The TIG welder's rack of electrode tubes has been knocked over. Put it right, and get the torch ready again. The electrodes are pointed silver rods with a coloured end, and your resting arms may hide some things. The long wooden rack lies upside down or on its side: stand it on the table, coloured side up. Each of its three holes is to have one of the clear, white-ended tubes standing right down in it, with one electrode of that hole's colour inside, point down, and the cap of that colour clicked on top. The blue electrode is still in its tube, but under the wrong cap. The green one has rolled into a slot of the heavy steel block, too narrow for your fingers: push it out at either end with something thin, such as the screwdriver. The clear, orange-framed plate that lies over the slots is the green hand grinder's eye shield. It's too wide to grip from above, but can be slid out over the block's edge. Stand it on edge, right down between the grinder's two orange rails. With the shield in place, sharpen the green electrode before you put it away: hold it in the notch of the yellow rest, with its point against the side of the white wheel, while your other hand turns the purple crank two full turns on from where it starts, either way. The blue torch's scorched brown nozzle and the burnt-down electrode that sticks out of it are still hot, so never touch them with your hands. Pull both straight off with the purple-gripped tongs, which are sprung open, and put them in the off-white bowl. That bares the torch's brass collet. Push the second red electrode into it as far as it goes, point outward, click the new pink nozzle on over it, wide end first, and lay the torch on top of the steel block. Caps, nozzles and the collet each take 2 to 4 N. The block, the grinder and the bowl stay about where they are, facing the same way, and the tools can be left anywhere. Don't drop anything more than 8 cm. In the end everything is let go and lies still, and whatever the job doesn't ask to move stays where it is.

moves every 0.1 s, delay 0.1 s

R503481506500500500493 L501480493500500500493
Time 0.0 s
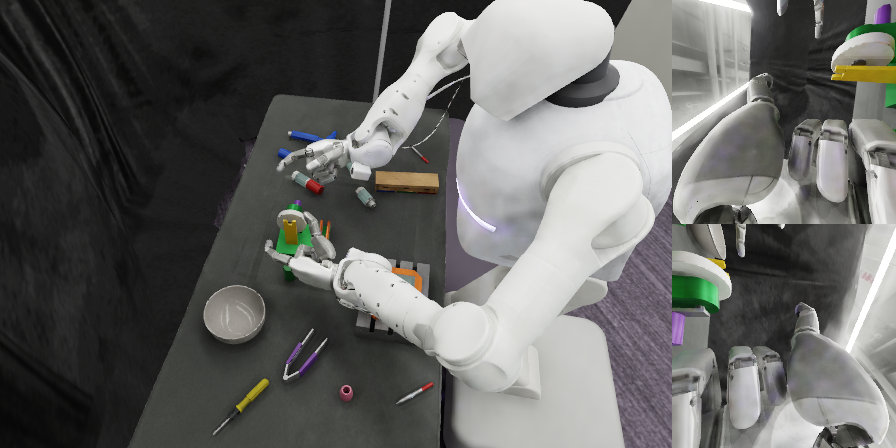C550 R476708465446503416569444454095e575659535 L478715423463494593424560473095e556669331

R506462513500500500493 L502459485500500500493
R508465516506497500488 L502463480493503502487
R511473515512494500490 L505473480485507504490e514473474
R513479516519490499500e522473518 L507478479479511505500e516470475
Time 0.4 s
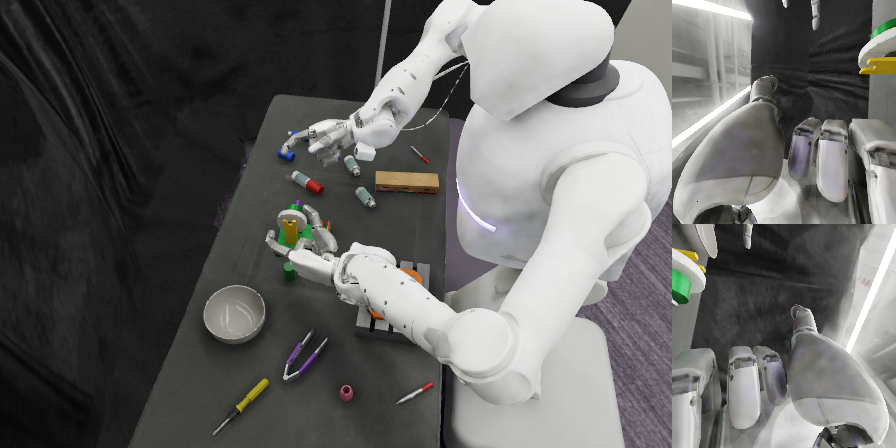C550 R479694470450510414571448452078e580650542 L480700416469504595421555472078e560660322

R514484516524487499500e523473516 L507481479475513506500
R516485517524487499491 L508482478474513506491
R518485517524487499491 L509483476474514506491
R518487516525487500500 L509484477475514506500
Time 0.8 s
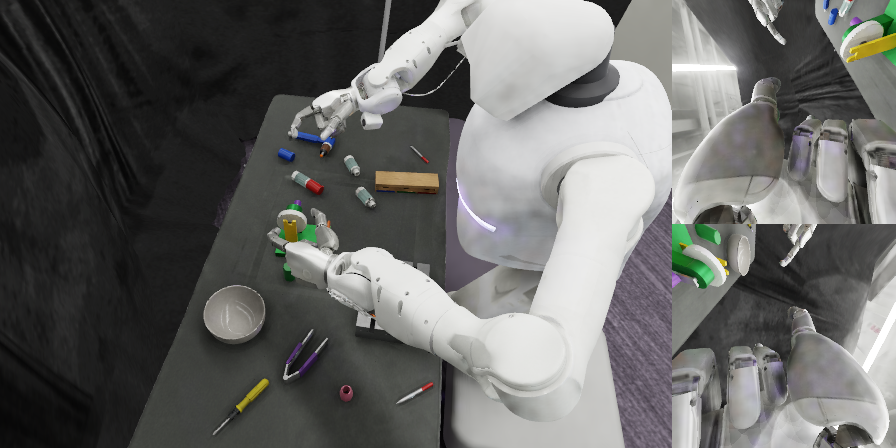C550 R487688475469543416581465452069e590639548 L484692407488539591411536473069e567648314

R517488516525487500500 L509485478475513506500
R516488516524487499491 L509485478474514507491
R517488515524487499491 L509485479474514507491
R517488514525486499500 L509485480474513506500
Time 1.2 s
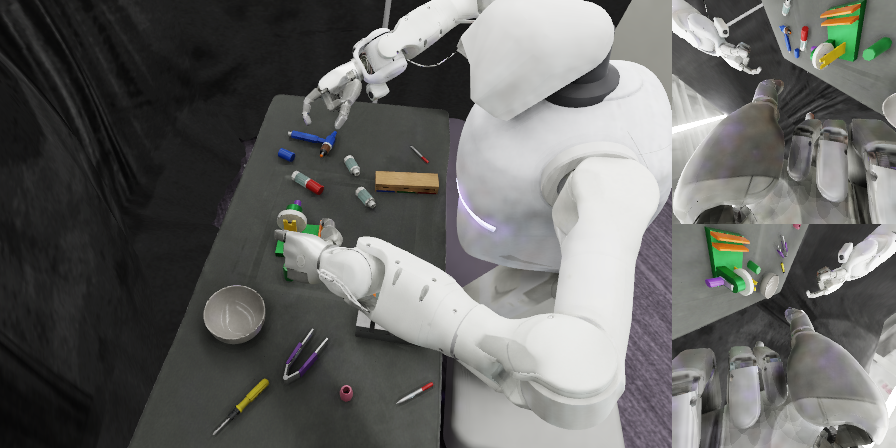C550 R495684481485573433590482460060e597633550 L488686397501571570403518482060e572641310

R516488514525486499500 L509485479475514506500
R517488514524487500491 L509485479475514507491
R517488515524487500491 L509486480474513507491
R517488515525487499500 L509485480474514506500
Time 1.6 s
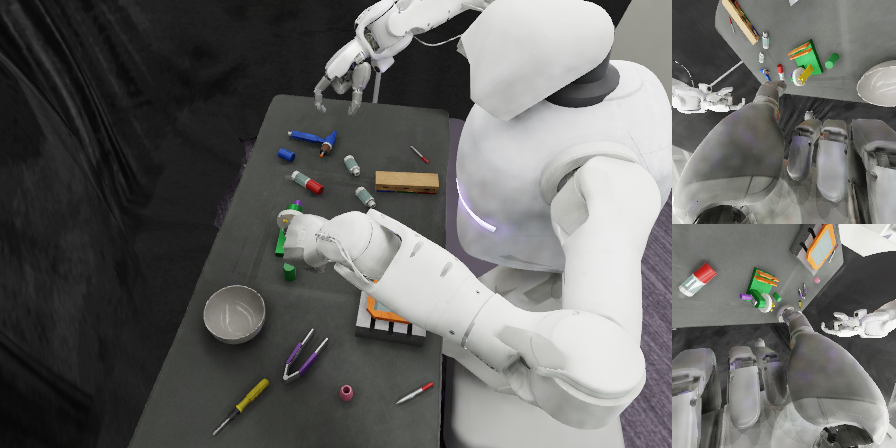C550 R503680487497593464597493476051e601630551 L492680388504593536400505499051e574637309

R517488514525487499500 L509485480474514506500
R509493508513492500500 L505491490486508504500
R501499501 L501498499
hold
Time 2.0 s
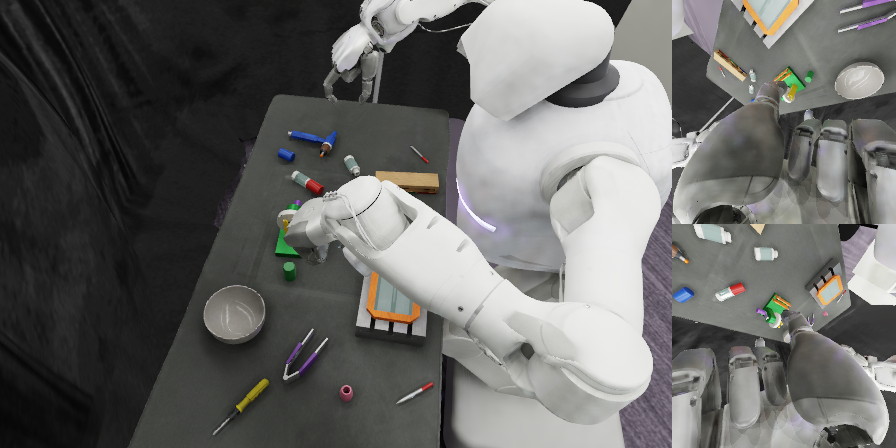C550 R508677491501599485599497487051e602628551 L494675383502599513401501511051e574635309

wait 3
R501508524509499499500 L494508477492501501500
R501516548518497498500 L489516453483503503500
R502518554519496498500 L488517447481504503500
R502518553519496498500 L487518448481504503500
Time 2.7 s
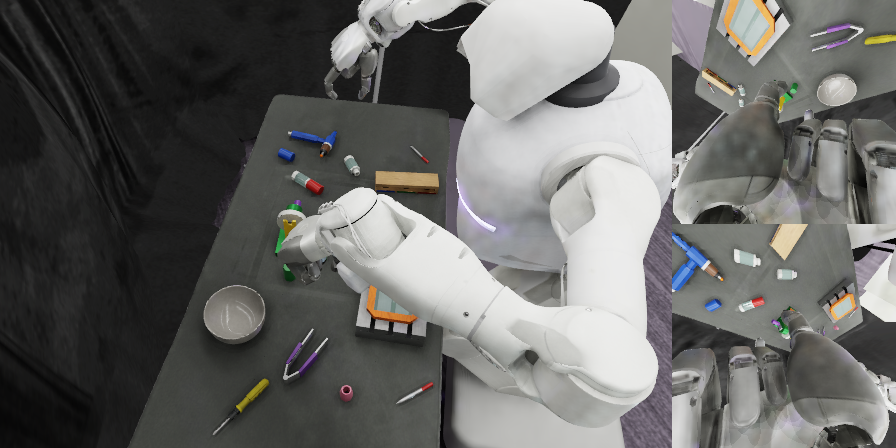C550 R508683508503600506599498490051e603629551 L491681368499600493401500516051e576636308

R502518553520497498500 L487518448481503503500
R502519553520497498500 L488518448481503503500
R502519553519496498500 L488518448480504503500
R502518553519496498500 L488517448480504503500
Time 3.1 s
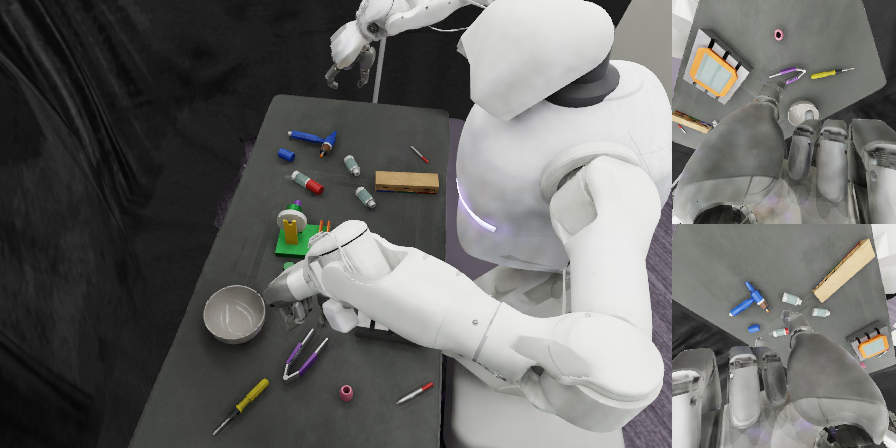C550 R509692533504593537600498495051e606630552 L485689344493593463402501521051e578637308

R502510528510498499500 L494509471490502502500
R501503505 L499502494
hold
hold
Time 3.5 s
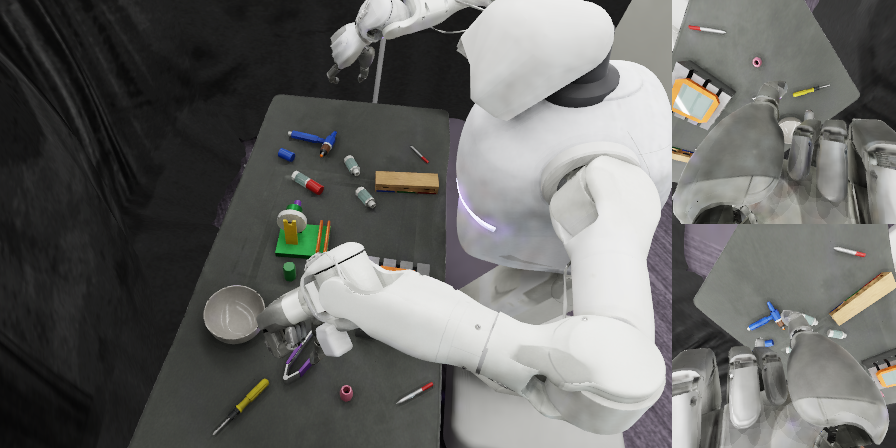C550 R509695540504589545600497497051e607631552 L484691337491589455403501523051e578637307

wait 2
R507515483496485497507
R513530467492470494507
R515534465492467493500
R515534465492467493500
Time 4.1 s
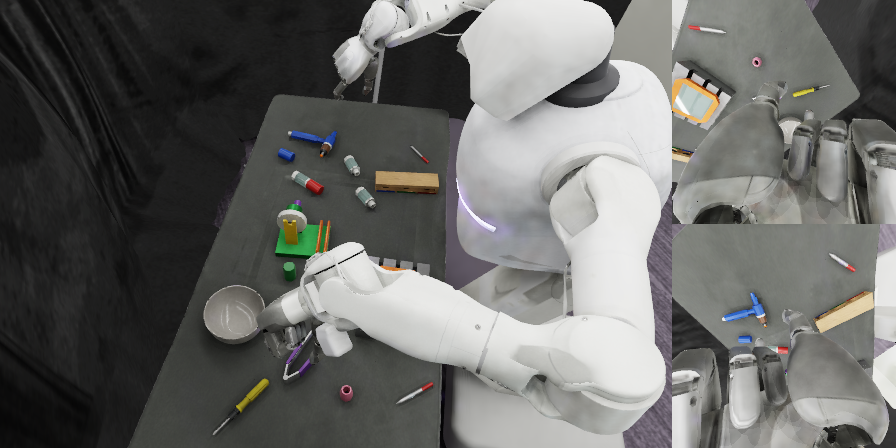C550 R514705528495593537594492533054e606631552 L483691337491589455403501523051e578637307

R515534465491467493509
R515533464491467494509
R515533464492467494500
R515534464492467493500
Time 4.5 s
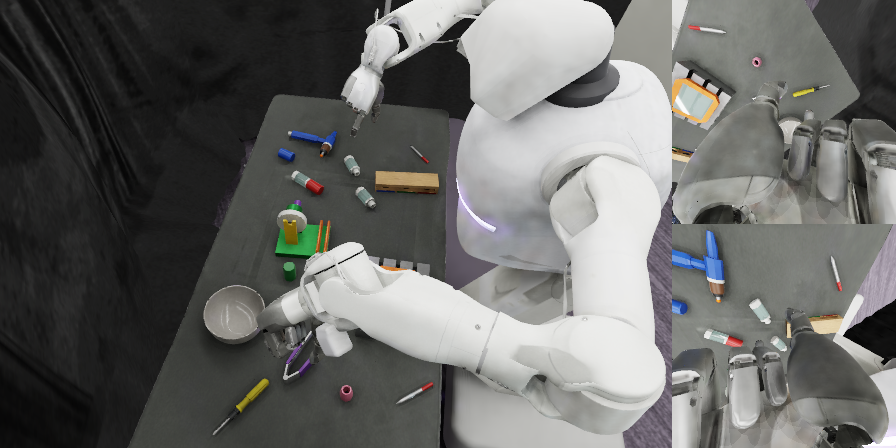C550 R523720512490598520564491576062e594629548 L483691337491589455403501523051e578637307

R513533464491466493500
R512532465492465494500e424473455
R512528468493470495500
R511526472494474495500
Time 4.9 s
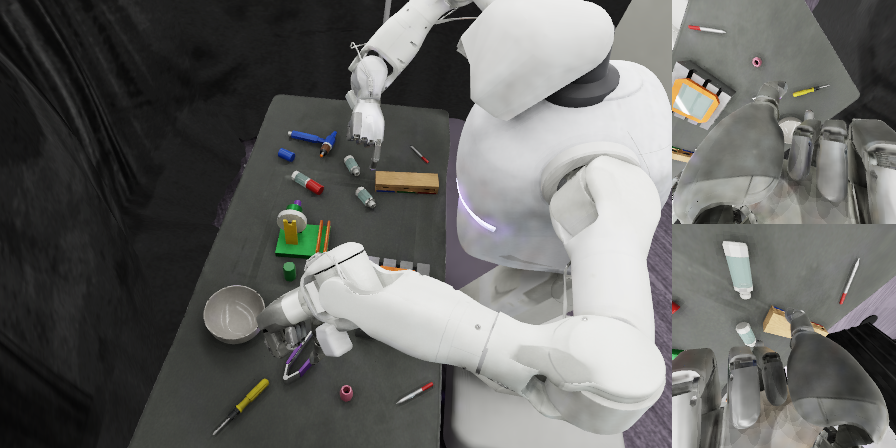C550 R530734497494600502519499598062e571622536 L483691337491589455403501523051e578637307

R506514485497486497500
R501503496
hold
hold
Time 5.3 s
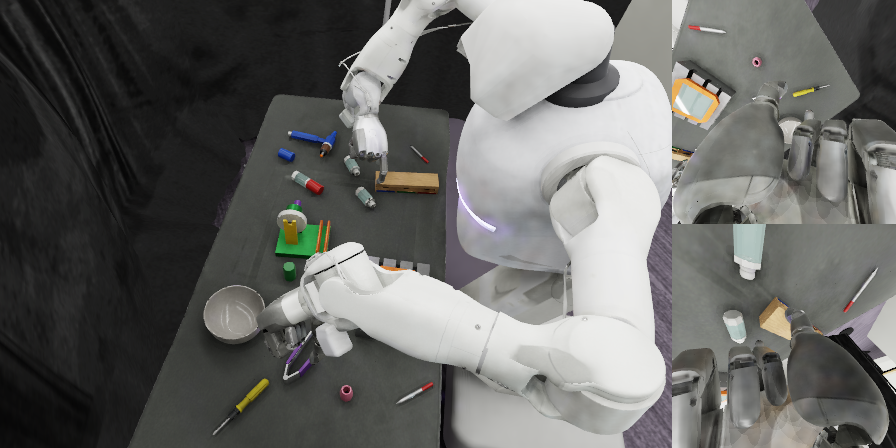C550 R532737494497600499507501600062e561623527 L483691337491589455403501523051e578637307

hold
R502510500
R504521501
R503522501
R501520500e489512489
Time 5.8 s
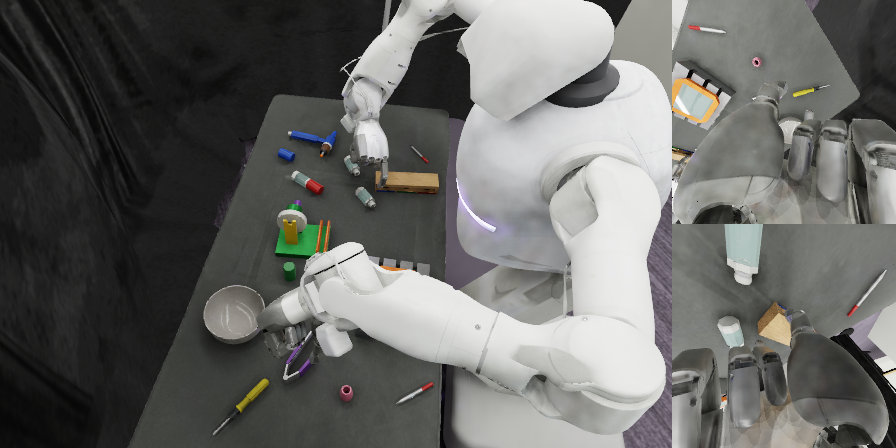C550 R533744494497600499507501600062e559626526 L483691337491589455403501523051e578637307

R500515499e490507489
R500509499
R500504500500501500460
R500501500500500501460
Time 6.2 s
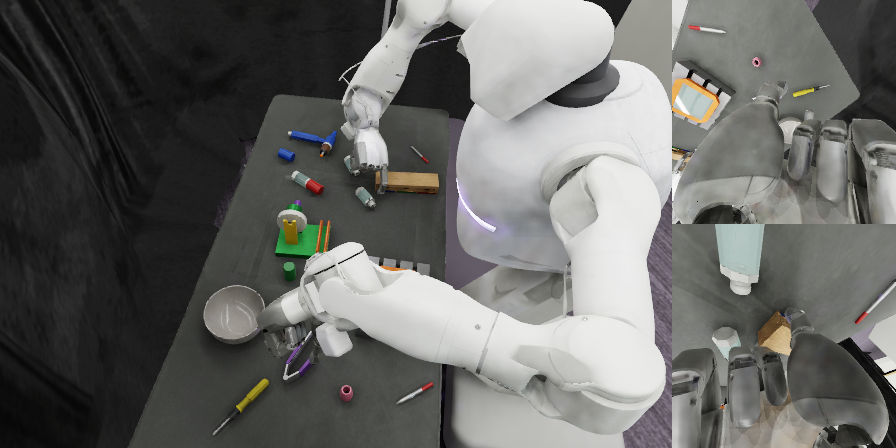C550 R533748494497600499507501600049e557630524 L483691337491589455403501523051e578637307

R499500500500500501460
R499500500500500500460
R500500500500500500460
hold
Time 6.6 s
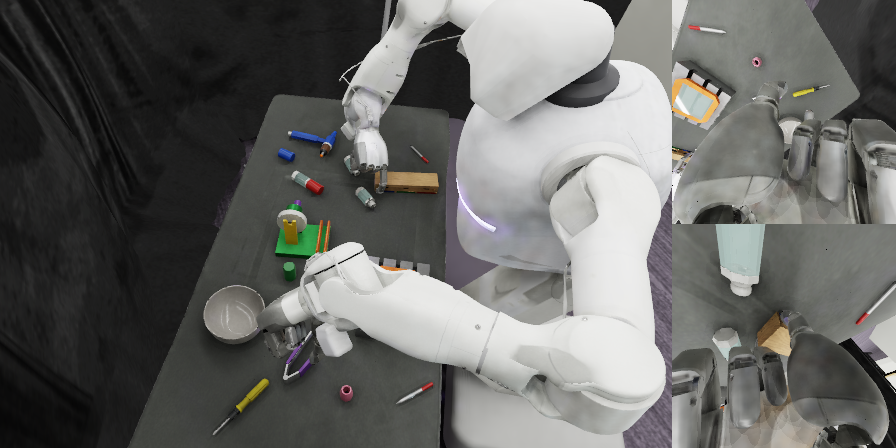C550 R533748494496600499507501600049e557629524 L483691337491589455403501523051e578637307

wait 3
R500488496499501499490
R500476493
R503479470493504497490
R507486448488507494490
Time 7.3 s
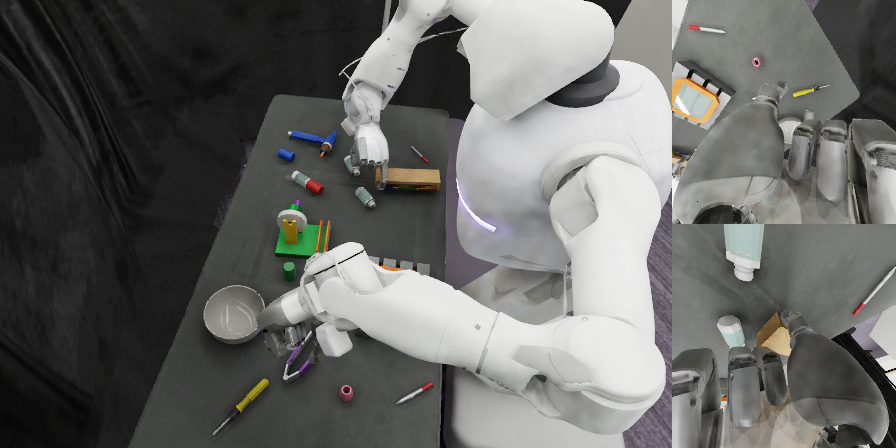C550 R533741487499600494511506599050e558626524 L483691337491589455403501523051e578637307

R510488443487508491490
R510488444487509490490
R511486445487510490490
R511483445487510489490
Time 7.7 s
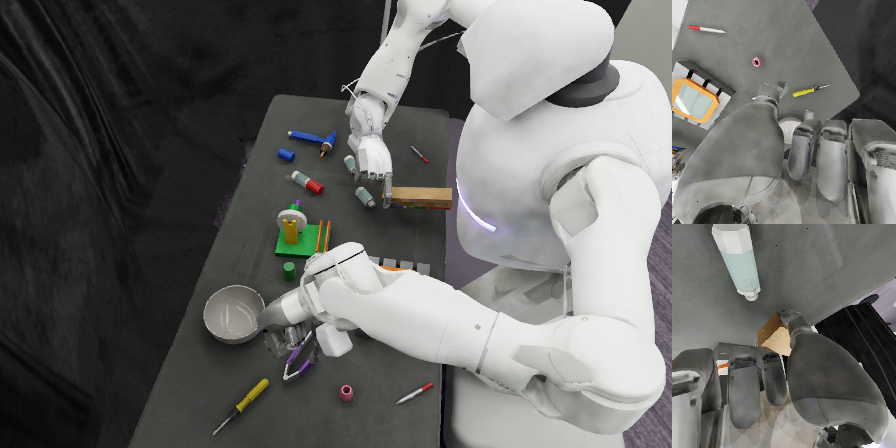C550 R538735461511596473527523593050e556628522 L483691337491589455403501523051e578637307

R509478447486511487490 L505497526511496497505
R509475448486512485490 L510494553523493494505
R508470450485512482460 L512493559525493493500
R500500500500500500460 L500500500500500500500
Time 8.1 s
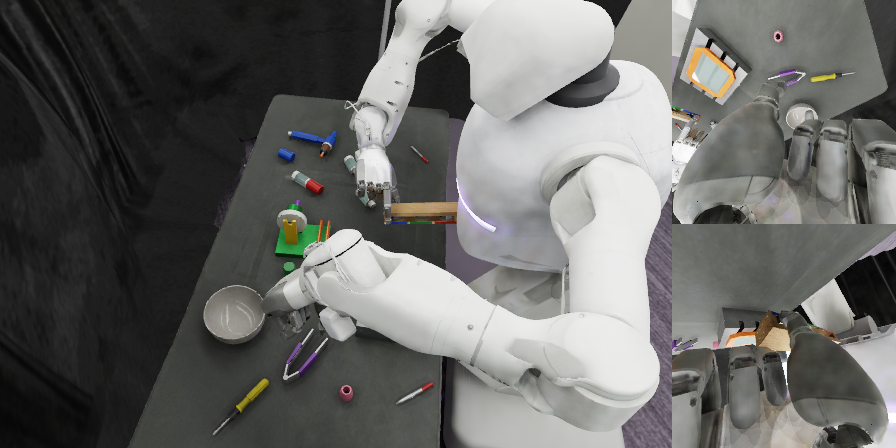C550 R538723440522585451551533580047e555631522 L487689355500598481401503515052e577637308

R500500500500500500460 L500500500500500500500
R505501500499500499460 L505498518508497497500
R501503503500500500460 L501499507
R501501502500500500460
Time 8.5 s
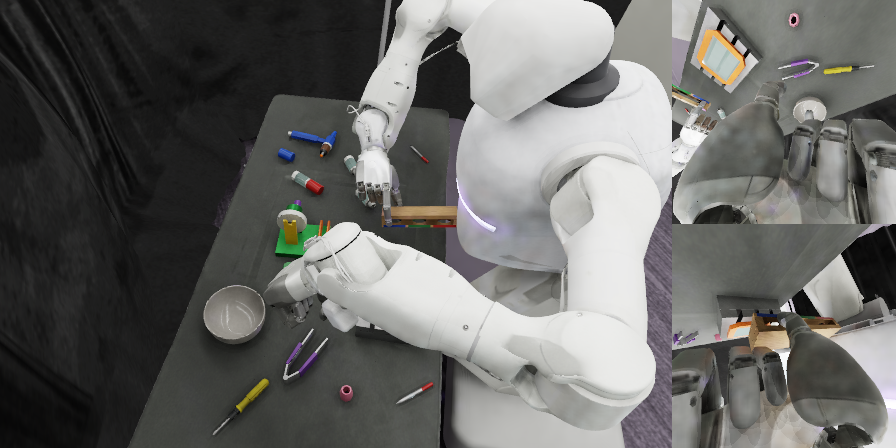C550 R538724440522584451551533579044e556632522 L487689355500598481401503515052e576637308

hold
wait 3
R491499503502503502490
R483499507504507503490
R481499509504508504490
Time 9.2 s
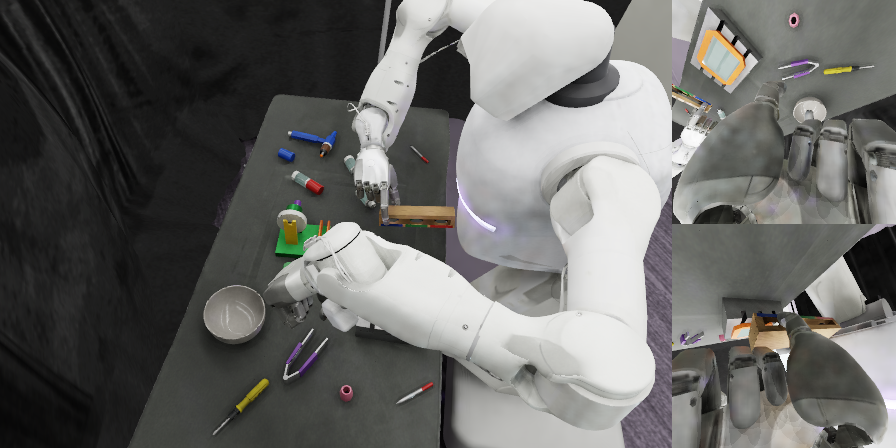C550 R534724442517586452554532578044e556631523 L487689355500598481401503515053e576637308

R480499509504508504490
R480498508504508504490e506497507
R480498509504508504490e506498508
R480497507503509503490
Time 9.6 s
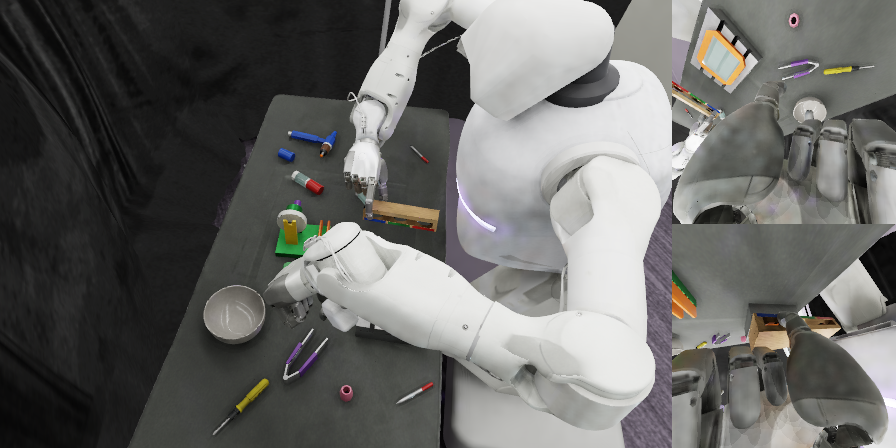C550 R525724446506590456562531572044e558629525 L487689355500598481401503515053e576637308

R481495504502509502490
R484492498493509494490
R486489493485510486490
R488489492483510484490
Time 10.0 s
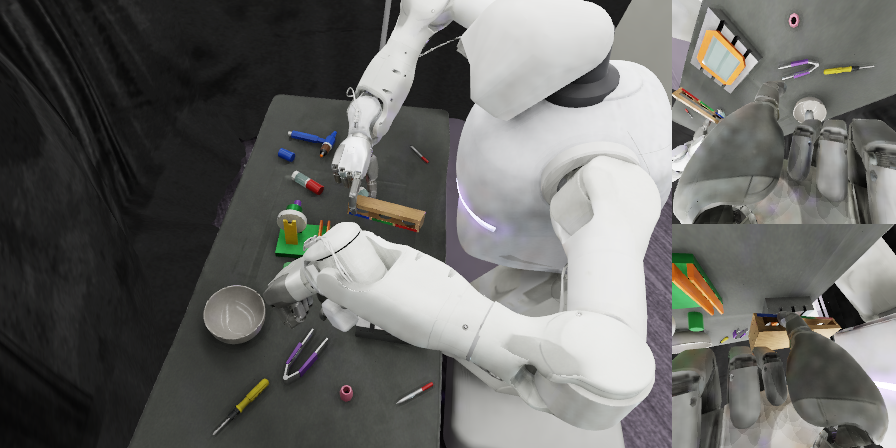C550 R517720445507585447574531559044e560633527 L487689355500598481401503515053e576637308

R488488492483510485490
R490489493483510485490e517539515 L509497525517499498507
R491490494482510484490e528553520 L517493550534499496507
R494494499483511483490 L519493554538498496500
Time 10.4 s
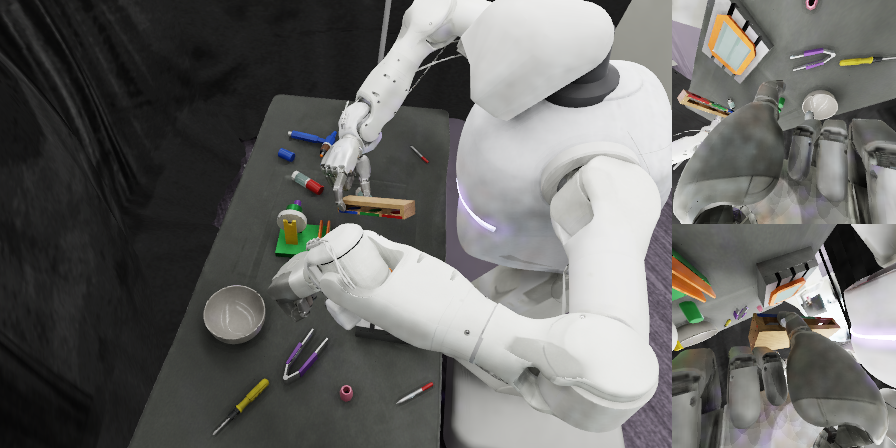C550 R512713441515564425589525539044e565647531 L491688366503600507401502515058e578638308

R496494499483511484490 L519493555538498495500
R498494499483510485490 L519493555537499495508
R500496500483510484490 L519493555537498495508
R503498502482510484490 L519493555537498495500
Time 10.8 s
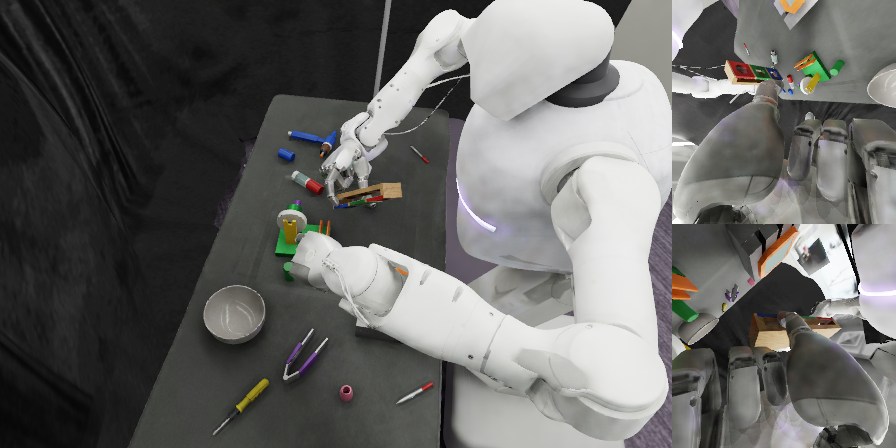C550 R509709441514538409598509519044e576663534 L499685392509578561401501513065e579641307

R505498504482510485490e524525501 L519494555537499495500
R507500506483510484490 L520494556538499495500
R508499506483510484490 L520494557538498495500
R509501507483510484490 L520494557537499495500
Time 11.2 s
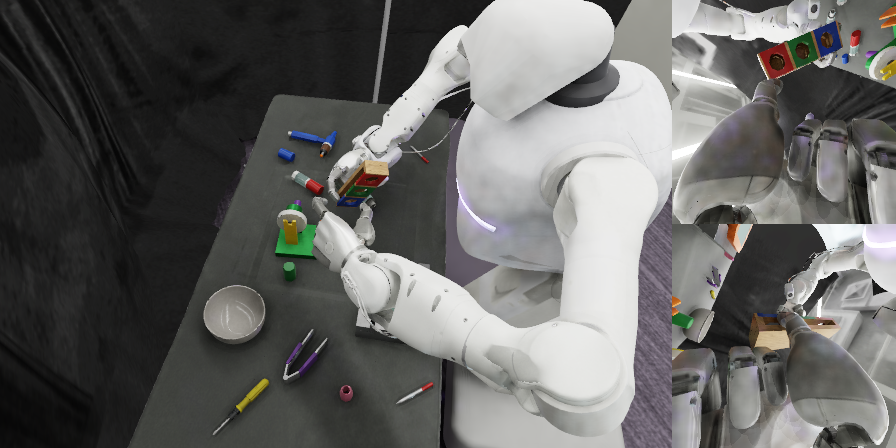C550 R511708444505510401599488504044e586672535 L507681417510530595401501510065e571648312

R510502508483510484490 L521494557537499495500
R512503513484509486490 L518495550532499496500
R512504517485508487490e534514500 L516496542527500496500
R509506526492505492490 L509500522514500497500
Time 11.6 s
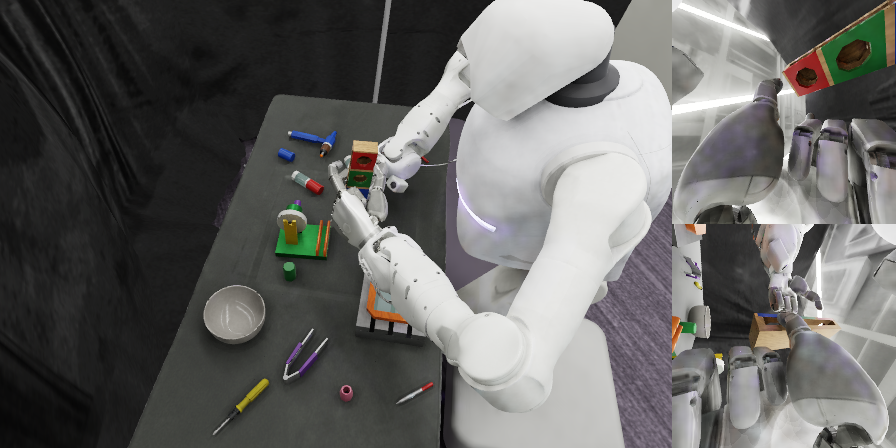C550 R515709450490485402594466496044e596678535 L514678439510481598401501510065e562665323

R506507533 L503503505503500499500
R500500500 Le510512501
R496494465 Le513513501
R497494474e502514488
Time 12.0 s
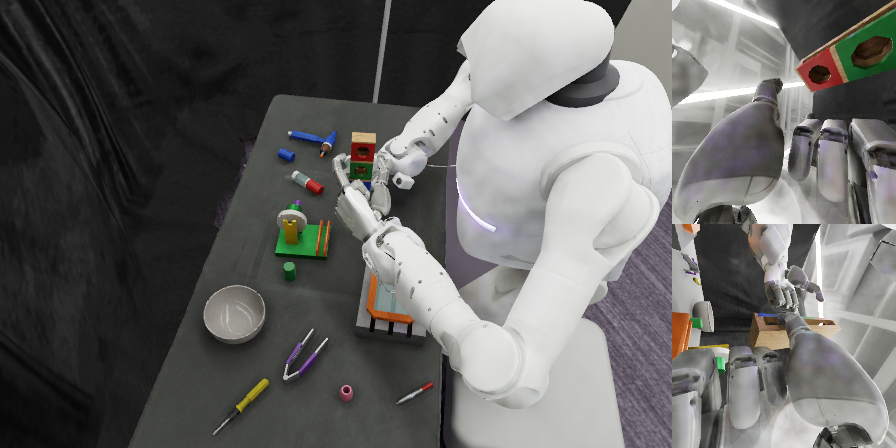C550 R515709450488484402593465495044e603681534 L515679440509478597401501510065e566676327

R500498494e506508494
hold
hold
hold
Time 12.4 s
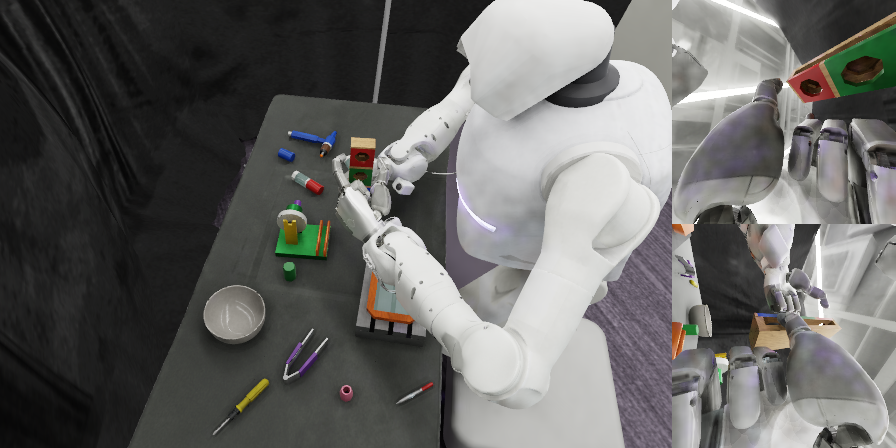C550 R515709449488484402593465495044e603683532 L515679440509478597400501510065e566677327

hold
hold
hold
L501499510499496500500
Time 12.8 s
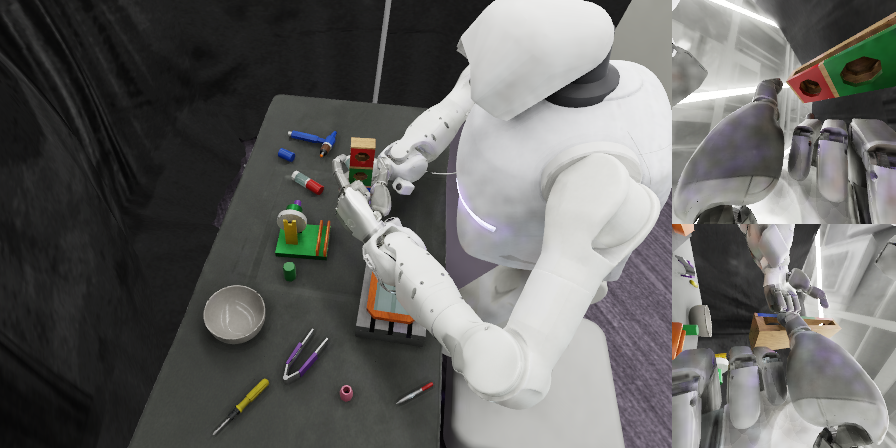C550 R515709449489484402593465495044e603683532 L515679440509478597401501510065e566678328

L501498520499492501500
L502497521500495502500
L502496519500498501500e502515514
L500497513e506514510
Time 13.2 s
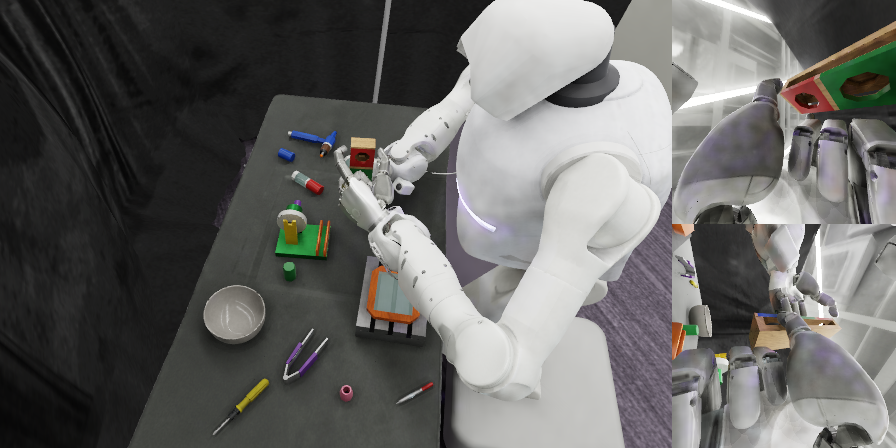C550 R515709449489484402593465495044e603683532 L515678449502479598400499502065e565682332

L501499507
L500499503500500500460
L500500501500500500460
L500500500500500500460
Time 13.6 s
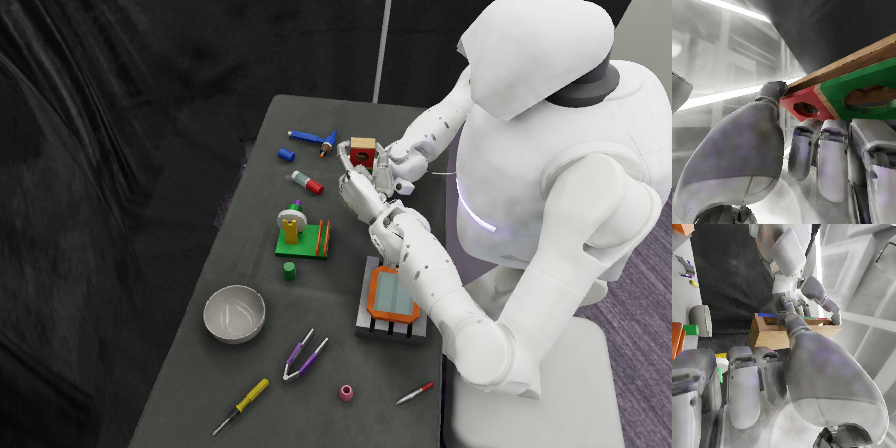C550 R515709449489484402593465495044e603683532 L516677450502479598400500502050e566684334

L499500500500500500460
L499500500500500500460
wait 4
R500500500500500500527
R500500500500500500527
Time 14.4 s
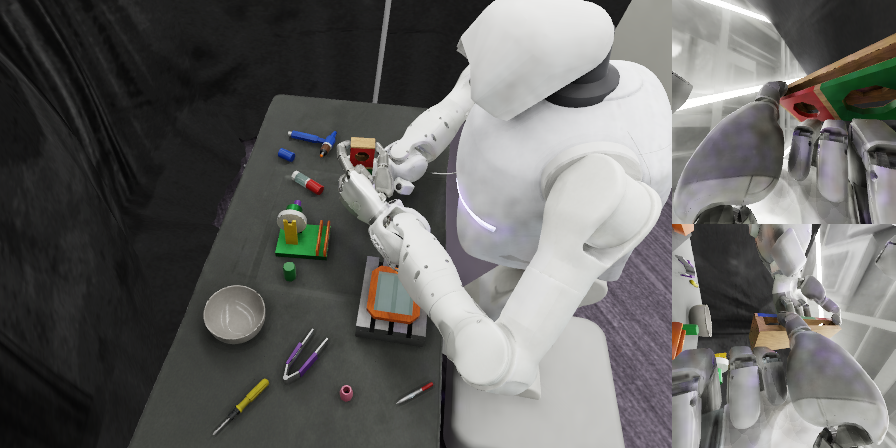C550 R515709449488484402593465495045e603683532 L516677451502479598400500502050e566684334

R500500500500500500521
hold
hold
hold
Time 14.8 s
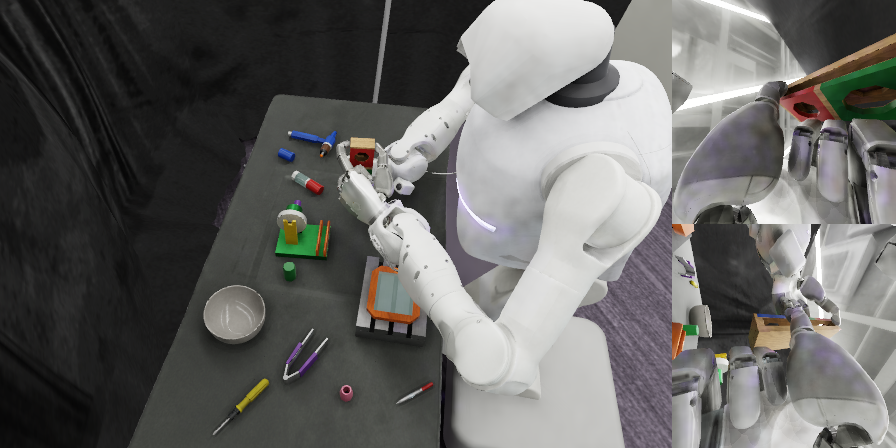C550 R515709449489484402593465495065e604683533 L515677450502479598400500502050e566684334

hold
R501503512
R503505524
R503506530
R504506532e513497504
R504492531e517493508 L509519502488508509490e502498495
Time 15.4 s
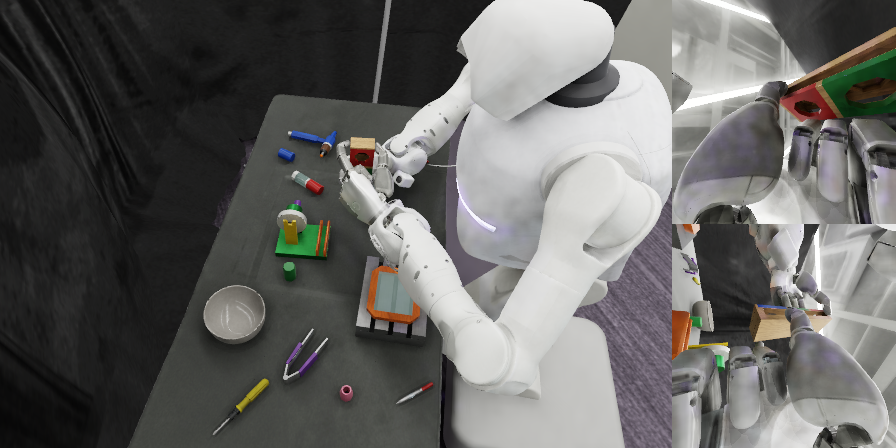C550 R516711461489484402594465495065e606679536 L515677451502479598400500502050e566683334

R504480528 L518538505477516517490e496490492
R504474529 L519545505475517518490
R504471531 L519543505475517519490
R502484518e511490506 L519543505475517518490
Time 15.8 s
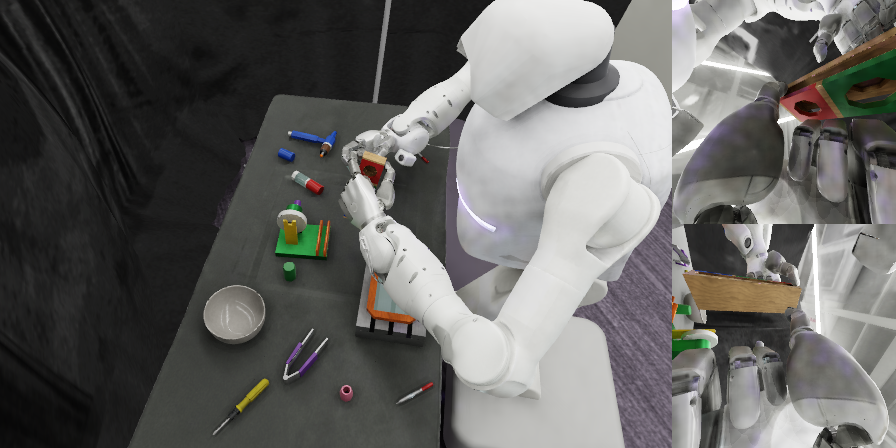C550 R518700473489484402593465495065e612674541 L524695453528520594408479532050e562679333

R500497504e510506496 L519543505475518518490
L519542506475518519490
L519542506475518519490
L519542506475518519490
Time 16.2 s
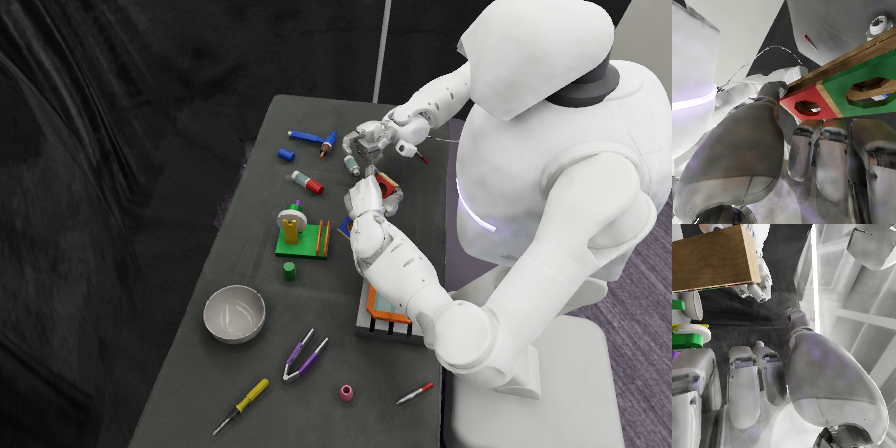C550 R518699474488484402593465495065e615673541 L532714455539562568428474565050e554674337

Re508509494 L519542506475518519490
Re510512492 L520542506475518518490
L520542507475518519490
L517536506479515516490
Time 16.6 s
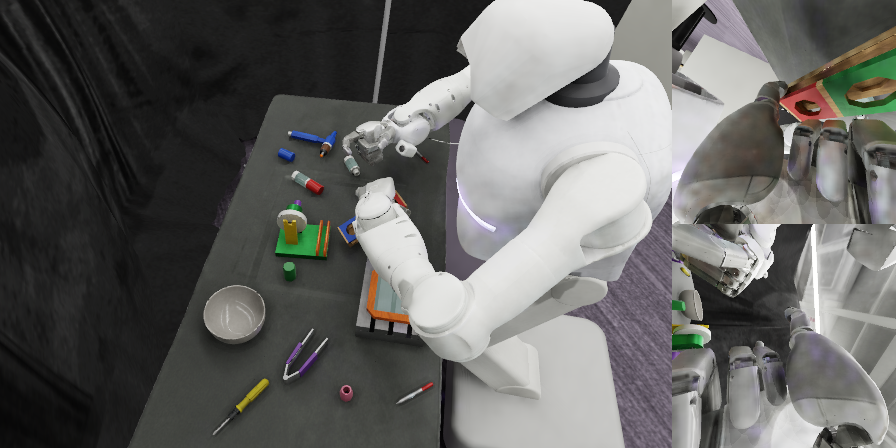C550 R518699474489484402593464495065e616675540 L541733458530592527456488589050e545670347

L514530505482513513490
Re509510492 L508516503490507508490
Re508509493 L502502502
hold
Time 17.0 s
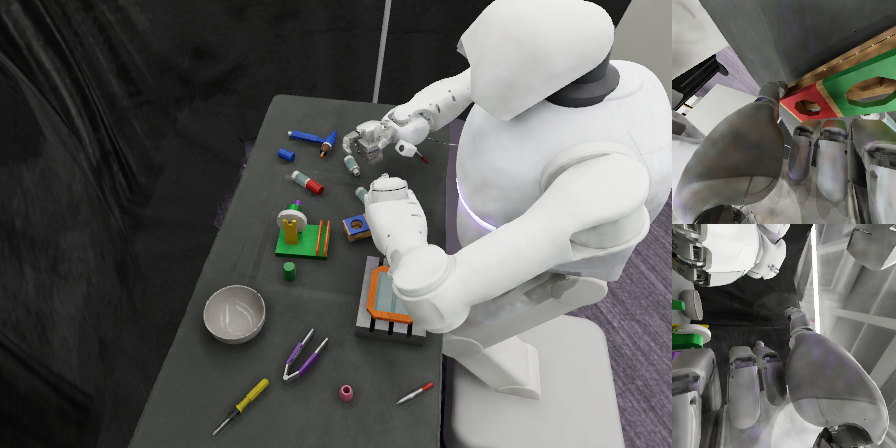C550 R518699474489484402593465495065e617676539 L545740460520597509468498595050e541669357

hold
hold
hold
hold
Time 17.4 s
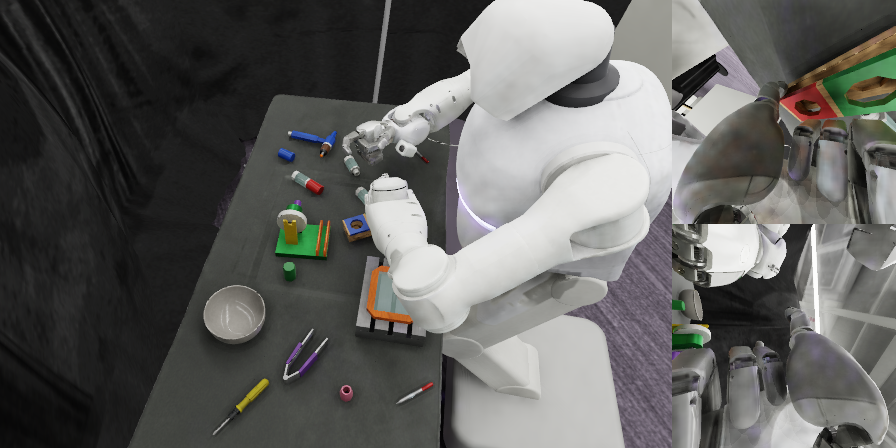C550 R518699474488484402593465495065e618677538 L545740460520598509468498595050e541669357

hold
hold
L500507500500500502490
L500513500499500505490
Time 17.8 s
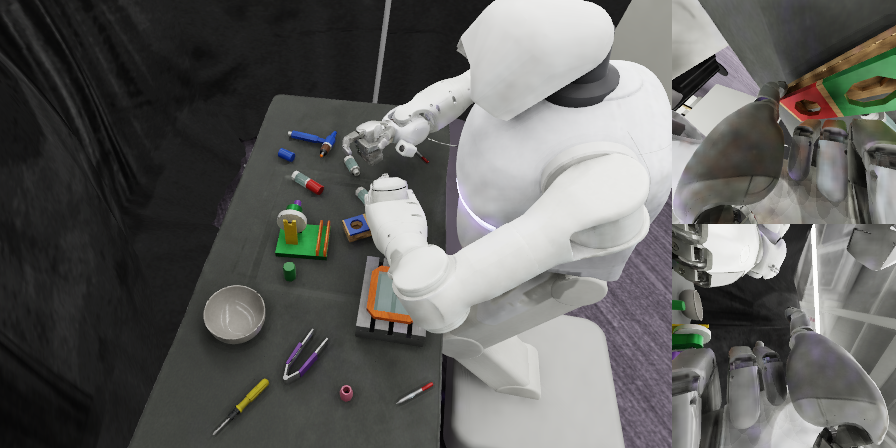C550 R518699474488484402593465495065e618677538 L544741459518598509467497594050e541669357

L501512501499501505490
L501509501500501504490
L501506501
L501504501
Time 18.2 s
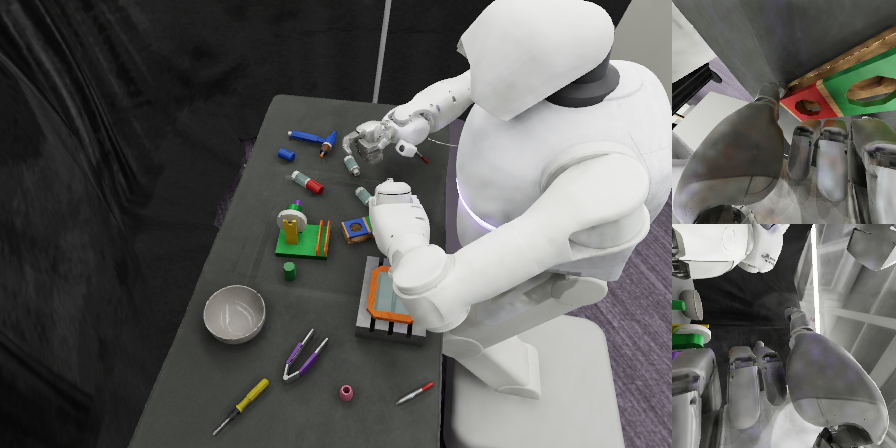C550 R518699474488484402593465495065e618677538 L545746460513599508468497595050e541670358

L501502501500500499516
L501502500500500500516
L501502500500500500513
hold
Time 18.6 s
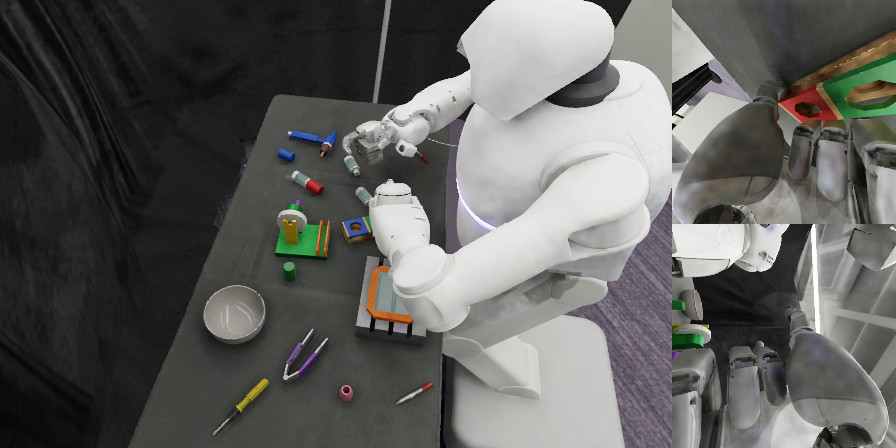C550 R518699474488484402593465495065e618677539 L545746460513599508468497595060e541671358

hold
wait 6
R500508506515495504492 L498489499
R499516513530491508492 L496477499
R497518516534491508500 L495474498
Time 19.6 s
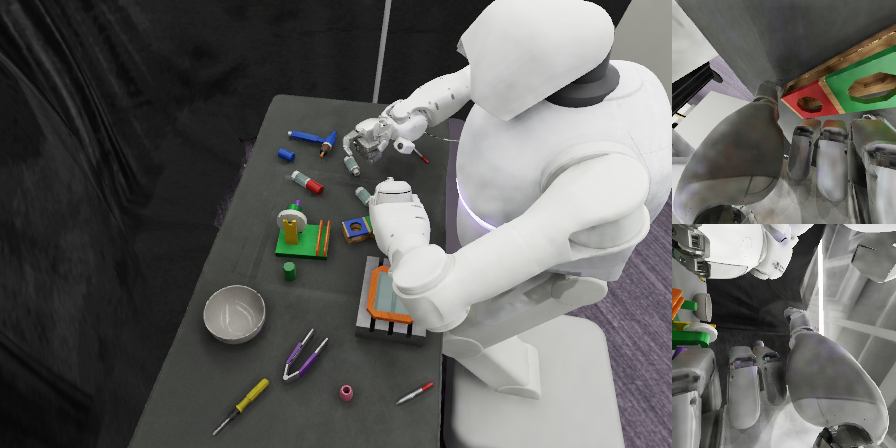C550 R518703476496507400596472494059e616673541 L544741460513599508468496595060e541669357

R497518515534492508500 L496475498
R497517515533492509491 L496487499
R497518515533491508491 L498498499
R497518515534491508500
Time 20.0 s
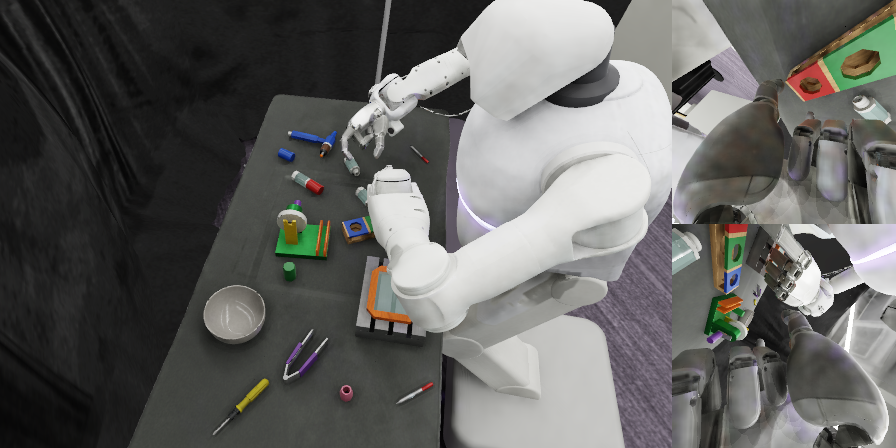C550 R518713482505556417599487497050e612665546 L543735459513599508468496595060e540666355

R498517515533491508500
R498517515533491508492
R497518515534491508492
R497517514533491508500
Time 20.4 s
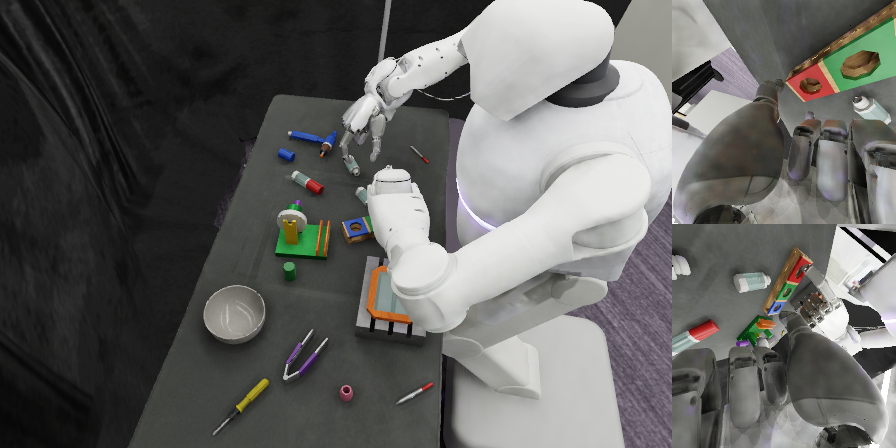C550 R517724489504593464600500509042e609660548 L543735459513599508468496595060e540666355

R498517514533491509500
R498518514533490509500
R498518514533491508500
R498518513533491508500
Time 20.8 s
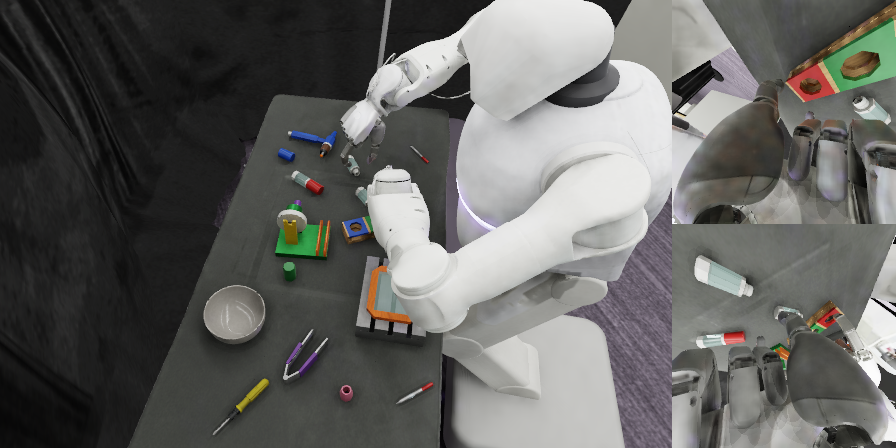C550 R517732496494599509597504523042e605660547 L543735459513599508468496595060e540666355

R497517512533491508500e484502497
R498514509527493506500e482497498
R497510509521494505500
R498505504510497503500
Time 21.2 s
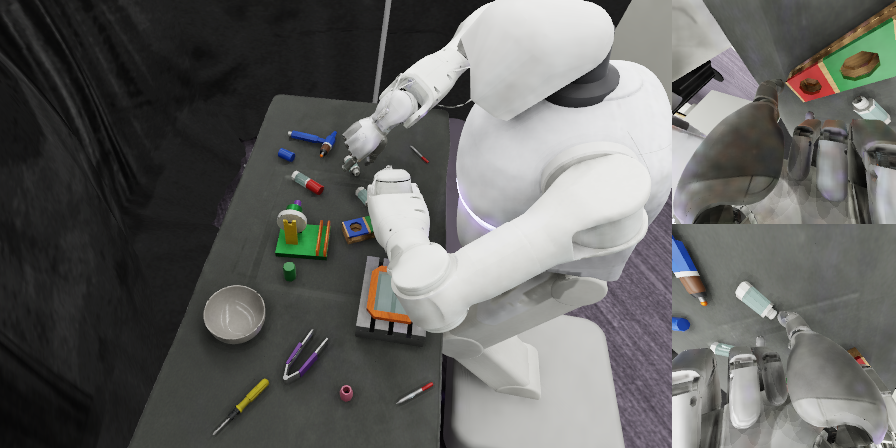C550 R516740501481586548593501536042e600660546 L543735459513599508468496595060e540666355

R498499502
hold
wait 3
R499510504
R498520509
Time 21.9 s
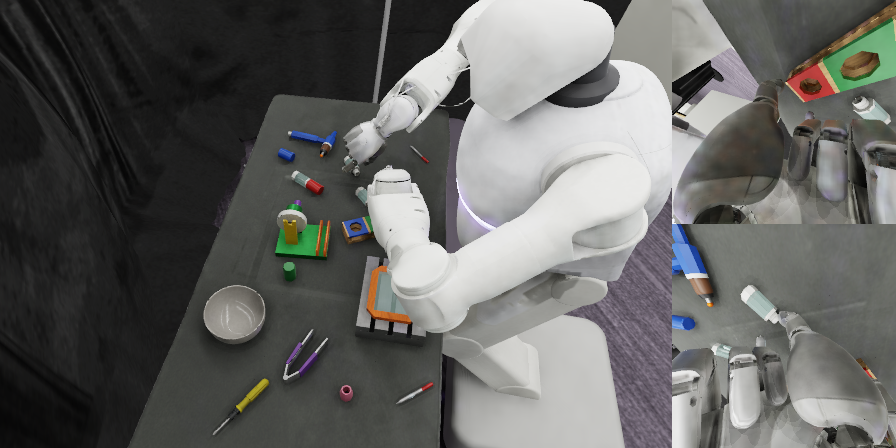C550 R516742503480585549593501536042e597659546 L543735459513599508468497595060e540666355

R497520510
R496518510
R496512507e490495499
R497507504e490493499
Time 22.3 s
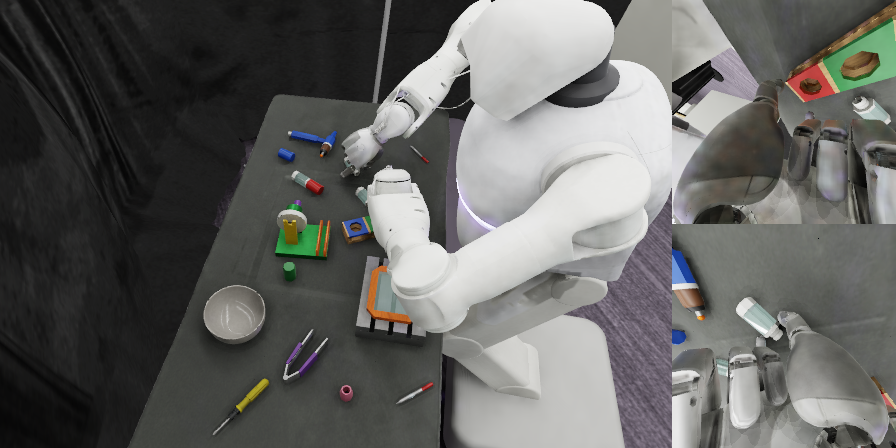C550 R515750506480585549593501536042e595659546 L543735459513599508468497595060e540666355

R497502502501500501460
R500501501500500500460
R500500500500500500477
R500500500500500500477
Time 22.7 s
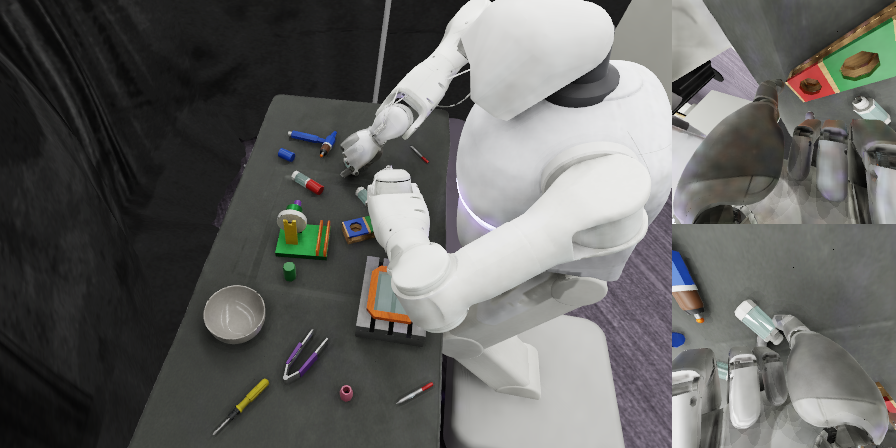C550 R514750507480585549593501536025e594657546 L543735459513599508468497595060e540665353

R500500500500500500477
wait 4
R501484497498501500490 L497493481
R501469494495502500490 L495487461
R504465479482507501490 L492485455
R509465464469513502490 L493485456
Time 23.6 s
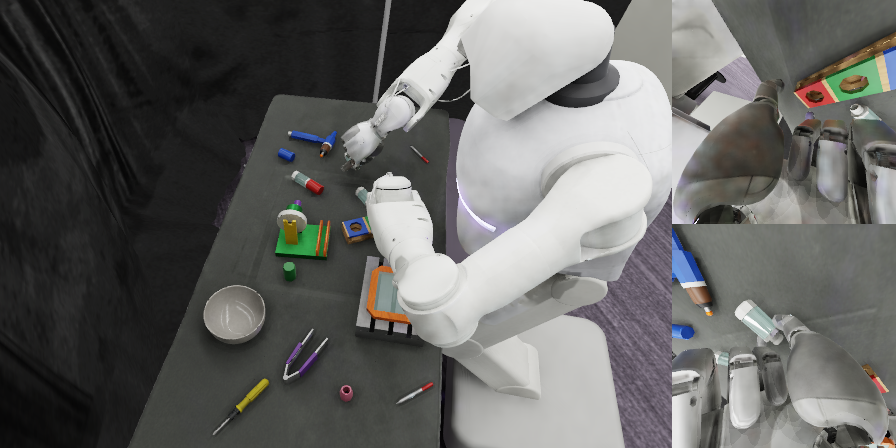C550 R515740501482591537595506530025e597653548 L542731446513599508469497595060e544661343

R510470460466515503490e516484507 L493485455
R510477461466515503490e513488505 L493485455
R509482461466515503490 L493486459
R510486460466514502490 L494488463
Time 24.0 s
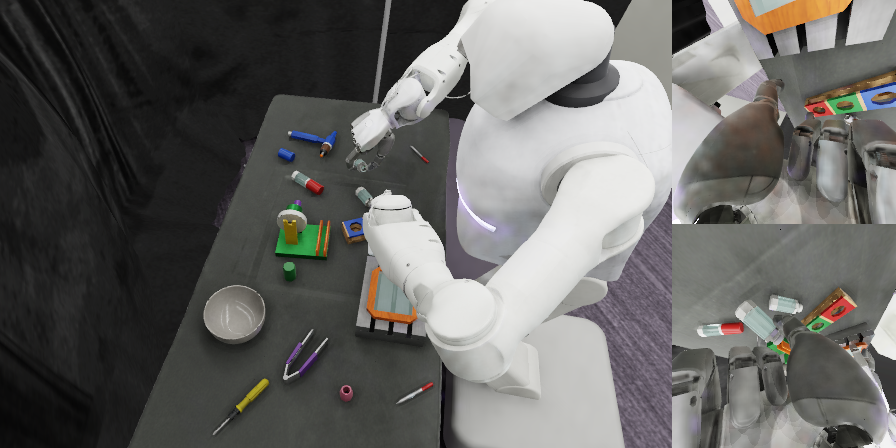C550 R519727482481598489598519500025e603650550 L539724427513599508468497595060e551654329

R510491459466514502490 L497493480
R510496459466515502490 L499498495e500493498
R511502458465514502490 Le497494502
R511506458465514502490
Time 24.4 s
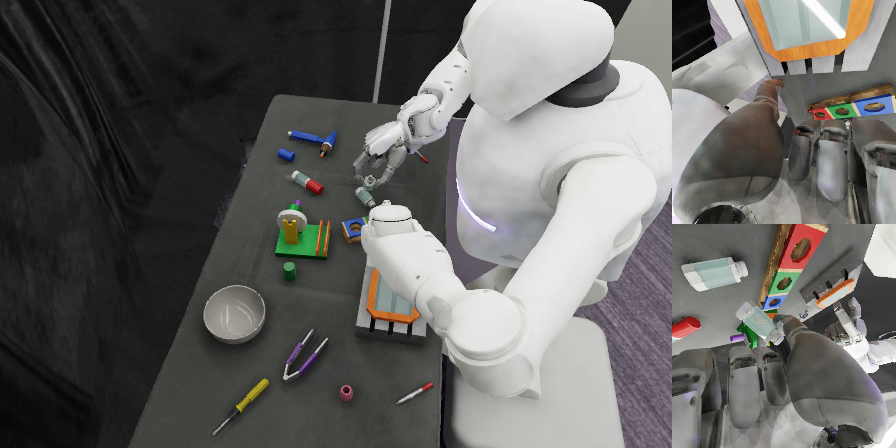C550 R522723464470578445594514469025e604657548 L538723422513599508468497595060e554651324

R510511463470513501490
R509514467474511501490
R505508482486505501490
R501501495
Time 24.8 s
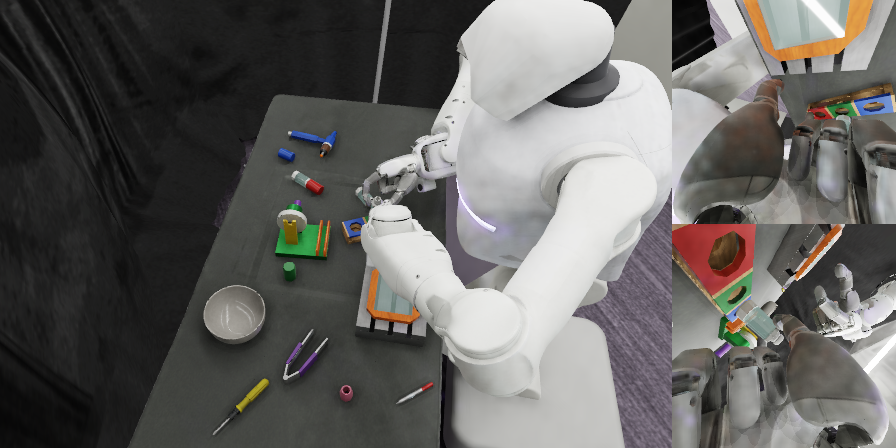C550 R526727452460554426588501452025e602669542 L538723422513599508468497595060e554650324

hold
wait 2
R500503500
R501507500
R501508500
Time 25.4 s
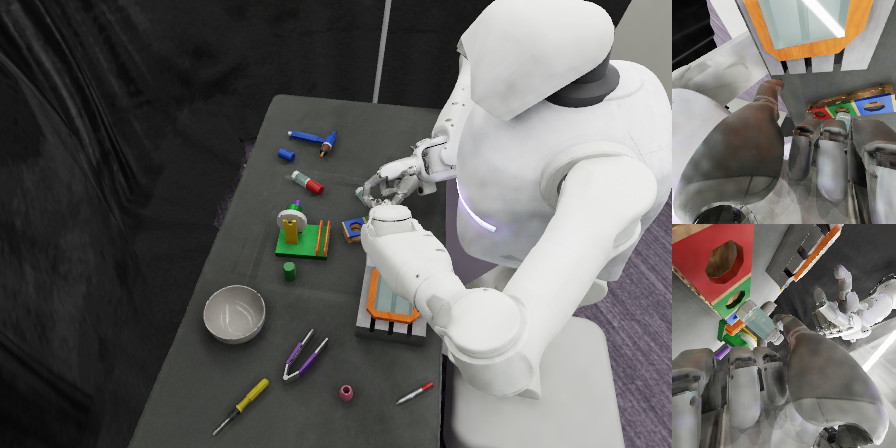C550 R525728452460554426588501452025e603671541 L538723422513599508468497595060e554650324

R501509500e508510495
R500512500e510513494
R501515499
R500513499
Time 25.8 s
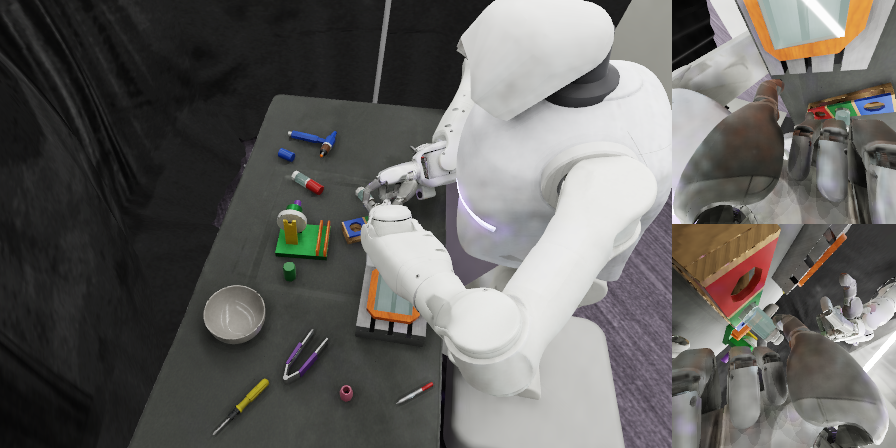C550 R526733452460554426588501453025e605675539 L538723422513599508468497595060e554650324

R500512500
R500506500e506507496
R500501499e506504498
hold
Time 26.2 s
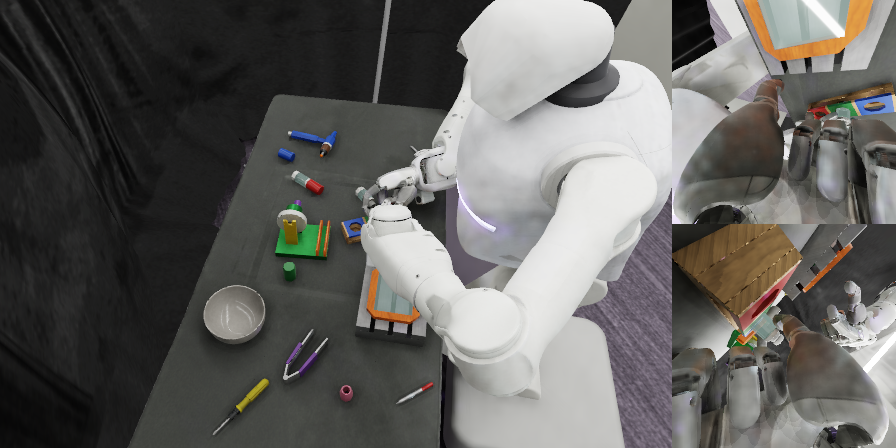C550 R526736452460554426588501452025e606677538 L538723422513599508468497595060e554650324

hold
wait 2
R500500500500500500514
R500500500500501500512
R500500500500501500509
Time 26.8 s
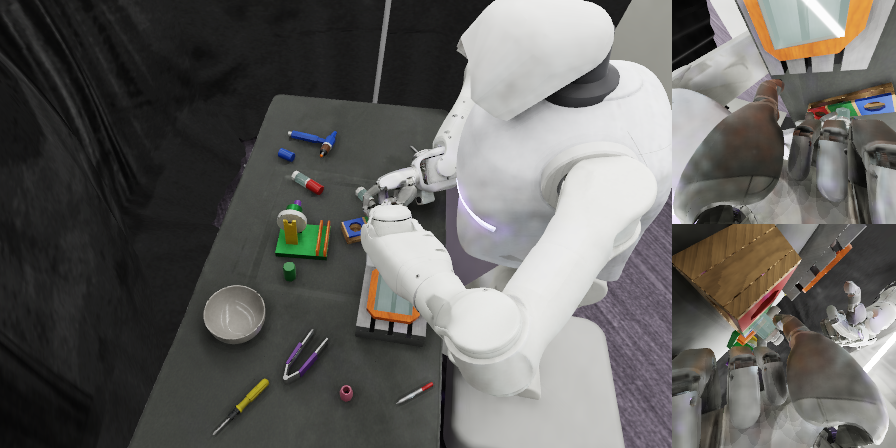C550 R525736452459554427588501452031e606677538 L538723422513599508468497595060e554650324

hold
hold
hold
R504493507 L499500499498496498483
R508486513 L498500498495493496483
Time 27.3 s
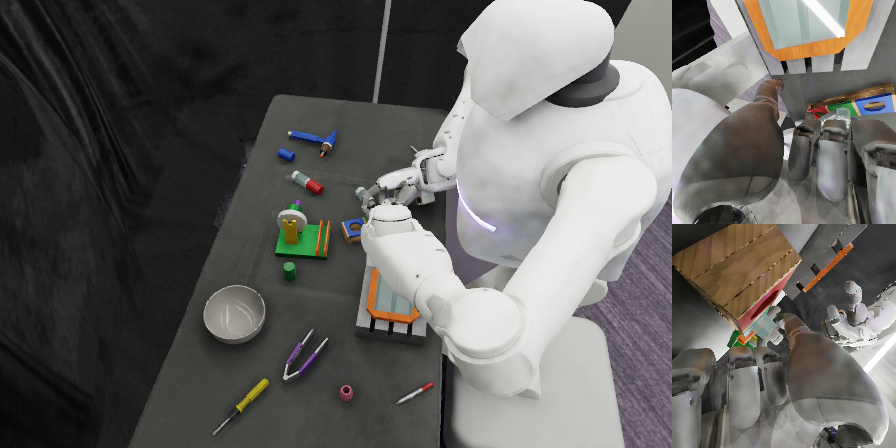C550 R526735452459554426588501452032e607676539 L538723422514599507466498594053e554650324

R508484516 L499500498495492496475
R507484516 L498500498495492496483
R504492510e512493505 L498500497495492496478
R501499503e510502499 L498499497495492496484
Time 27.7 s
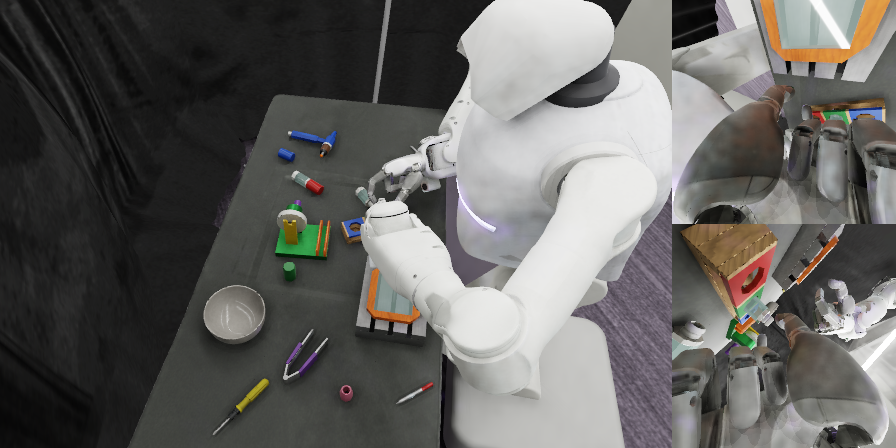C550 R529729458459554427588501452032e610670543 L537723421520598502455508589015e554650324

L498499495493487494487
L497499494490483492492
L499500496494491495500
hold
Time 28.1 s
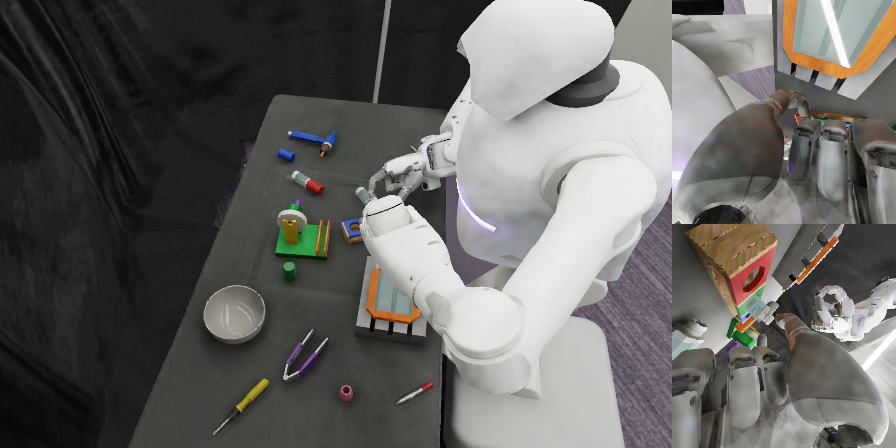C550 R529729458459554427588501452032e612670543 L537722418529596496441521578000e554651324

hold
hold
L499513500
L499525499
L500527499
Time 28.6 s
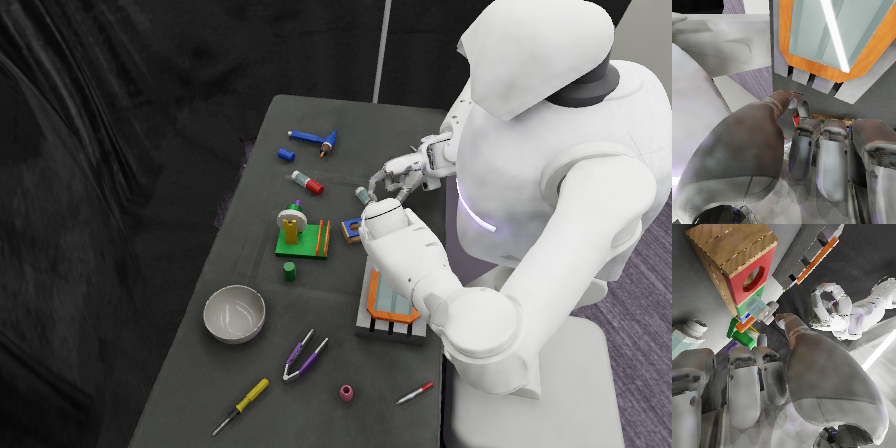C550 R529729458459554427588501452032e612670543 L536728418529596496441521578000e553652325

L499527499
L498516490
L497503481
L495500478
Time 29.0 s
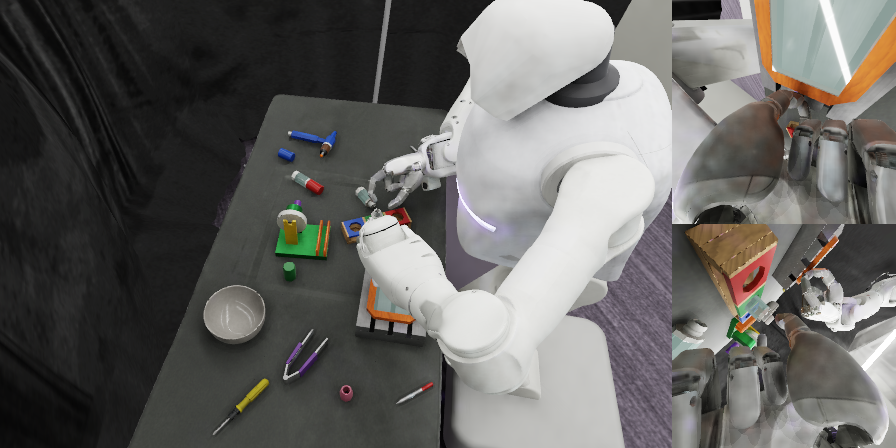C550 R529729458459554427588501452032e612670543 L535735414529596496441521578000e554654325

L496500478
L496500477
L496501476
L496501477
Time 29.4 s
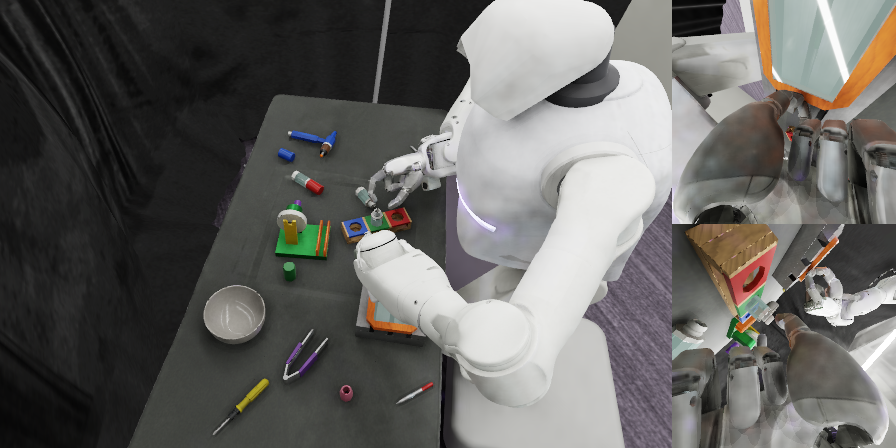C550 R529729458459554427588501452032e612670543 L534734405529596497442521578000e559652320

L495501476
L497502485
L499502495
L499489500
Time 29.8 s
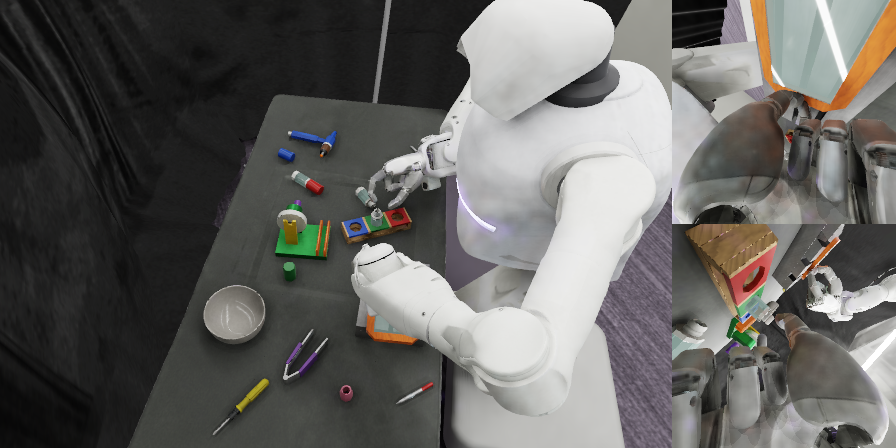C550 R529729458459554427588501452032e612670543 L533734400529596497441520578000e562650317

L498476502
L479473497498492494514
L462476490495485488507
L455482484494480484506
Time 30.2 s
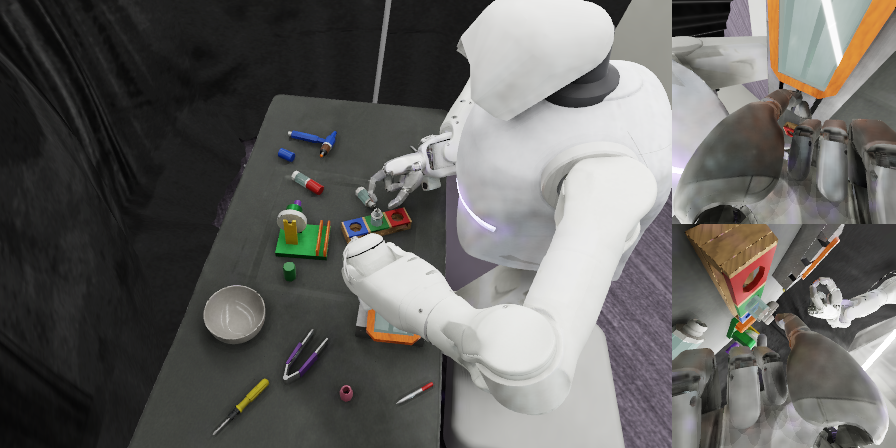C550 R529729458459554427588501452032e612670543 L524724397538592496435530570007e560648318

L453488478493476481505
L458495473492475480508
L464500471492474479507
L476506469492474479513e486498513
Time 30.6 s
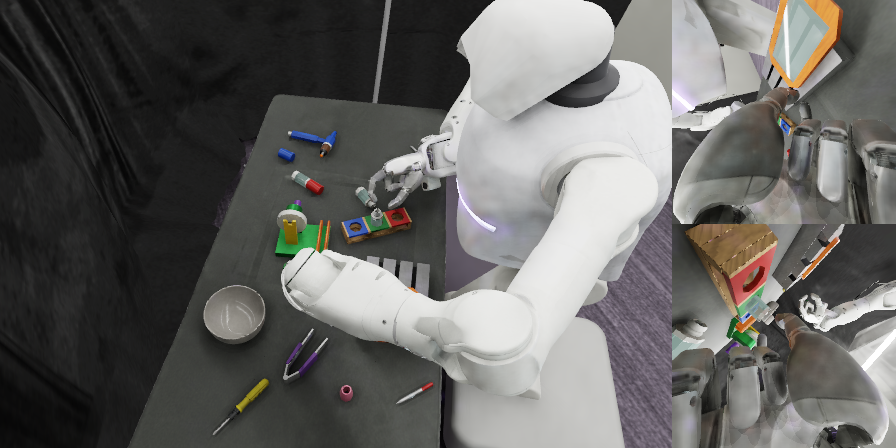C550 R529729458459554427588501452032e612670543 L506722384565576507427558536014e554648324

L486510468492474479511e489497511
L498513467492474479505
L510516467492474479500
L524518469491473478500
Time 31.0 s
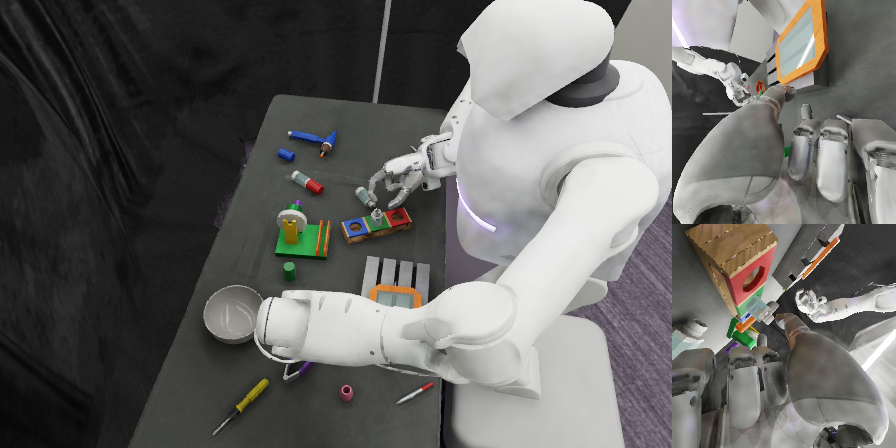C550 R529729458459554427588501452032e612670543 L505728370579554529443582501023e552647325

L535518473492473478500e514493485
L536515481494481484500e514489485
L532510489496488490500
L517505495498493495500
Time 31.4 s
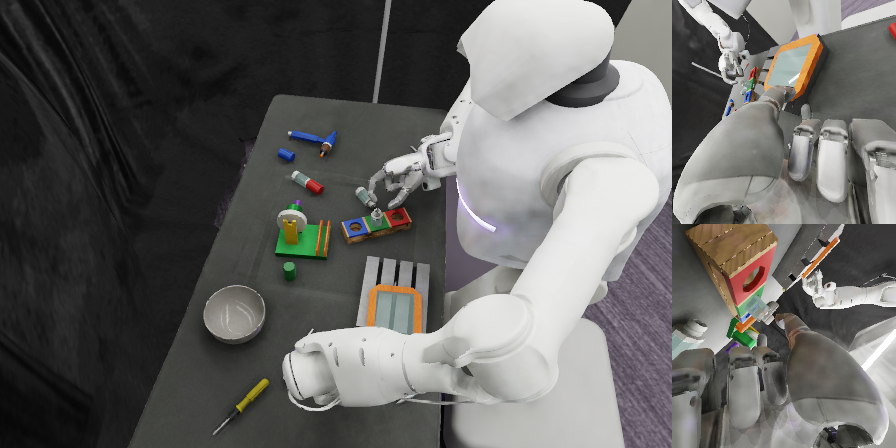C550 R529729458459554427588501452032e612670543 L521734362579537549469593479023e557646320

L504501498
hold
hold
hold
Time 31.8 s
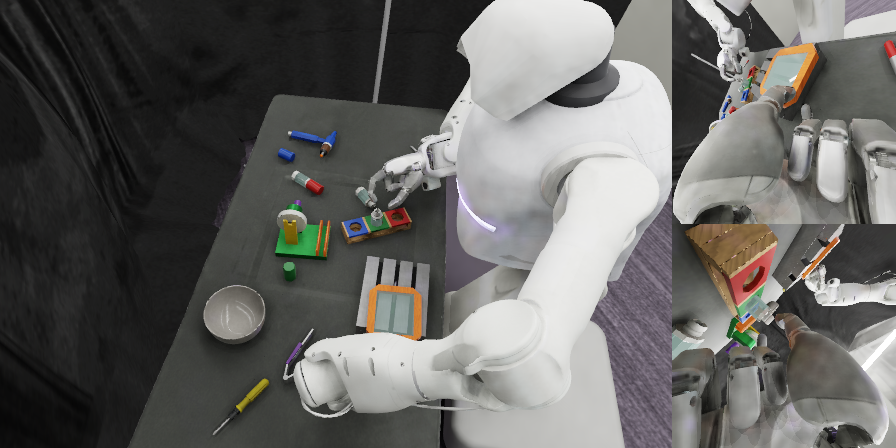C550 R529729458459554427588501452032e612670543 L522734361578537550470593478023e560646318

L509502507500498500500
L519504514500495500500
L521505514500496500500
L519506514500498500500
L514506510e499493500
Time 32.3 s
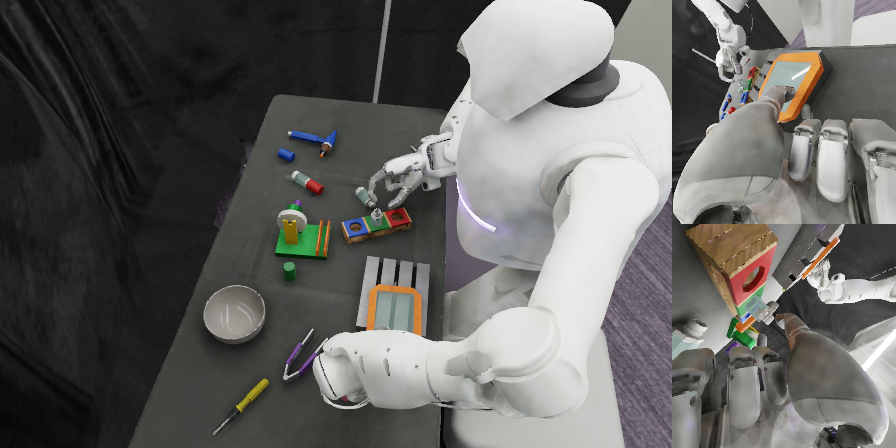C550 R529729458459554427588501452032e612670543 L530737368575537554471593476023e563645315

L510505506e495491503
L503501504500500501475
L500500502500500500475
L499501499499500500489
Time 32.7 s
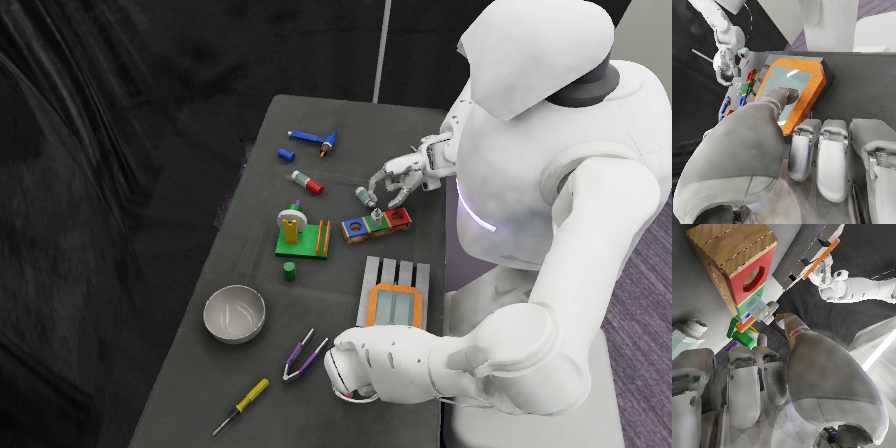C550 R529729458459554427588501452032e612670543 L533737370575537555472593476013e563643315

L500501499500500500490
L500501499500500500490
hold
hold
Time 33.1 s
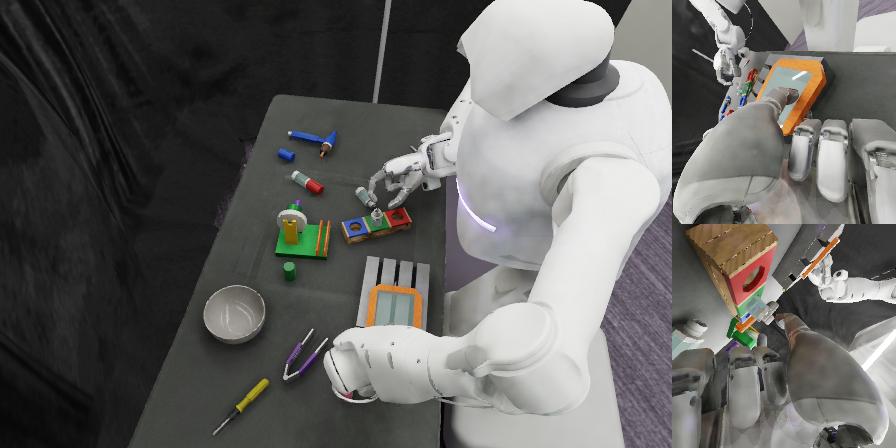C550 R529729458459554427588501452032e612670543 L532738370575536555472593477013e562643316

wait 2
L500489499506500491490
L500477499514500482490
L497473506515500486490
L494473511513500493491
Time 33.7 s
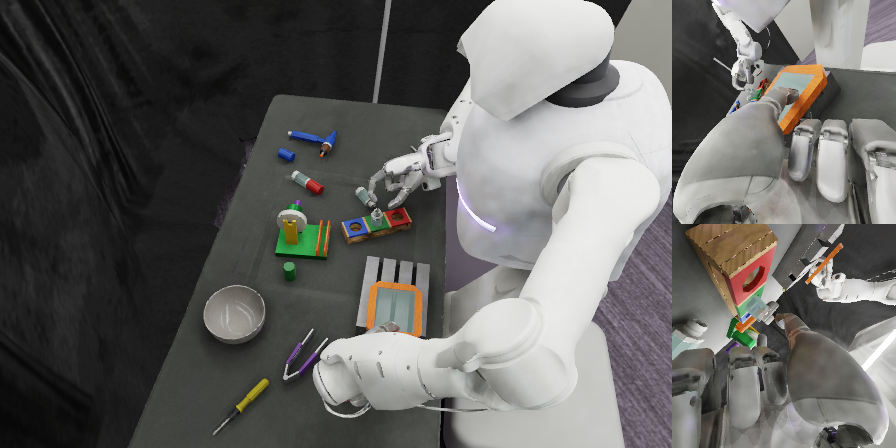C550 R529729458459554427588501452032e612670543 L532730370580514559489599491012e560643318

L482473525508500513491e501485499
L472473540504499531491e511479490
L469476544503498536491
L469482544503498536491
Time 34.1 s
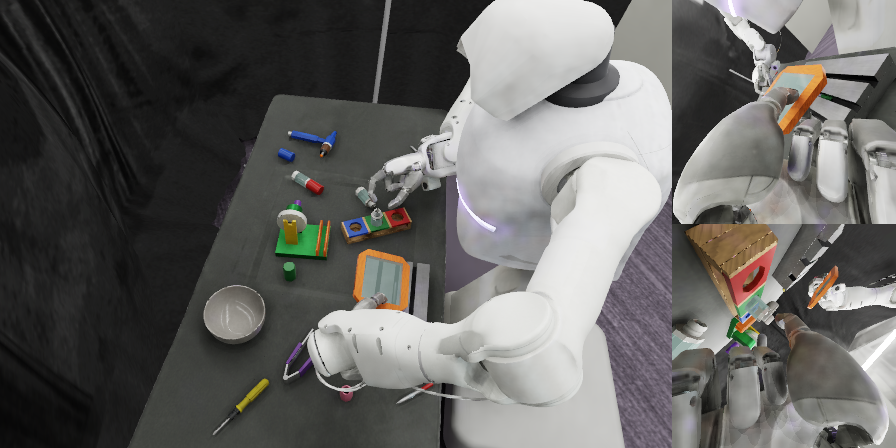C550 R529729458459554427588501452032e612670543 L521720385570537561455589498012e561639317

L469487544503498536491
L470491545503498536491
L471497545503499536491
L471502546503499536491
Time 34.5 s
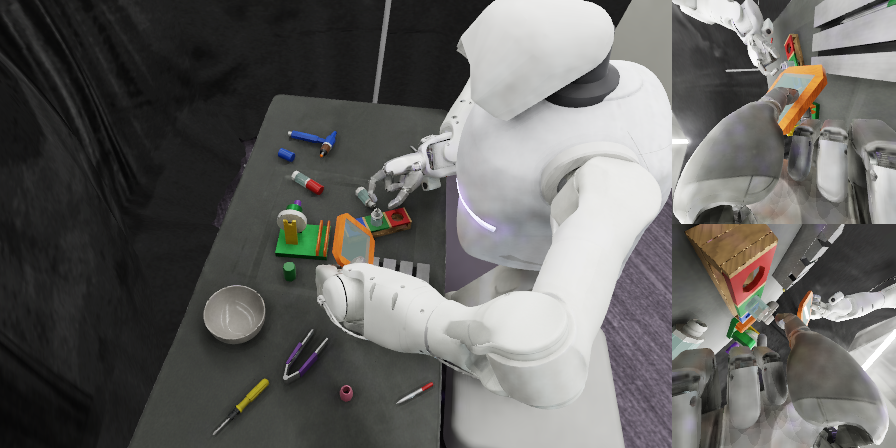C550 R529729458459554427588501452032e612670543 L506716404537566565414550498011e559639318

L472507546503499535491
L472512546502500535491
L477516540502500530491
L482518535502500525491
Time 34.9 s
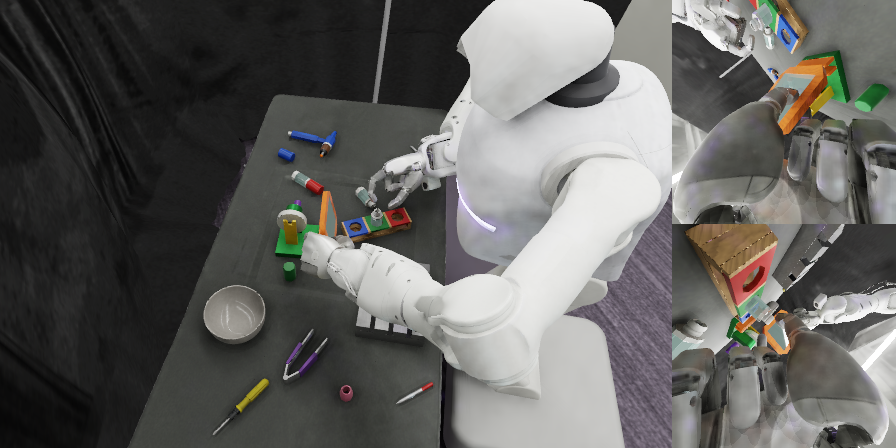C550 R529729458459554427588501452032e612670543 L492721425494574567400495497011e549645328

L491511519501500513491
L501503506
hold
hold
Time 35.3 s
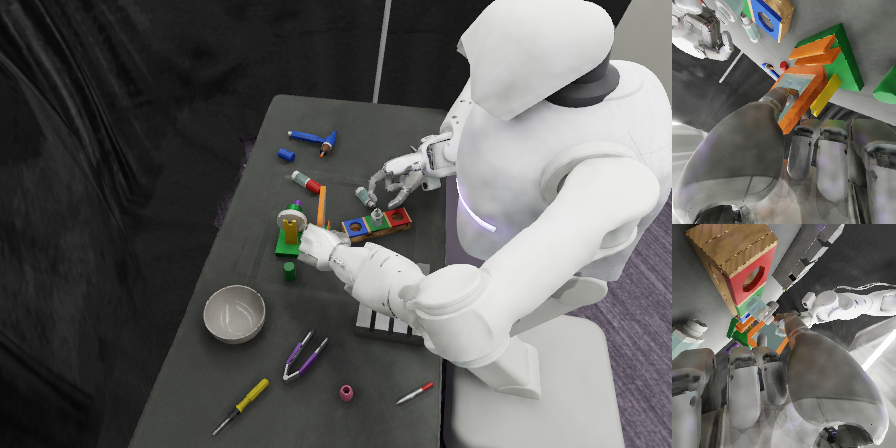C550 R529729458459554427588501452032e612670543 L491723428490573568401489497011e545649333

hold
L501503501502502499491
L501506501503503498491
L501508501502502498491
L501508501502502499491
L501511501
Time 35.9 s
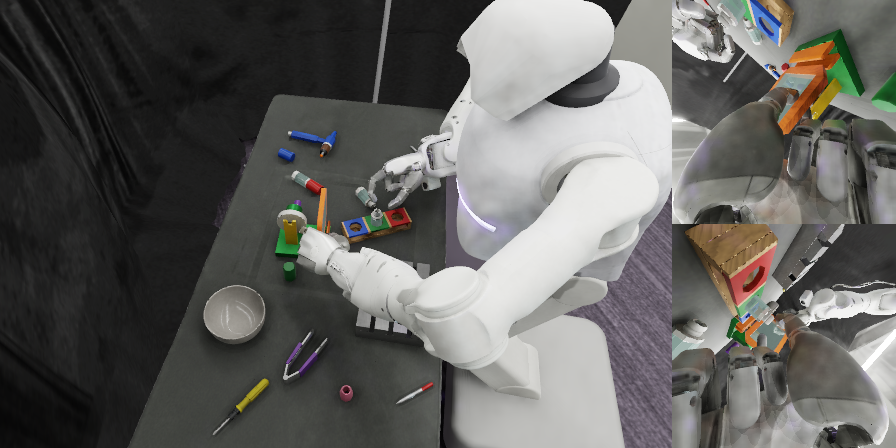C550 R529729458459554427588501452032e612670543 L491726428493570571400491500011e545651334

L501514500
L501513501
L500512501
L500506501
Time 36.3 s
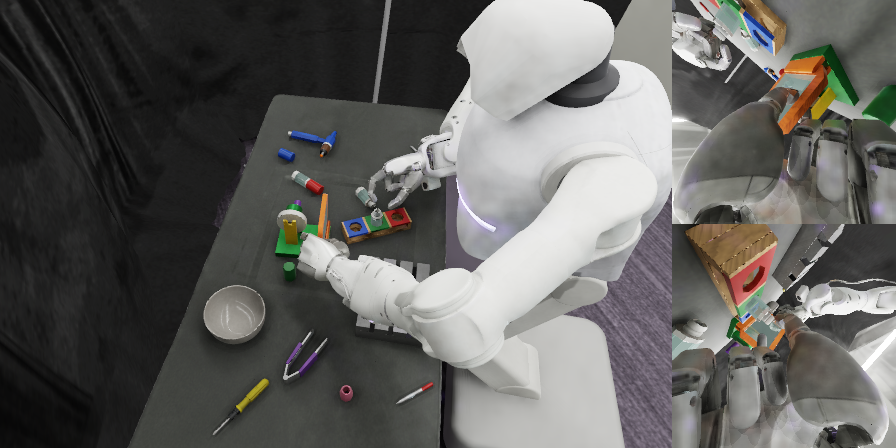C550 R529729458459554427588501452032e612670543 L491732428494570571400491501011e545654336

hold
hold
hold
L500500500500500500516
L500500500500500500516
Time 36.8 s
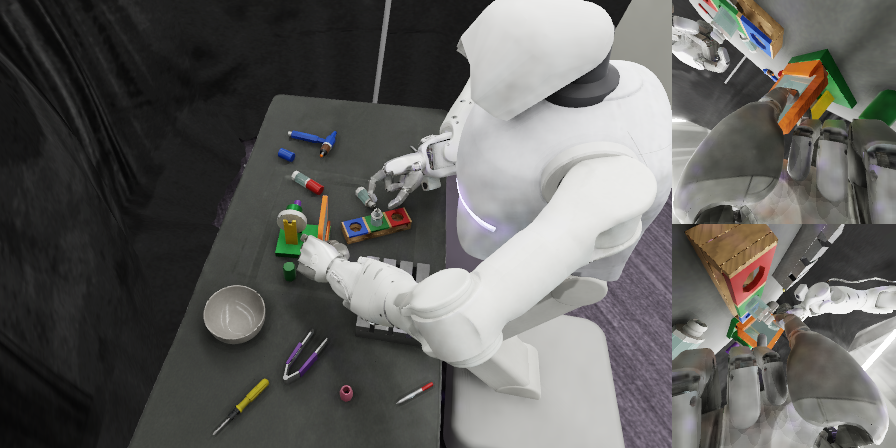C550 R529729458459554427588501452032e612670543 L491732428494570571400491501011e545655336

L500500500500500500511
hold
hold
hold
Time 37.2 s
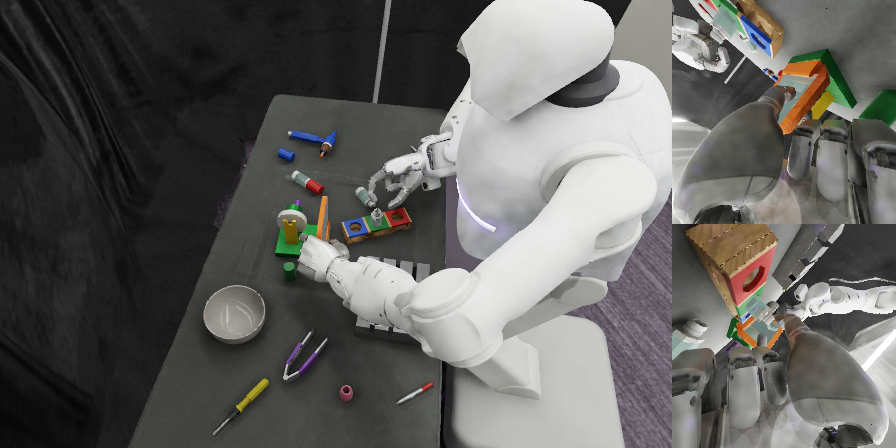C550 R529729458459554427588501452032e612670543 L491732428494570571400491501022e546653335

hold
L501488491
L501477482
L495478469495500502500
L493481462491502504500
L488484453485504507500
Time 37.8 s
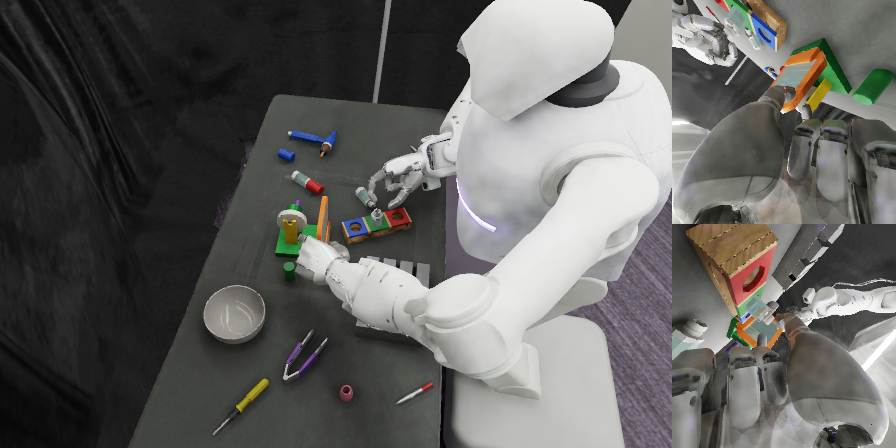C550 R529729458459554427588501452032e612670543 L490722417493574566401488503022e550646328

L486489447480505509500
L484491446477506511500
L483493446475507512500
L482498447473508513500
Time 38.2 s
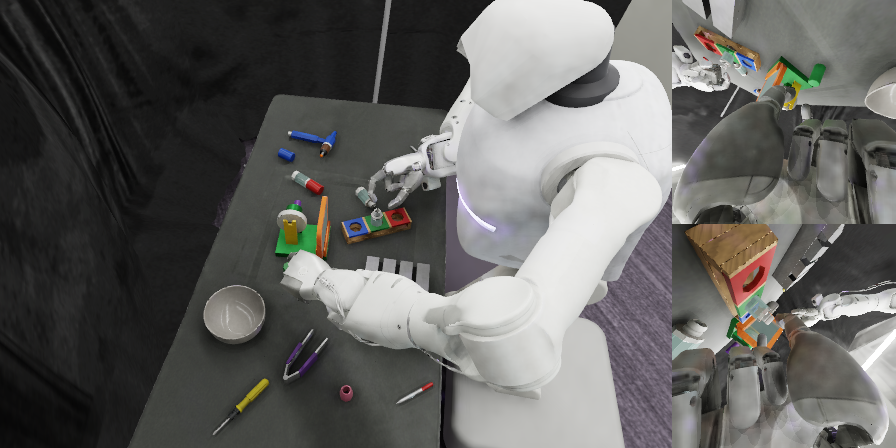C550 R529729458459554427588501452032e612670543 L483718391484593534406475523022e556635321

L481503447471508514500
L481511449471508514500
L480517450471508514500
L480522453473508512500
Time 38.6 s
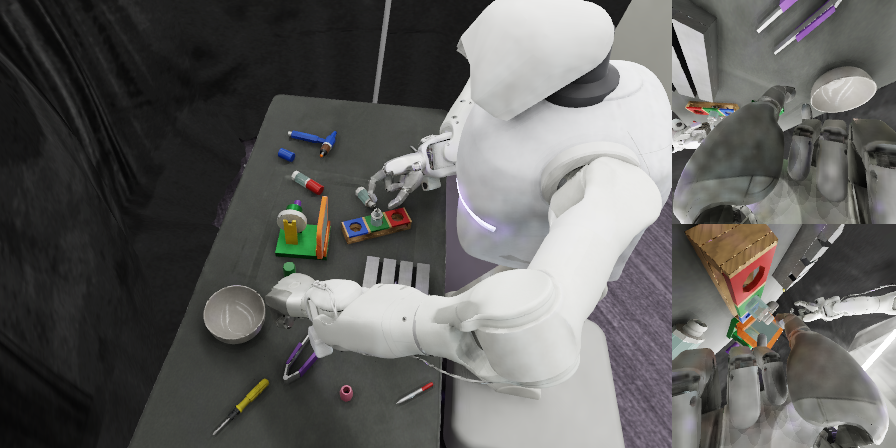C550 R529729458459554427588501452032e612670543 L475722371467594499415471544022e556631321

L480525455475507511500
L481526458478506510500
L481526461481506509500
L483523468486505507500
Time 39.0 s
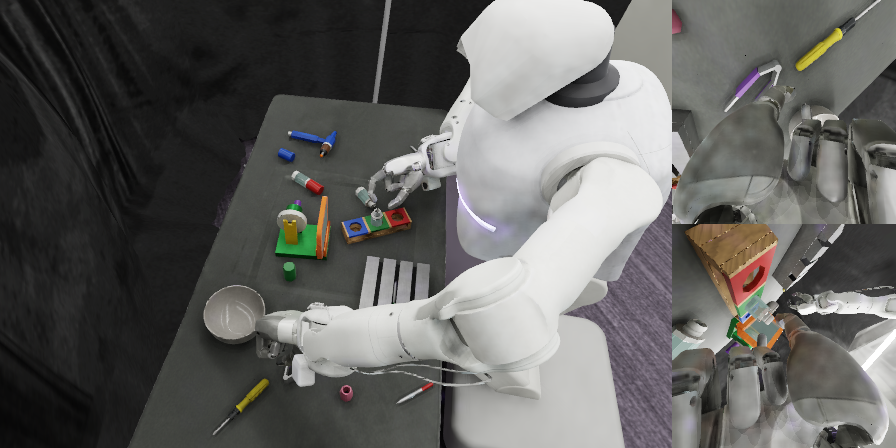C550 R529729458459554427588501452032e612670543 L466733352452583472424477561022e551633326

L486520474489503505500
L492511487494502502500
L499503498
hold
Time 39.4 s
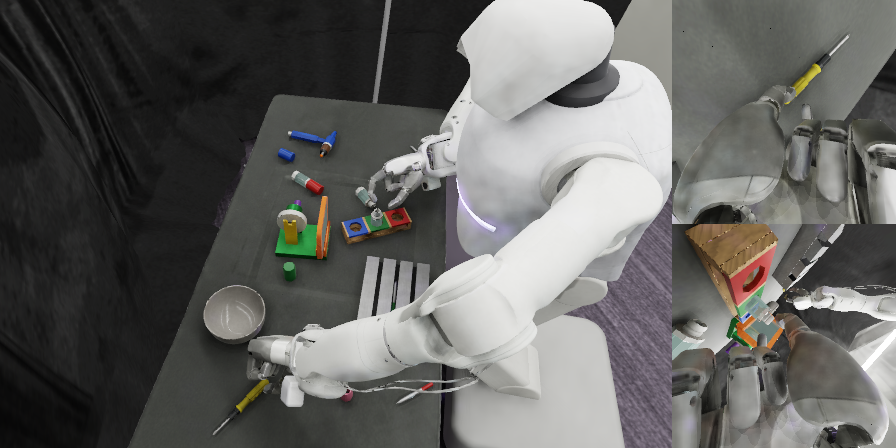C550 R529729458459554427588501452032e612670543 L463738346447578466427480566022e547637330

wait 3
L493508497
L487516494
L489519495
L490517495
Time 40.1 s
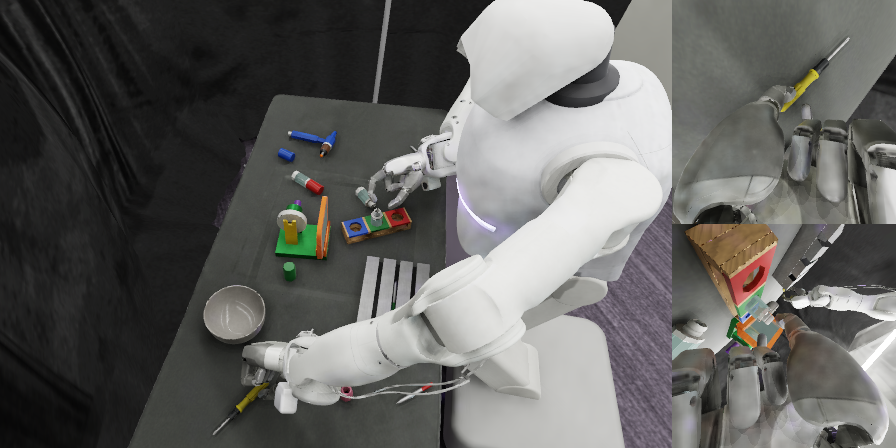C550 R529729458459554427588501452032e612670543 L459743343447578466427480566022e545642332

L494512496
L497508498
L498504499500499500476
L500502501500499500476
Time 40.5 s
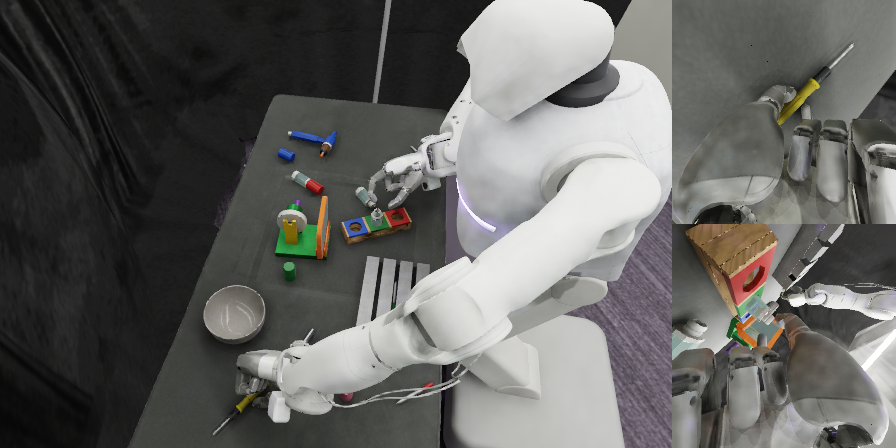C550 R529729458459554427588501452032e612670543 L457746343447578466428480566012e544646335

L500500500500500500490
L500500500500500500490
L498501498500499500490
hold
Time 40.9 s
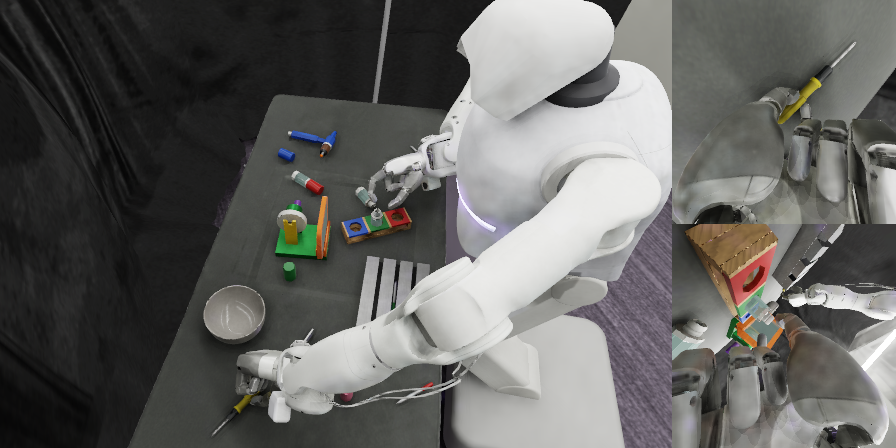C550 R529729458459554427588501452032e612670543 L456746342447578465427479565012e544645335

hold
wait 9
L502487502
L504474503501500499490
L518467510507500493490
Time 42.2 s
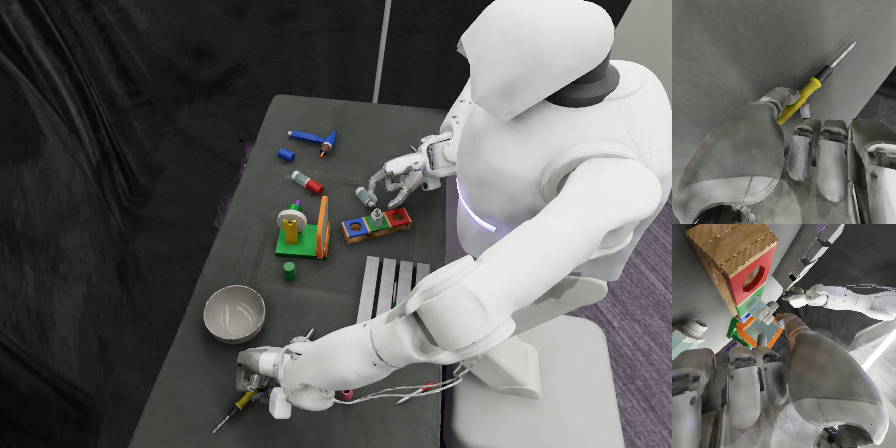C550 R529729458459554427588501452032e612670543 L458741343448579466427480565012e546641332

L535468520512500486490
L539469522514500484490
L539471523514500484490
L540474524514499484490
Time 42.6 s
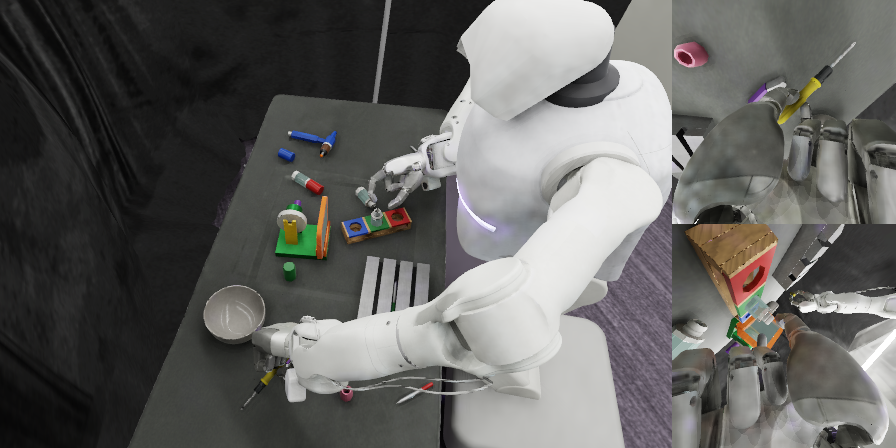C550 R529729458459554427588501452032e612670543 L475729353470594484423486562012e555630322

L541475524514499484490
L542476524515500484490
L542477525515500484490
L542479526515500483490
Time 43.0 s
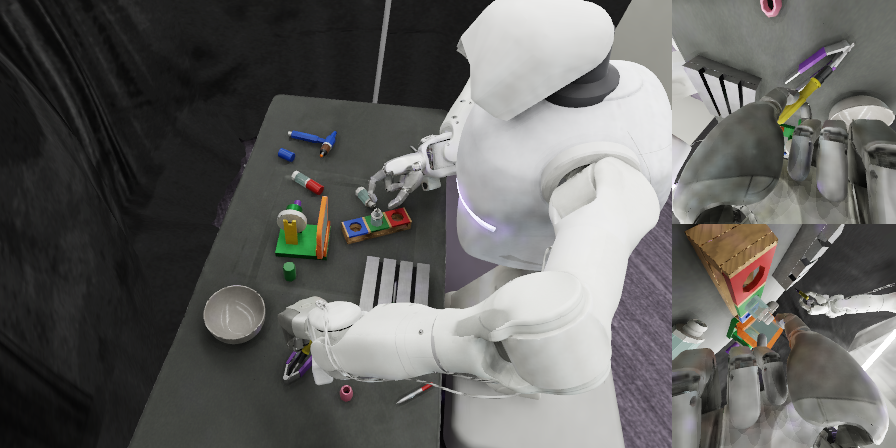C550 R529729458459554427588501452032e612670543 L496718366499600509420494560012e567627314

L543480526515500483490
L544481526515500482490
L543482527515500482490
L544485527515500482490
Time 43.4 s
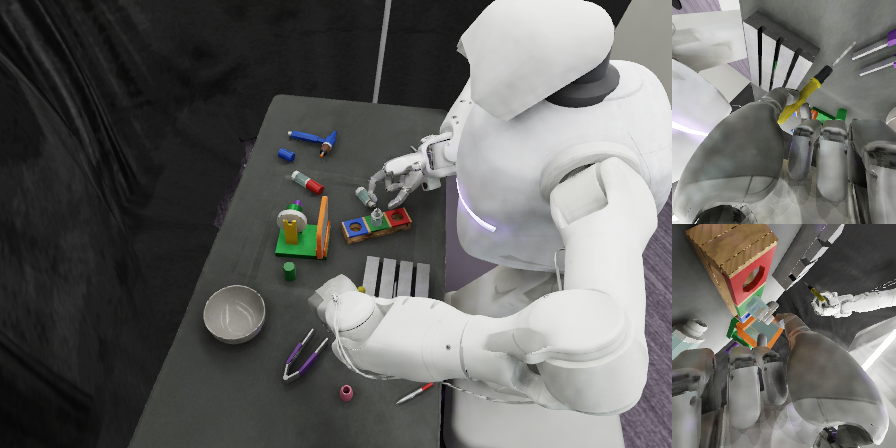C550 R529729458459554427588501452032e612670543 L514712377523593528420502560012e573629310

L545486527515499482490
L538490523513499485490
L531494519511500488490
L517497510505500494490
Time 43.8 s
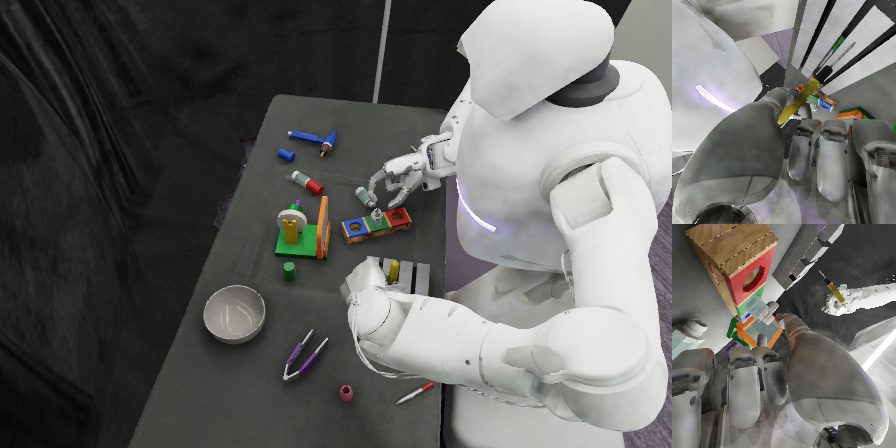C550 R529729458459554427588501452032e612670543 L531708388544577546421509560012e578633308

L503499502
hold
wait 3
L501503511
L503505523
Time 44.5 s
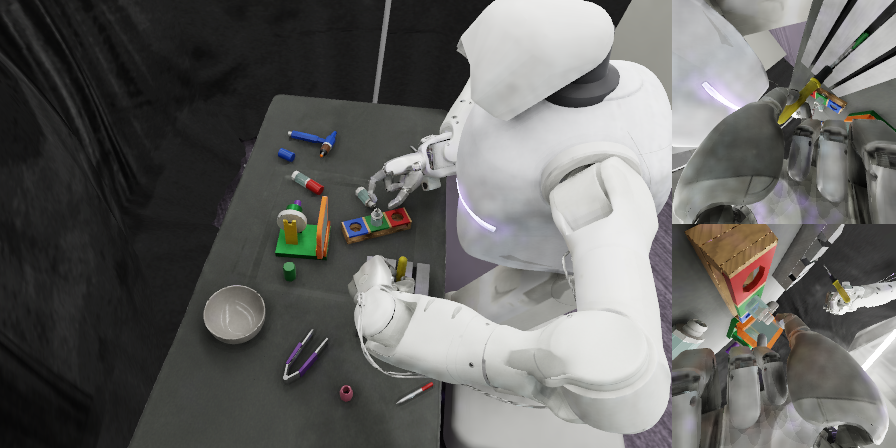C550 R529729458459554427588501452032e612670543 L532708390544577547421509560012e577633308

L505505527499500500490
L504505528498500500490
L504505527
L505505527498501500490
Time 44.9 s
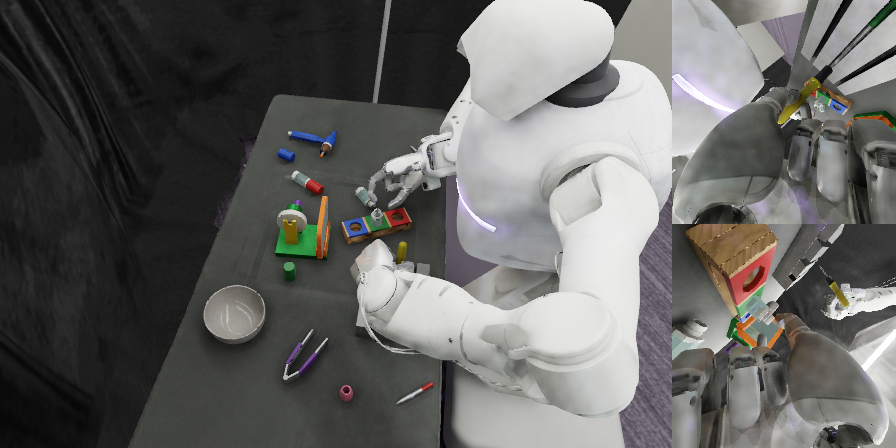C550 R529729458459554427588501452032e612670543 L534710402544578545420510560012e568631313

L505505527
L505505528499500500490e481502512
L505505528498500500490e482503513
L505505527
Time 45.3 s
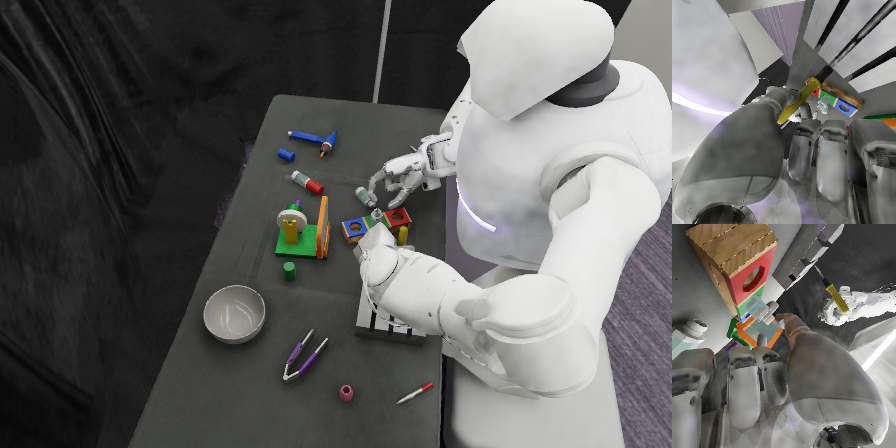C550 R529729458459554427588501452032e612670543 L536712414544579543421511560012e560630318

L503508515
L501512503
L500513500
L501512500
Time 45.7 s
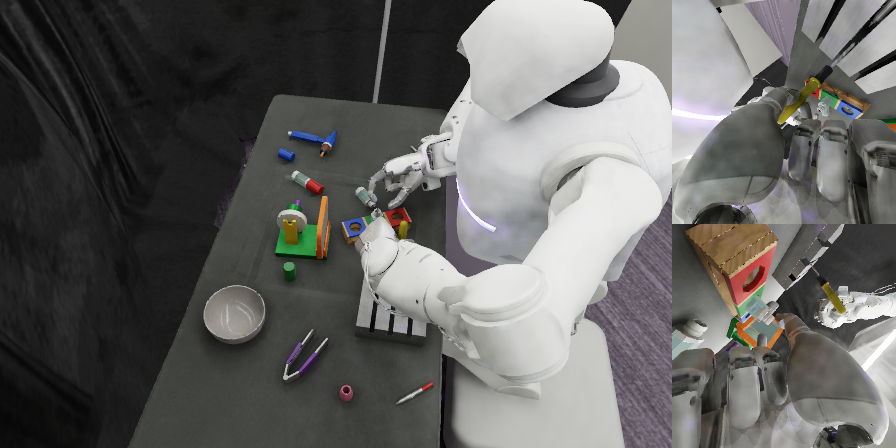C550 R529729458459554427588501452032e612670543 L536716418544579543421512560012e556632321

L499507492
L497502484
L496501480
L497501480
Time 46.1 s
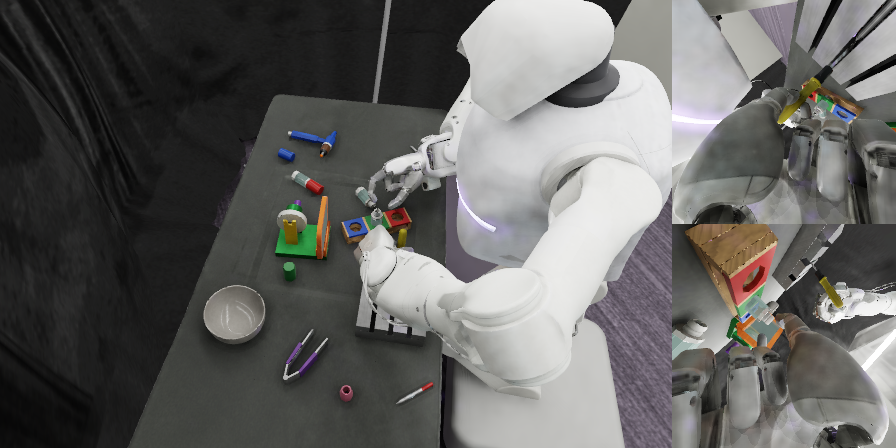C550 R529729458459554427588501452032e612670543 L535718413544579543421511560012e558632320

L496501477
L496501474
L496501475
L496501476
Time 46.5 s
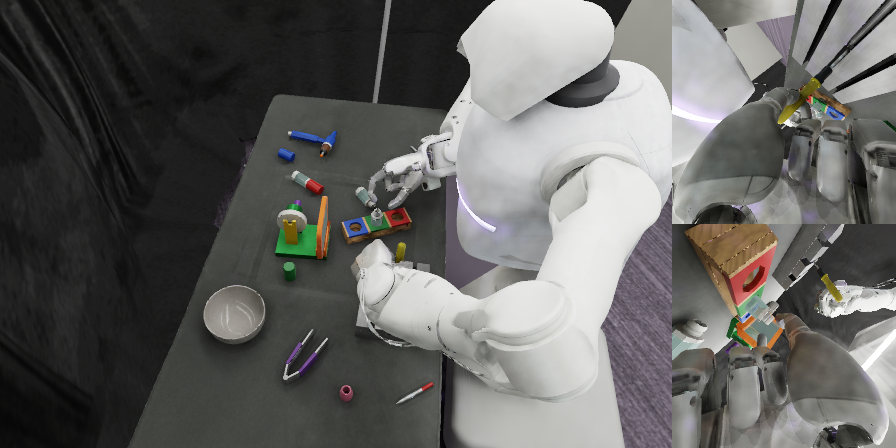C550 R529729458459554427588501452032e612670543 L534718403544579543421511560012e563632316

L497501482
L498501487
L499502489
L499502491e509505494
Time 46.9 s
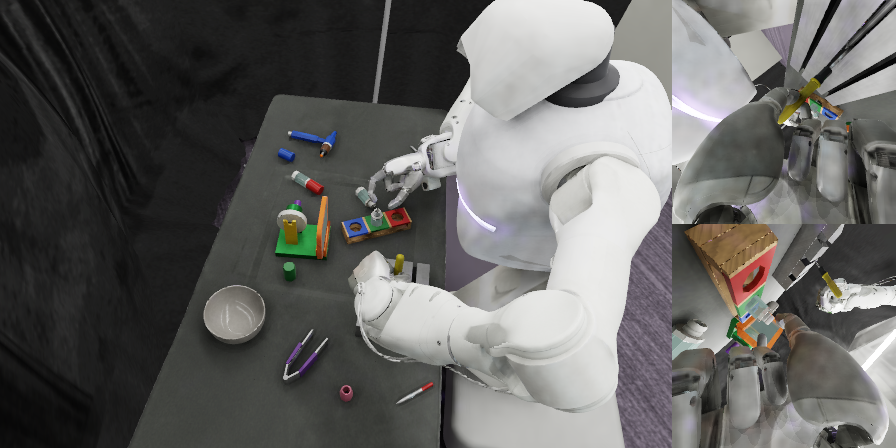C550 R529729458459554427588501452032e612670543 L533718397544579543421511560012e567633313

L500502494e507505496
L501502497
L501502498
L501502498
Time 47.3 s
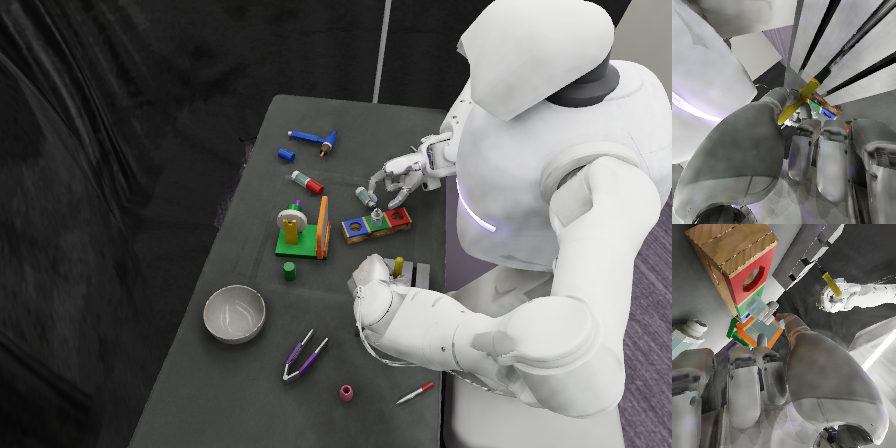C550 R529729458459554427588501452032e612670543 L532718395544579543421511560012e569634312

L501502498
L501502499
L501502499
L501502498
L501502498
L501502499
L501502499
L501502499
L501502499
L500502495
L499502491
L499502489
L500502489
L499502489
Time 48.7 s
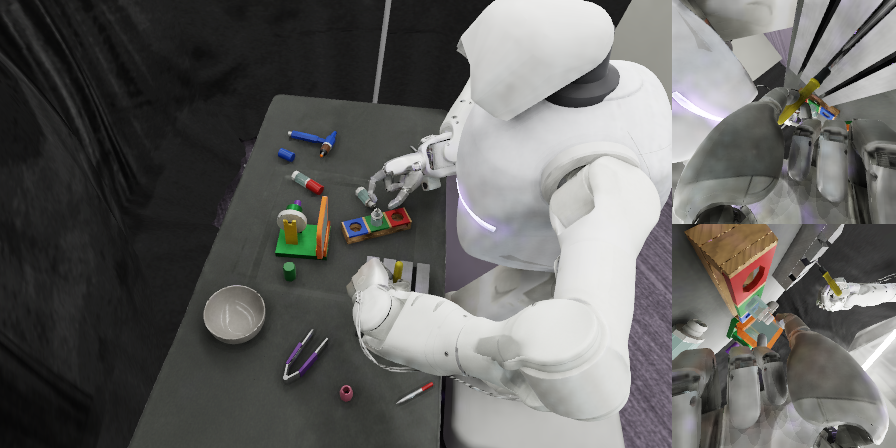C550 R529729458459554427588501452032e612670543 L532717392544579544421511560012e570634311

L499502489
L500502493
L501502497
L501502498
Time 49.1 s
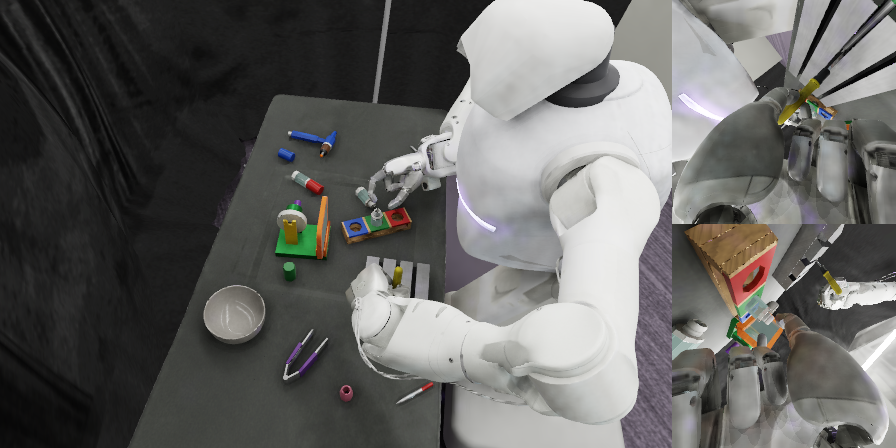C550 R529729458459554427588501452032e612670543 L531717389544579543421511560012e572635310

L501502498
L501502498
L501502499
L501502499
L501502499
L501502499
L501502499
L501502499
L501502499
L500502498
L500502497
L500502496
L500501495
L500501494
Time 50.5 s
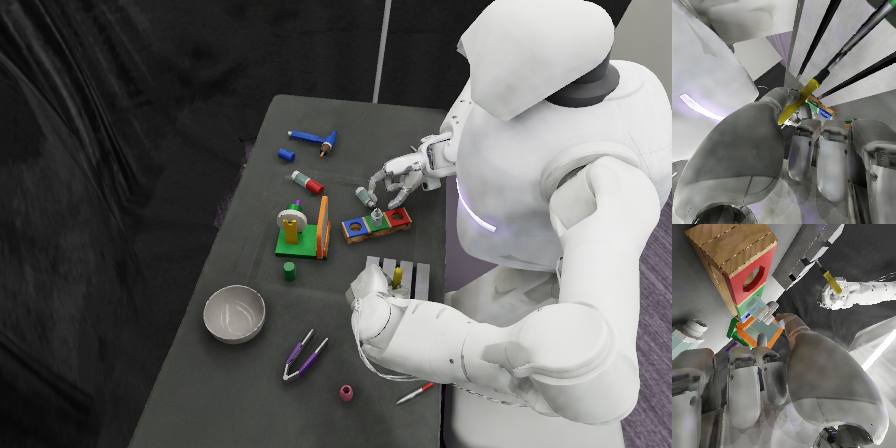C550 R529729458459554427588501452032e612670543 L531717389544579543421511560012e572635310

L500501496
L501501499
L502501503
L502500506
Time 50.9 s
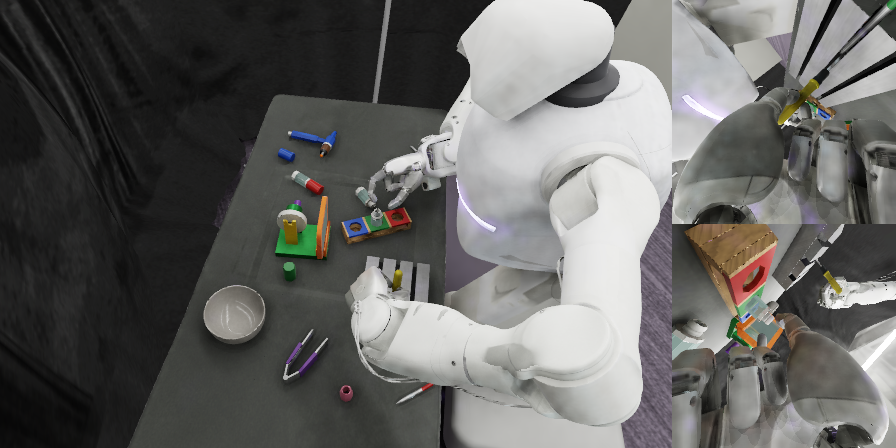C550 R529729458459554427588501452032e612670543 L531717388544579543421511560012e573635310

L501495507
L501489507
L501480505e514503493
L499474503e519505491
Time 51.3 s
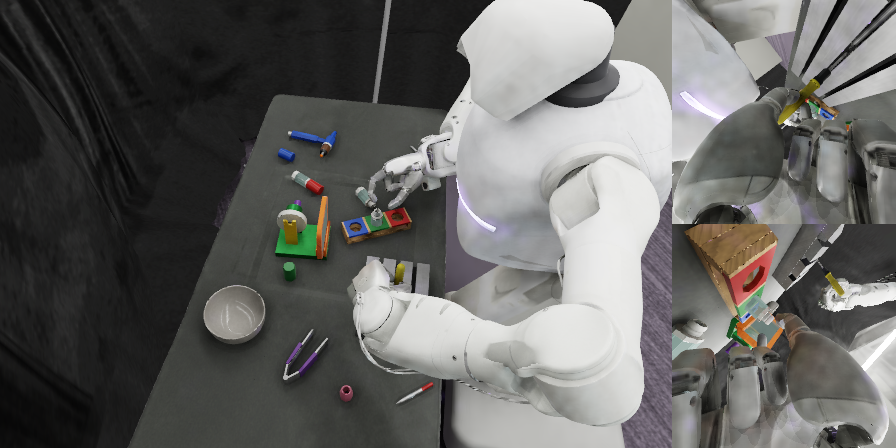C550 R529729458459554427588501452032e612670543 L532713391544579542421512560012e574635309

L499484501
L499495500
hold
hold
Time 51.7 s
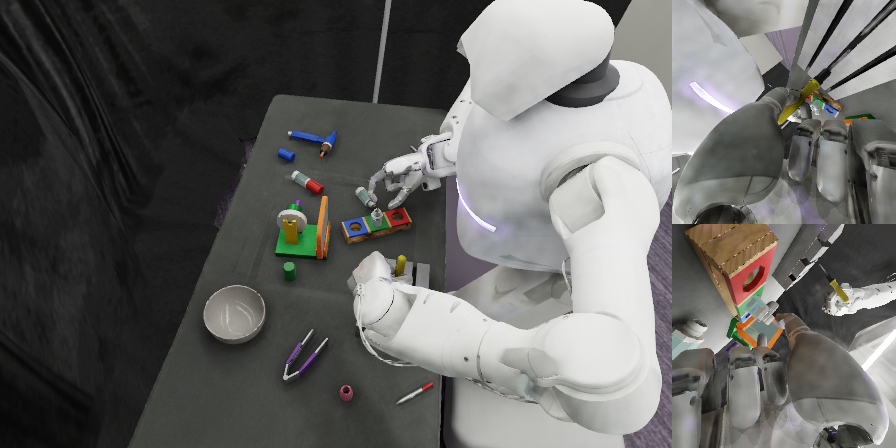C550 R529729458459554427588501452032e612670543 L532709391544579542421512560012e577635308

hold
L478498487492500508490
L456497473484501516490
L450500470482502518490
L452505470482502517490
L452509470482502517490
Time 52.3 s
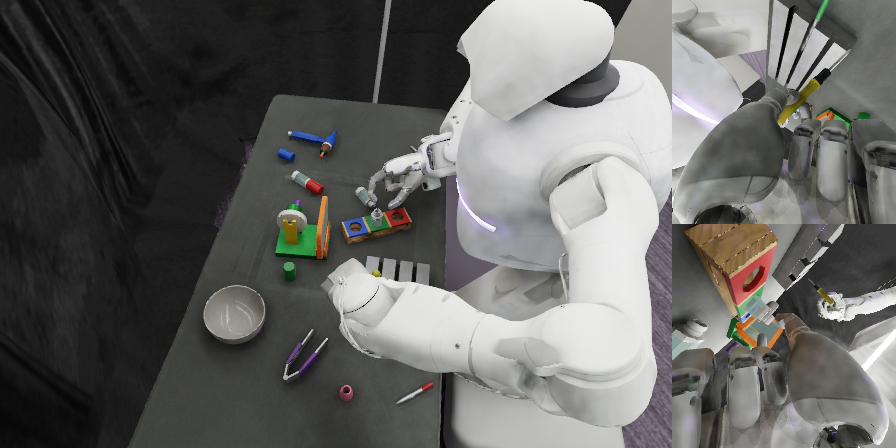C550 R529729458459554427588501452032e612670543 L512710377522596518420508559012e573631310

L452512470482502517490
L453516471483502517490
L454519472483502517490
L456522472483502516490
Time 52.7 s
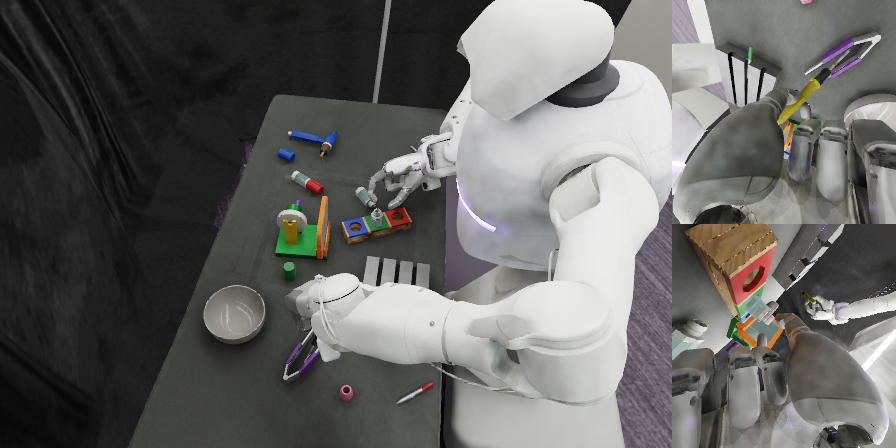C550 R529729458459554427588501452032e612670543 L490716364496599490420503560012e565628315

L456524473483502515490
L458527474484501515490
L458529475484502515490
L461531476485502514490
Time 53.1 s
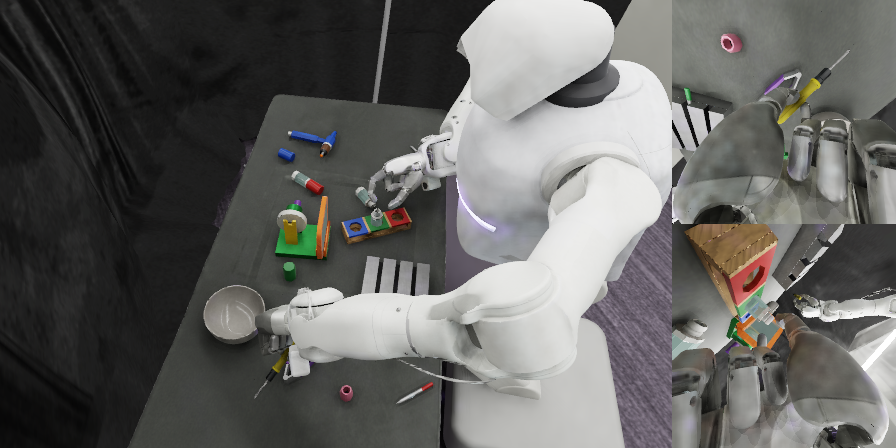C550 R529729458459554427588501452032e612670543 L471727351473590466421499561012e554631324

L462532477486502514490
L470529482488502511490
L477526488491501508490
L488514494496500504490
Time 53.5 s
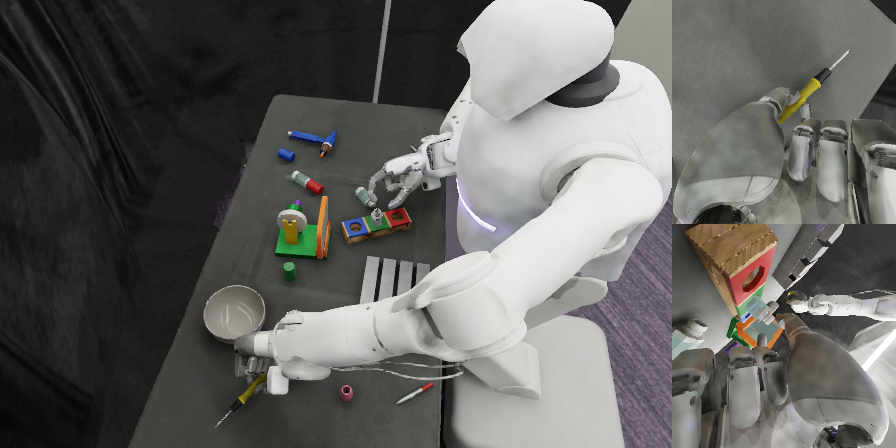C550 R529729458459554427588501452032e612670543 L457739342457576451422497563012e546638332

L499503501
hold
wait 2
L500509501499500500490
L500518502498500501490
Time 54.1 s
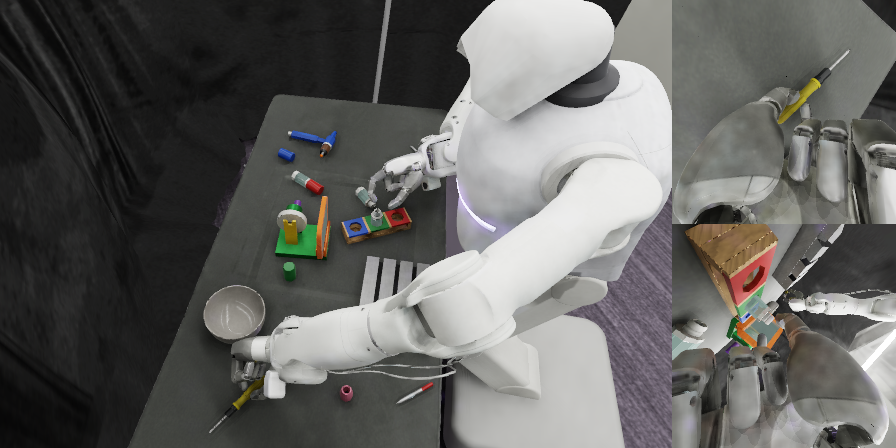C550 R529729458459554427588501452032e612670543 L457742342457575450422497563012e544642335

L501515503
L500508502
L499503501501500500514
L500501501501500500511
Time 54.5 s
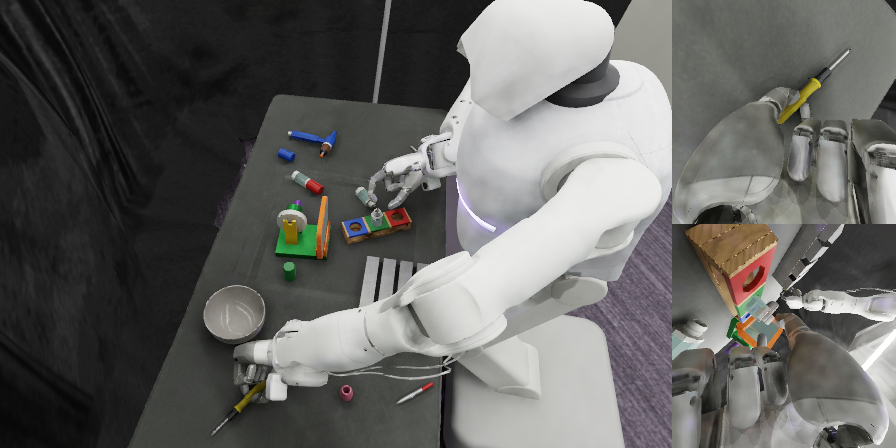C550 R529729458459554427588501452032e612670543 L457746342456574449422497563012e543645337

L501501500500501499506
hold
hold
hold
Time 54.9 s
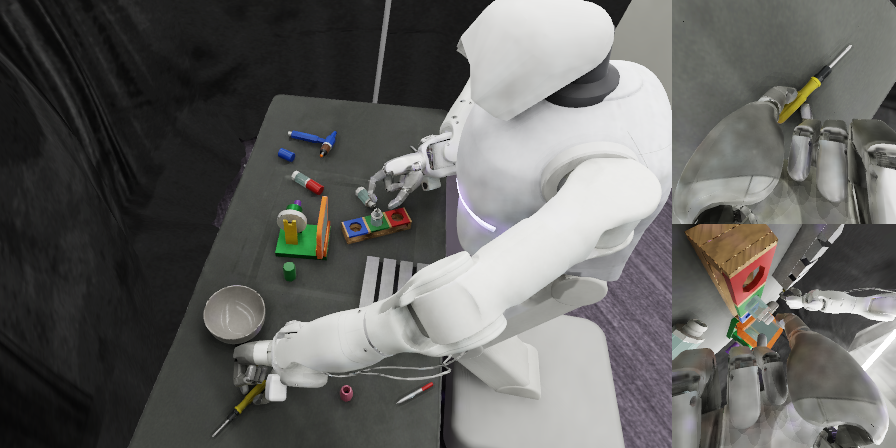C550 R529729458459554427588501452032e612670543 L457746342456575450423498563018e544643335

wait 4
L506487507
L511473513
L518476511507496496495
L526484509514492492495
L537491508521489486500
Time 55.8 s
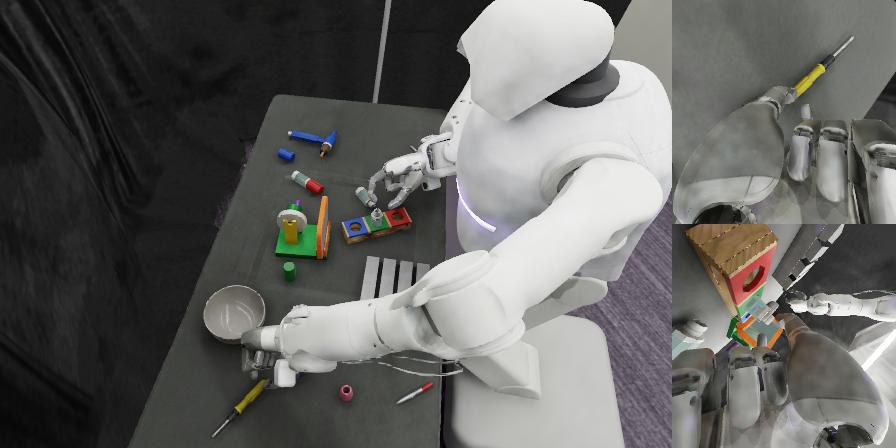C550 R529729458459554427588501452032e612670543 L465737348464582456419496559016e549637329

L544496508526487482500
L546497508527486482500
L546497508527485482500
L546498508527485481500
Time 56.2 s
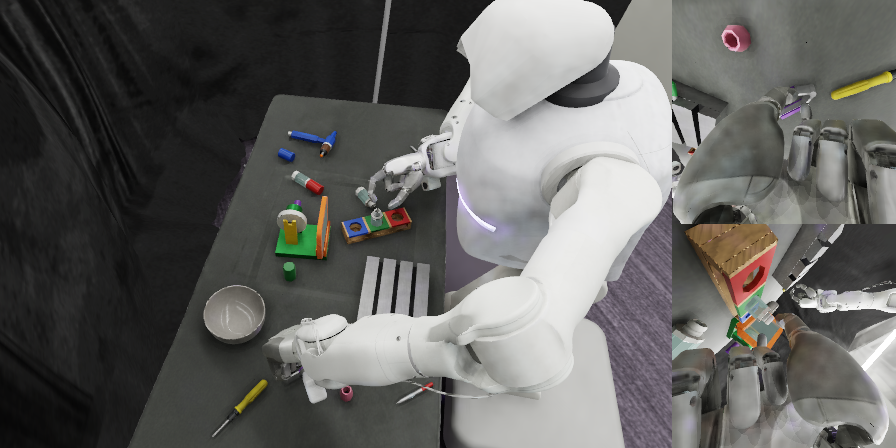C550 R529729458459554427588501452032e612670543 L485736352496599490408500540016e560636318

L546498508528486481500
L546498508528486482500
L547498508527486482500
L547498508527486481500
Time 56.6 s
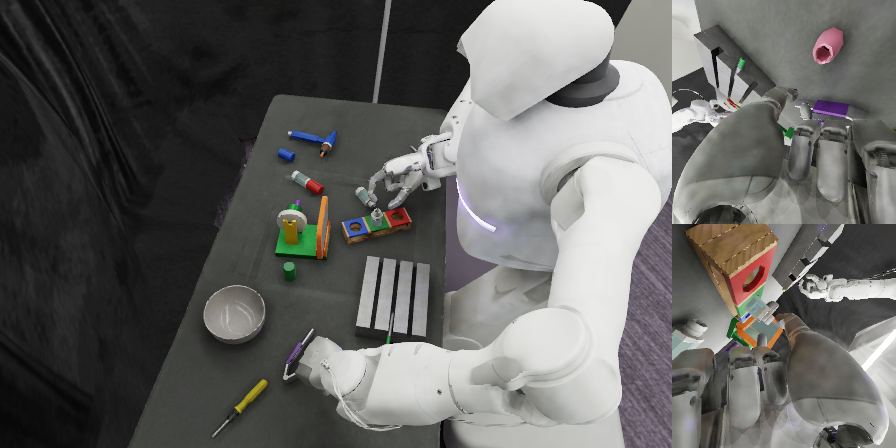C550 R529729458459554427588501452032e612670543 L506736356521592534404514522016e572640310

L547498509528486481500
L541499508524488484500
L535499506520490486500
L518500503510495493500
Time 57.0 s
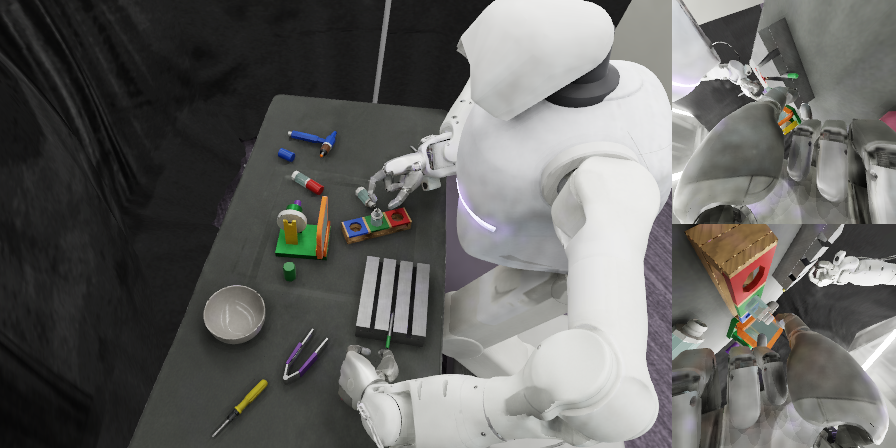C550 R529729458459554427588501452032e612670543 L524736360531565569406531513016e579643307

L504501500
hold
hold
L503506508500501499500
L506512516
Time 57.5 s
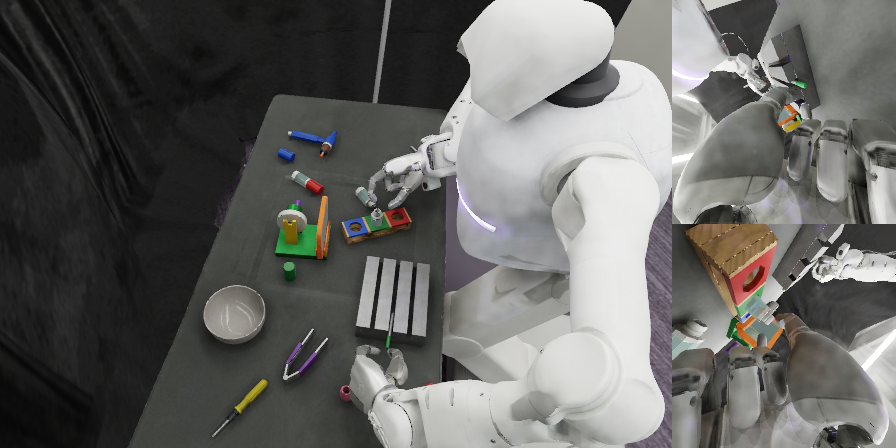C550 R529729458459554427588501452032e612670543 L525737361532564570406533513016e579644307

L507513517
L507512515
L506509511
L504506506
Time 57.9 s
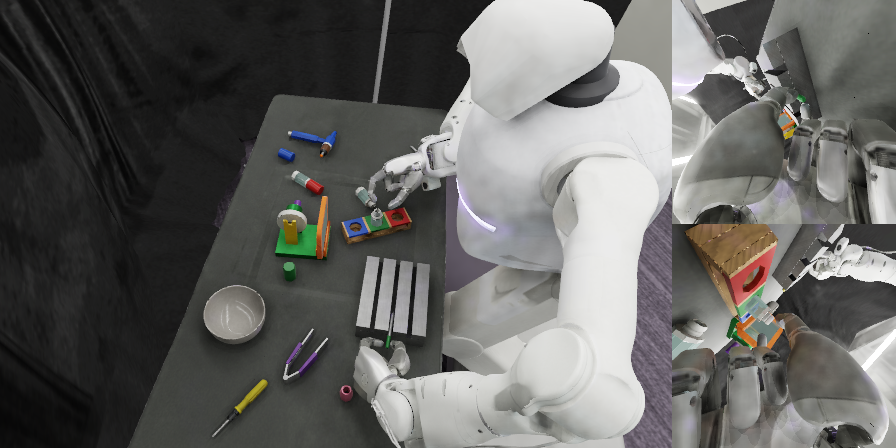C550 R529729458459554427588501452032e612670543 L528742368533563570407533514016e575645309

L502502503500501500485
L500500501500501500485e503504499
Le504504499
L501501499
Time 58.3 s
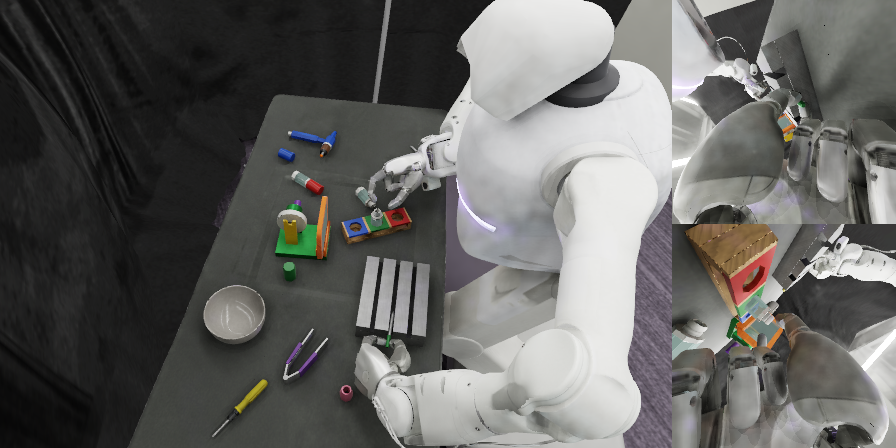C550 R529729458459554427588501452032e612670543 L529742368533563570407533515006e575646309

hold
hold
hold
hold
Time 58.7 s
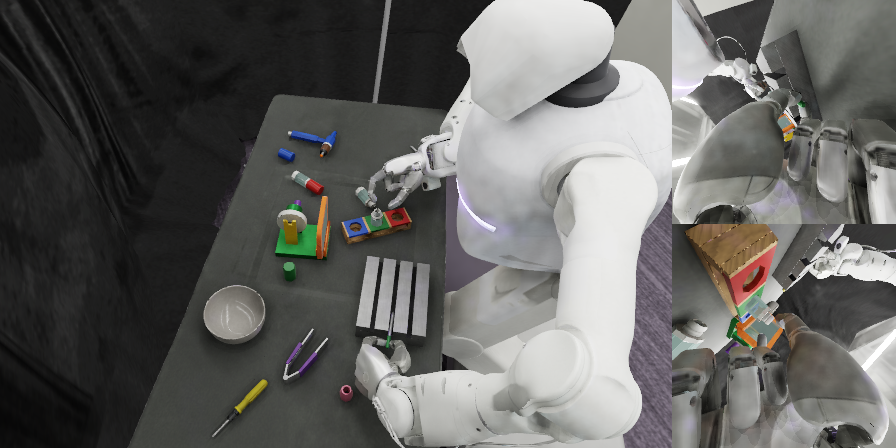C550 R529729458459554427588501452032e611670543 L529742368533563570407533514006e576646309

hold
R485491515503496499500 L500489500
R471483530507492498500 L500478500
R461483529508491498500 L488470502501499501496
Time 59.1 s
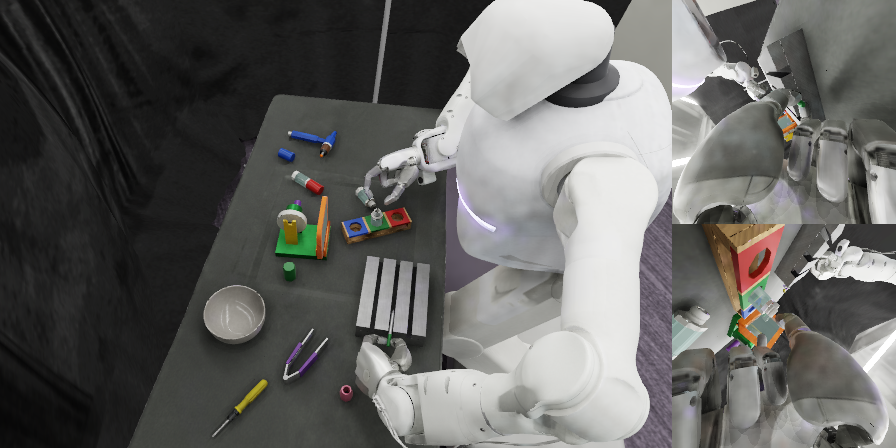C550 R523726464465559427590501457032e609667544 L529738368534563570407533515006e578645308

R456487523508491498500 L476466504
R453490516507491498500 L464471511500498503496
R451493511507491498500 L456477518500497504496
R449498504507491498500 L455481524500498504496
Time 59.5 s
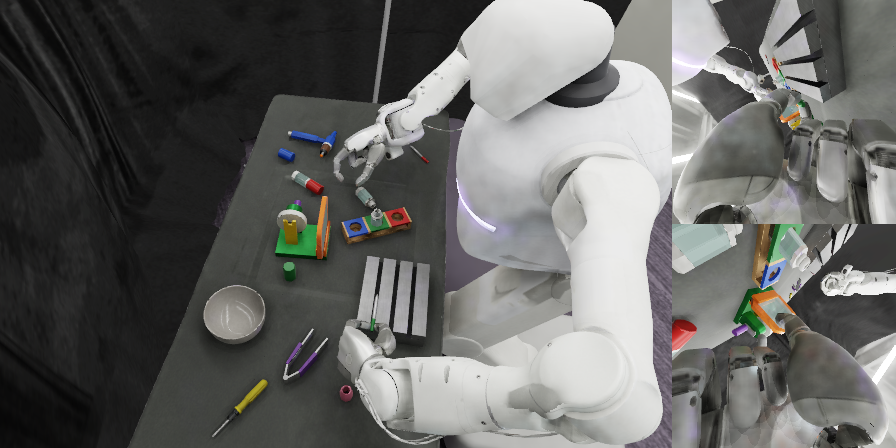C550 R503723472477568431596502471032e600665543 L514725373529564571405530512006e577643308

R448503499507491498500 L457483528500498504496
R450508494507491498500 L458486533501498504496
R452512491507492498500 L460489536501499504496
R462514487505493498500 L463493539500499503496e470507521
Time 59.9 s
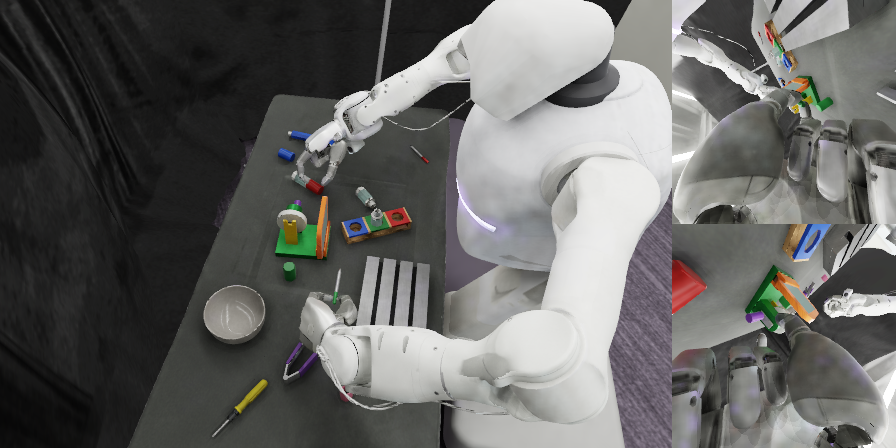C550 R480728470490577437599501485032e582671533 L494719388523566572403524509006e562643316

R470515486504494499500 L465496541500498503496e471510523
R485509492502497499500 L468500543501498503496
R497501496 L469501545501498503496
L472504545500499503496
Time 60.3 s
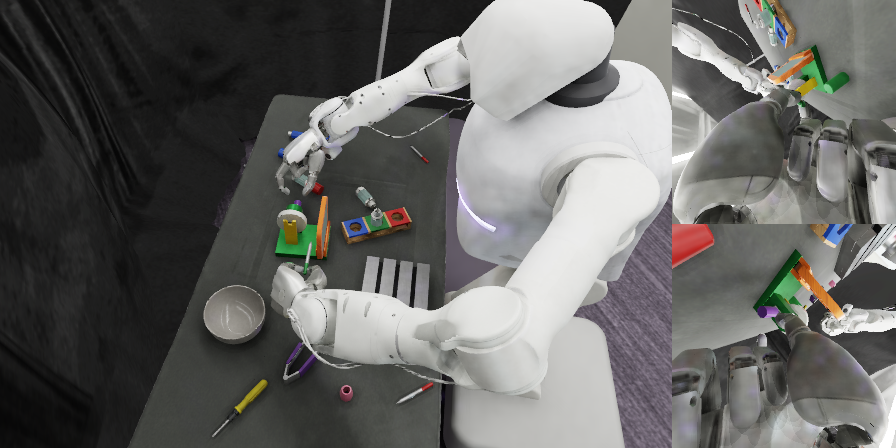C550 R474731467493579439599500488032e573673526 L481719404518566573402520506006e551646326

L474506545500499503496
L480506539
L485506533501499501496
L492504518
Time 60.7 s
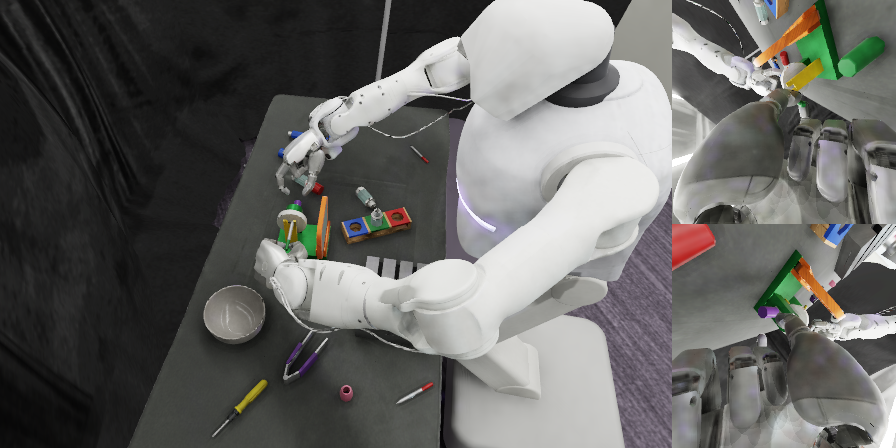C550 R474731467493579439599500488032e573673526 L471721420515567573401517504006e543650338

L499501505
hold
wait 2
R490497501
R479494503
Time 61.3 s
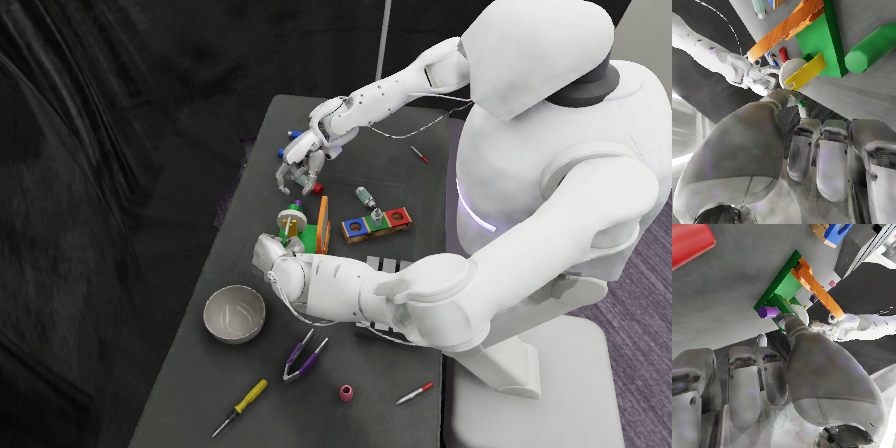C550 R472731467493579439599500488032e571673524 L471722422514566573401517505006e542651340

R476492502
R477492502
R487496501
R497499499
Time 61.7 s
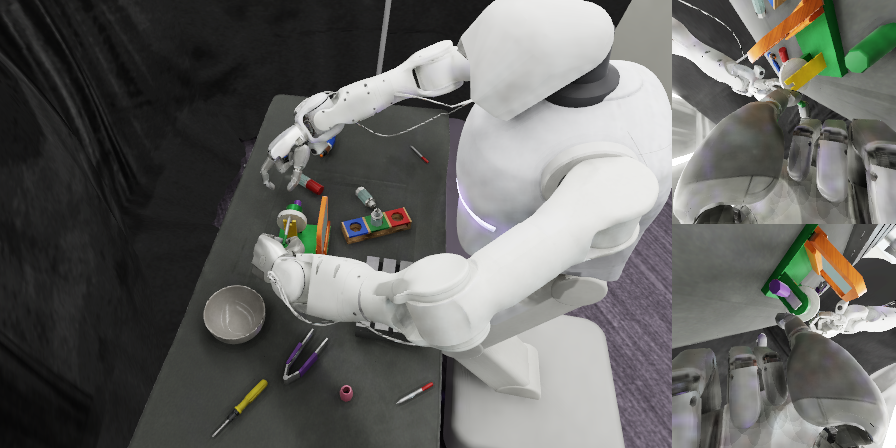C550 R464728468493579439599500488032e566671519 L471722422514566573401516504006e541651340

hold
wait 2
L500505500499500501496
L500509500
R512505496 L501510501
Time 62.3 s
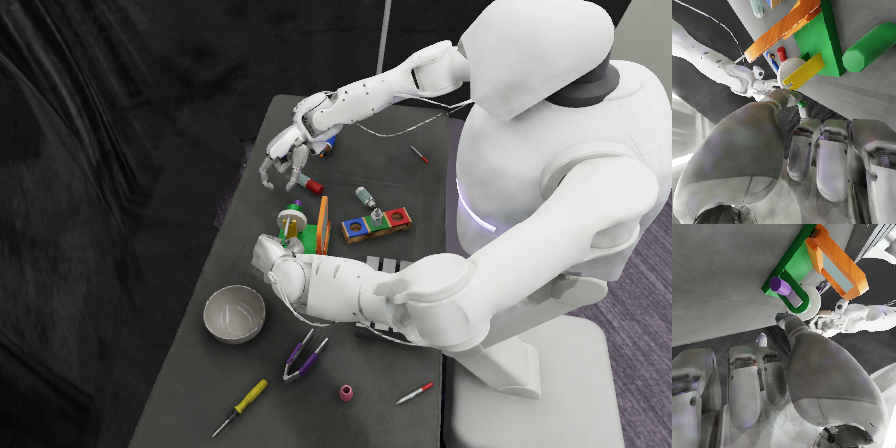C550 R464728468493579439599500488032e567672520 L471723422514567573401516504006e541652341

R525510493 L501508501
R525513494 L501508501
R520513493 L501508501
R510512491 L501505503
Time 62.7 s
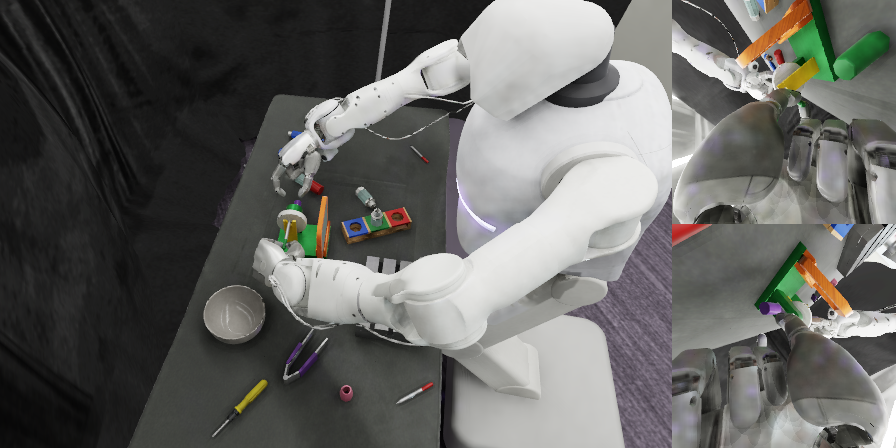C550 R474733465493579439599500489032e571674523 L471727422514567573401516504006e541654342

R502512491 L501501505
R500512490 L502501505
R499513489 L501501505
R499507493500500501466 L501501503
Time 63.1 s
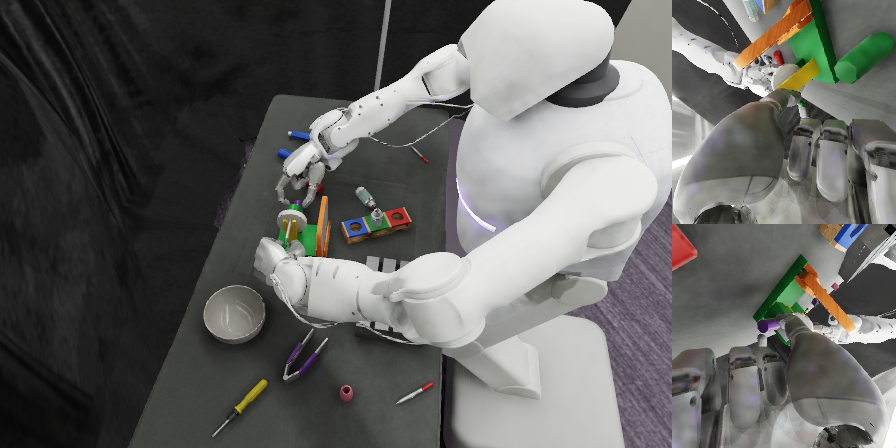C550 R474738461493579439599500488032e572676521 L471727424514567573401515504006e541654343

R500501498500500501466
R500500500500500500486
R500500500500500500486
R500500500500500500486
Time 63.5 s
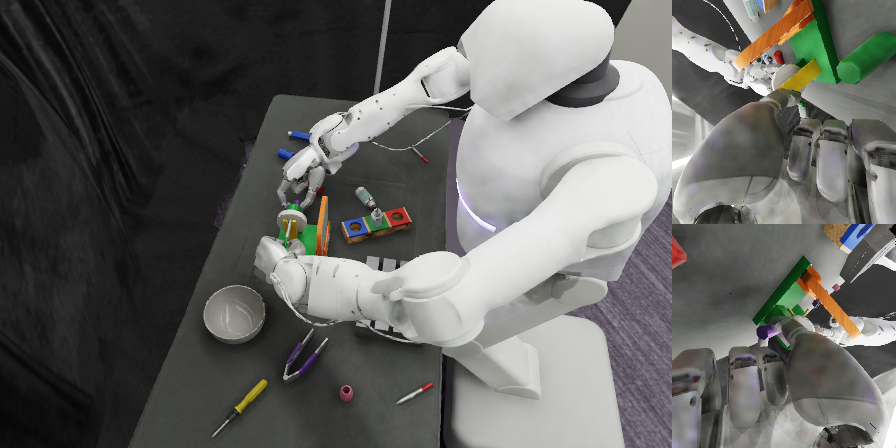C550 R474739460492579439599501488016e571677521 L471727424514567573401516504006e541654344

hold
hold
hold
hold
L500500501
L500500502
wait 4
R503500500
R506500500
R511498499
R514495499
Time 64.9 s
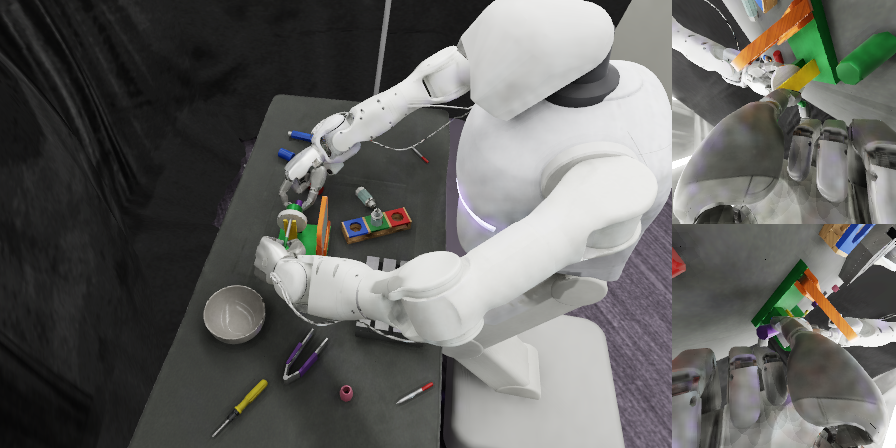C550 R477738460492579439599501488016e573676523 L471727424513567573401516504006e540654344

R512491499
R510488499
R506486499
R503485500
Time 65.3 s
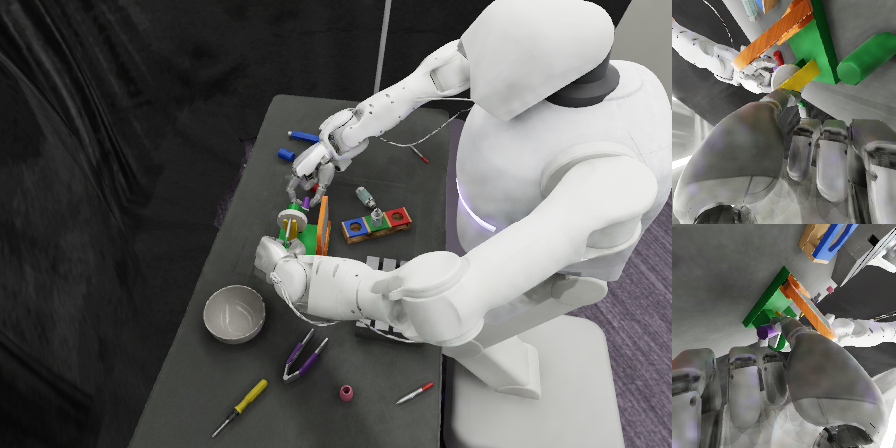C550 R481734459492579439599500488016e577675527 L471727424514567573401516504006e540654344

R499484500
R496484500
R492486500
R489487500
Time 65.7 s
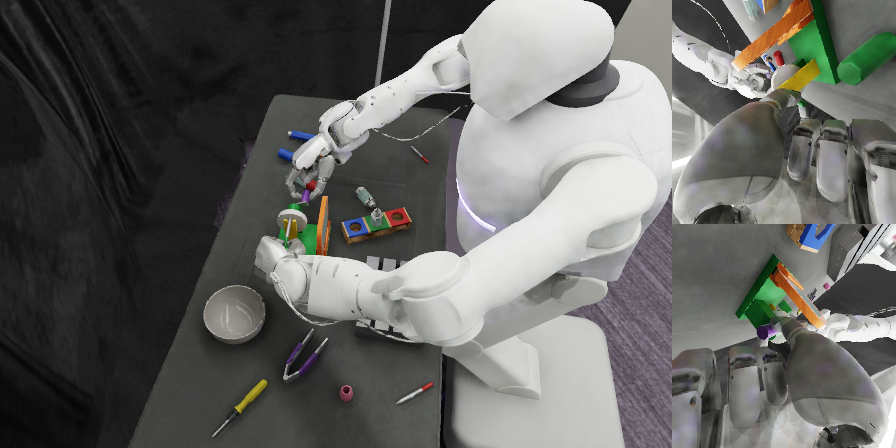C550 R480728460493579439599500488016e576673529 L471727424514567573401516504006e540654344

R486490501 L500500500
R485494501
R485498500
R484501501 L500500501
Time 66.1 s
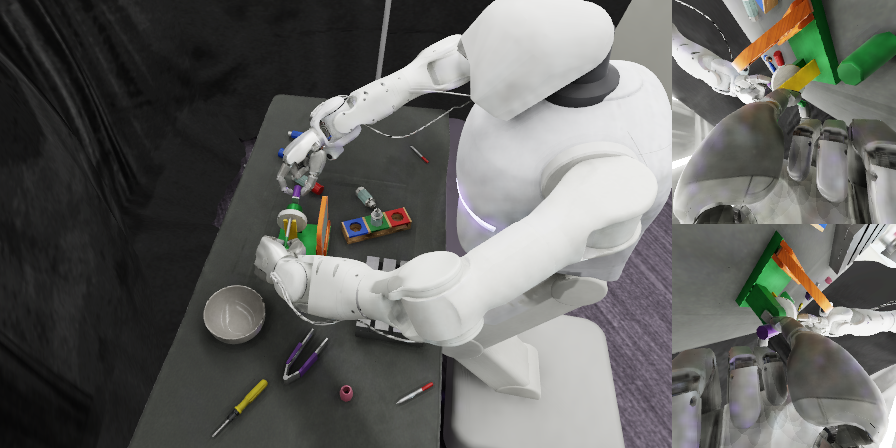C550 R474725460493579439599500488016e573672526 L471727424514567573401516504006e540654344

R486505501
R487507500
R490510500
R492512500
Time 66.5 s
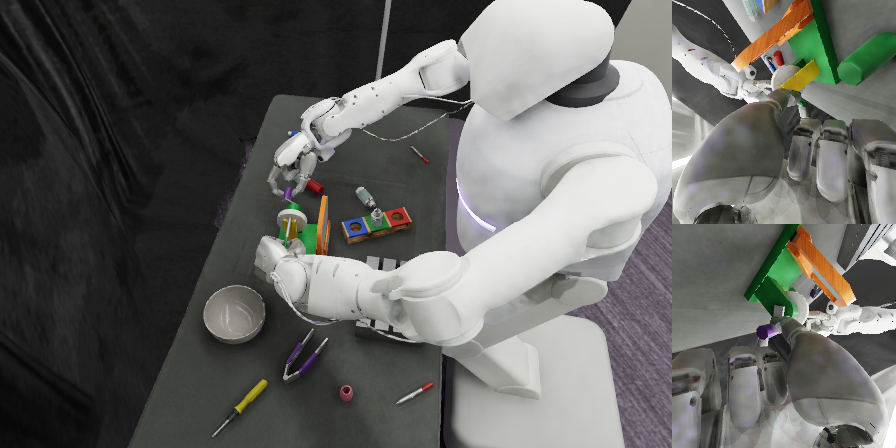C550 R468729461493579439599500488016e568673521 L471727425514567573401516504006e540654344

R496514499
R499514499
R504514499
R507513498
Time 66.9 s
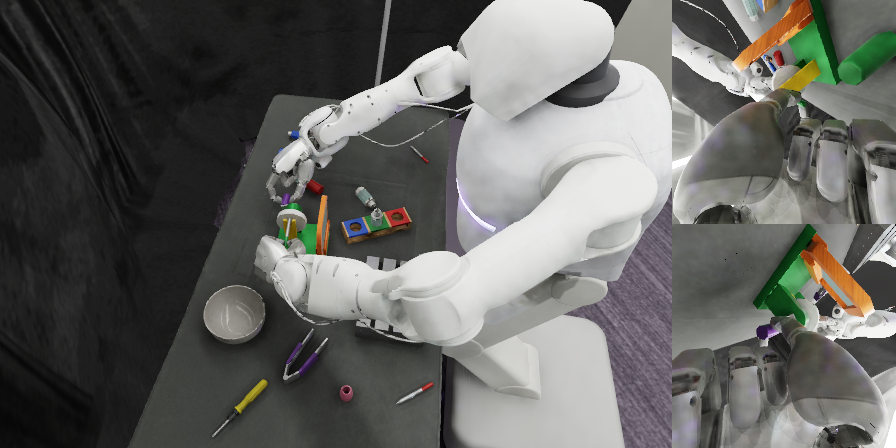C550 R468735461492579439599501488016e567675518 L471727425514567573401516504006e540654344

R510511498
R513510498
R516506498
R517503498
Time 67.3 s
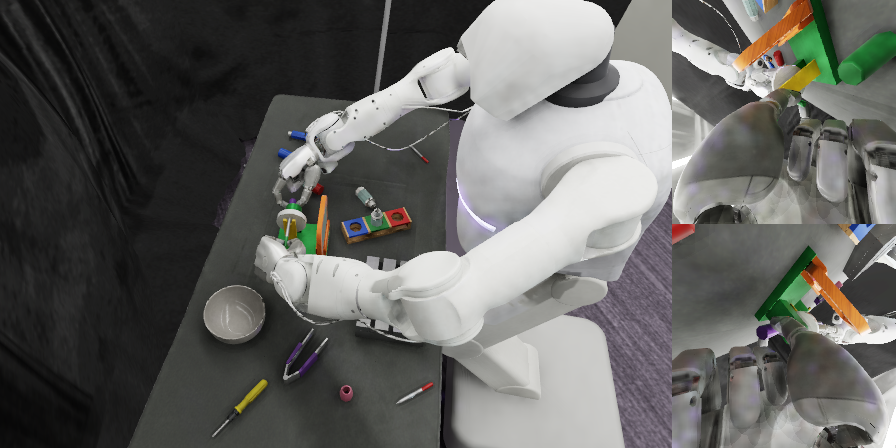C550 R473739460492579439599501488016e570676520 L471727425514567573401516504006e540654344

R516499498
R515495497e508494514
R513492498e507492514
R511489498
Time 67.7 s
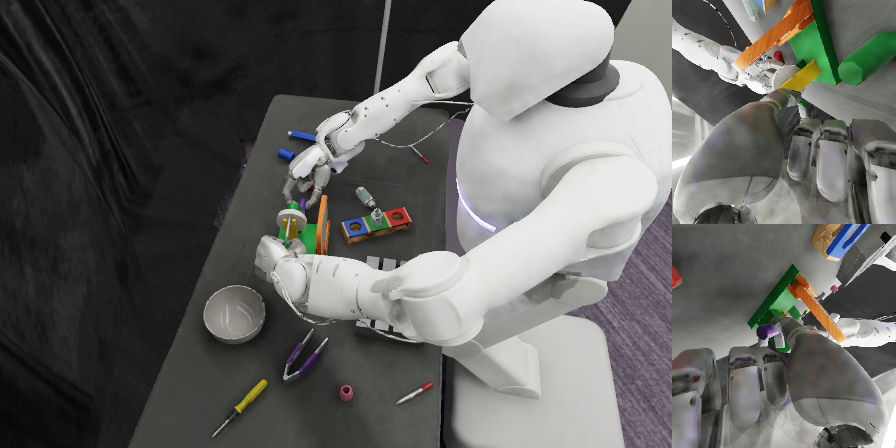C550 R479737460492579439599501488016e574675525 L471727425514567573401516504006e540654344

R508486498
R505485498
R503492498
R502498498
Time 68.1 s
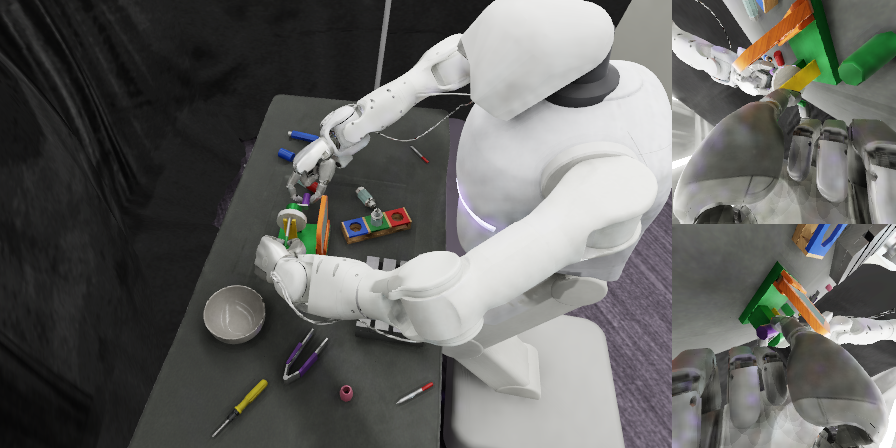C550 R481732460492579439599501488016e577673529 L471727425514567573401516504006e540654344

R501500498
hold
R501500498
R501499498
R501499498
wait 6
R499493499
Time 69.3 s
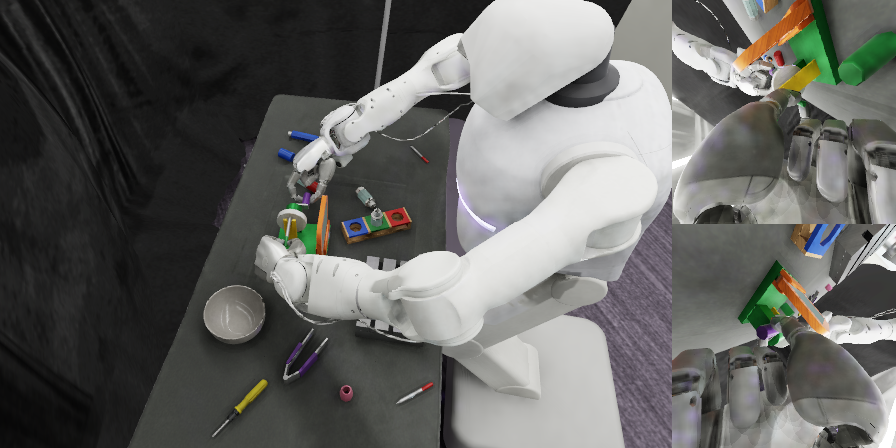C550 R481732460492579439599501488016e576672529 L471727425514567573401516504006e540654344

R497487499
R493486499
R490487500 L500500501
R487490500
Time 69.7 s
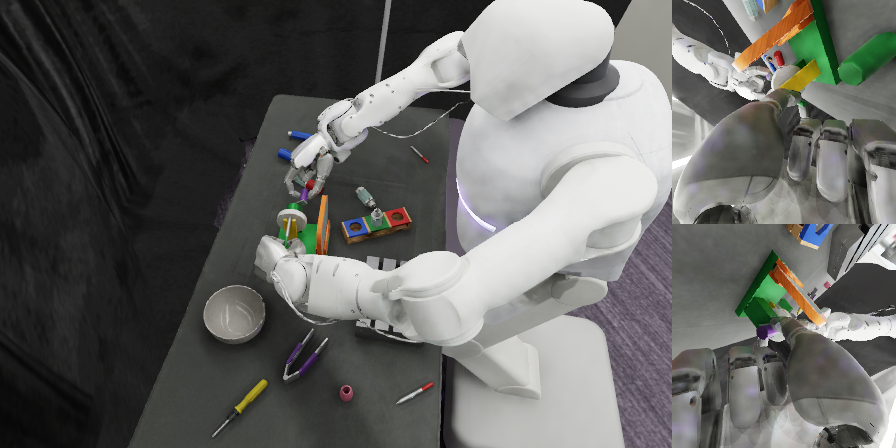C550 R479727460493579440599500488016e575671529 L471727425514567573401516504006e540654344

R485492500
R484497500
R484500501
R486505500
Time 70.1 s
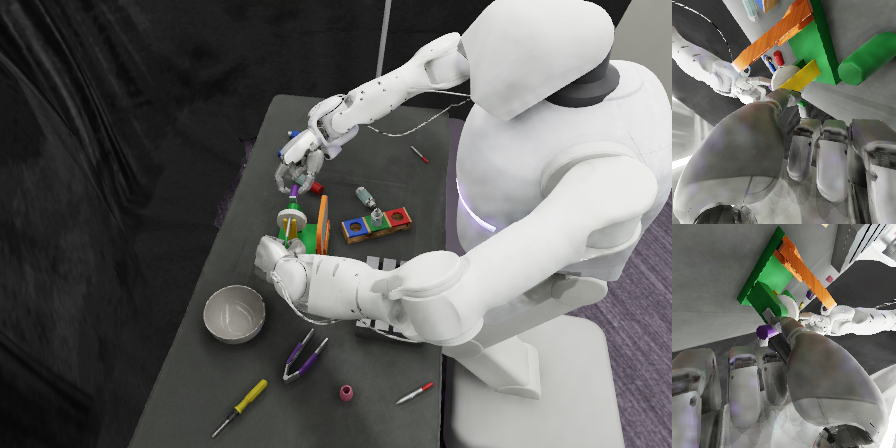C550 R472725461493579439599500488016e571671525 L471727425514567573401516504006e540654344

R487508500
R490511500
R492513500
R496514500
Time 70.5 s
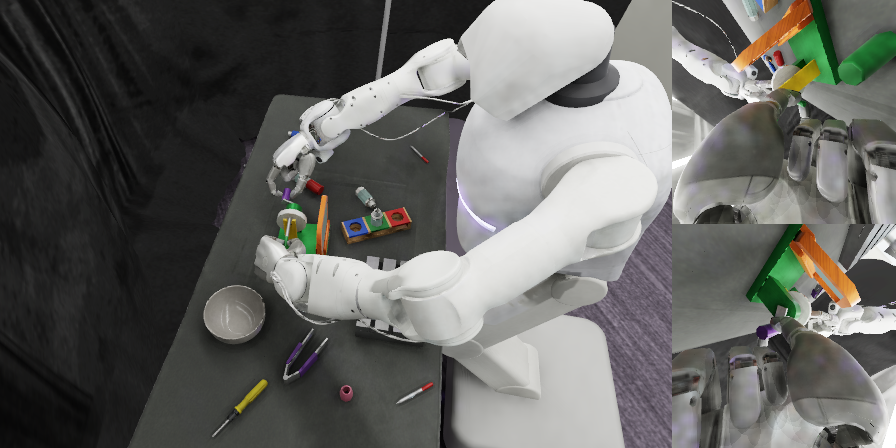C550 R468730461493579439599500488016e567672520 L471727425514567573401516504006e540654344

R499514499
R503514499
R506514499
R510512498
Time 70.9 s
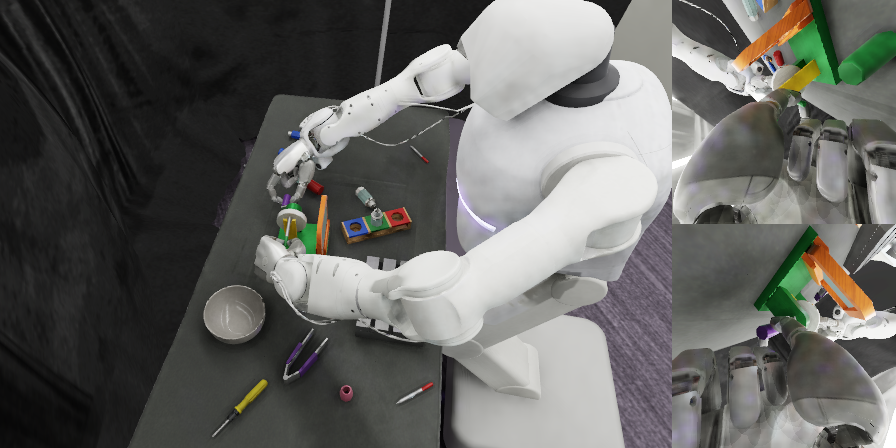C550 R469736461492579439599501488016e567674518 L471727425514567573401516504006e540654344

R513510498
R515507498
R516503498
R516499498
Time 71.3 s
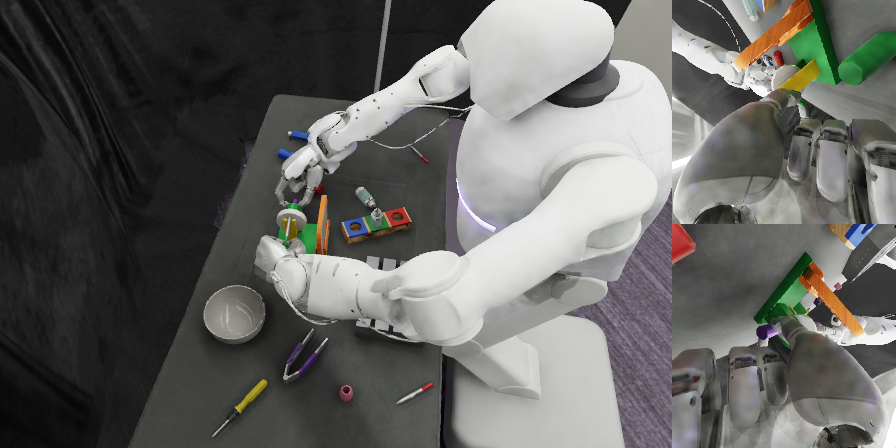C550 R474739460492579439599501488016e571675521 L471727425514567573401516504006e540654344

R515496498
R513492498 L501500501
R512489498
R508487498e504490512
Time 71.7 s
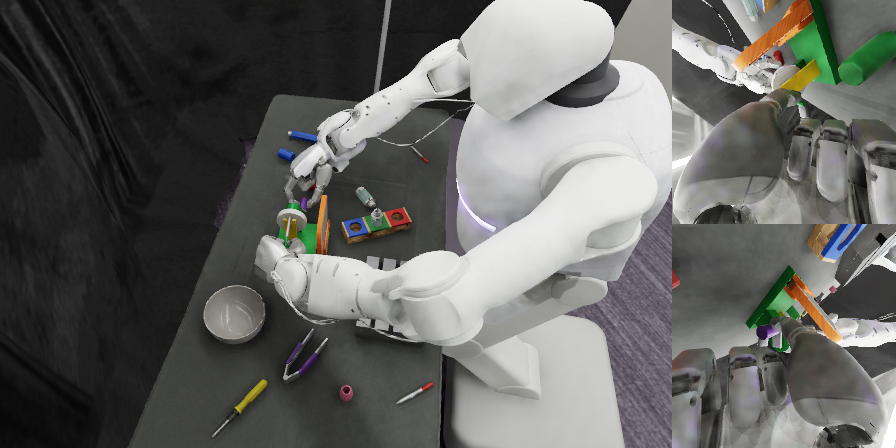C550 R480735460492579440599501488016e575674526 L471727425514567573401516504006e540654344

R505485498e502489510
R501484498
R498484498
R493485499
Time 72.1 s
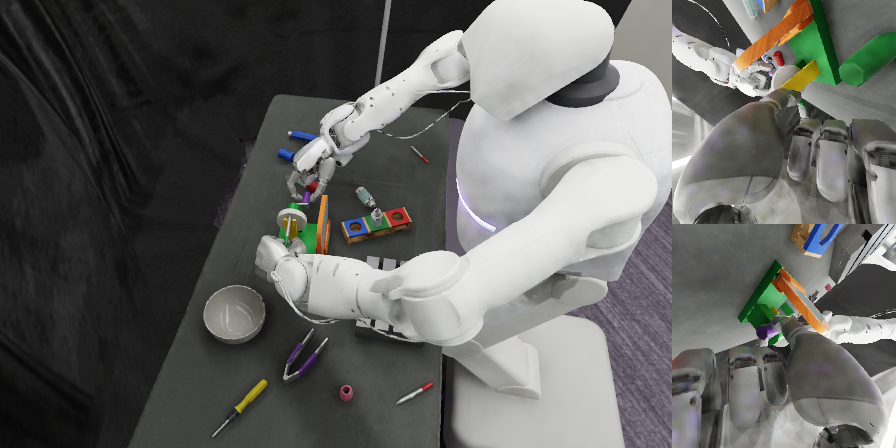C550 R481730460492579440599500488016e575671530 L471727425514567573401516504006e540654344

R490486499
R490490499
R491495499
R495498498
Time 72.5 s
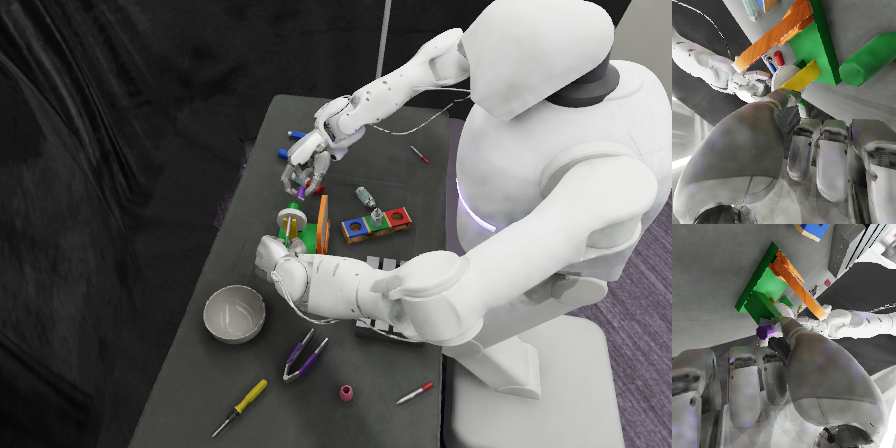C550 R477726460492579439599500488016e574669529 L471727425514567573401516504006e540654344

R499499498
hold
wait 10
R500500498499500500518
R500500498499500500518
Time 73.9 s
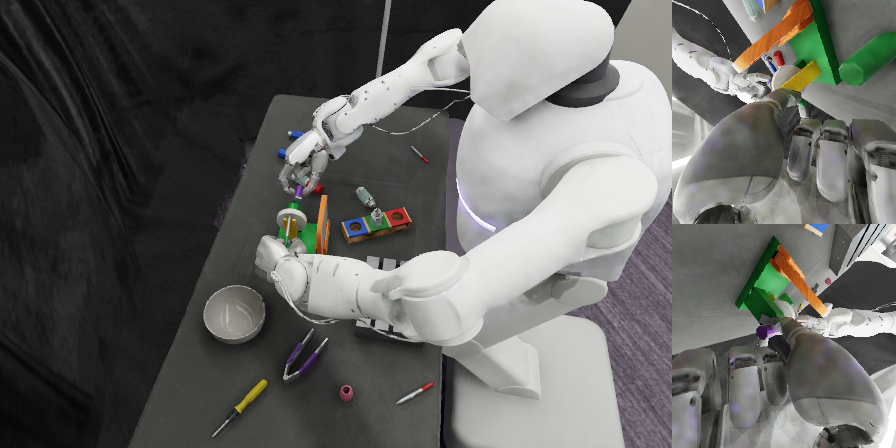C550 R476726460492579439599501488016e573669529 L471727425514567573401516504006e540654344

R500499498500500500513
hold
hold
hold
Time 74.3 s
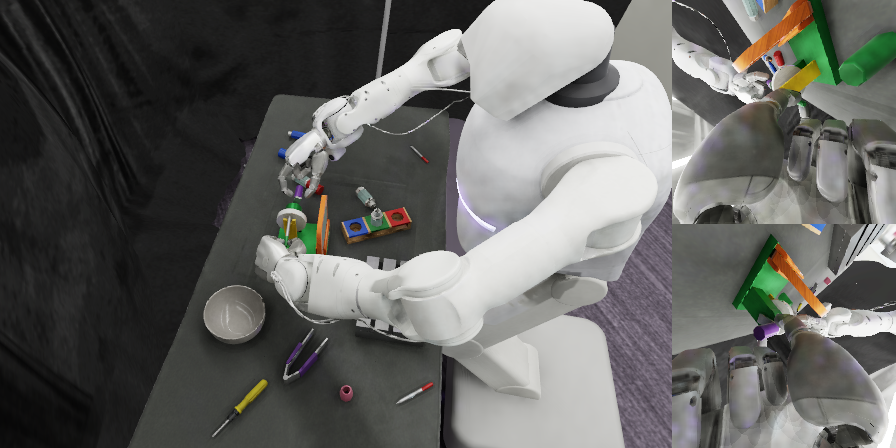C550 R477725460492579439599501488029e574669530 L471727425514567573401516504006e541654343

hold
R500488507 L499494495
R501476514 L499488490
R501470518 L499483493498501503496
R502470518 L501479499496504507496
R512486520504504499509 L509476518492511517496
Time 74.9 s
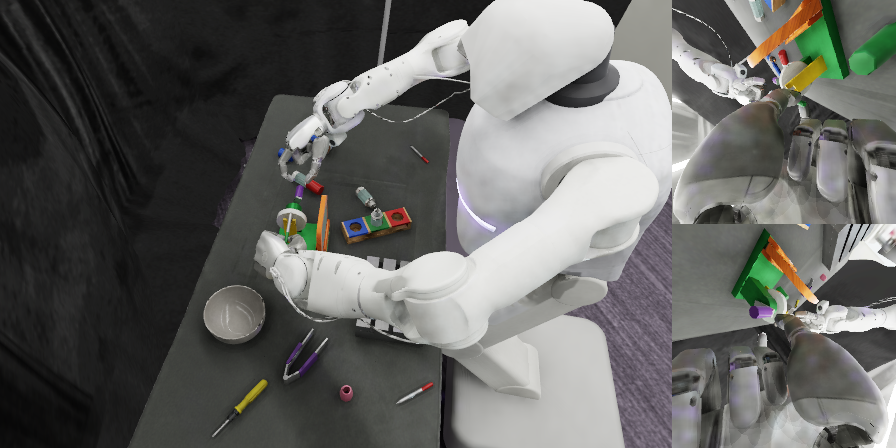C550 R477714466492579439599500488029e578664535 L472720424514569571401511508006e540649342

R522502520508507497509 L516476534488517525496
R531515524512509496505 L521477538488519527496
R537522527515511496500 L523478535488518528496
R538524527515511496500 L525481532489518528496
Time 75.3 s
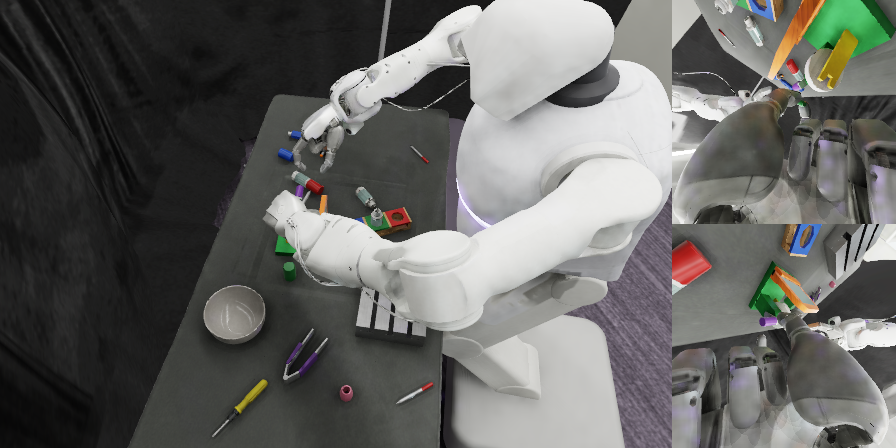C550 R490719477489589455597499475037e587659542 L481709441500584554410476537006e538638345

R536522525514510496500 L527483530489519528496
R520512514508505497500 L529486526489519527496
R504502504 L530489524490520527496
L531493520490520527496
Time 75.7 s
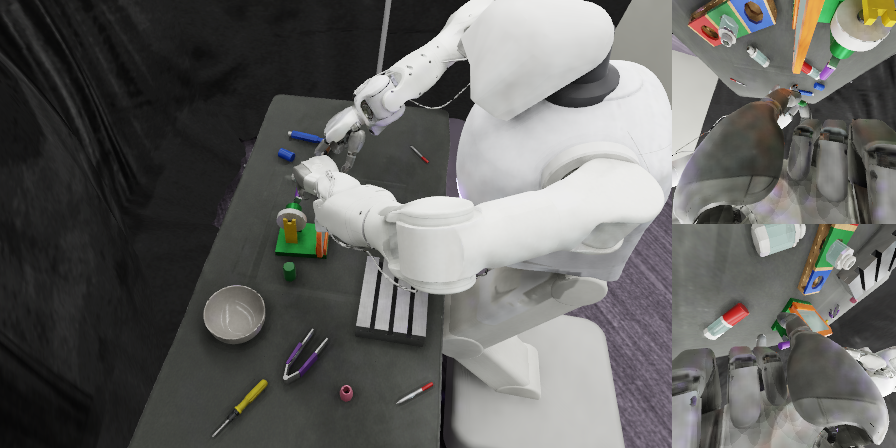C550 R499725483490594468594499467037e593656546 L495702453479587543442453567006e537627352

L532495517489520527496
L532498513488521526496
L531502510488521525496
L530505505487522524496
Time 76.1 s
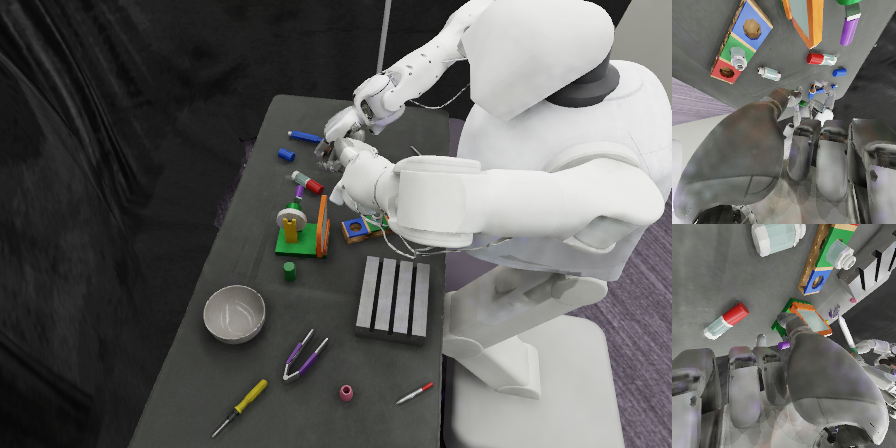C550 R499725484490594468594499466037e593656546 L510701460458582539488453587006e537616361

L530507500486522523496
L527508494485522522496
L526510489483523521496
L520509487484519516496
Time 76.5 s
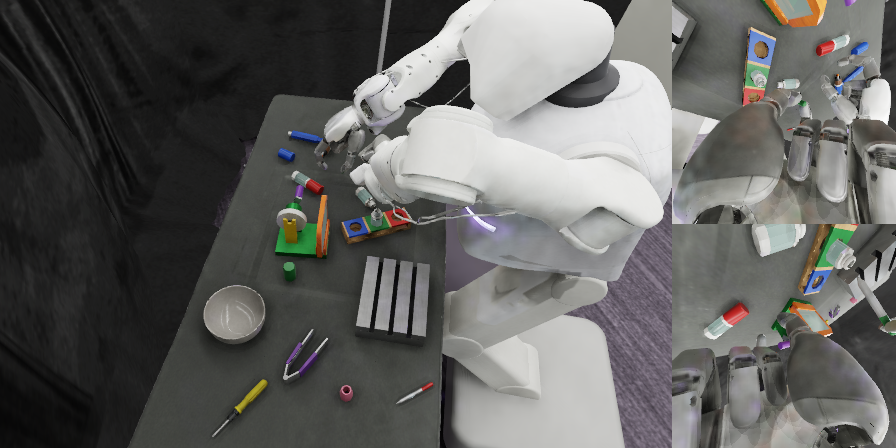C550 R499725484490594468594499466037e593656546 L524706458445575537533479592006e540607370

L515507486486515513496
L507504492492508507496
hold
hold
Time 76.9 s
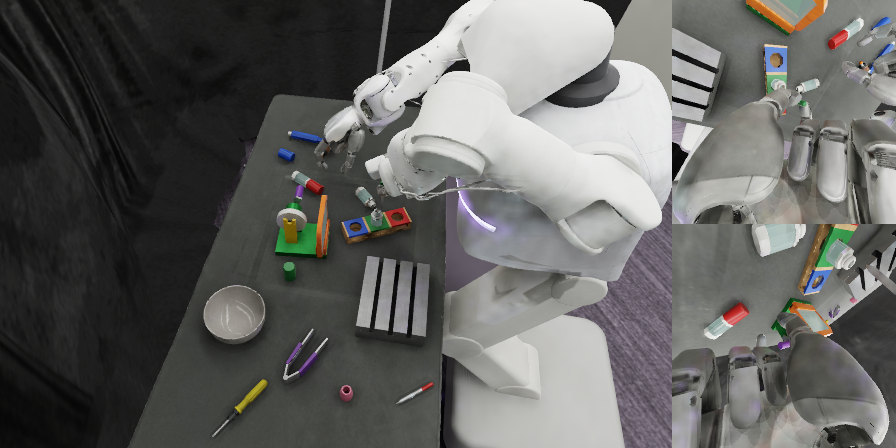C550 R499725484490594468594499466037e593656546 L529708455441573535547495588006e542602376

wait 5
L499504502501499503496
L498509503501499505497
L499512502501500504497
L499511502
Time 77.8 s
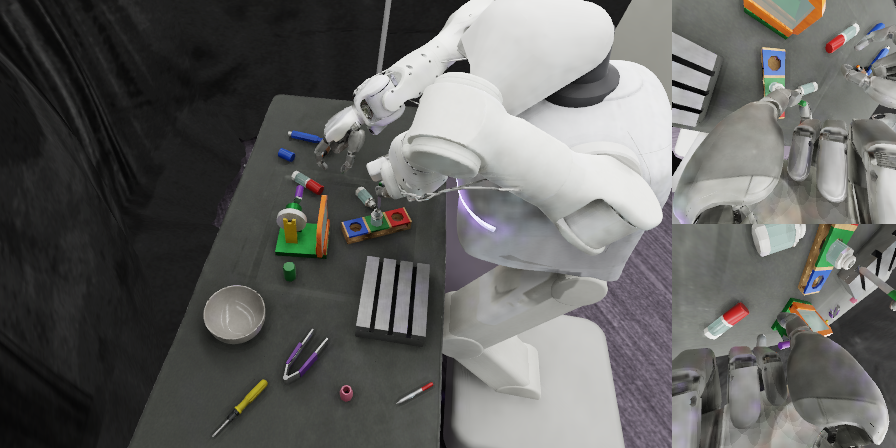C550 R499725484490594468594499466037e593656546 L528711456437569535546496589006e541604378

L500513501
L500516500
L501518500
L501520500
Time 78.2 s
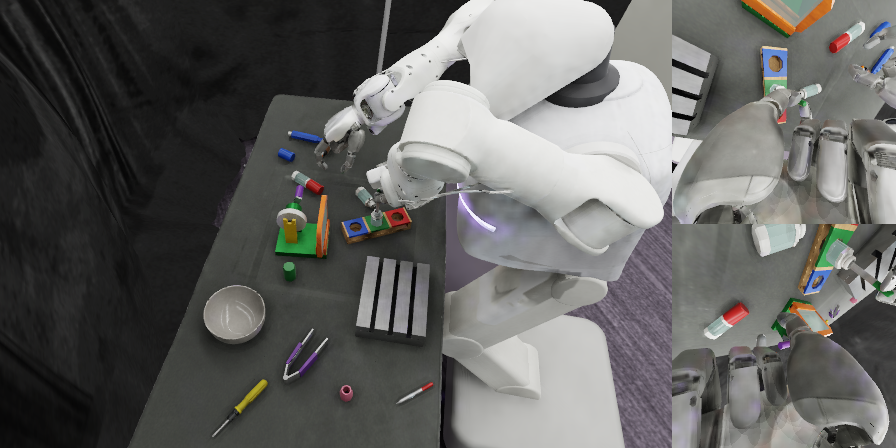C550 R499725484490594468594499466037e593656546 L528717456437569535546496589006e538610380

L501521500
L501521500
L500515500
L500510500
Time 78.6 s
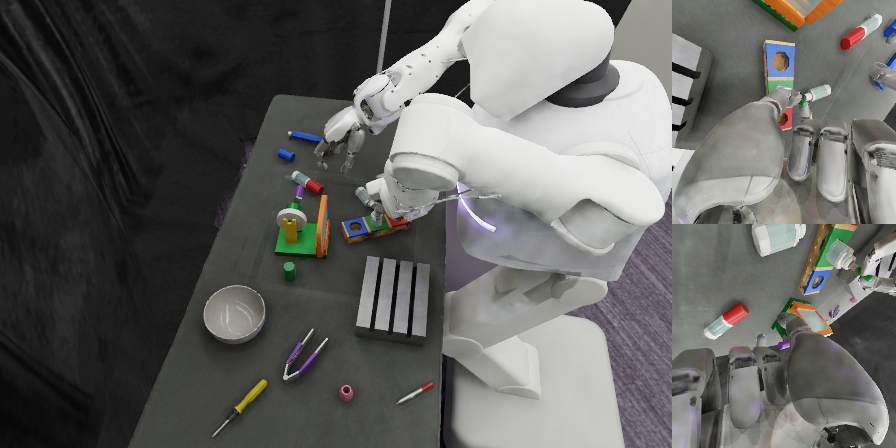C550 R499725484490594468594499466037e593656546 L528725456437569535546496589006e536615383

L501505500
hold
hold
hold
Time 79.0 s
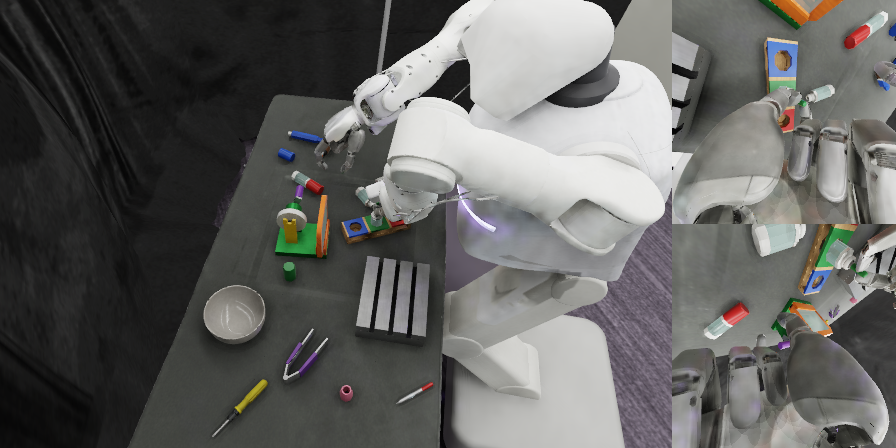C550 R499725484490594468594499466037e593656546 L528727456437569535546496589006e536617383

L500500500500501501514
L500500500500501501513
L500500500500500500507
hold
hold
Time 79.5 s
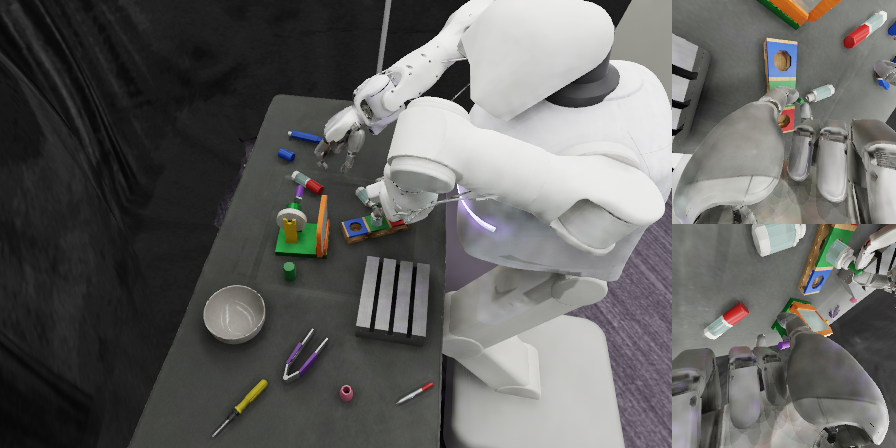C550 R499725484490594468594499466037e594656546 L528727456437569536546496589014e536616383

hold
R500505526 L508488496
R499510552 L515475492
R499512560501501500488 L503479481501494497505
R500512560501501500488 L492488470501488494505
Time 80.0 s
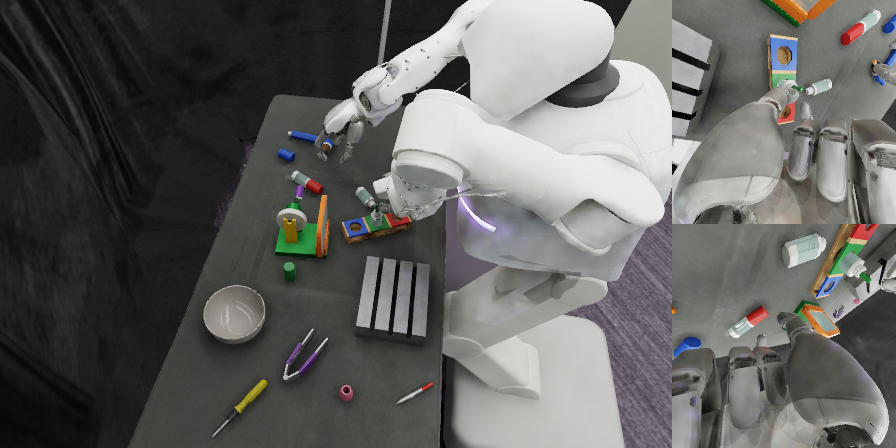C550 R498729501490594468594499466033e597654548 L531720452437570534543495590016e538612377

R500512560501501500500 L482497459502483490510
R500512559 L474502452504480488509
R500512559501501499500 L471503449504478487512
R500512559 L471504449503478487508e509498464
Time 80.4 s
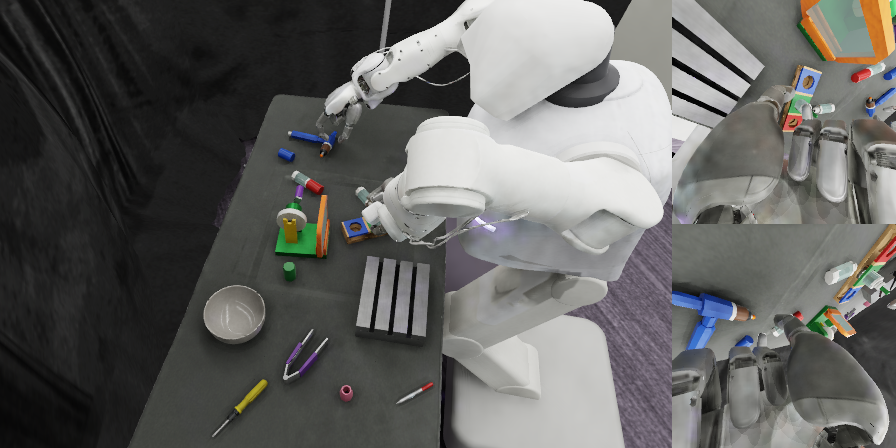C550 R498734528490595469593499464027e598653548 L521720431443580519514486598029e540610360

R500510551 L472504450503479488511e510498470
R500509545501500500500 L472503450503479488509
R499505524 L471503449504478487511
R499502504 L471504449504478487508
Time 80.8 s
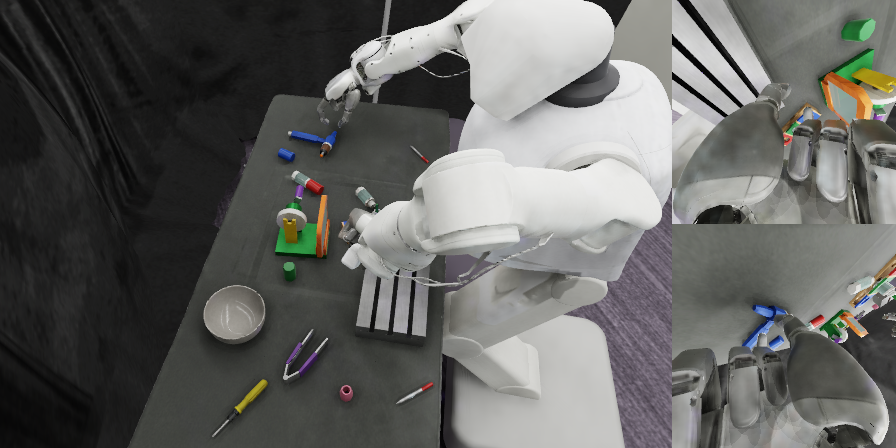C550 R497737546489595471593499464027e595655547 L508722409455589506478482596043e544610346

L472504450503479488511
L472503450503479488508
L473503450504478487500
L473504449504478487500
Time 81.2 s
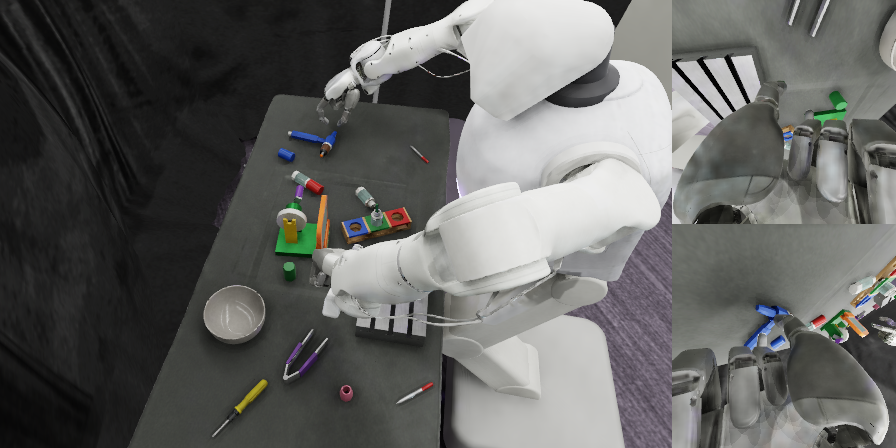C550 R497737546489595470593499464027e595656547 L495723386473596499445485582052e548614336

L473505449503479487500
L473505450503479488500
L478504459503482490500
L483503467502486491500
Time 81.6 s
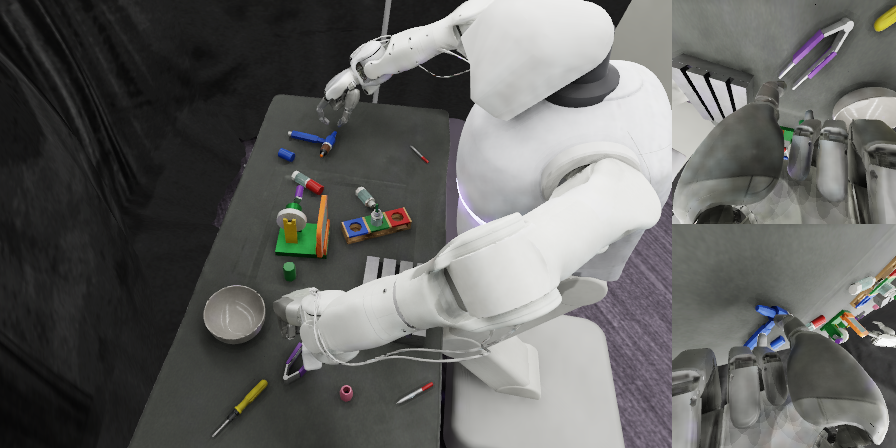C550 R497738546490595470593499464027e595656547 L484726364491600498420494560052e550619331

L491502483501493495500
L499501496
hold
hold
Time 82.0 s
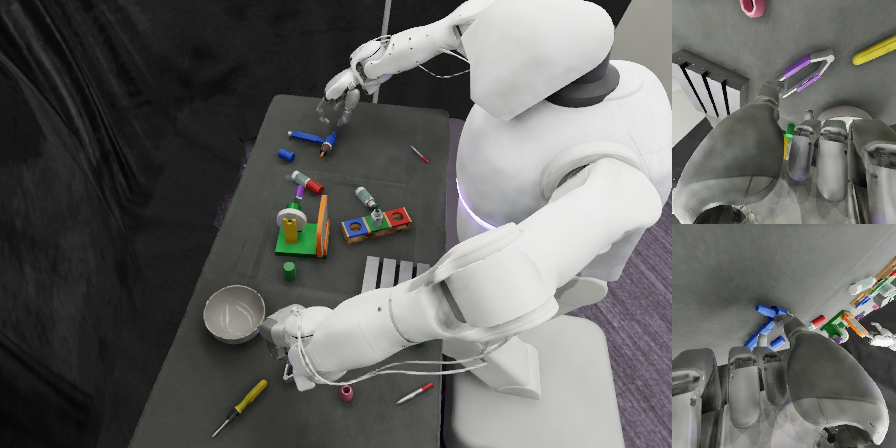C550 R497738546490595470593499464027e594656546 L481726360495600498417497555052e550622330

R500510496
R499520493
R498521492
R498519492
R498514495
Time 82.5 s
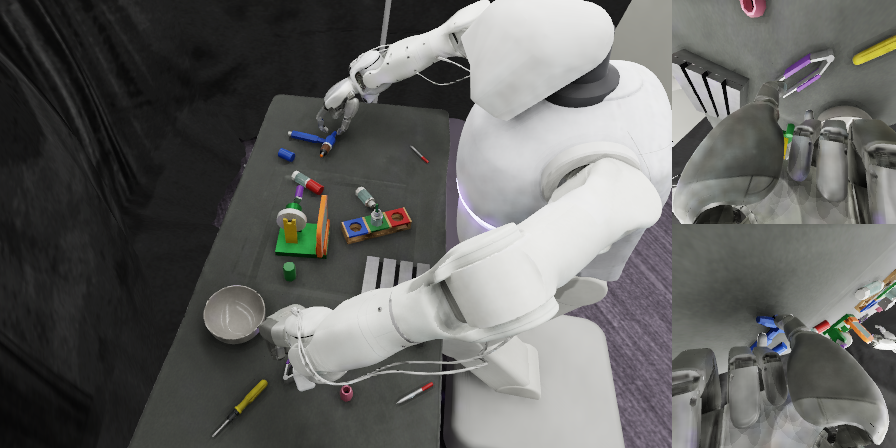C550 R497746543489595471593499464027e592660544 L481726360495600498417497555052e550622330

R499508497
R500503498500501500473
R500501499500501500473
R500500501500500500490
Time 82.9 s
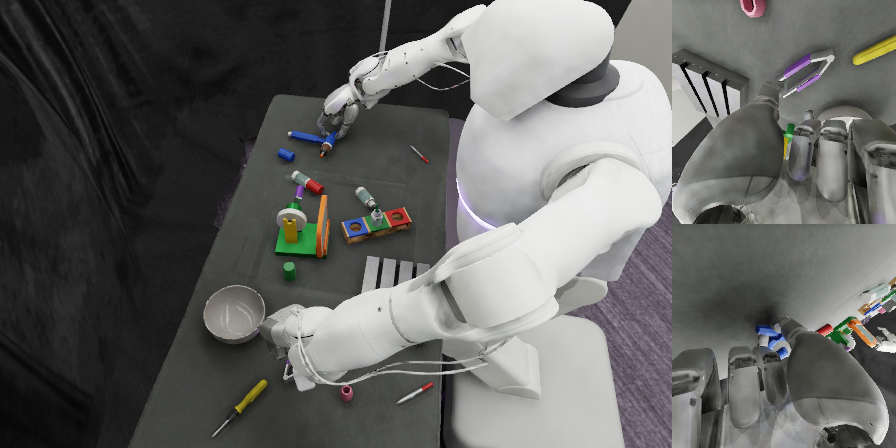C550 R496748542489595471593499464013e591661543 L481726360495600498417497555052e550622330

R500500500500500500490
R500500500500500500490
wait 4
R500488500 L500518500
R500475500 L500535500
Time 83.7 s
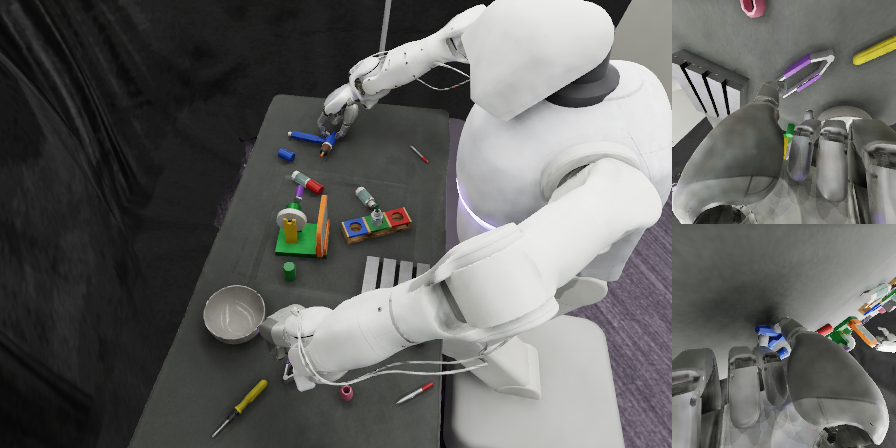C550 R497746542490595470593499464013e592661544 L481729360495600498417497555052e549623330

R499483502 L501523501
R499496501 L500505501
hold
hold
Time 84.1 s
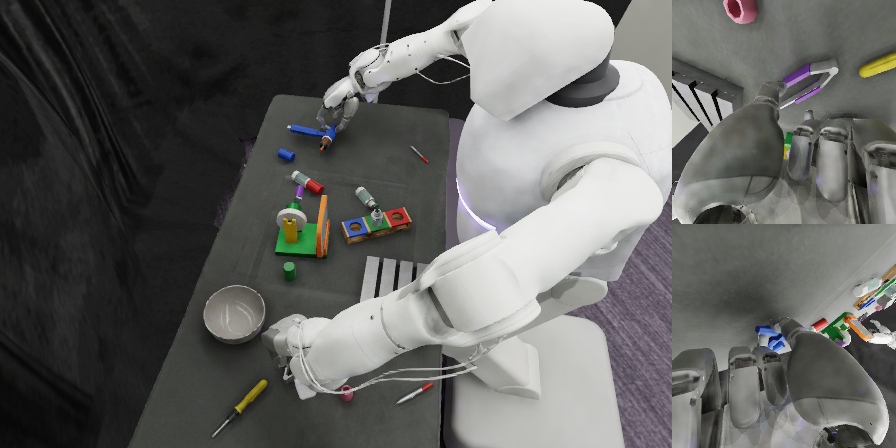C550 R496742542489595471593499464013e593658545 L482735360496600498417497555052e547628332

hold
L499510501
L498520501
L500522501
L500519501
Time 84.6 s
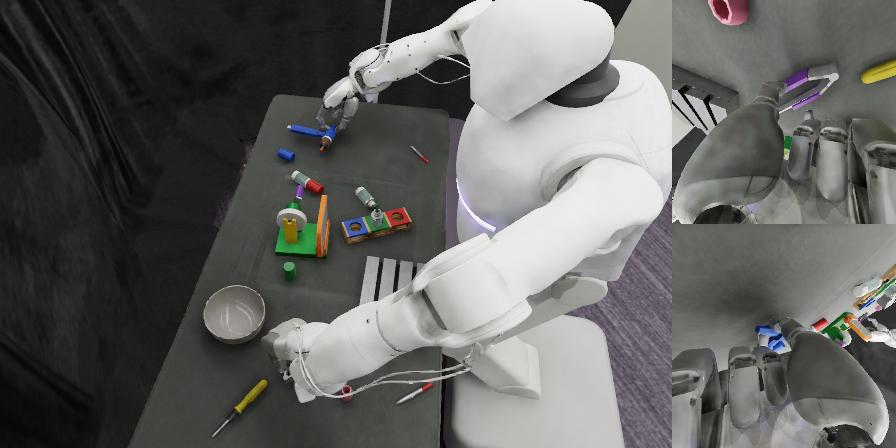C550 R496742542489595471593499464013e593658545 L481741360495600498417497555052e545632333

L500513500
L501508500
L500504501500499501460
L500501501500499501460
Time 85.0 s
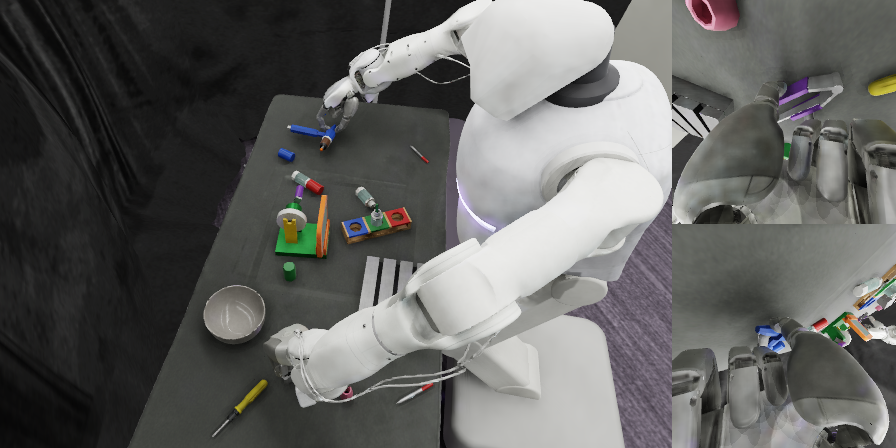C550 R496742542489595471593499464013e593658545 L481745360495600498416497554029e544635335

L500500500500500500474
L499500499500500500476
L500500500500500500476
L500500500500500500476
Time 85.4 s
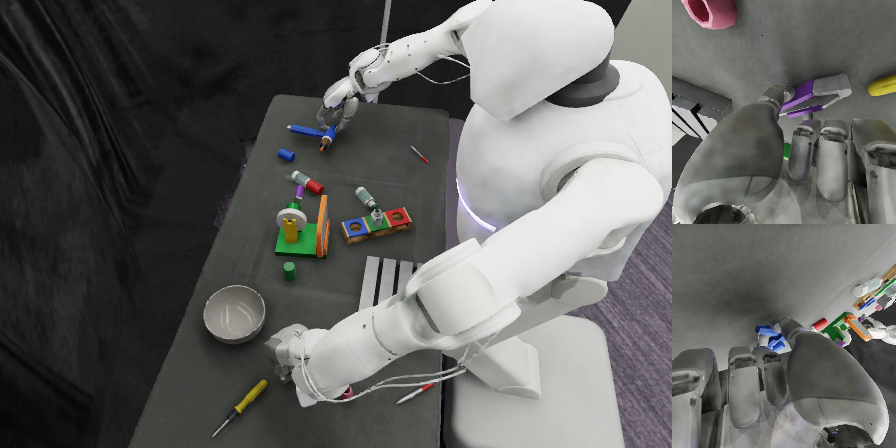C550 R496742542489595471593499464013e593658545 L481745360495600498416497554027e544634334

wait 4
L501485503
L501470506500501501490
L502460521499505504490
L506455536499507506490
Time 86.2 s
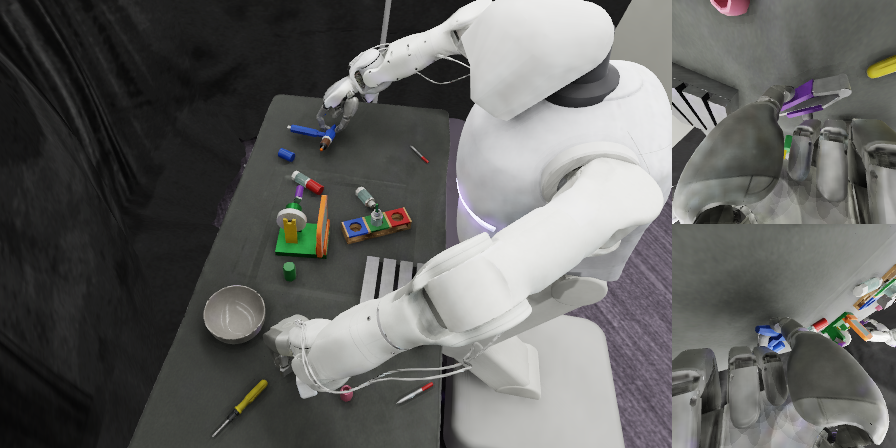C550 R496742542489595471593499464013e594657546 L482735365493600498418495557027e546627333

R508488480491502494490 L505455542499507507490
R515475460482504489490 L506458543498508507490
R518473456480504488490 L507460544498509508490
R519476455479504487490 L507460545499508508490
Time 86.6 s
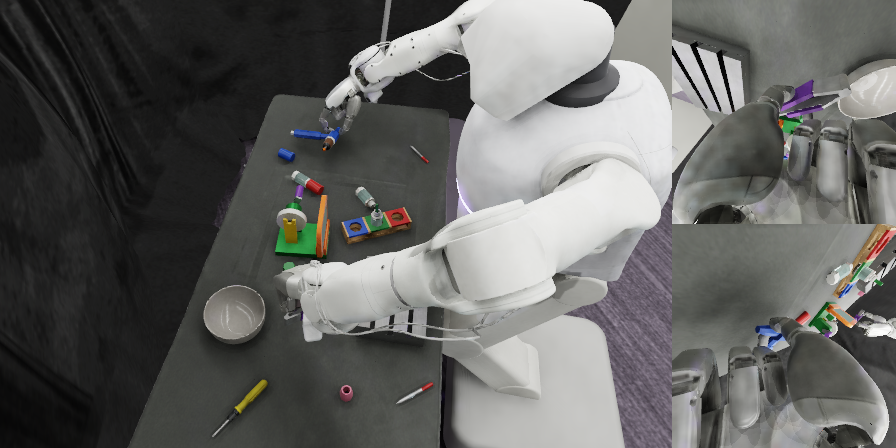C550 R502733528500587450590479462013e597654548 L486716384481598498427488567027e550613335

R518477454479504487490 L508462546499508507490
R518478454479504487490 L507463547498509508490
R519479453479504487490 L508465548498509508490
R519480452478504487490 L508466549498509508490
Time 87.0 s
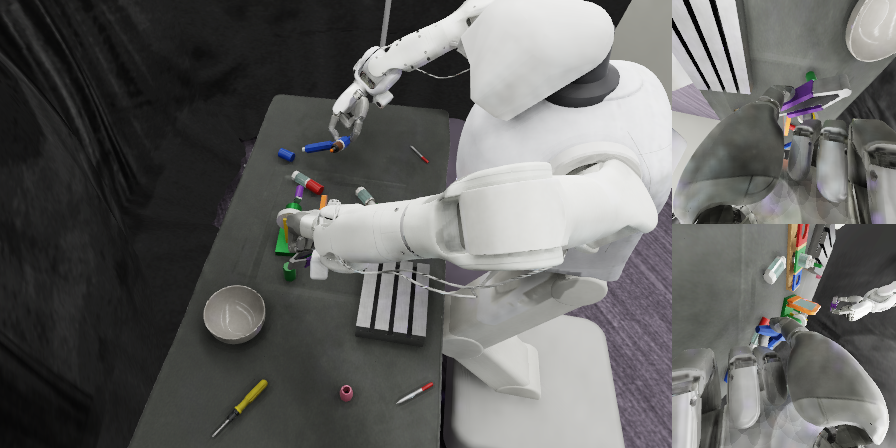C550 R510723506511564424580449469013e601651549 L489699406470595499438482576027e552603342

R519482452478504487490 L509468550498509508490
R519483451478504486490 L509470551498509508490
R519485451477504486490 L509472552498510509490
R519486450477504487490 L510474554498510509490
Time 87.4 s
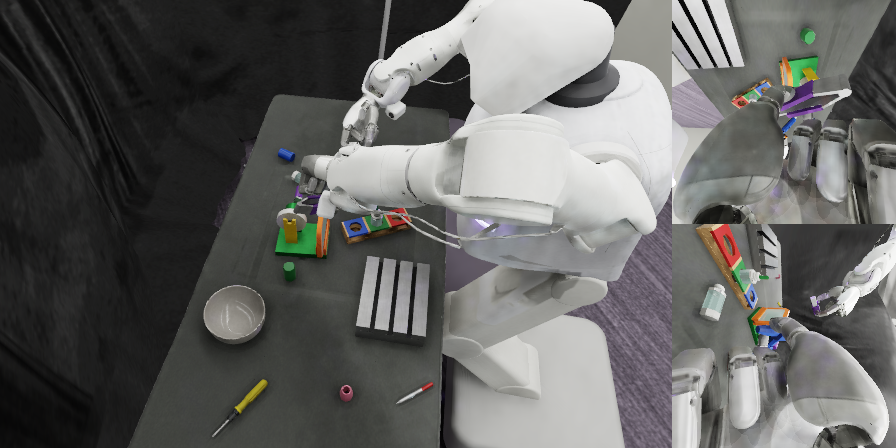C550 R518715484516531406565425487013e603652549 L493686428458591501452477585027e552596352

R519488449478504486490 L510477555498510509490
R520489449477504486490 L510478555498510509490e495496528
R517492456480503488490 L509485547499509507490e494500524
R513495464484503490490 L507492539499507506490
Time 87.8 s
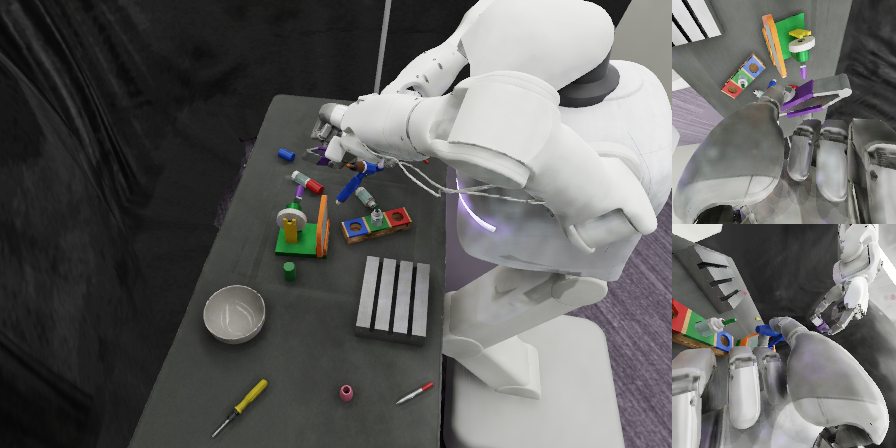C550 R526709463513495401548413510013e603655548 L497677451448585506468474591026e550593363

R507498481492502495490 L504496521499504503490
R502500496e496498500 L501499505
Re496496501 L500500500
hold
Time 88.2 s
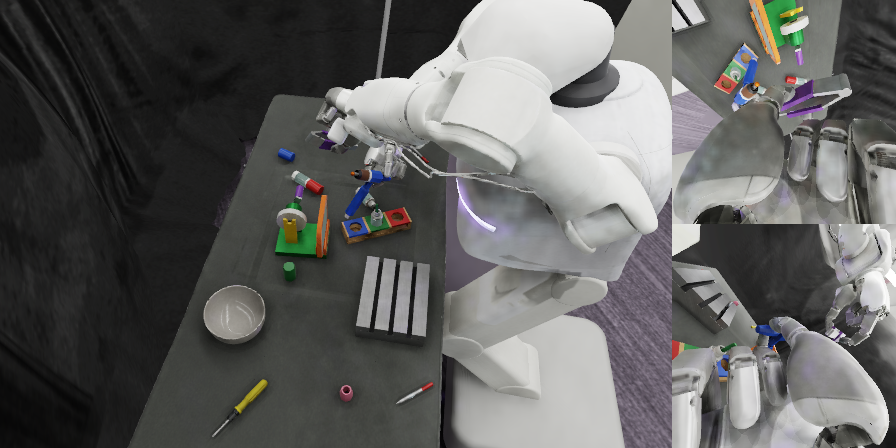C550 R528709458511488401544412516013e602657548 L498675457446584507472474592026e550592368

hold
hold
L500500500500500500518
L500500500500500500518
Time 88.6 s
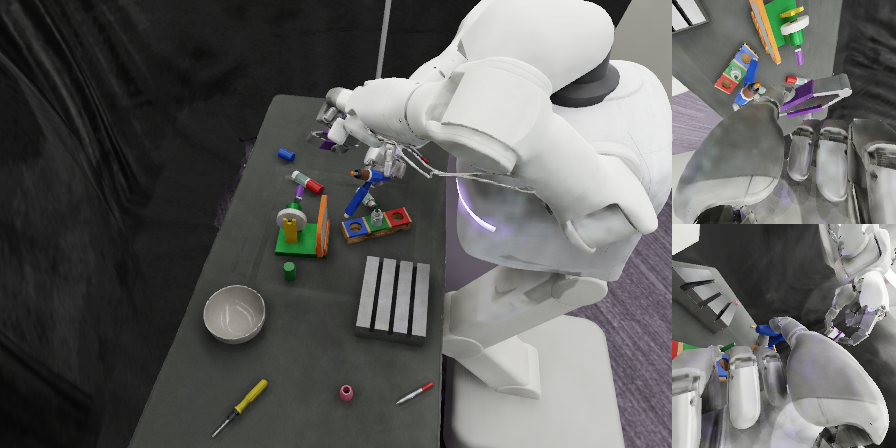C550 R528709458511488401544412516013e602657548 L498675457446584507472474592027e550592368

L500500500500500500516
hold
hold
hold
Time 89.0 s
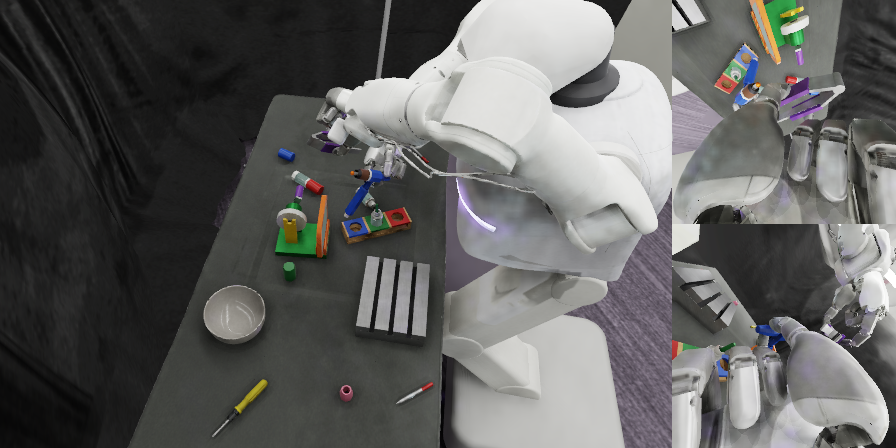C550 R528709458511488401545412516013e602656548 L498675457446584507472474592041e550593368

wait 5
R503489510 L495508489498501504500
R506478519 L491516478496501507500
R504486513 L501514489498501504500
R501497503 L512510503
L516510507
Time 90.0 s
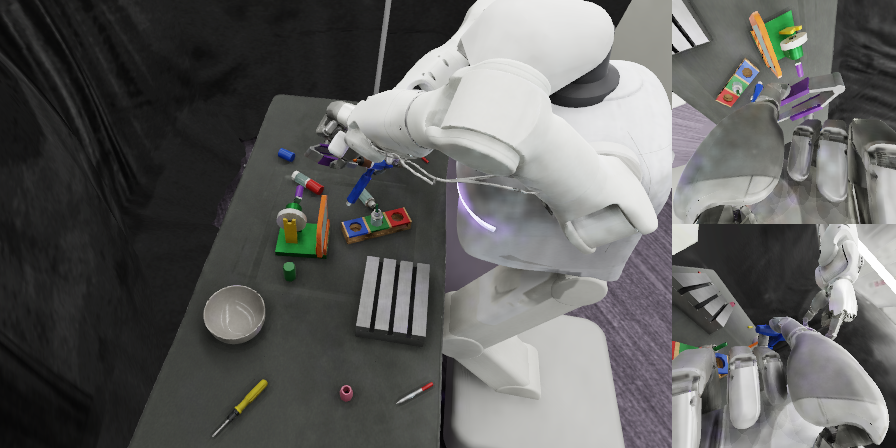C550 R529703463510488401545412516013e605652550 L499681452440580506475475594041e549593368

L516510507e494507500
L513508506e494507499
L511507504
L506504502500500500460
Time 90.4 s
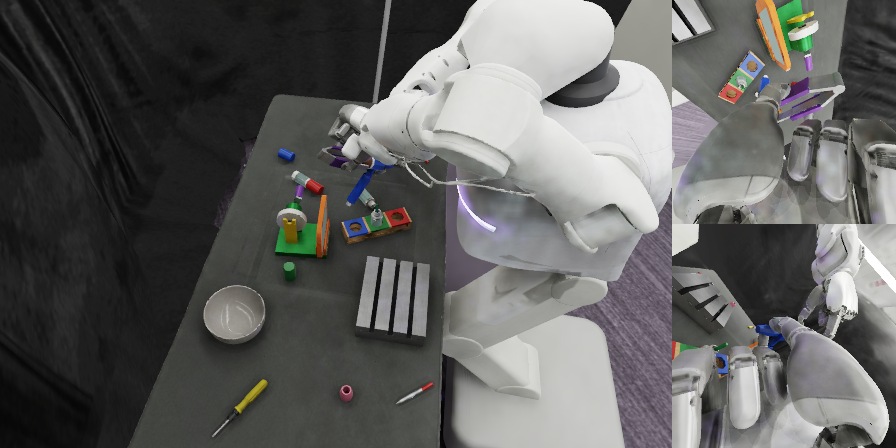C550 R529703463511488401545412516013e605652550 L504685455440580506475475594041e548595368

L501501501500500500460
L500500500500500500464
L500500500500500500464
L500500500500500500464
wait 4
L497498499
L494496498
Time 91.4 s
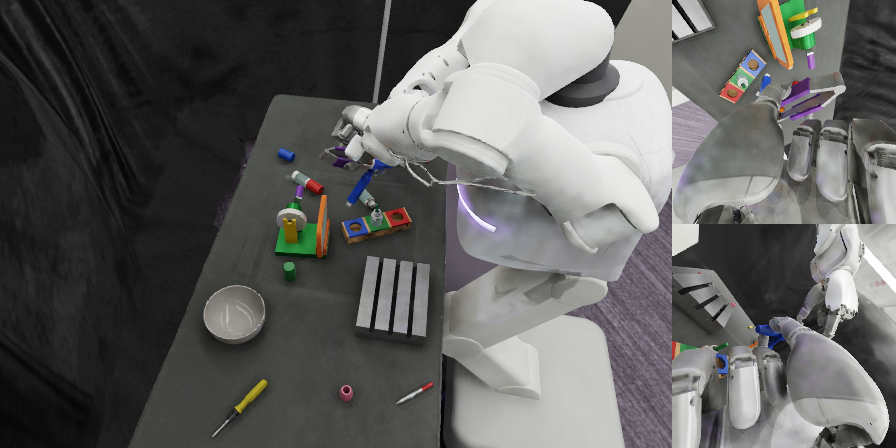C550 R529703463511488401545412516013e605652550 L505685455441580506476475594038e548595368

L486491494
L481487492
L479486491
L479487491
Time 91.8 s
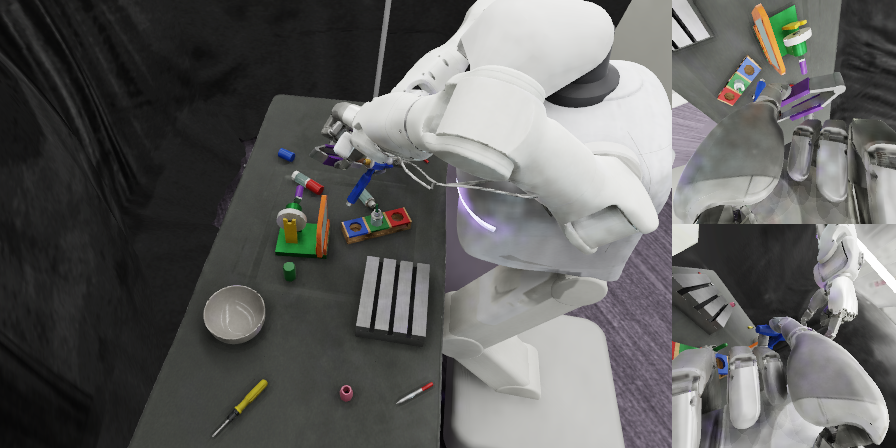C550 R529703463511488401545412516013e605652550 L497680452441580505475475594038e548594366

L488492495
L498498499
hold
hold
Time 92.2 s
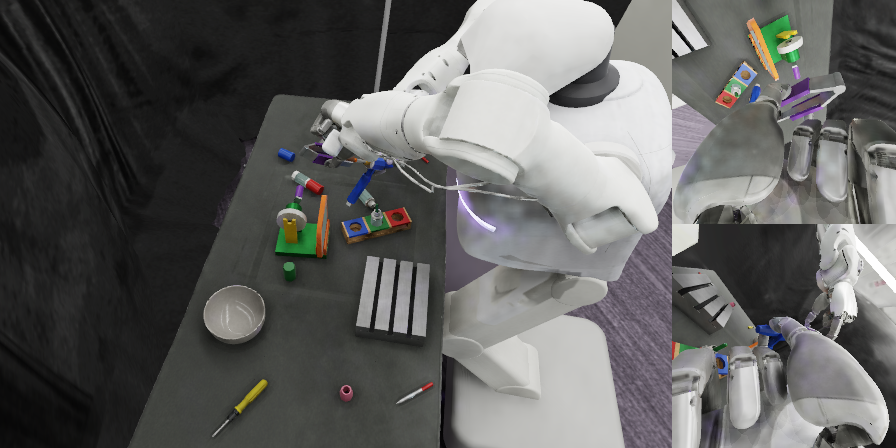C550 R529703463511488401545412516013e605652550 L494678450441580506475475594038e548597361

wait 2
L486509482513496497490
L473519464526492494490
L469524455523490494490
L468524455518490495490
L469523456512490496490
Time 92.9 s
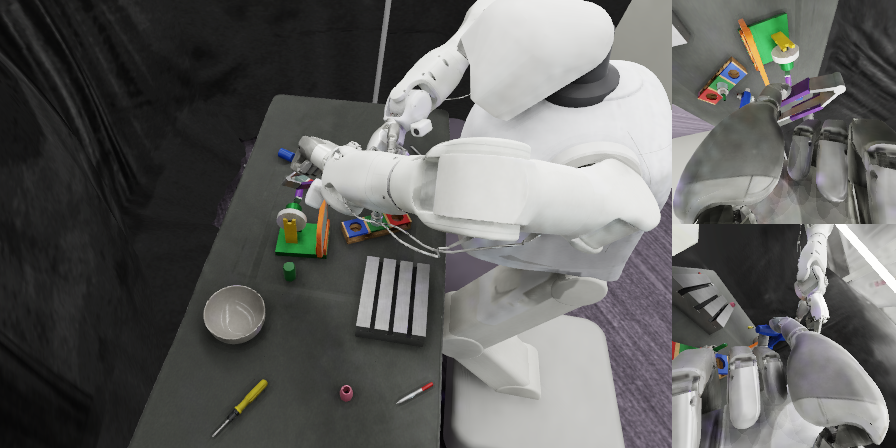C550 R529703463511488401545412516013e605652550 L481687433444579526461448576038e545607348

L469524455507490496490
L469524456502491497490
L469524456499491498490
L469523457494490500490
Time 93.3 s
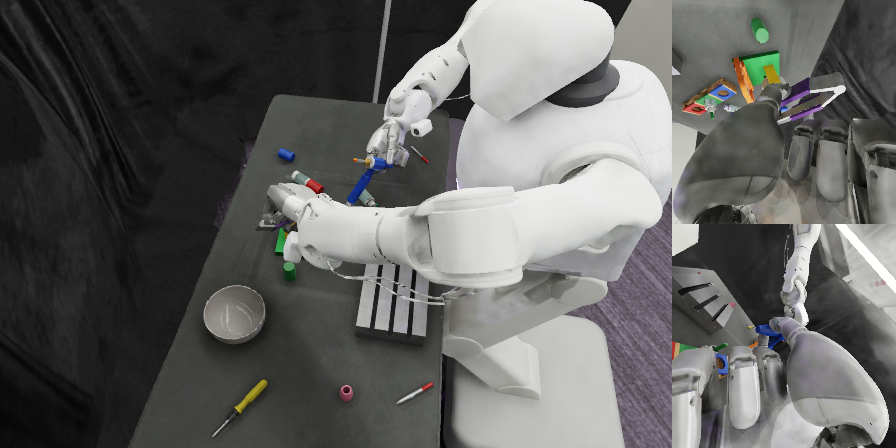C550 R529703463511488401545412516013e605652550 L467697413444580521449446567038e544616342

L470524457489490502490
L470523458485491504490
L469524457481491504490
L469523458476491507490
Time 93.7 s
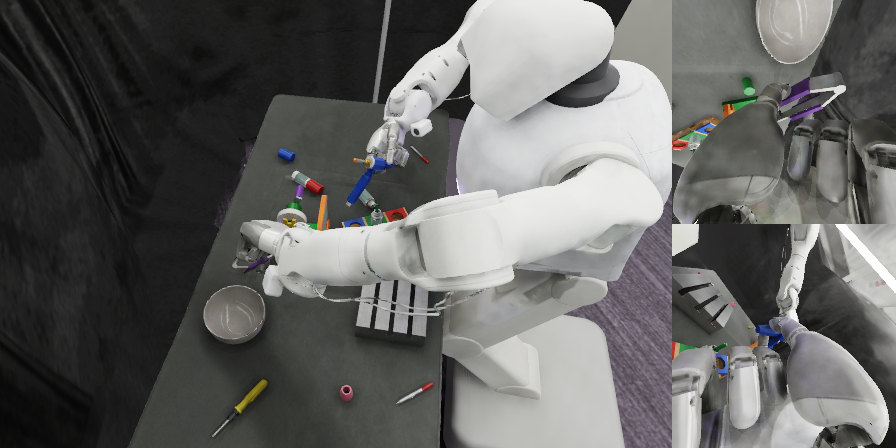C550 R529703463511488401545412516013e605652550 L453707393439579494441459569038e541620345

L470523459472491509490
L478518471475493508490
L486513482479496507490
L491518489487498505490
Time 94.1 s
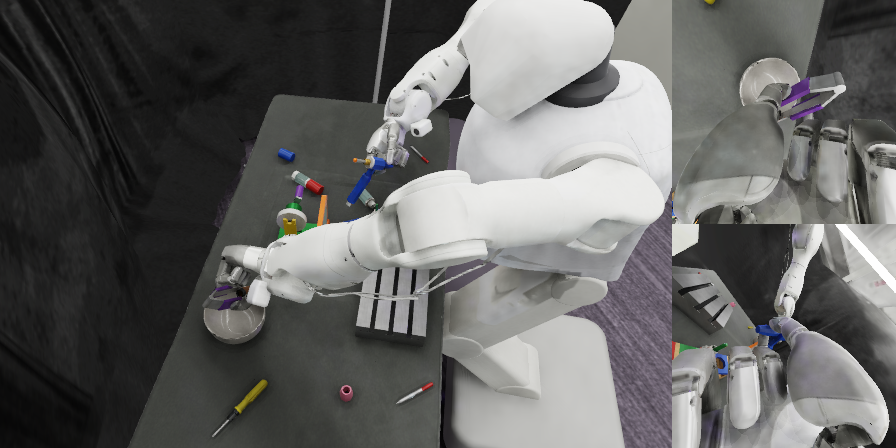C550 R529703463511488401545412516013e605652550 L443715379432561460437479574038e536625355

L495526494494499502490
L499531496497499500490
L501533499
L501519501
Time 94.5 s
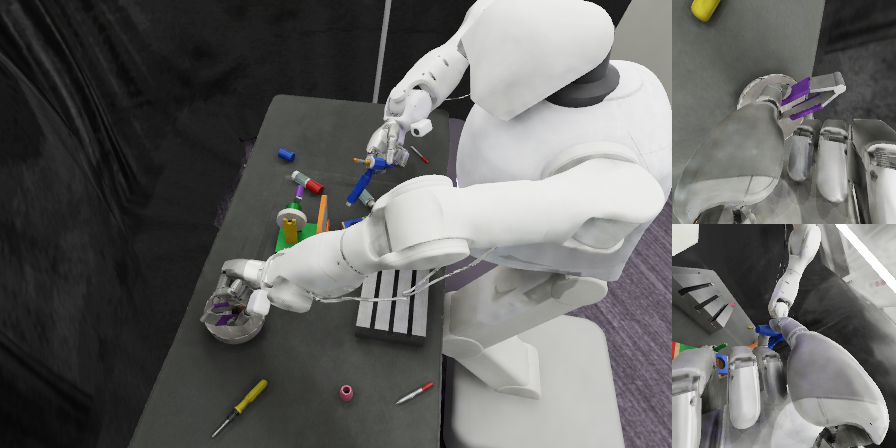C550 R529703463511488401545412516013e605652550 L442728377432558455436482575038e534632359

L500505501
L499499501
hold
hold
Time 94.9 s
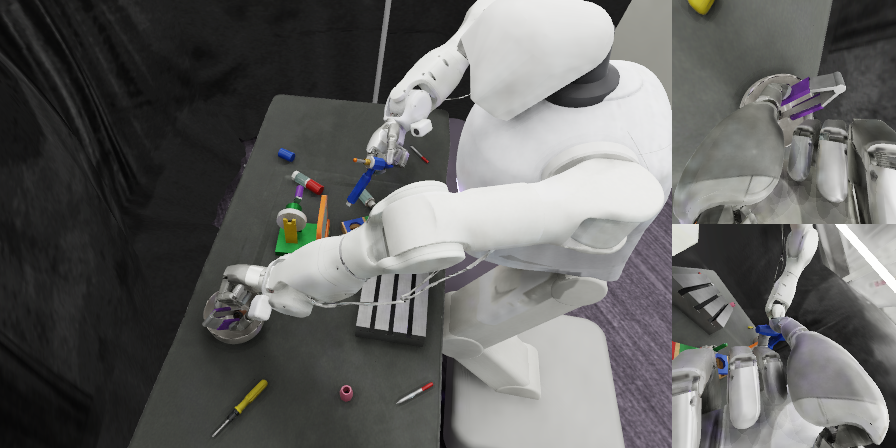C550 R529703463511488401545412516013e605652550 L442729378432558455436482575038e533635360

L500501500500500500514
L500500500500500500507
hold
hold
hold
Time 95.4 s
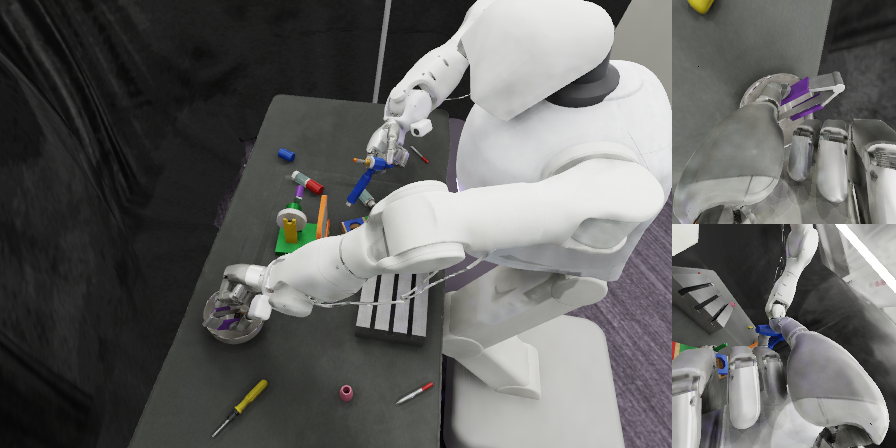C550 R529703463511488401545412516013e605652550 L442729378432558455436482575041e534633360

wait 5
L500484500
L500467500
L503464505507501498500
L509470512513503496500
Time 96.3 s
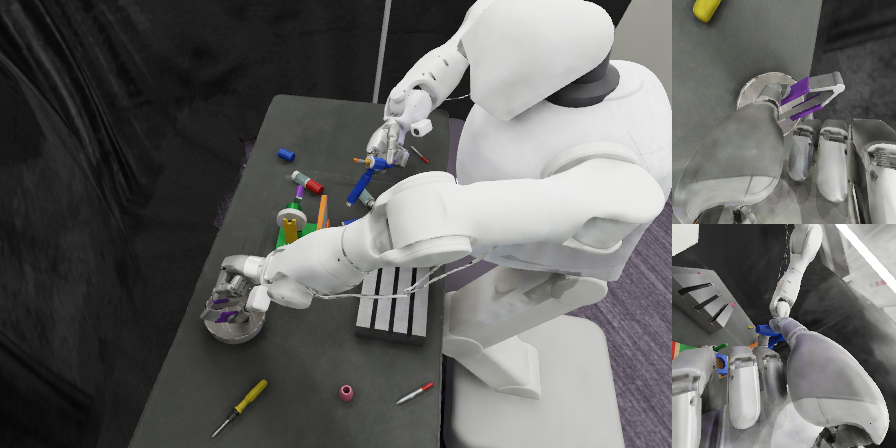C550 R529703463511488401545412516013e605652550 L443718379432561459437480575041e535627356

L518475524522505493500
L526478535529507490500
L528478537526508492500
L530478539523508494500
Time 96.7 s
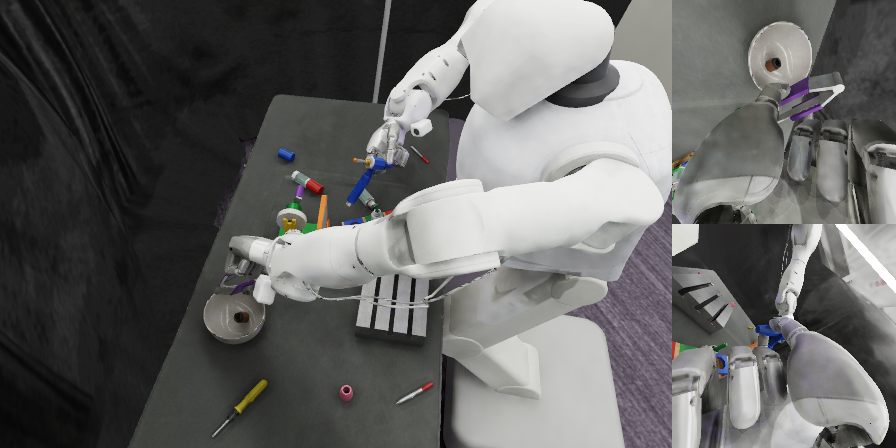C550 R529703463511488401545412516013e605652550 L453708393438578492441461570041e540620346

L530478540519508495500
L530478540515509497500
L530477541510509499500
L530478541507508500500
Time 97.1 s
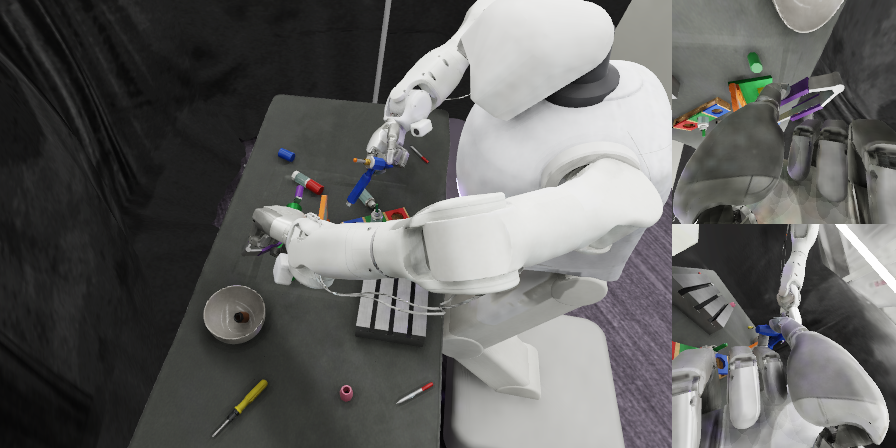C550 R529703463511488401545412516013e605652550 L467699411443580518447448567041e544617341

L530478541503508501500
L530477541499509502500
L530477542494509503500
L530478542490509504500
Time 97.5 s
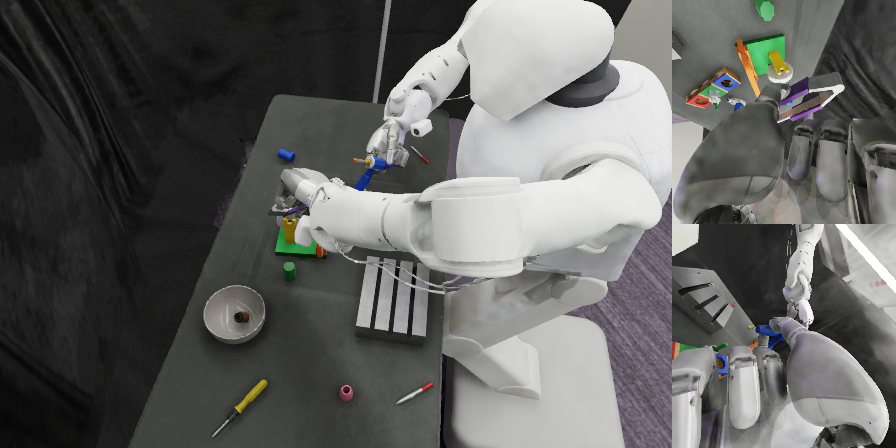C550 R529703463511488401545412516013e605652550 L480689430444579525458448574041e545609346

L531478542485509505500
L531478542482509505500
L525482535481508505500
L519487526480506505500
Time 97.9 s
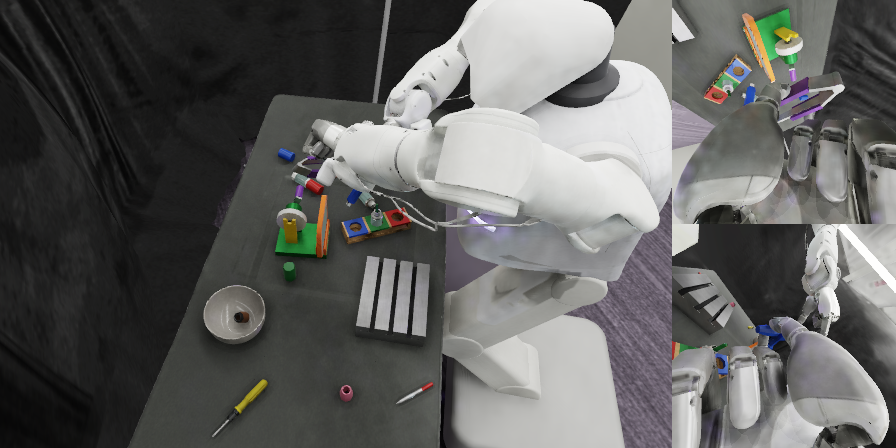C550 R529703463511488401545412516013e605652550 L493680447441580511472466590041e547598358

L510493513489503503500
L502498503e499500501
hold
hold
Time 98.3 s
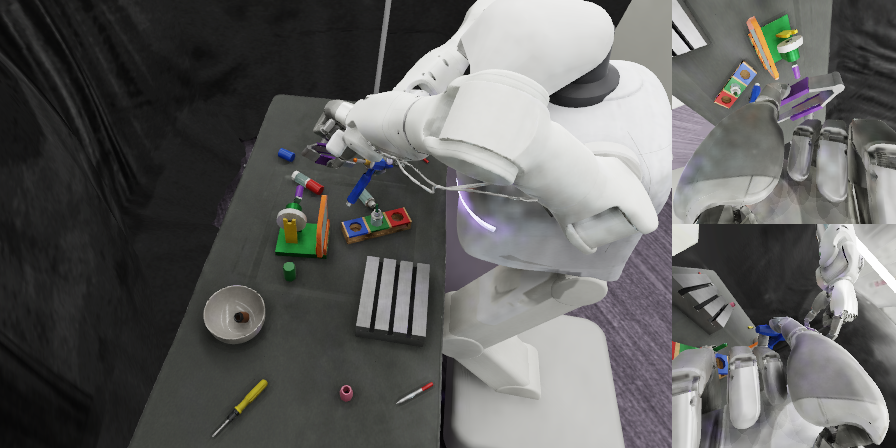C550 R529703463511488401545412516013e605652550 L495679451439579505475475593041e549594364

hold
hold
L504502502
L507504503
L511507505
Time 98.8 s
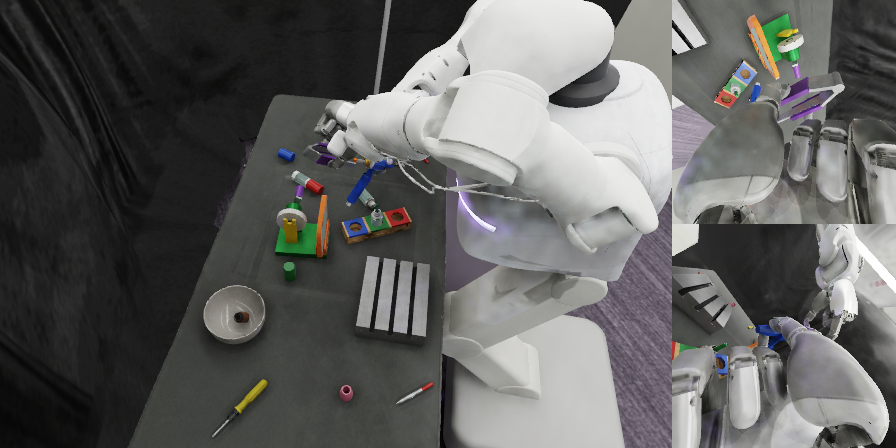C550 R529703463511488401545412516013e605652550 L497679451439579505475475593041e548594365

L514509506
L512508505
L510507504
L506504502499499500460
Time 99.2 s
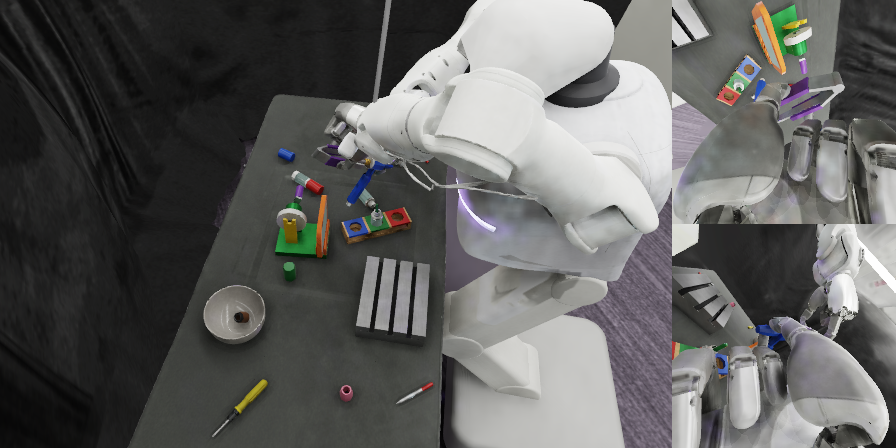C550 R529703463511488401545412516013e605652550 L502683454439579505475474593041e548595367

L501501501499499500460
L500500500500500500472
L500500500500500500472
L500500500500500500472
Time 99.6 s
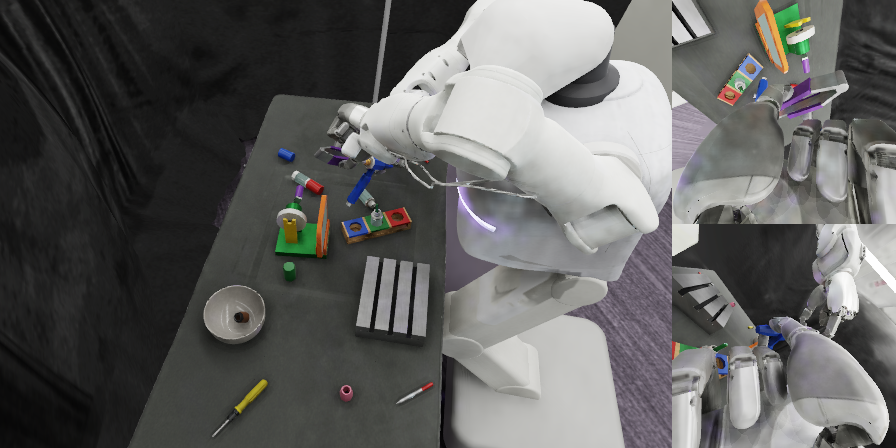C550 R529703463511488401545412516013e605652550 L502683454439579504474475593030e548595367

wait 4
L497498499
L494496498
L487491495
L481488492
L479487491
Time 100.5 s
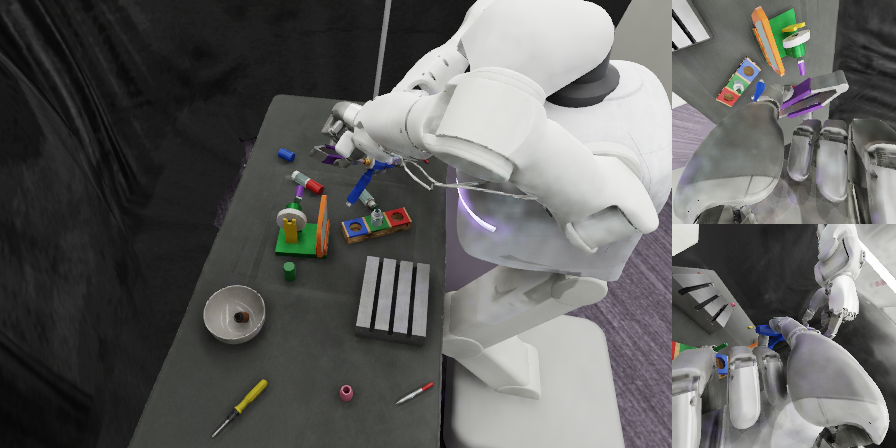C550 R529703463511488401545412516013e605652550 L497680452439579504474475593030e548594366

L479487491
L489492495
L498498499
hold
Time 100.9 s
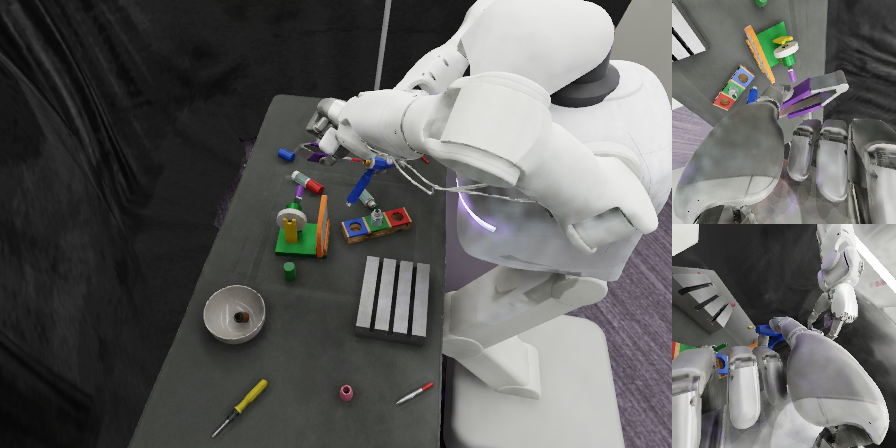C550 R529703463511488401545412516013e605652550 L492677449439579504474475593030e549594363

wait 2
L485507479496494500490
L470515458492487500490
L466518452491485500490
L466518453490485500490
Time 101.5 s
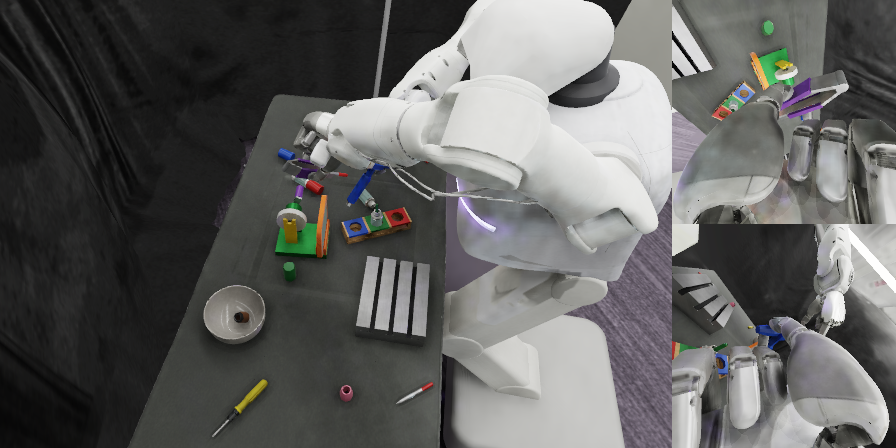C550 R529703463511488401545412516013e605652550 L482682435440579487460484590030e548595363

L466517453490485501490
L467518454491485501490
L467518453491485500490
L467518453490485500490
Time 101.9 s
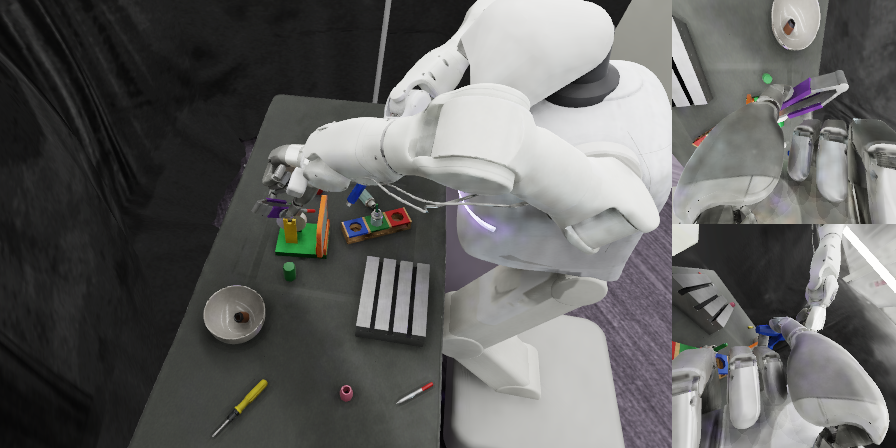C550 R529703463511488401545412516013e605652550 L466689414445574462440496580030e545600364

L467518453490485500490
L468519453490485500490
L467519453490485500490
L467519454491485500490
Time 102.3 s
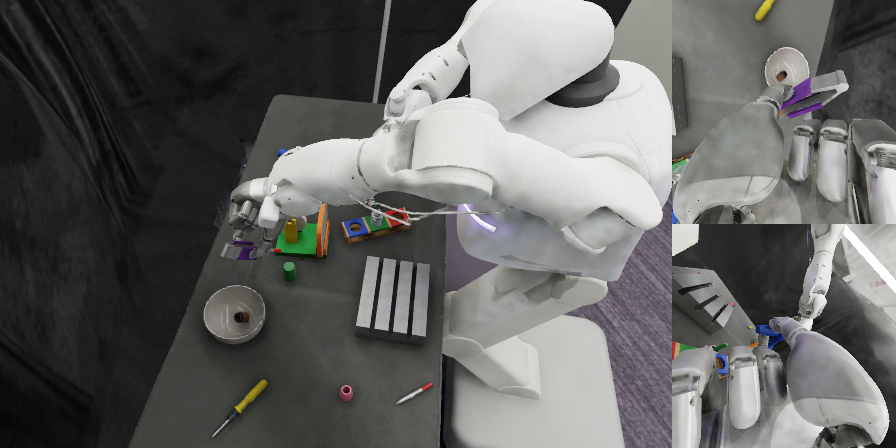C550 R529703463511488401545412516013e605652550 L451697392456566440423507564030e539609368

L470518457491486500490
L472518459491487500490
L480520471494490500490
L489522483496494500490
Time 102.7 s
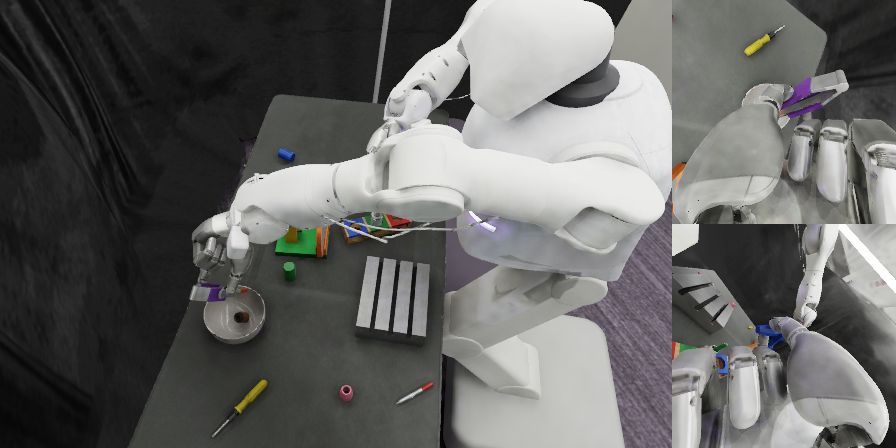C550 R529703463511488401545412516013e605652550 L439705375469558425412513547030e534623372

L496528492498498499490
L500534498
L500536500
L500535501
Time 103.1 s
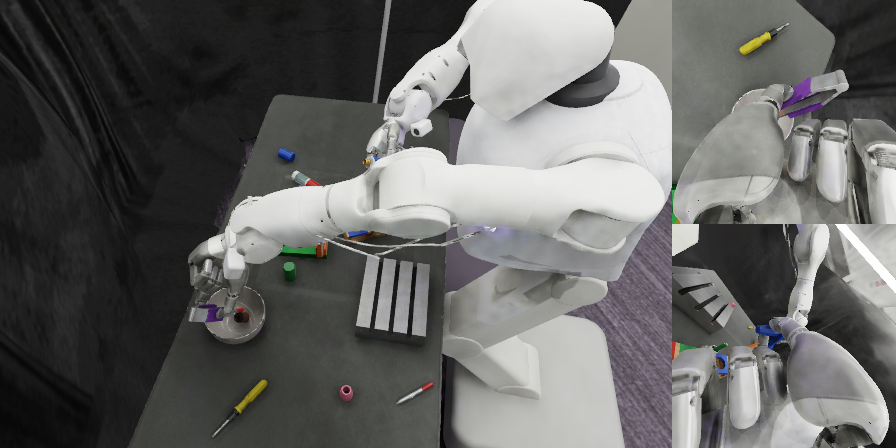C550 R529703463511488401545412516013e605652550 L438718373471557423412515545030e532635375

L501520501
L500505500
L499499500
hold
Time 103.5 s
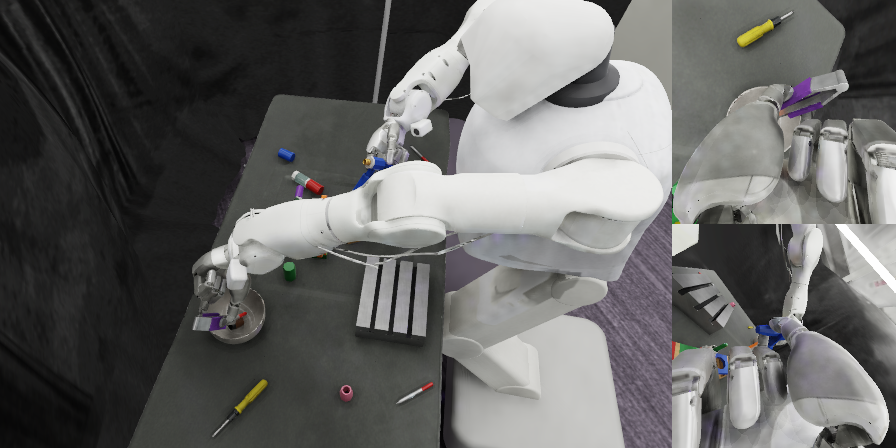C550 R529703463511488401545412516013e605652550 L438723373471557423412515545030e532640376

hold
L499499500500500501515
L500499500500500501515
L500500500500500500512
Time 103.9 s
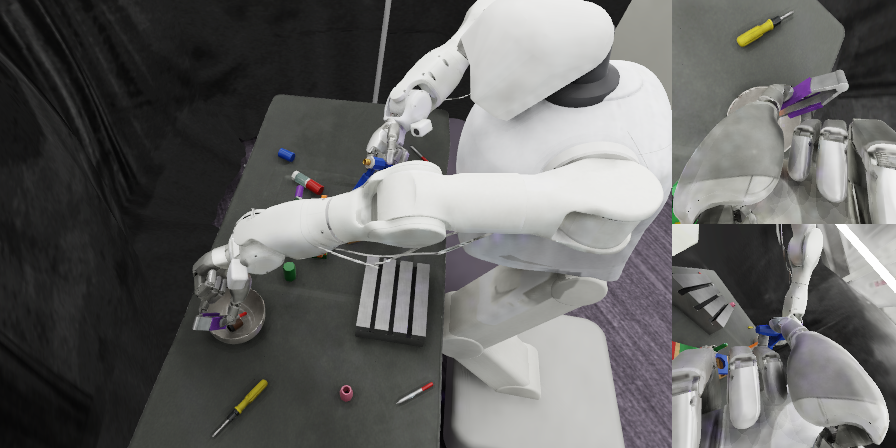C550 R529703463511488401545412516013e605652550 L438723373470557423412514545038e532640376

hold
hold
hold
hold
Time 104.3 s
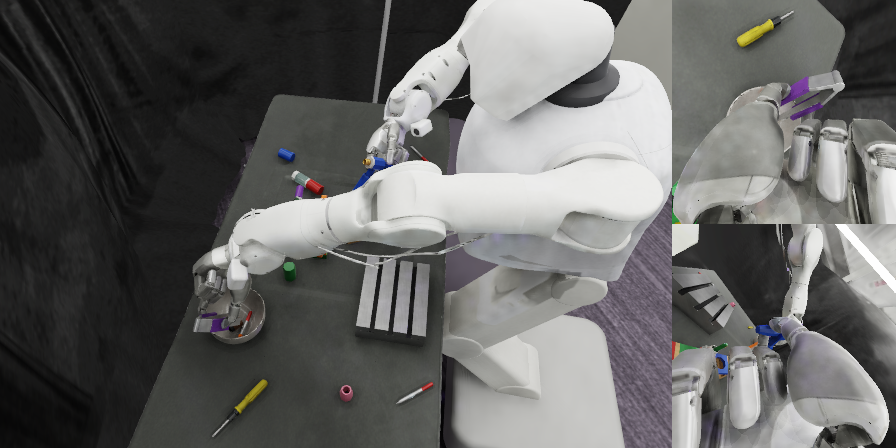C550 R529703463511488401545412516013e605652550 L438723373471557423412515545040e532639376

hold
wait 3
L504482501502499498500
L508465502504499497500
L528470506515498491500
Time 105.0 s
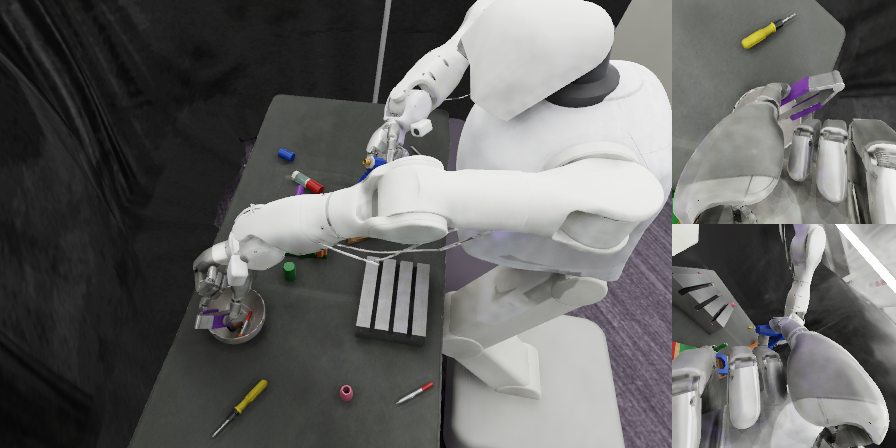C550 R529703463511488401545412516013e605652550 L439716374472560425412515545040e533632371

L550484512525497483500
L554495514529496485500
L555506516530494488500
L550522513529493493500
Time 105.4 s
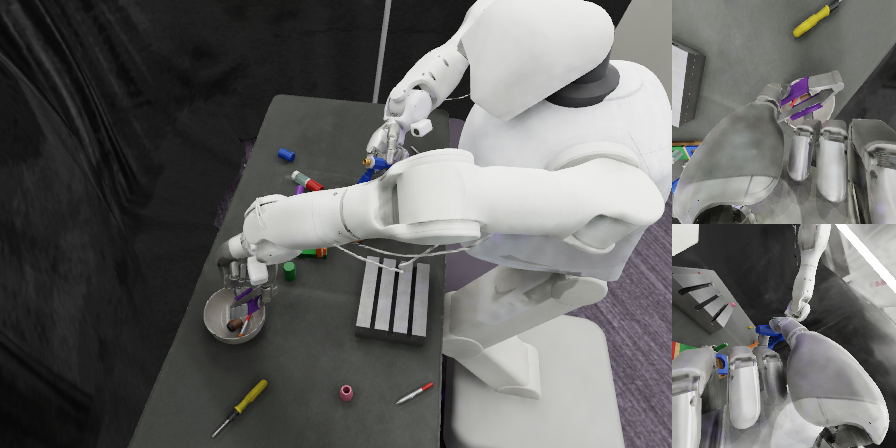C550 R529703463511488401545412516013e605652550 L463715380493590456413516546040e538620355

L543533511527492497500
L535542506521492500500
L526546502516493502500
L517542500510496502500
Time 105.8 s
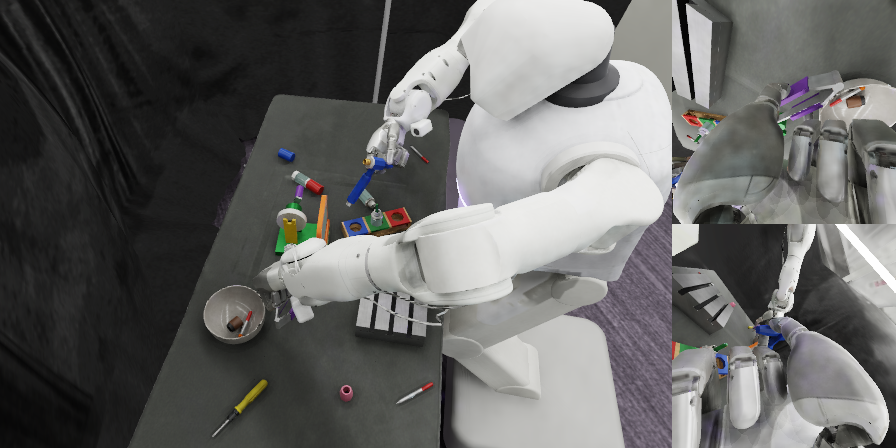C550 R529703463511488401545412516013e605652550 L478732384496599488408501539040e542626340

L510537500505498501500
L504528500
L502521500
L501511501500500500516
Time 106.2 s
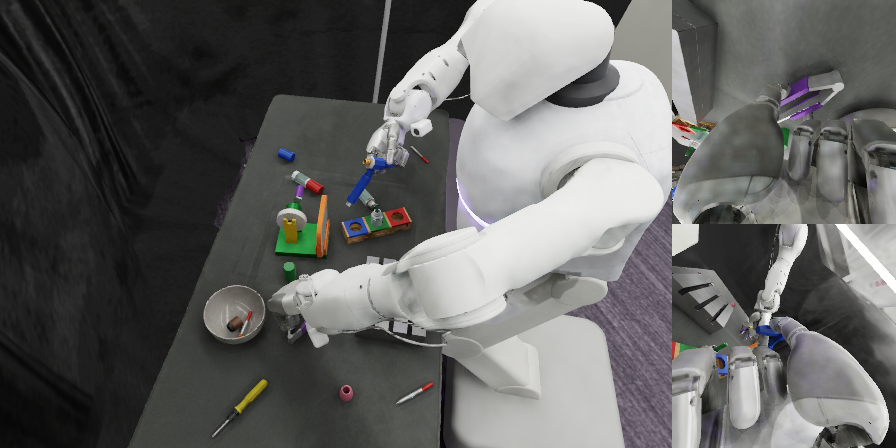C550 R529703463511488401545412516013e605652550 L480745383495600492407498537040e541634339

L501503501500500500516
L500500501500500500508
hold
hold
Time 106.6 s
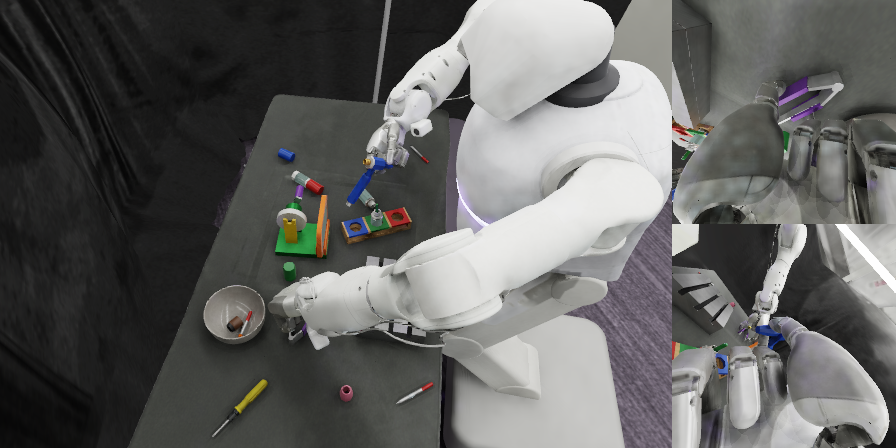C550 R529703463511488401545412516012e605652550 L480745383495600492407498537055e541634339

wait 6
L501484500
L501467500
L506469492499489500496
L514479485499478500500
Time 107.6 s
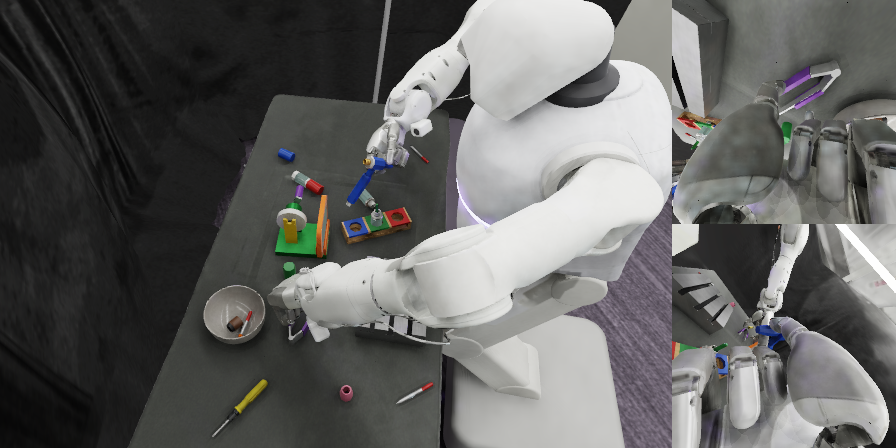C550 R529703463511488401545412516012e605652550 L482735383496600491405499531055e544629335

L521487479499469499491
L526492475498463498492
L528495474498462498490
L527496474498462499493
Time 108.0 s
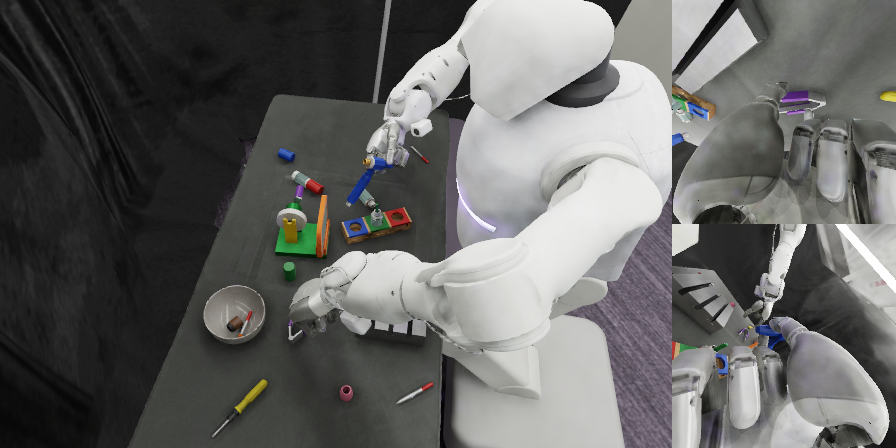C550 R529703463511488401545412516012e605652550 L494732372504599488402501479041e549622333

L527497475498462499490e474438569
L524494470496461500492e481452566
L527497469496459499490e490473548
L527499472496460499493
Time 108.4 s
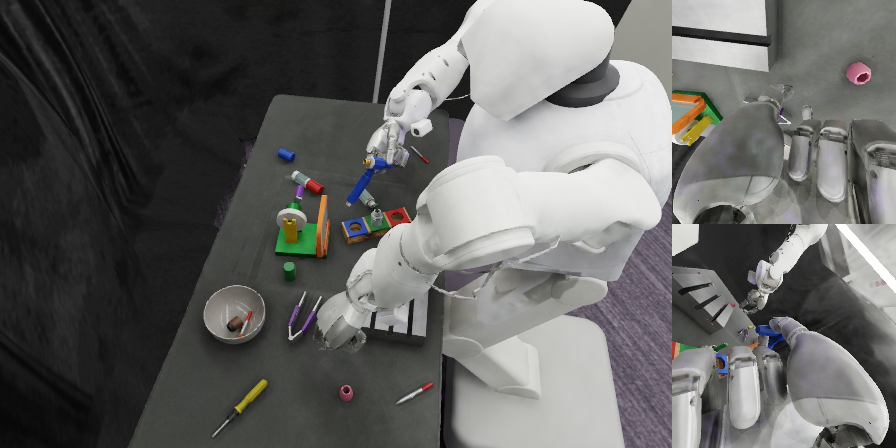C550 R529703463511488401545412516012e605652550 L507731361513599491431503428025e544609347

L527501474497462499491
L528503475498463498494
L527505475498463498500
L527506475498462499500
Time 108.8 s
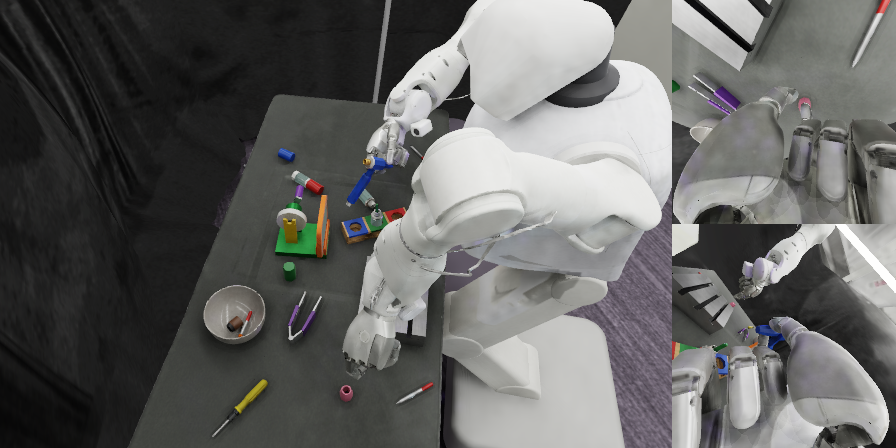C550 R529703463511488401545412516012e605652550 L522733348520598498490500400015e543608353

L527507475498462499500
L528509475498462498500e499509492
L523509479498469498500e499509492
L518508483498476499500
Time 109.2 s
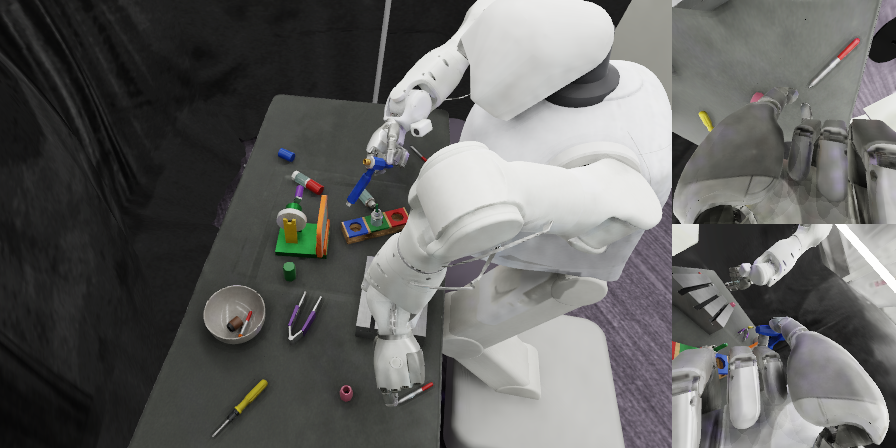C550 R529703463511488401545412516012e605652550 L533736340521598506541497409015e543610349

L510504491499487500500
L502501498
Le498499505
Le498499505
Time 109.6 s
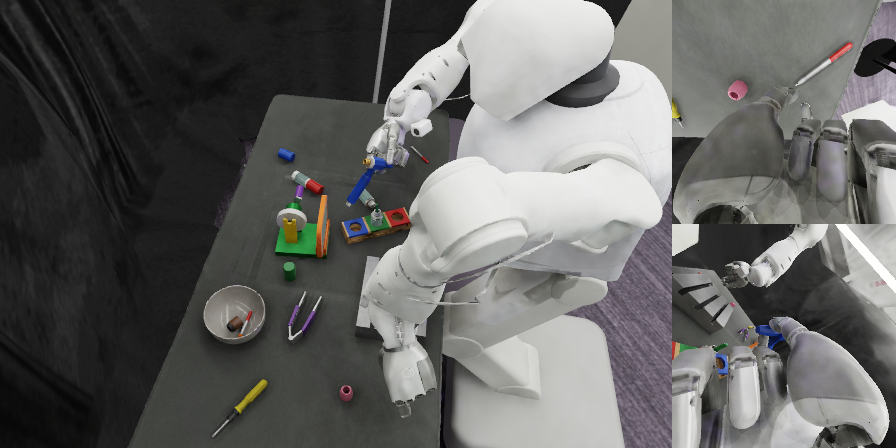C550 R529703463511488401545412516012e605652550 L535737339521598507547497412015e543612347

hold
hold
hold
hold
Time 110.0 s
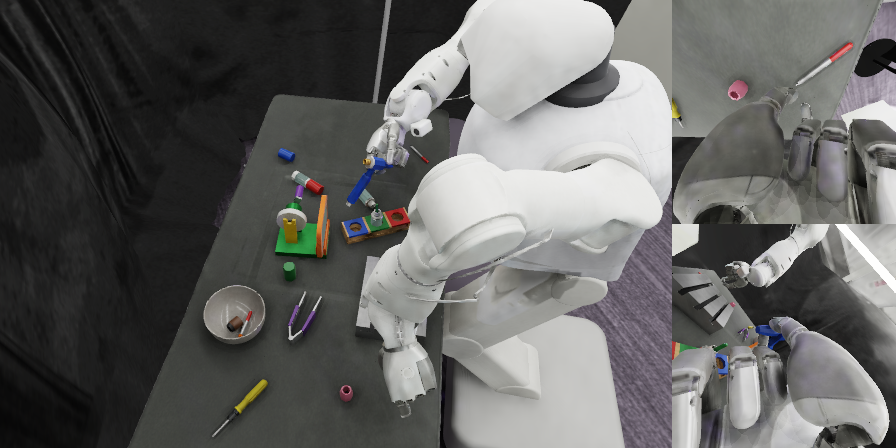C550 R529703463511488401545412516012e605652550 L535737338521598507547496412015e542614348

L504514502
L507528504
L506526503e488522510
L504519502e489515516
L501510501
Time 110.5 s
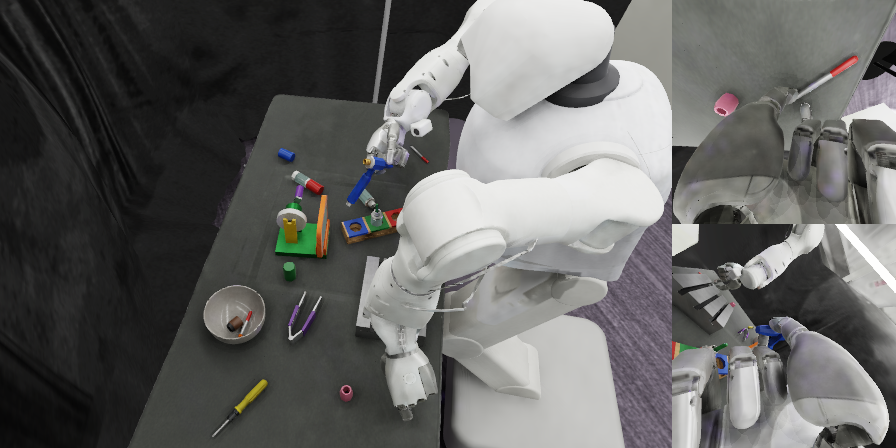C550 R529703463511488401545412516012e605652550 L537747340520598507547496412015e539620350

L500504500
L500503500500500500494e495500515
L500503500500500500494e494500520
L499502502
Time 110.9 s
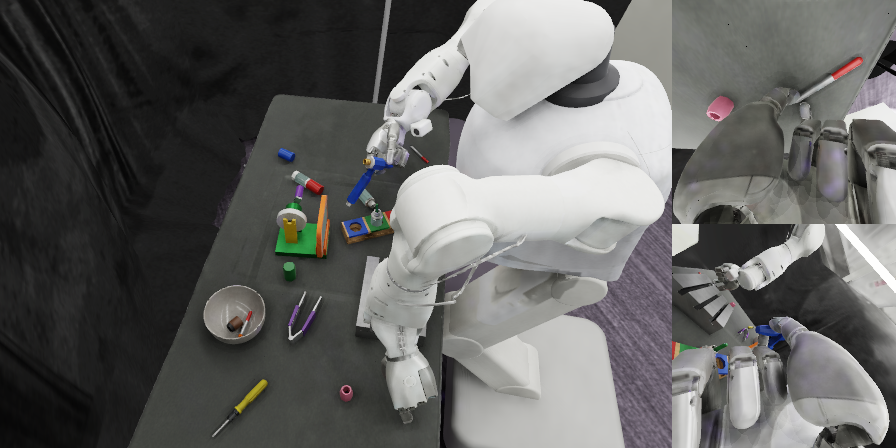C550 R529703463511488401545412516012e605652550 L537748339521598506548495412009e537622355

L499502502
L500502502501501500492e497500511
L499502502501501500492e497500511
L499501503
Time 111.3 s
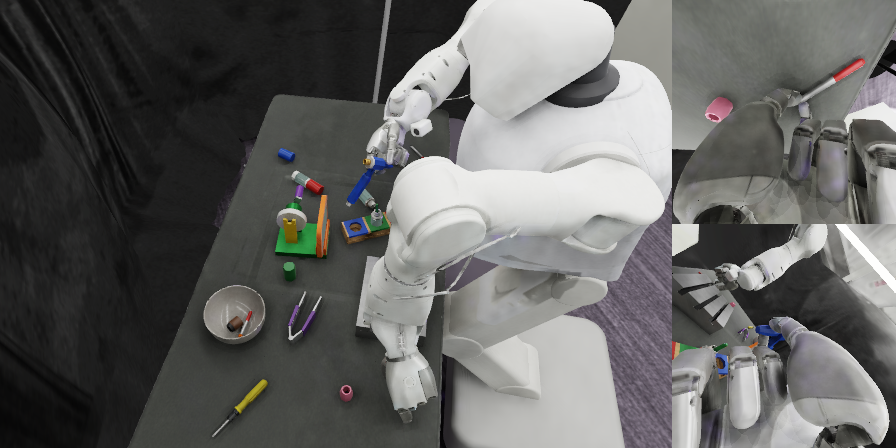C550 R529703463511488401545412516012e605652550 L537749339521598506547495412005e536621358

L499501502
L499501502
L499501503
L499501502
L499501502
L499501503
L499501502
L499501502
L499501503
L499501502
L499501502
L499501503
L499501502
L499501502
L499501503
R498500479 L498487504504501501497
R495500459 L497474506506501502497
R494500452 L493473512519502506497e518462487
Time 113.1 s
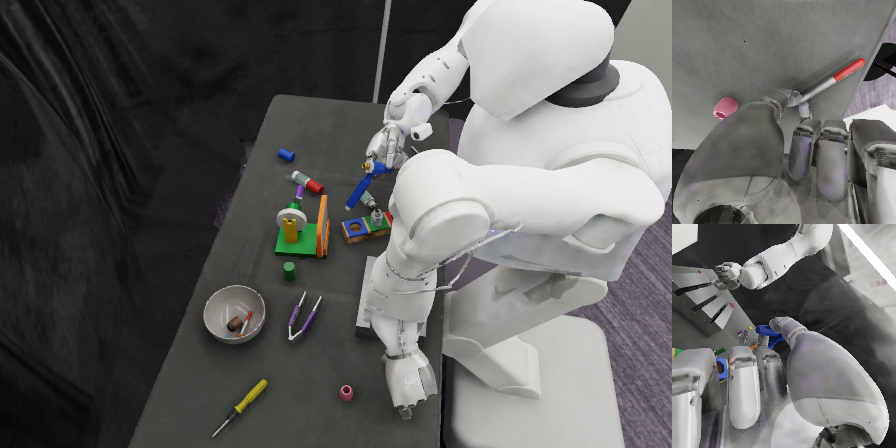C550 R528703455510488401545412515012e602656548 L537743340520598510547500411005e539615355

R494500452 L490476521533504509497e528463469
R495500453 L486474525535503512497
R495500453 L485473528535502514497
R495499456499499500490 L484471530535501516497
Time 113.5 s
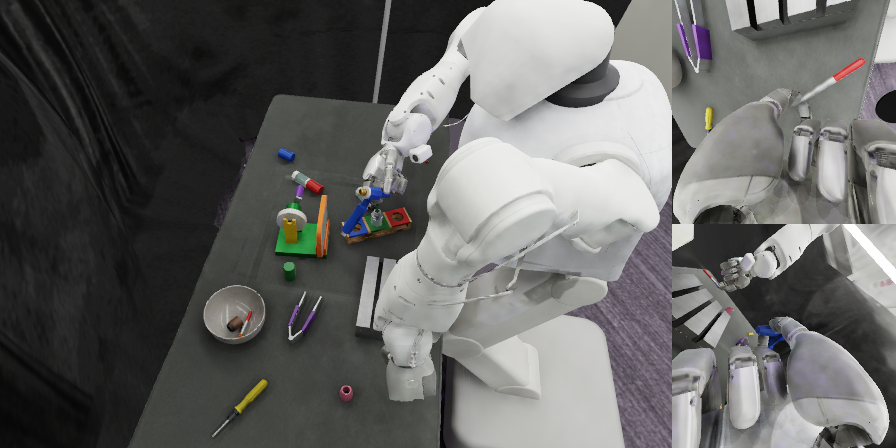C550 R525704434510488401545412515012e594665542 L531733351506582558537552423005e551604342

R495499459 L483470532535500516497
R497500478 L482468535533500517497
R500500495 L481465537532499519497e518508476
L480463539530498520497e510510483
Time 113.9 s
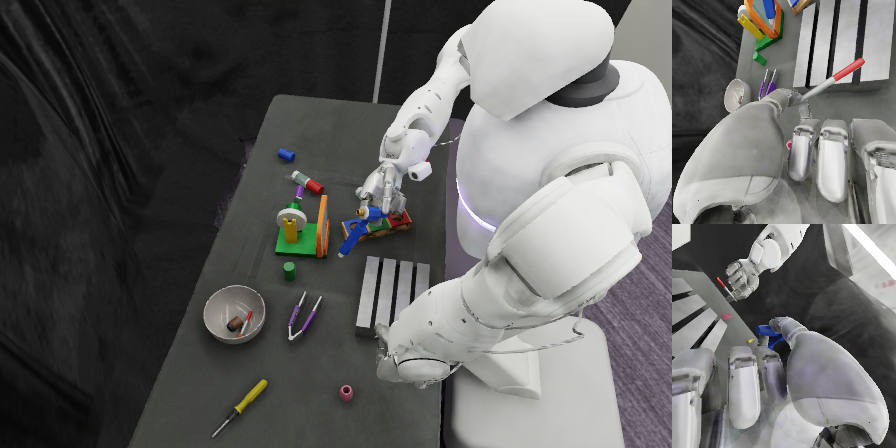C550 R524703424511487401544412517012e588671537 L523719367489541590517591461005e563604327

L480462540528498520497
L480461541524499521497
L480462541519498521497
L479462541515499520497e493513497
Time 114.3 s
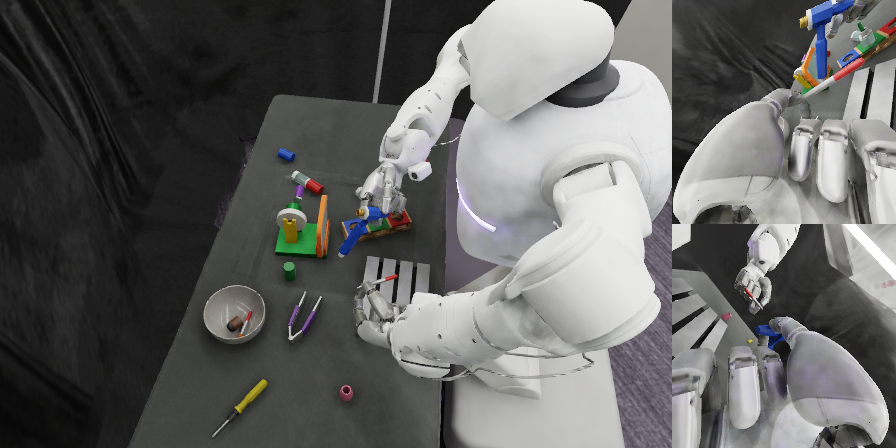C550 R524703424511487401544412517012e588671537 L513702386480501598486599496005e566611321

L479462541511500520497e490512501
L480462542505502521497
L480463540501503521497
L484469535496504517497e494502504
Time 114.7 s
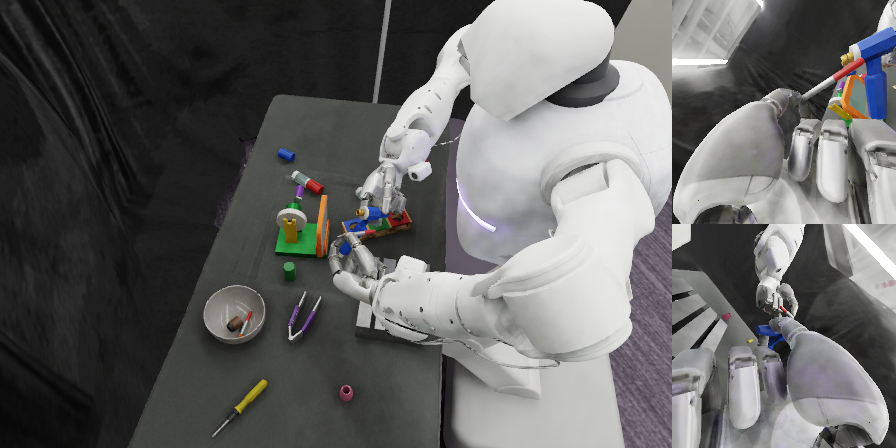C550 R524703424511487401544412517012e588671537 L503686404485486598455589506005e563614321

L487475529491504513497e499498502
L493486514495502507497
L499496503
hold
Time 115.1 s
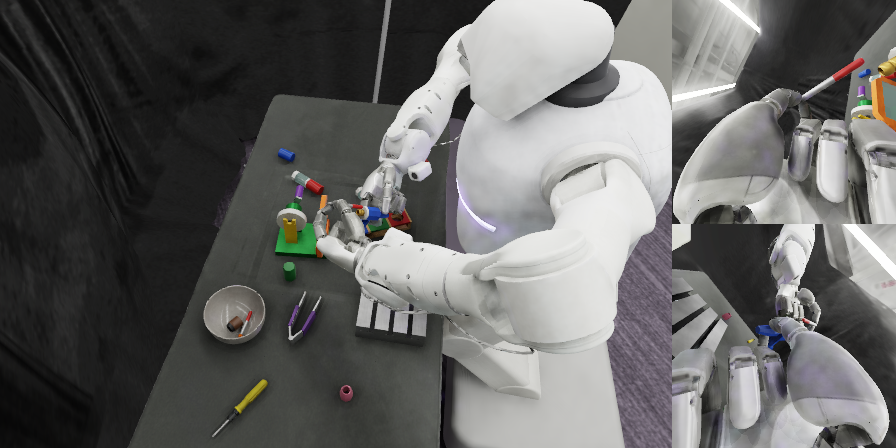C550 R524703424511487401544412517012e588671537 L500680411490492599445584501005e560615323

hold
L494513506500500501498
L488526511499500502498
L494518508e488517504
L499505502e500510496
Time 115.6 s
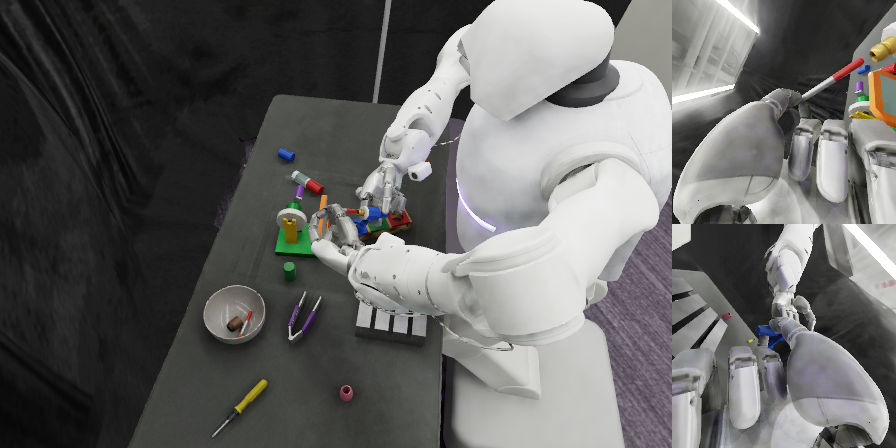C550 R524703424511487401544412517012e588671537 L497686414490492599444583501005e556618325

hold
hold
hold
L503501501
L505503503
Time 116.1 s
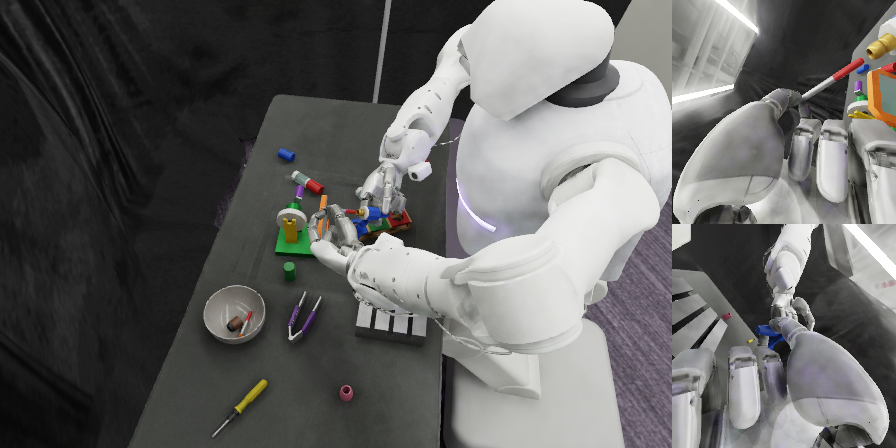C550 R524703424511487401544412517012e588671537 L497686414490492599444583501005e556621324

L506504503e504513492
L506504503e507516489
L503503500
hold
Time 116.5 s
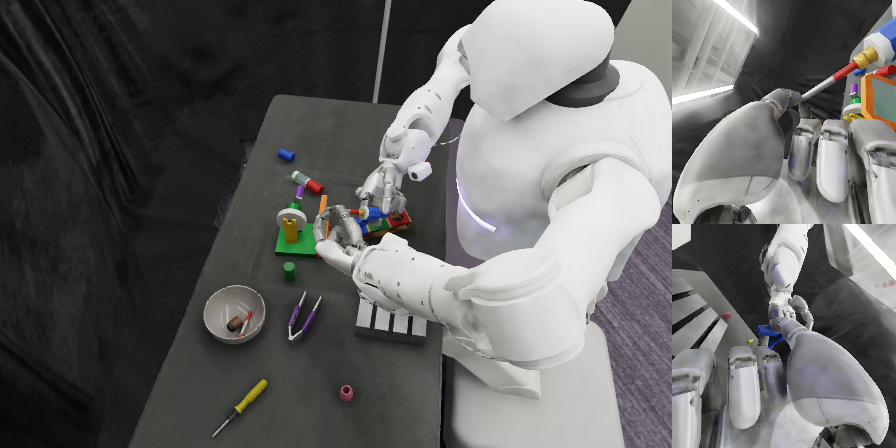C550 R524703424511487401544412516012e588671537 L499688415490492599444583501005e557624322

hold
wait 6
L507504503
L513508506
L515509506
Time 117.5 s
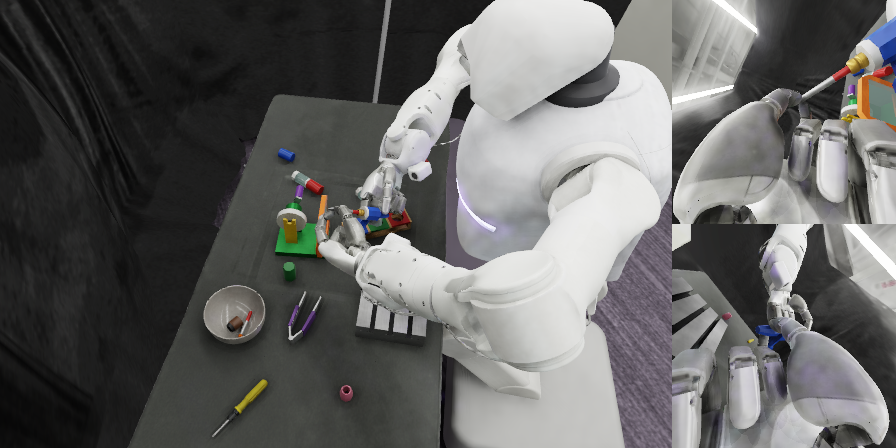C550 R524703424511487401544412517012e588671537 L502689416490492599444583500005e557626321

L515509506e505519491
L515510507e507523489
L515510505
L512507505
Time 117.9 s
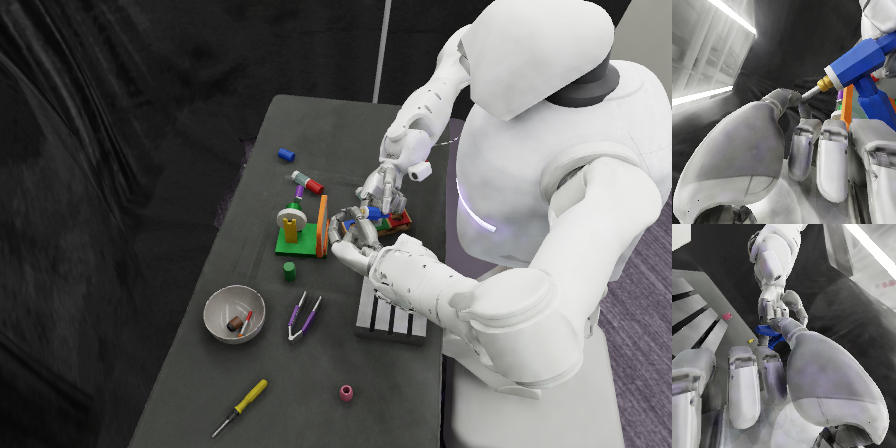C550 R524703424511487401544412517012e588671537 L508693419490493599444583500005e558631319

L509505504
L507504503e507515493
L506503503e509518491
L504503501
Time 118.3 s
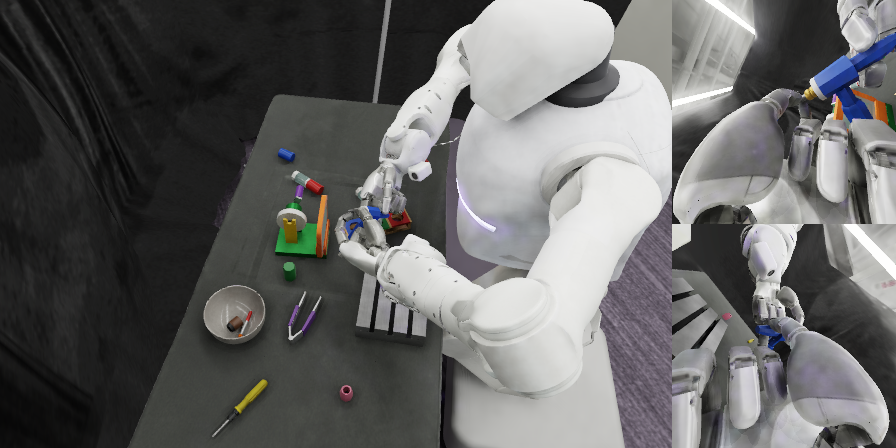C550 R524704424511487401544412516012e588671537 L511695420489492599443582500005e559635318

L503502501
L503501502
L503501502
L503501501
L503501501
L503501502
L502501502
L502501501
L503501501
L503501502
L503501502
L503501501
L501500501
L499500500
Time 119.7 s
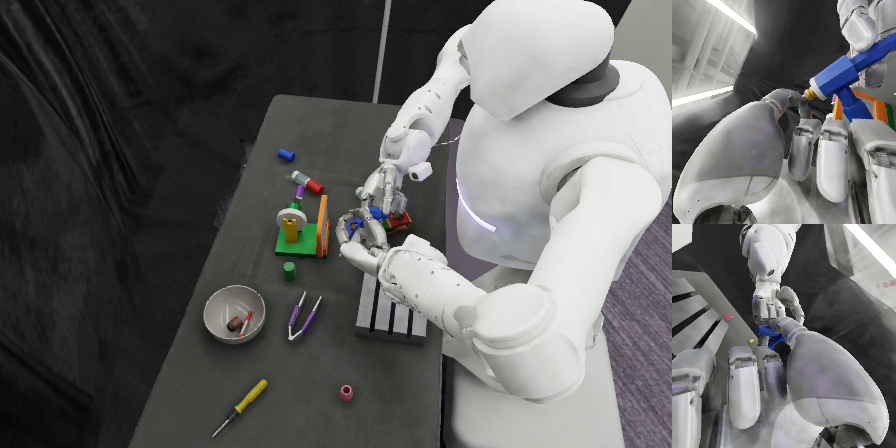C550 R525704424512487401544412517012e588671537 L511695420489492599443582500005e560637317

L500500500500501500514
L500500500500500500512e503505497
L500500500500500500506e503505497
hold
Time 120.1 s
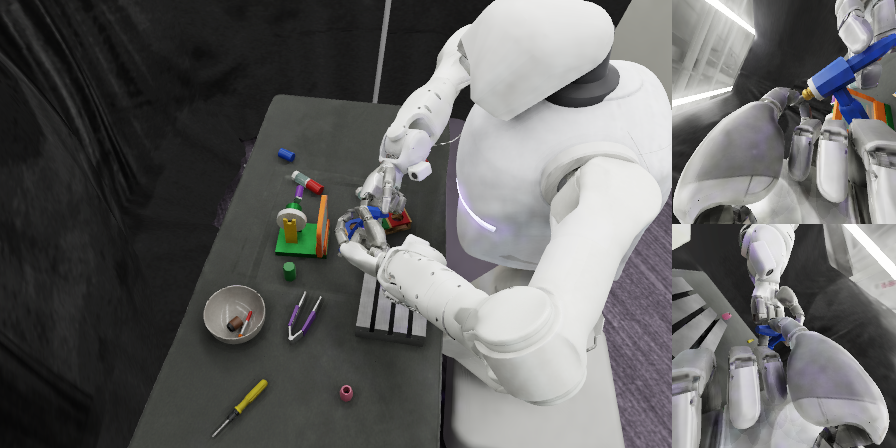C550 R524703424511487401545412517012e588671537 L511695420490493599443582500012e561637317

hold
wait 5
L498500484
L496500468
L496509459492501504505
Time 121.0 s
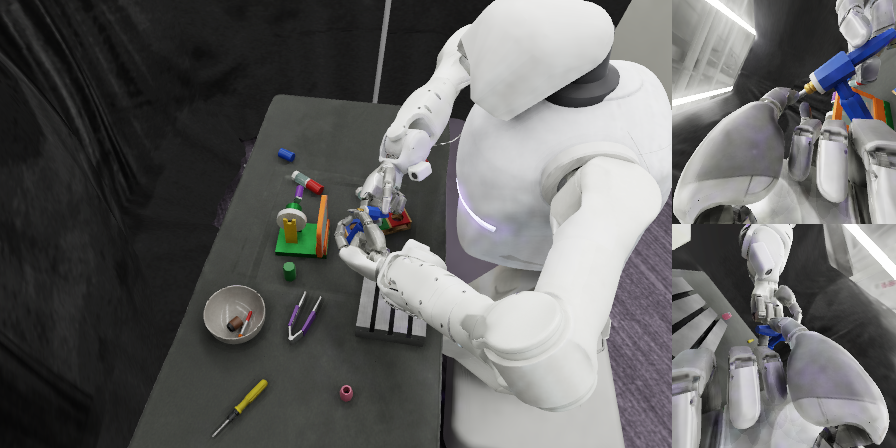C550 R524703424511487401545412517012e588671537 L510695413490492599443582501012e567637313

L498519455484502508505
L498525451480502511514e539509483
L499528448477503513513e541513485
L500530448477503512506
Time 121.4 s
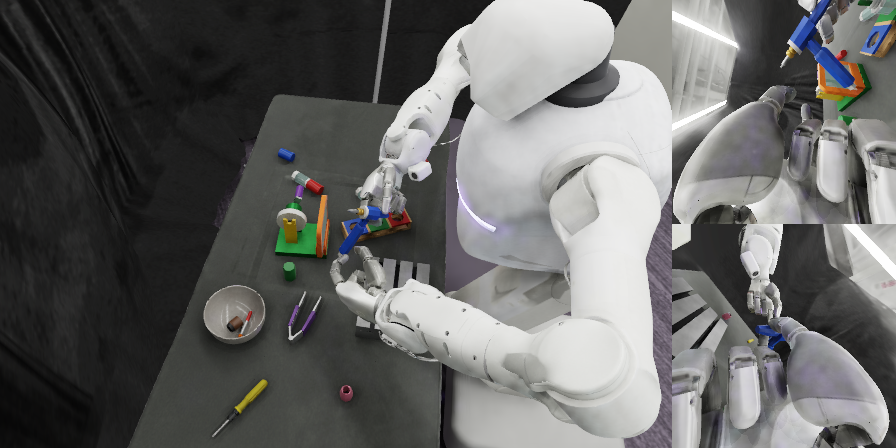C550 R524703424511487401544412517012e588671537 L510706391494522597430569480026e582640306

L499530449477503512500
L499530448476503513510
L500530448477502513510
L500530449477502512505
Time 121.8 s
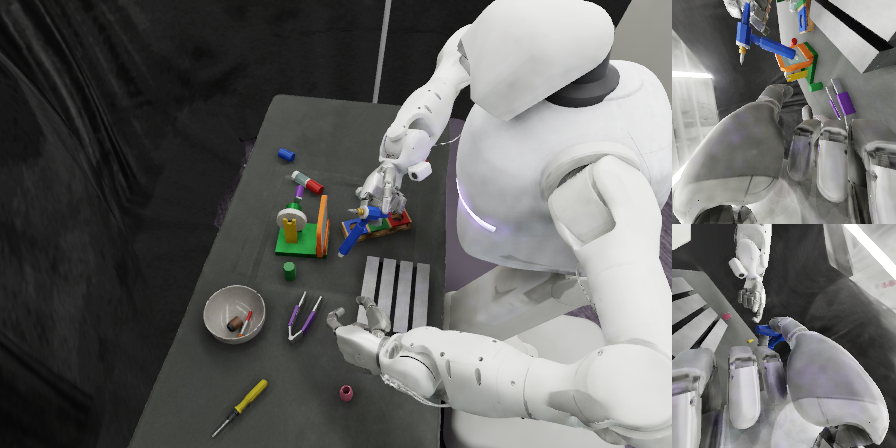C550 R524703424511487401544412517012e588671537 L509719368491554584418543463035e595645304

L500530449476503512500
L500530449477503513500
L501531449477504513500
L501527457480503510500
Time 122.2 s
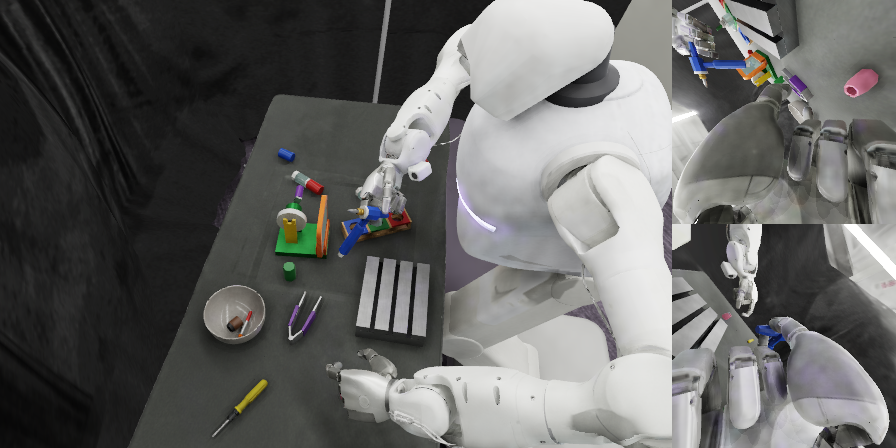C550 R524703424511487401544412517012e588671537 L509732345481578560410511458036e600647303

L500522464483502509500
L500511481491502505500
L500502497
hold
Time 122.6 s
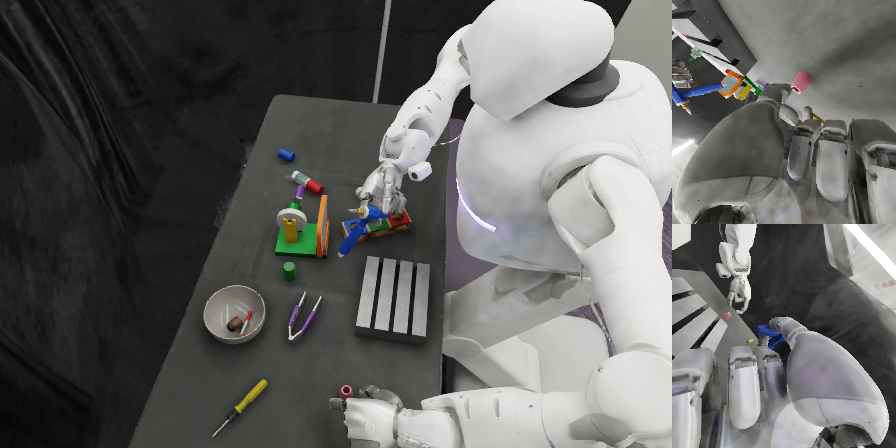C550 R524703424511487401544412517012e588671537 L509737336477584549409498459036e597646304

hold
hold
L498508505500499500500
L495517511
L495518513499500500500
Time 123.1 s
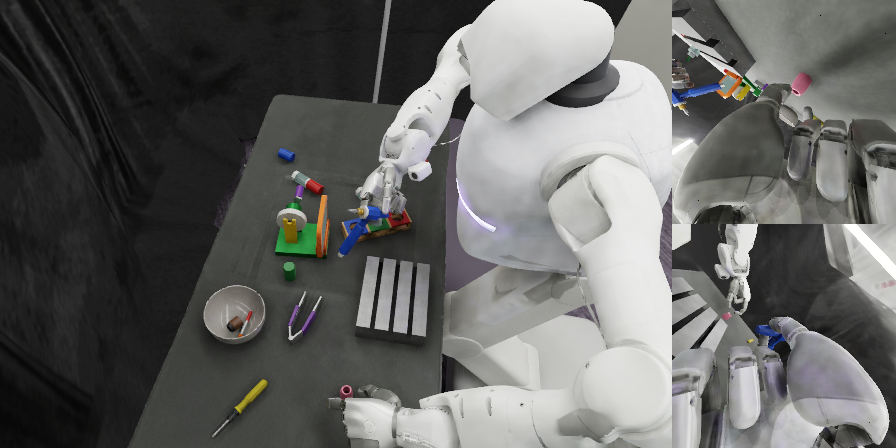C550 R524703424511487401544412517012e588671537 L508741338475584549410498457036e589644305

L496517512
L498512508
L499508506
L499504503500500500463
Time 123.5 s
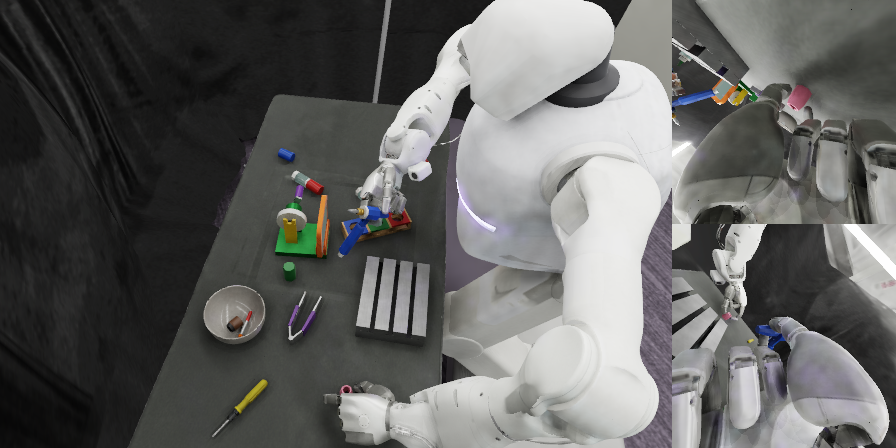C550 R524703424511487401544412517012e588671537 L507746341476584548409498458036e576642308

L500501501500500500463
L500500500500500500479
L500500500500500500479
L500500500500500500479
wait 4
R500499500499501499490 L500485503501500499490
L500470506502501498490
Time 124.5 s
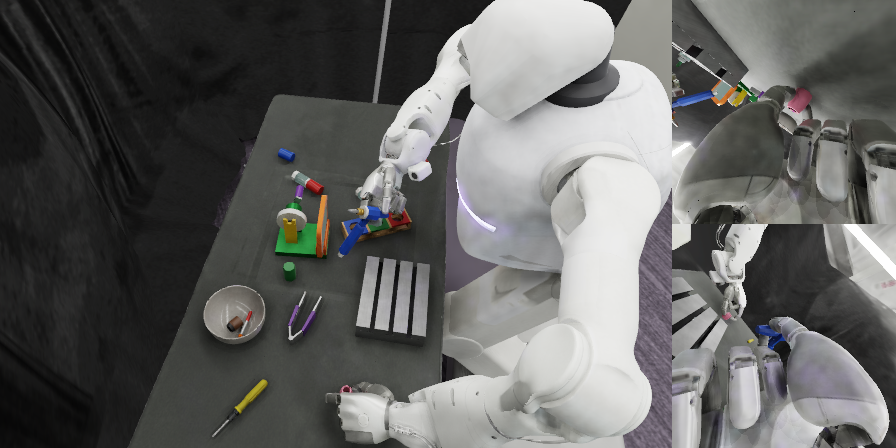C550 R524703424511486401544412517012e588671537 L507744342477584548409499458023e579642308

L499463524507504492490
L498461542511508486490
L497460546512509485490
L499461546512509485490
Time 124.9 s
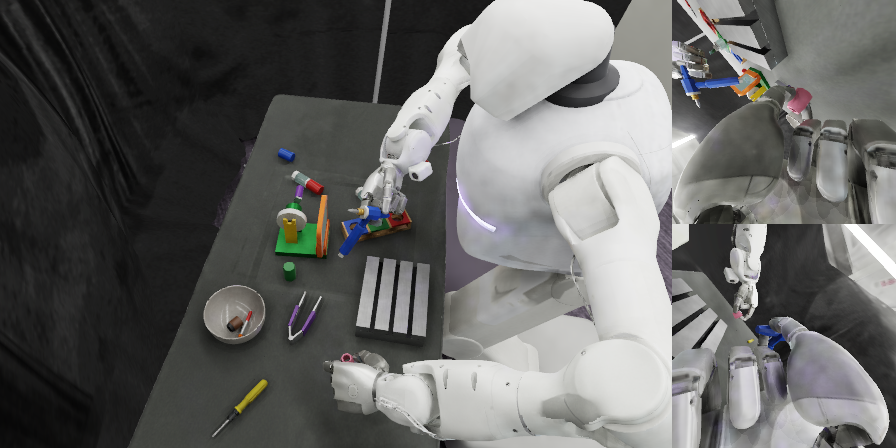C550 R524703424510486401544412517012e588671537 L507728358498579561407522469023e588640305

L500462546512509485490
L500462546512509484490
L500462547512510483490
L501463547512510484490
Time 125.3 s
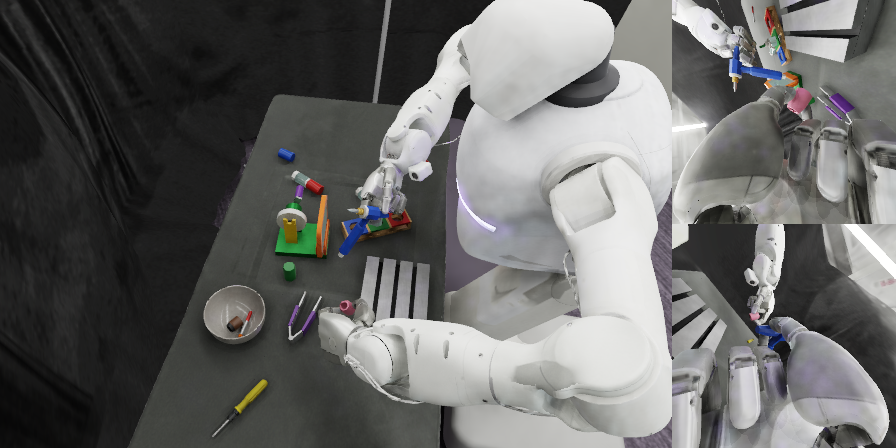C550 R524703424510486401544412517012e588671537 L507711378525562574413549489023e577633309

L501464547512510484490e468484518
L501464547512510484490
L501464547511510484490
L501463547511510484490
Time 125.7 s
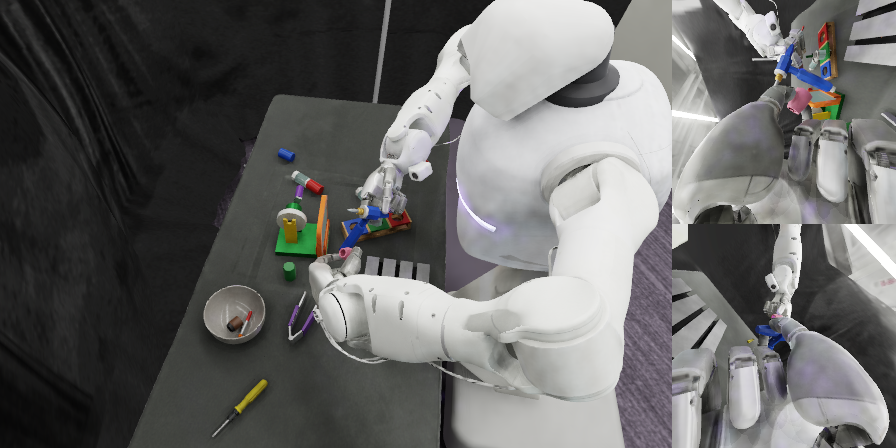C550 R524703424510486401544412517012e588671537 L507695399549539578428568512023e563626317

L501469541510508486490
L501475534509507488490
L501487518504504494490
L501498504
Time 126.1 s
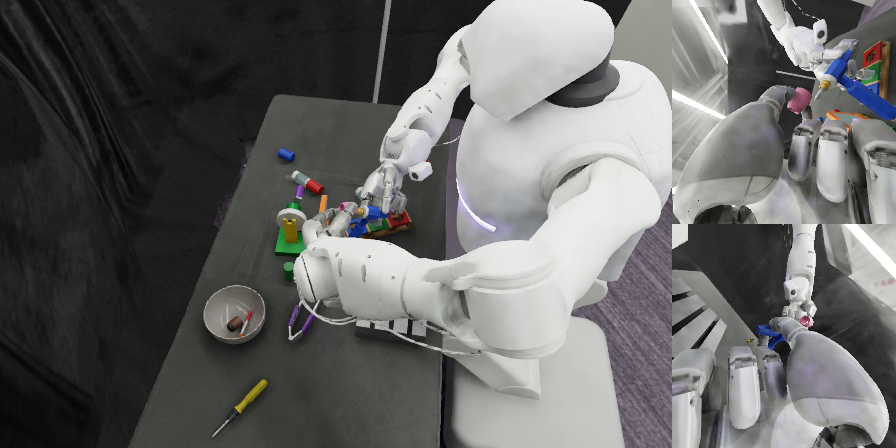C550 R524703424510486401544412517012e588671537 L507684413561520576442577527023e554623326

hold
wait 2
L491511506499501501490
L483522513498502502490
L496517511
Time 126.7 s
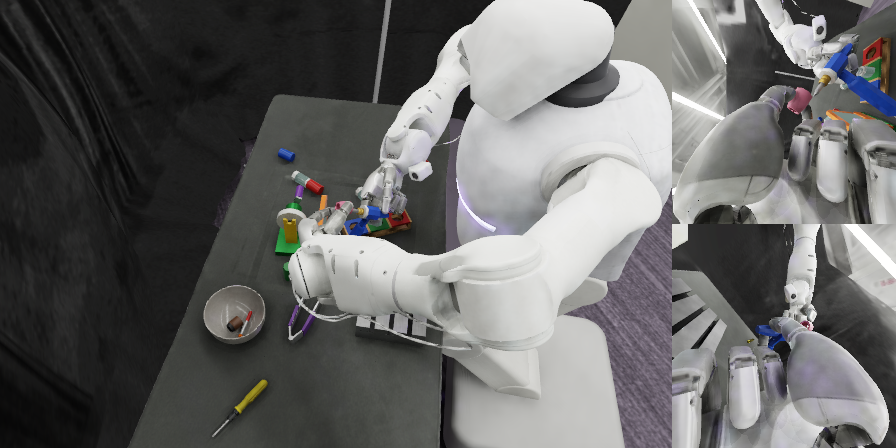C550 R524703424510486401544412517012e588671537 L503689416562522575441576526023e551624328

L509509506
L512508505
L514510506
L515510506
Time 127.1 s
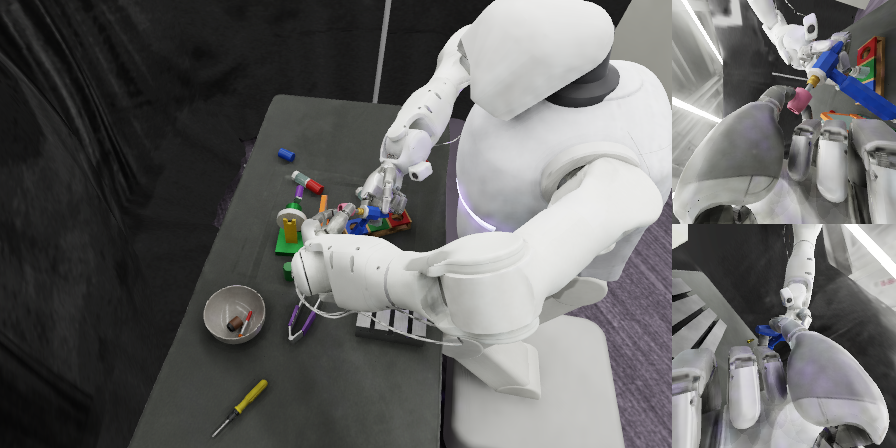C550 R524703424510486401544412517012e588671537 L508693419562523575441576526023e549625330

L514509505
L510507503
L507504502
L503502501
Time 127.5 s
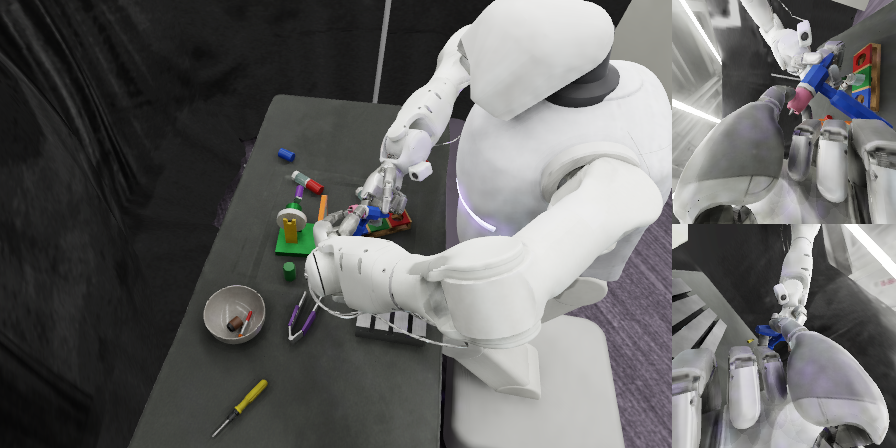C550 R524703424510486401544412517012e589671537 L512696420562523575440576526023e549626329

L502501501
L502501501
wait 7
L502501500
L503502501
L503502501
L503501500
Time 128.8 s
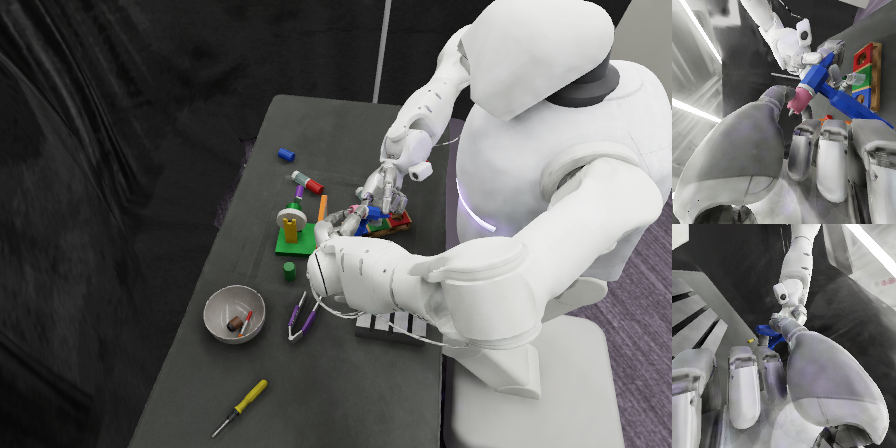C550 R524703424510486401543412517012e589671537 L512696420561523576440576526023e549627329

L503501500
L503501500
L503501500
L503501500
L502501500
L502501500
L503501500
L503501500
L502501500
L502501500
L503501500
L501500500
L499500499
L500500499500501500514
L501500500500500500514
L501501500500500500511
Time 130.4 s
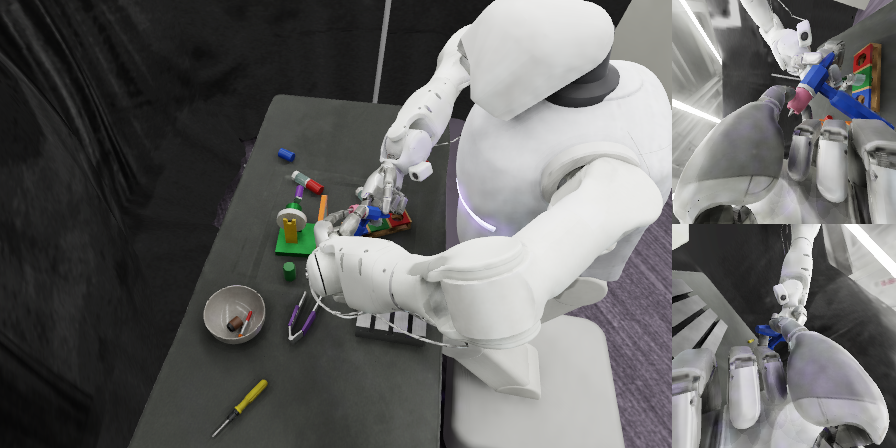C550 R524703424510486401544412517012e589671537 L513696421562522575441576527030e549627329

hold
hold
hold
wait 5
R499497510505491512490 L492497492
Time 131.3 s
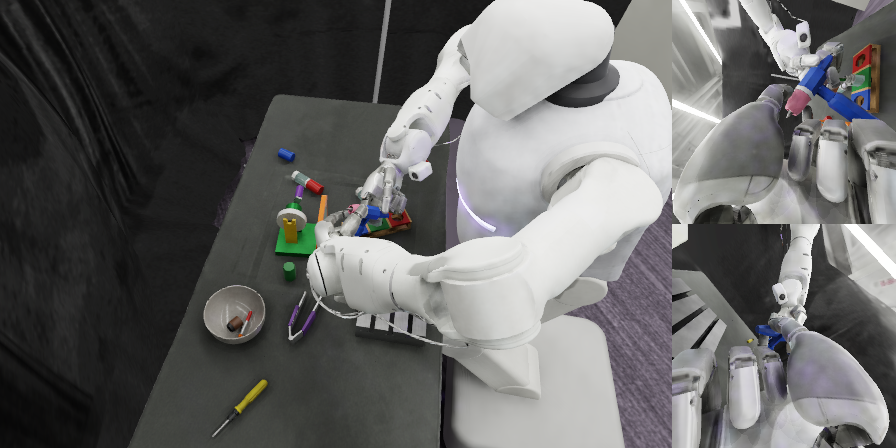C550 R524703424510486401544412517012e588670537 L513696420562522575441576527031e549627329

R497494520511481524490 L484494485
R494493517512479528490 L482493483
R494495510512480528490 L482493483
R495496503512480528490 L490496490
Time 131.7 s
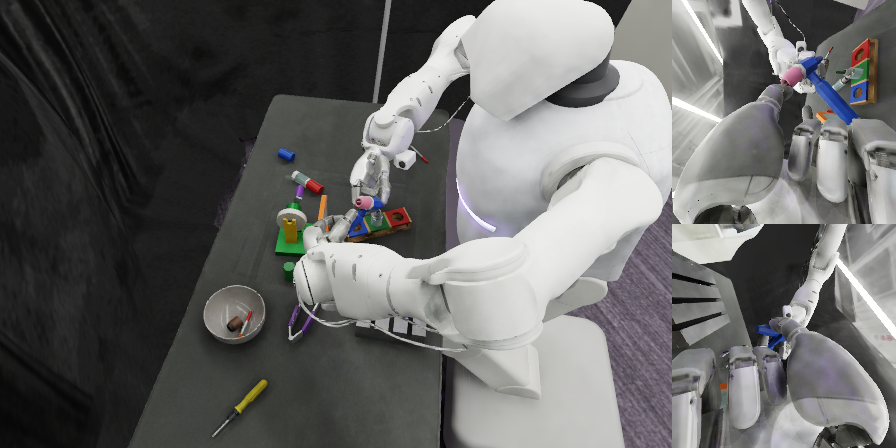C550 R523701430540514409570432520012e583665538 L505694413562522575440576527031e549626329

R496496499511480528490 L499499498
R499498493511479528490
R501502490512479528490
R505508486511480527490
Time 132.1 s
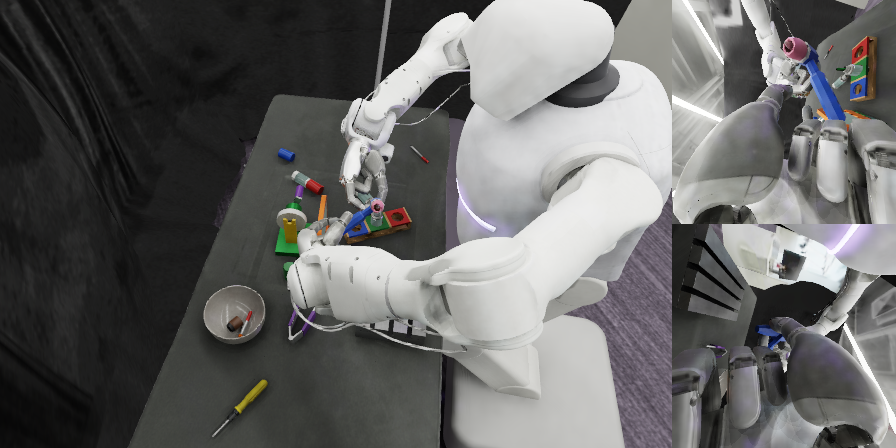C550 R524701427552550431585462536012e575662534 L505693413562522575440576527032e549626329

R508512483511480527490
R512520482512479528490
R514526481512479528490e481494485
R514534483511480526490e482496484
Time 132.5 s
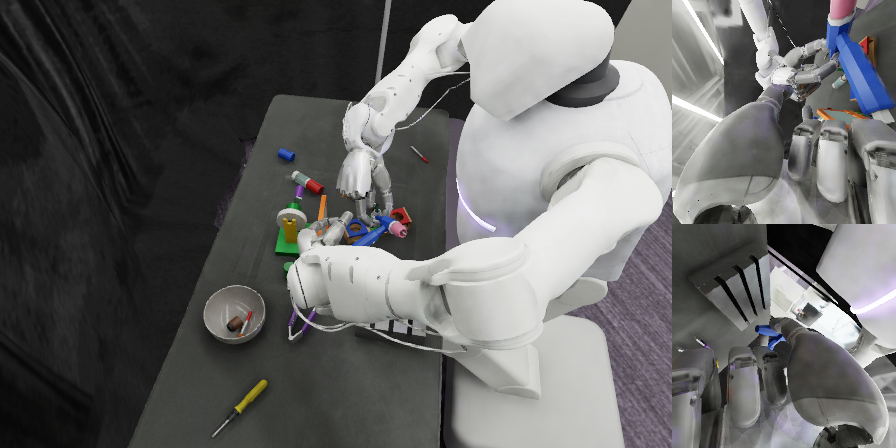C550 R530711420541581458581489558012e567661528 L505693413562522575440576527032e549626329

R514540484510481525490
R512538487508485519490
R509534490505489514490
R505519495502495507490
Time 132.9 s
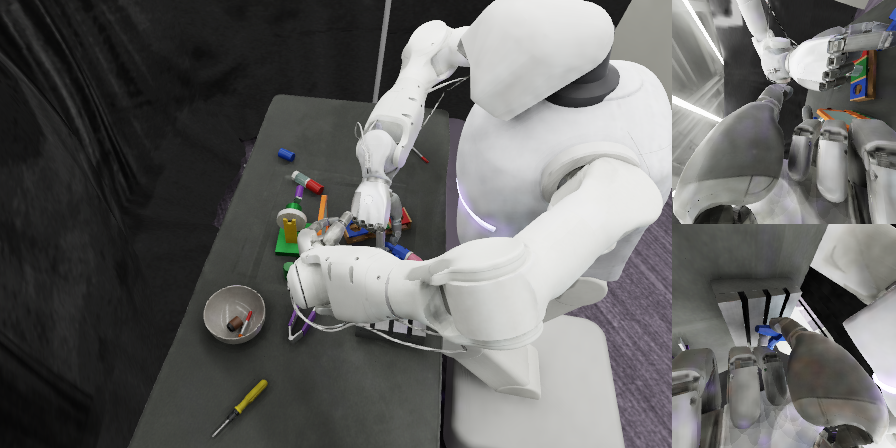C550 R535729415521595477566504575012e562662522 L505693413562522575440576527032e549626329

R502503498
hold
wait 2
R500506500501500501490
R500512500502501502490
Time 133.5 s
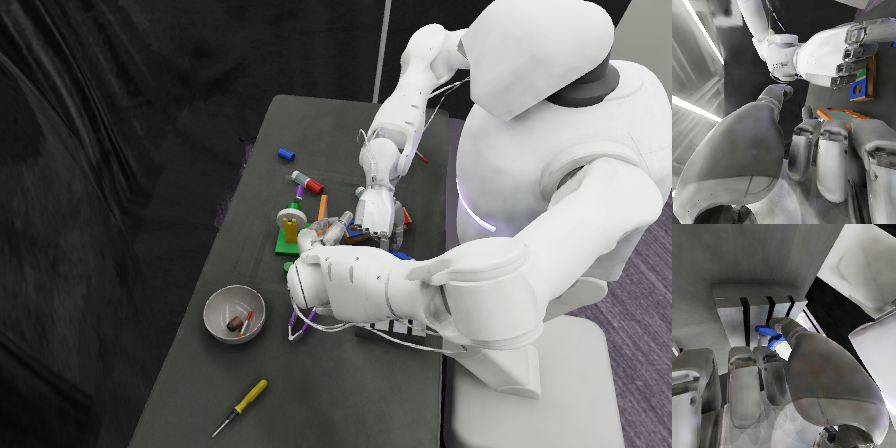C550 R536731415520596478565504576012e561663521 L505693413562522575440576527032e549626329

R500512500
R500510500501501501490
R500508500
R500505500
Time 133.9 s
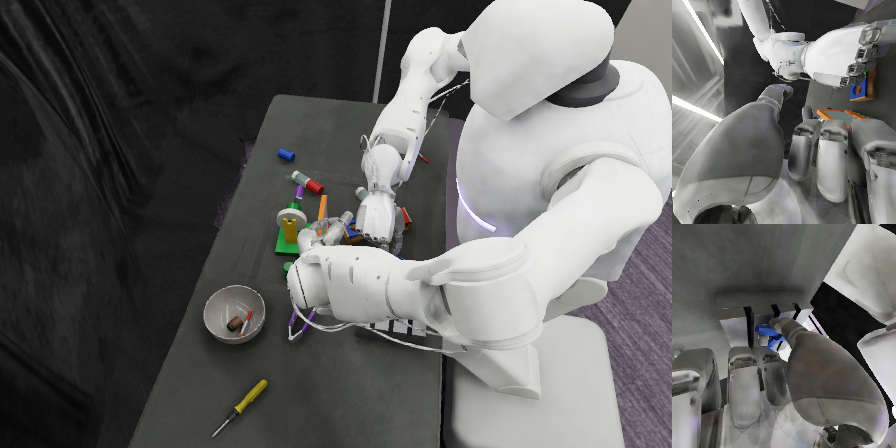C550 R536735415518596479567504575012e562664520 L505693413562522575440576527032e549626329

R500502500500500500514
R500501500500500500514
R500500500500499500510
hold
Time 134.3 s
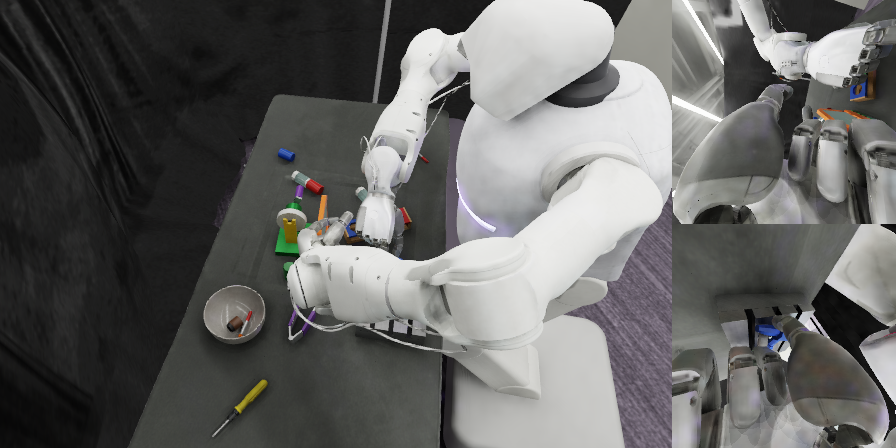C550 R536736415518596479566504575021e562665520 L505693413562522575440576527032e549626329

hold
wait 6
R497486502
R495472505
R494471517501501502500
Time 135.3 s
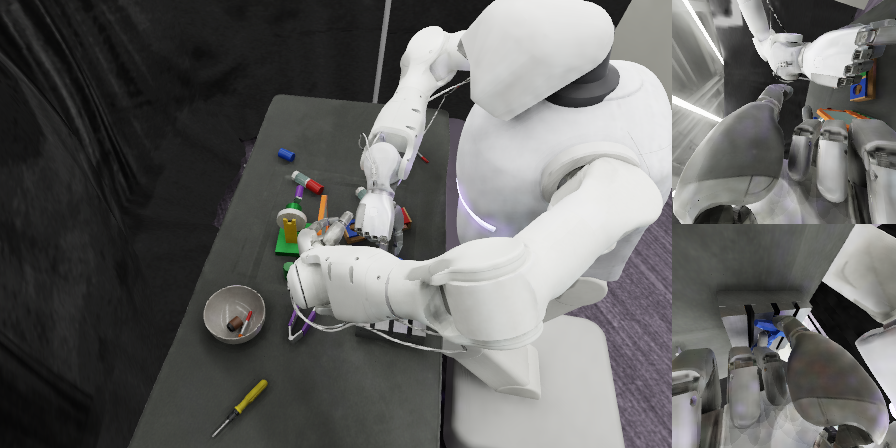C550 R535730416518596480566504575021e562662522 L505693413562522575440576527032e549626329

R493475527503502503500
R492483541507504505509
R492489551510505508509
R492493555512506509505
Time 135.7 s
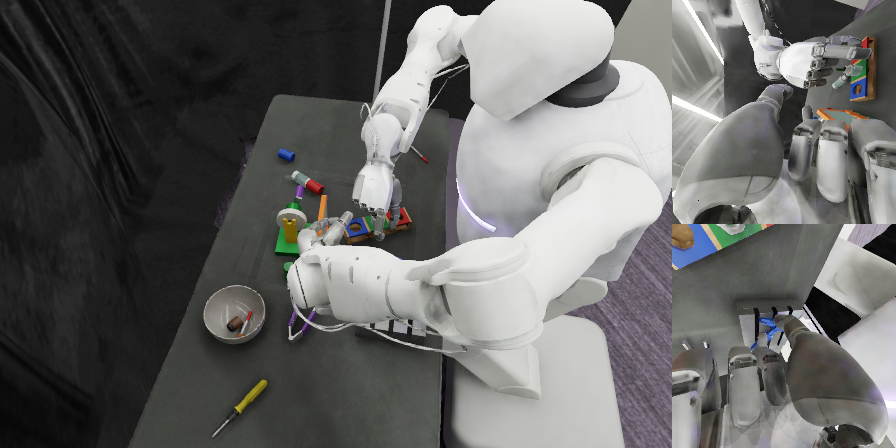C550 R532722433509599488569502572029e568653532 L505693413562522575440576527032e549626329

R492495556513506510500
R493501556515507512510
R493506555516508513510
R495518550519510516505
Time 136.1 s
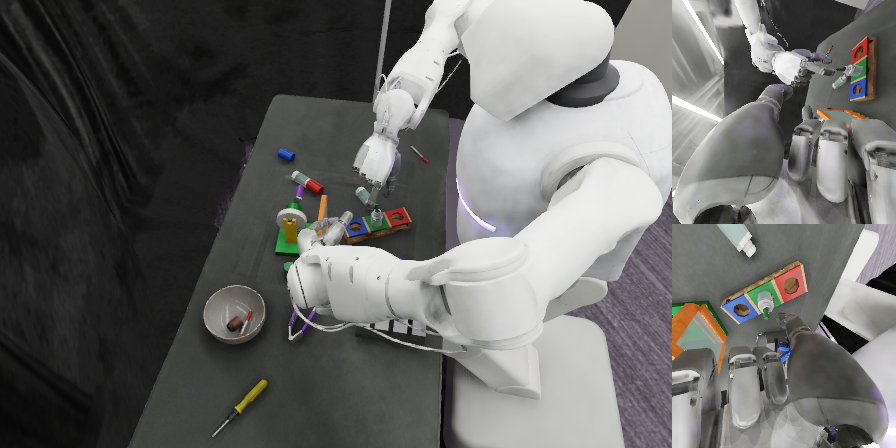C550 R528723457491599511576500565038e577648541 L505693413562522575440576527032e549626329

R496529545523511518500
R500536525520510515500e489512491
R503540505516508513500e478524481
R502522499509503507500
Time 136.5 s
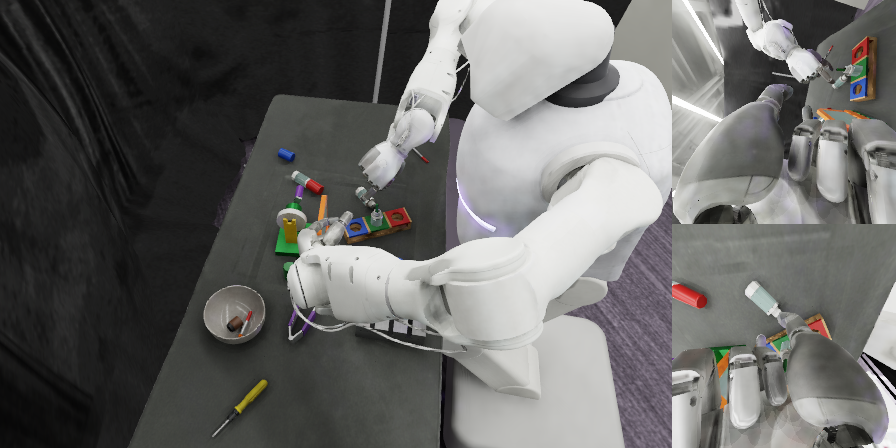C550 R525739471472586543585502552038e579650541 L505693413562522575440576527032e549626329

R502505498
hold
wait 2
R498509505
R496519509
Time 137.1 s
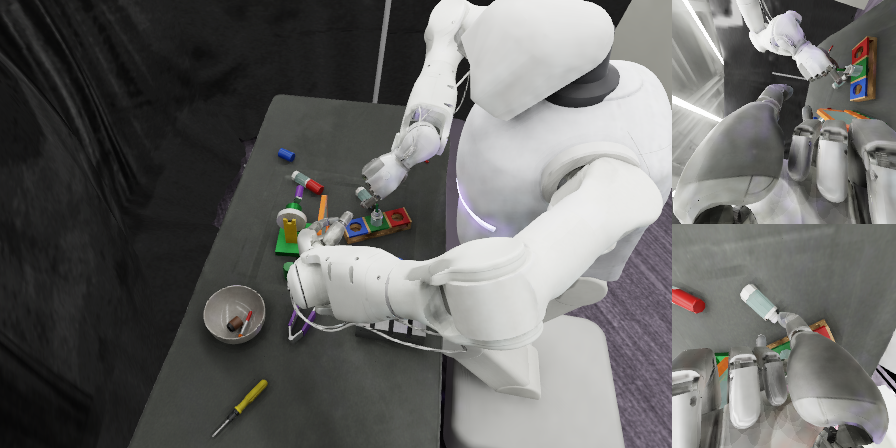C550 R525741471471585544585502552038e576654539 L505693413562522575440576527032e549626329

R496521509
R496519508
R497513506
R498508504
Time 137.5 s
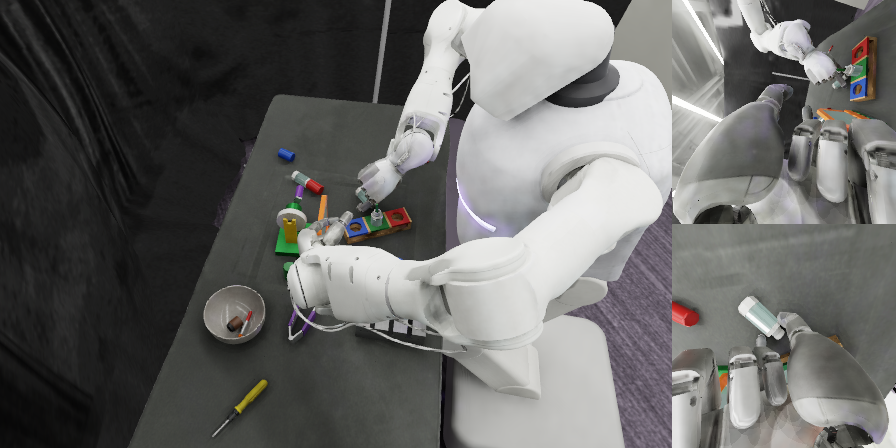C550 R523749475471585544585502552038e576655538 L505693413562522575440576527032e549626329

R499504501500500500460
R501502500500500500460
R501501500500500500477
R501500500500500499477
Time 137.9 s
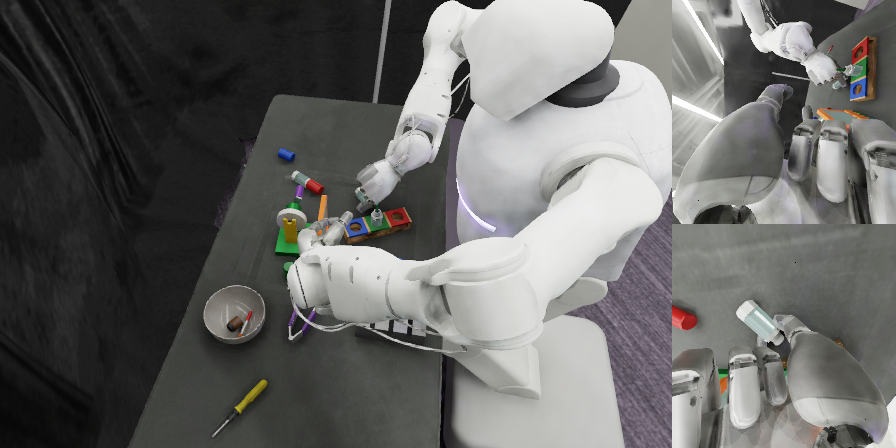C550 R523750475471585544585502552025e576656538 L505693413562522575440576527032e549626329

R501500500500500499477
hold
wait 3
R501487499499501500490
R501473499498501500490
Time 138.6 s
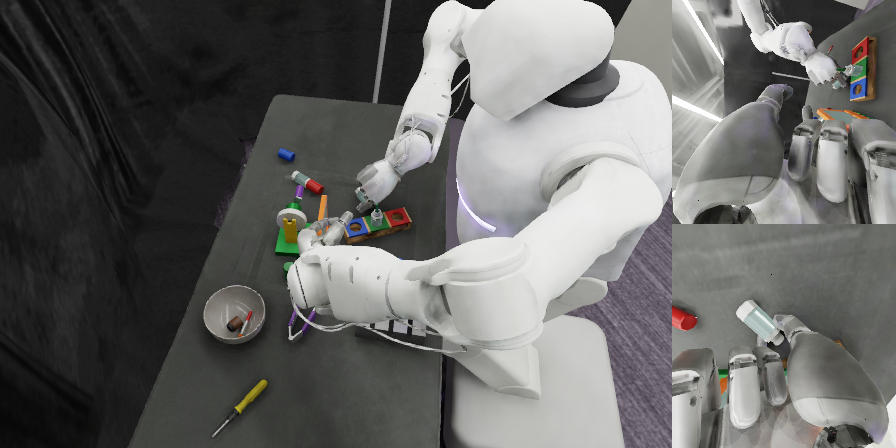C550 R524748475472585544585501552025e578654539 L505693413562522575440576527032e549626329

R504467495485507500490
R509467490473513499490
R511472491470515499490
R511477490470515500490
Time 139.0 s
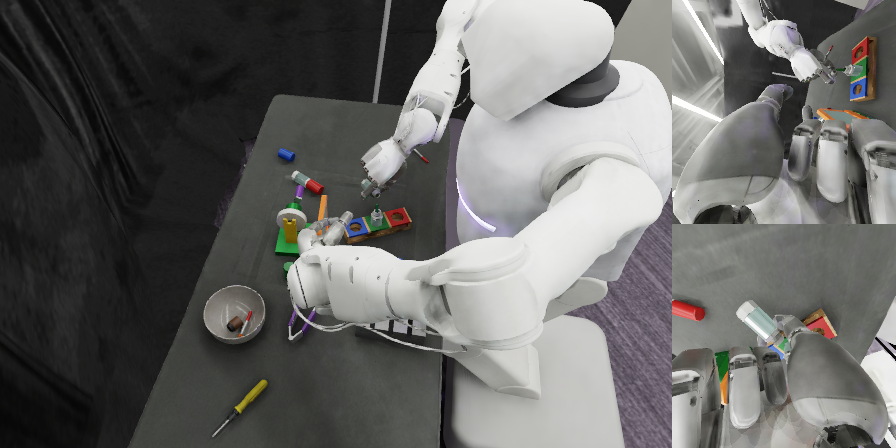C550 R527734470478596516592515535025e588650546 L505693413562522575440576527032e549626329

R511482490470515500490
R511485490470515499490
R512488489470515498490
R512491489470515499490
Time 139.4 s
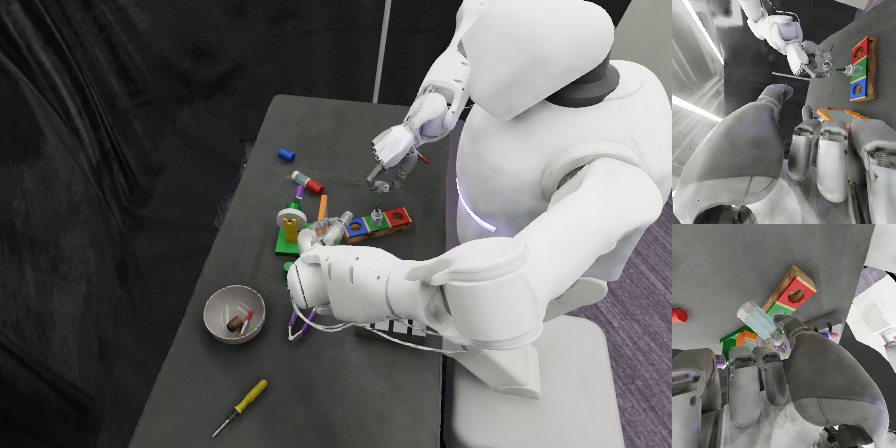C550 R532725464479595475597522503025e599648550 L505693413562522575440576527032e549626329

R512496489470515499490
R512500488470514499490
R513504488470514499490
R513507488469514499490
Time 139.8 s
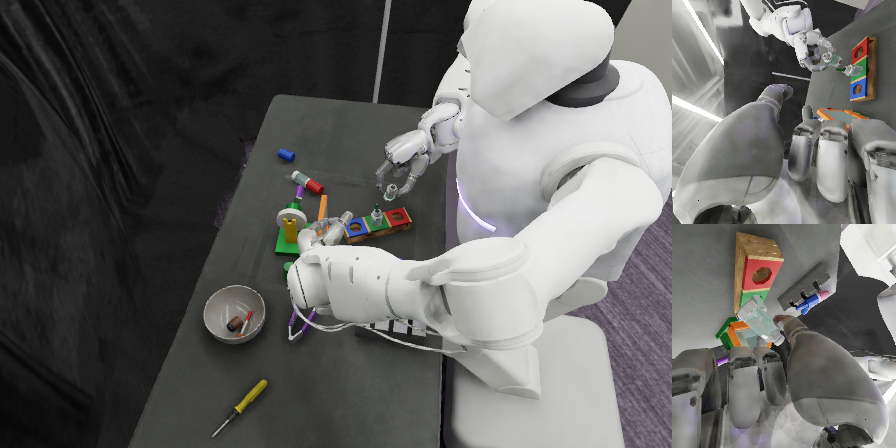C550 R536723459471574440595515472025e603652549 L505693413562522575440576527032e549626329

R511511489474512499490
R509513490479510499490
R505507494489506500490e515522494
R503502499
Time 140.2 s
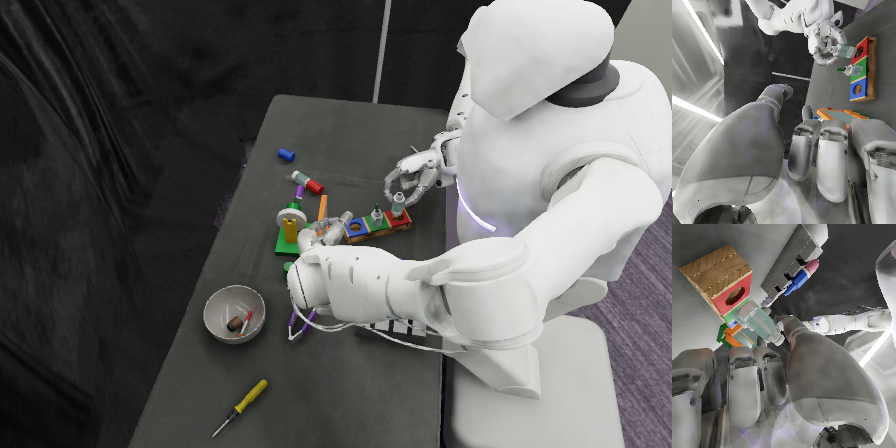C550 R540727456461554425589502455025e603662546 L505693413562522575440576527032e549626329

hold
hold
hold
R499503500
R499507500
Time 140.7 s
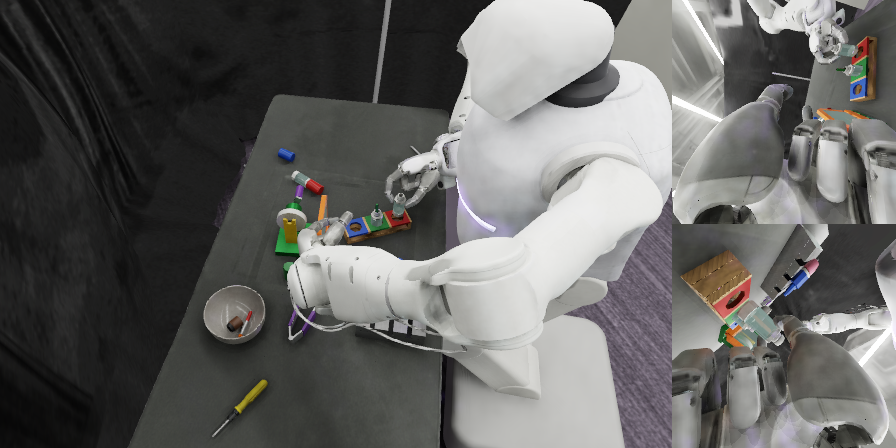C550 R540727456461554425589503455025e605664546 L505693413562522575441576527032e549626329

R500508500
R500509500
R500512500e510511496
R500514500e512513495
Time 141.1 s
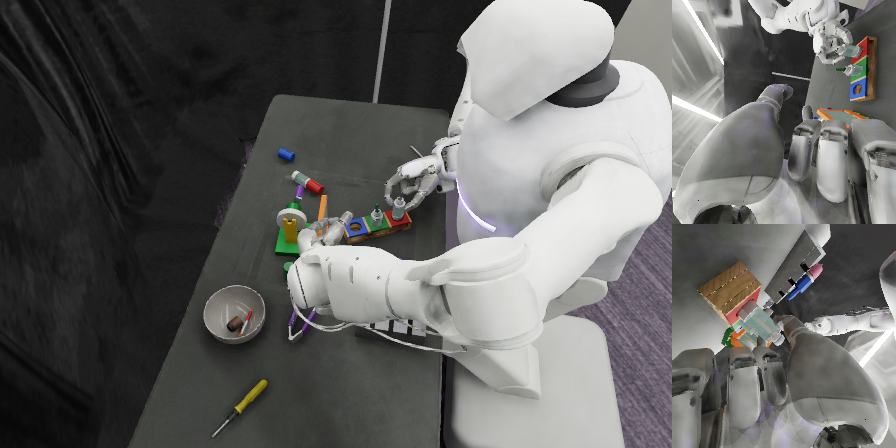C550 R539732456461554425589503455025e605666544 L505693413562522575441576527032e549626329

R501514499
R500512499
R500506500
Re506502499
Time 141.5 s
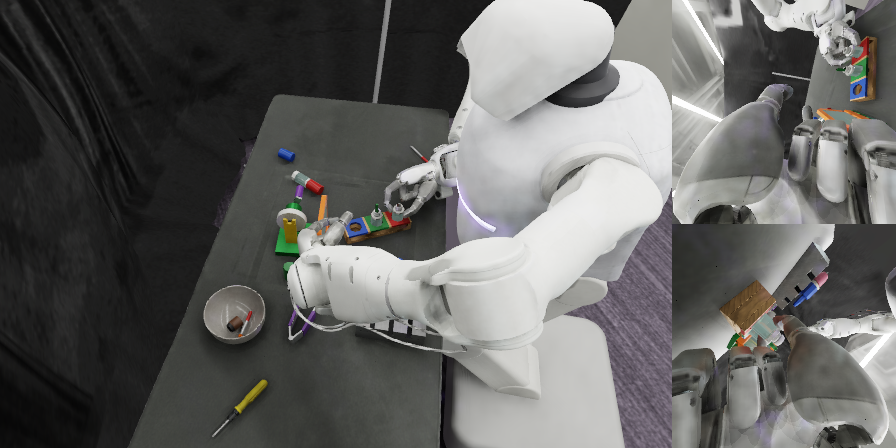C550 R540737456461554425589502455025e608670543 L505693413562522575441576527032e549626329

Re506501500
hold
hold
hold
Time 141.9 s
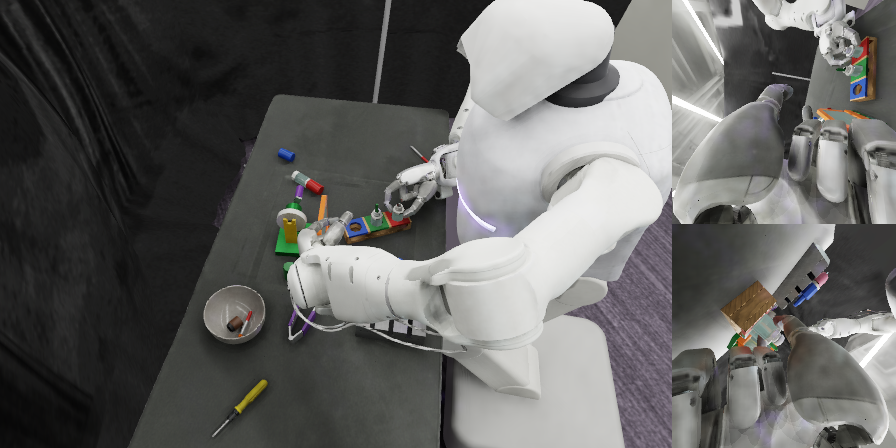C550 R540736456461554425589503455025e609671542 L505693413562522575441576527032e549626329

hold
hold
R500500500501499500514
R500500500501499500512
R500500500500500500510
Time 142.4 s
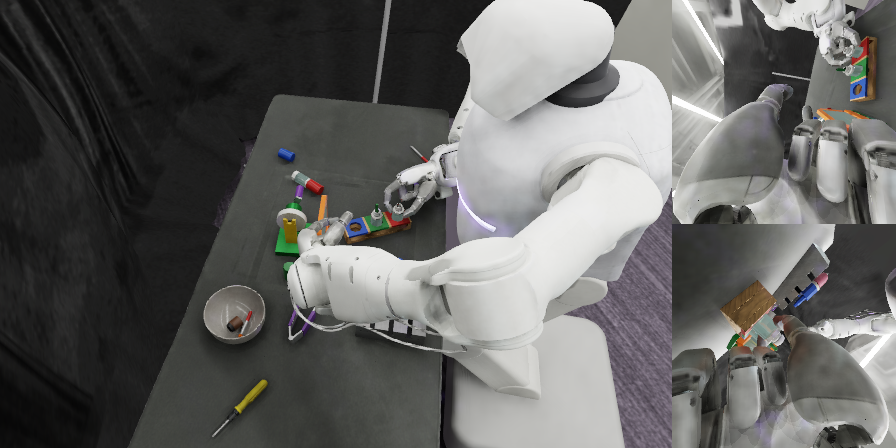C550 R540736456461554425590503456031e609671542 L505693413562522575441576527032e549626329

hold
hold
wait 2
R505490511
R511479521
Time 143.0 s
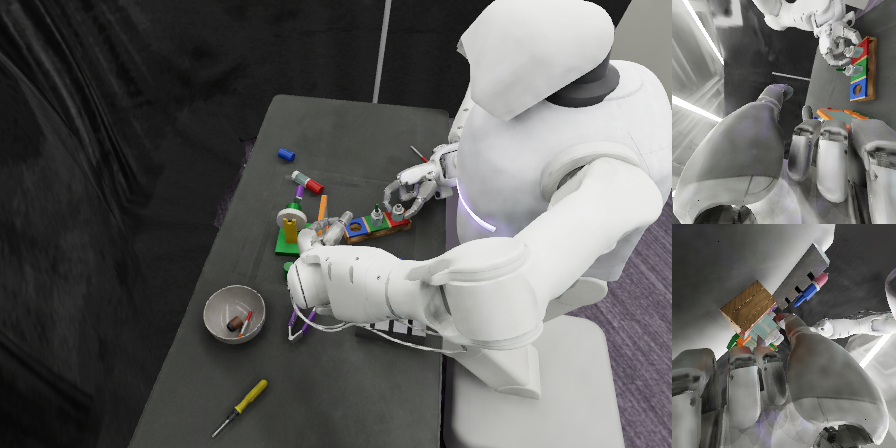C550 R541734458461554425590503456032e610667544 L505693413562522575441576527032e549626329

R514485530509495500500
R515494534517489500500
R517501540524485500492
R519505545529481500492
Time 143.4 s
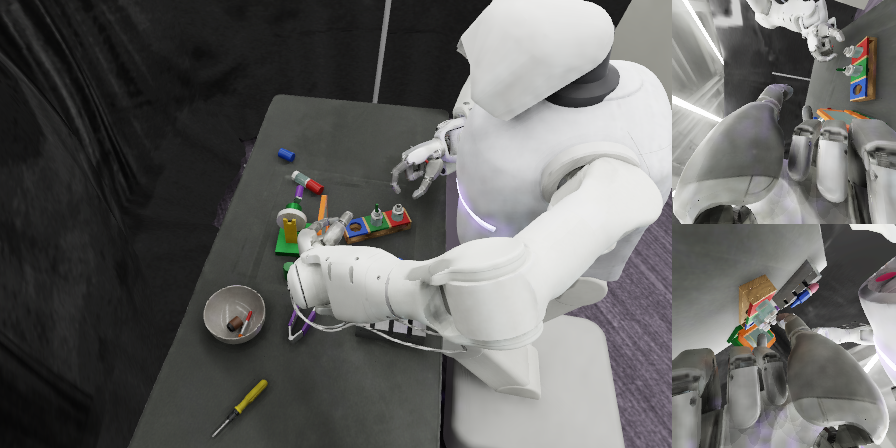C550 R548731471472570435595512472031e614651550 L505693413562522575441576527032e549626329

R519506547530481500486
R519506547530481501489
R519506546530481501500
R519505546530481500500
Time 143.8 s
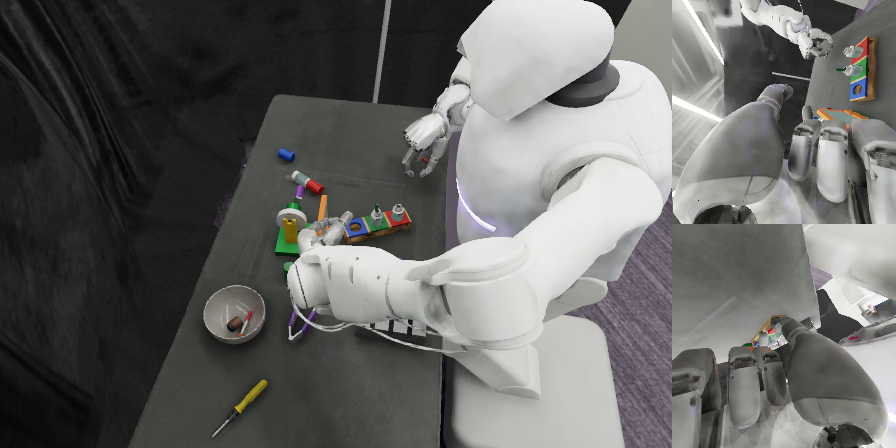C550 R558736491487594468598517510015e619633552 L505693413562522575441576527032e549626329

R519505545530481500500
R519505545529481501500
R517504540526483501500
R515504535523485500500
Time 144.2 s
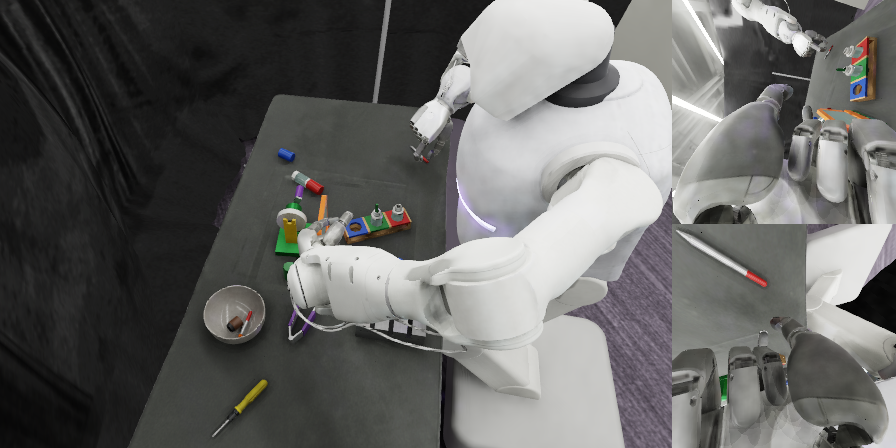C550 R567739511489599508590506543015e622624551 L505693413562522575441576527032e549626329

R508502518512492500500
R501500504
hold
hold
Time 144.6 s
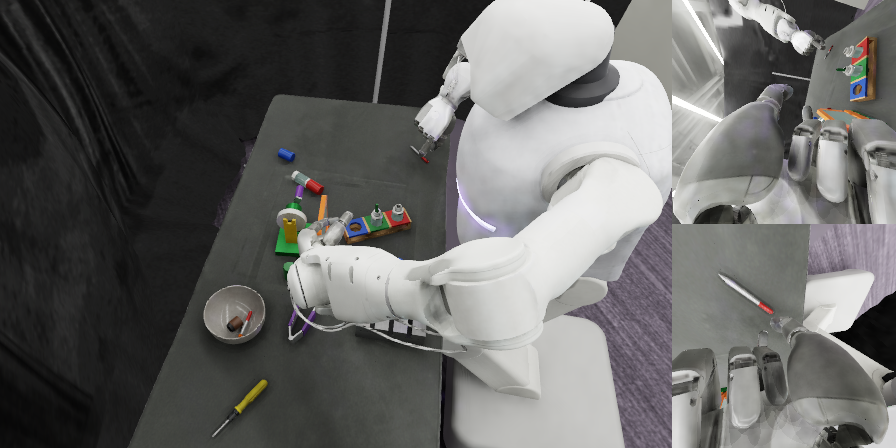C550 R569740516489598517587501550015e623623551 L505693413562522575441576527032e549626329

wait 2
R500514503
R500528506
R500525503
R500518501
R500511500
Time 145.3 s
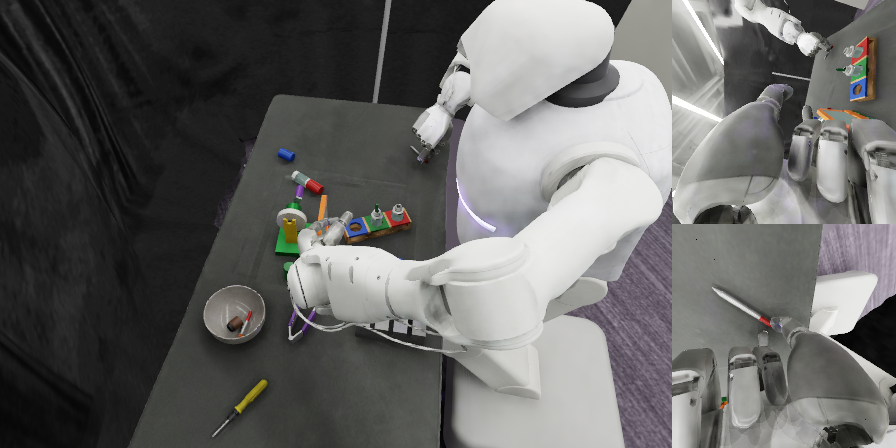C550 R569750518489598517587501549015e620628552 L505693413562522575441576527032e549626329

R500505499
R501503500500499500494
R500503500501499500494
R501502500
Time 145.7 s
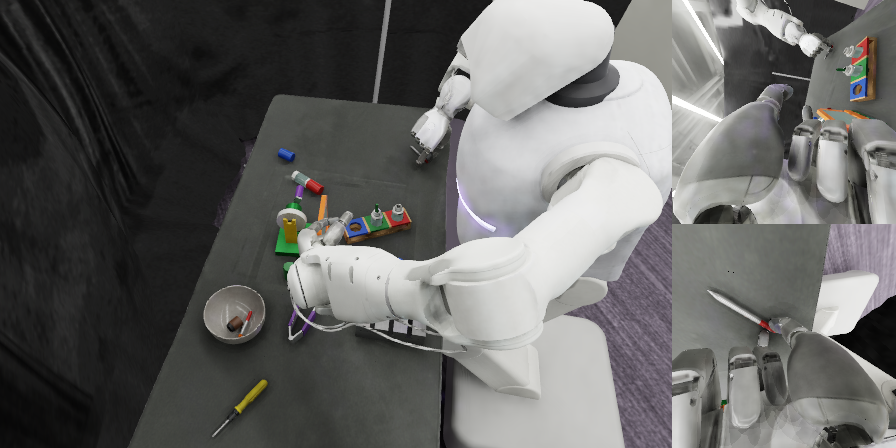C550 R569751517489598517587501550008e618630552 L505693413562522575441576527032e549626329

R501502500
R501502500500500501493
R501501500500500501492
hold
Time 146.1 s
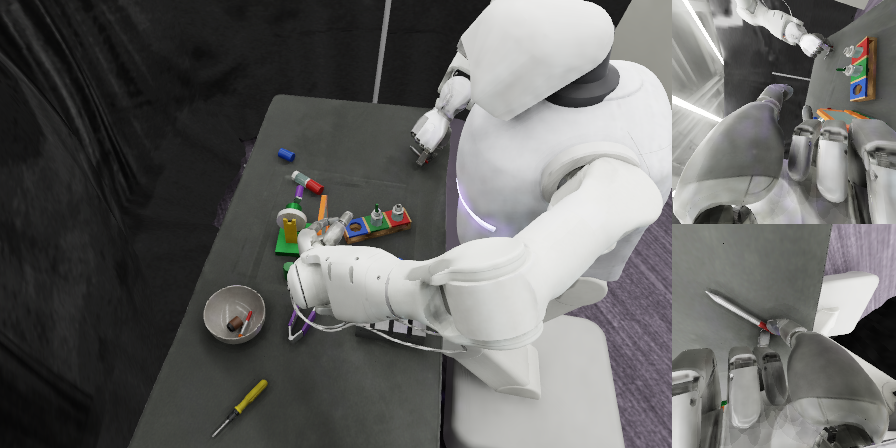C550 R568752517489598517586502550004e617630552 L505693413562522575441576527032e549626329

hold
hold
hold
hold
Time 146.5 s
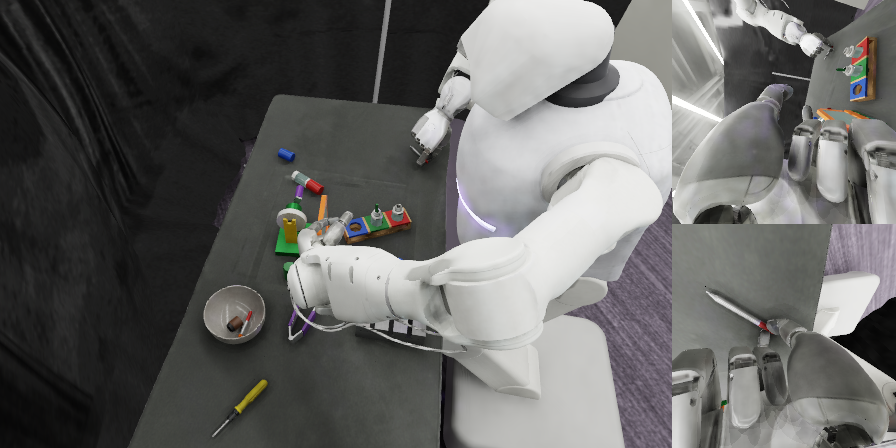C550 R568752517488598517586502550004e616629552 L505693413562522575441576527032e549626329

hold
hold
hold
R500488498499501500498
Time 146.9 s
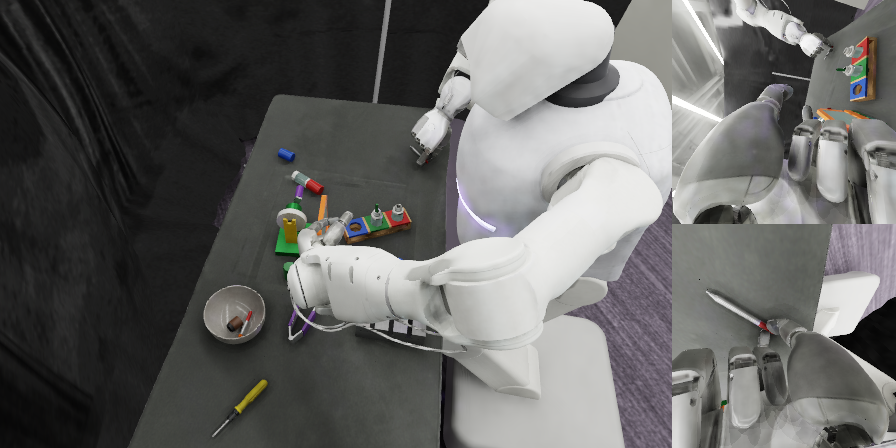C550 R568752517488598517586502550004e615628552 L505693413562522575441576527032e549626329

R499475496
R490473481486507499498
R483475466472513498498
R480476461469513499498
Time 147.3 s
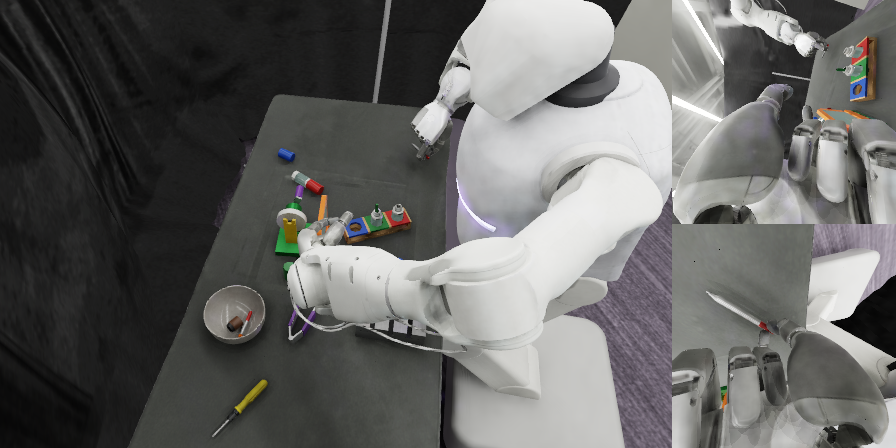C550 R565740509492600496592509539004e614624552 L505693413562522575441576527032e549626329

R481477459470514500498
R481478459470514499498
R481478459469514499498
R481477459469514499498
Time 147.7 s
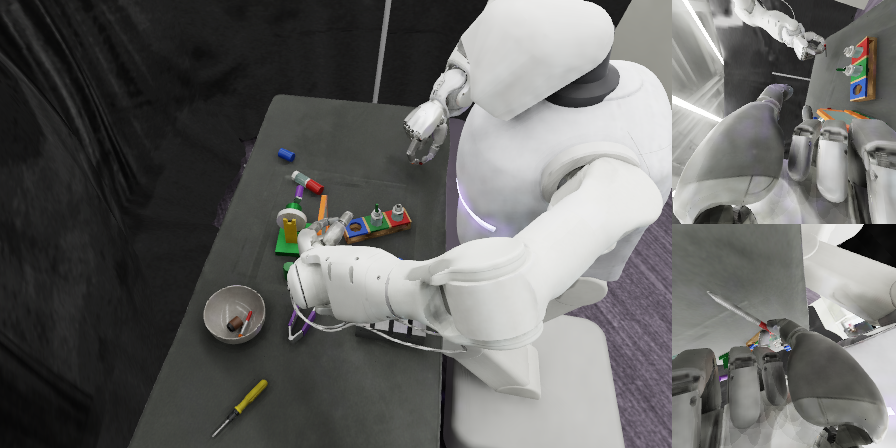C550 R556729490488587452598520510004e616631552 L505693413562522575441576527032e549626329

R482477459469514498498
R481477460470515499498
R482478460470515499498
R482478460469514498498
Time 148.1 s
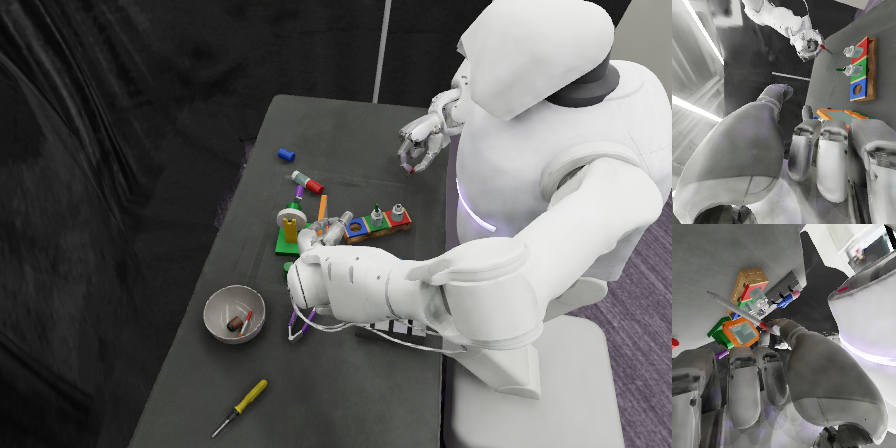C550 R548717472475557421597514480004e619646551 L505693413562522575441576527032e549626329

R482477460469514498498
R484481466474513499498
R487485473478512499498
R493492488489507499498
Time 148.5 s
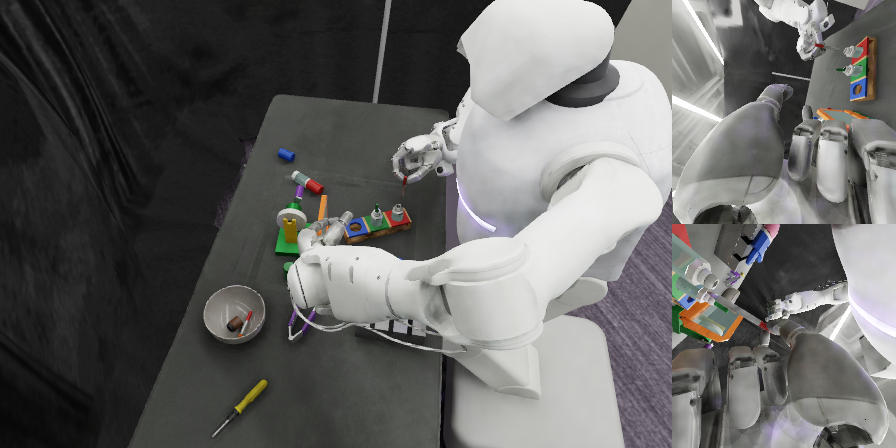C550 R540707457461522411591500460004e622663546 L505693413562522575441576527032e549626329

hold
R499501503
R500501503
R500502504
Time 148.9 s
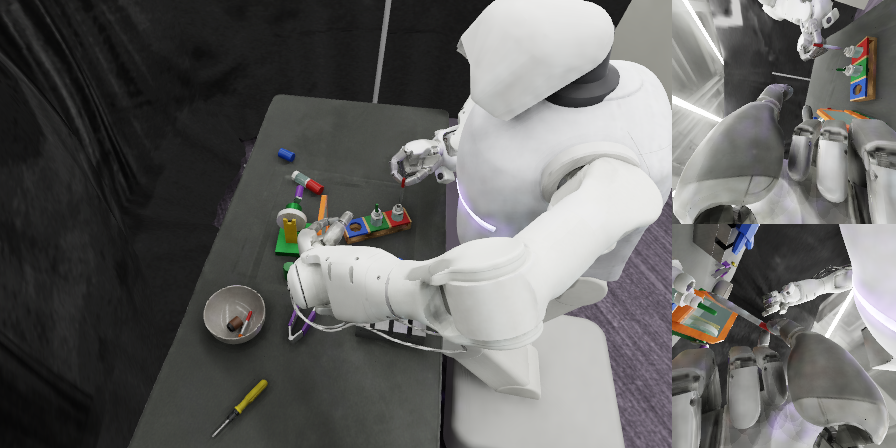C550 R540707456460520411591499458004e622667544 L505693413562522575441576527032e549626329

R499501503
hold
hold
hold
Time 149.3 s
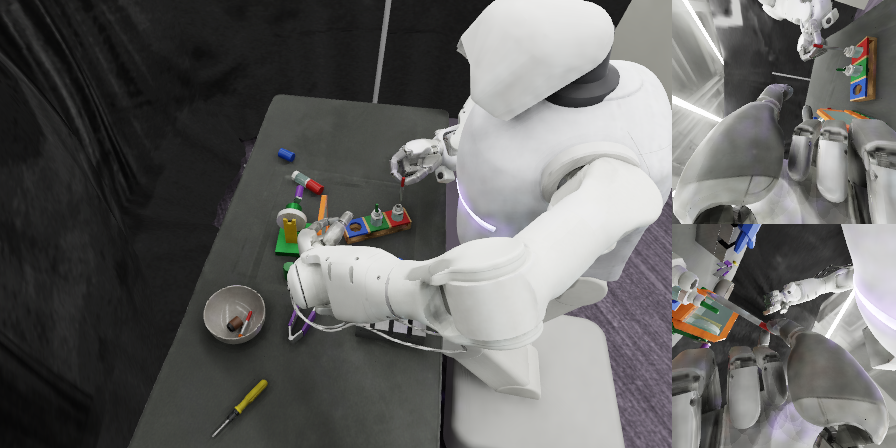C550 R540707457459521411591499458004e623667544 L505693413562522575441576527032e549626329

hold
R500502500
R499505499
R499507499
R499506499e509510493
R500510499e511512491
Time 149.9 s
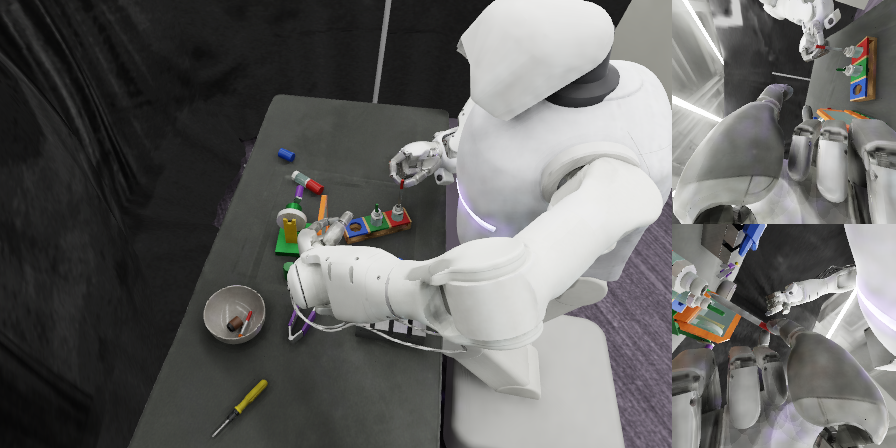C550 R539709457459521411591499458004e624669542 L505693413562522575441576527032e549626329

R501515500
R500517500
R500520499
R500521499
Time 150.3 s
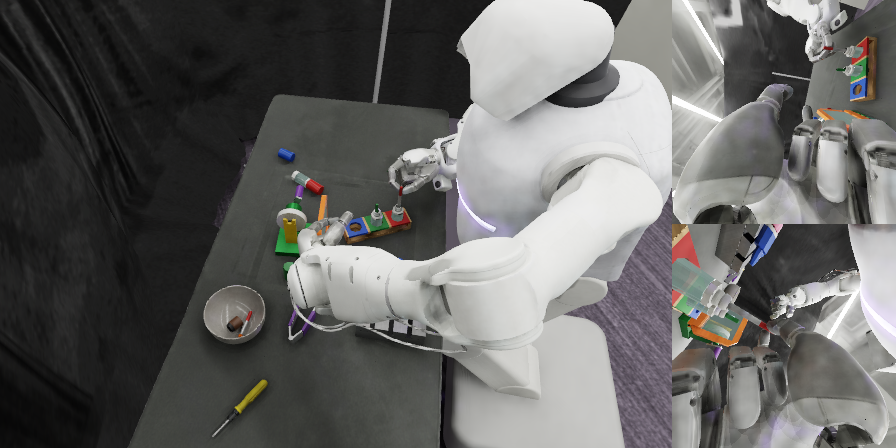C550 R539717457459521411590498457004e626675538 L505693413562522575441576527032e549626329

R500521499e508517485
R501514499e510514487
R501508499
R500504500
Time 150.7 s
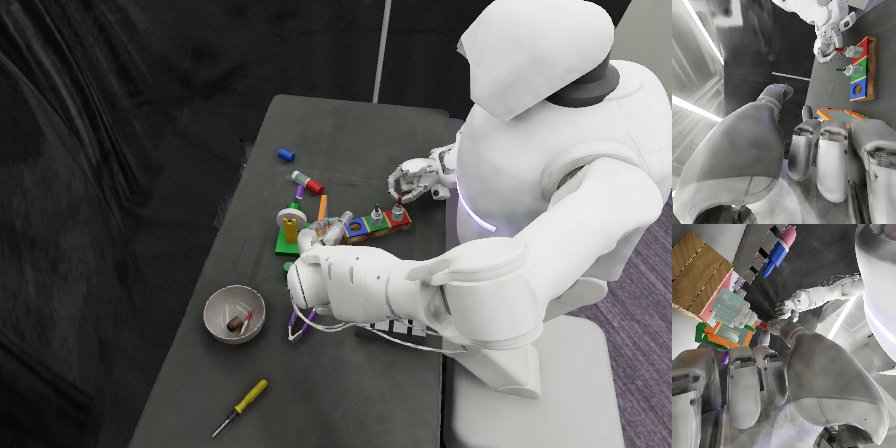C550 R539724457459521411590498457004e628679534 L505693413562522575441576527032e549626329

hold
hold
hold
R500500500500500501514
R500500500500500501513
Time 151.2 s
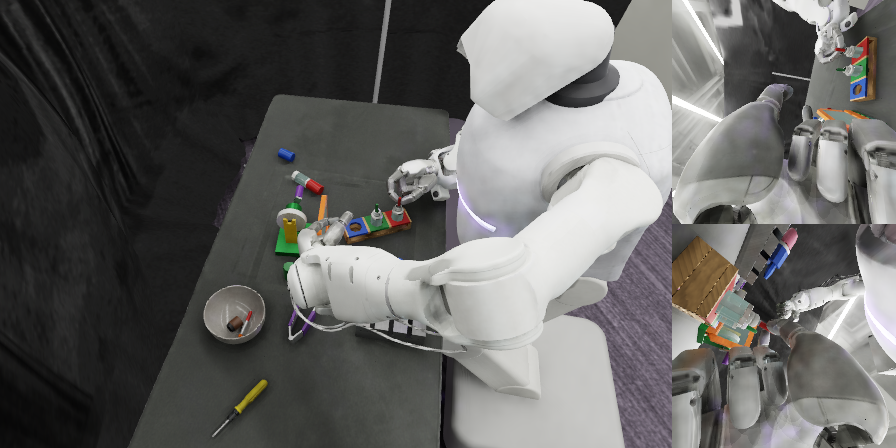C550 R540724457459521411591499458005e629680534 L505693413562522575441576527032e549626329

R500500500500500500507
hold
hold
hold
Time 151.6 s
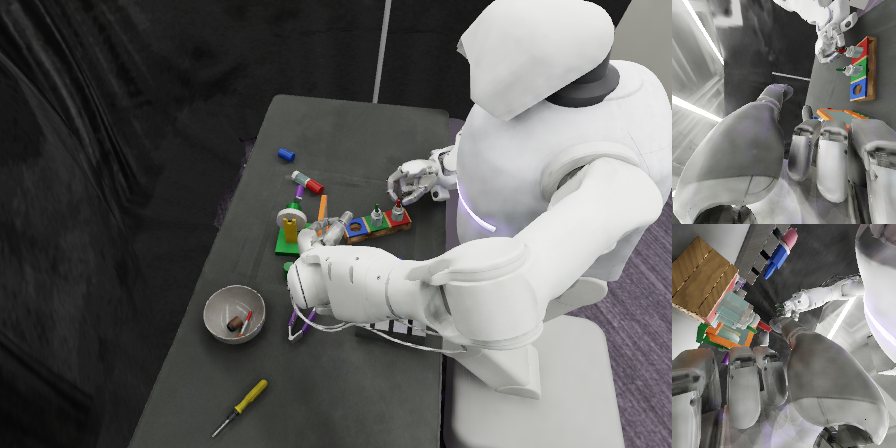C550 R540724457459521411591499458012e628678535 L505693413562522575441576527032e549626329

R505494513
R510487526
R499493523510494502505
R485501516519489504505
R474504514525486506509e479488512
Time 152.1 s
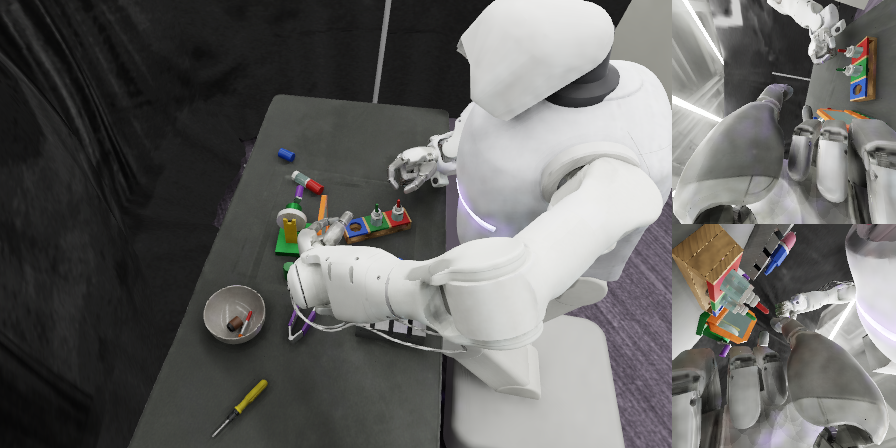C550 R539722466465532412594507466016e625672540 L505693413562522575441576527032e549626329

R468508513529484507508
R465508513530484507510
R466507512530483506508
R465507512529483507510
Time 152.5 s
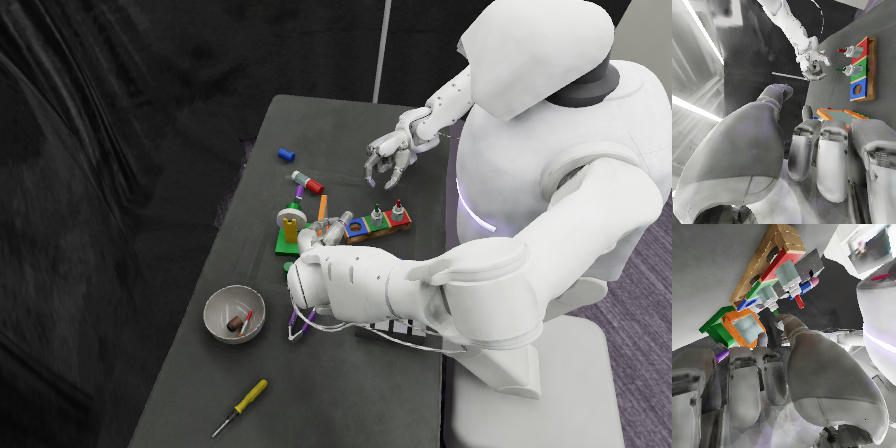C550 R525727470482567428597526500028e614669543 L505693413562522575441576527032e549626329

R465507512529484507508
R465506512530483507511
R465506512529483507509e461497495
R466507511529483507500e459494494
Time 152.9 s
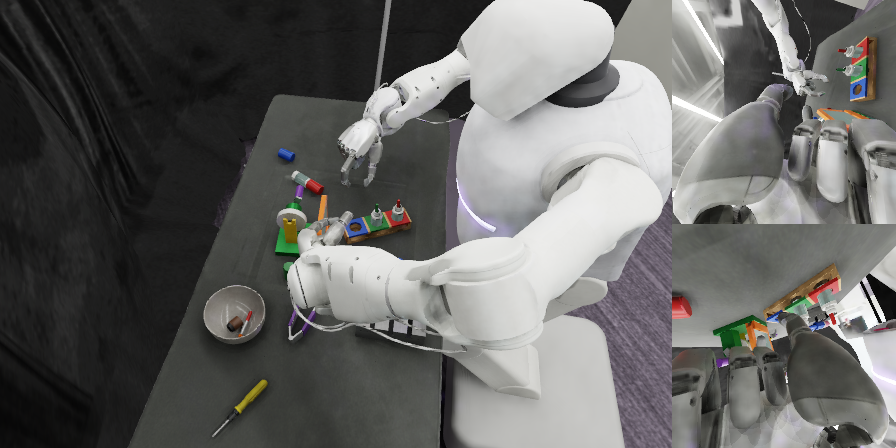C550 R511732475488591461589527537042e600669541 L505693413562522575441576527032e549626329

R466506511530483507500
R466506510529483507500
R466507510529483507500
R472506508525486505500e457473490
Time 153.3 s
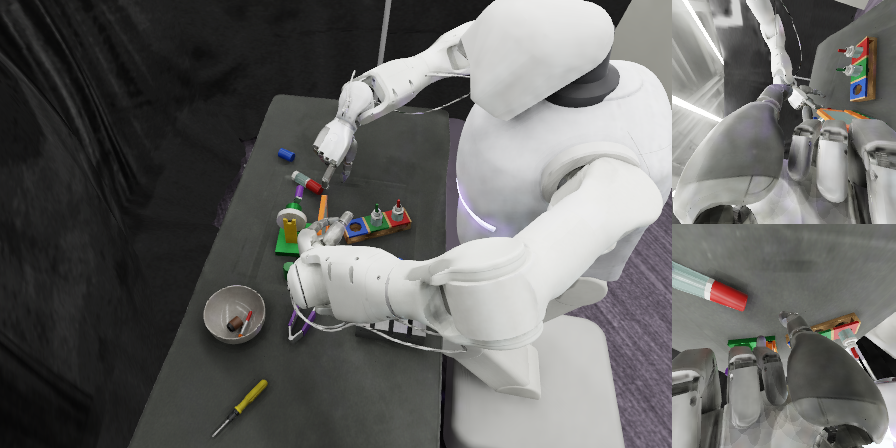C550 R496738482481598506571509570042e581665537 L505693413562522575441576527032e549626329

R475503507520489505500
R486501504510494503500
R496499500
hold
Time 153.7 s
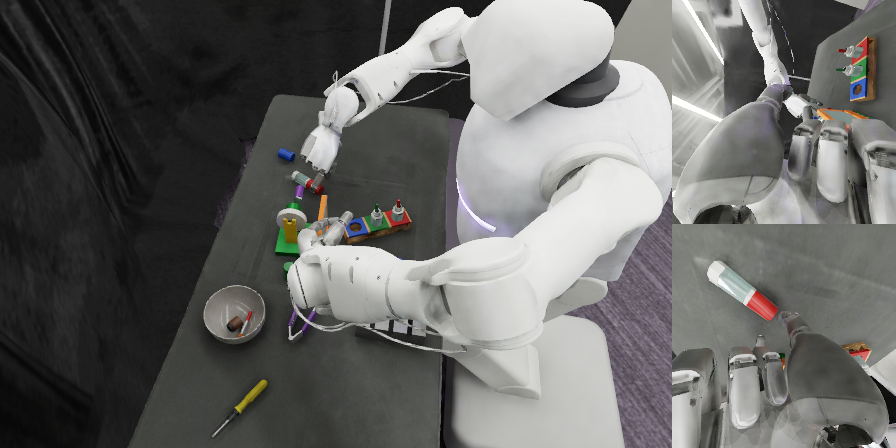C550 R491739483477596518565502576042e572659534 L505693413562522575441576527032e549626329

hold
hold
R500511501
R499521503
R498523503
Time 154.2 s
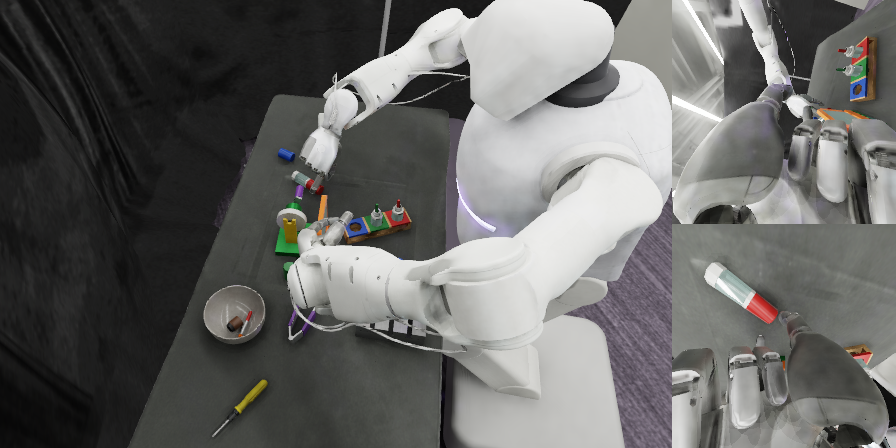C550 R491743484477596517565502576042e571659533 L505693413562522575441576527032e549626329

R497520503e489496492
R498514502e488492494
R496507502
R498504501501500500460
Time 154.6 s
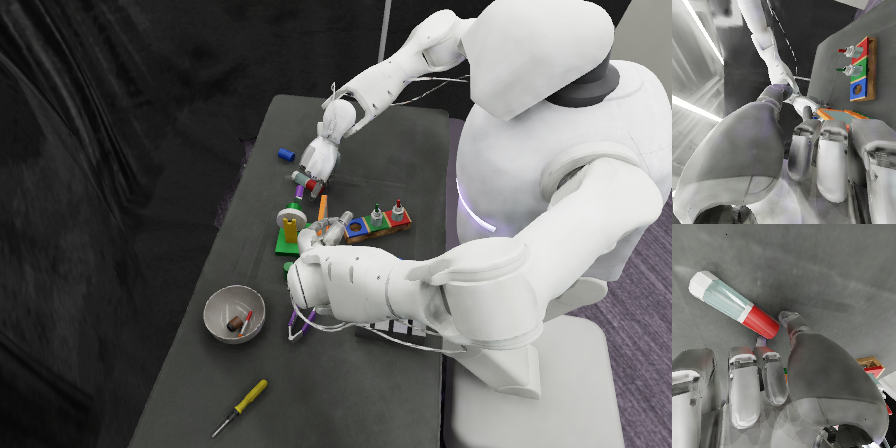C550 R490749485477596518565502576042e568659530 L505693413562522575441576527032e549626329

R500501500500500500460
R500500500500500500478
R500500500500500500478
R500500500500500500478
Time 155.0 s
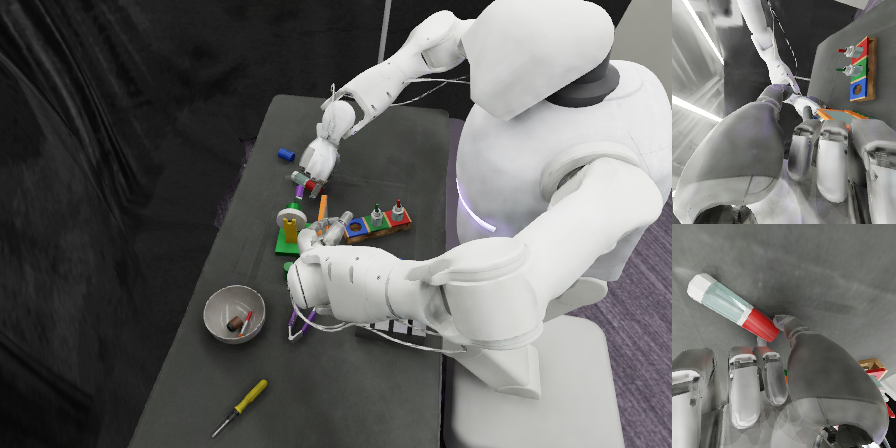C550 R490750485477596518565501576025e568659530 L505693413562522575441576527032e550626329

hold
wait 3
R501487499 L503500517499497516508
R502474499 L506501533499493532508
R507461494490504501490 L506500537500493536500
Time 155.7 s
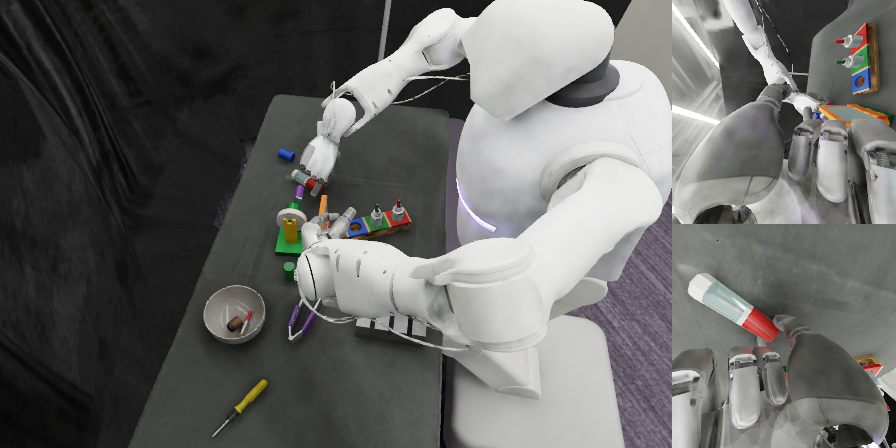C550 R490744485477596518565501576025e570656533 L506694420551538578422559522038e550626328

R514452488481508501490e521474525 L506501537500493536500
R517451491478511501490e526474526 L507500537500493536500
R518451492476512501490 L508501537500494536500
R521453492473513500490 L508502538500494536500
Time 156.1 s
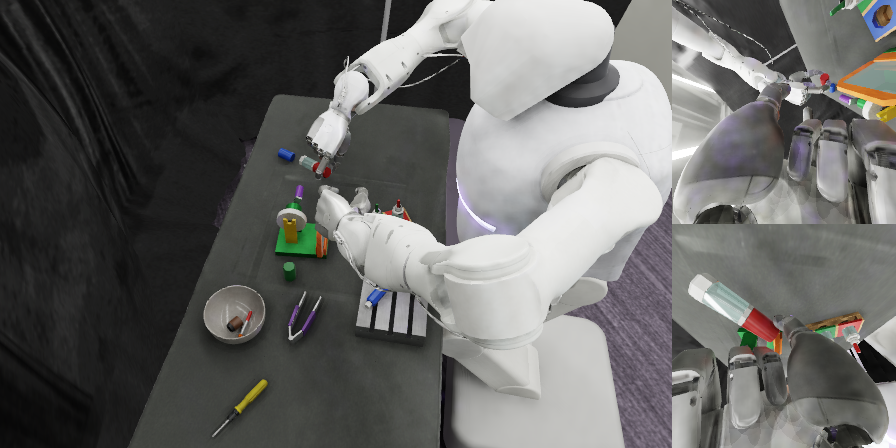C550 R497722478477596488575526561025e581648542 L507693436514557581401507512038e547626332

R522455493471514501490 L509503538500493536500
R522461493470514501490 L509503534499494532500
R522466490470514501490 L509503532499496528500e492557504
R520472486470514501490 L502500519501495518500e499549495
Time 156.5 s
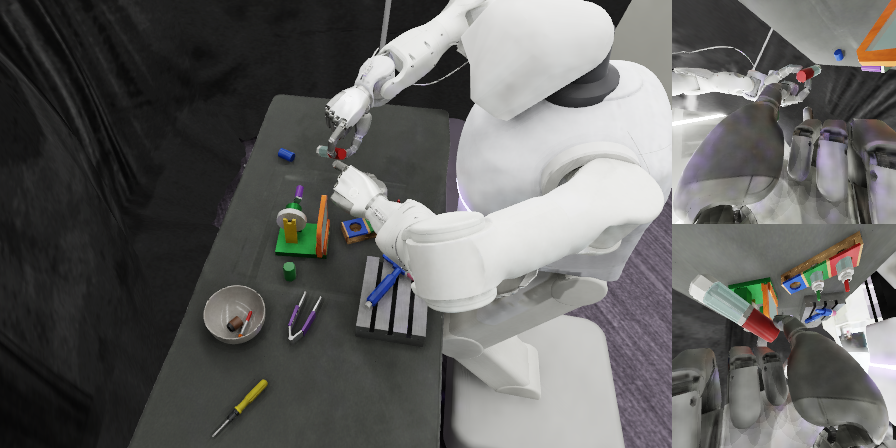C550 R506702473469582451584548526025e596645549 L510694450483558580407465506038e540632342

R519476482470514500490 L500498510502496511500e503536493
R516479475470514500490 L499500502501498504500e505521492
R514481469470514501490
R509484467474511501490
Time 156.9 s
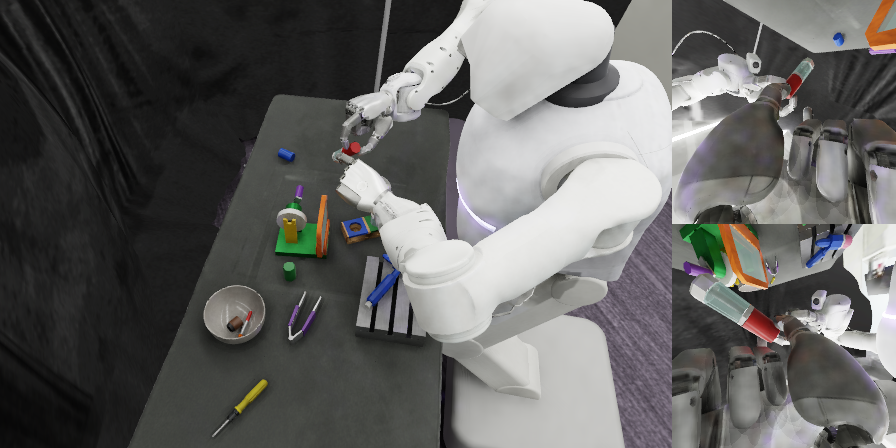C550 R513690463454552427584551484025e600648550 L510694452475554580410455502038e541644339

R504487468479509500490
R501493481489505500490 Le506513492
R501499495 Le506513492
L499501499
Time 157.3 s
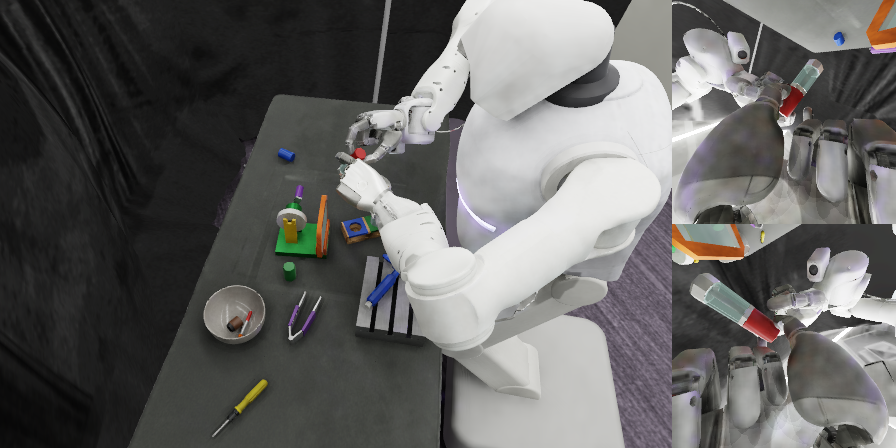C550 R513686455448538423582547468025e597653548 L510694452475554580410456502038e542646338

L500499500
hold
hold
hold
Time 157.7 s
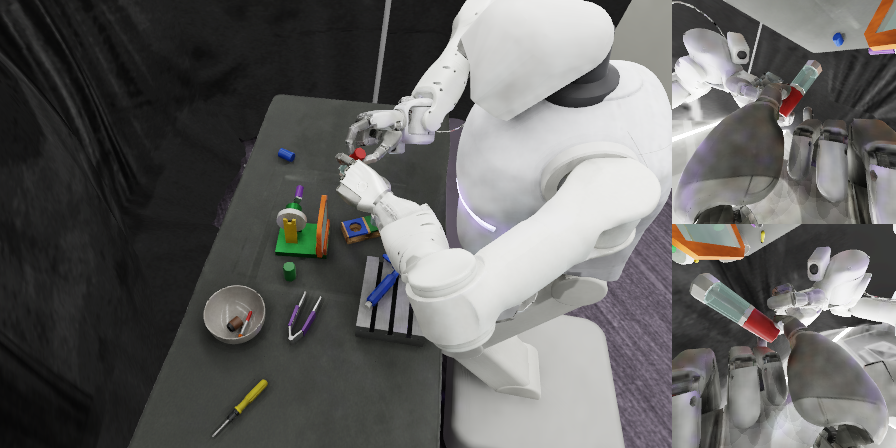C550 R513686455448538423582547468025e597653548 L510694452475554580410455502038e542646338

hold
hold
hold
L497506508
L495511516499500499500
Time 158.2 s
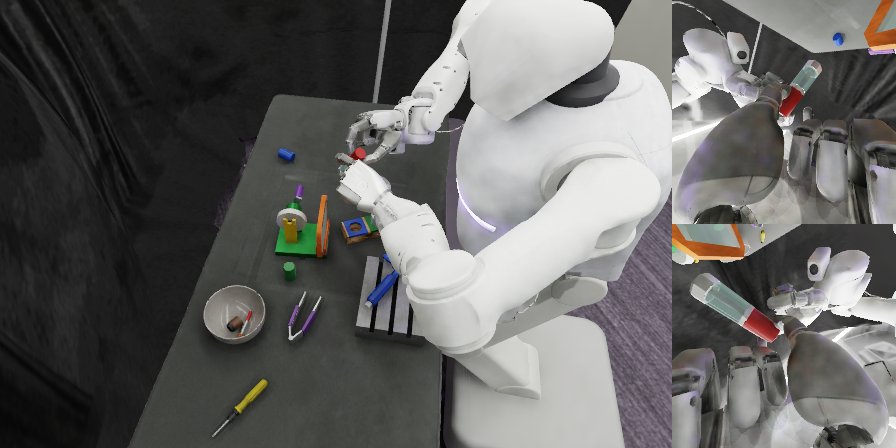C550 R513686455448538423582547468025e597653548 L509695453475554580411455502038e542648339

L497510517
L497510515e501525507
L498507510e506527500
L499506505
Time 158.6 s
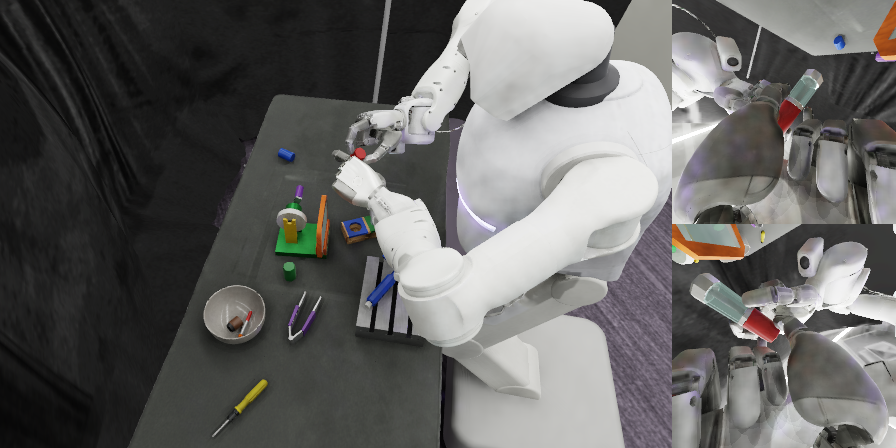C550 R513686455448538423582547468025e597653548 L508699459476555580410456503039e541654343

L499501503500500500460
L500500501500500500460e502505499
L500500500500500500475e502505498
L500500500500500500475
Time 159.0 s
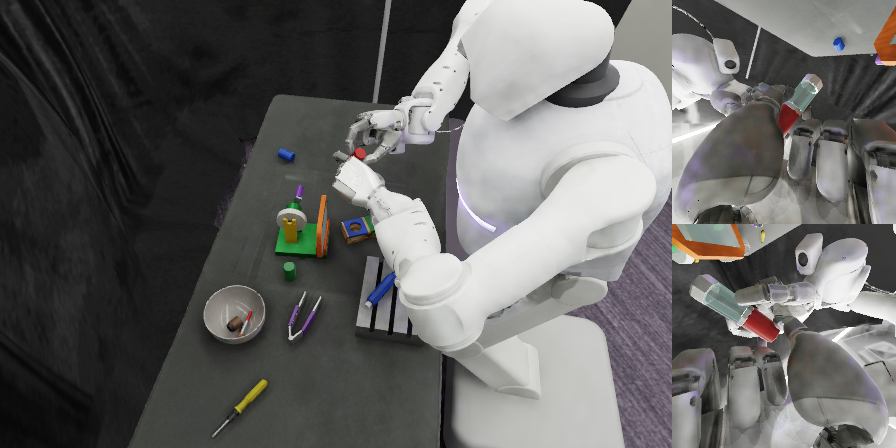C550 R513686455448538423582547468025e597653548 L508699460475555580410456502027e541657343

L500500500500500500475
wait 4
R501497499 L498503501
R503493498 L497507502
R506486495 L494513505e505519503
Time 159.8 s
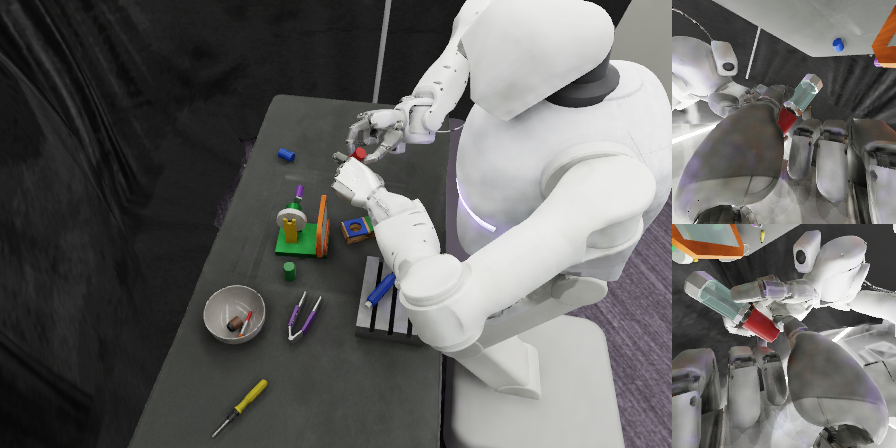C550 R514685454448537423582547468025e597652548 L507701460475555580410456502027e542659344

R508482494 L492518507e507525505
R504489497 L496513504
R500498500e505502500 L500502501
Re504503500
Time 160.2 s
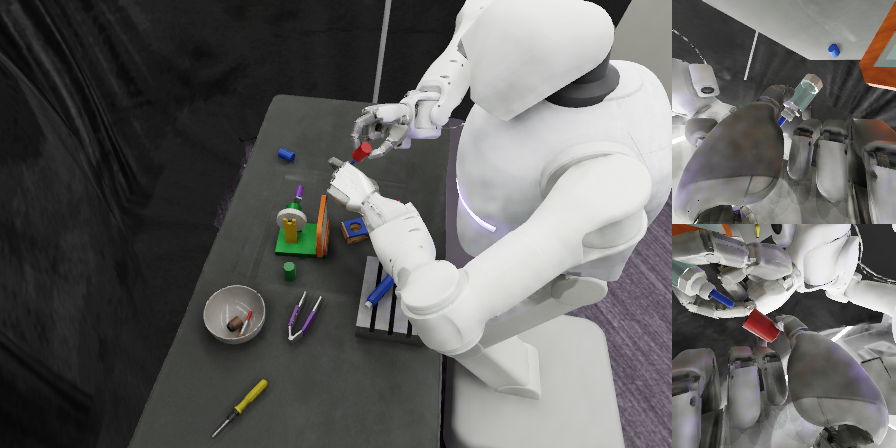C550 R516680453448537423582547468025e599651549 L505705462475555580410456502027e543664345

hold
hold
hold
hold
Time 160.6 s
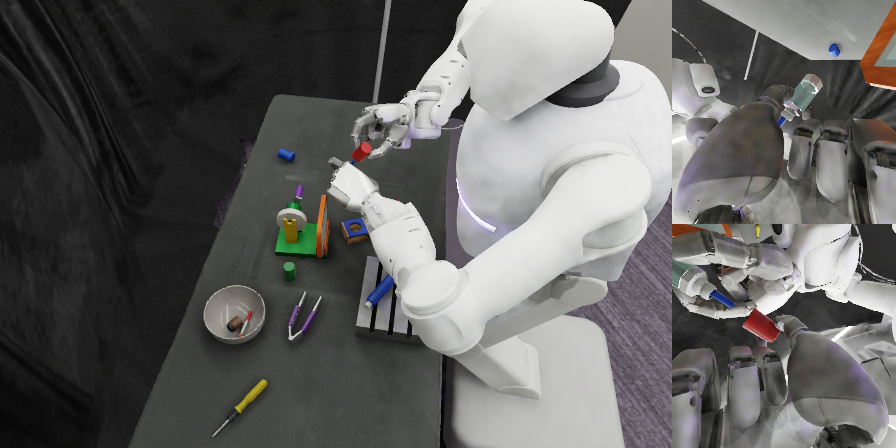C550 R516680453448538423582547468025e599651549 L505705462475555580410456502027e543664344

hold
L505517491493502492490
L511534481487504483490
L512538477485504480490
L511537477485504480490
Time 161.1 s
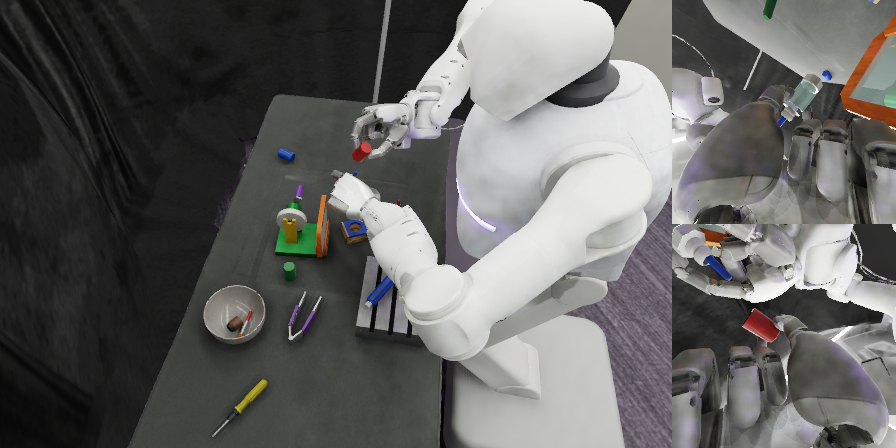C550 R516680453448538423582547468025e599651549 L509717456492571570403477512027e544662341

L510534479486504482490
L510533480486504483490
L506518489493502491490
L501503498
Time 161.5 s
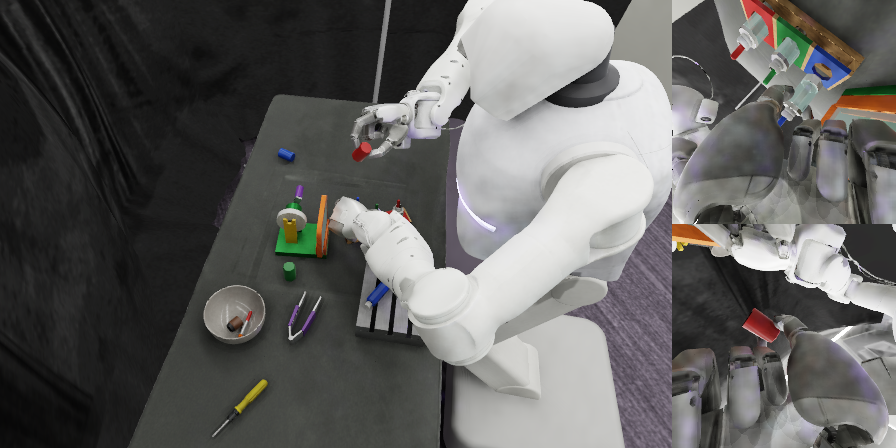C550 R516680453448538423582547468025e599651549 L513729448513581557402502519027e545660339

hold
hold
hold
hold
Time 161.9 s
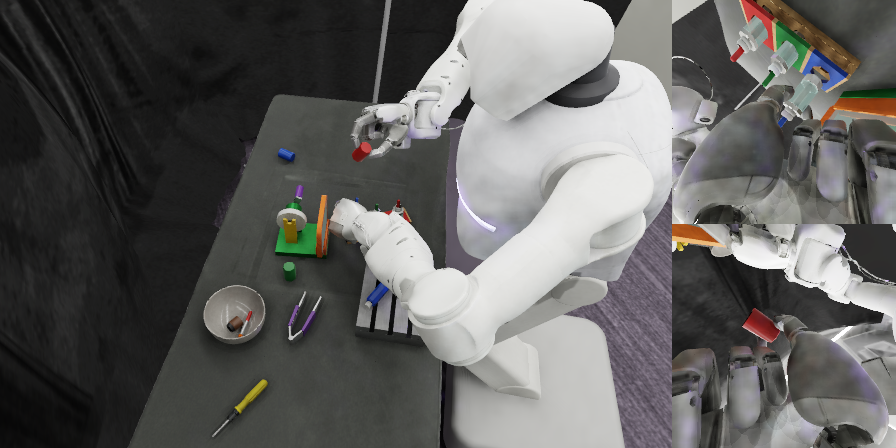C550 R516680453448538423582547468025e599651549 L513729448513581557402502519027e545660339

hold
L499504500
L498507501501500501490
L499509501
L500510501
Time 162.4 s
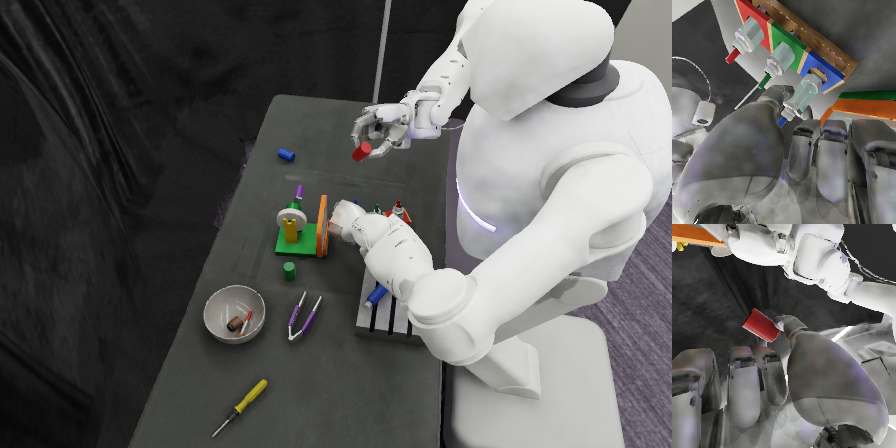C550 R516680453448538423582547468025e599651549 L513732448512581558402501519027e545662340

L500512501
L500515500
L500514500
L501512501
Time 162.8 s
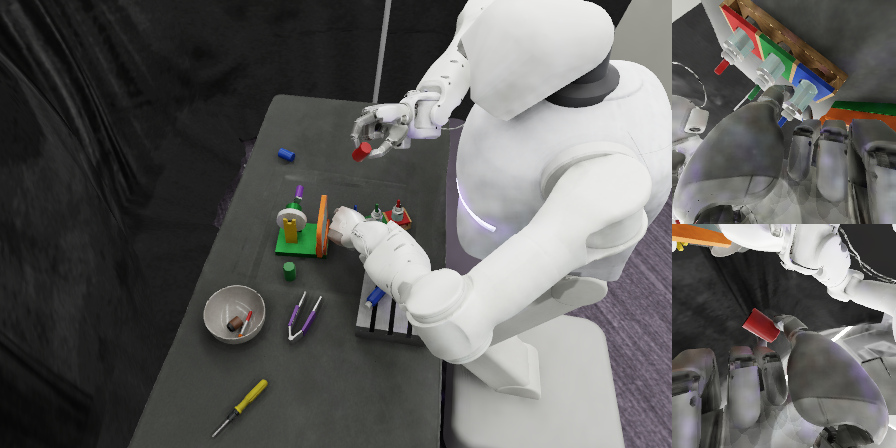C550 R516680453448538423582547468025e599651549 L512738448512581558402501519027e545664342

L501506501
hold
hold
hold
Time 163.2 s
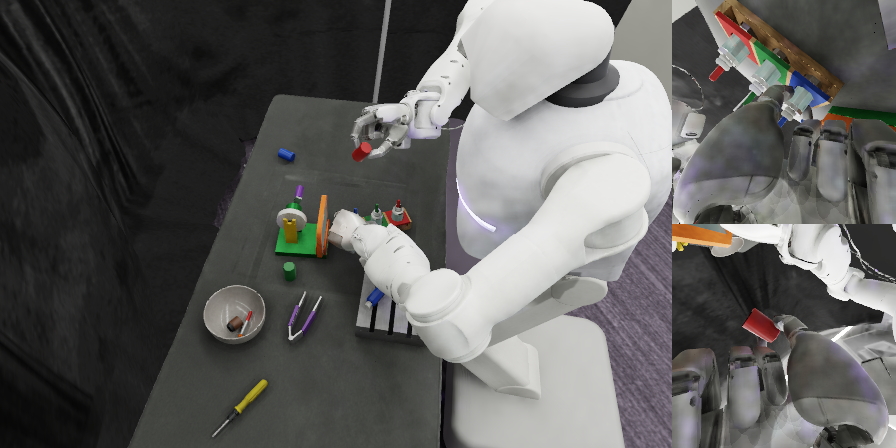C550 R516680453448538423582547468025e599651549 L513739449512581558402501519027e545665343

L500500500500500500514
L500500500500500500512
L500500500500500500509
hold
hold
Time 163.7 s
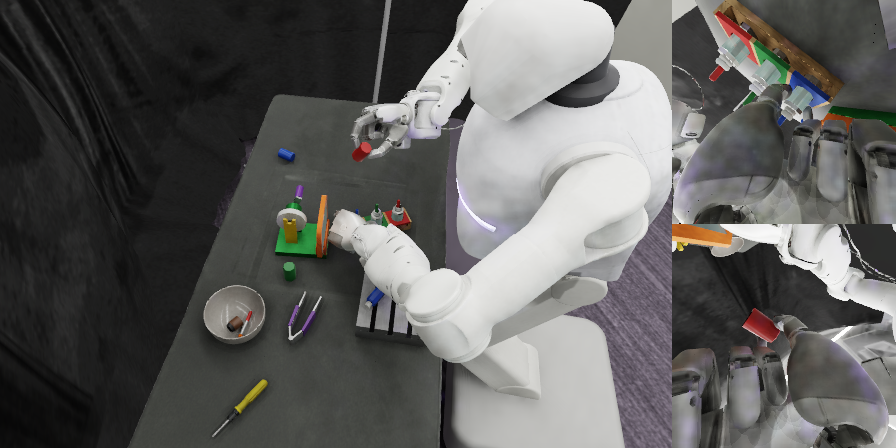C550 R516680453448538423582547468025e600652549 L513739449512581558402501519034e545664342

hold
R513517502496498493490 L498486492
R526535504492496487490 L496473485
R529540504491496485490 L491462484499500501500
R529539504491496485490 L490454486498501501500
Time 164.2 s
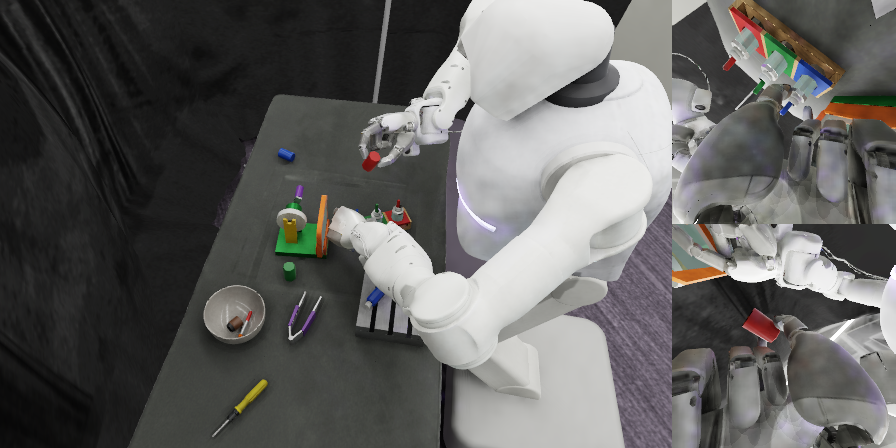C550 R524692454458537417590530468025e602653549 L511729444512581557402500520034e546659337

R529539504491496486490 L488447488497501501500
R529540504491496486490 L487443489497502502500
R528537503492496486490 L483442488496503503500
R525533502492496487490e511513497 L481443486495503502500
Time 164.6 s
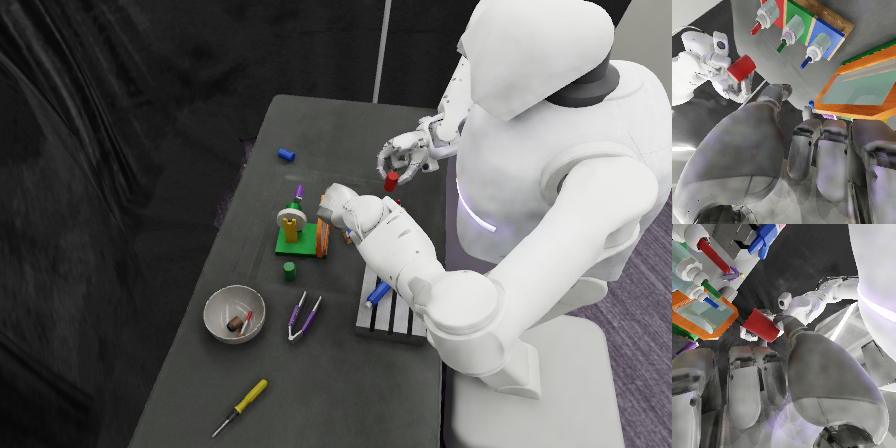C550 R537709456471534410596506471025e605656548 L506705439512584552403499524034e548647330

R513518501496498493490e510510497 L478445483495504503510
R504504500 L474448481494505503510
L466465475492507504505
L461480471490509505500
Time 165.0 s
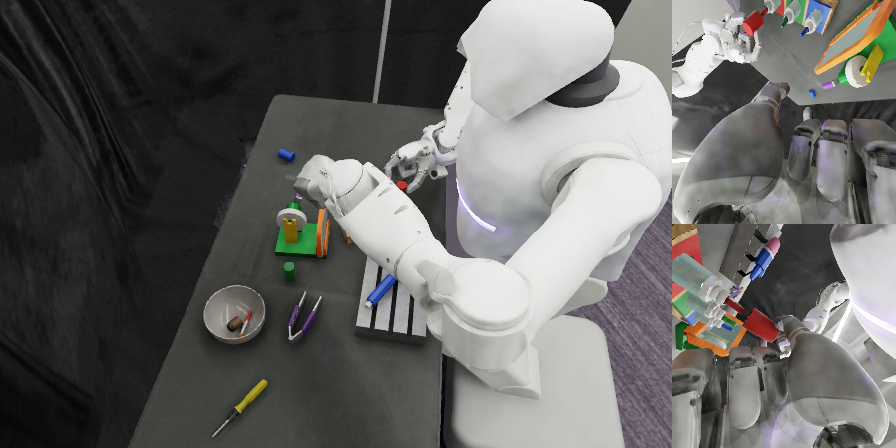C550 R540714457475532409596499473025e608659548 L494684430512590542405497533042e549638328

L464511473490509505500
L468537477492508504500
Re507504499 L476550481493506502500
Re508505499 L480553485494505503500
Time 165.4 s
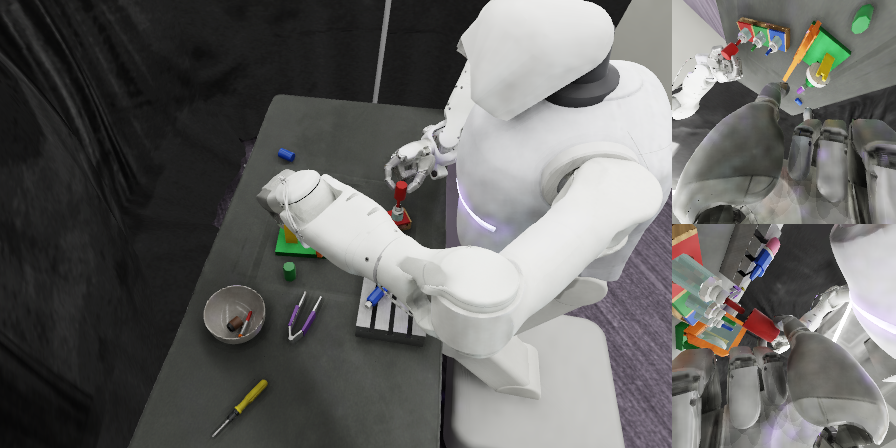C550 R540714457475532409596499473025e608659548 L479696420510595529410496544042e545638333

L484555488495504502500
L486555490496504501500
L490547493498503501500
L494538496499502501500
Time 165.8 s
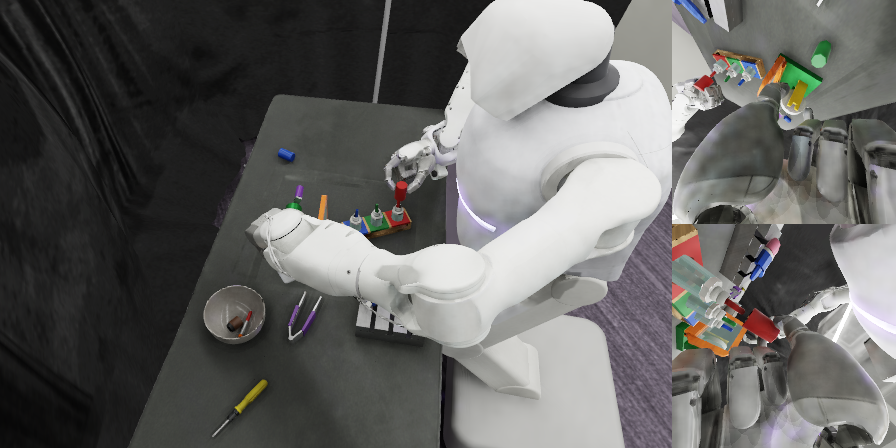C550 R540714457475532409596499473025e609660548 L472718415509597523413497549042e541645340

L495535496498502501500
Re507504499 L495536496
Re507504499 L497520499
L501505501
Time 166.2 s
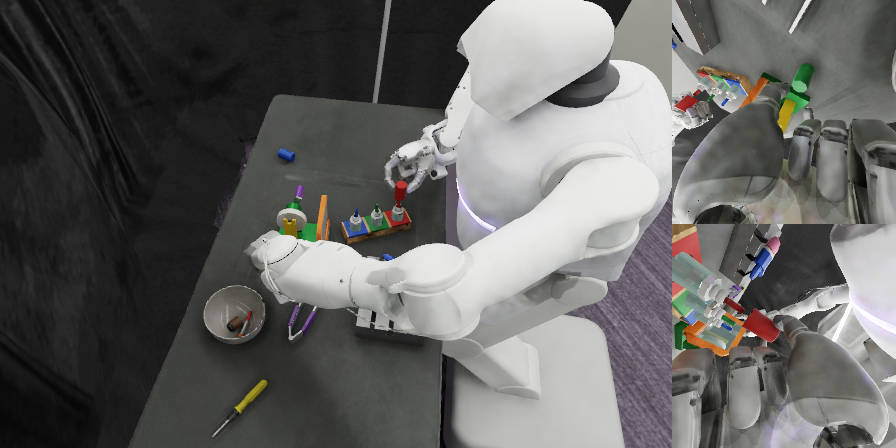C550 R540714457475532409596499473025e611660547 L471731413509597521414497550042e539651345

hold
hold
hold
hold
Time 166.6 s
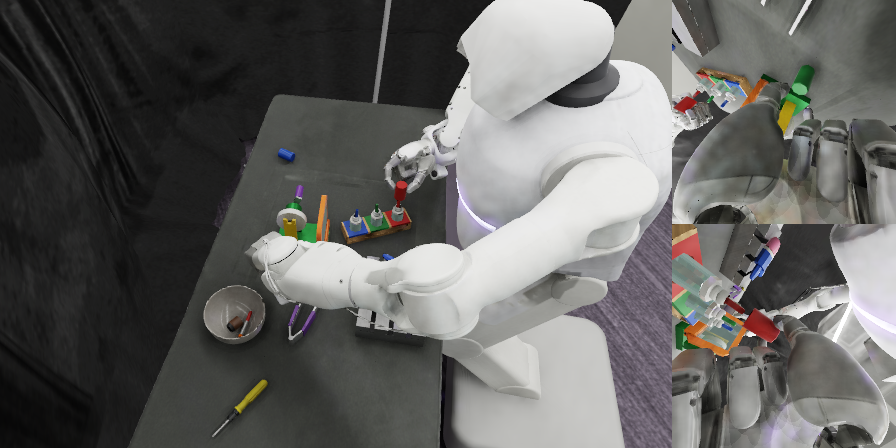C550 R540714457475532409596499473025e611661547 L471731413509597521414497551042e539651345

hold
hold
R500501499
R500502497501500499490
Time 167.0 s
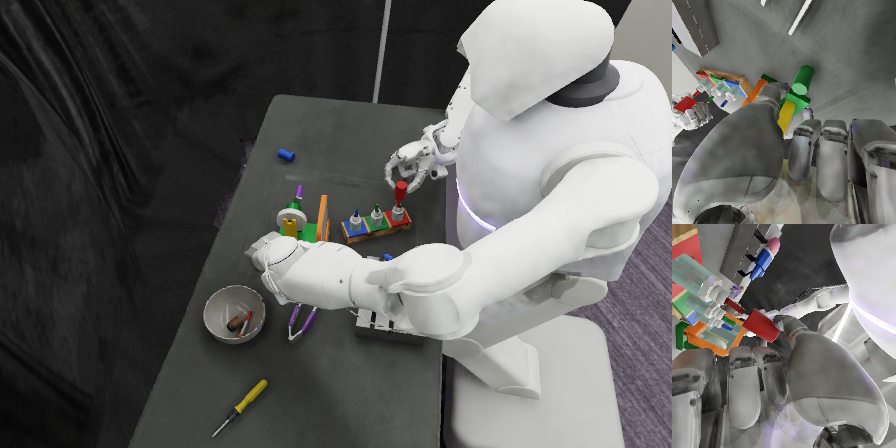C550 R540714456475532409596499473025e611661547 L471731413509597521414497550042e539651345

R500504498
R500505498
R500509499
R500512500
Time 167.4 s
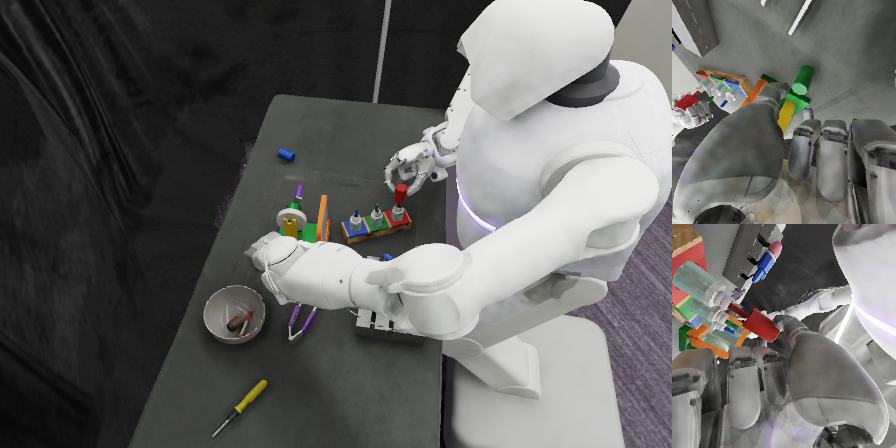C550 R540717456475533409596498473025e611663546 L471731413508597521414497550042e539651345

R500514499
R500515499e506514494
R500514500e508513494
R501513500
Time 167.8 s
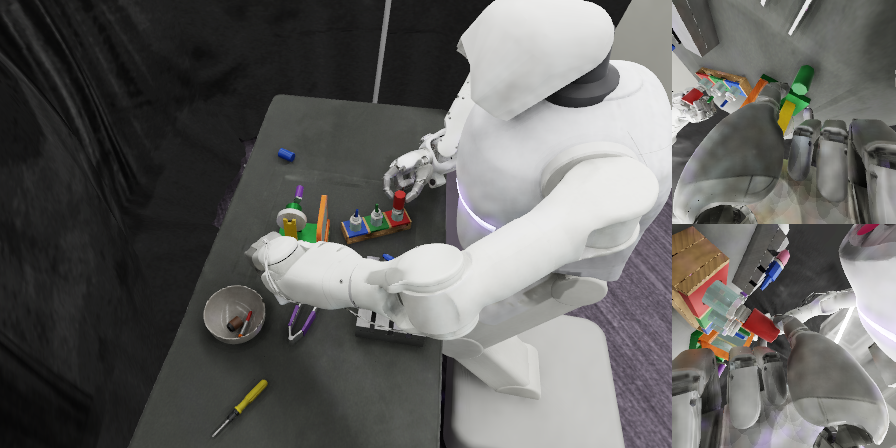C550 R540723456475533409596498473025e612667544 L471731413508597521414497550042e539651345

R501508499
R500505499
R500502500
hold
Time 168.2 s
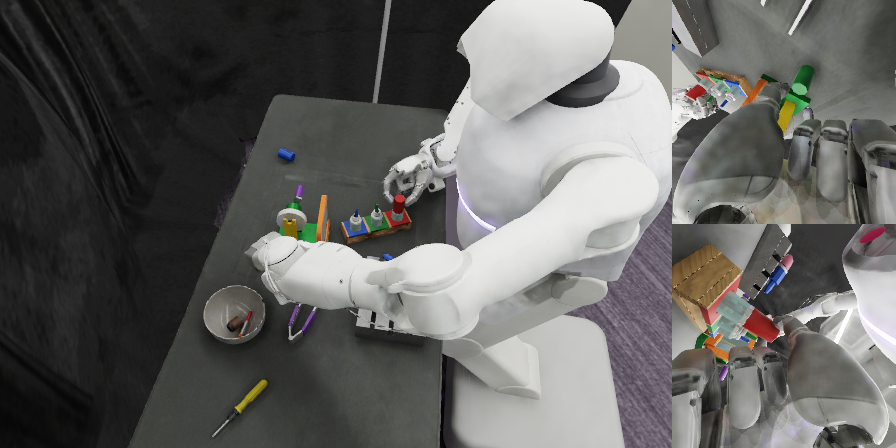C550 R540725455475533409596498473025e612670543 L471731413508597521414497550042e539651345

R500502500
hold
R501502501
R501502501
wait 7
R500502500500500499514
R500502500500500499512
R500502501500501499509
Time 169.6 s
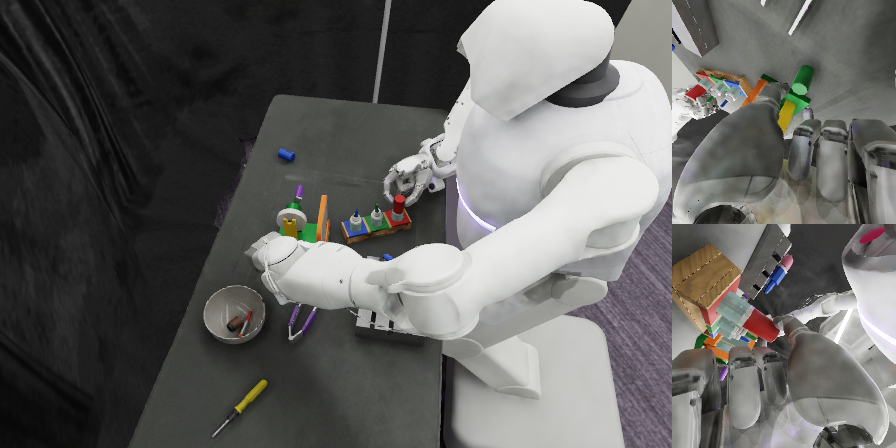C550 R540726456475533409596498473031e612670543 L471731413508597521414497550043e539651345

hold
hold
hold
R502494508
R504489516
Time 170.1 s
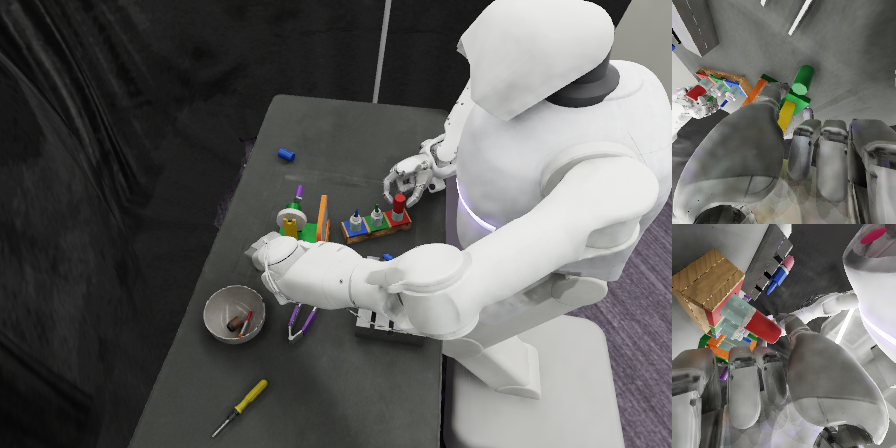C550 R540725457475533409596497472031e613668544 L471731413508597521414497550043e539651345

R505489518
R505489518 L500500500
R503493511
R501498503
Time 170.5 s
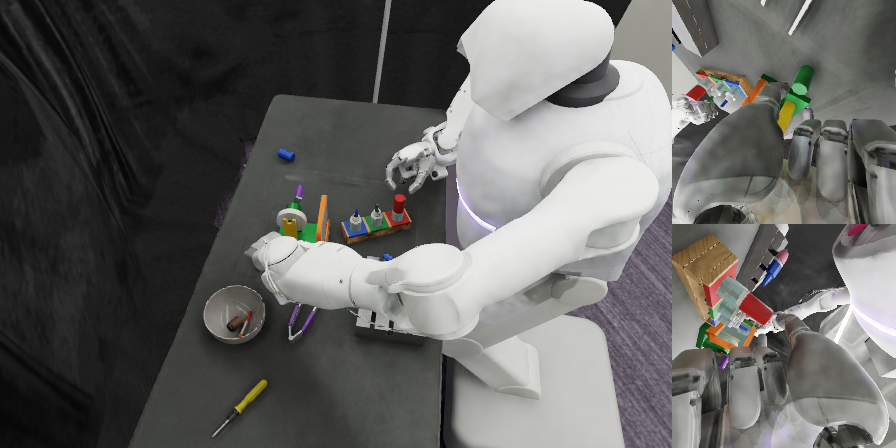C550 R542721464475533409596497472031e614662547 L471731413508597521414497550043e539651345

hold
hold
L500510502
L500520505
L502521506
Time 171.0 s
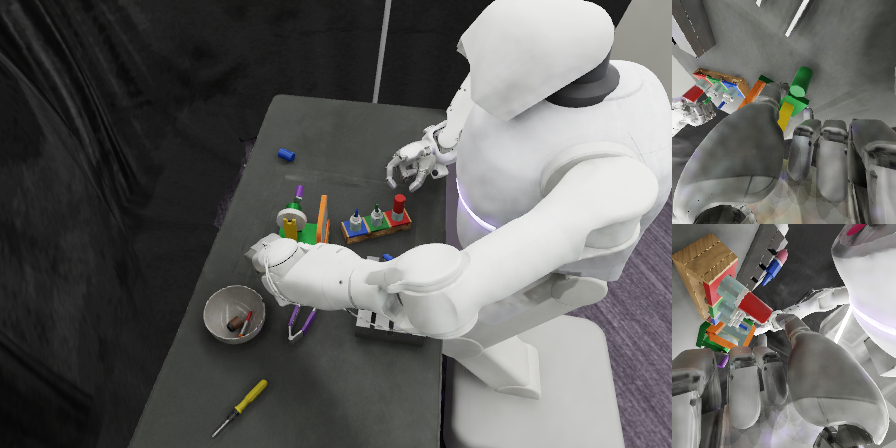C550 R542720464475533409596497472031e614661547 L470736414508597521413497550043e539653347

L503519505
L502514504
L502509503
L501504502499500500460
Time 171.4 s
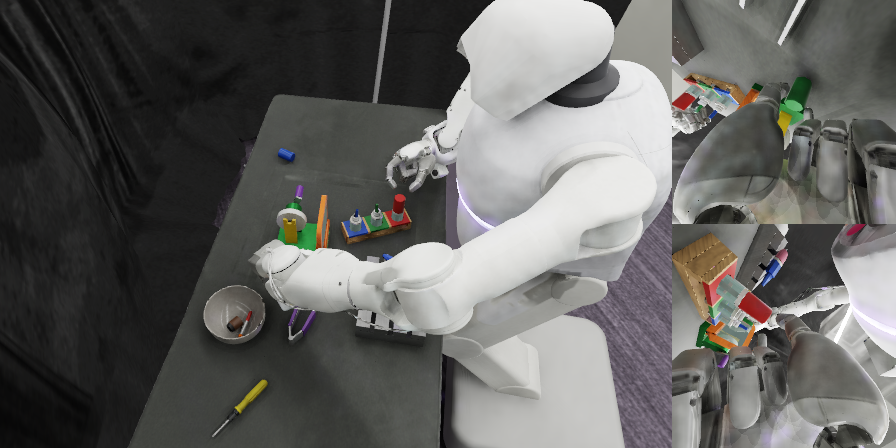C550 R542720464475533409596497472031e614661547 L471742416508597521414497550043e539657350

L501501501499500500460
L500500500500500500475
L500500499500500500475
L500500500500500500475
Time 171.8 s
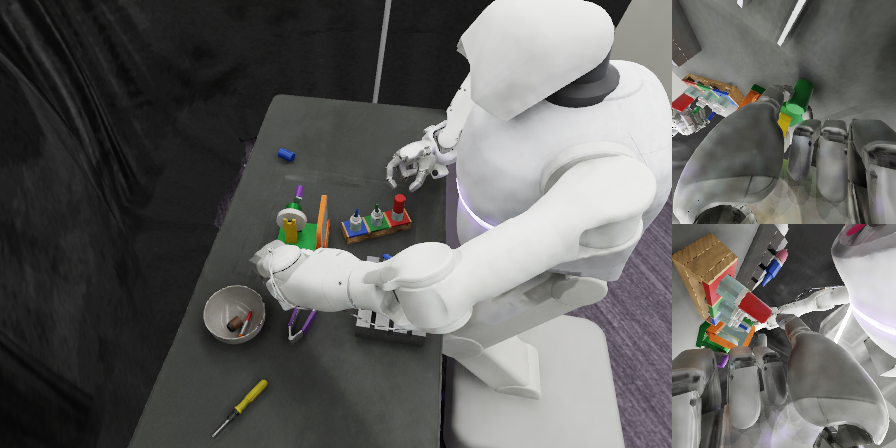C550 R541721465476537410597501474032e613660548 L472741416509598520414497550028e539655348

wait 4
R484505512515495506505 L501486499
R468509524529490512505 L501473499
R462508528532489513500 L505458495500502500490
R462509527532489513500 L513448492501504500490
R462509528531490514508 L518447495501503501490
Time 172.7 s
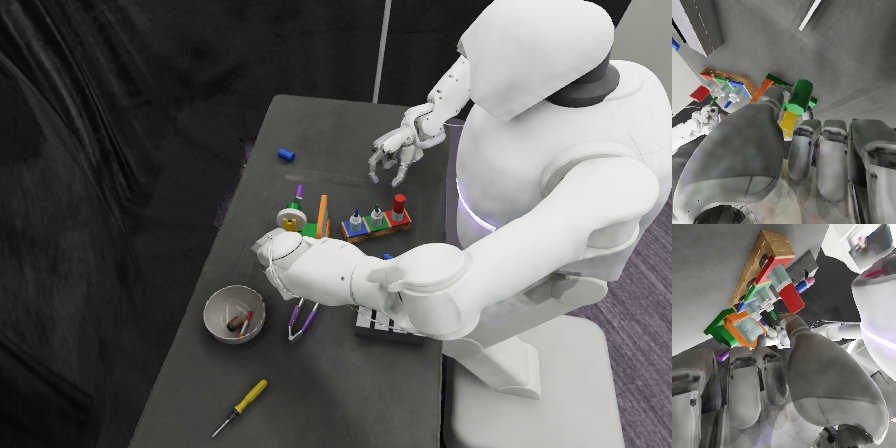C550 R528726474479567429597525495035e609657548 L475725415510597520415497553028e541648342

R462508527531490514508 L524451500501504501490
R463508527532489513505 L531457508501505501490
R463508527532489513500 L535463514501505501490
R462508526531490514500 L539475522501506500490
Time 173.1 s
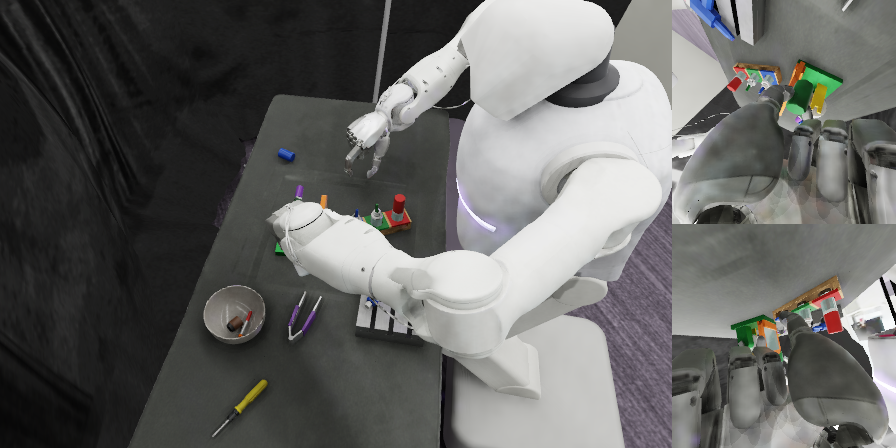C550 R510732487469590470586540532042e601658547 L491705420510597521421495561028e546639332

R462508526531490514500 L541485528501505500490
R463509526531489513500 L542496532501505500490
R462508526531489513500 L541504534501505500490
R463508525531489514500e452466493 L540511536501505500490
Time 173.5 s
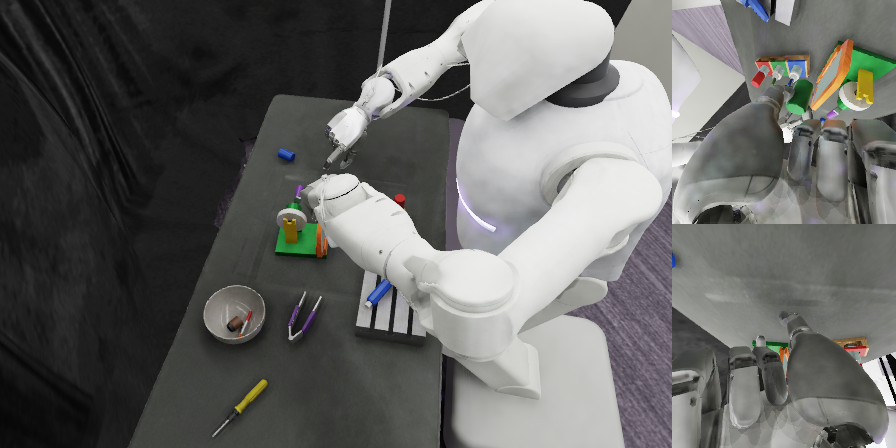C550 R497737498455589503572535560042e592657545 L507704432512597521425494566028e546638332

R462508526531489514500 L538515537501504500490
R455507536538488517500e419433467 L533518534501503500490
R448506548545486520500e408432443 L528520530501503500490
R446499554546486520500e419445438 L524520526
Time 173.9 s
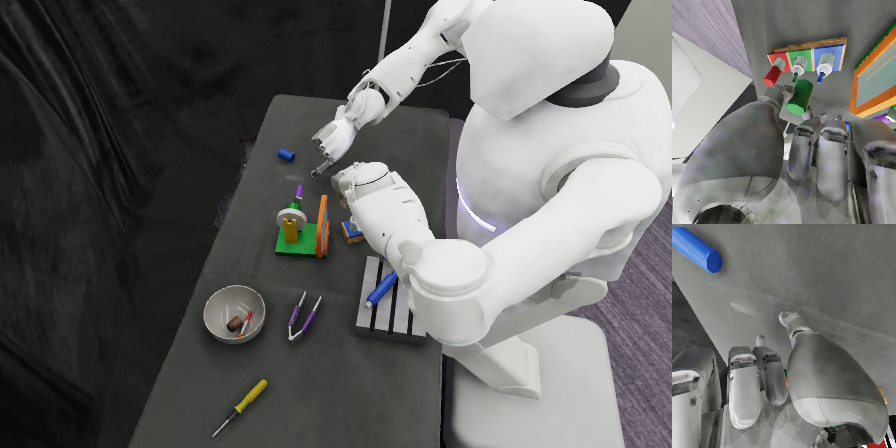C550 R486746502442578524560520578042e570645535 L522712448512597522428493569028e541643340

R445491559545486521500e432459437 L521519524500502500490
R457483543531489516500e458474456 L511510513
R477485517513494508500e484488480 L503502503
R496496502
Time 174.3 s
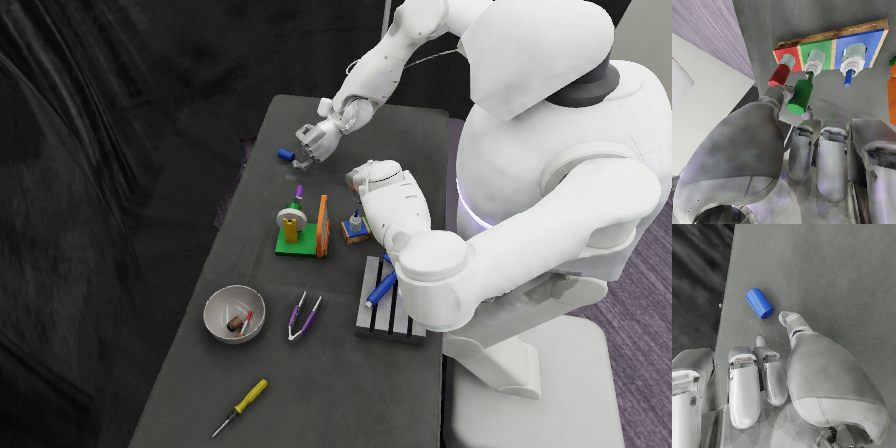C550 R474743516427556539549502587042e556636523 L526716453513597522430493571028e538646345

hold
hold
hold
L499501501
L498503502
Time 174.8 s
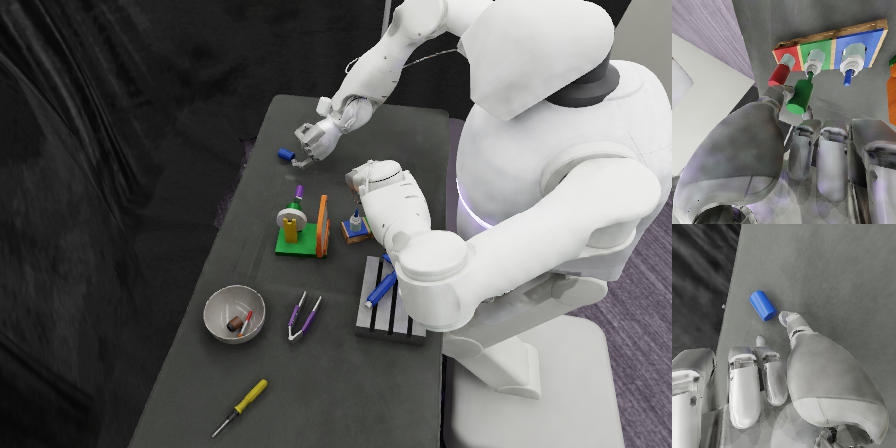C550 R474743516427556539549502587042e556636522 L526716453513597522429493571028e538646345

L499505502
L500506501
L500509501
L500512501
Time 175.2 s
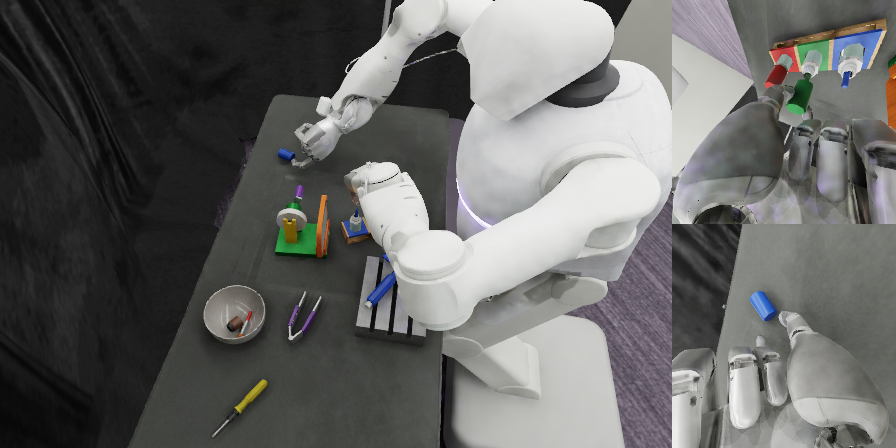C550 R474743516427556539549502587042e556636522 L525720454512597522429493570028e538648347

L501515500
L501516500
L501514500
L501512500
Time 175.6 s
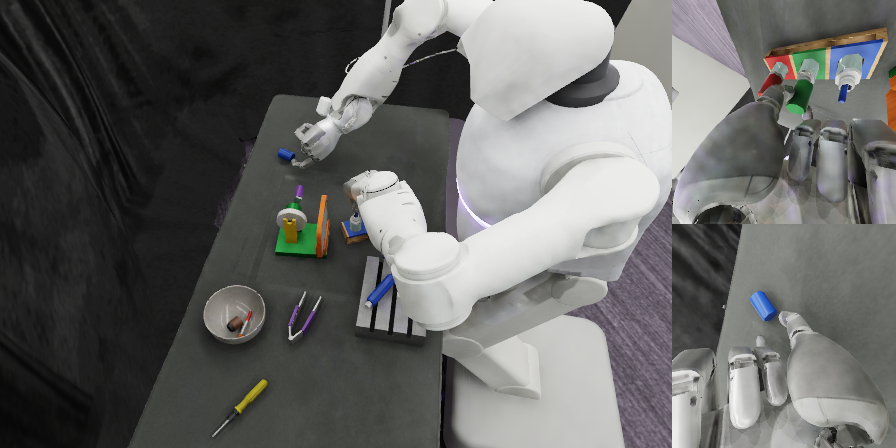C550 R474743516427556539549502587042e556636522 L525725454512597522429493570028e538650348

L500509500
L500506500
L500503500
L500502499
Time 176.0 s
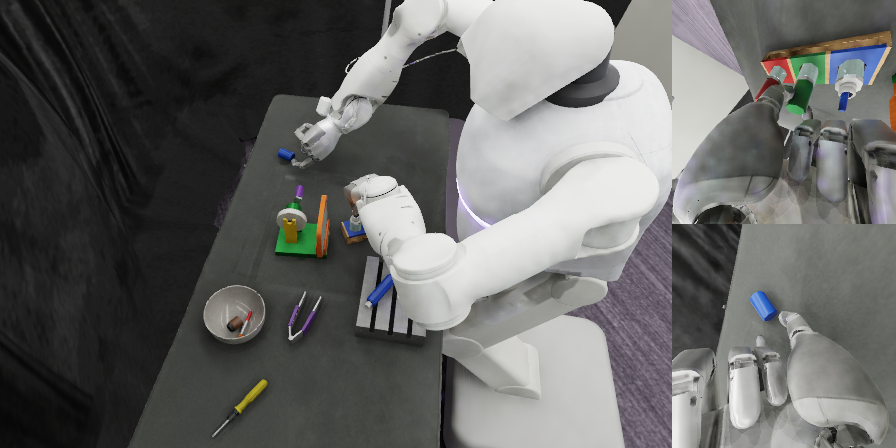C550 R474743516427556539549502587042e556636522 L526727454513597523430493571028e538651349

L500502499
L500502499
L500502499
L500502498
L500502498
L500502499
L500502499
L500502499
L500502499
L500502498
L500502498
L500502499500500500514
L500502499500500500512
L500502499500500500509
hold
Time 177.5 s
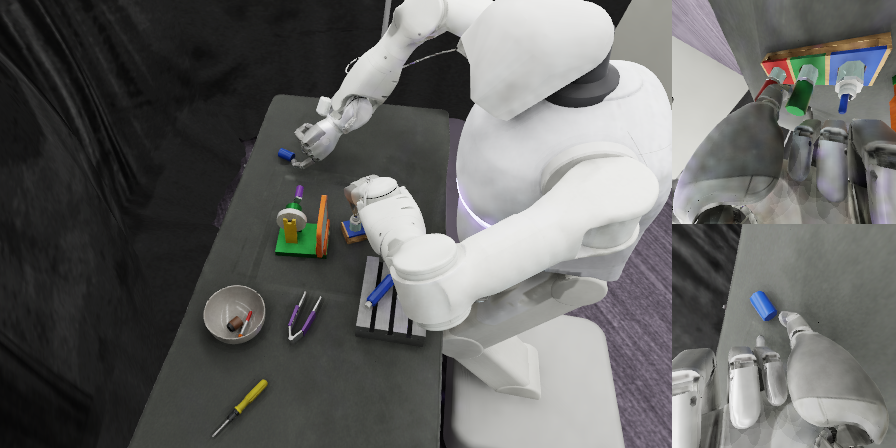C550 R474743516427556539549502587043e556636522 L526728454513597523430493571034e538651348

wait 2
L498490498
R499500500 L497479496
Re492496489 L496474495
Re490494485 L496475495
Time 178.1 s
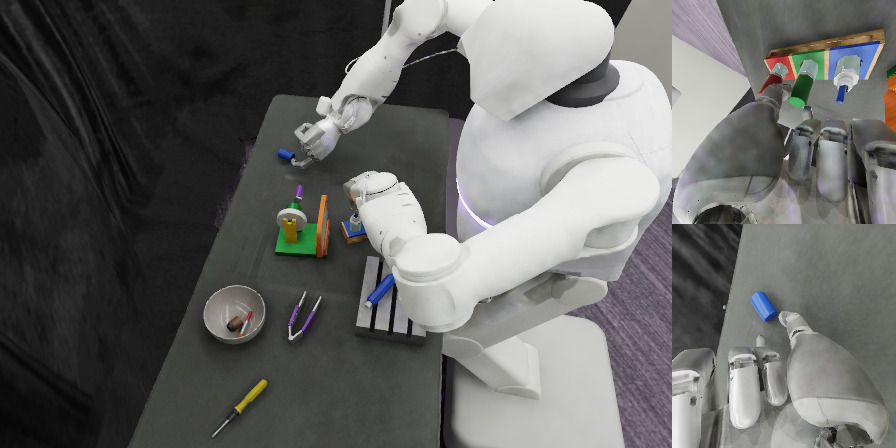C550 R474744516427556540549502587043e555636522 L525721452513597523430493571034e538648346

R499499498 L497486498
L499496500
hold
hold
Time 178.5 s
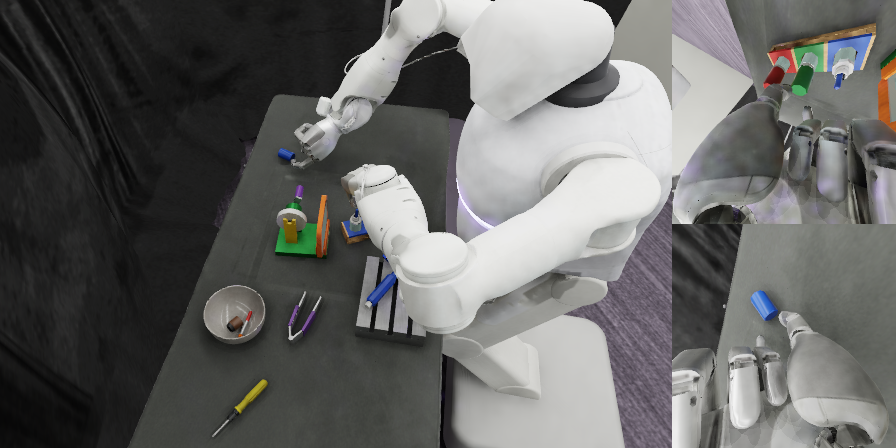C550 R474743516427556539548502587043e554635519 L524717452512597523430492571034e539646345

hold
hold
hold
hold
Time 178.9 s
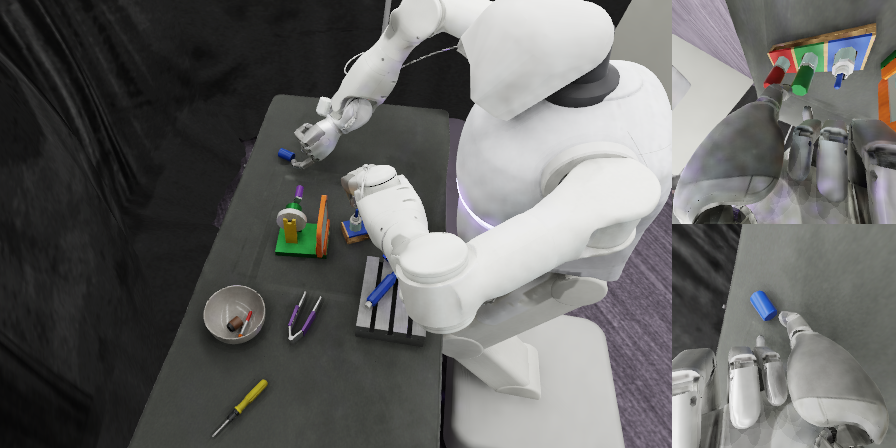C550 R474743516427556539549502587043e553635519 L524717452513597523430493571034e539646345

hold
R493506504500502500500
R486513509500504500500
R487515508
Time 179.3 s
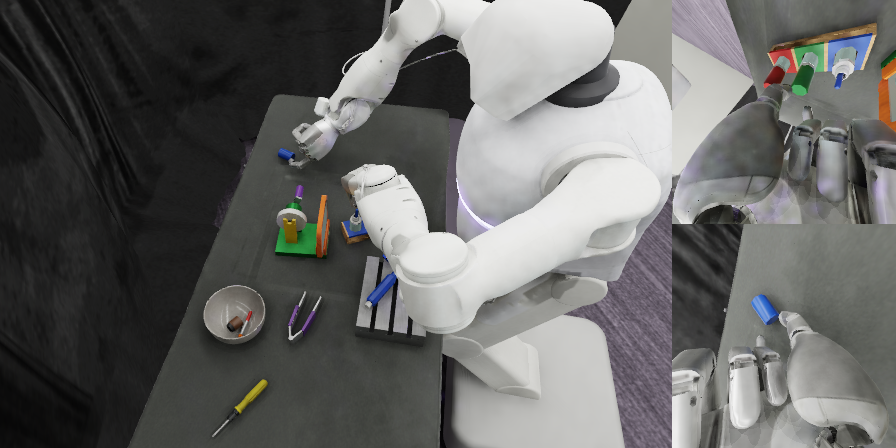C550 R469746519428556542552502586043e552639516 L524717452513597523430493571034e539646345

R488513507e493519484
R491509505e493513485
R494505501
R498503501501500500460
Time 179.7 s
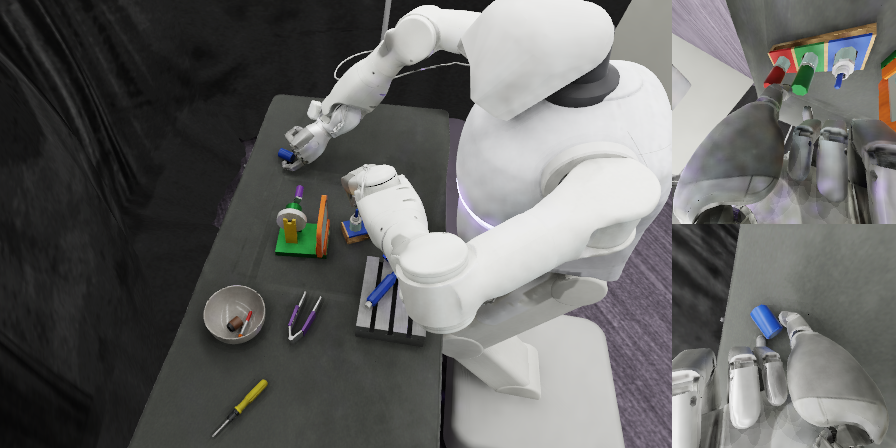C550 R466749521428556542552502586043e551644513 L524717452513597523430493571034e539646345

R500502500500500500460
R500501500500500500478
R501500500500500499478
R501500500500500499478
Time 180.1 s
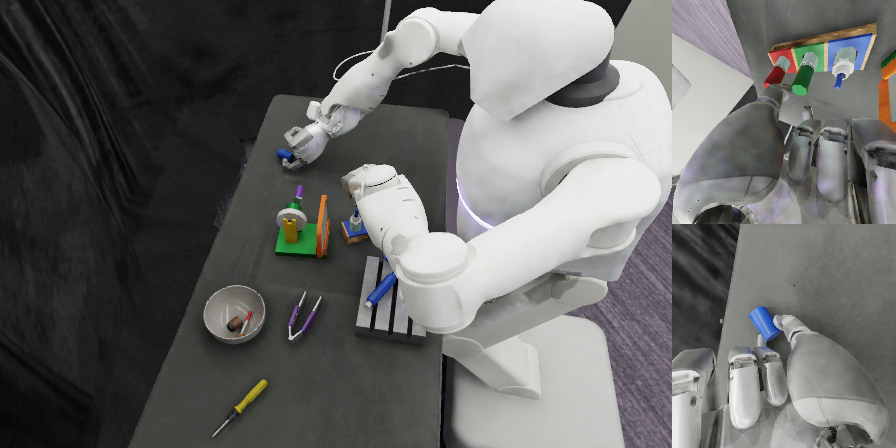C550 R466750520429556542552502586025e551645513 L524717452513597523430493571034e539646343

hold
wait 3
R502486497499501499490 L499495478509493495508
R504471494498501498490 L497489457518486490508
R512463479490503491490 L493489450520484489511
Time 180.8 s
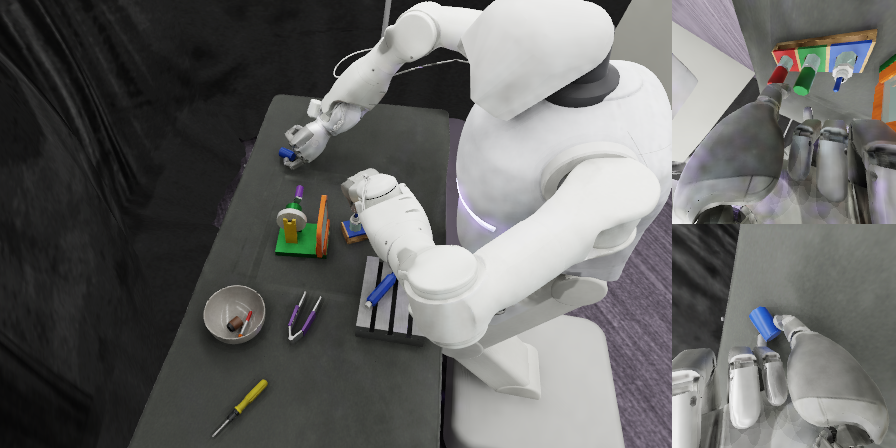C550 R467744519430558542552502585025e551637514 L524714443517591537422489562040e546647334

R523463464483506484490 L494489450521484489508
R525465458481506482490 L495490452519485489500
R526469457480506481490e511466506 L495491456518486490500
R527472455480507480490e511474506 L497495476510492495500
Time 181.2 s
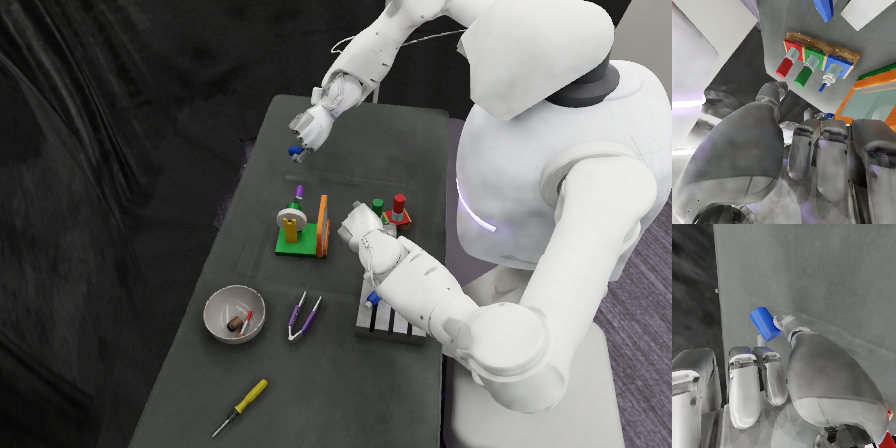C550 R480729501454585527562509578025e555621519 L522710423519572567409487539047e562649317

R528474454479507480490 L499500493
R530479453478507480490
R530482452479507479490
R531486452478507478490
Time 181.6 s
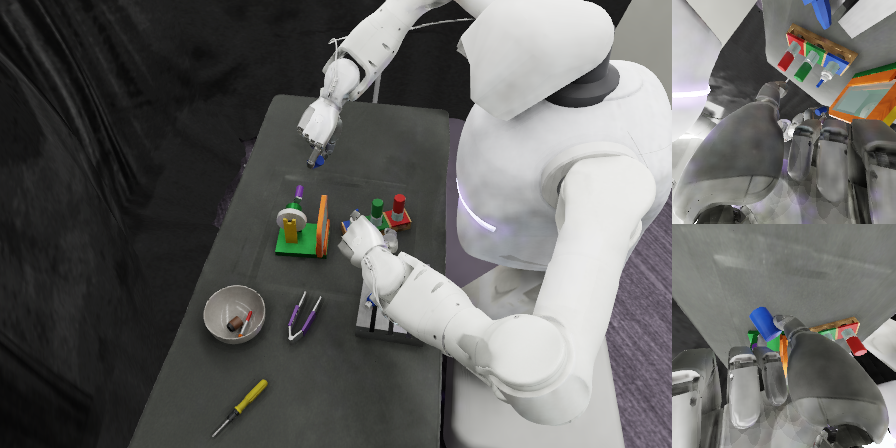C550 R494719479487599499574511567025e559616522 L522710421518571568408487537047e566649314

R531489452478507478490
R532494451478508478490
R532498450477508478490
R528503458481506481490
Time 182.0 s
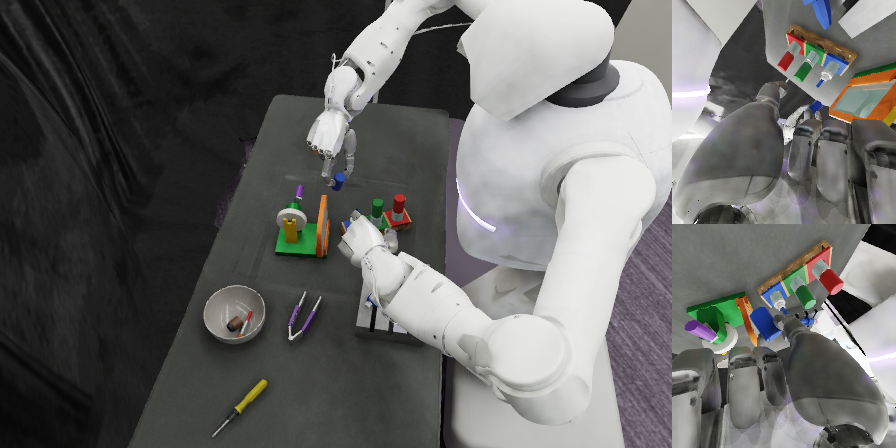C550 R508715456518592464584505554025e559621525 L522710421518571568408487537047e566649314

R523507465484505484490
R512505481491503492490e501519505
R503501496e503508506
hold
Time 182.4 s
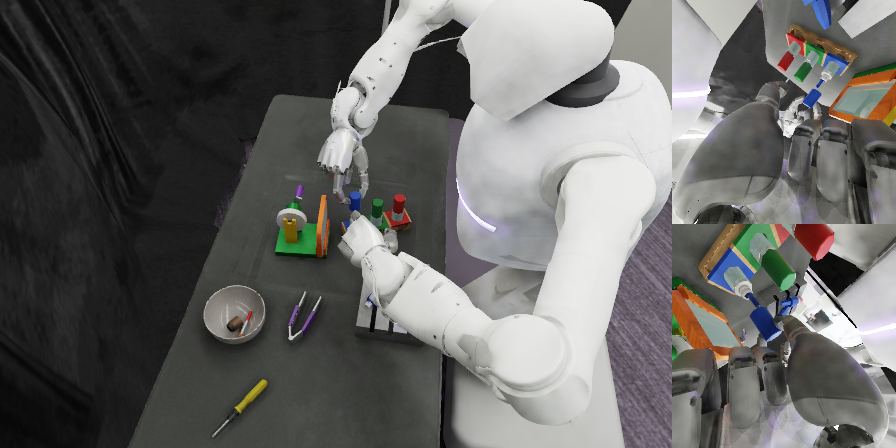C550 R514716447528582451587501550025e559628526 L522710421518571568408487537047e566649314

hold
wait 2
R501502499501500501490
R503505498
R503507499501500501490
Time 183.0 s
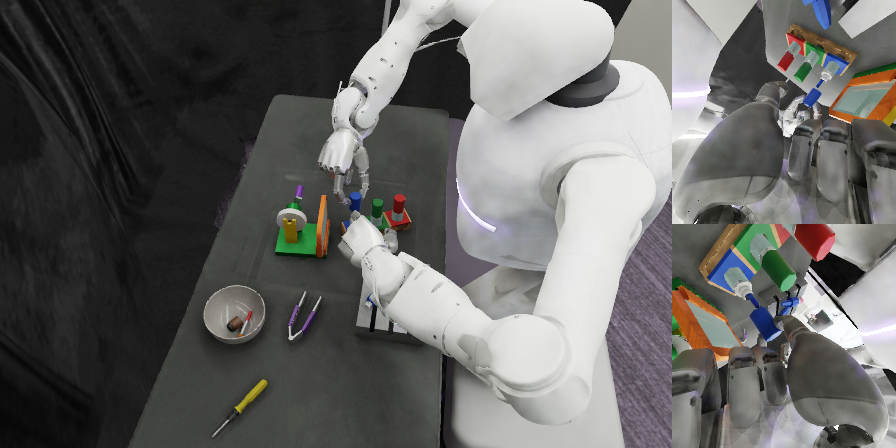C550 R514717447527583451587501550025e559629526 L522710421518571568408487537047e566649314

R502508499
R501510499e502513504
R500512500e503516505
R500514501
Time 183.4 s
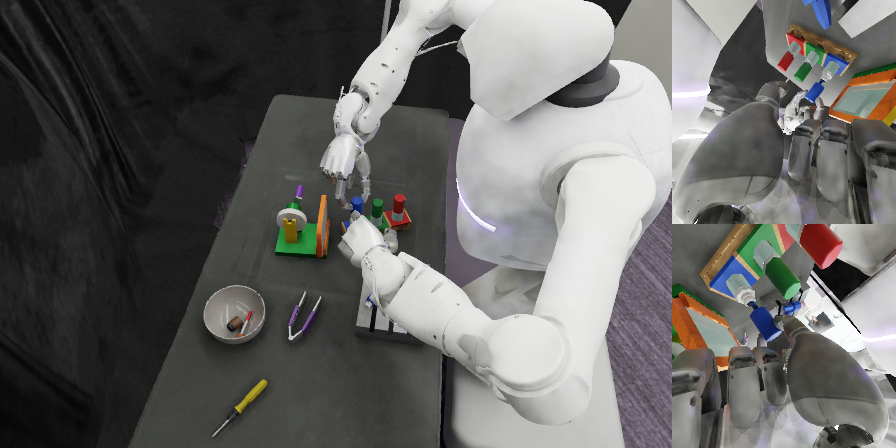C550 R515721446527584452587501550025e559633526 L522710421518571568408487537047e566649314

R500515500
R501514499
R500513500
R500509500
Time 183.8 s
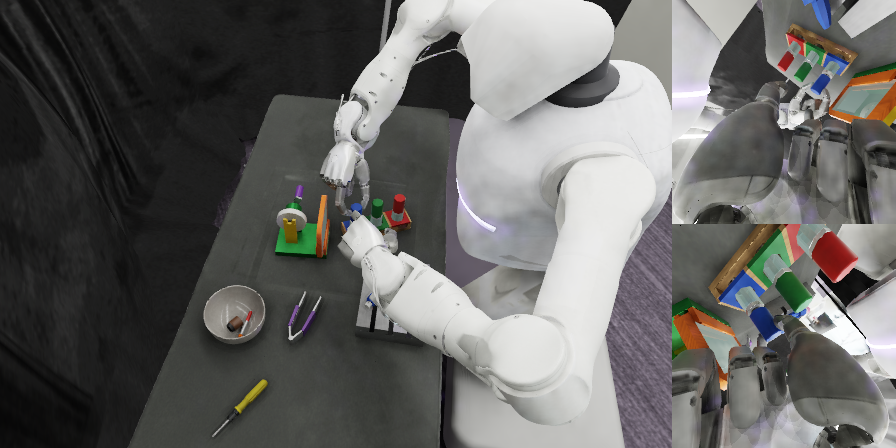C550 R515727447527584452587501550025e558637526 L522710421518571568408487537047e566649314

R501505499e503509504
R501505501e504508504
R500504502
R500504502
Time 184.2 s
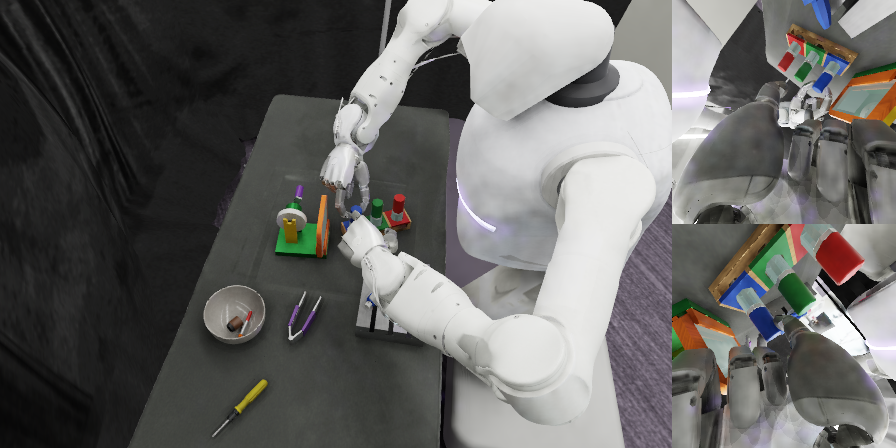C550 R515727446527583451586502550025e559639526 L522710421518571568408487537047e566649314

R500504502
R500504502
R501504502
R501504502
R500504502
R500504502
R501504502
R501504502
R500504502
R500504502
R501504502501500501514
R501504502501500501509
R500504502501501500506
hold
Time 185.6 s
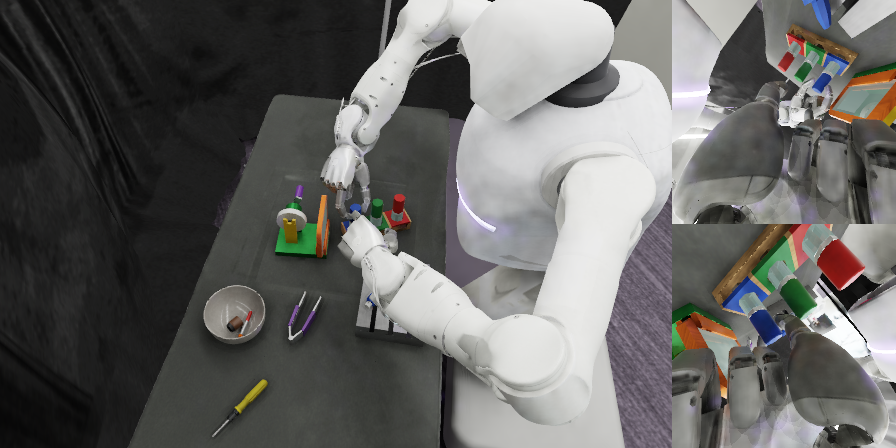C550 R515729446526584452586502550029e559639526 L522710421518571568408487537047e566649314

hold
hold
R496484507
R492469514
R491468526
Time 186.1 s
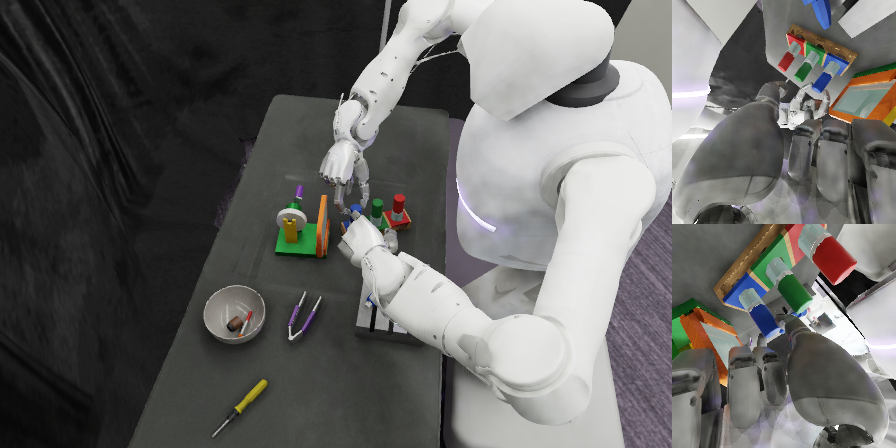C550 R513722449526584452587502550029e561636529 L522710421518571568408487537047e566649314

R493472534
R493473542
R494476538e533520528
R496485528e535536527
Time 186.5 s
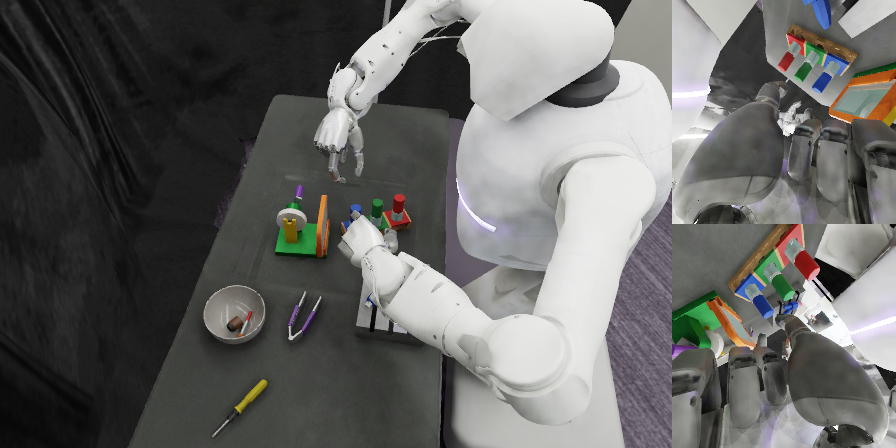C550 R510710466526584452586502551029e570634536 L522710421518571568408487537047e566649314

R498496519e519520513
R501501505
hold
hold
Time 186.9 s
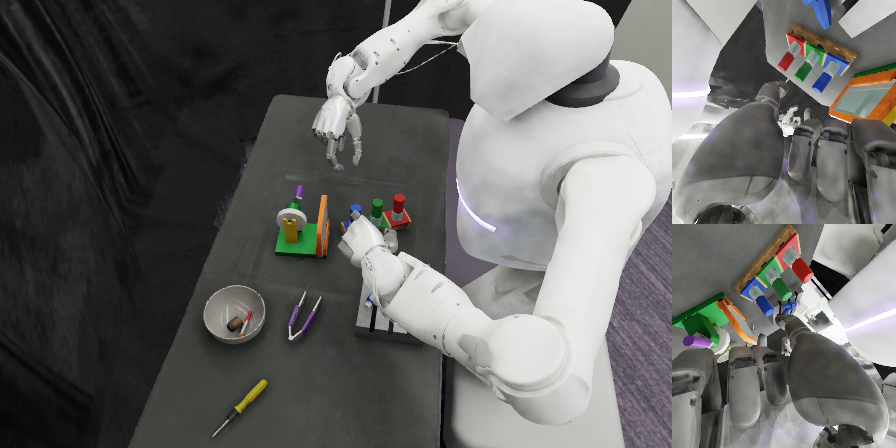C550 R510709469526584452587502549029e575640541 L522710421518571568408487537047e566649314

Re498495499
Re497494499
Re497494499
Re497494499
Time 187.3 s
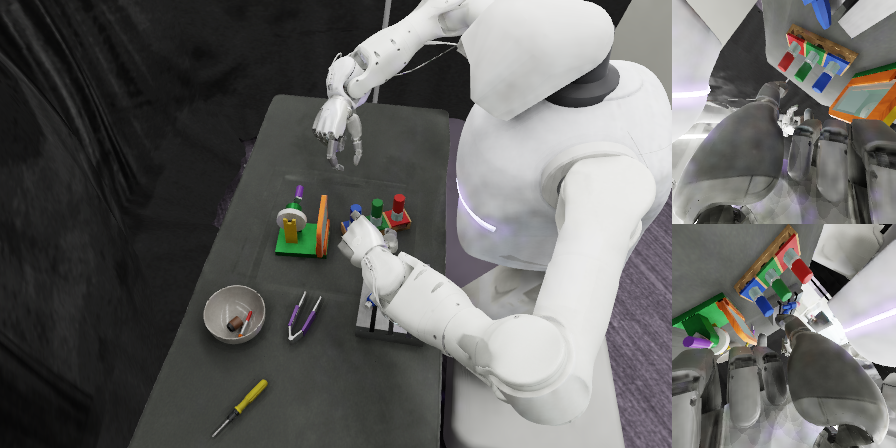C550 R510709469526584452587502550029e576641541 L522710421518571568408487537047e566649314

Re497494499
Re497494499
Re497494499
Re497494499
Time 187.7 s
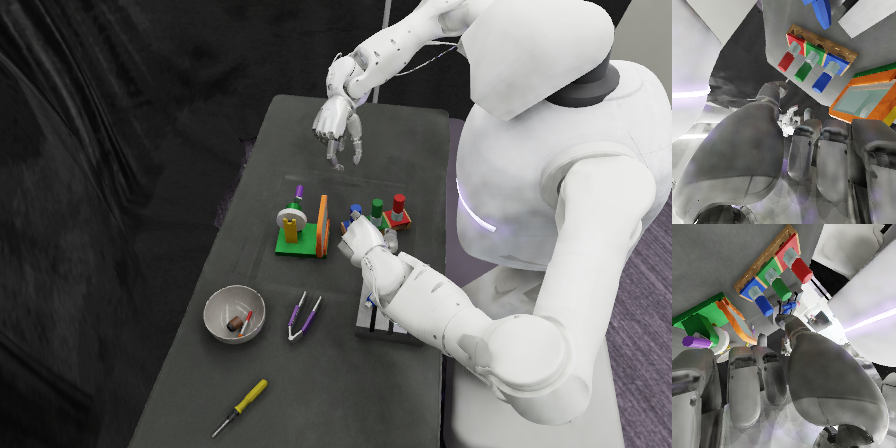C550 R510709469526584452587502550029e576641541 L522710421518571568408487537047e566649314

Re497494499
Re497493498
Re497493498
Re497493498
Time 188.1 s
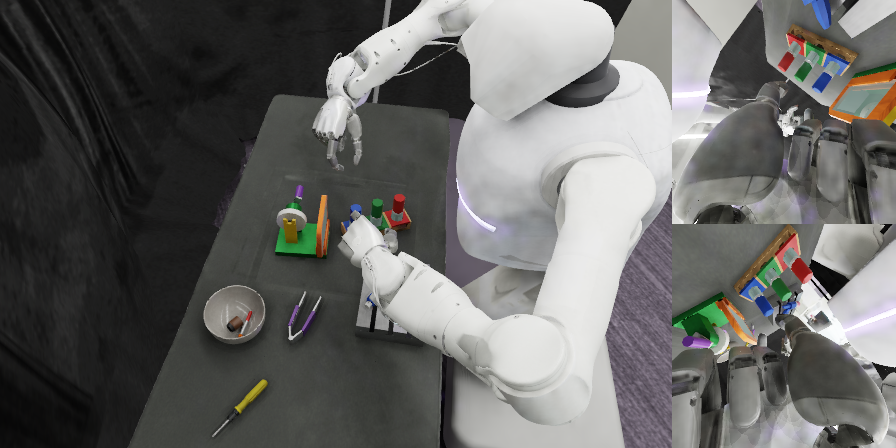C550 R510709469526584452587502550029e576641541 L522710421518571568408487537047e566649314

Re497493498
Re497493498
Re497493498
Re497493498
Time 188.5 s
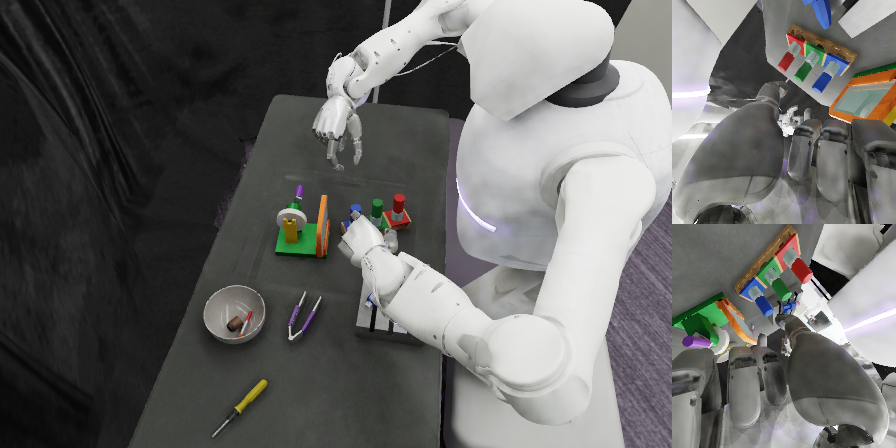C550 R510709469526584452587502550029e576641541 L522710421518571568408487537047e566649314

Re497493498
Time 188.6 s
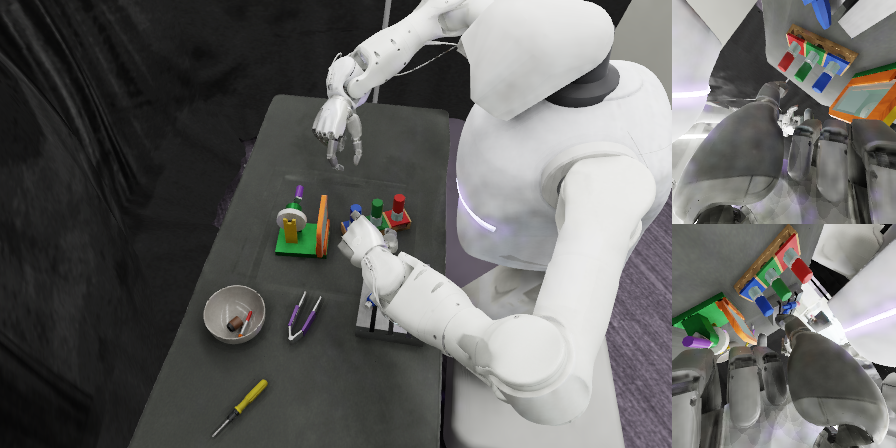C550 R510709469526584452587502550029e576641541 L522710421518571568408487537047e566649314

done
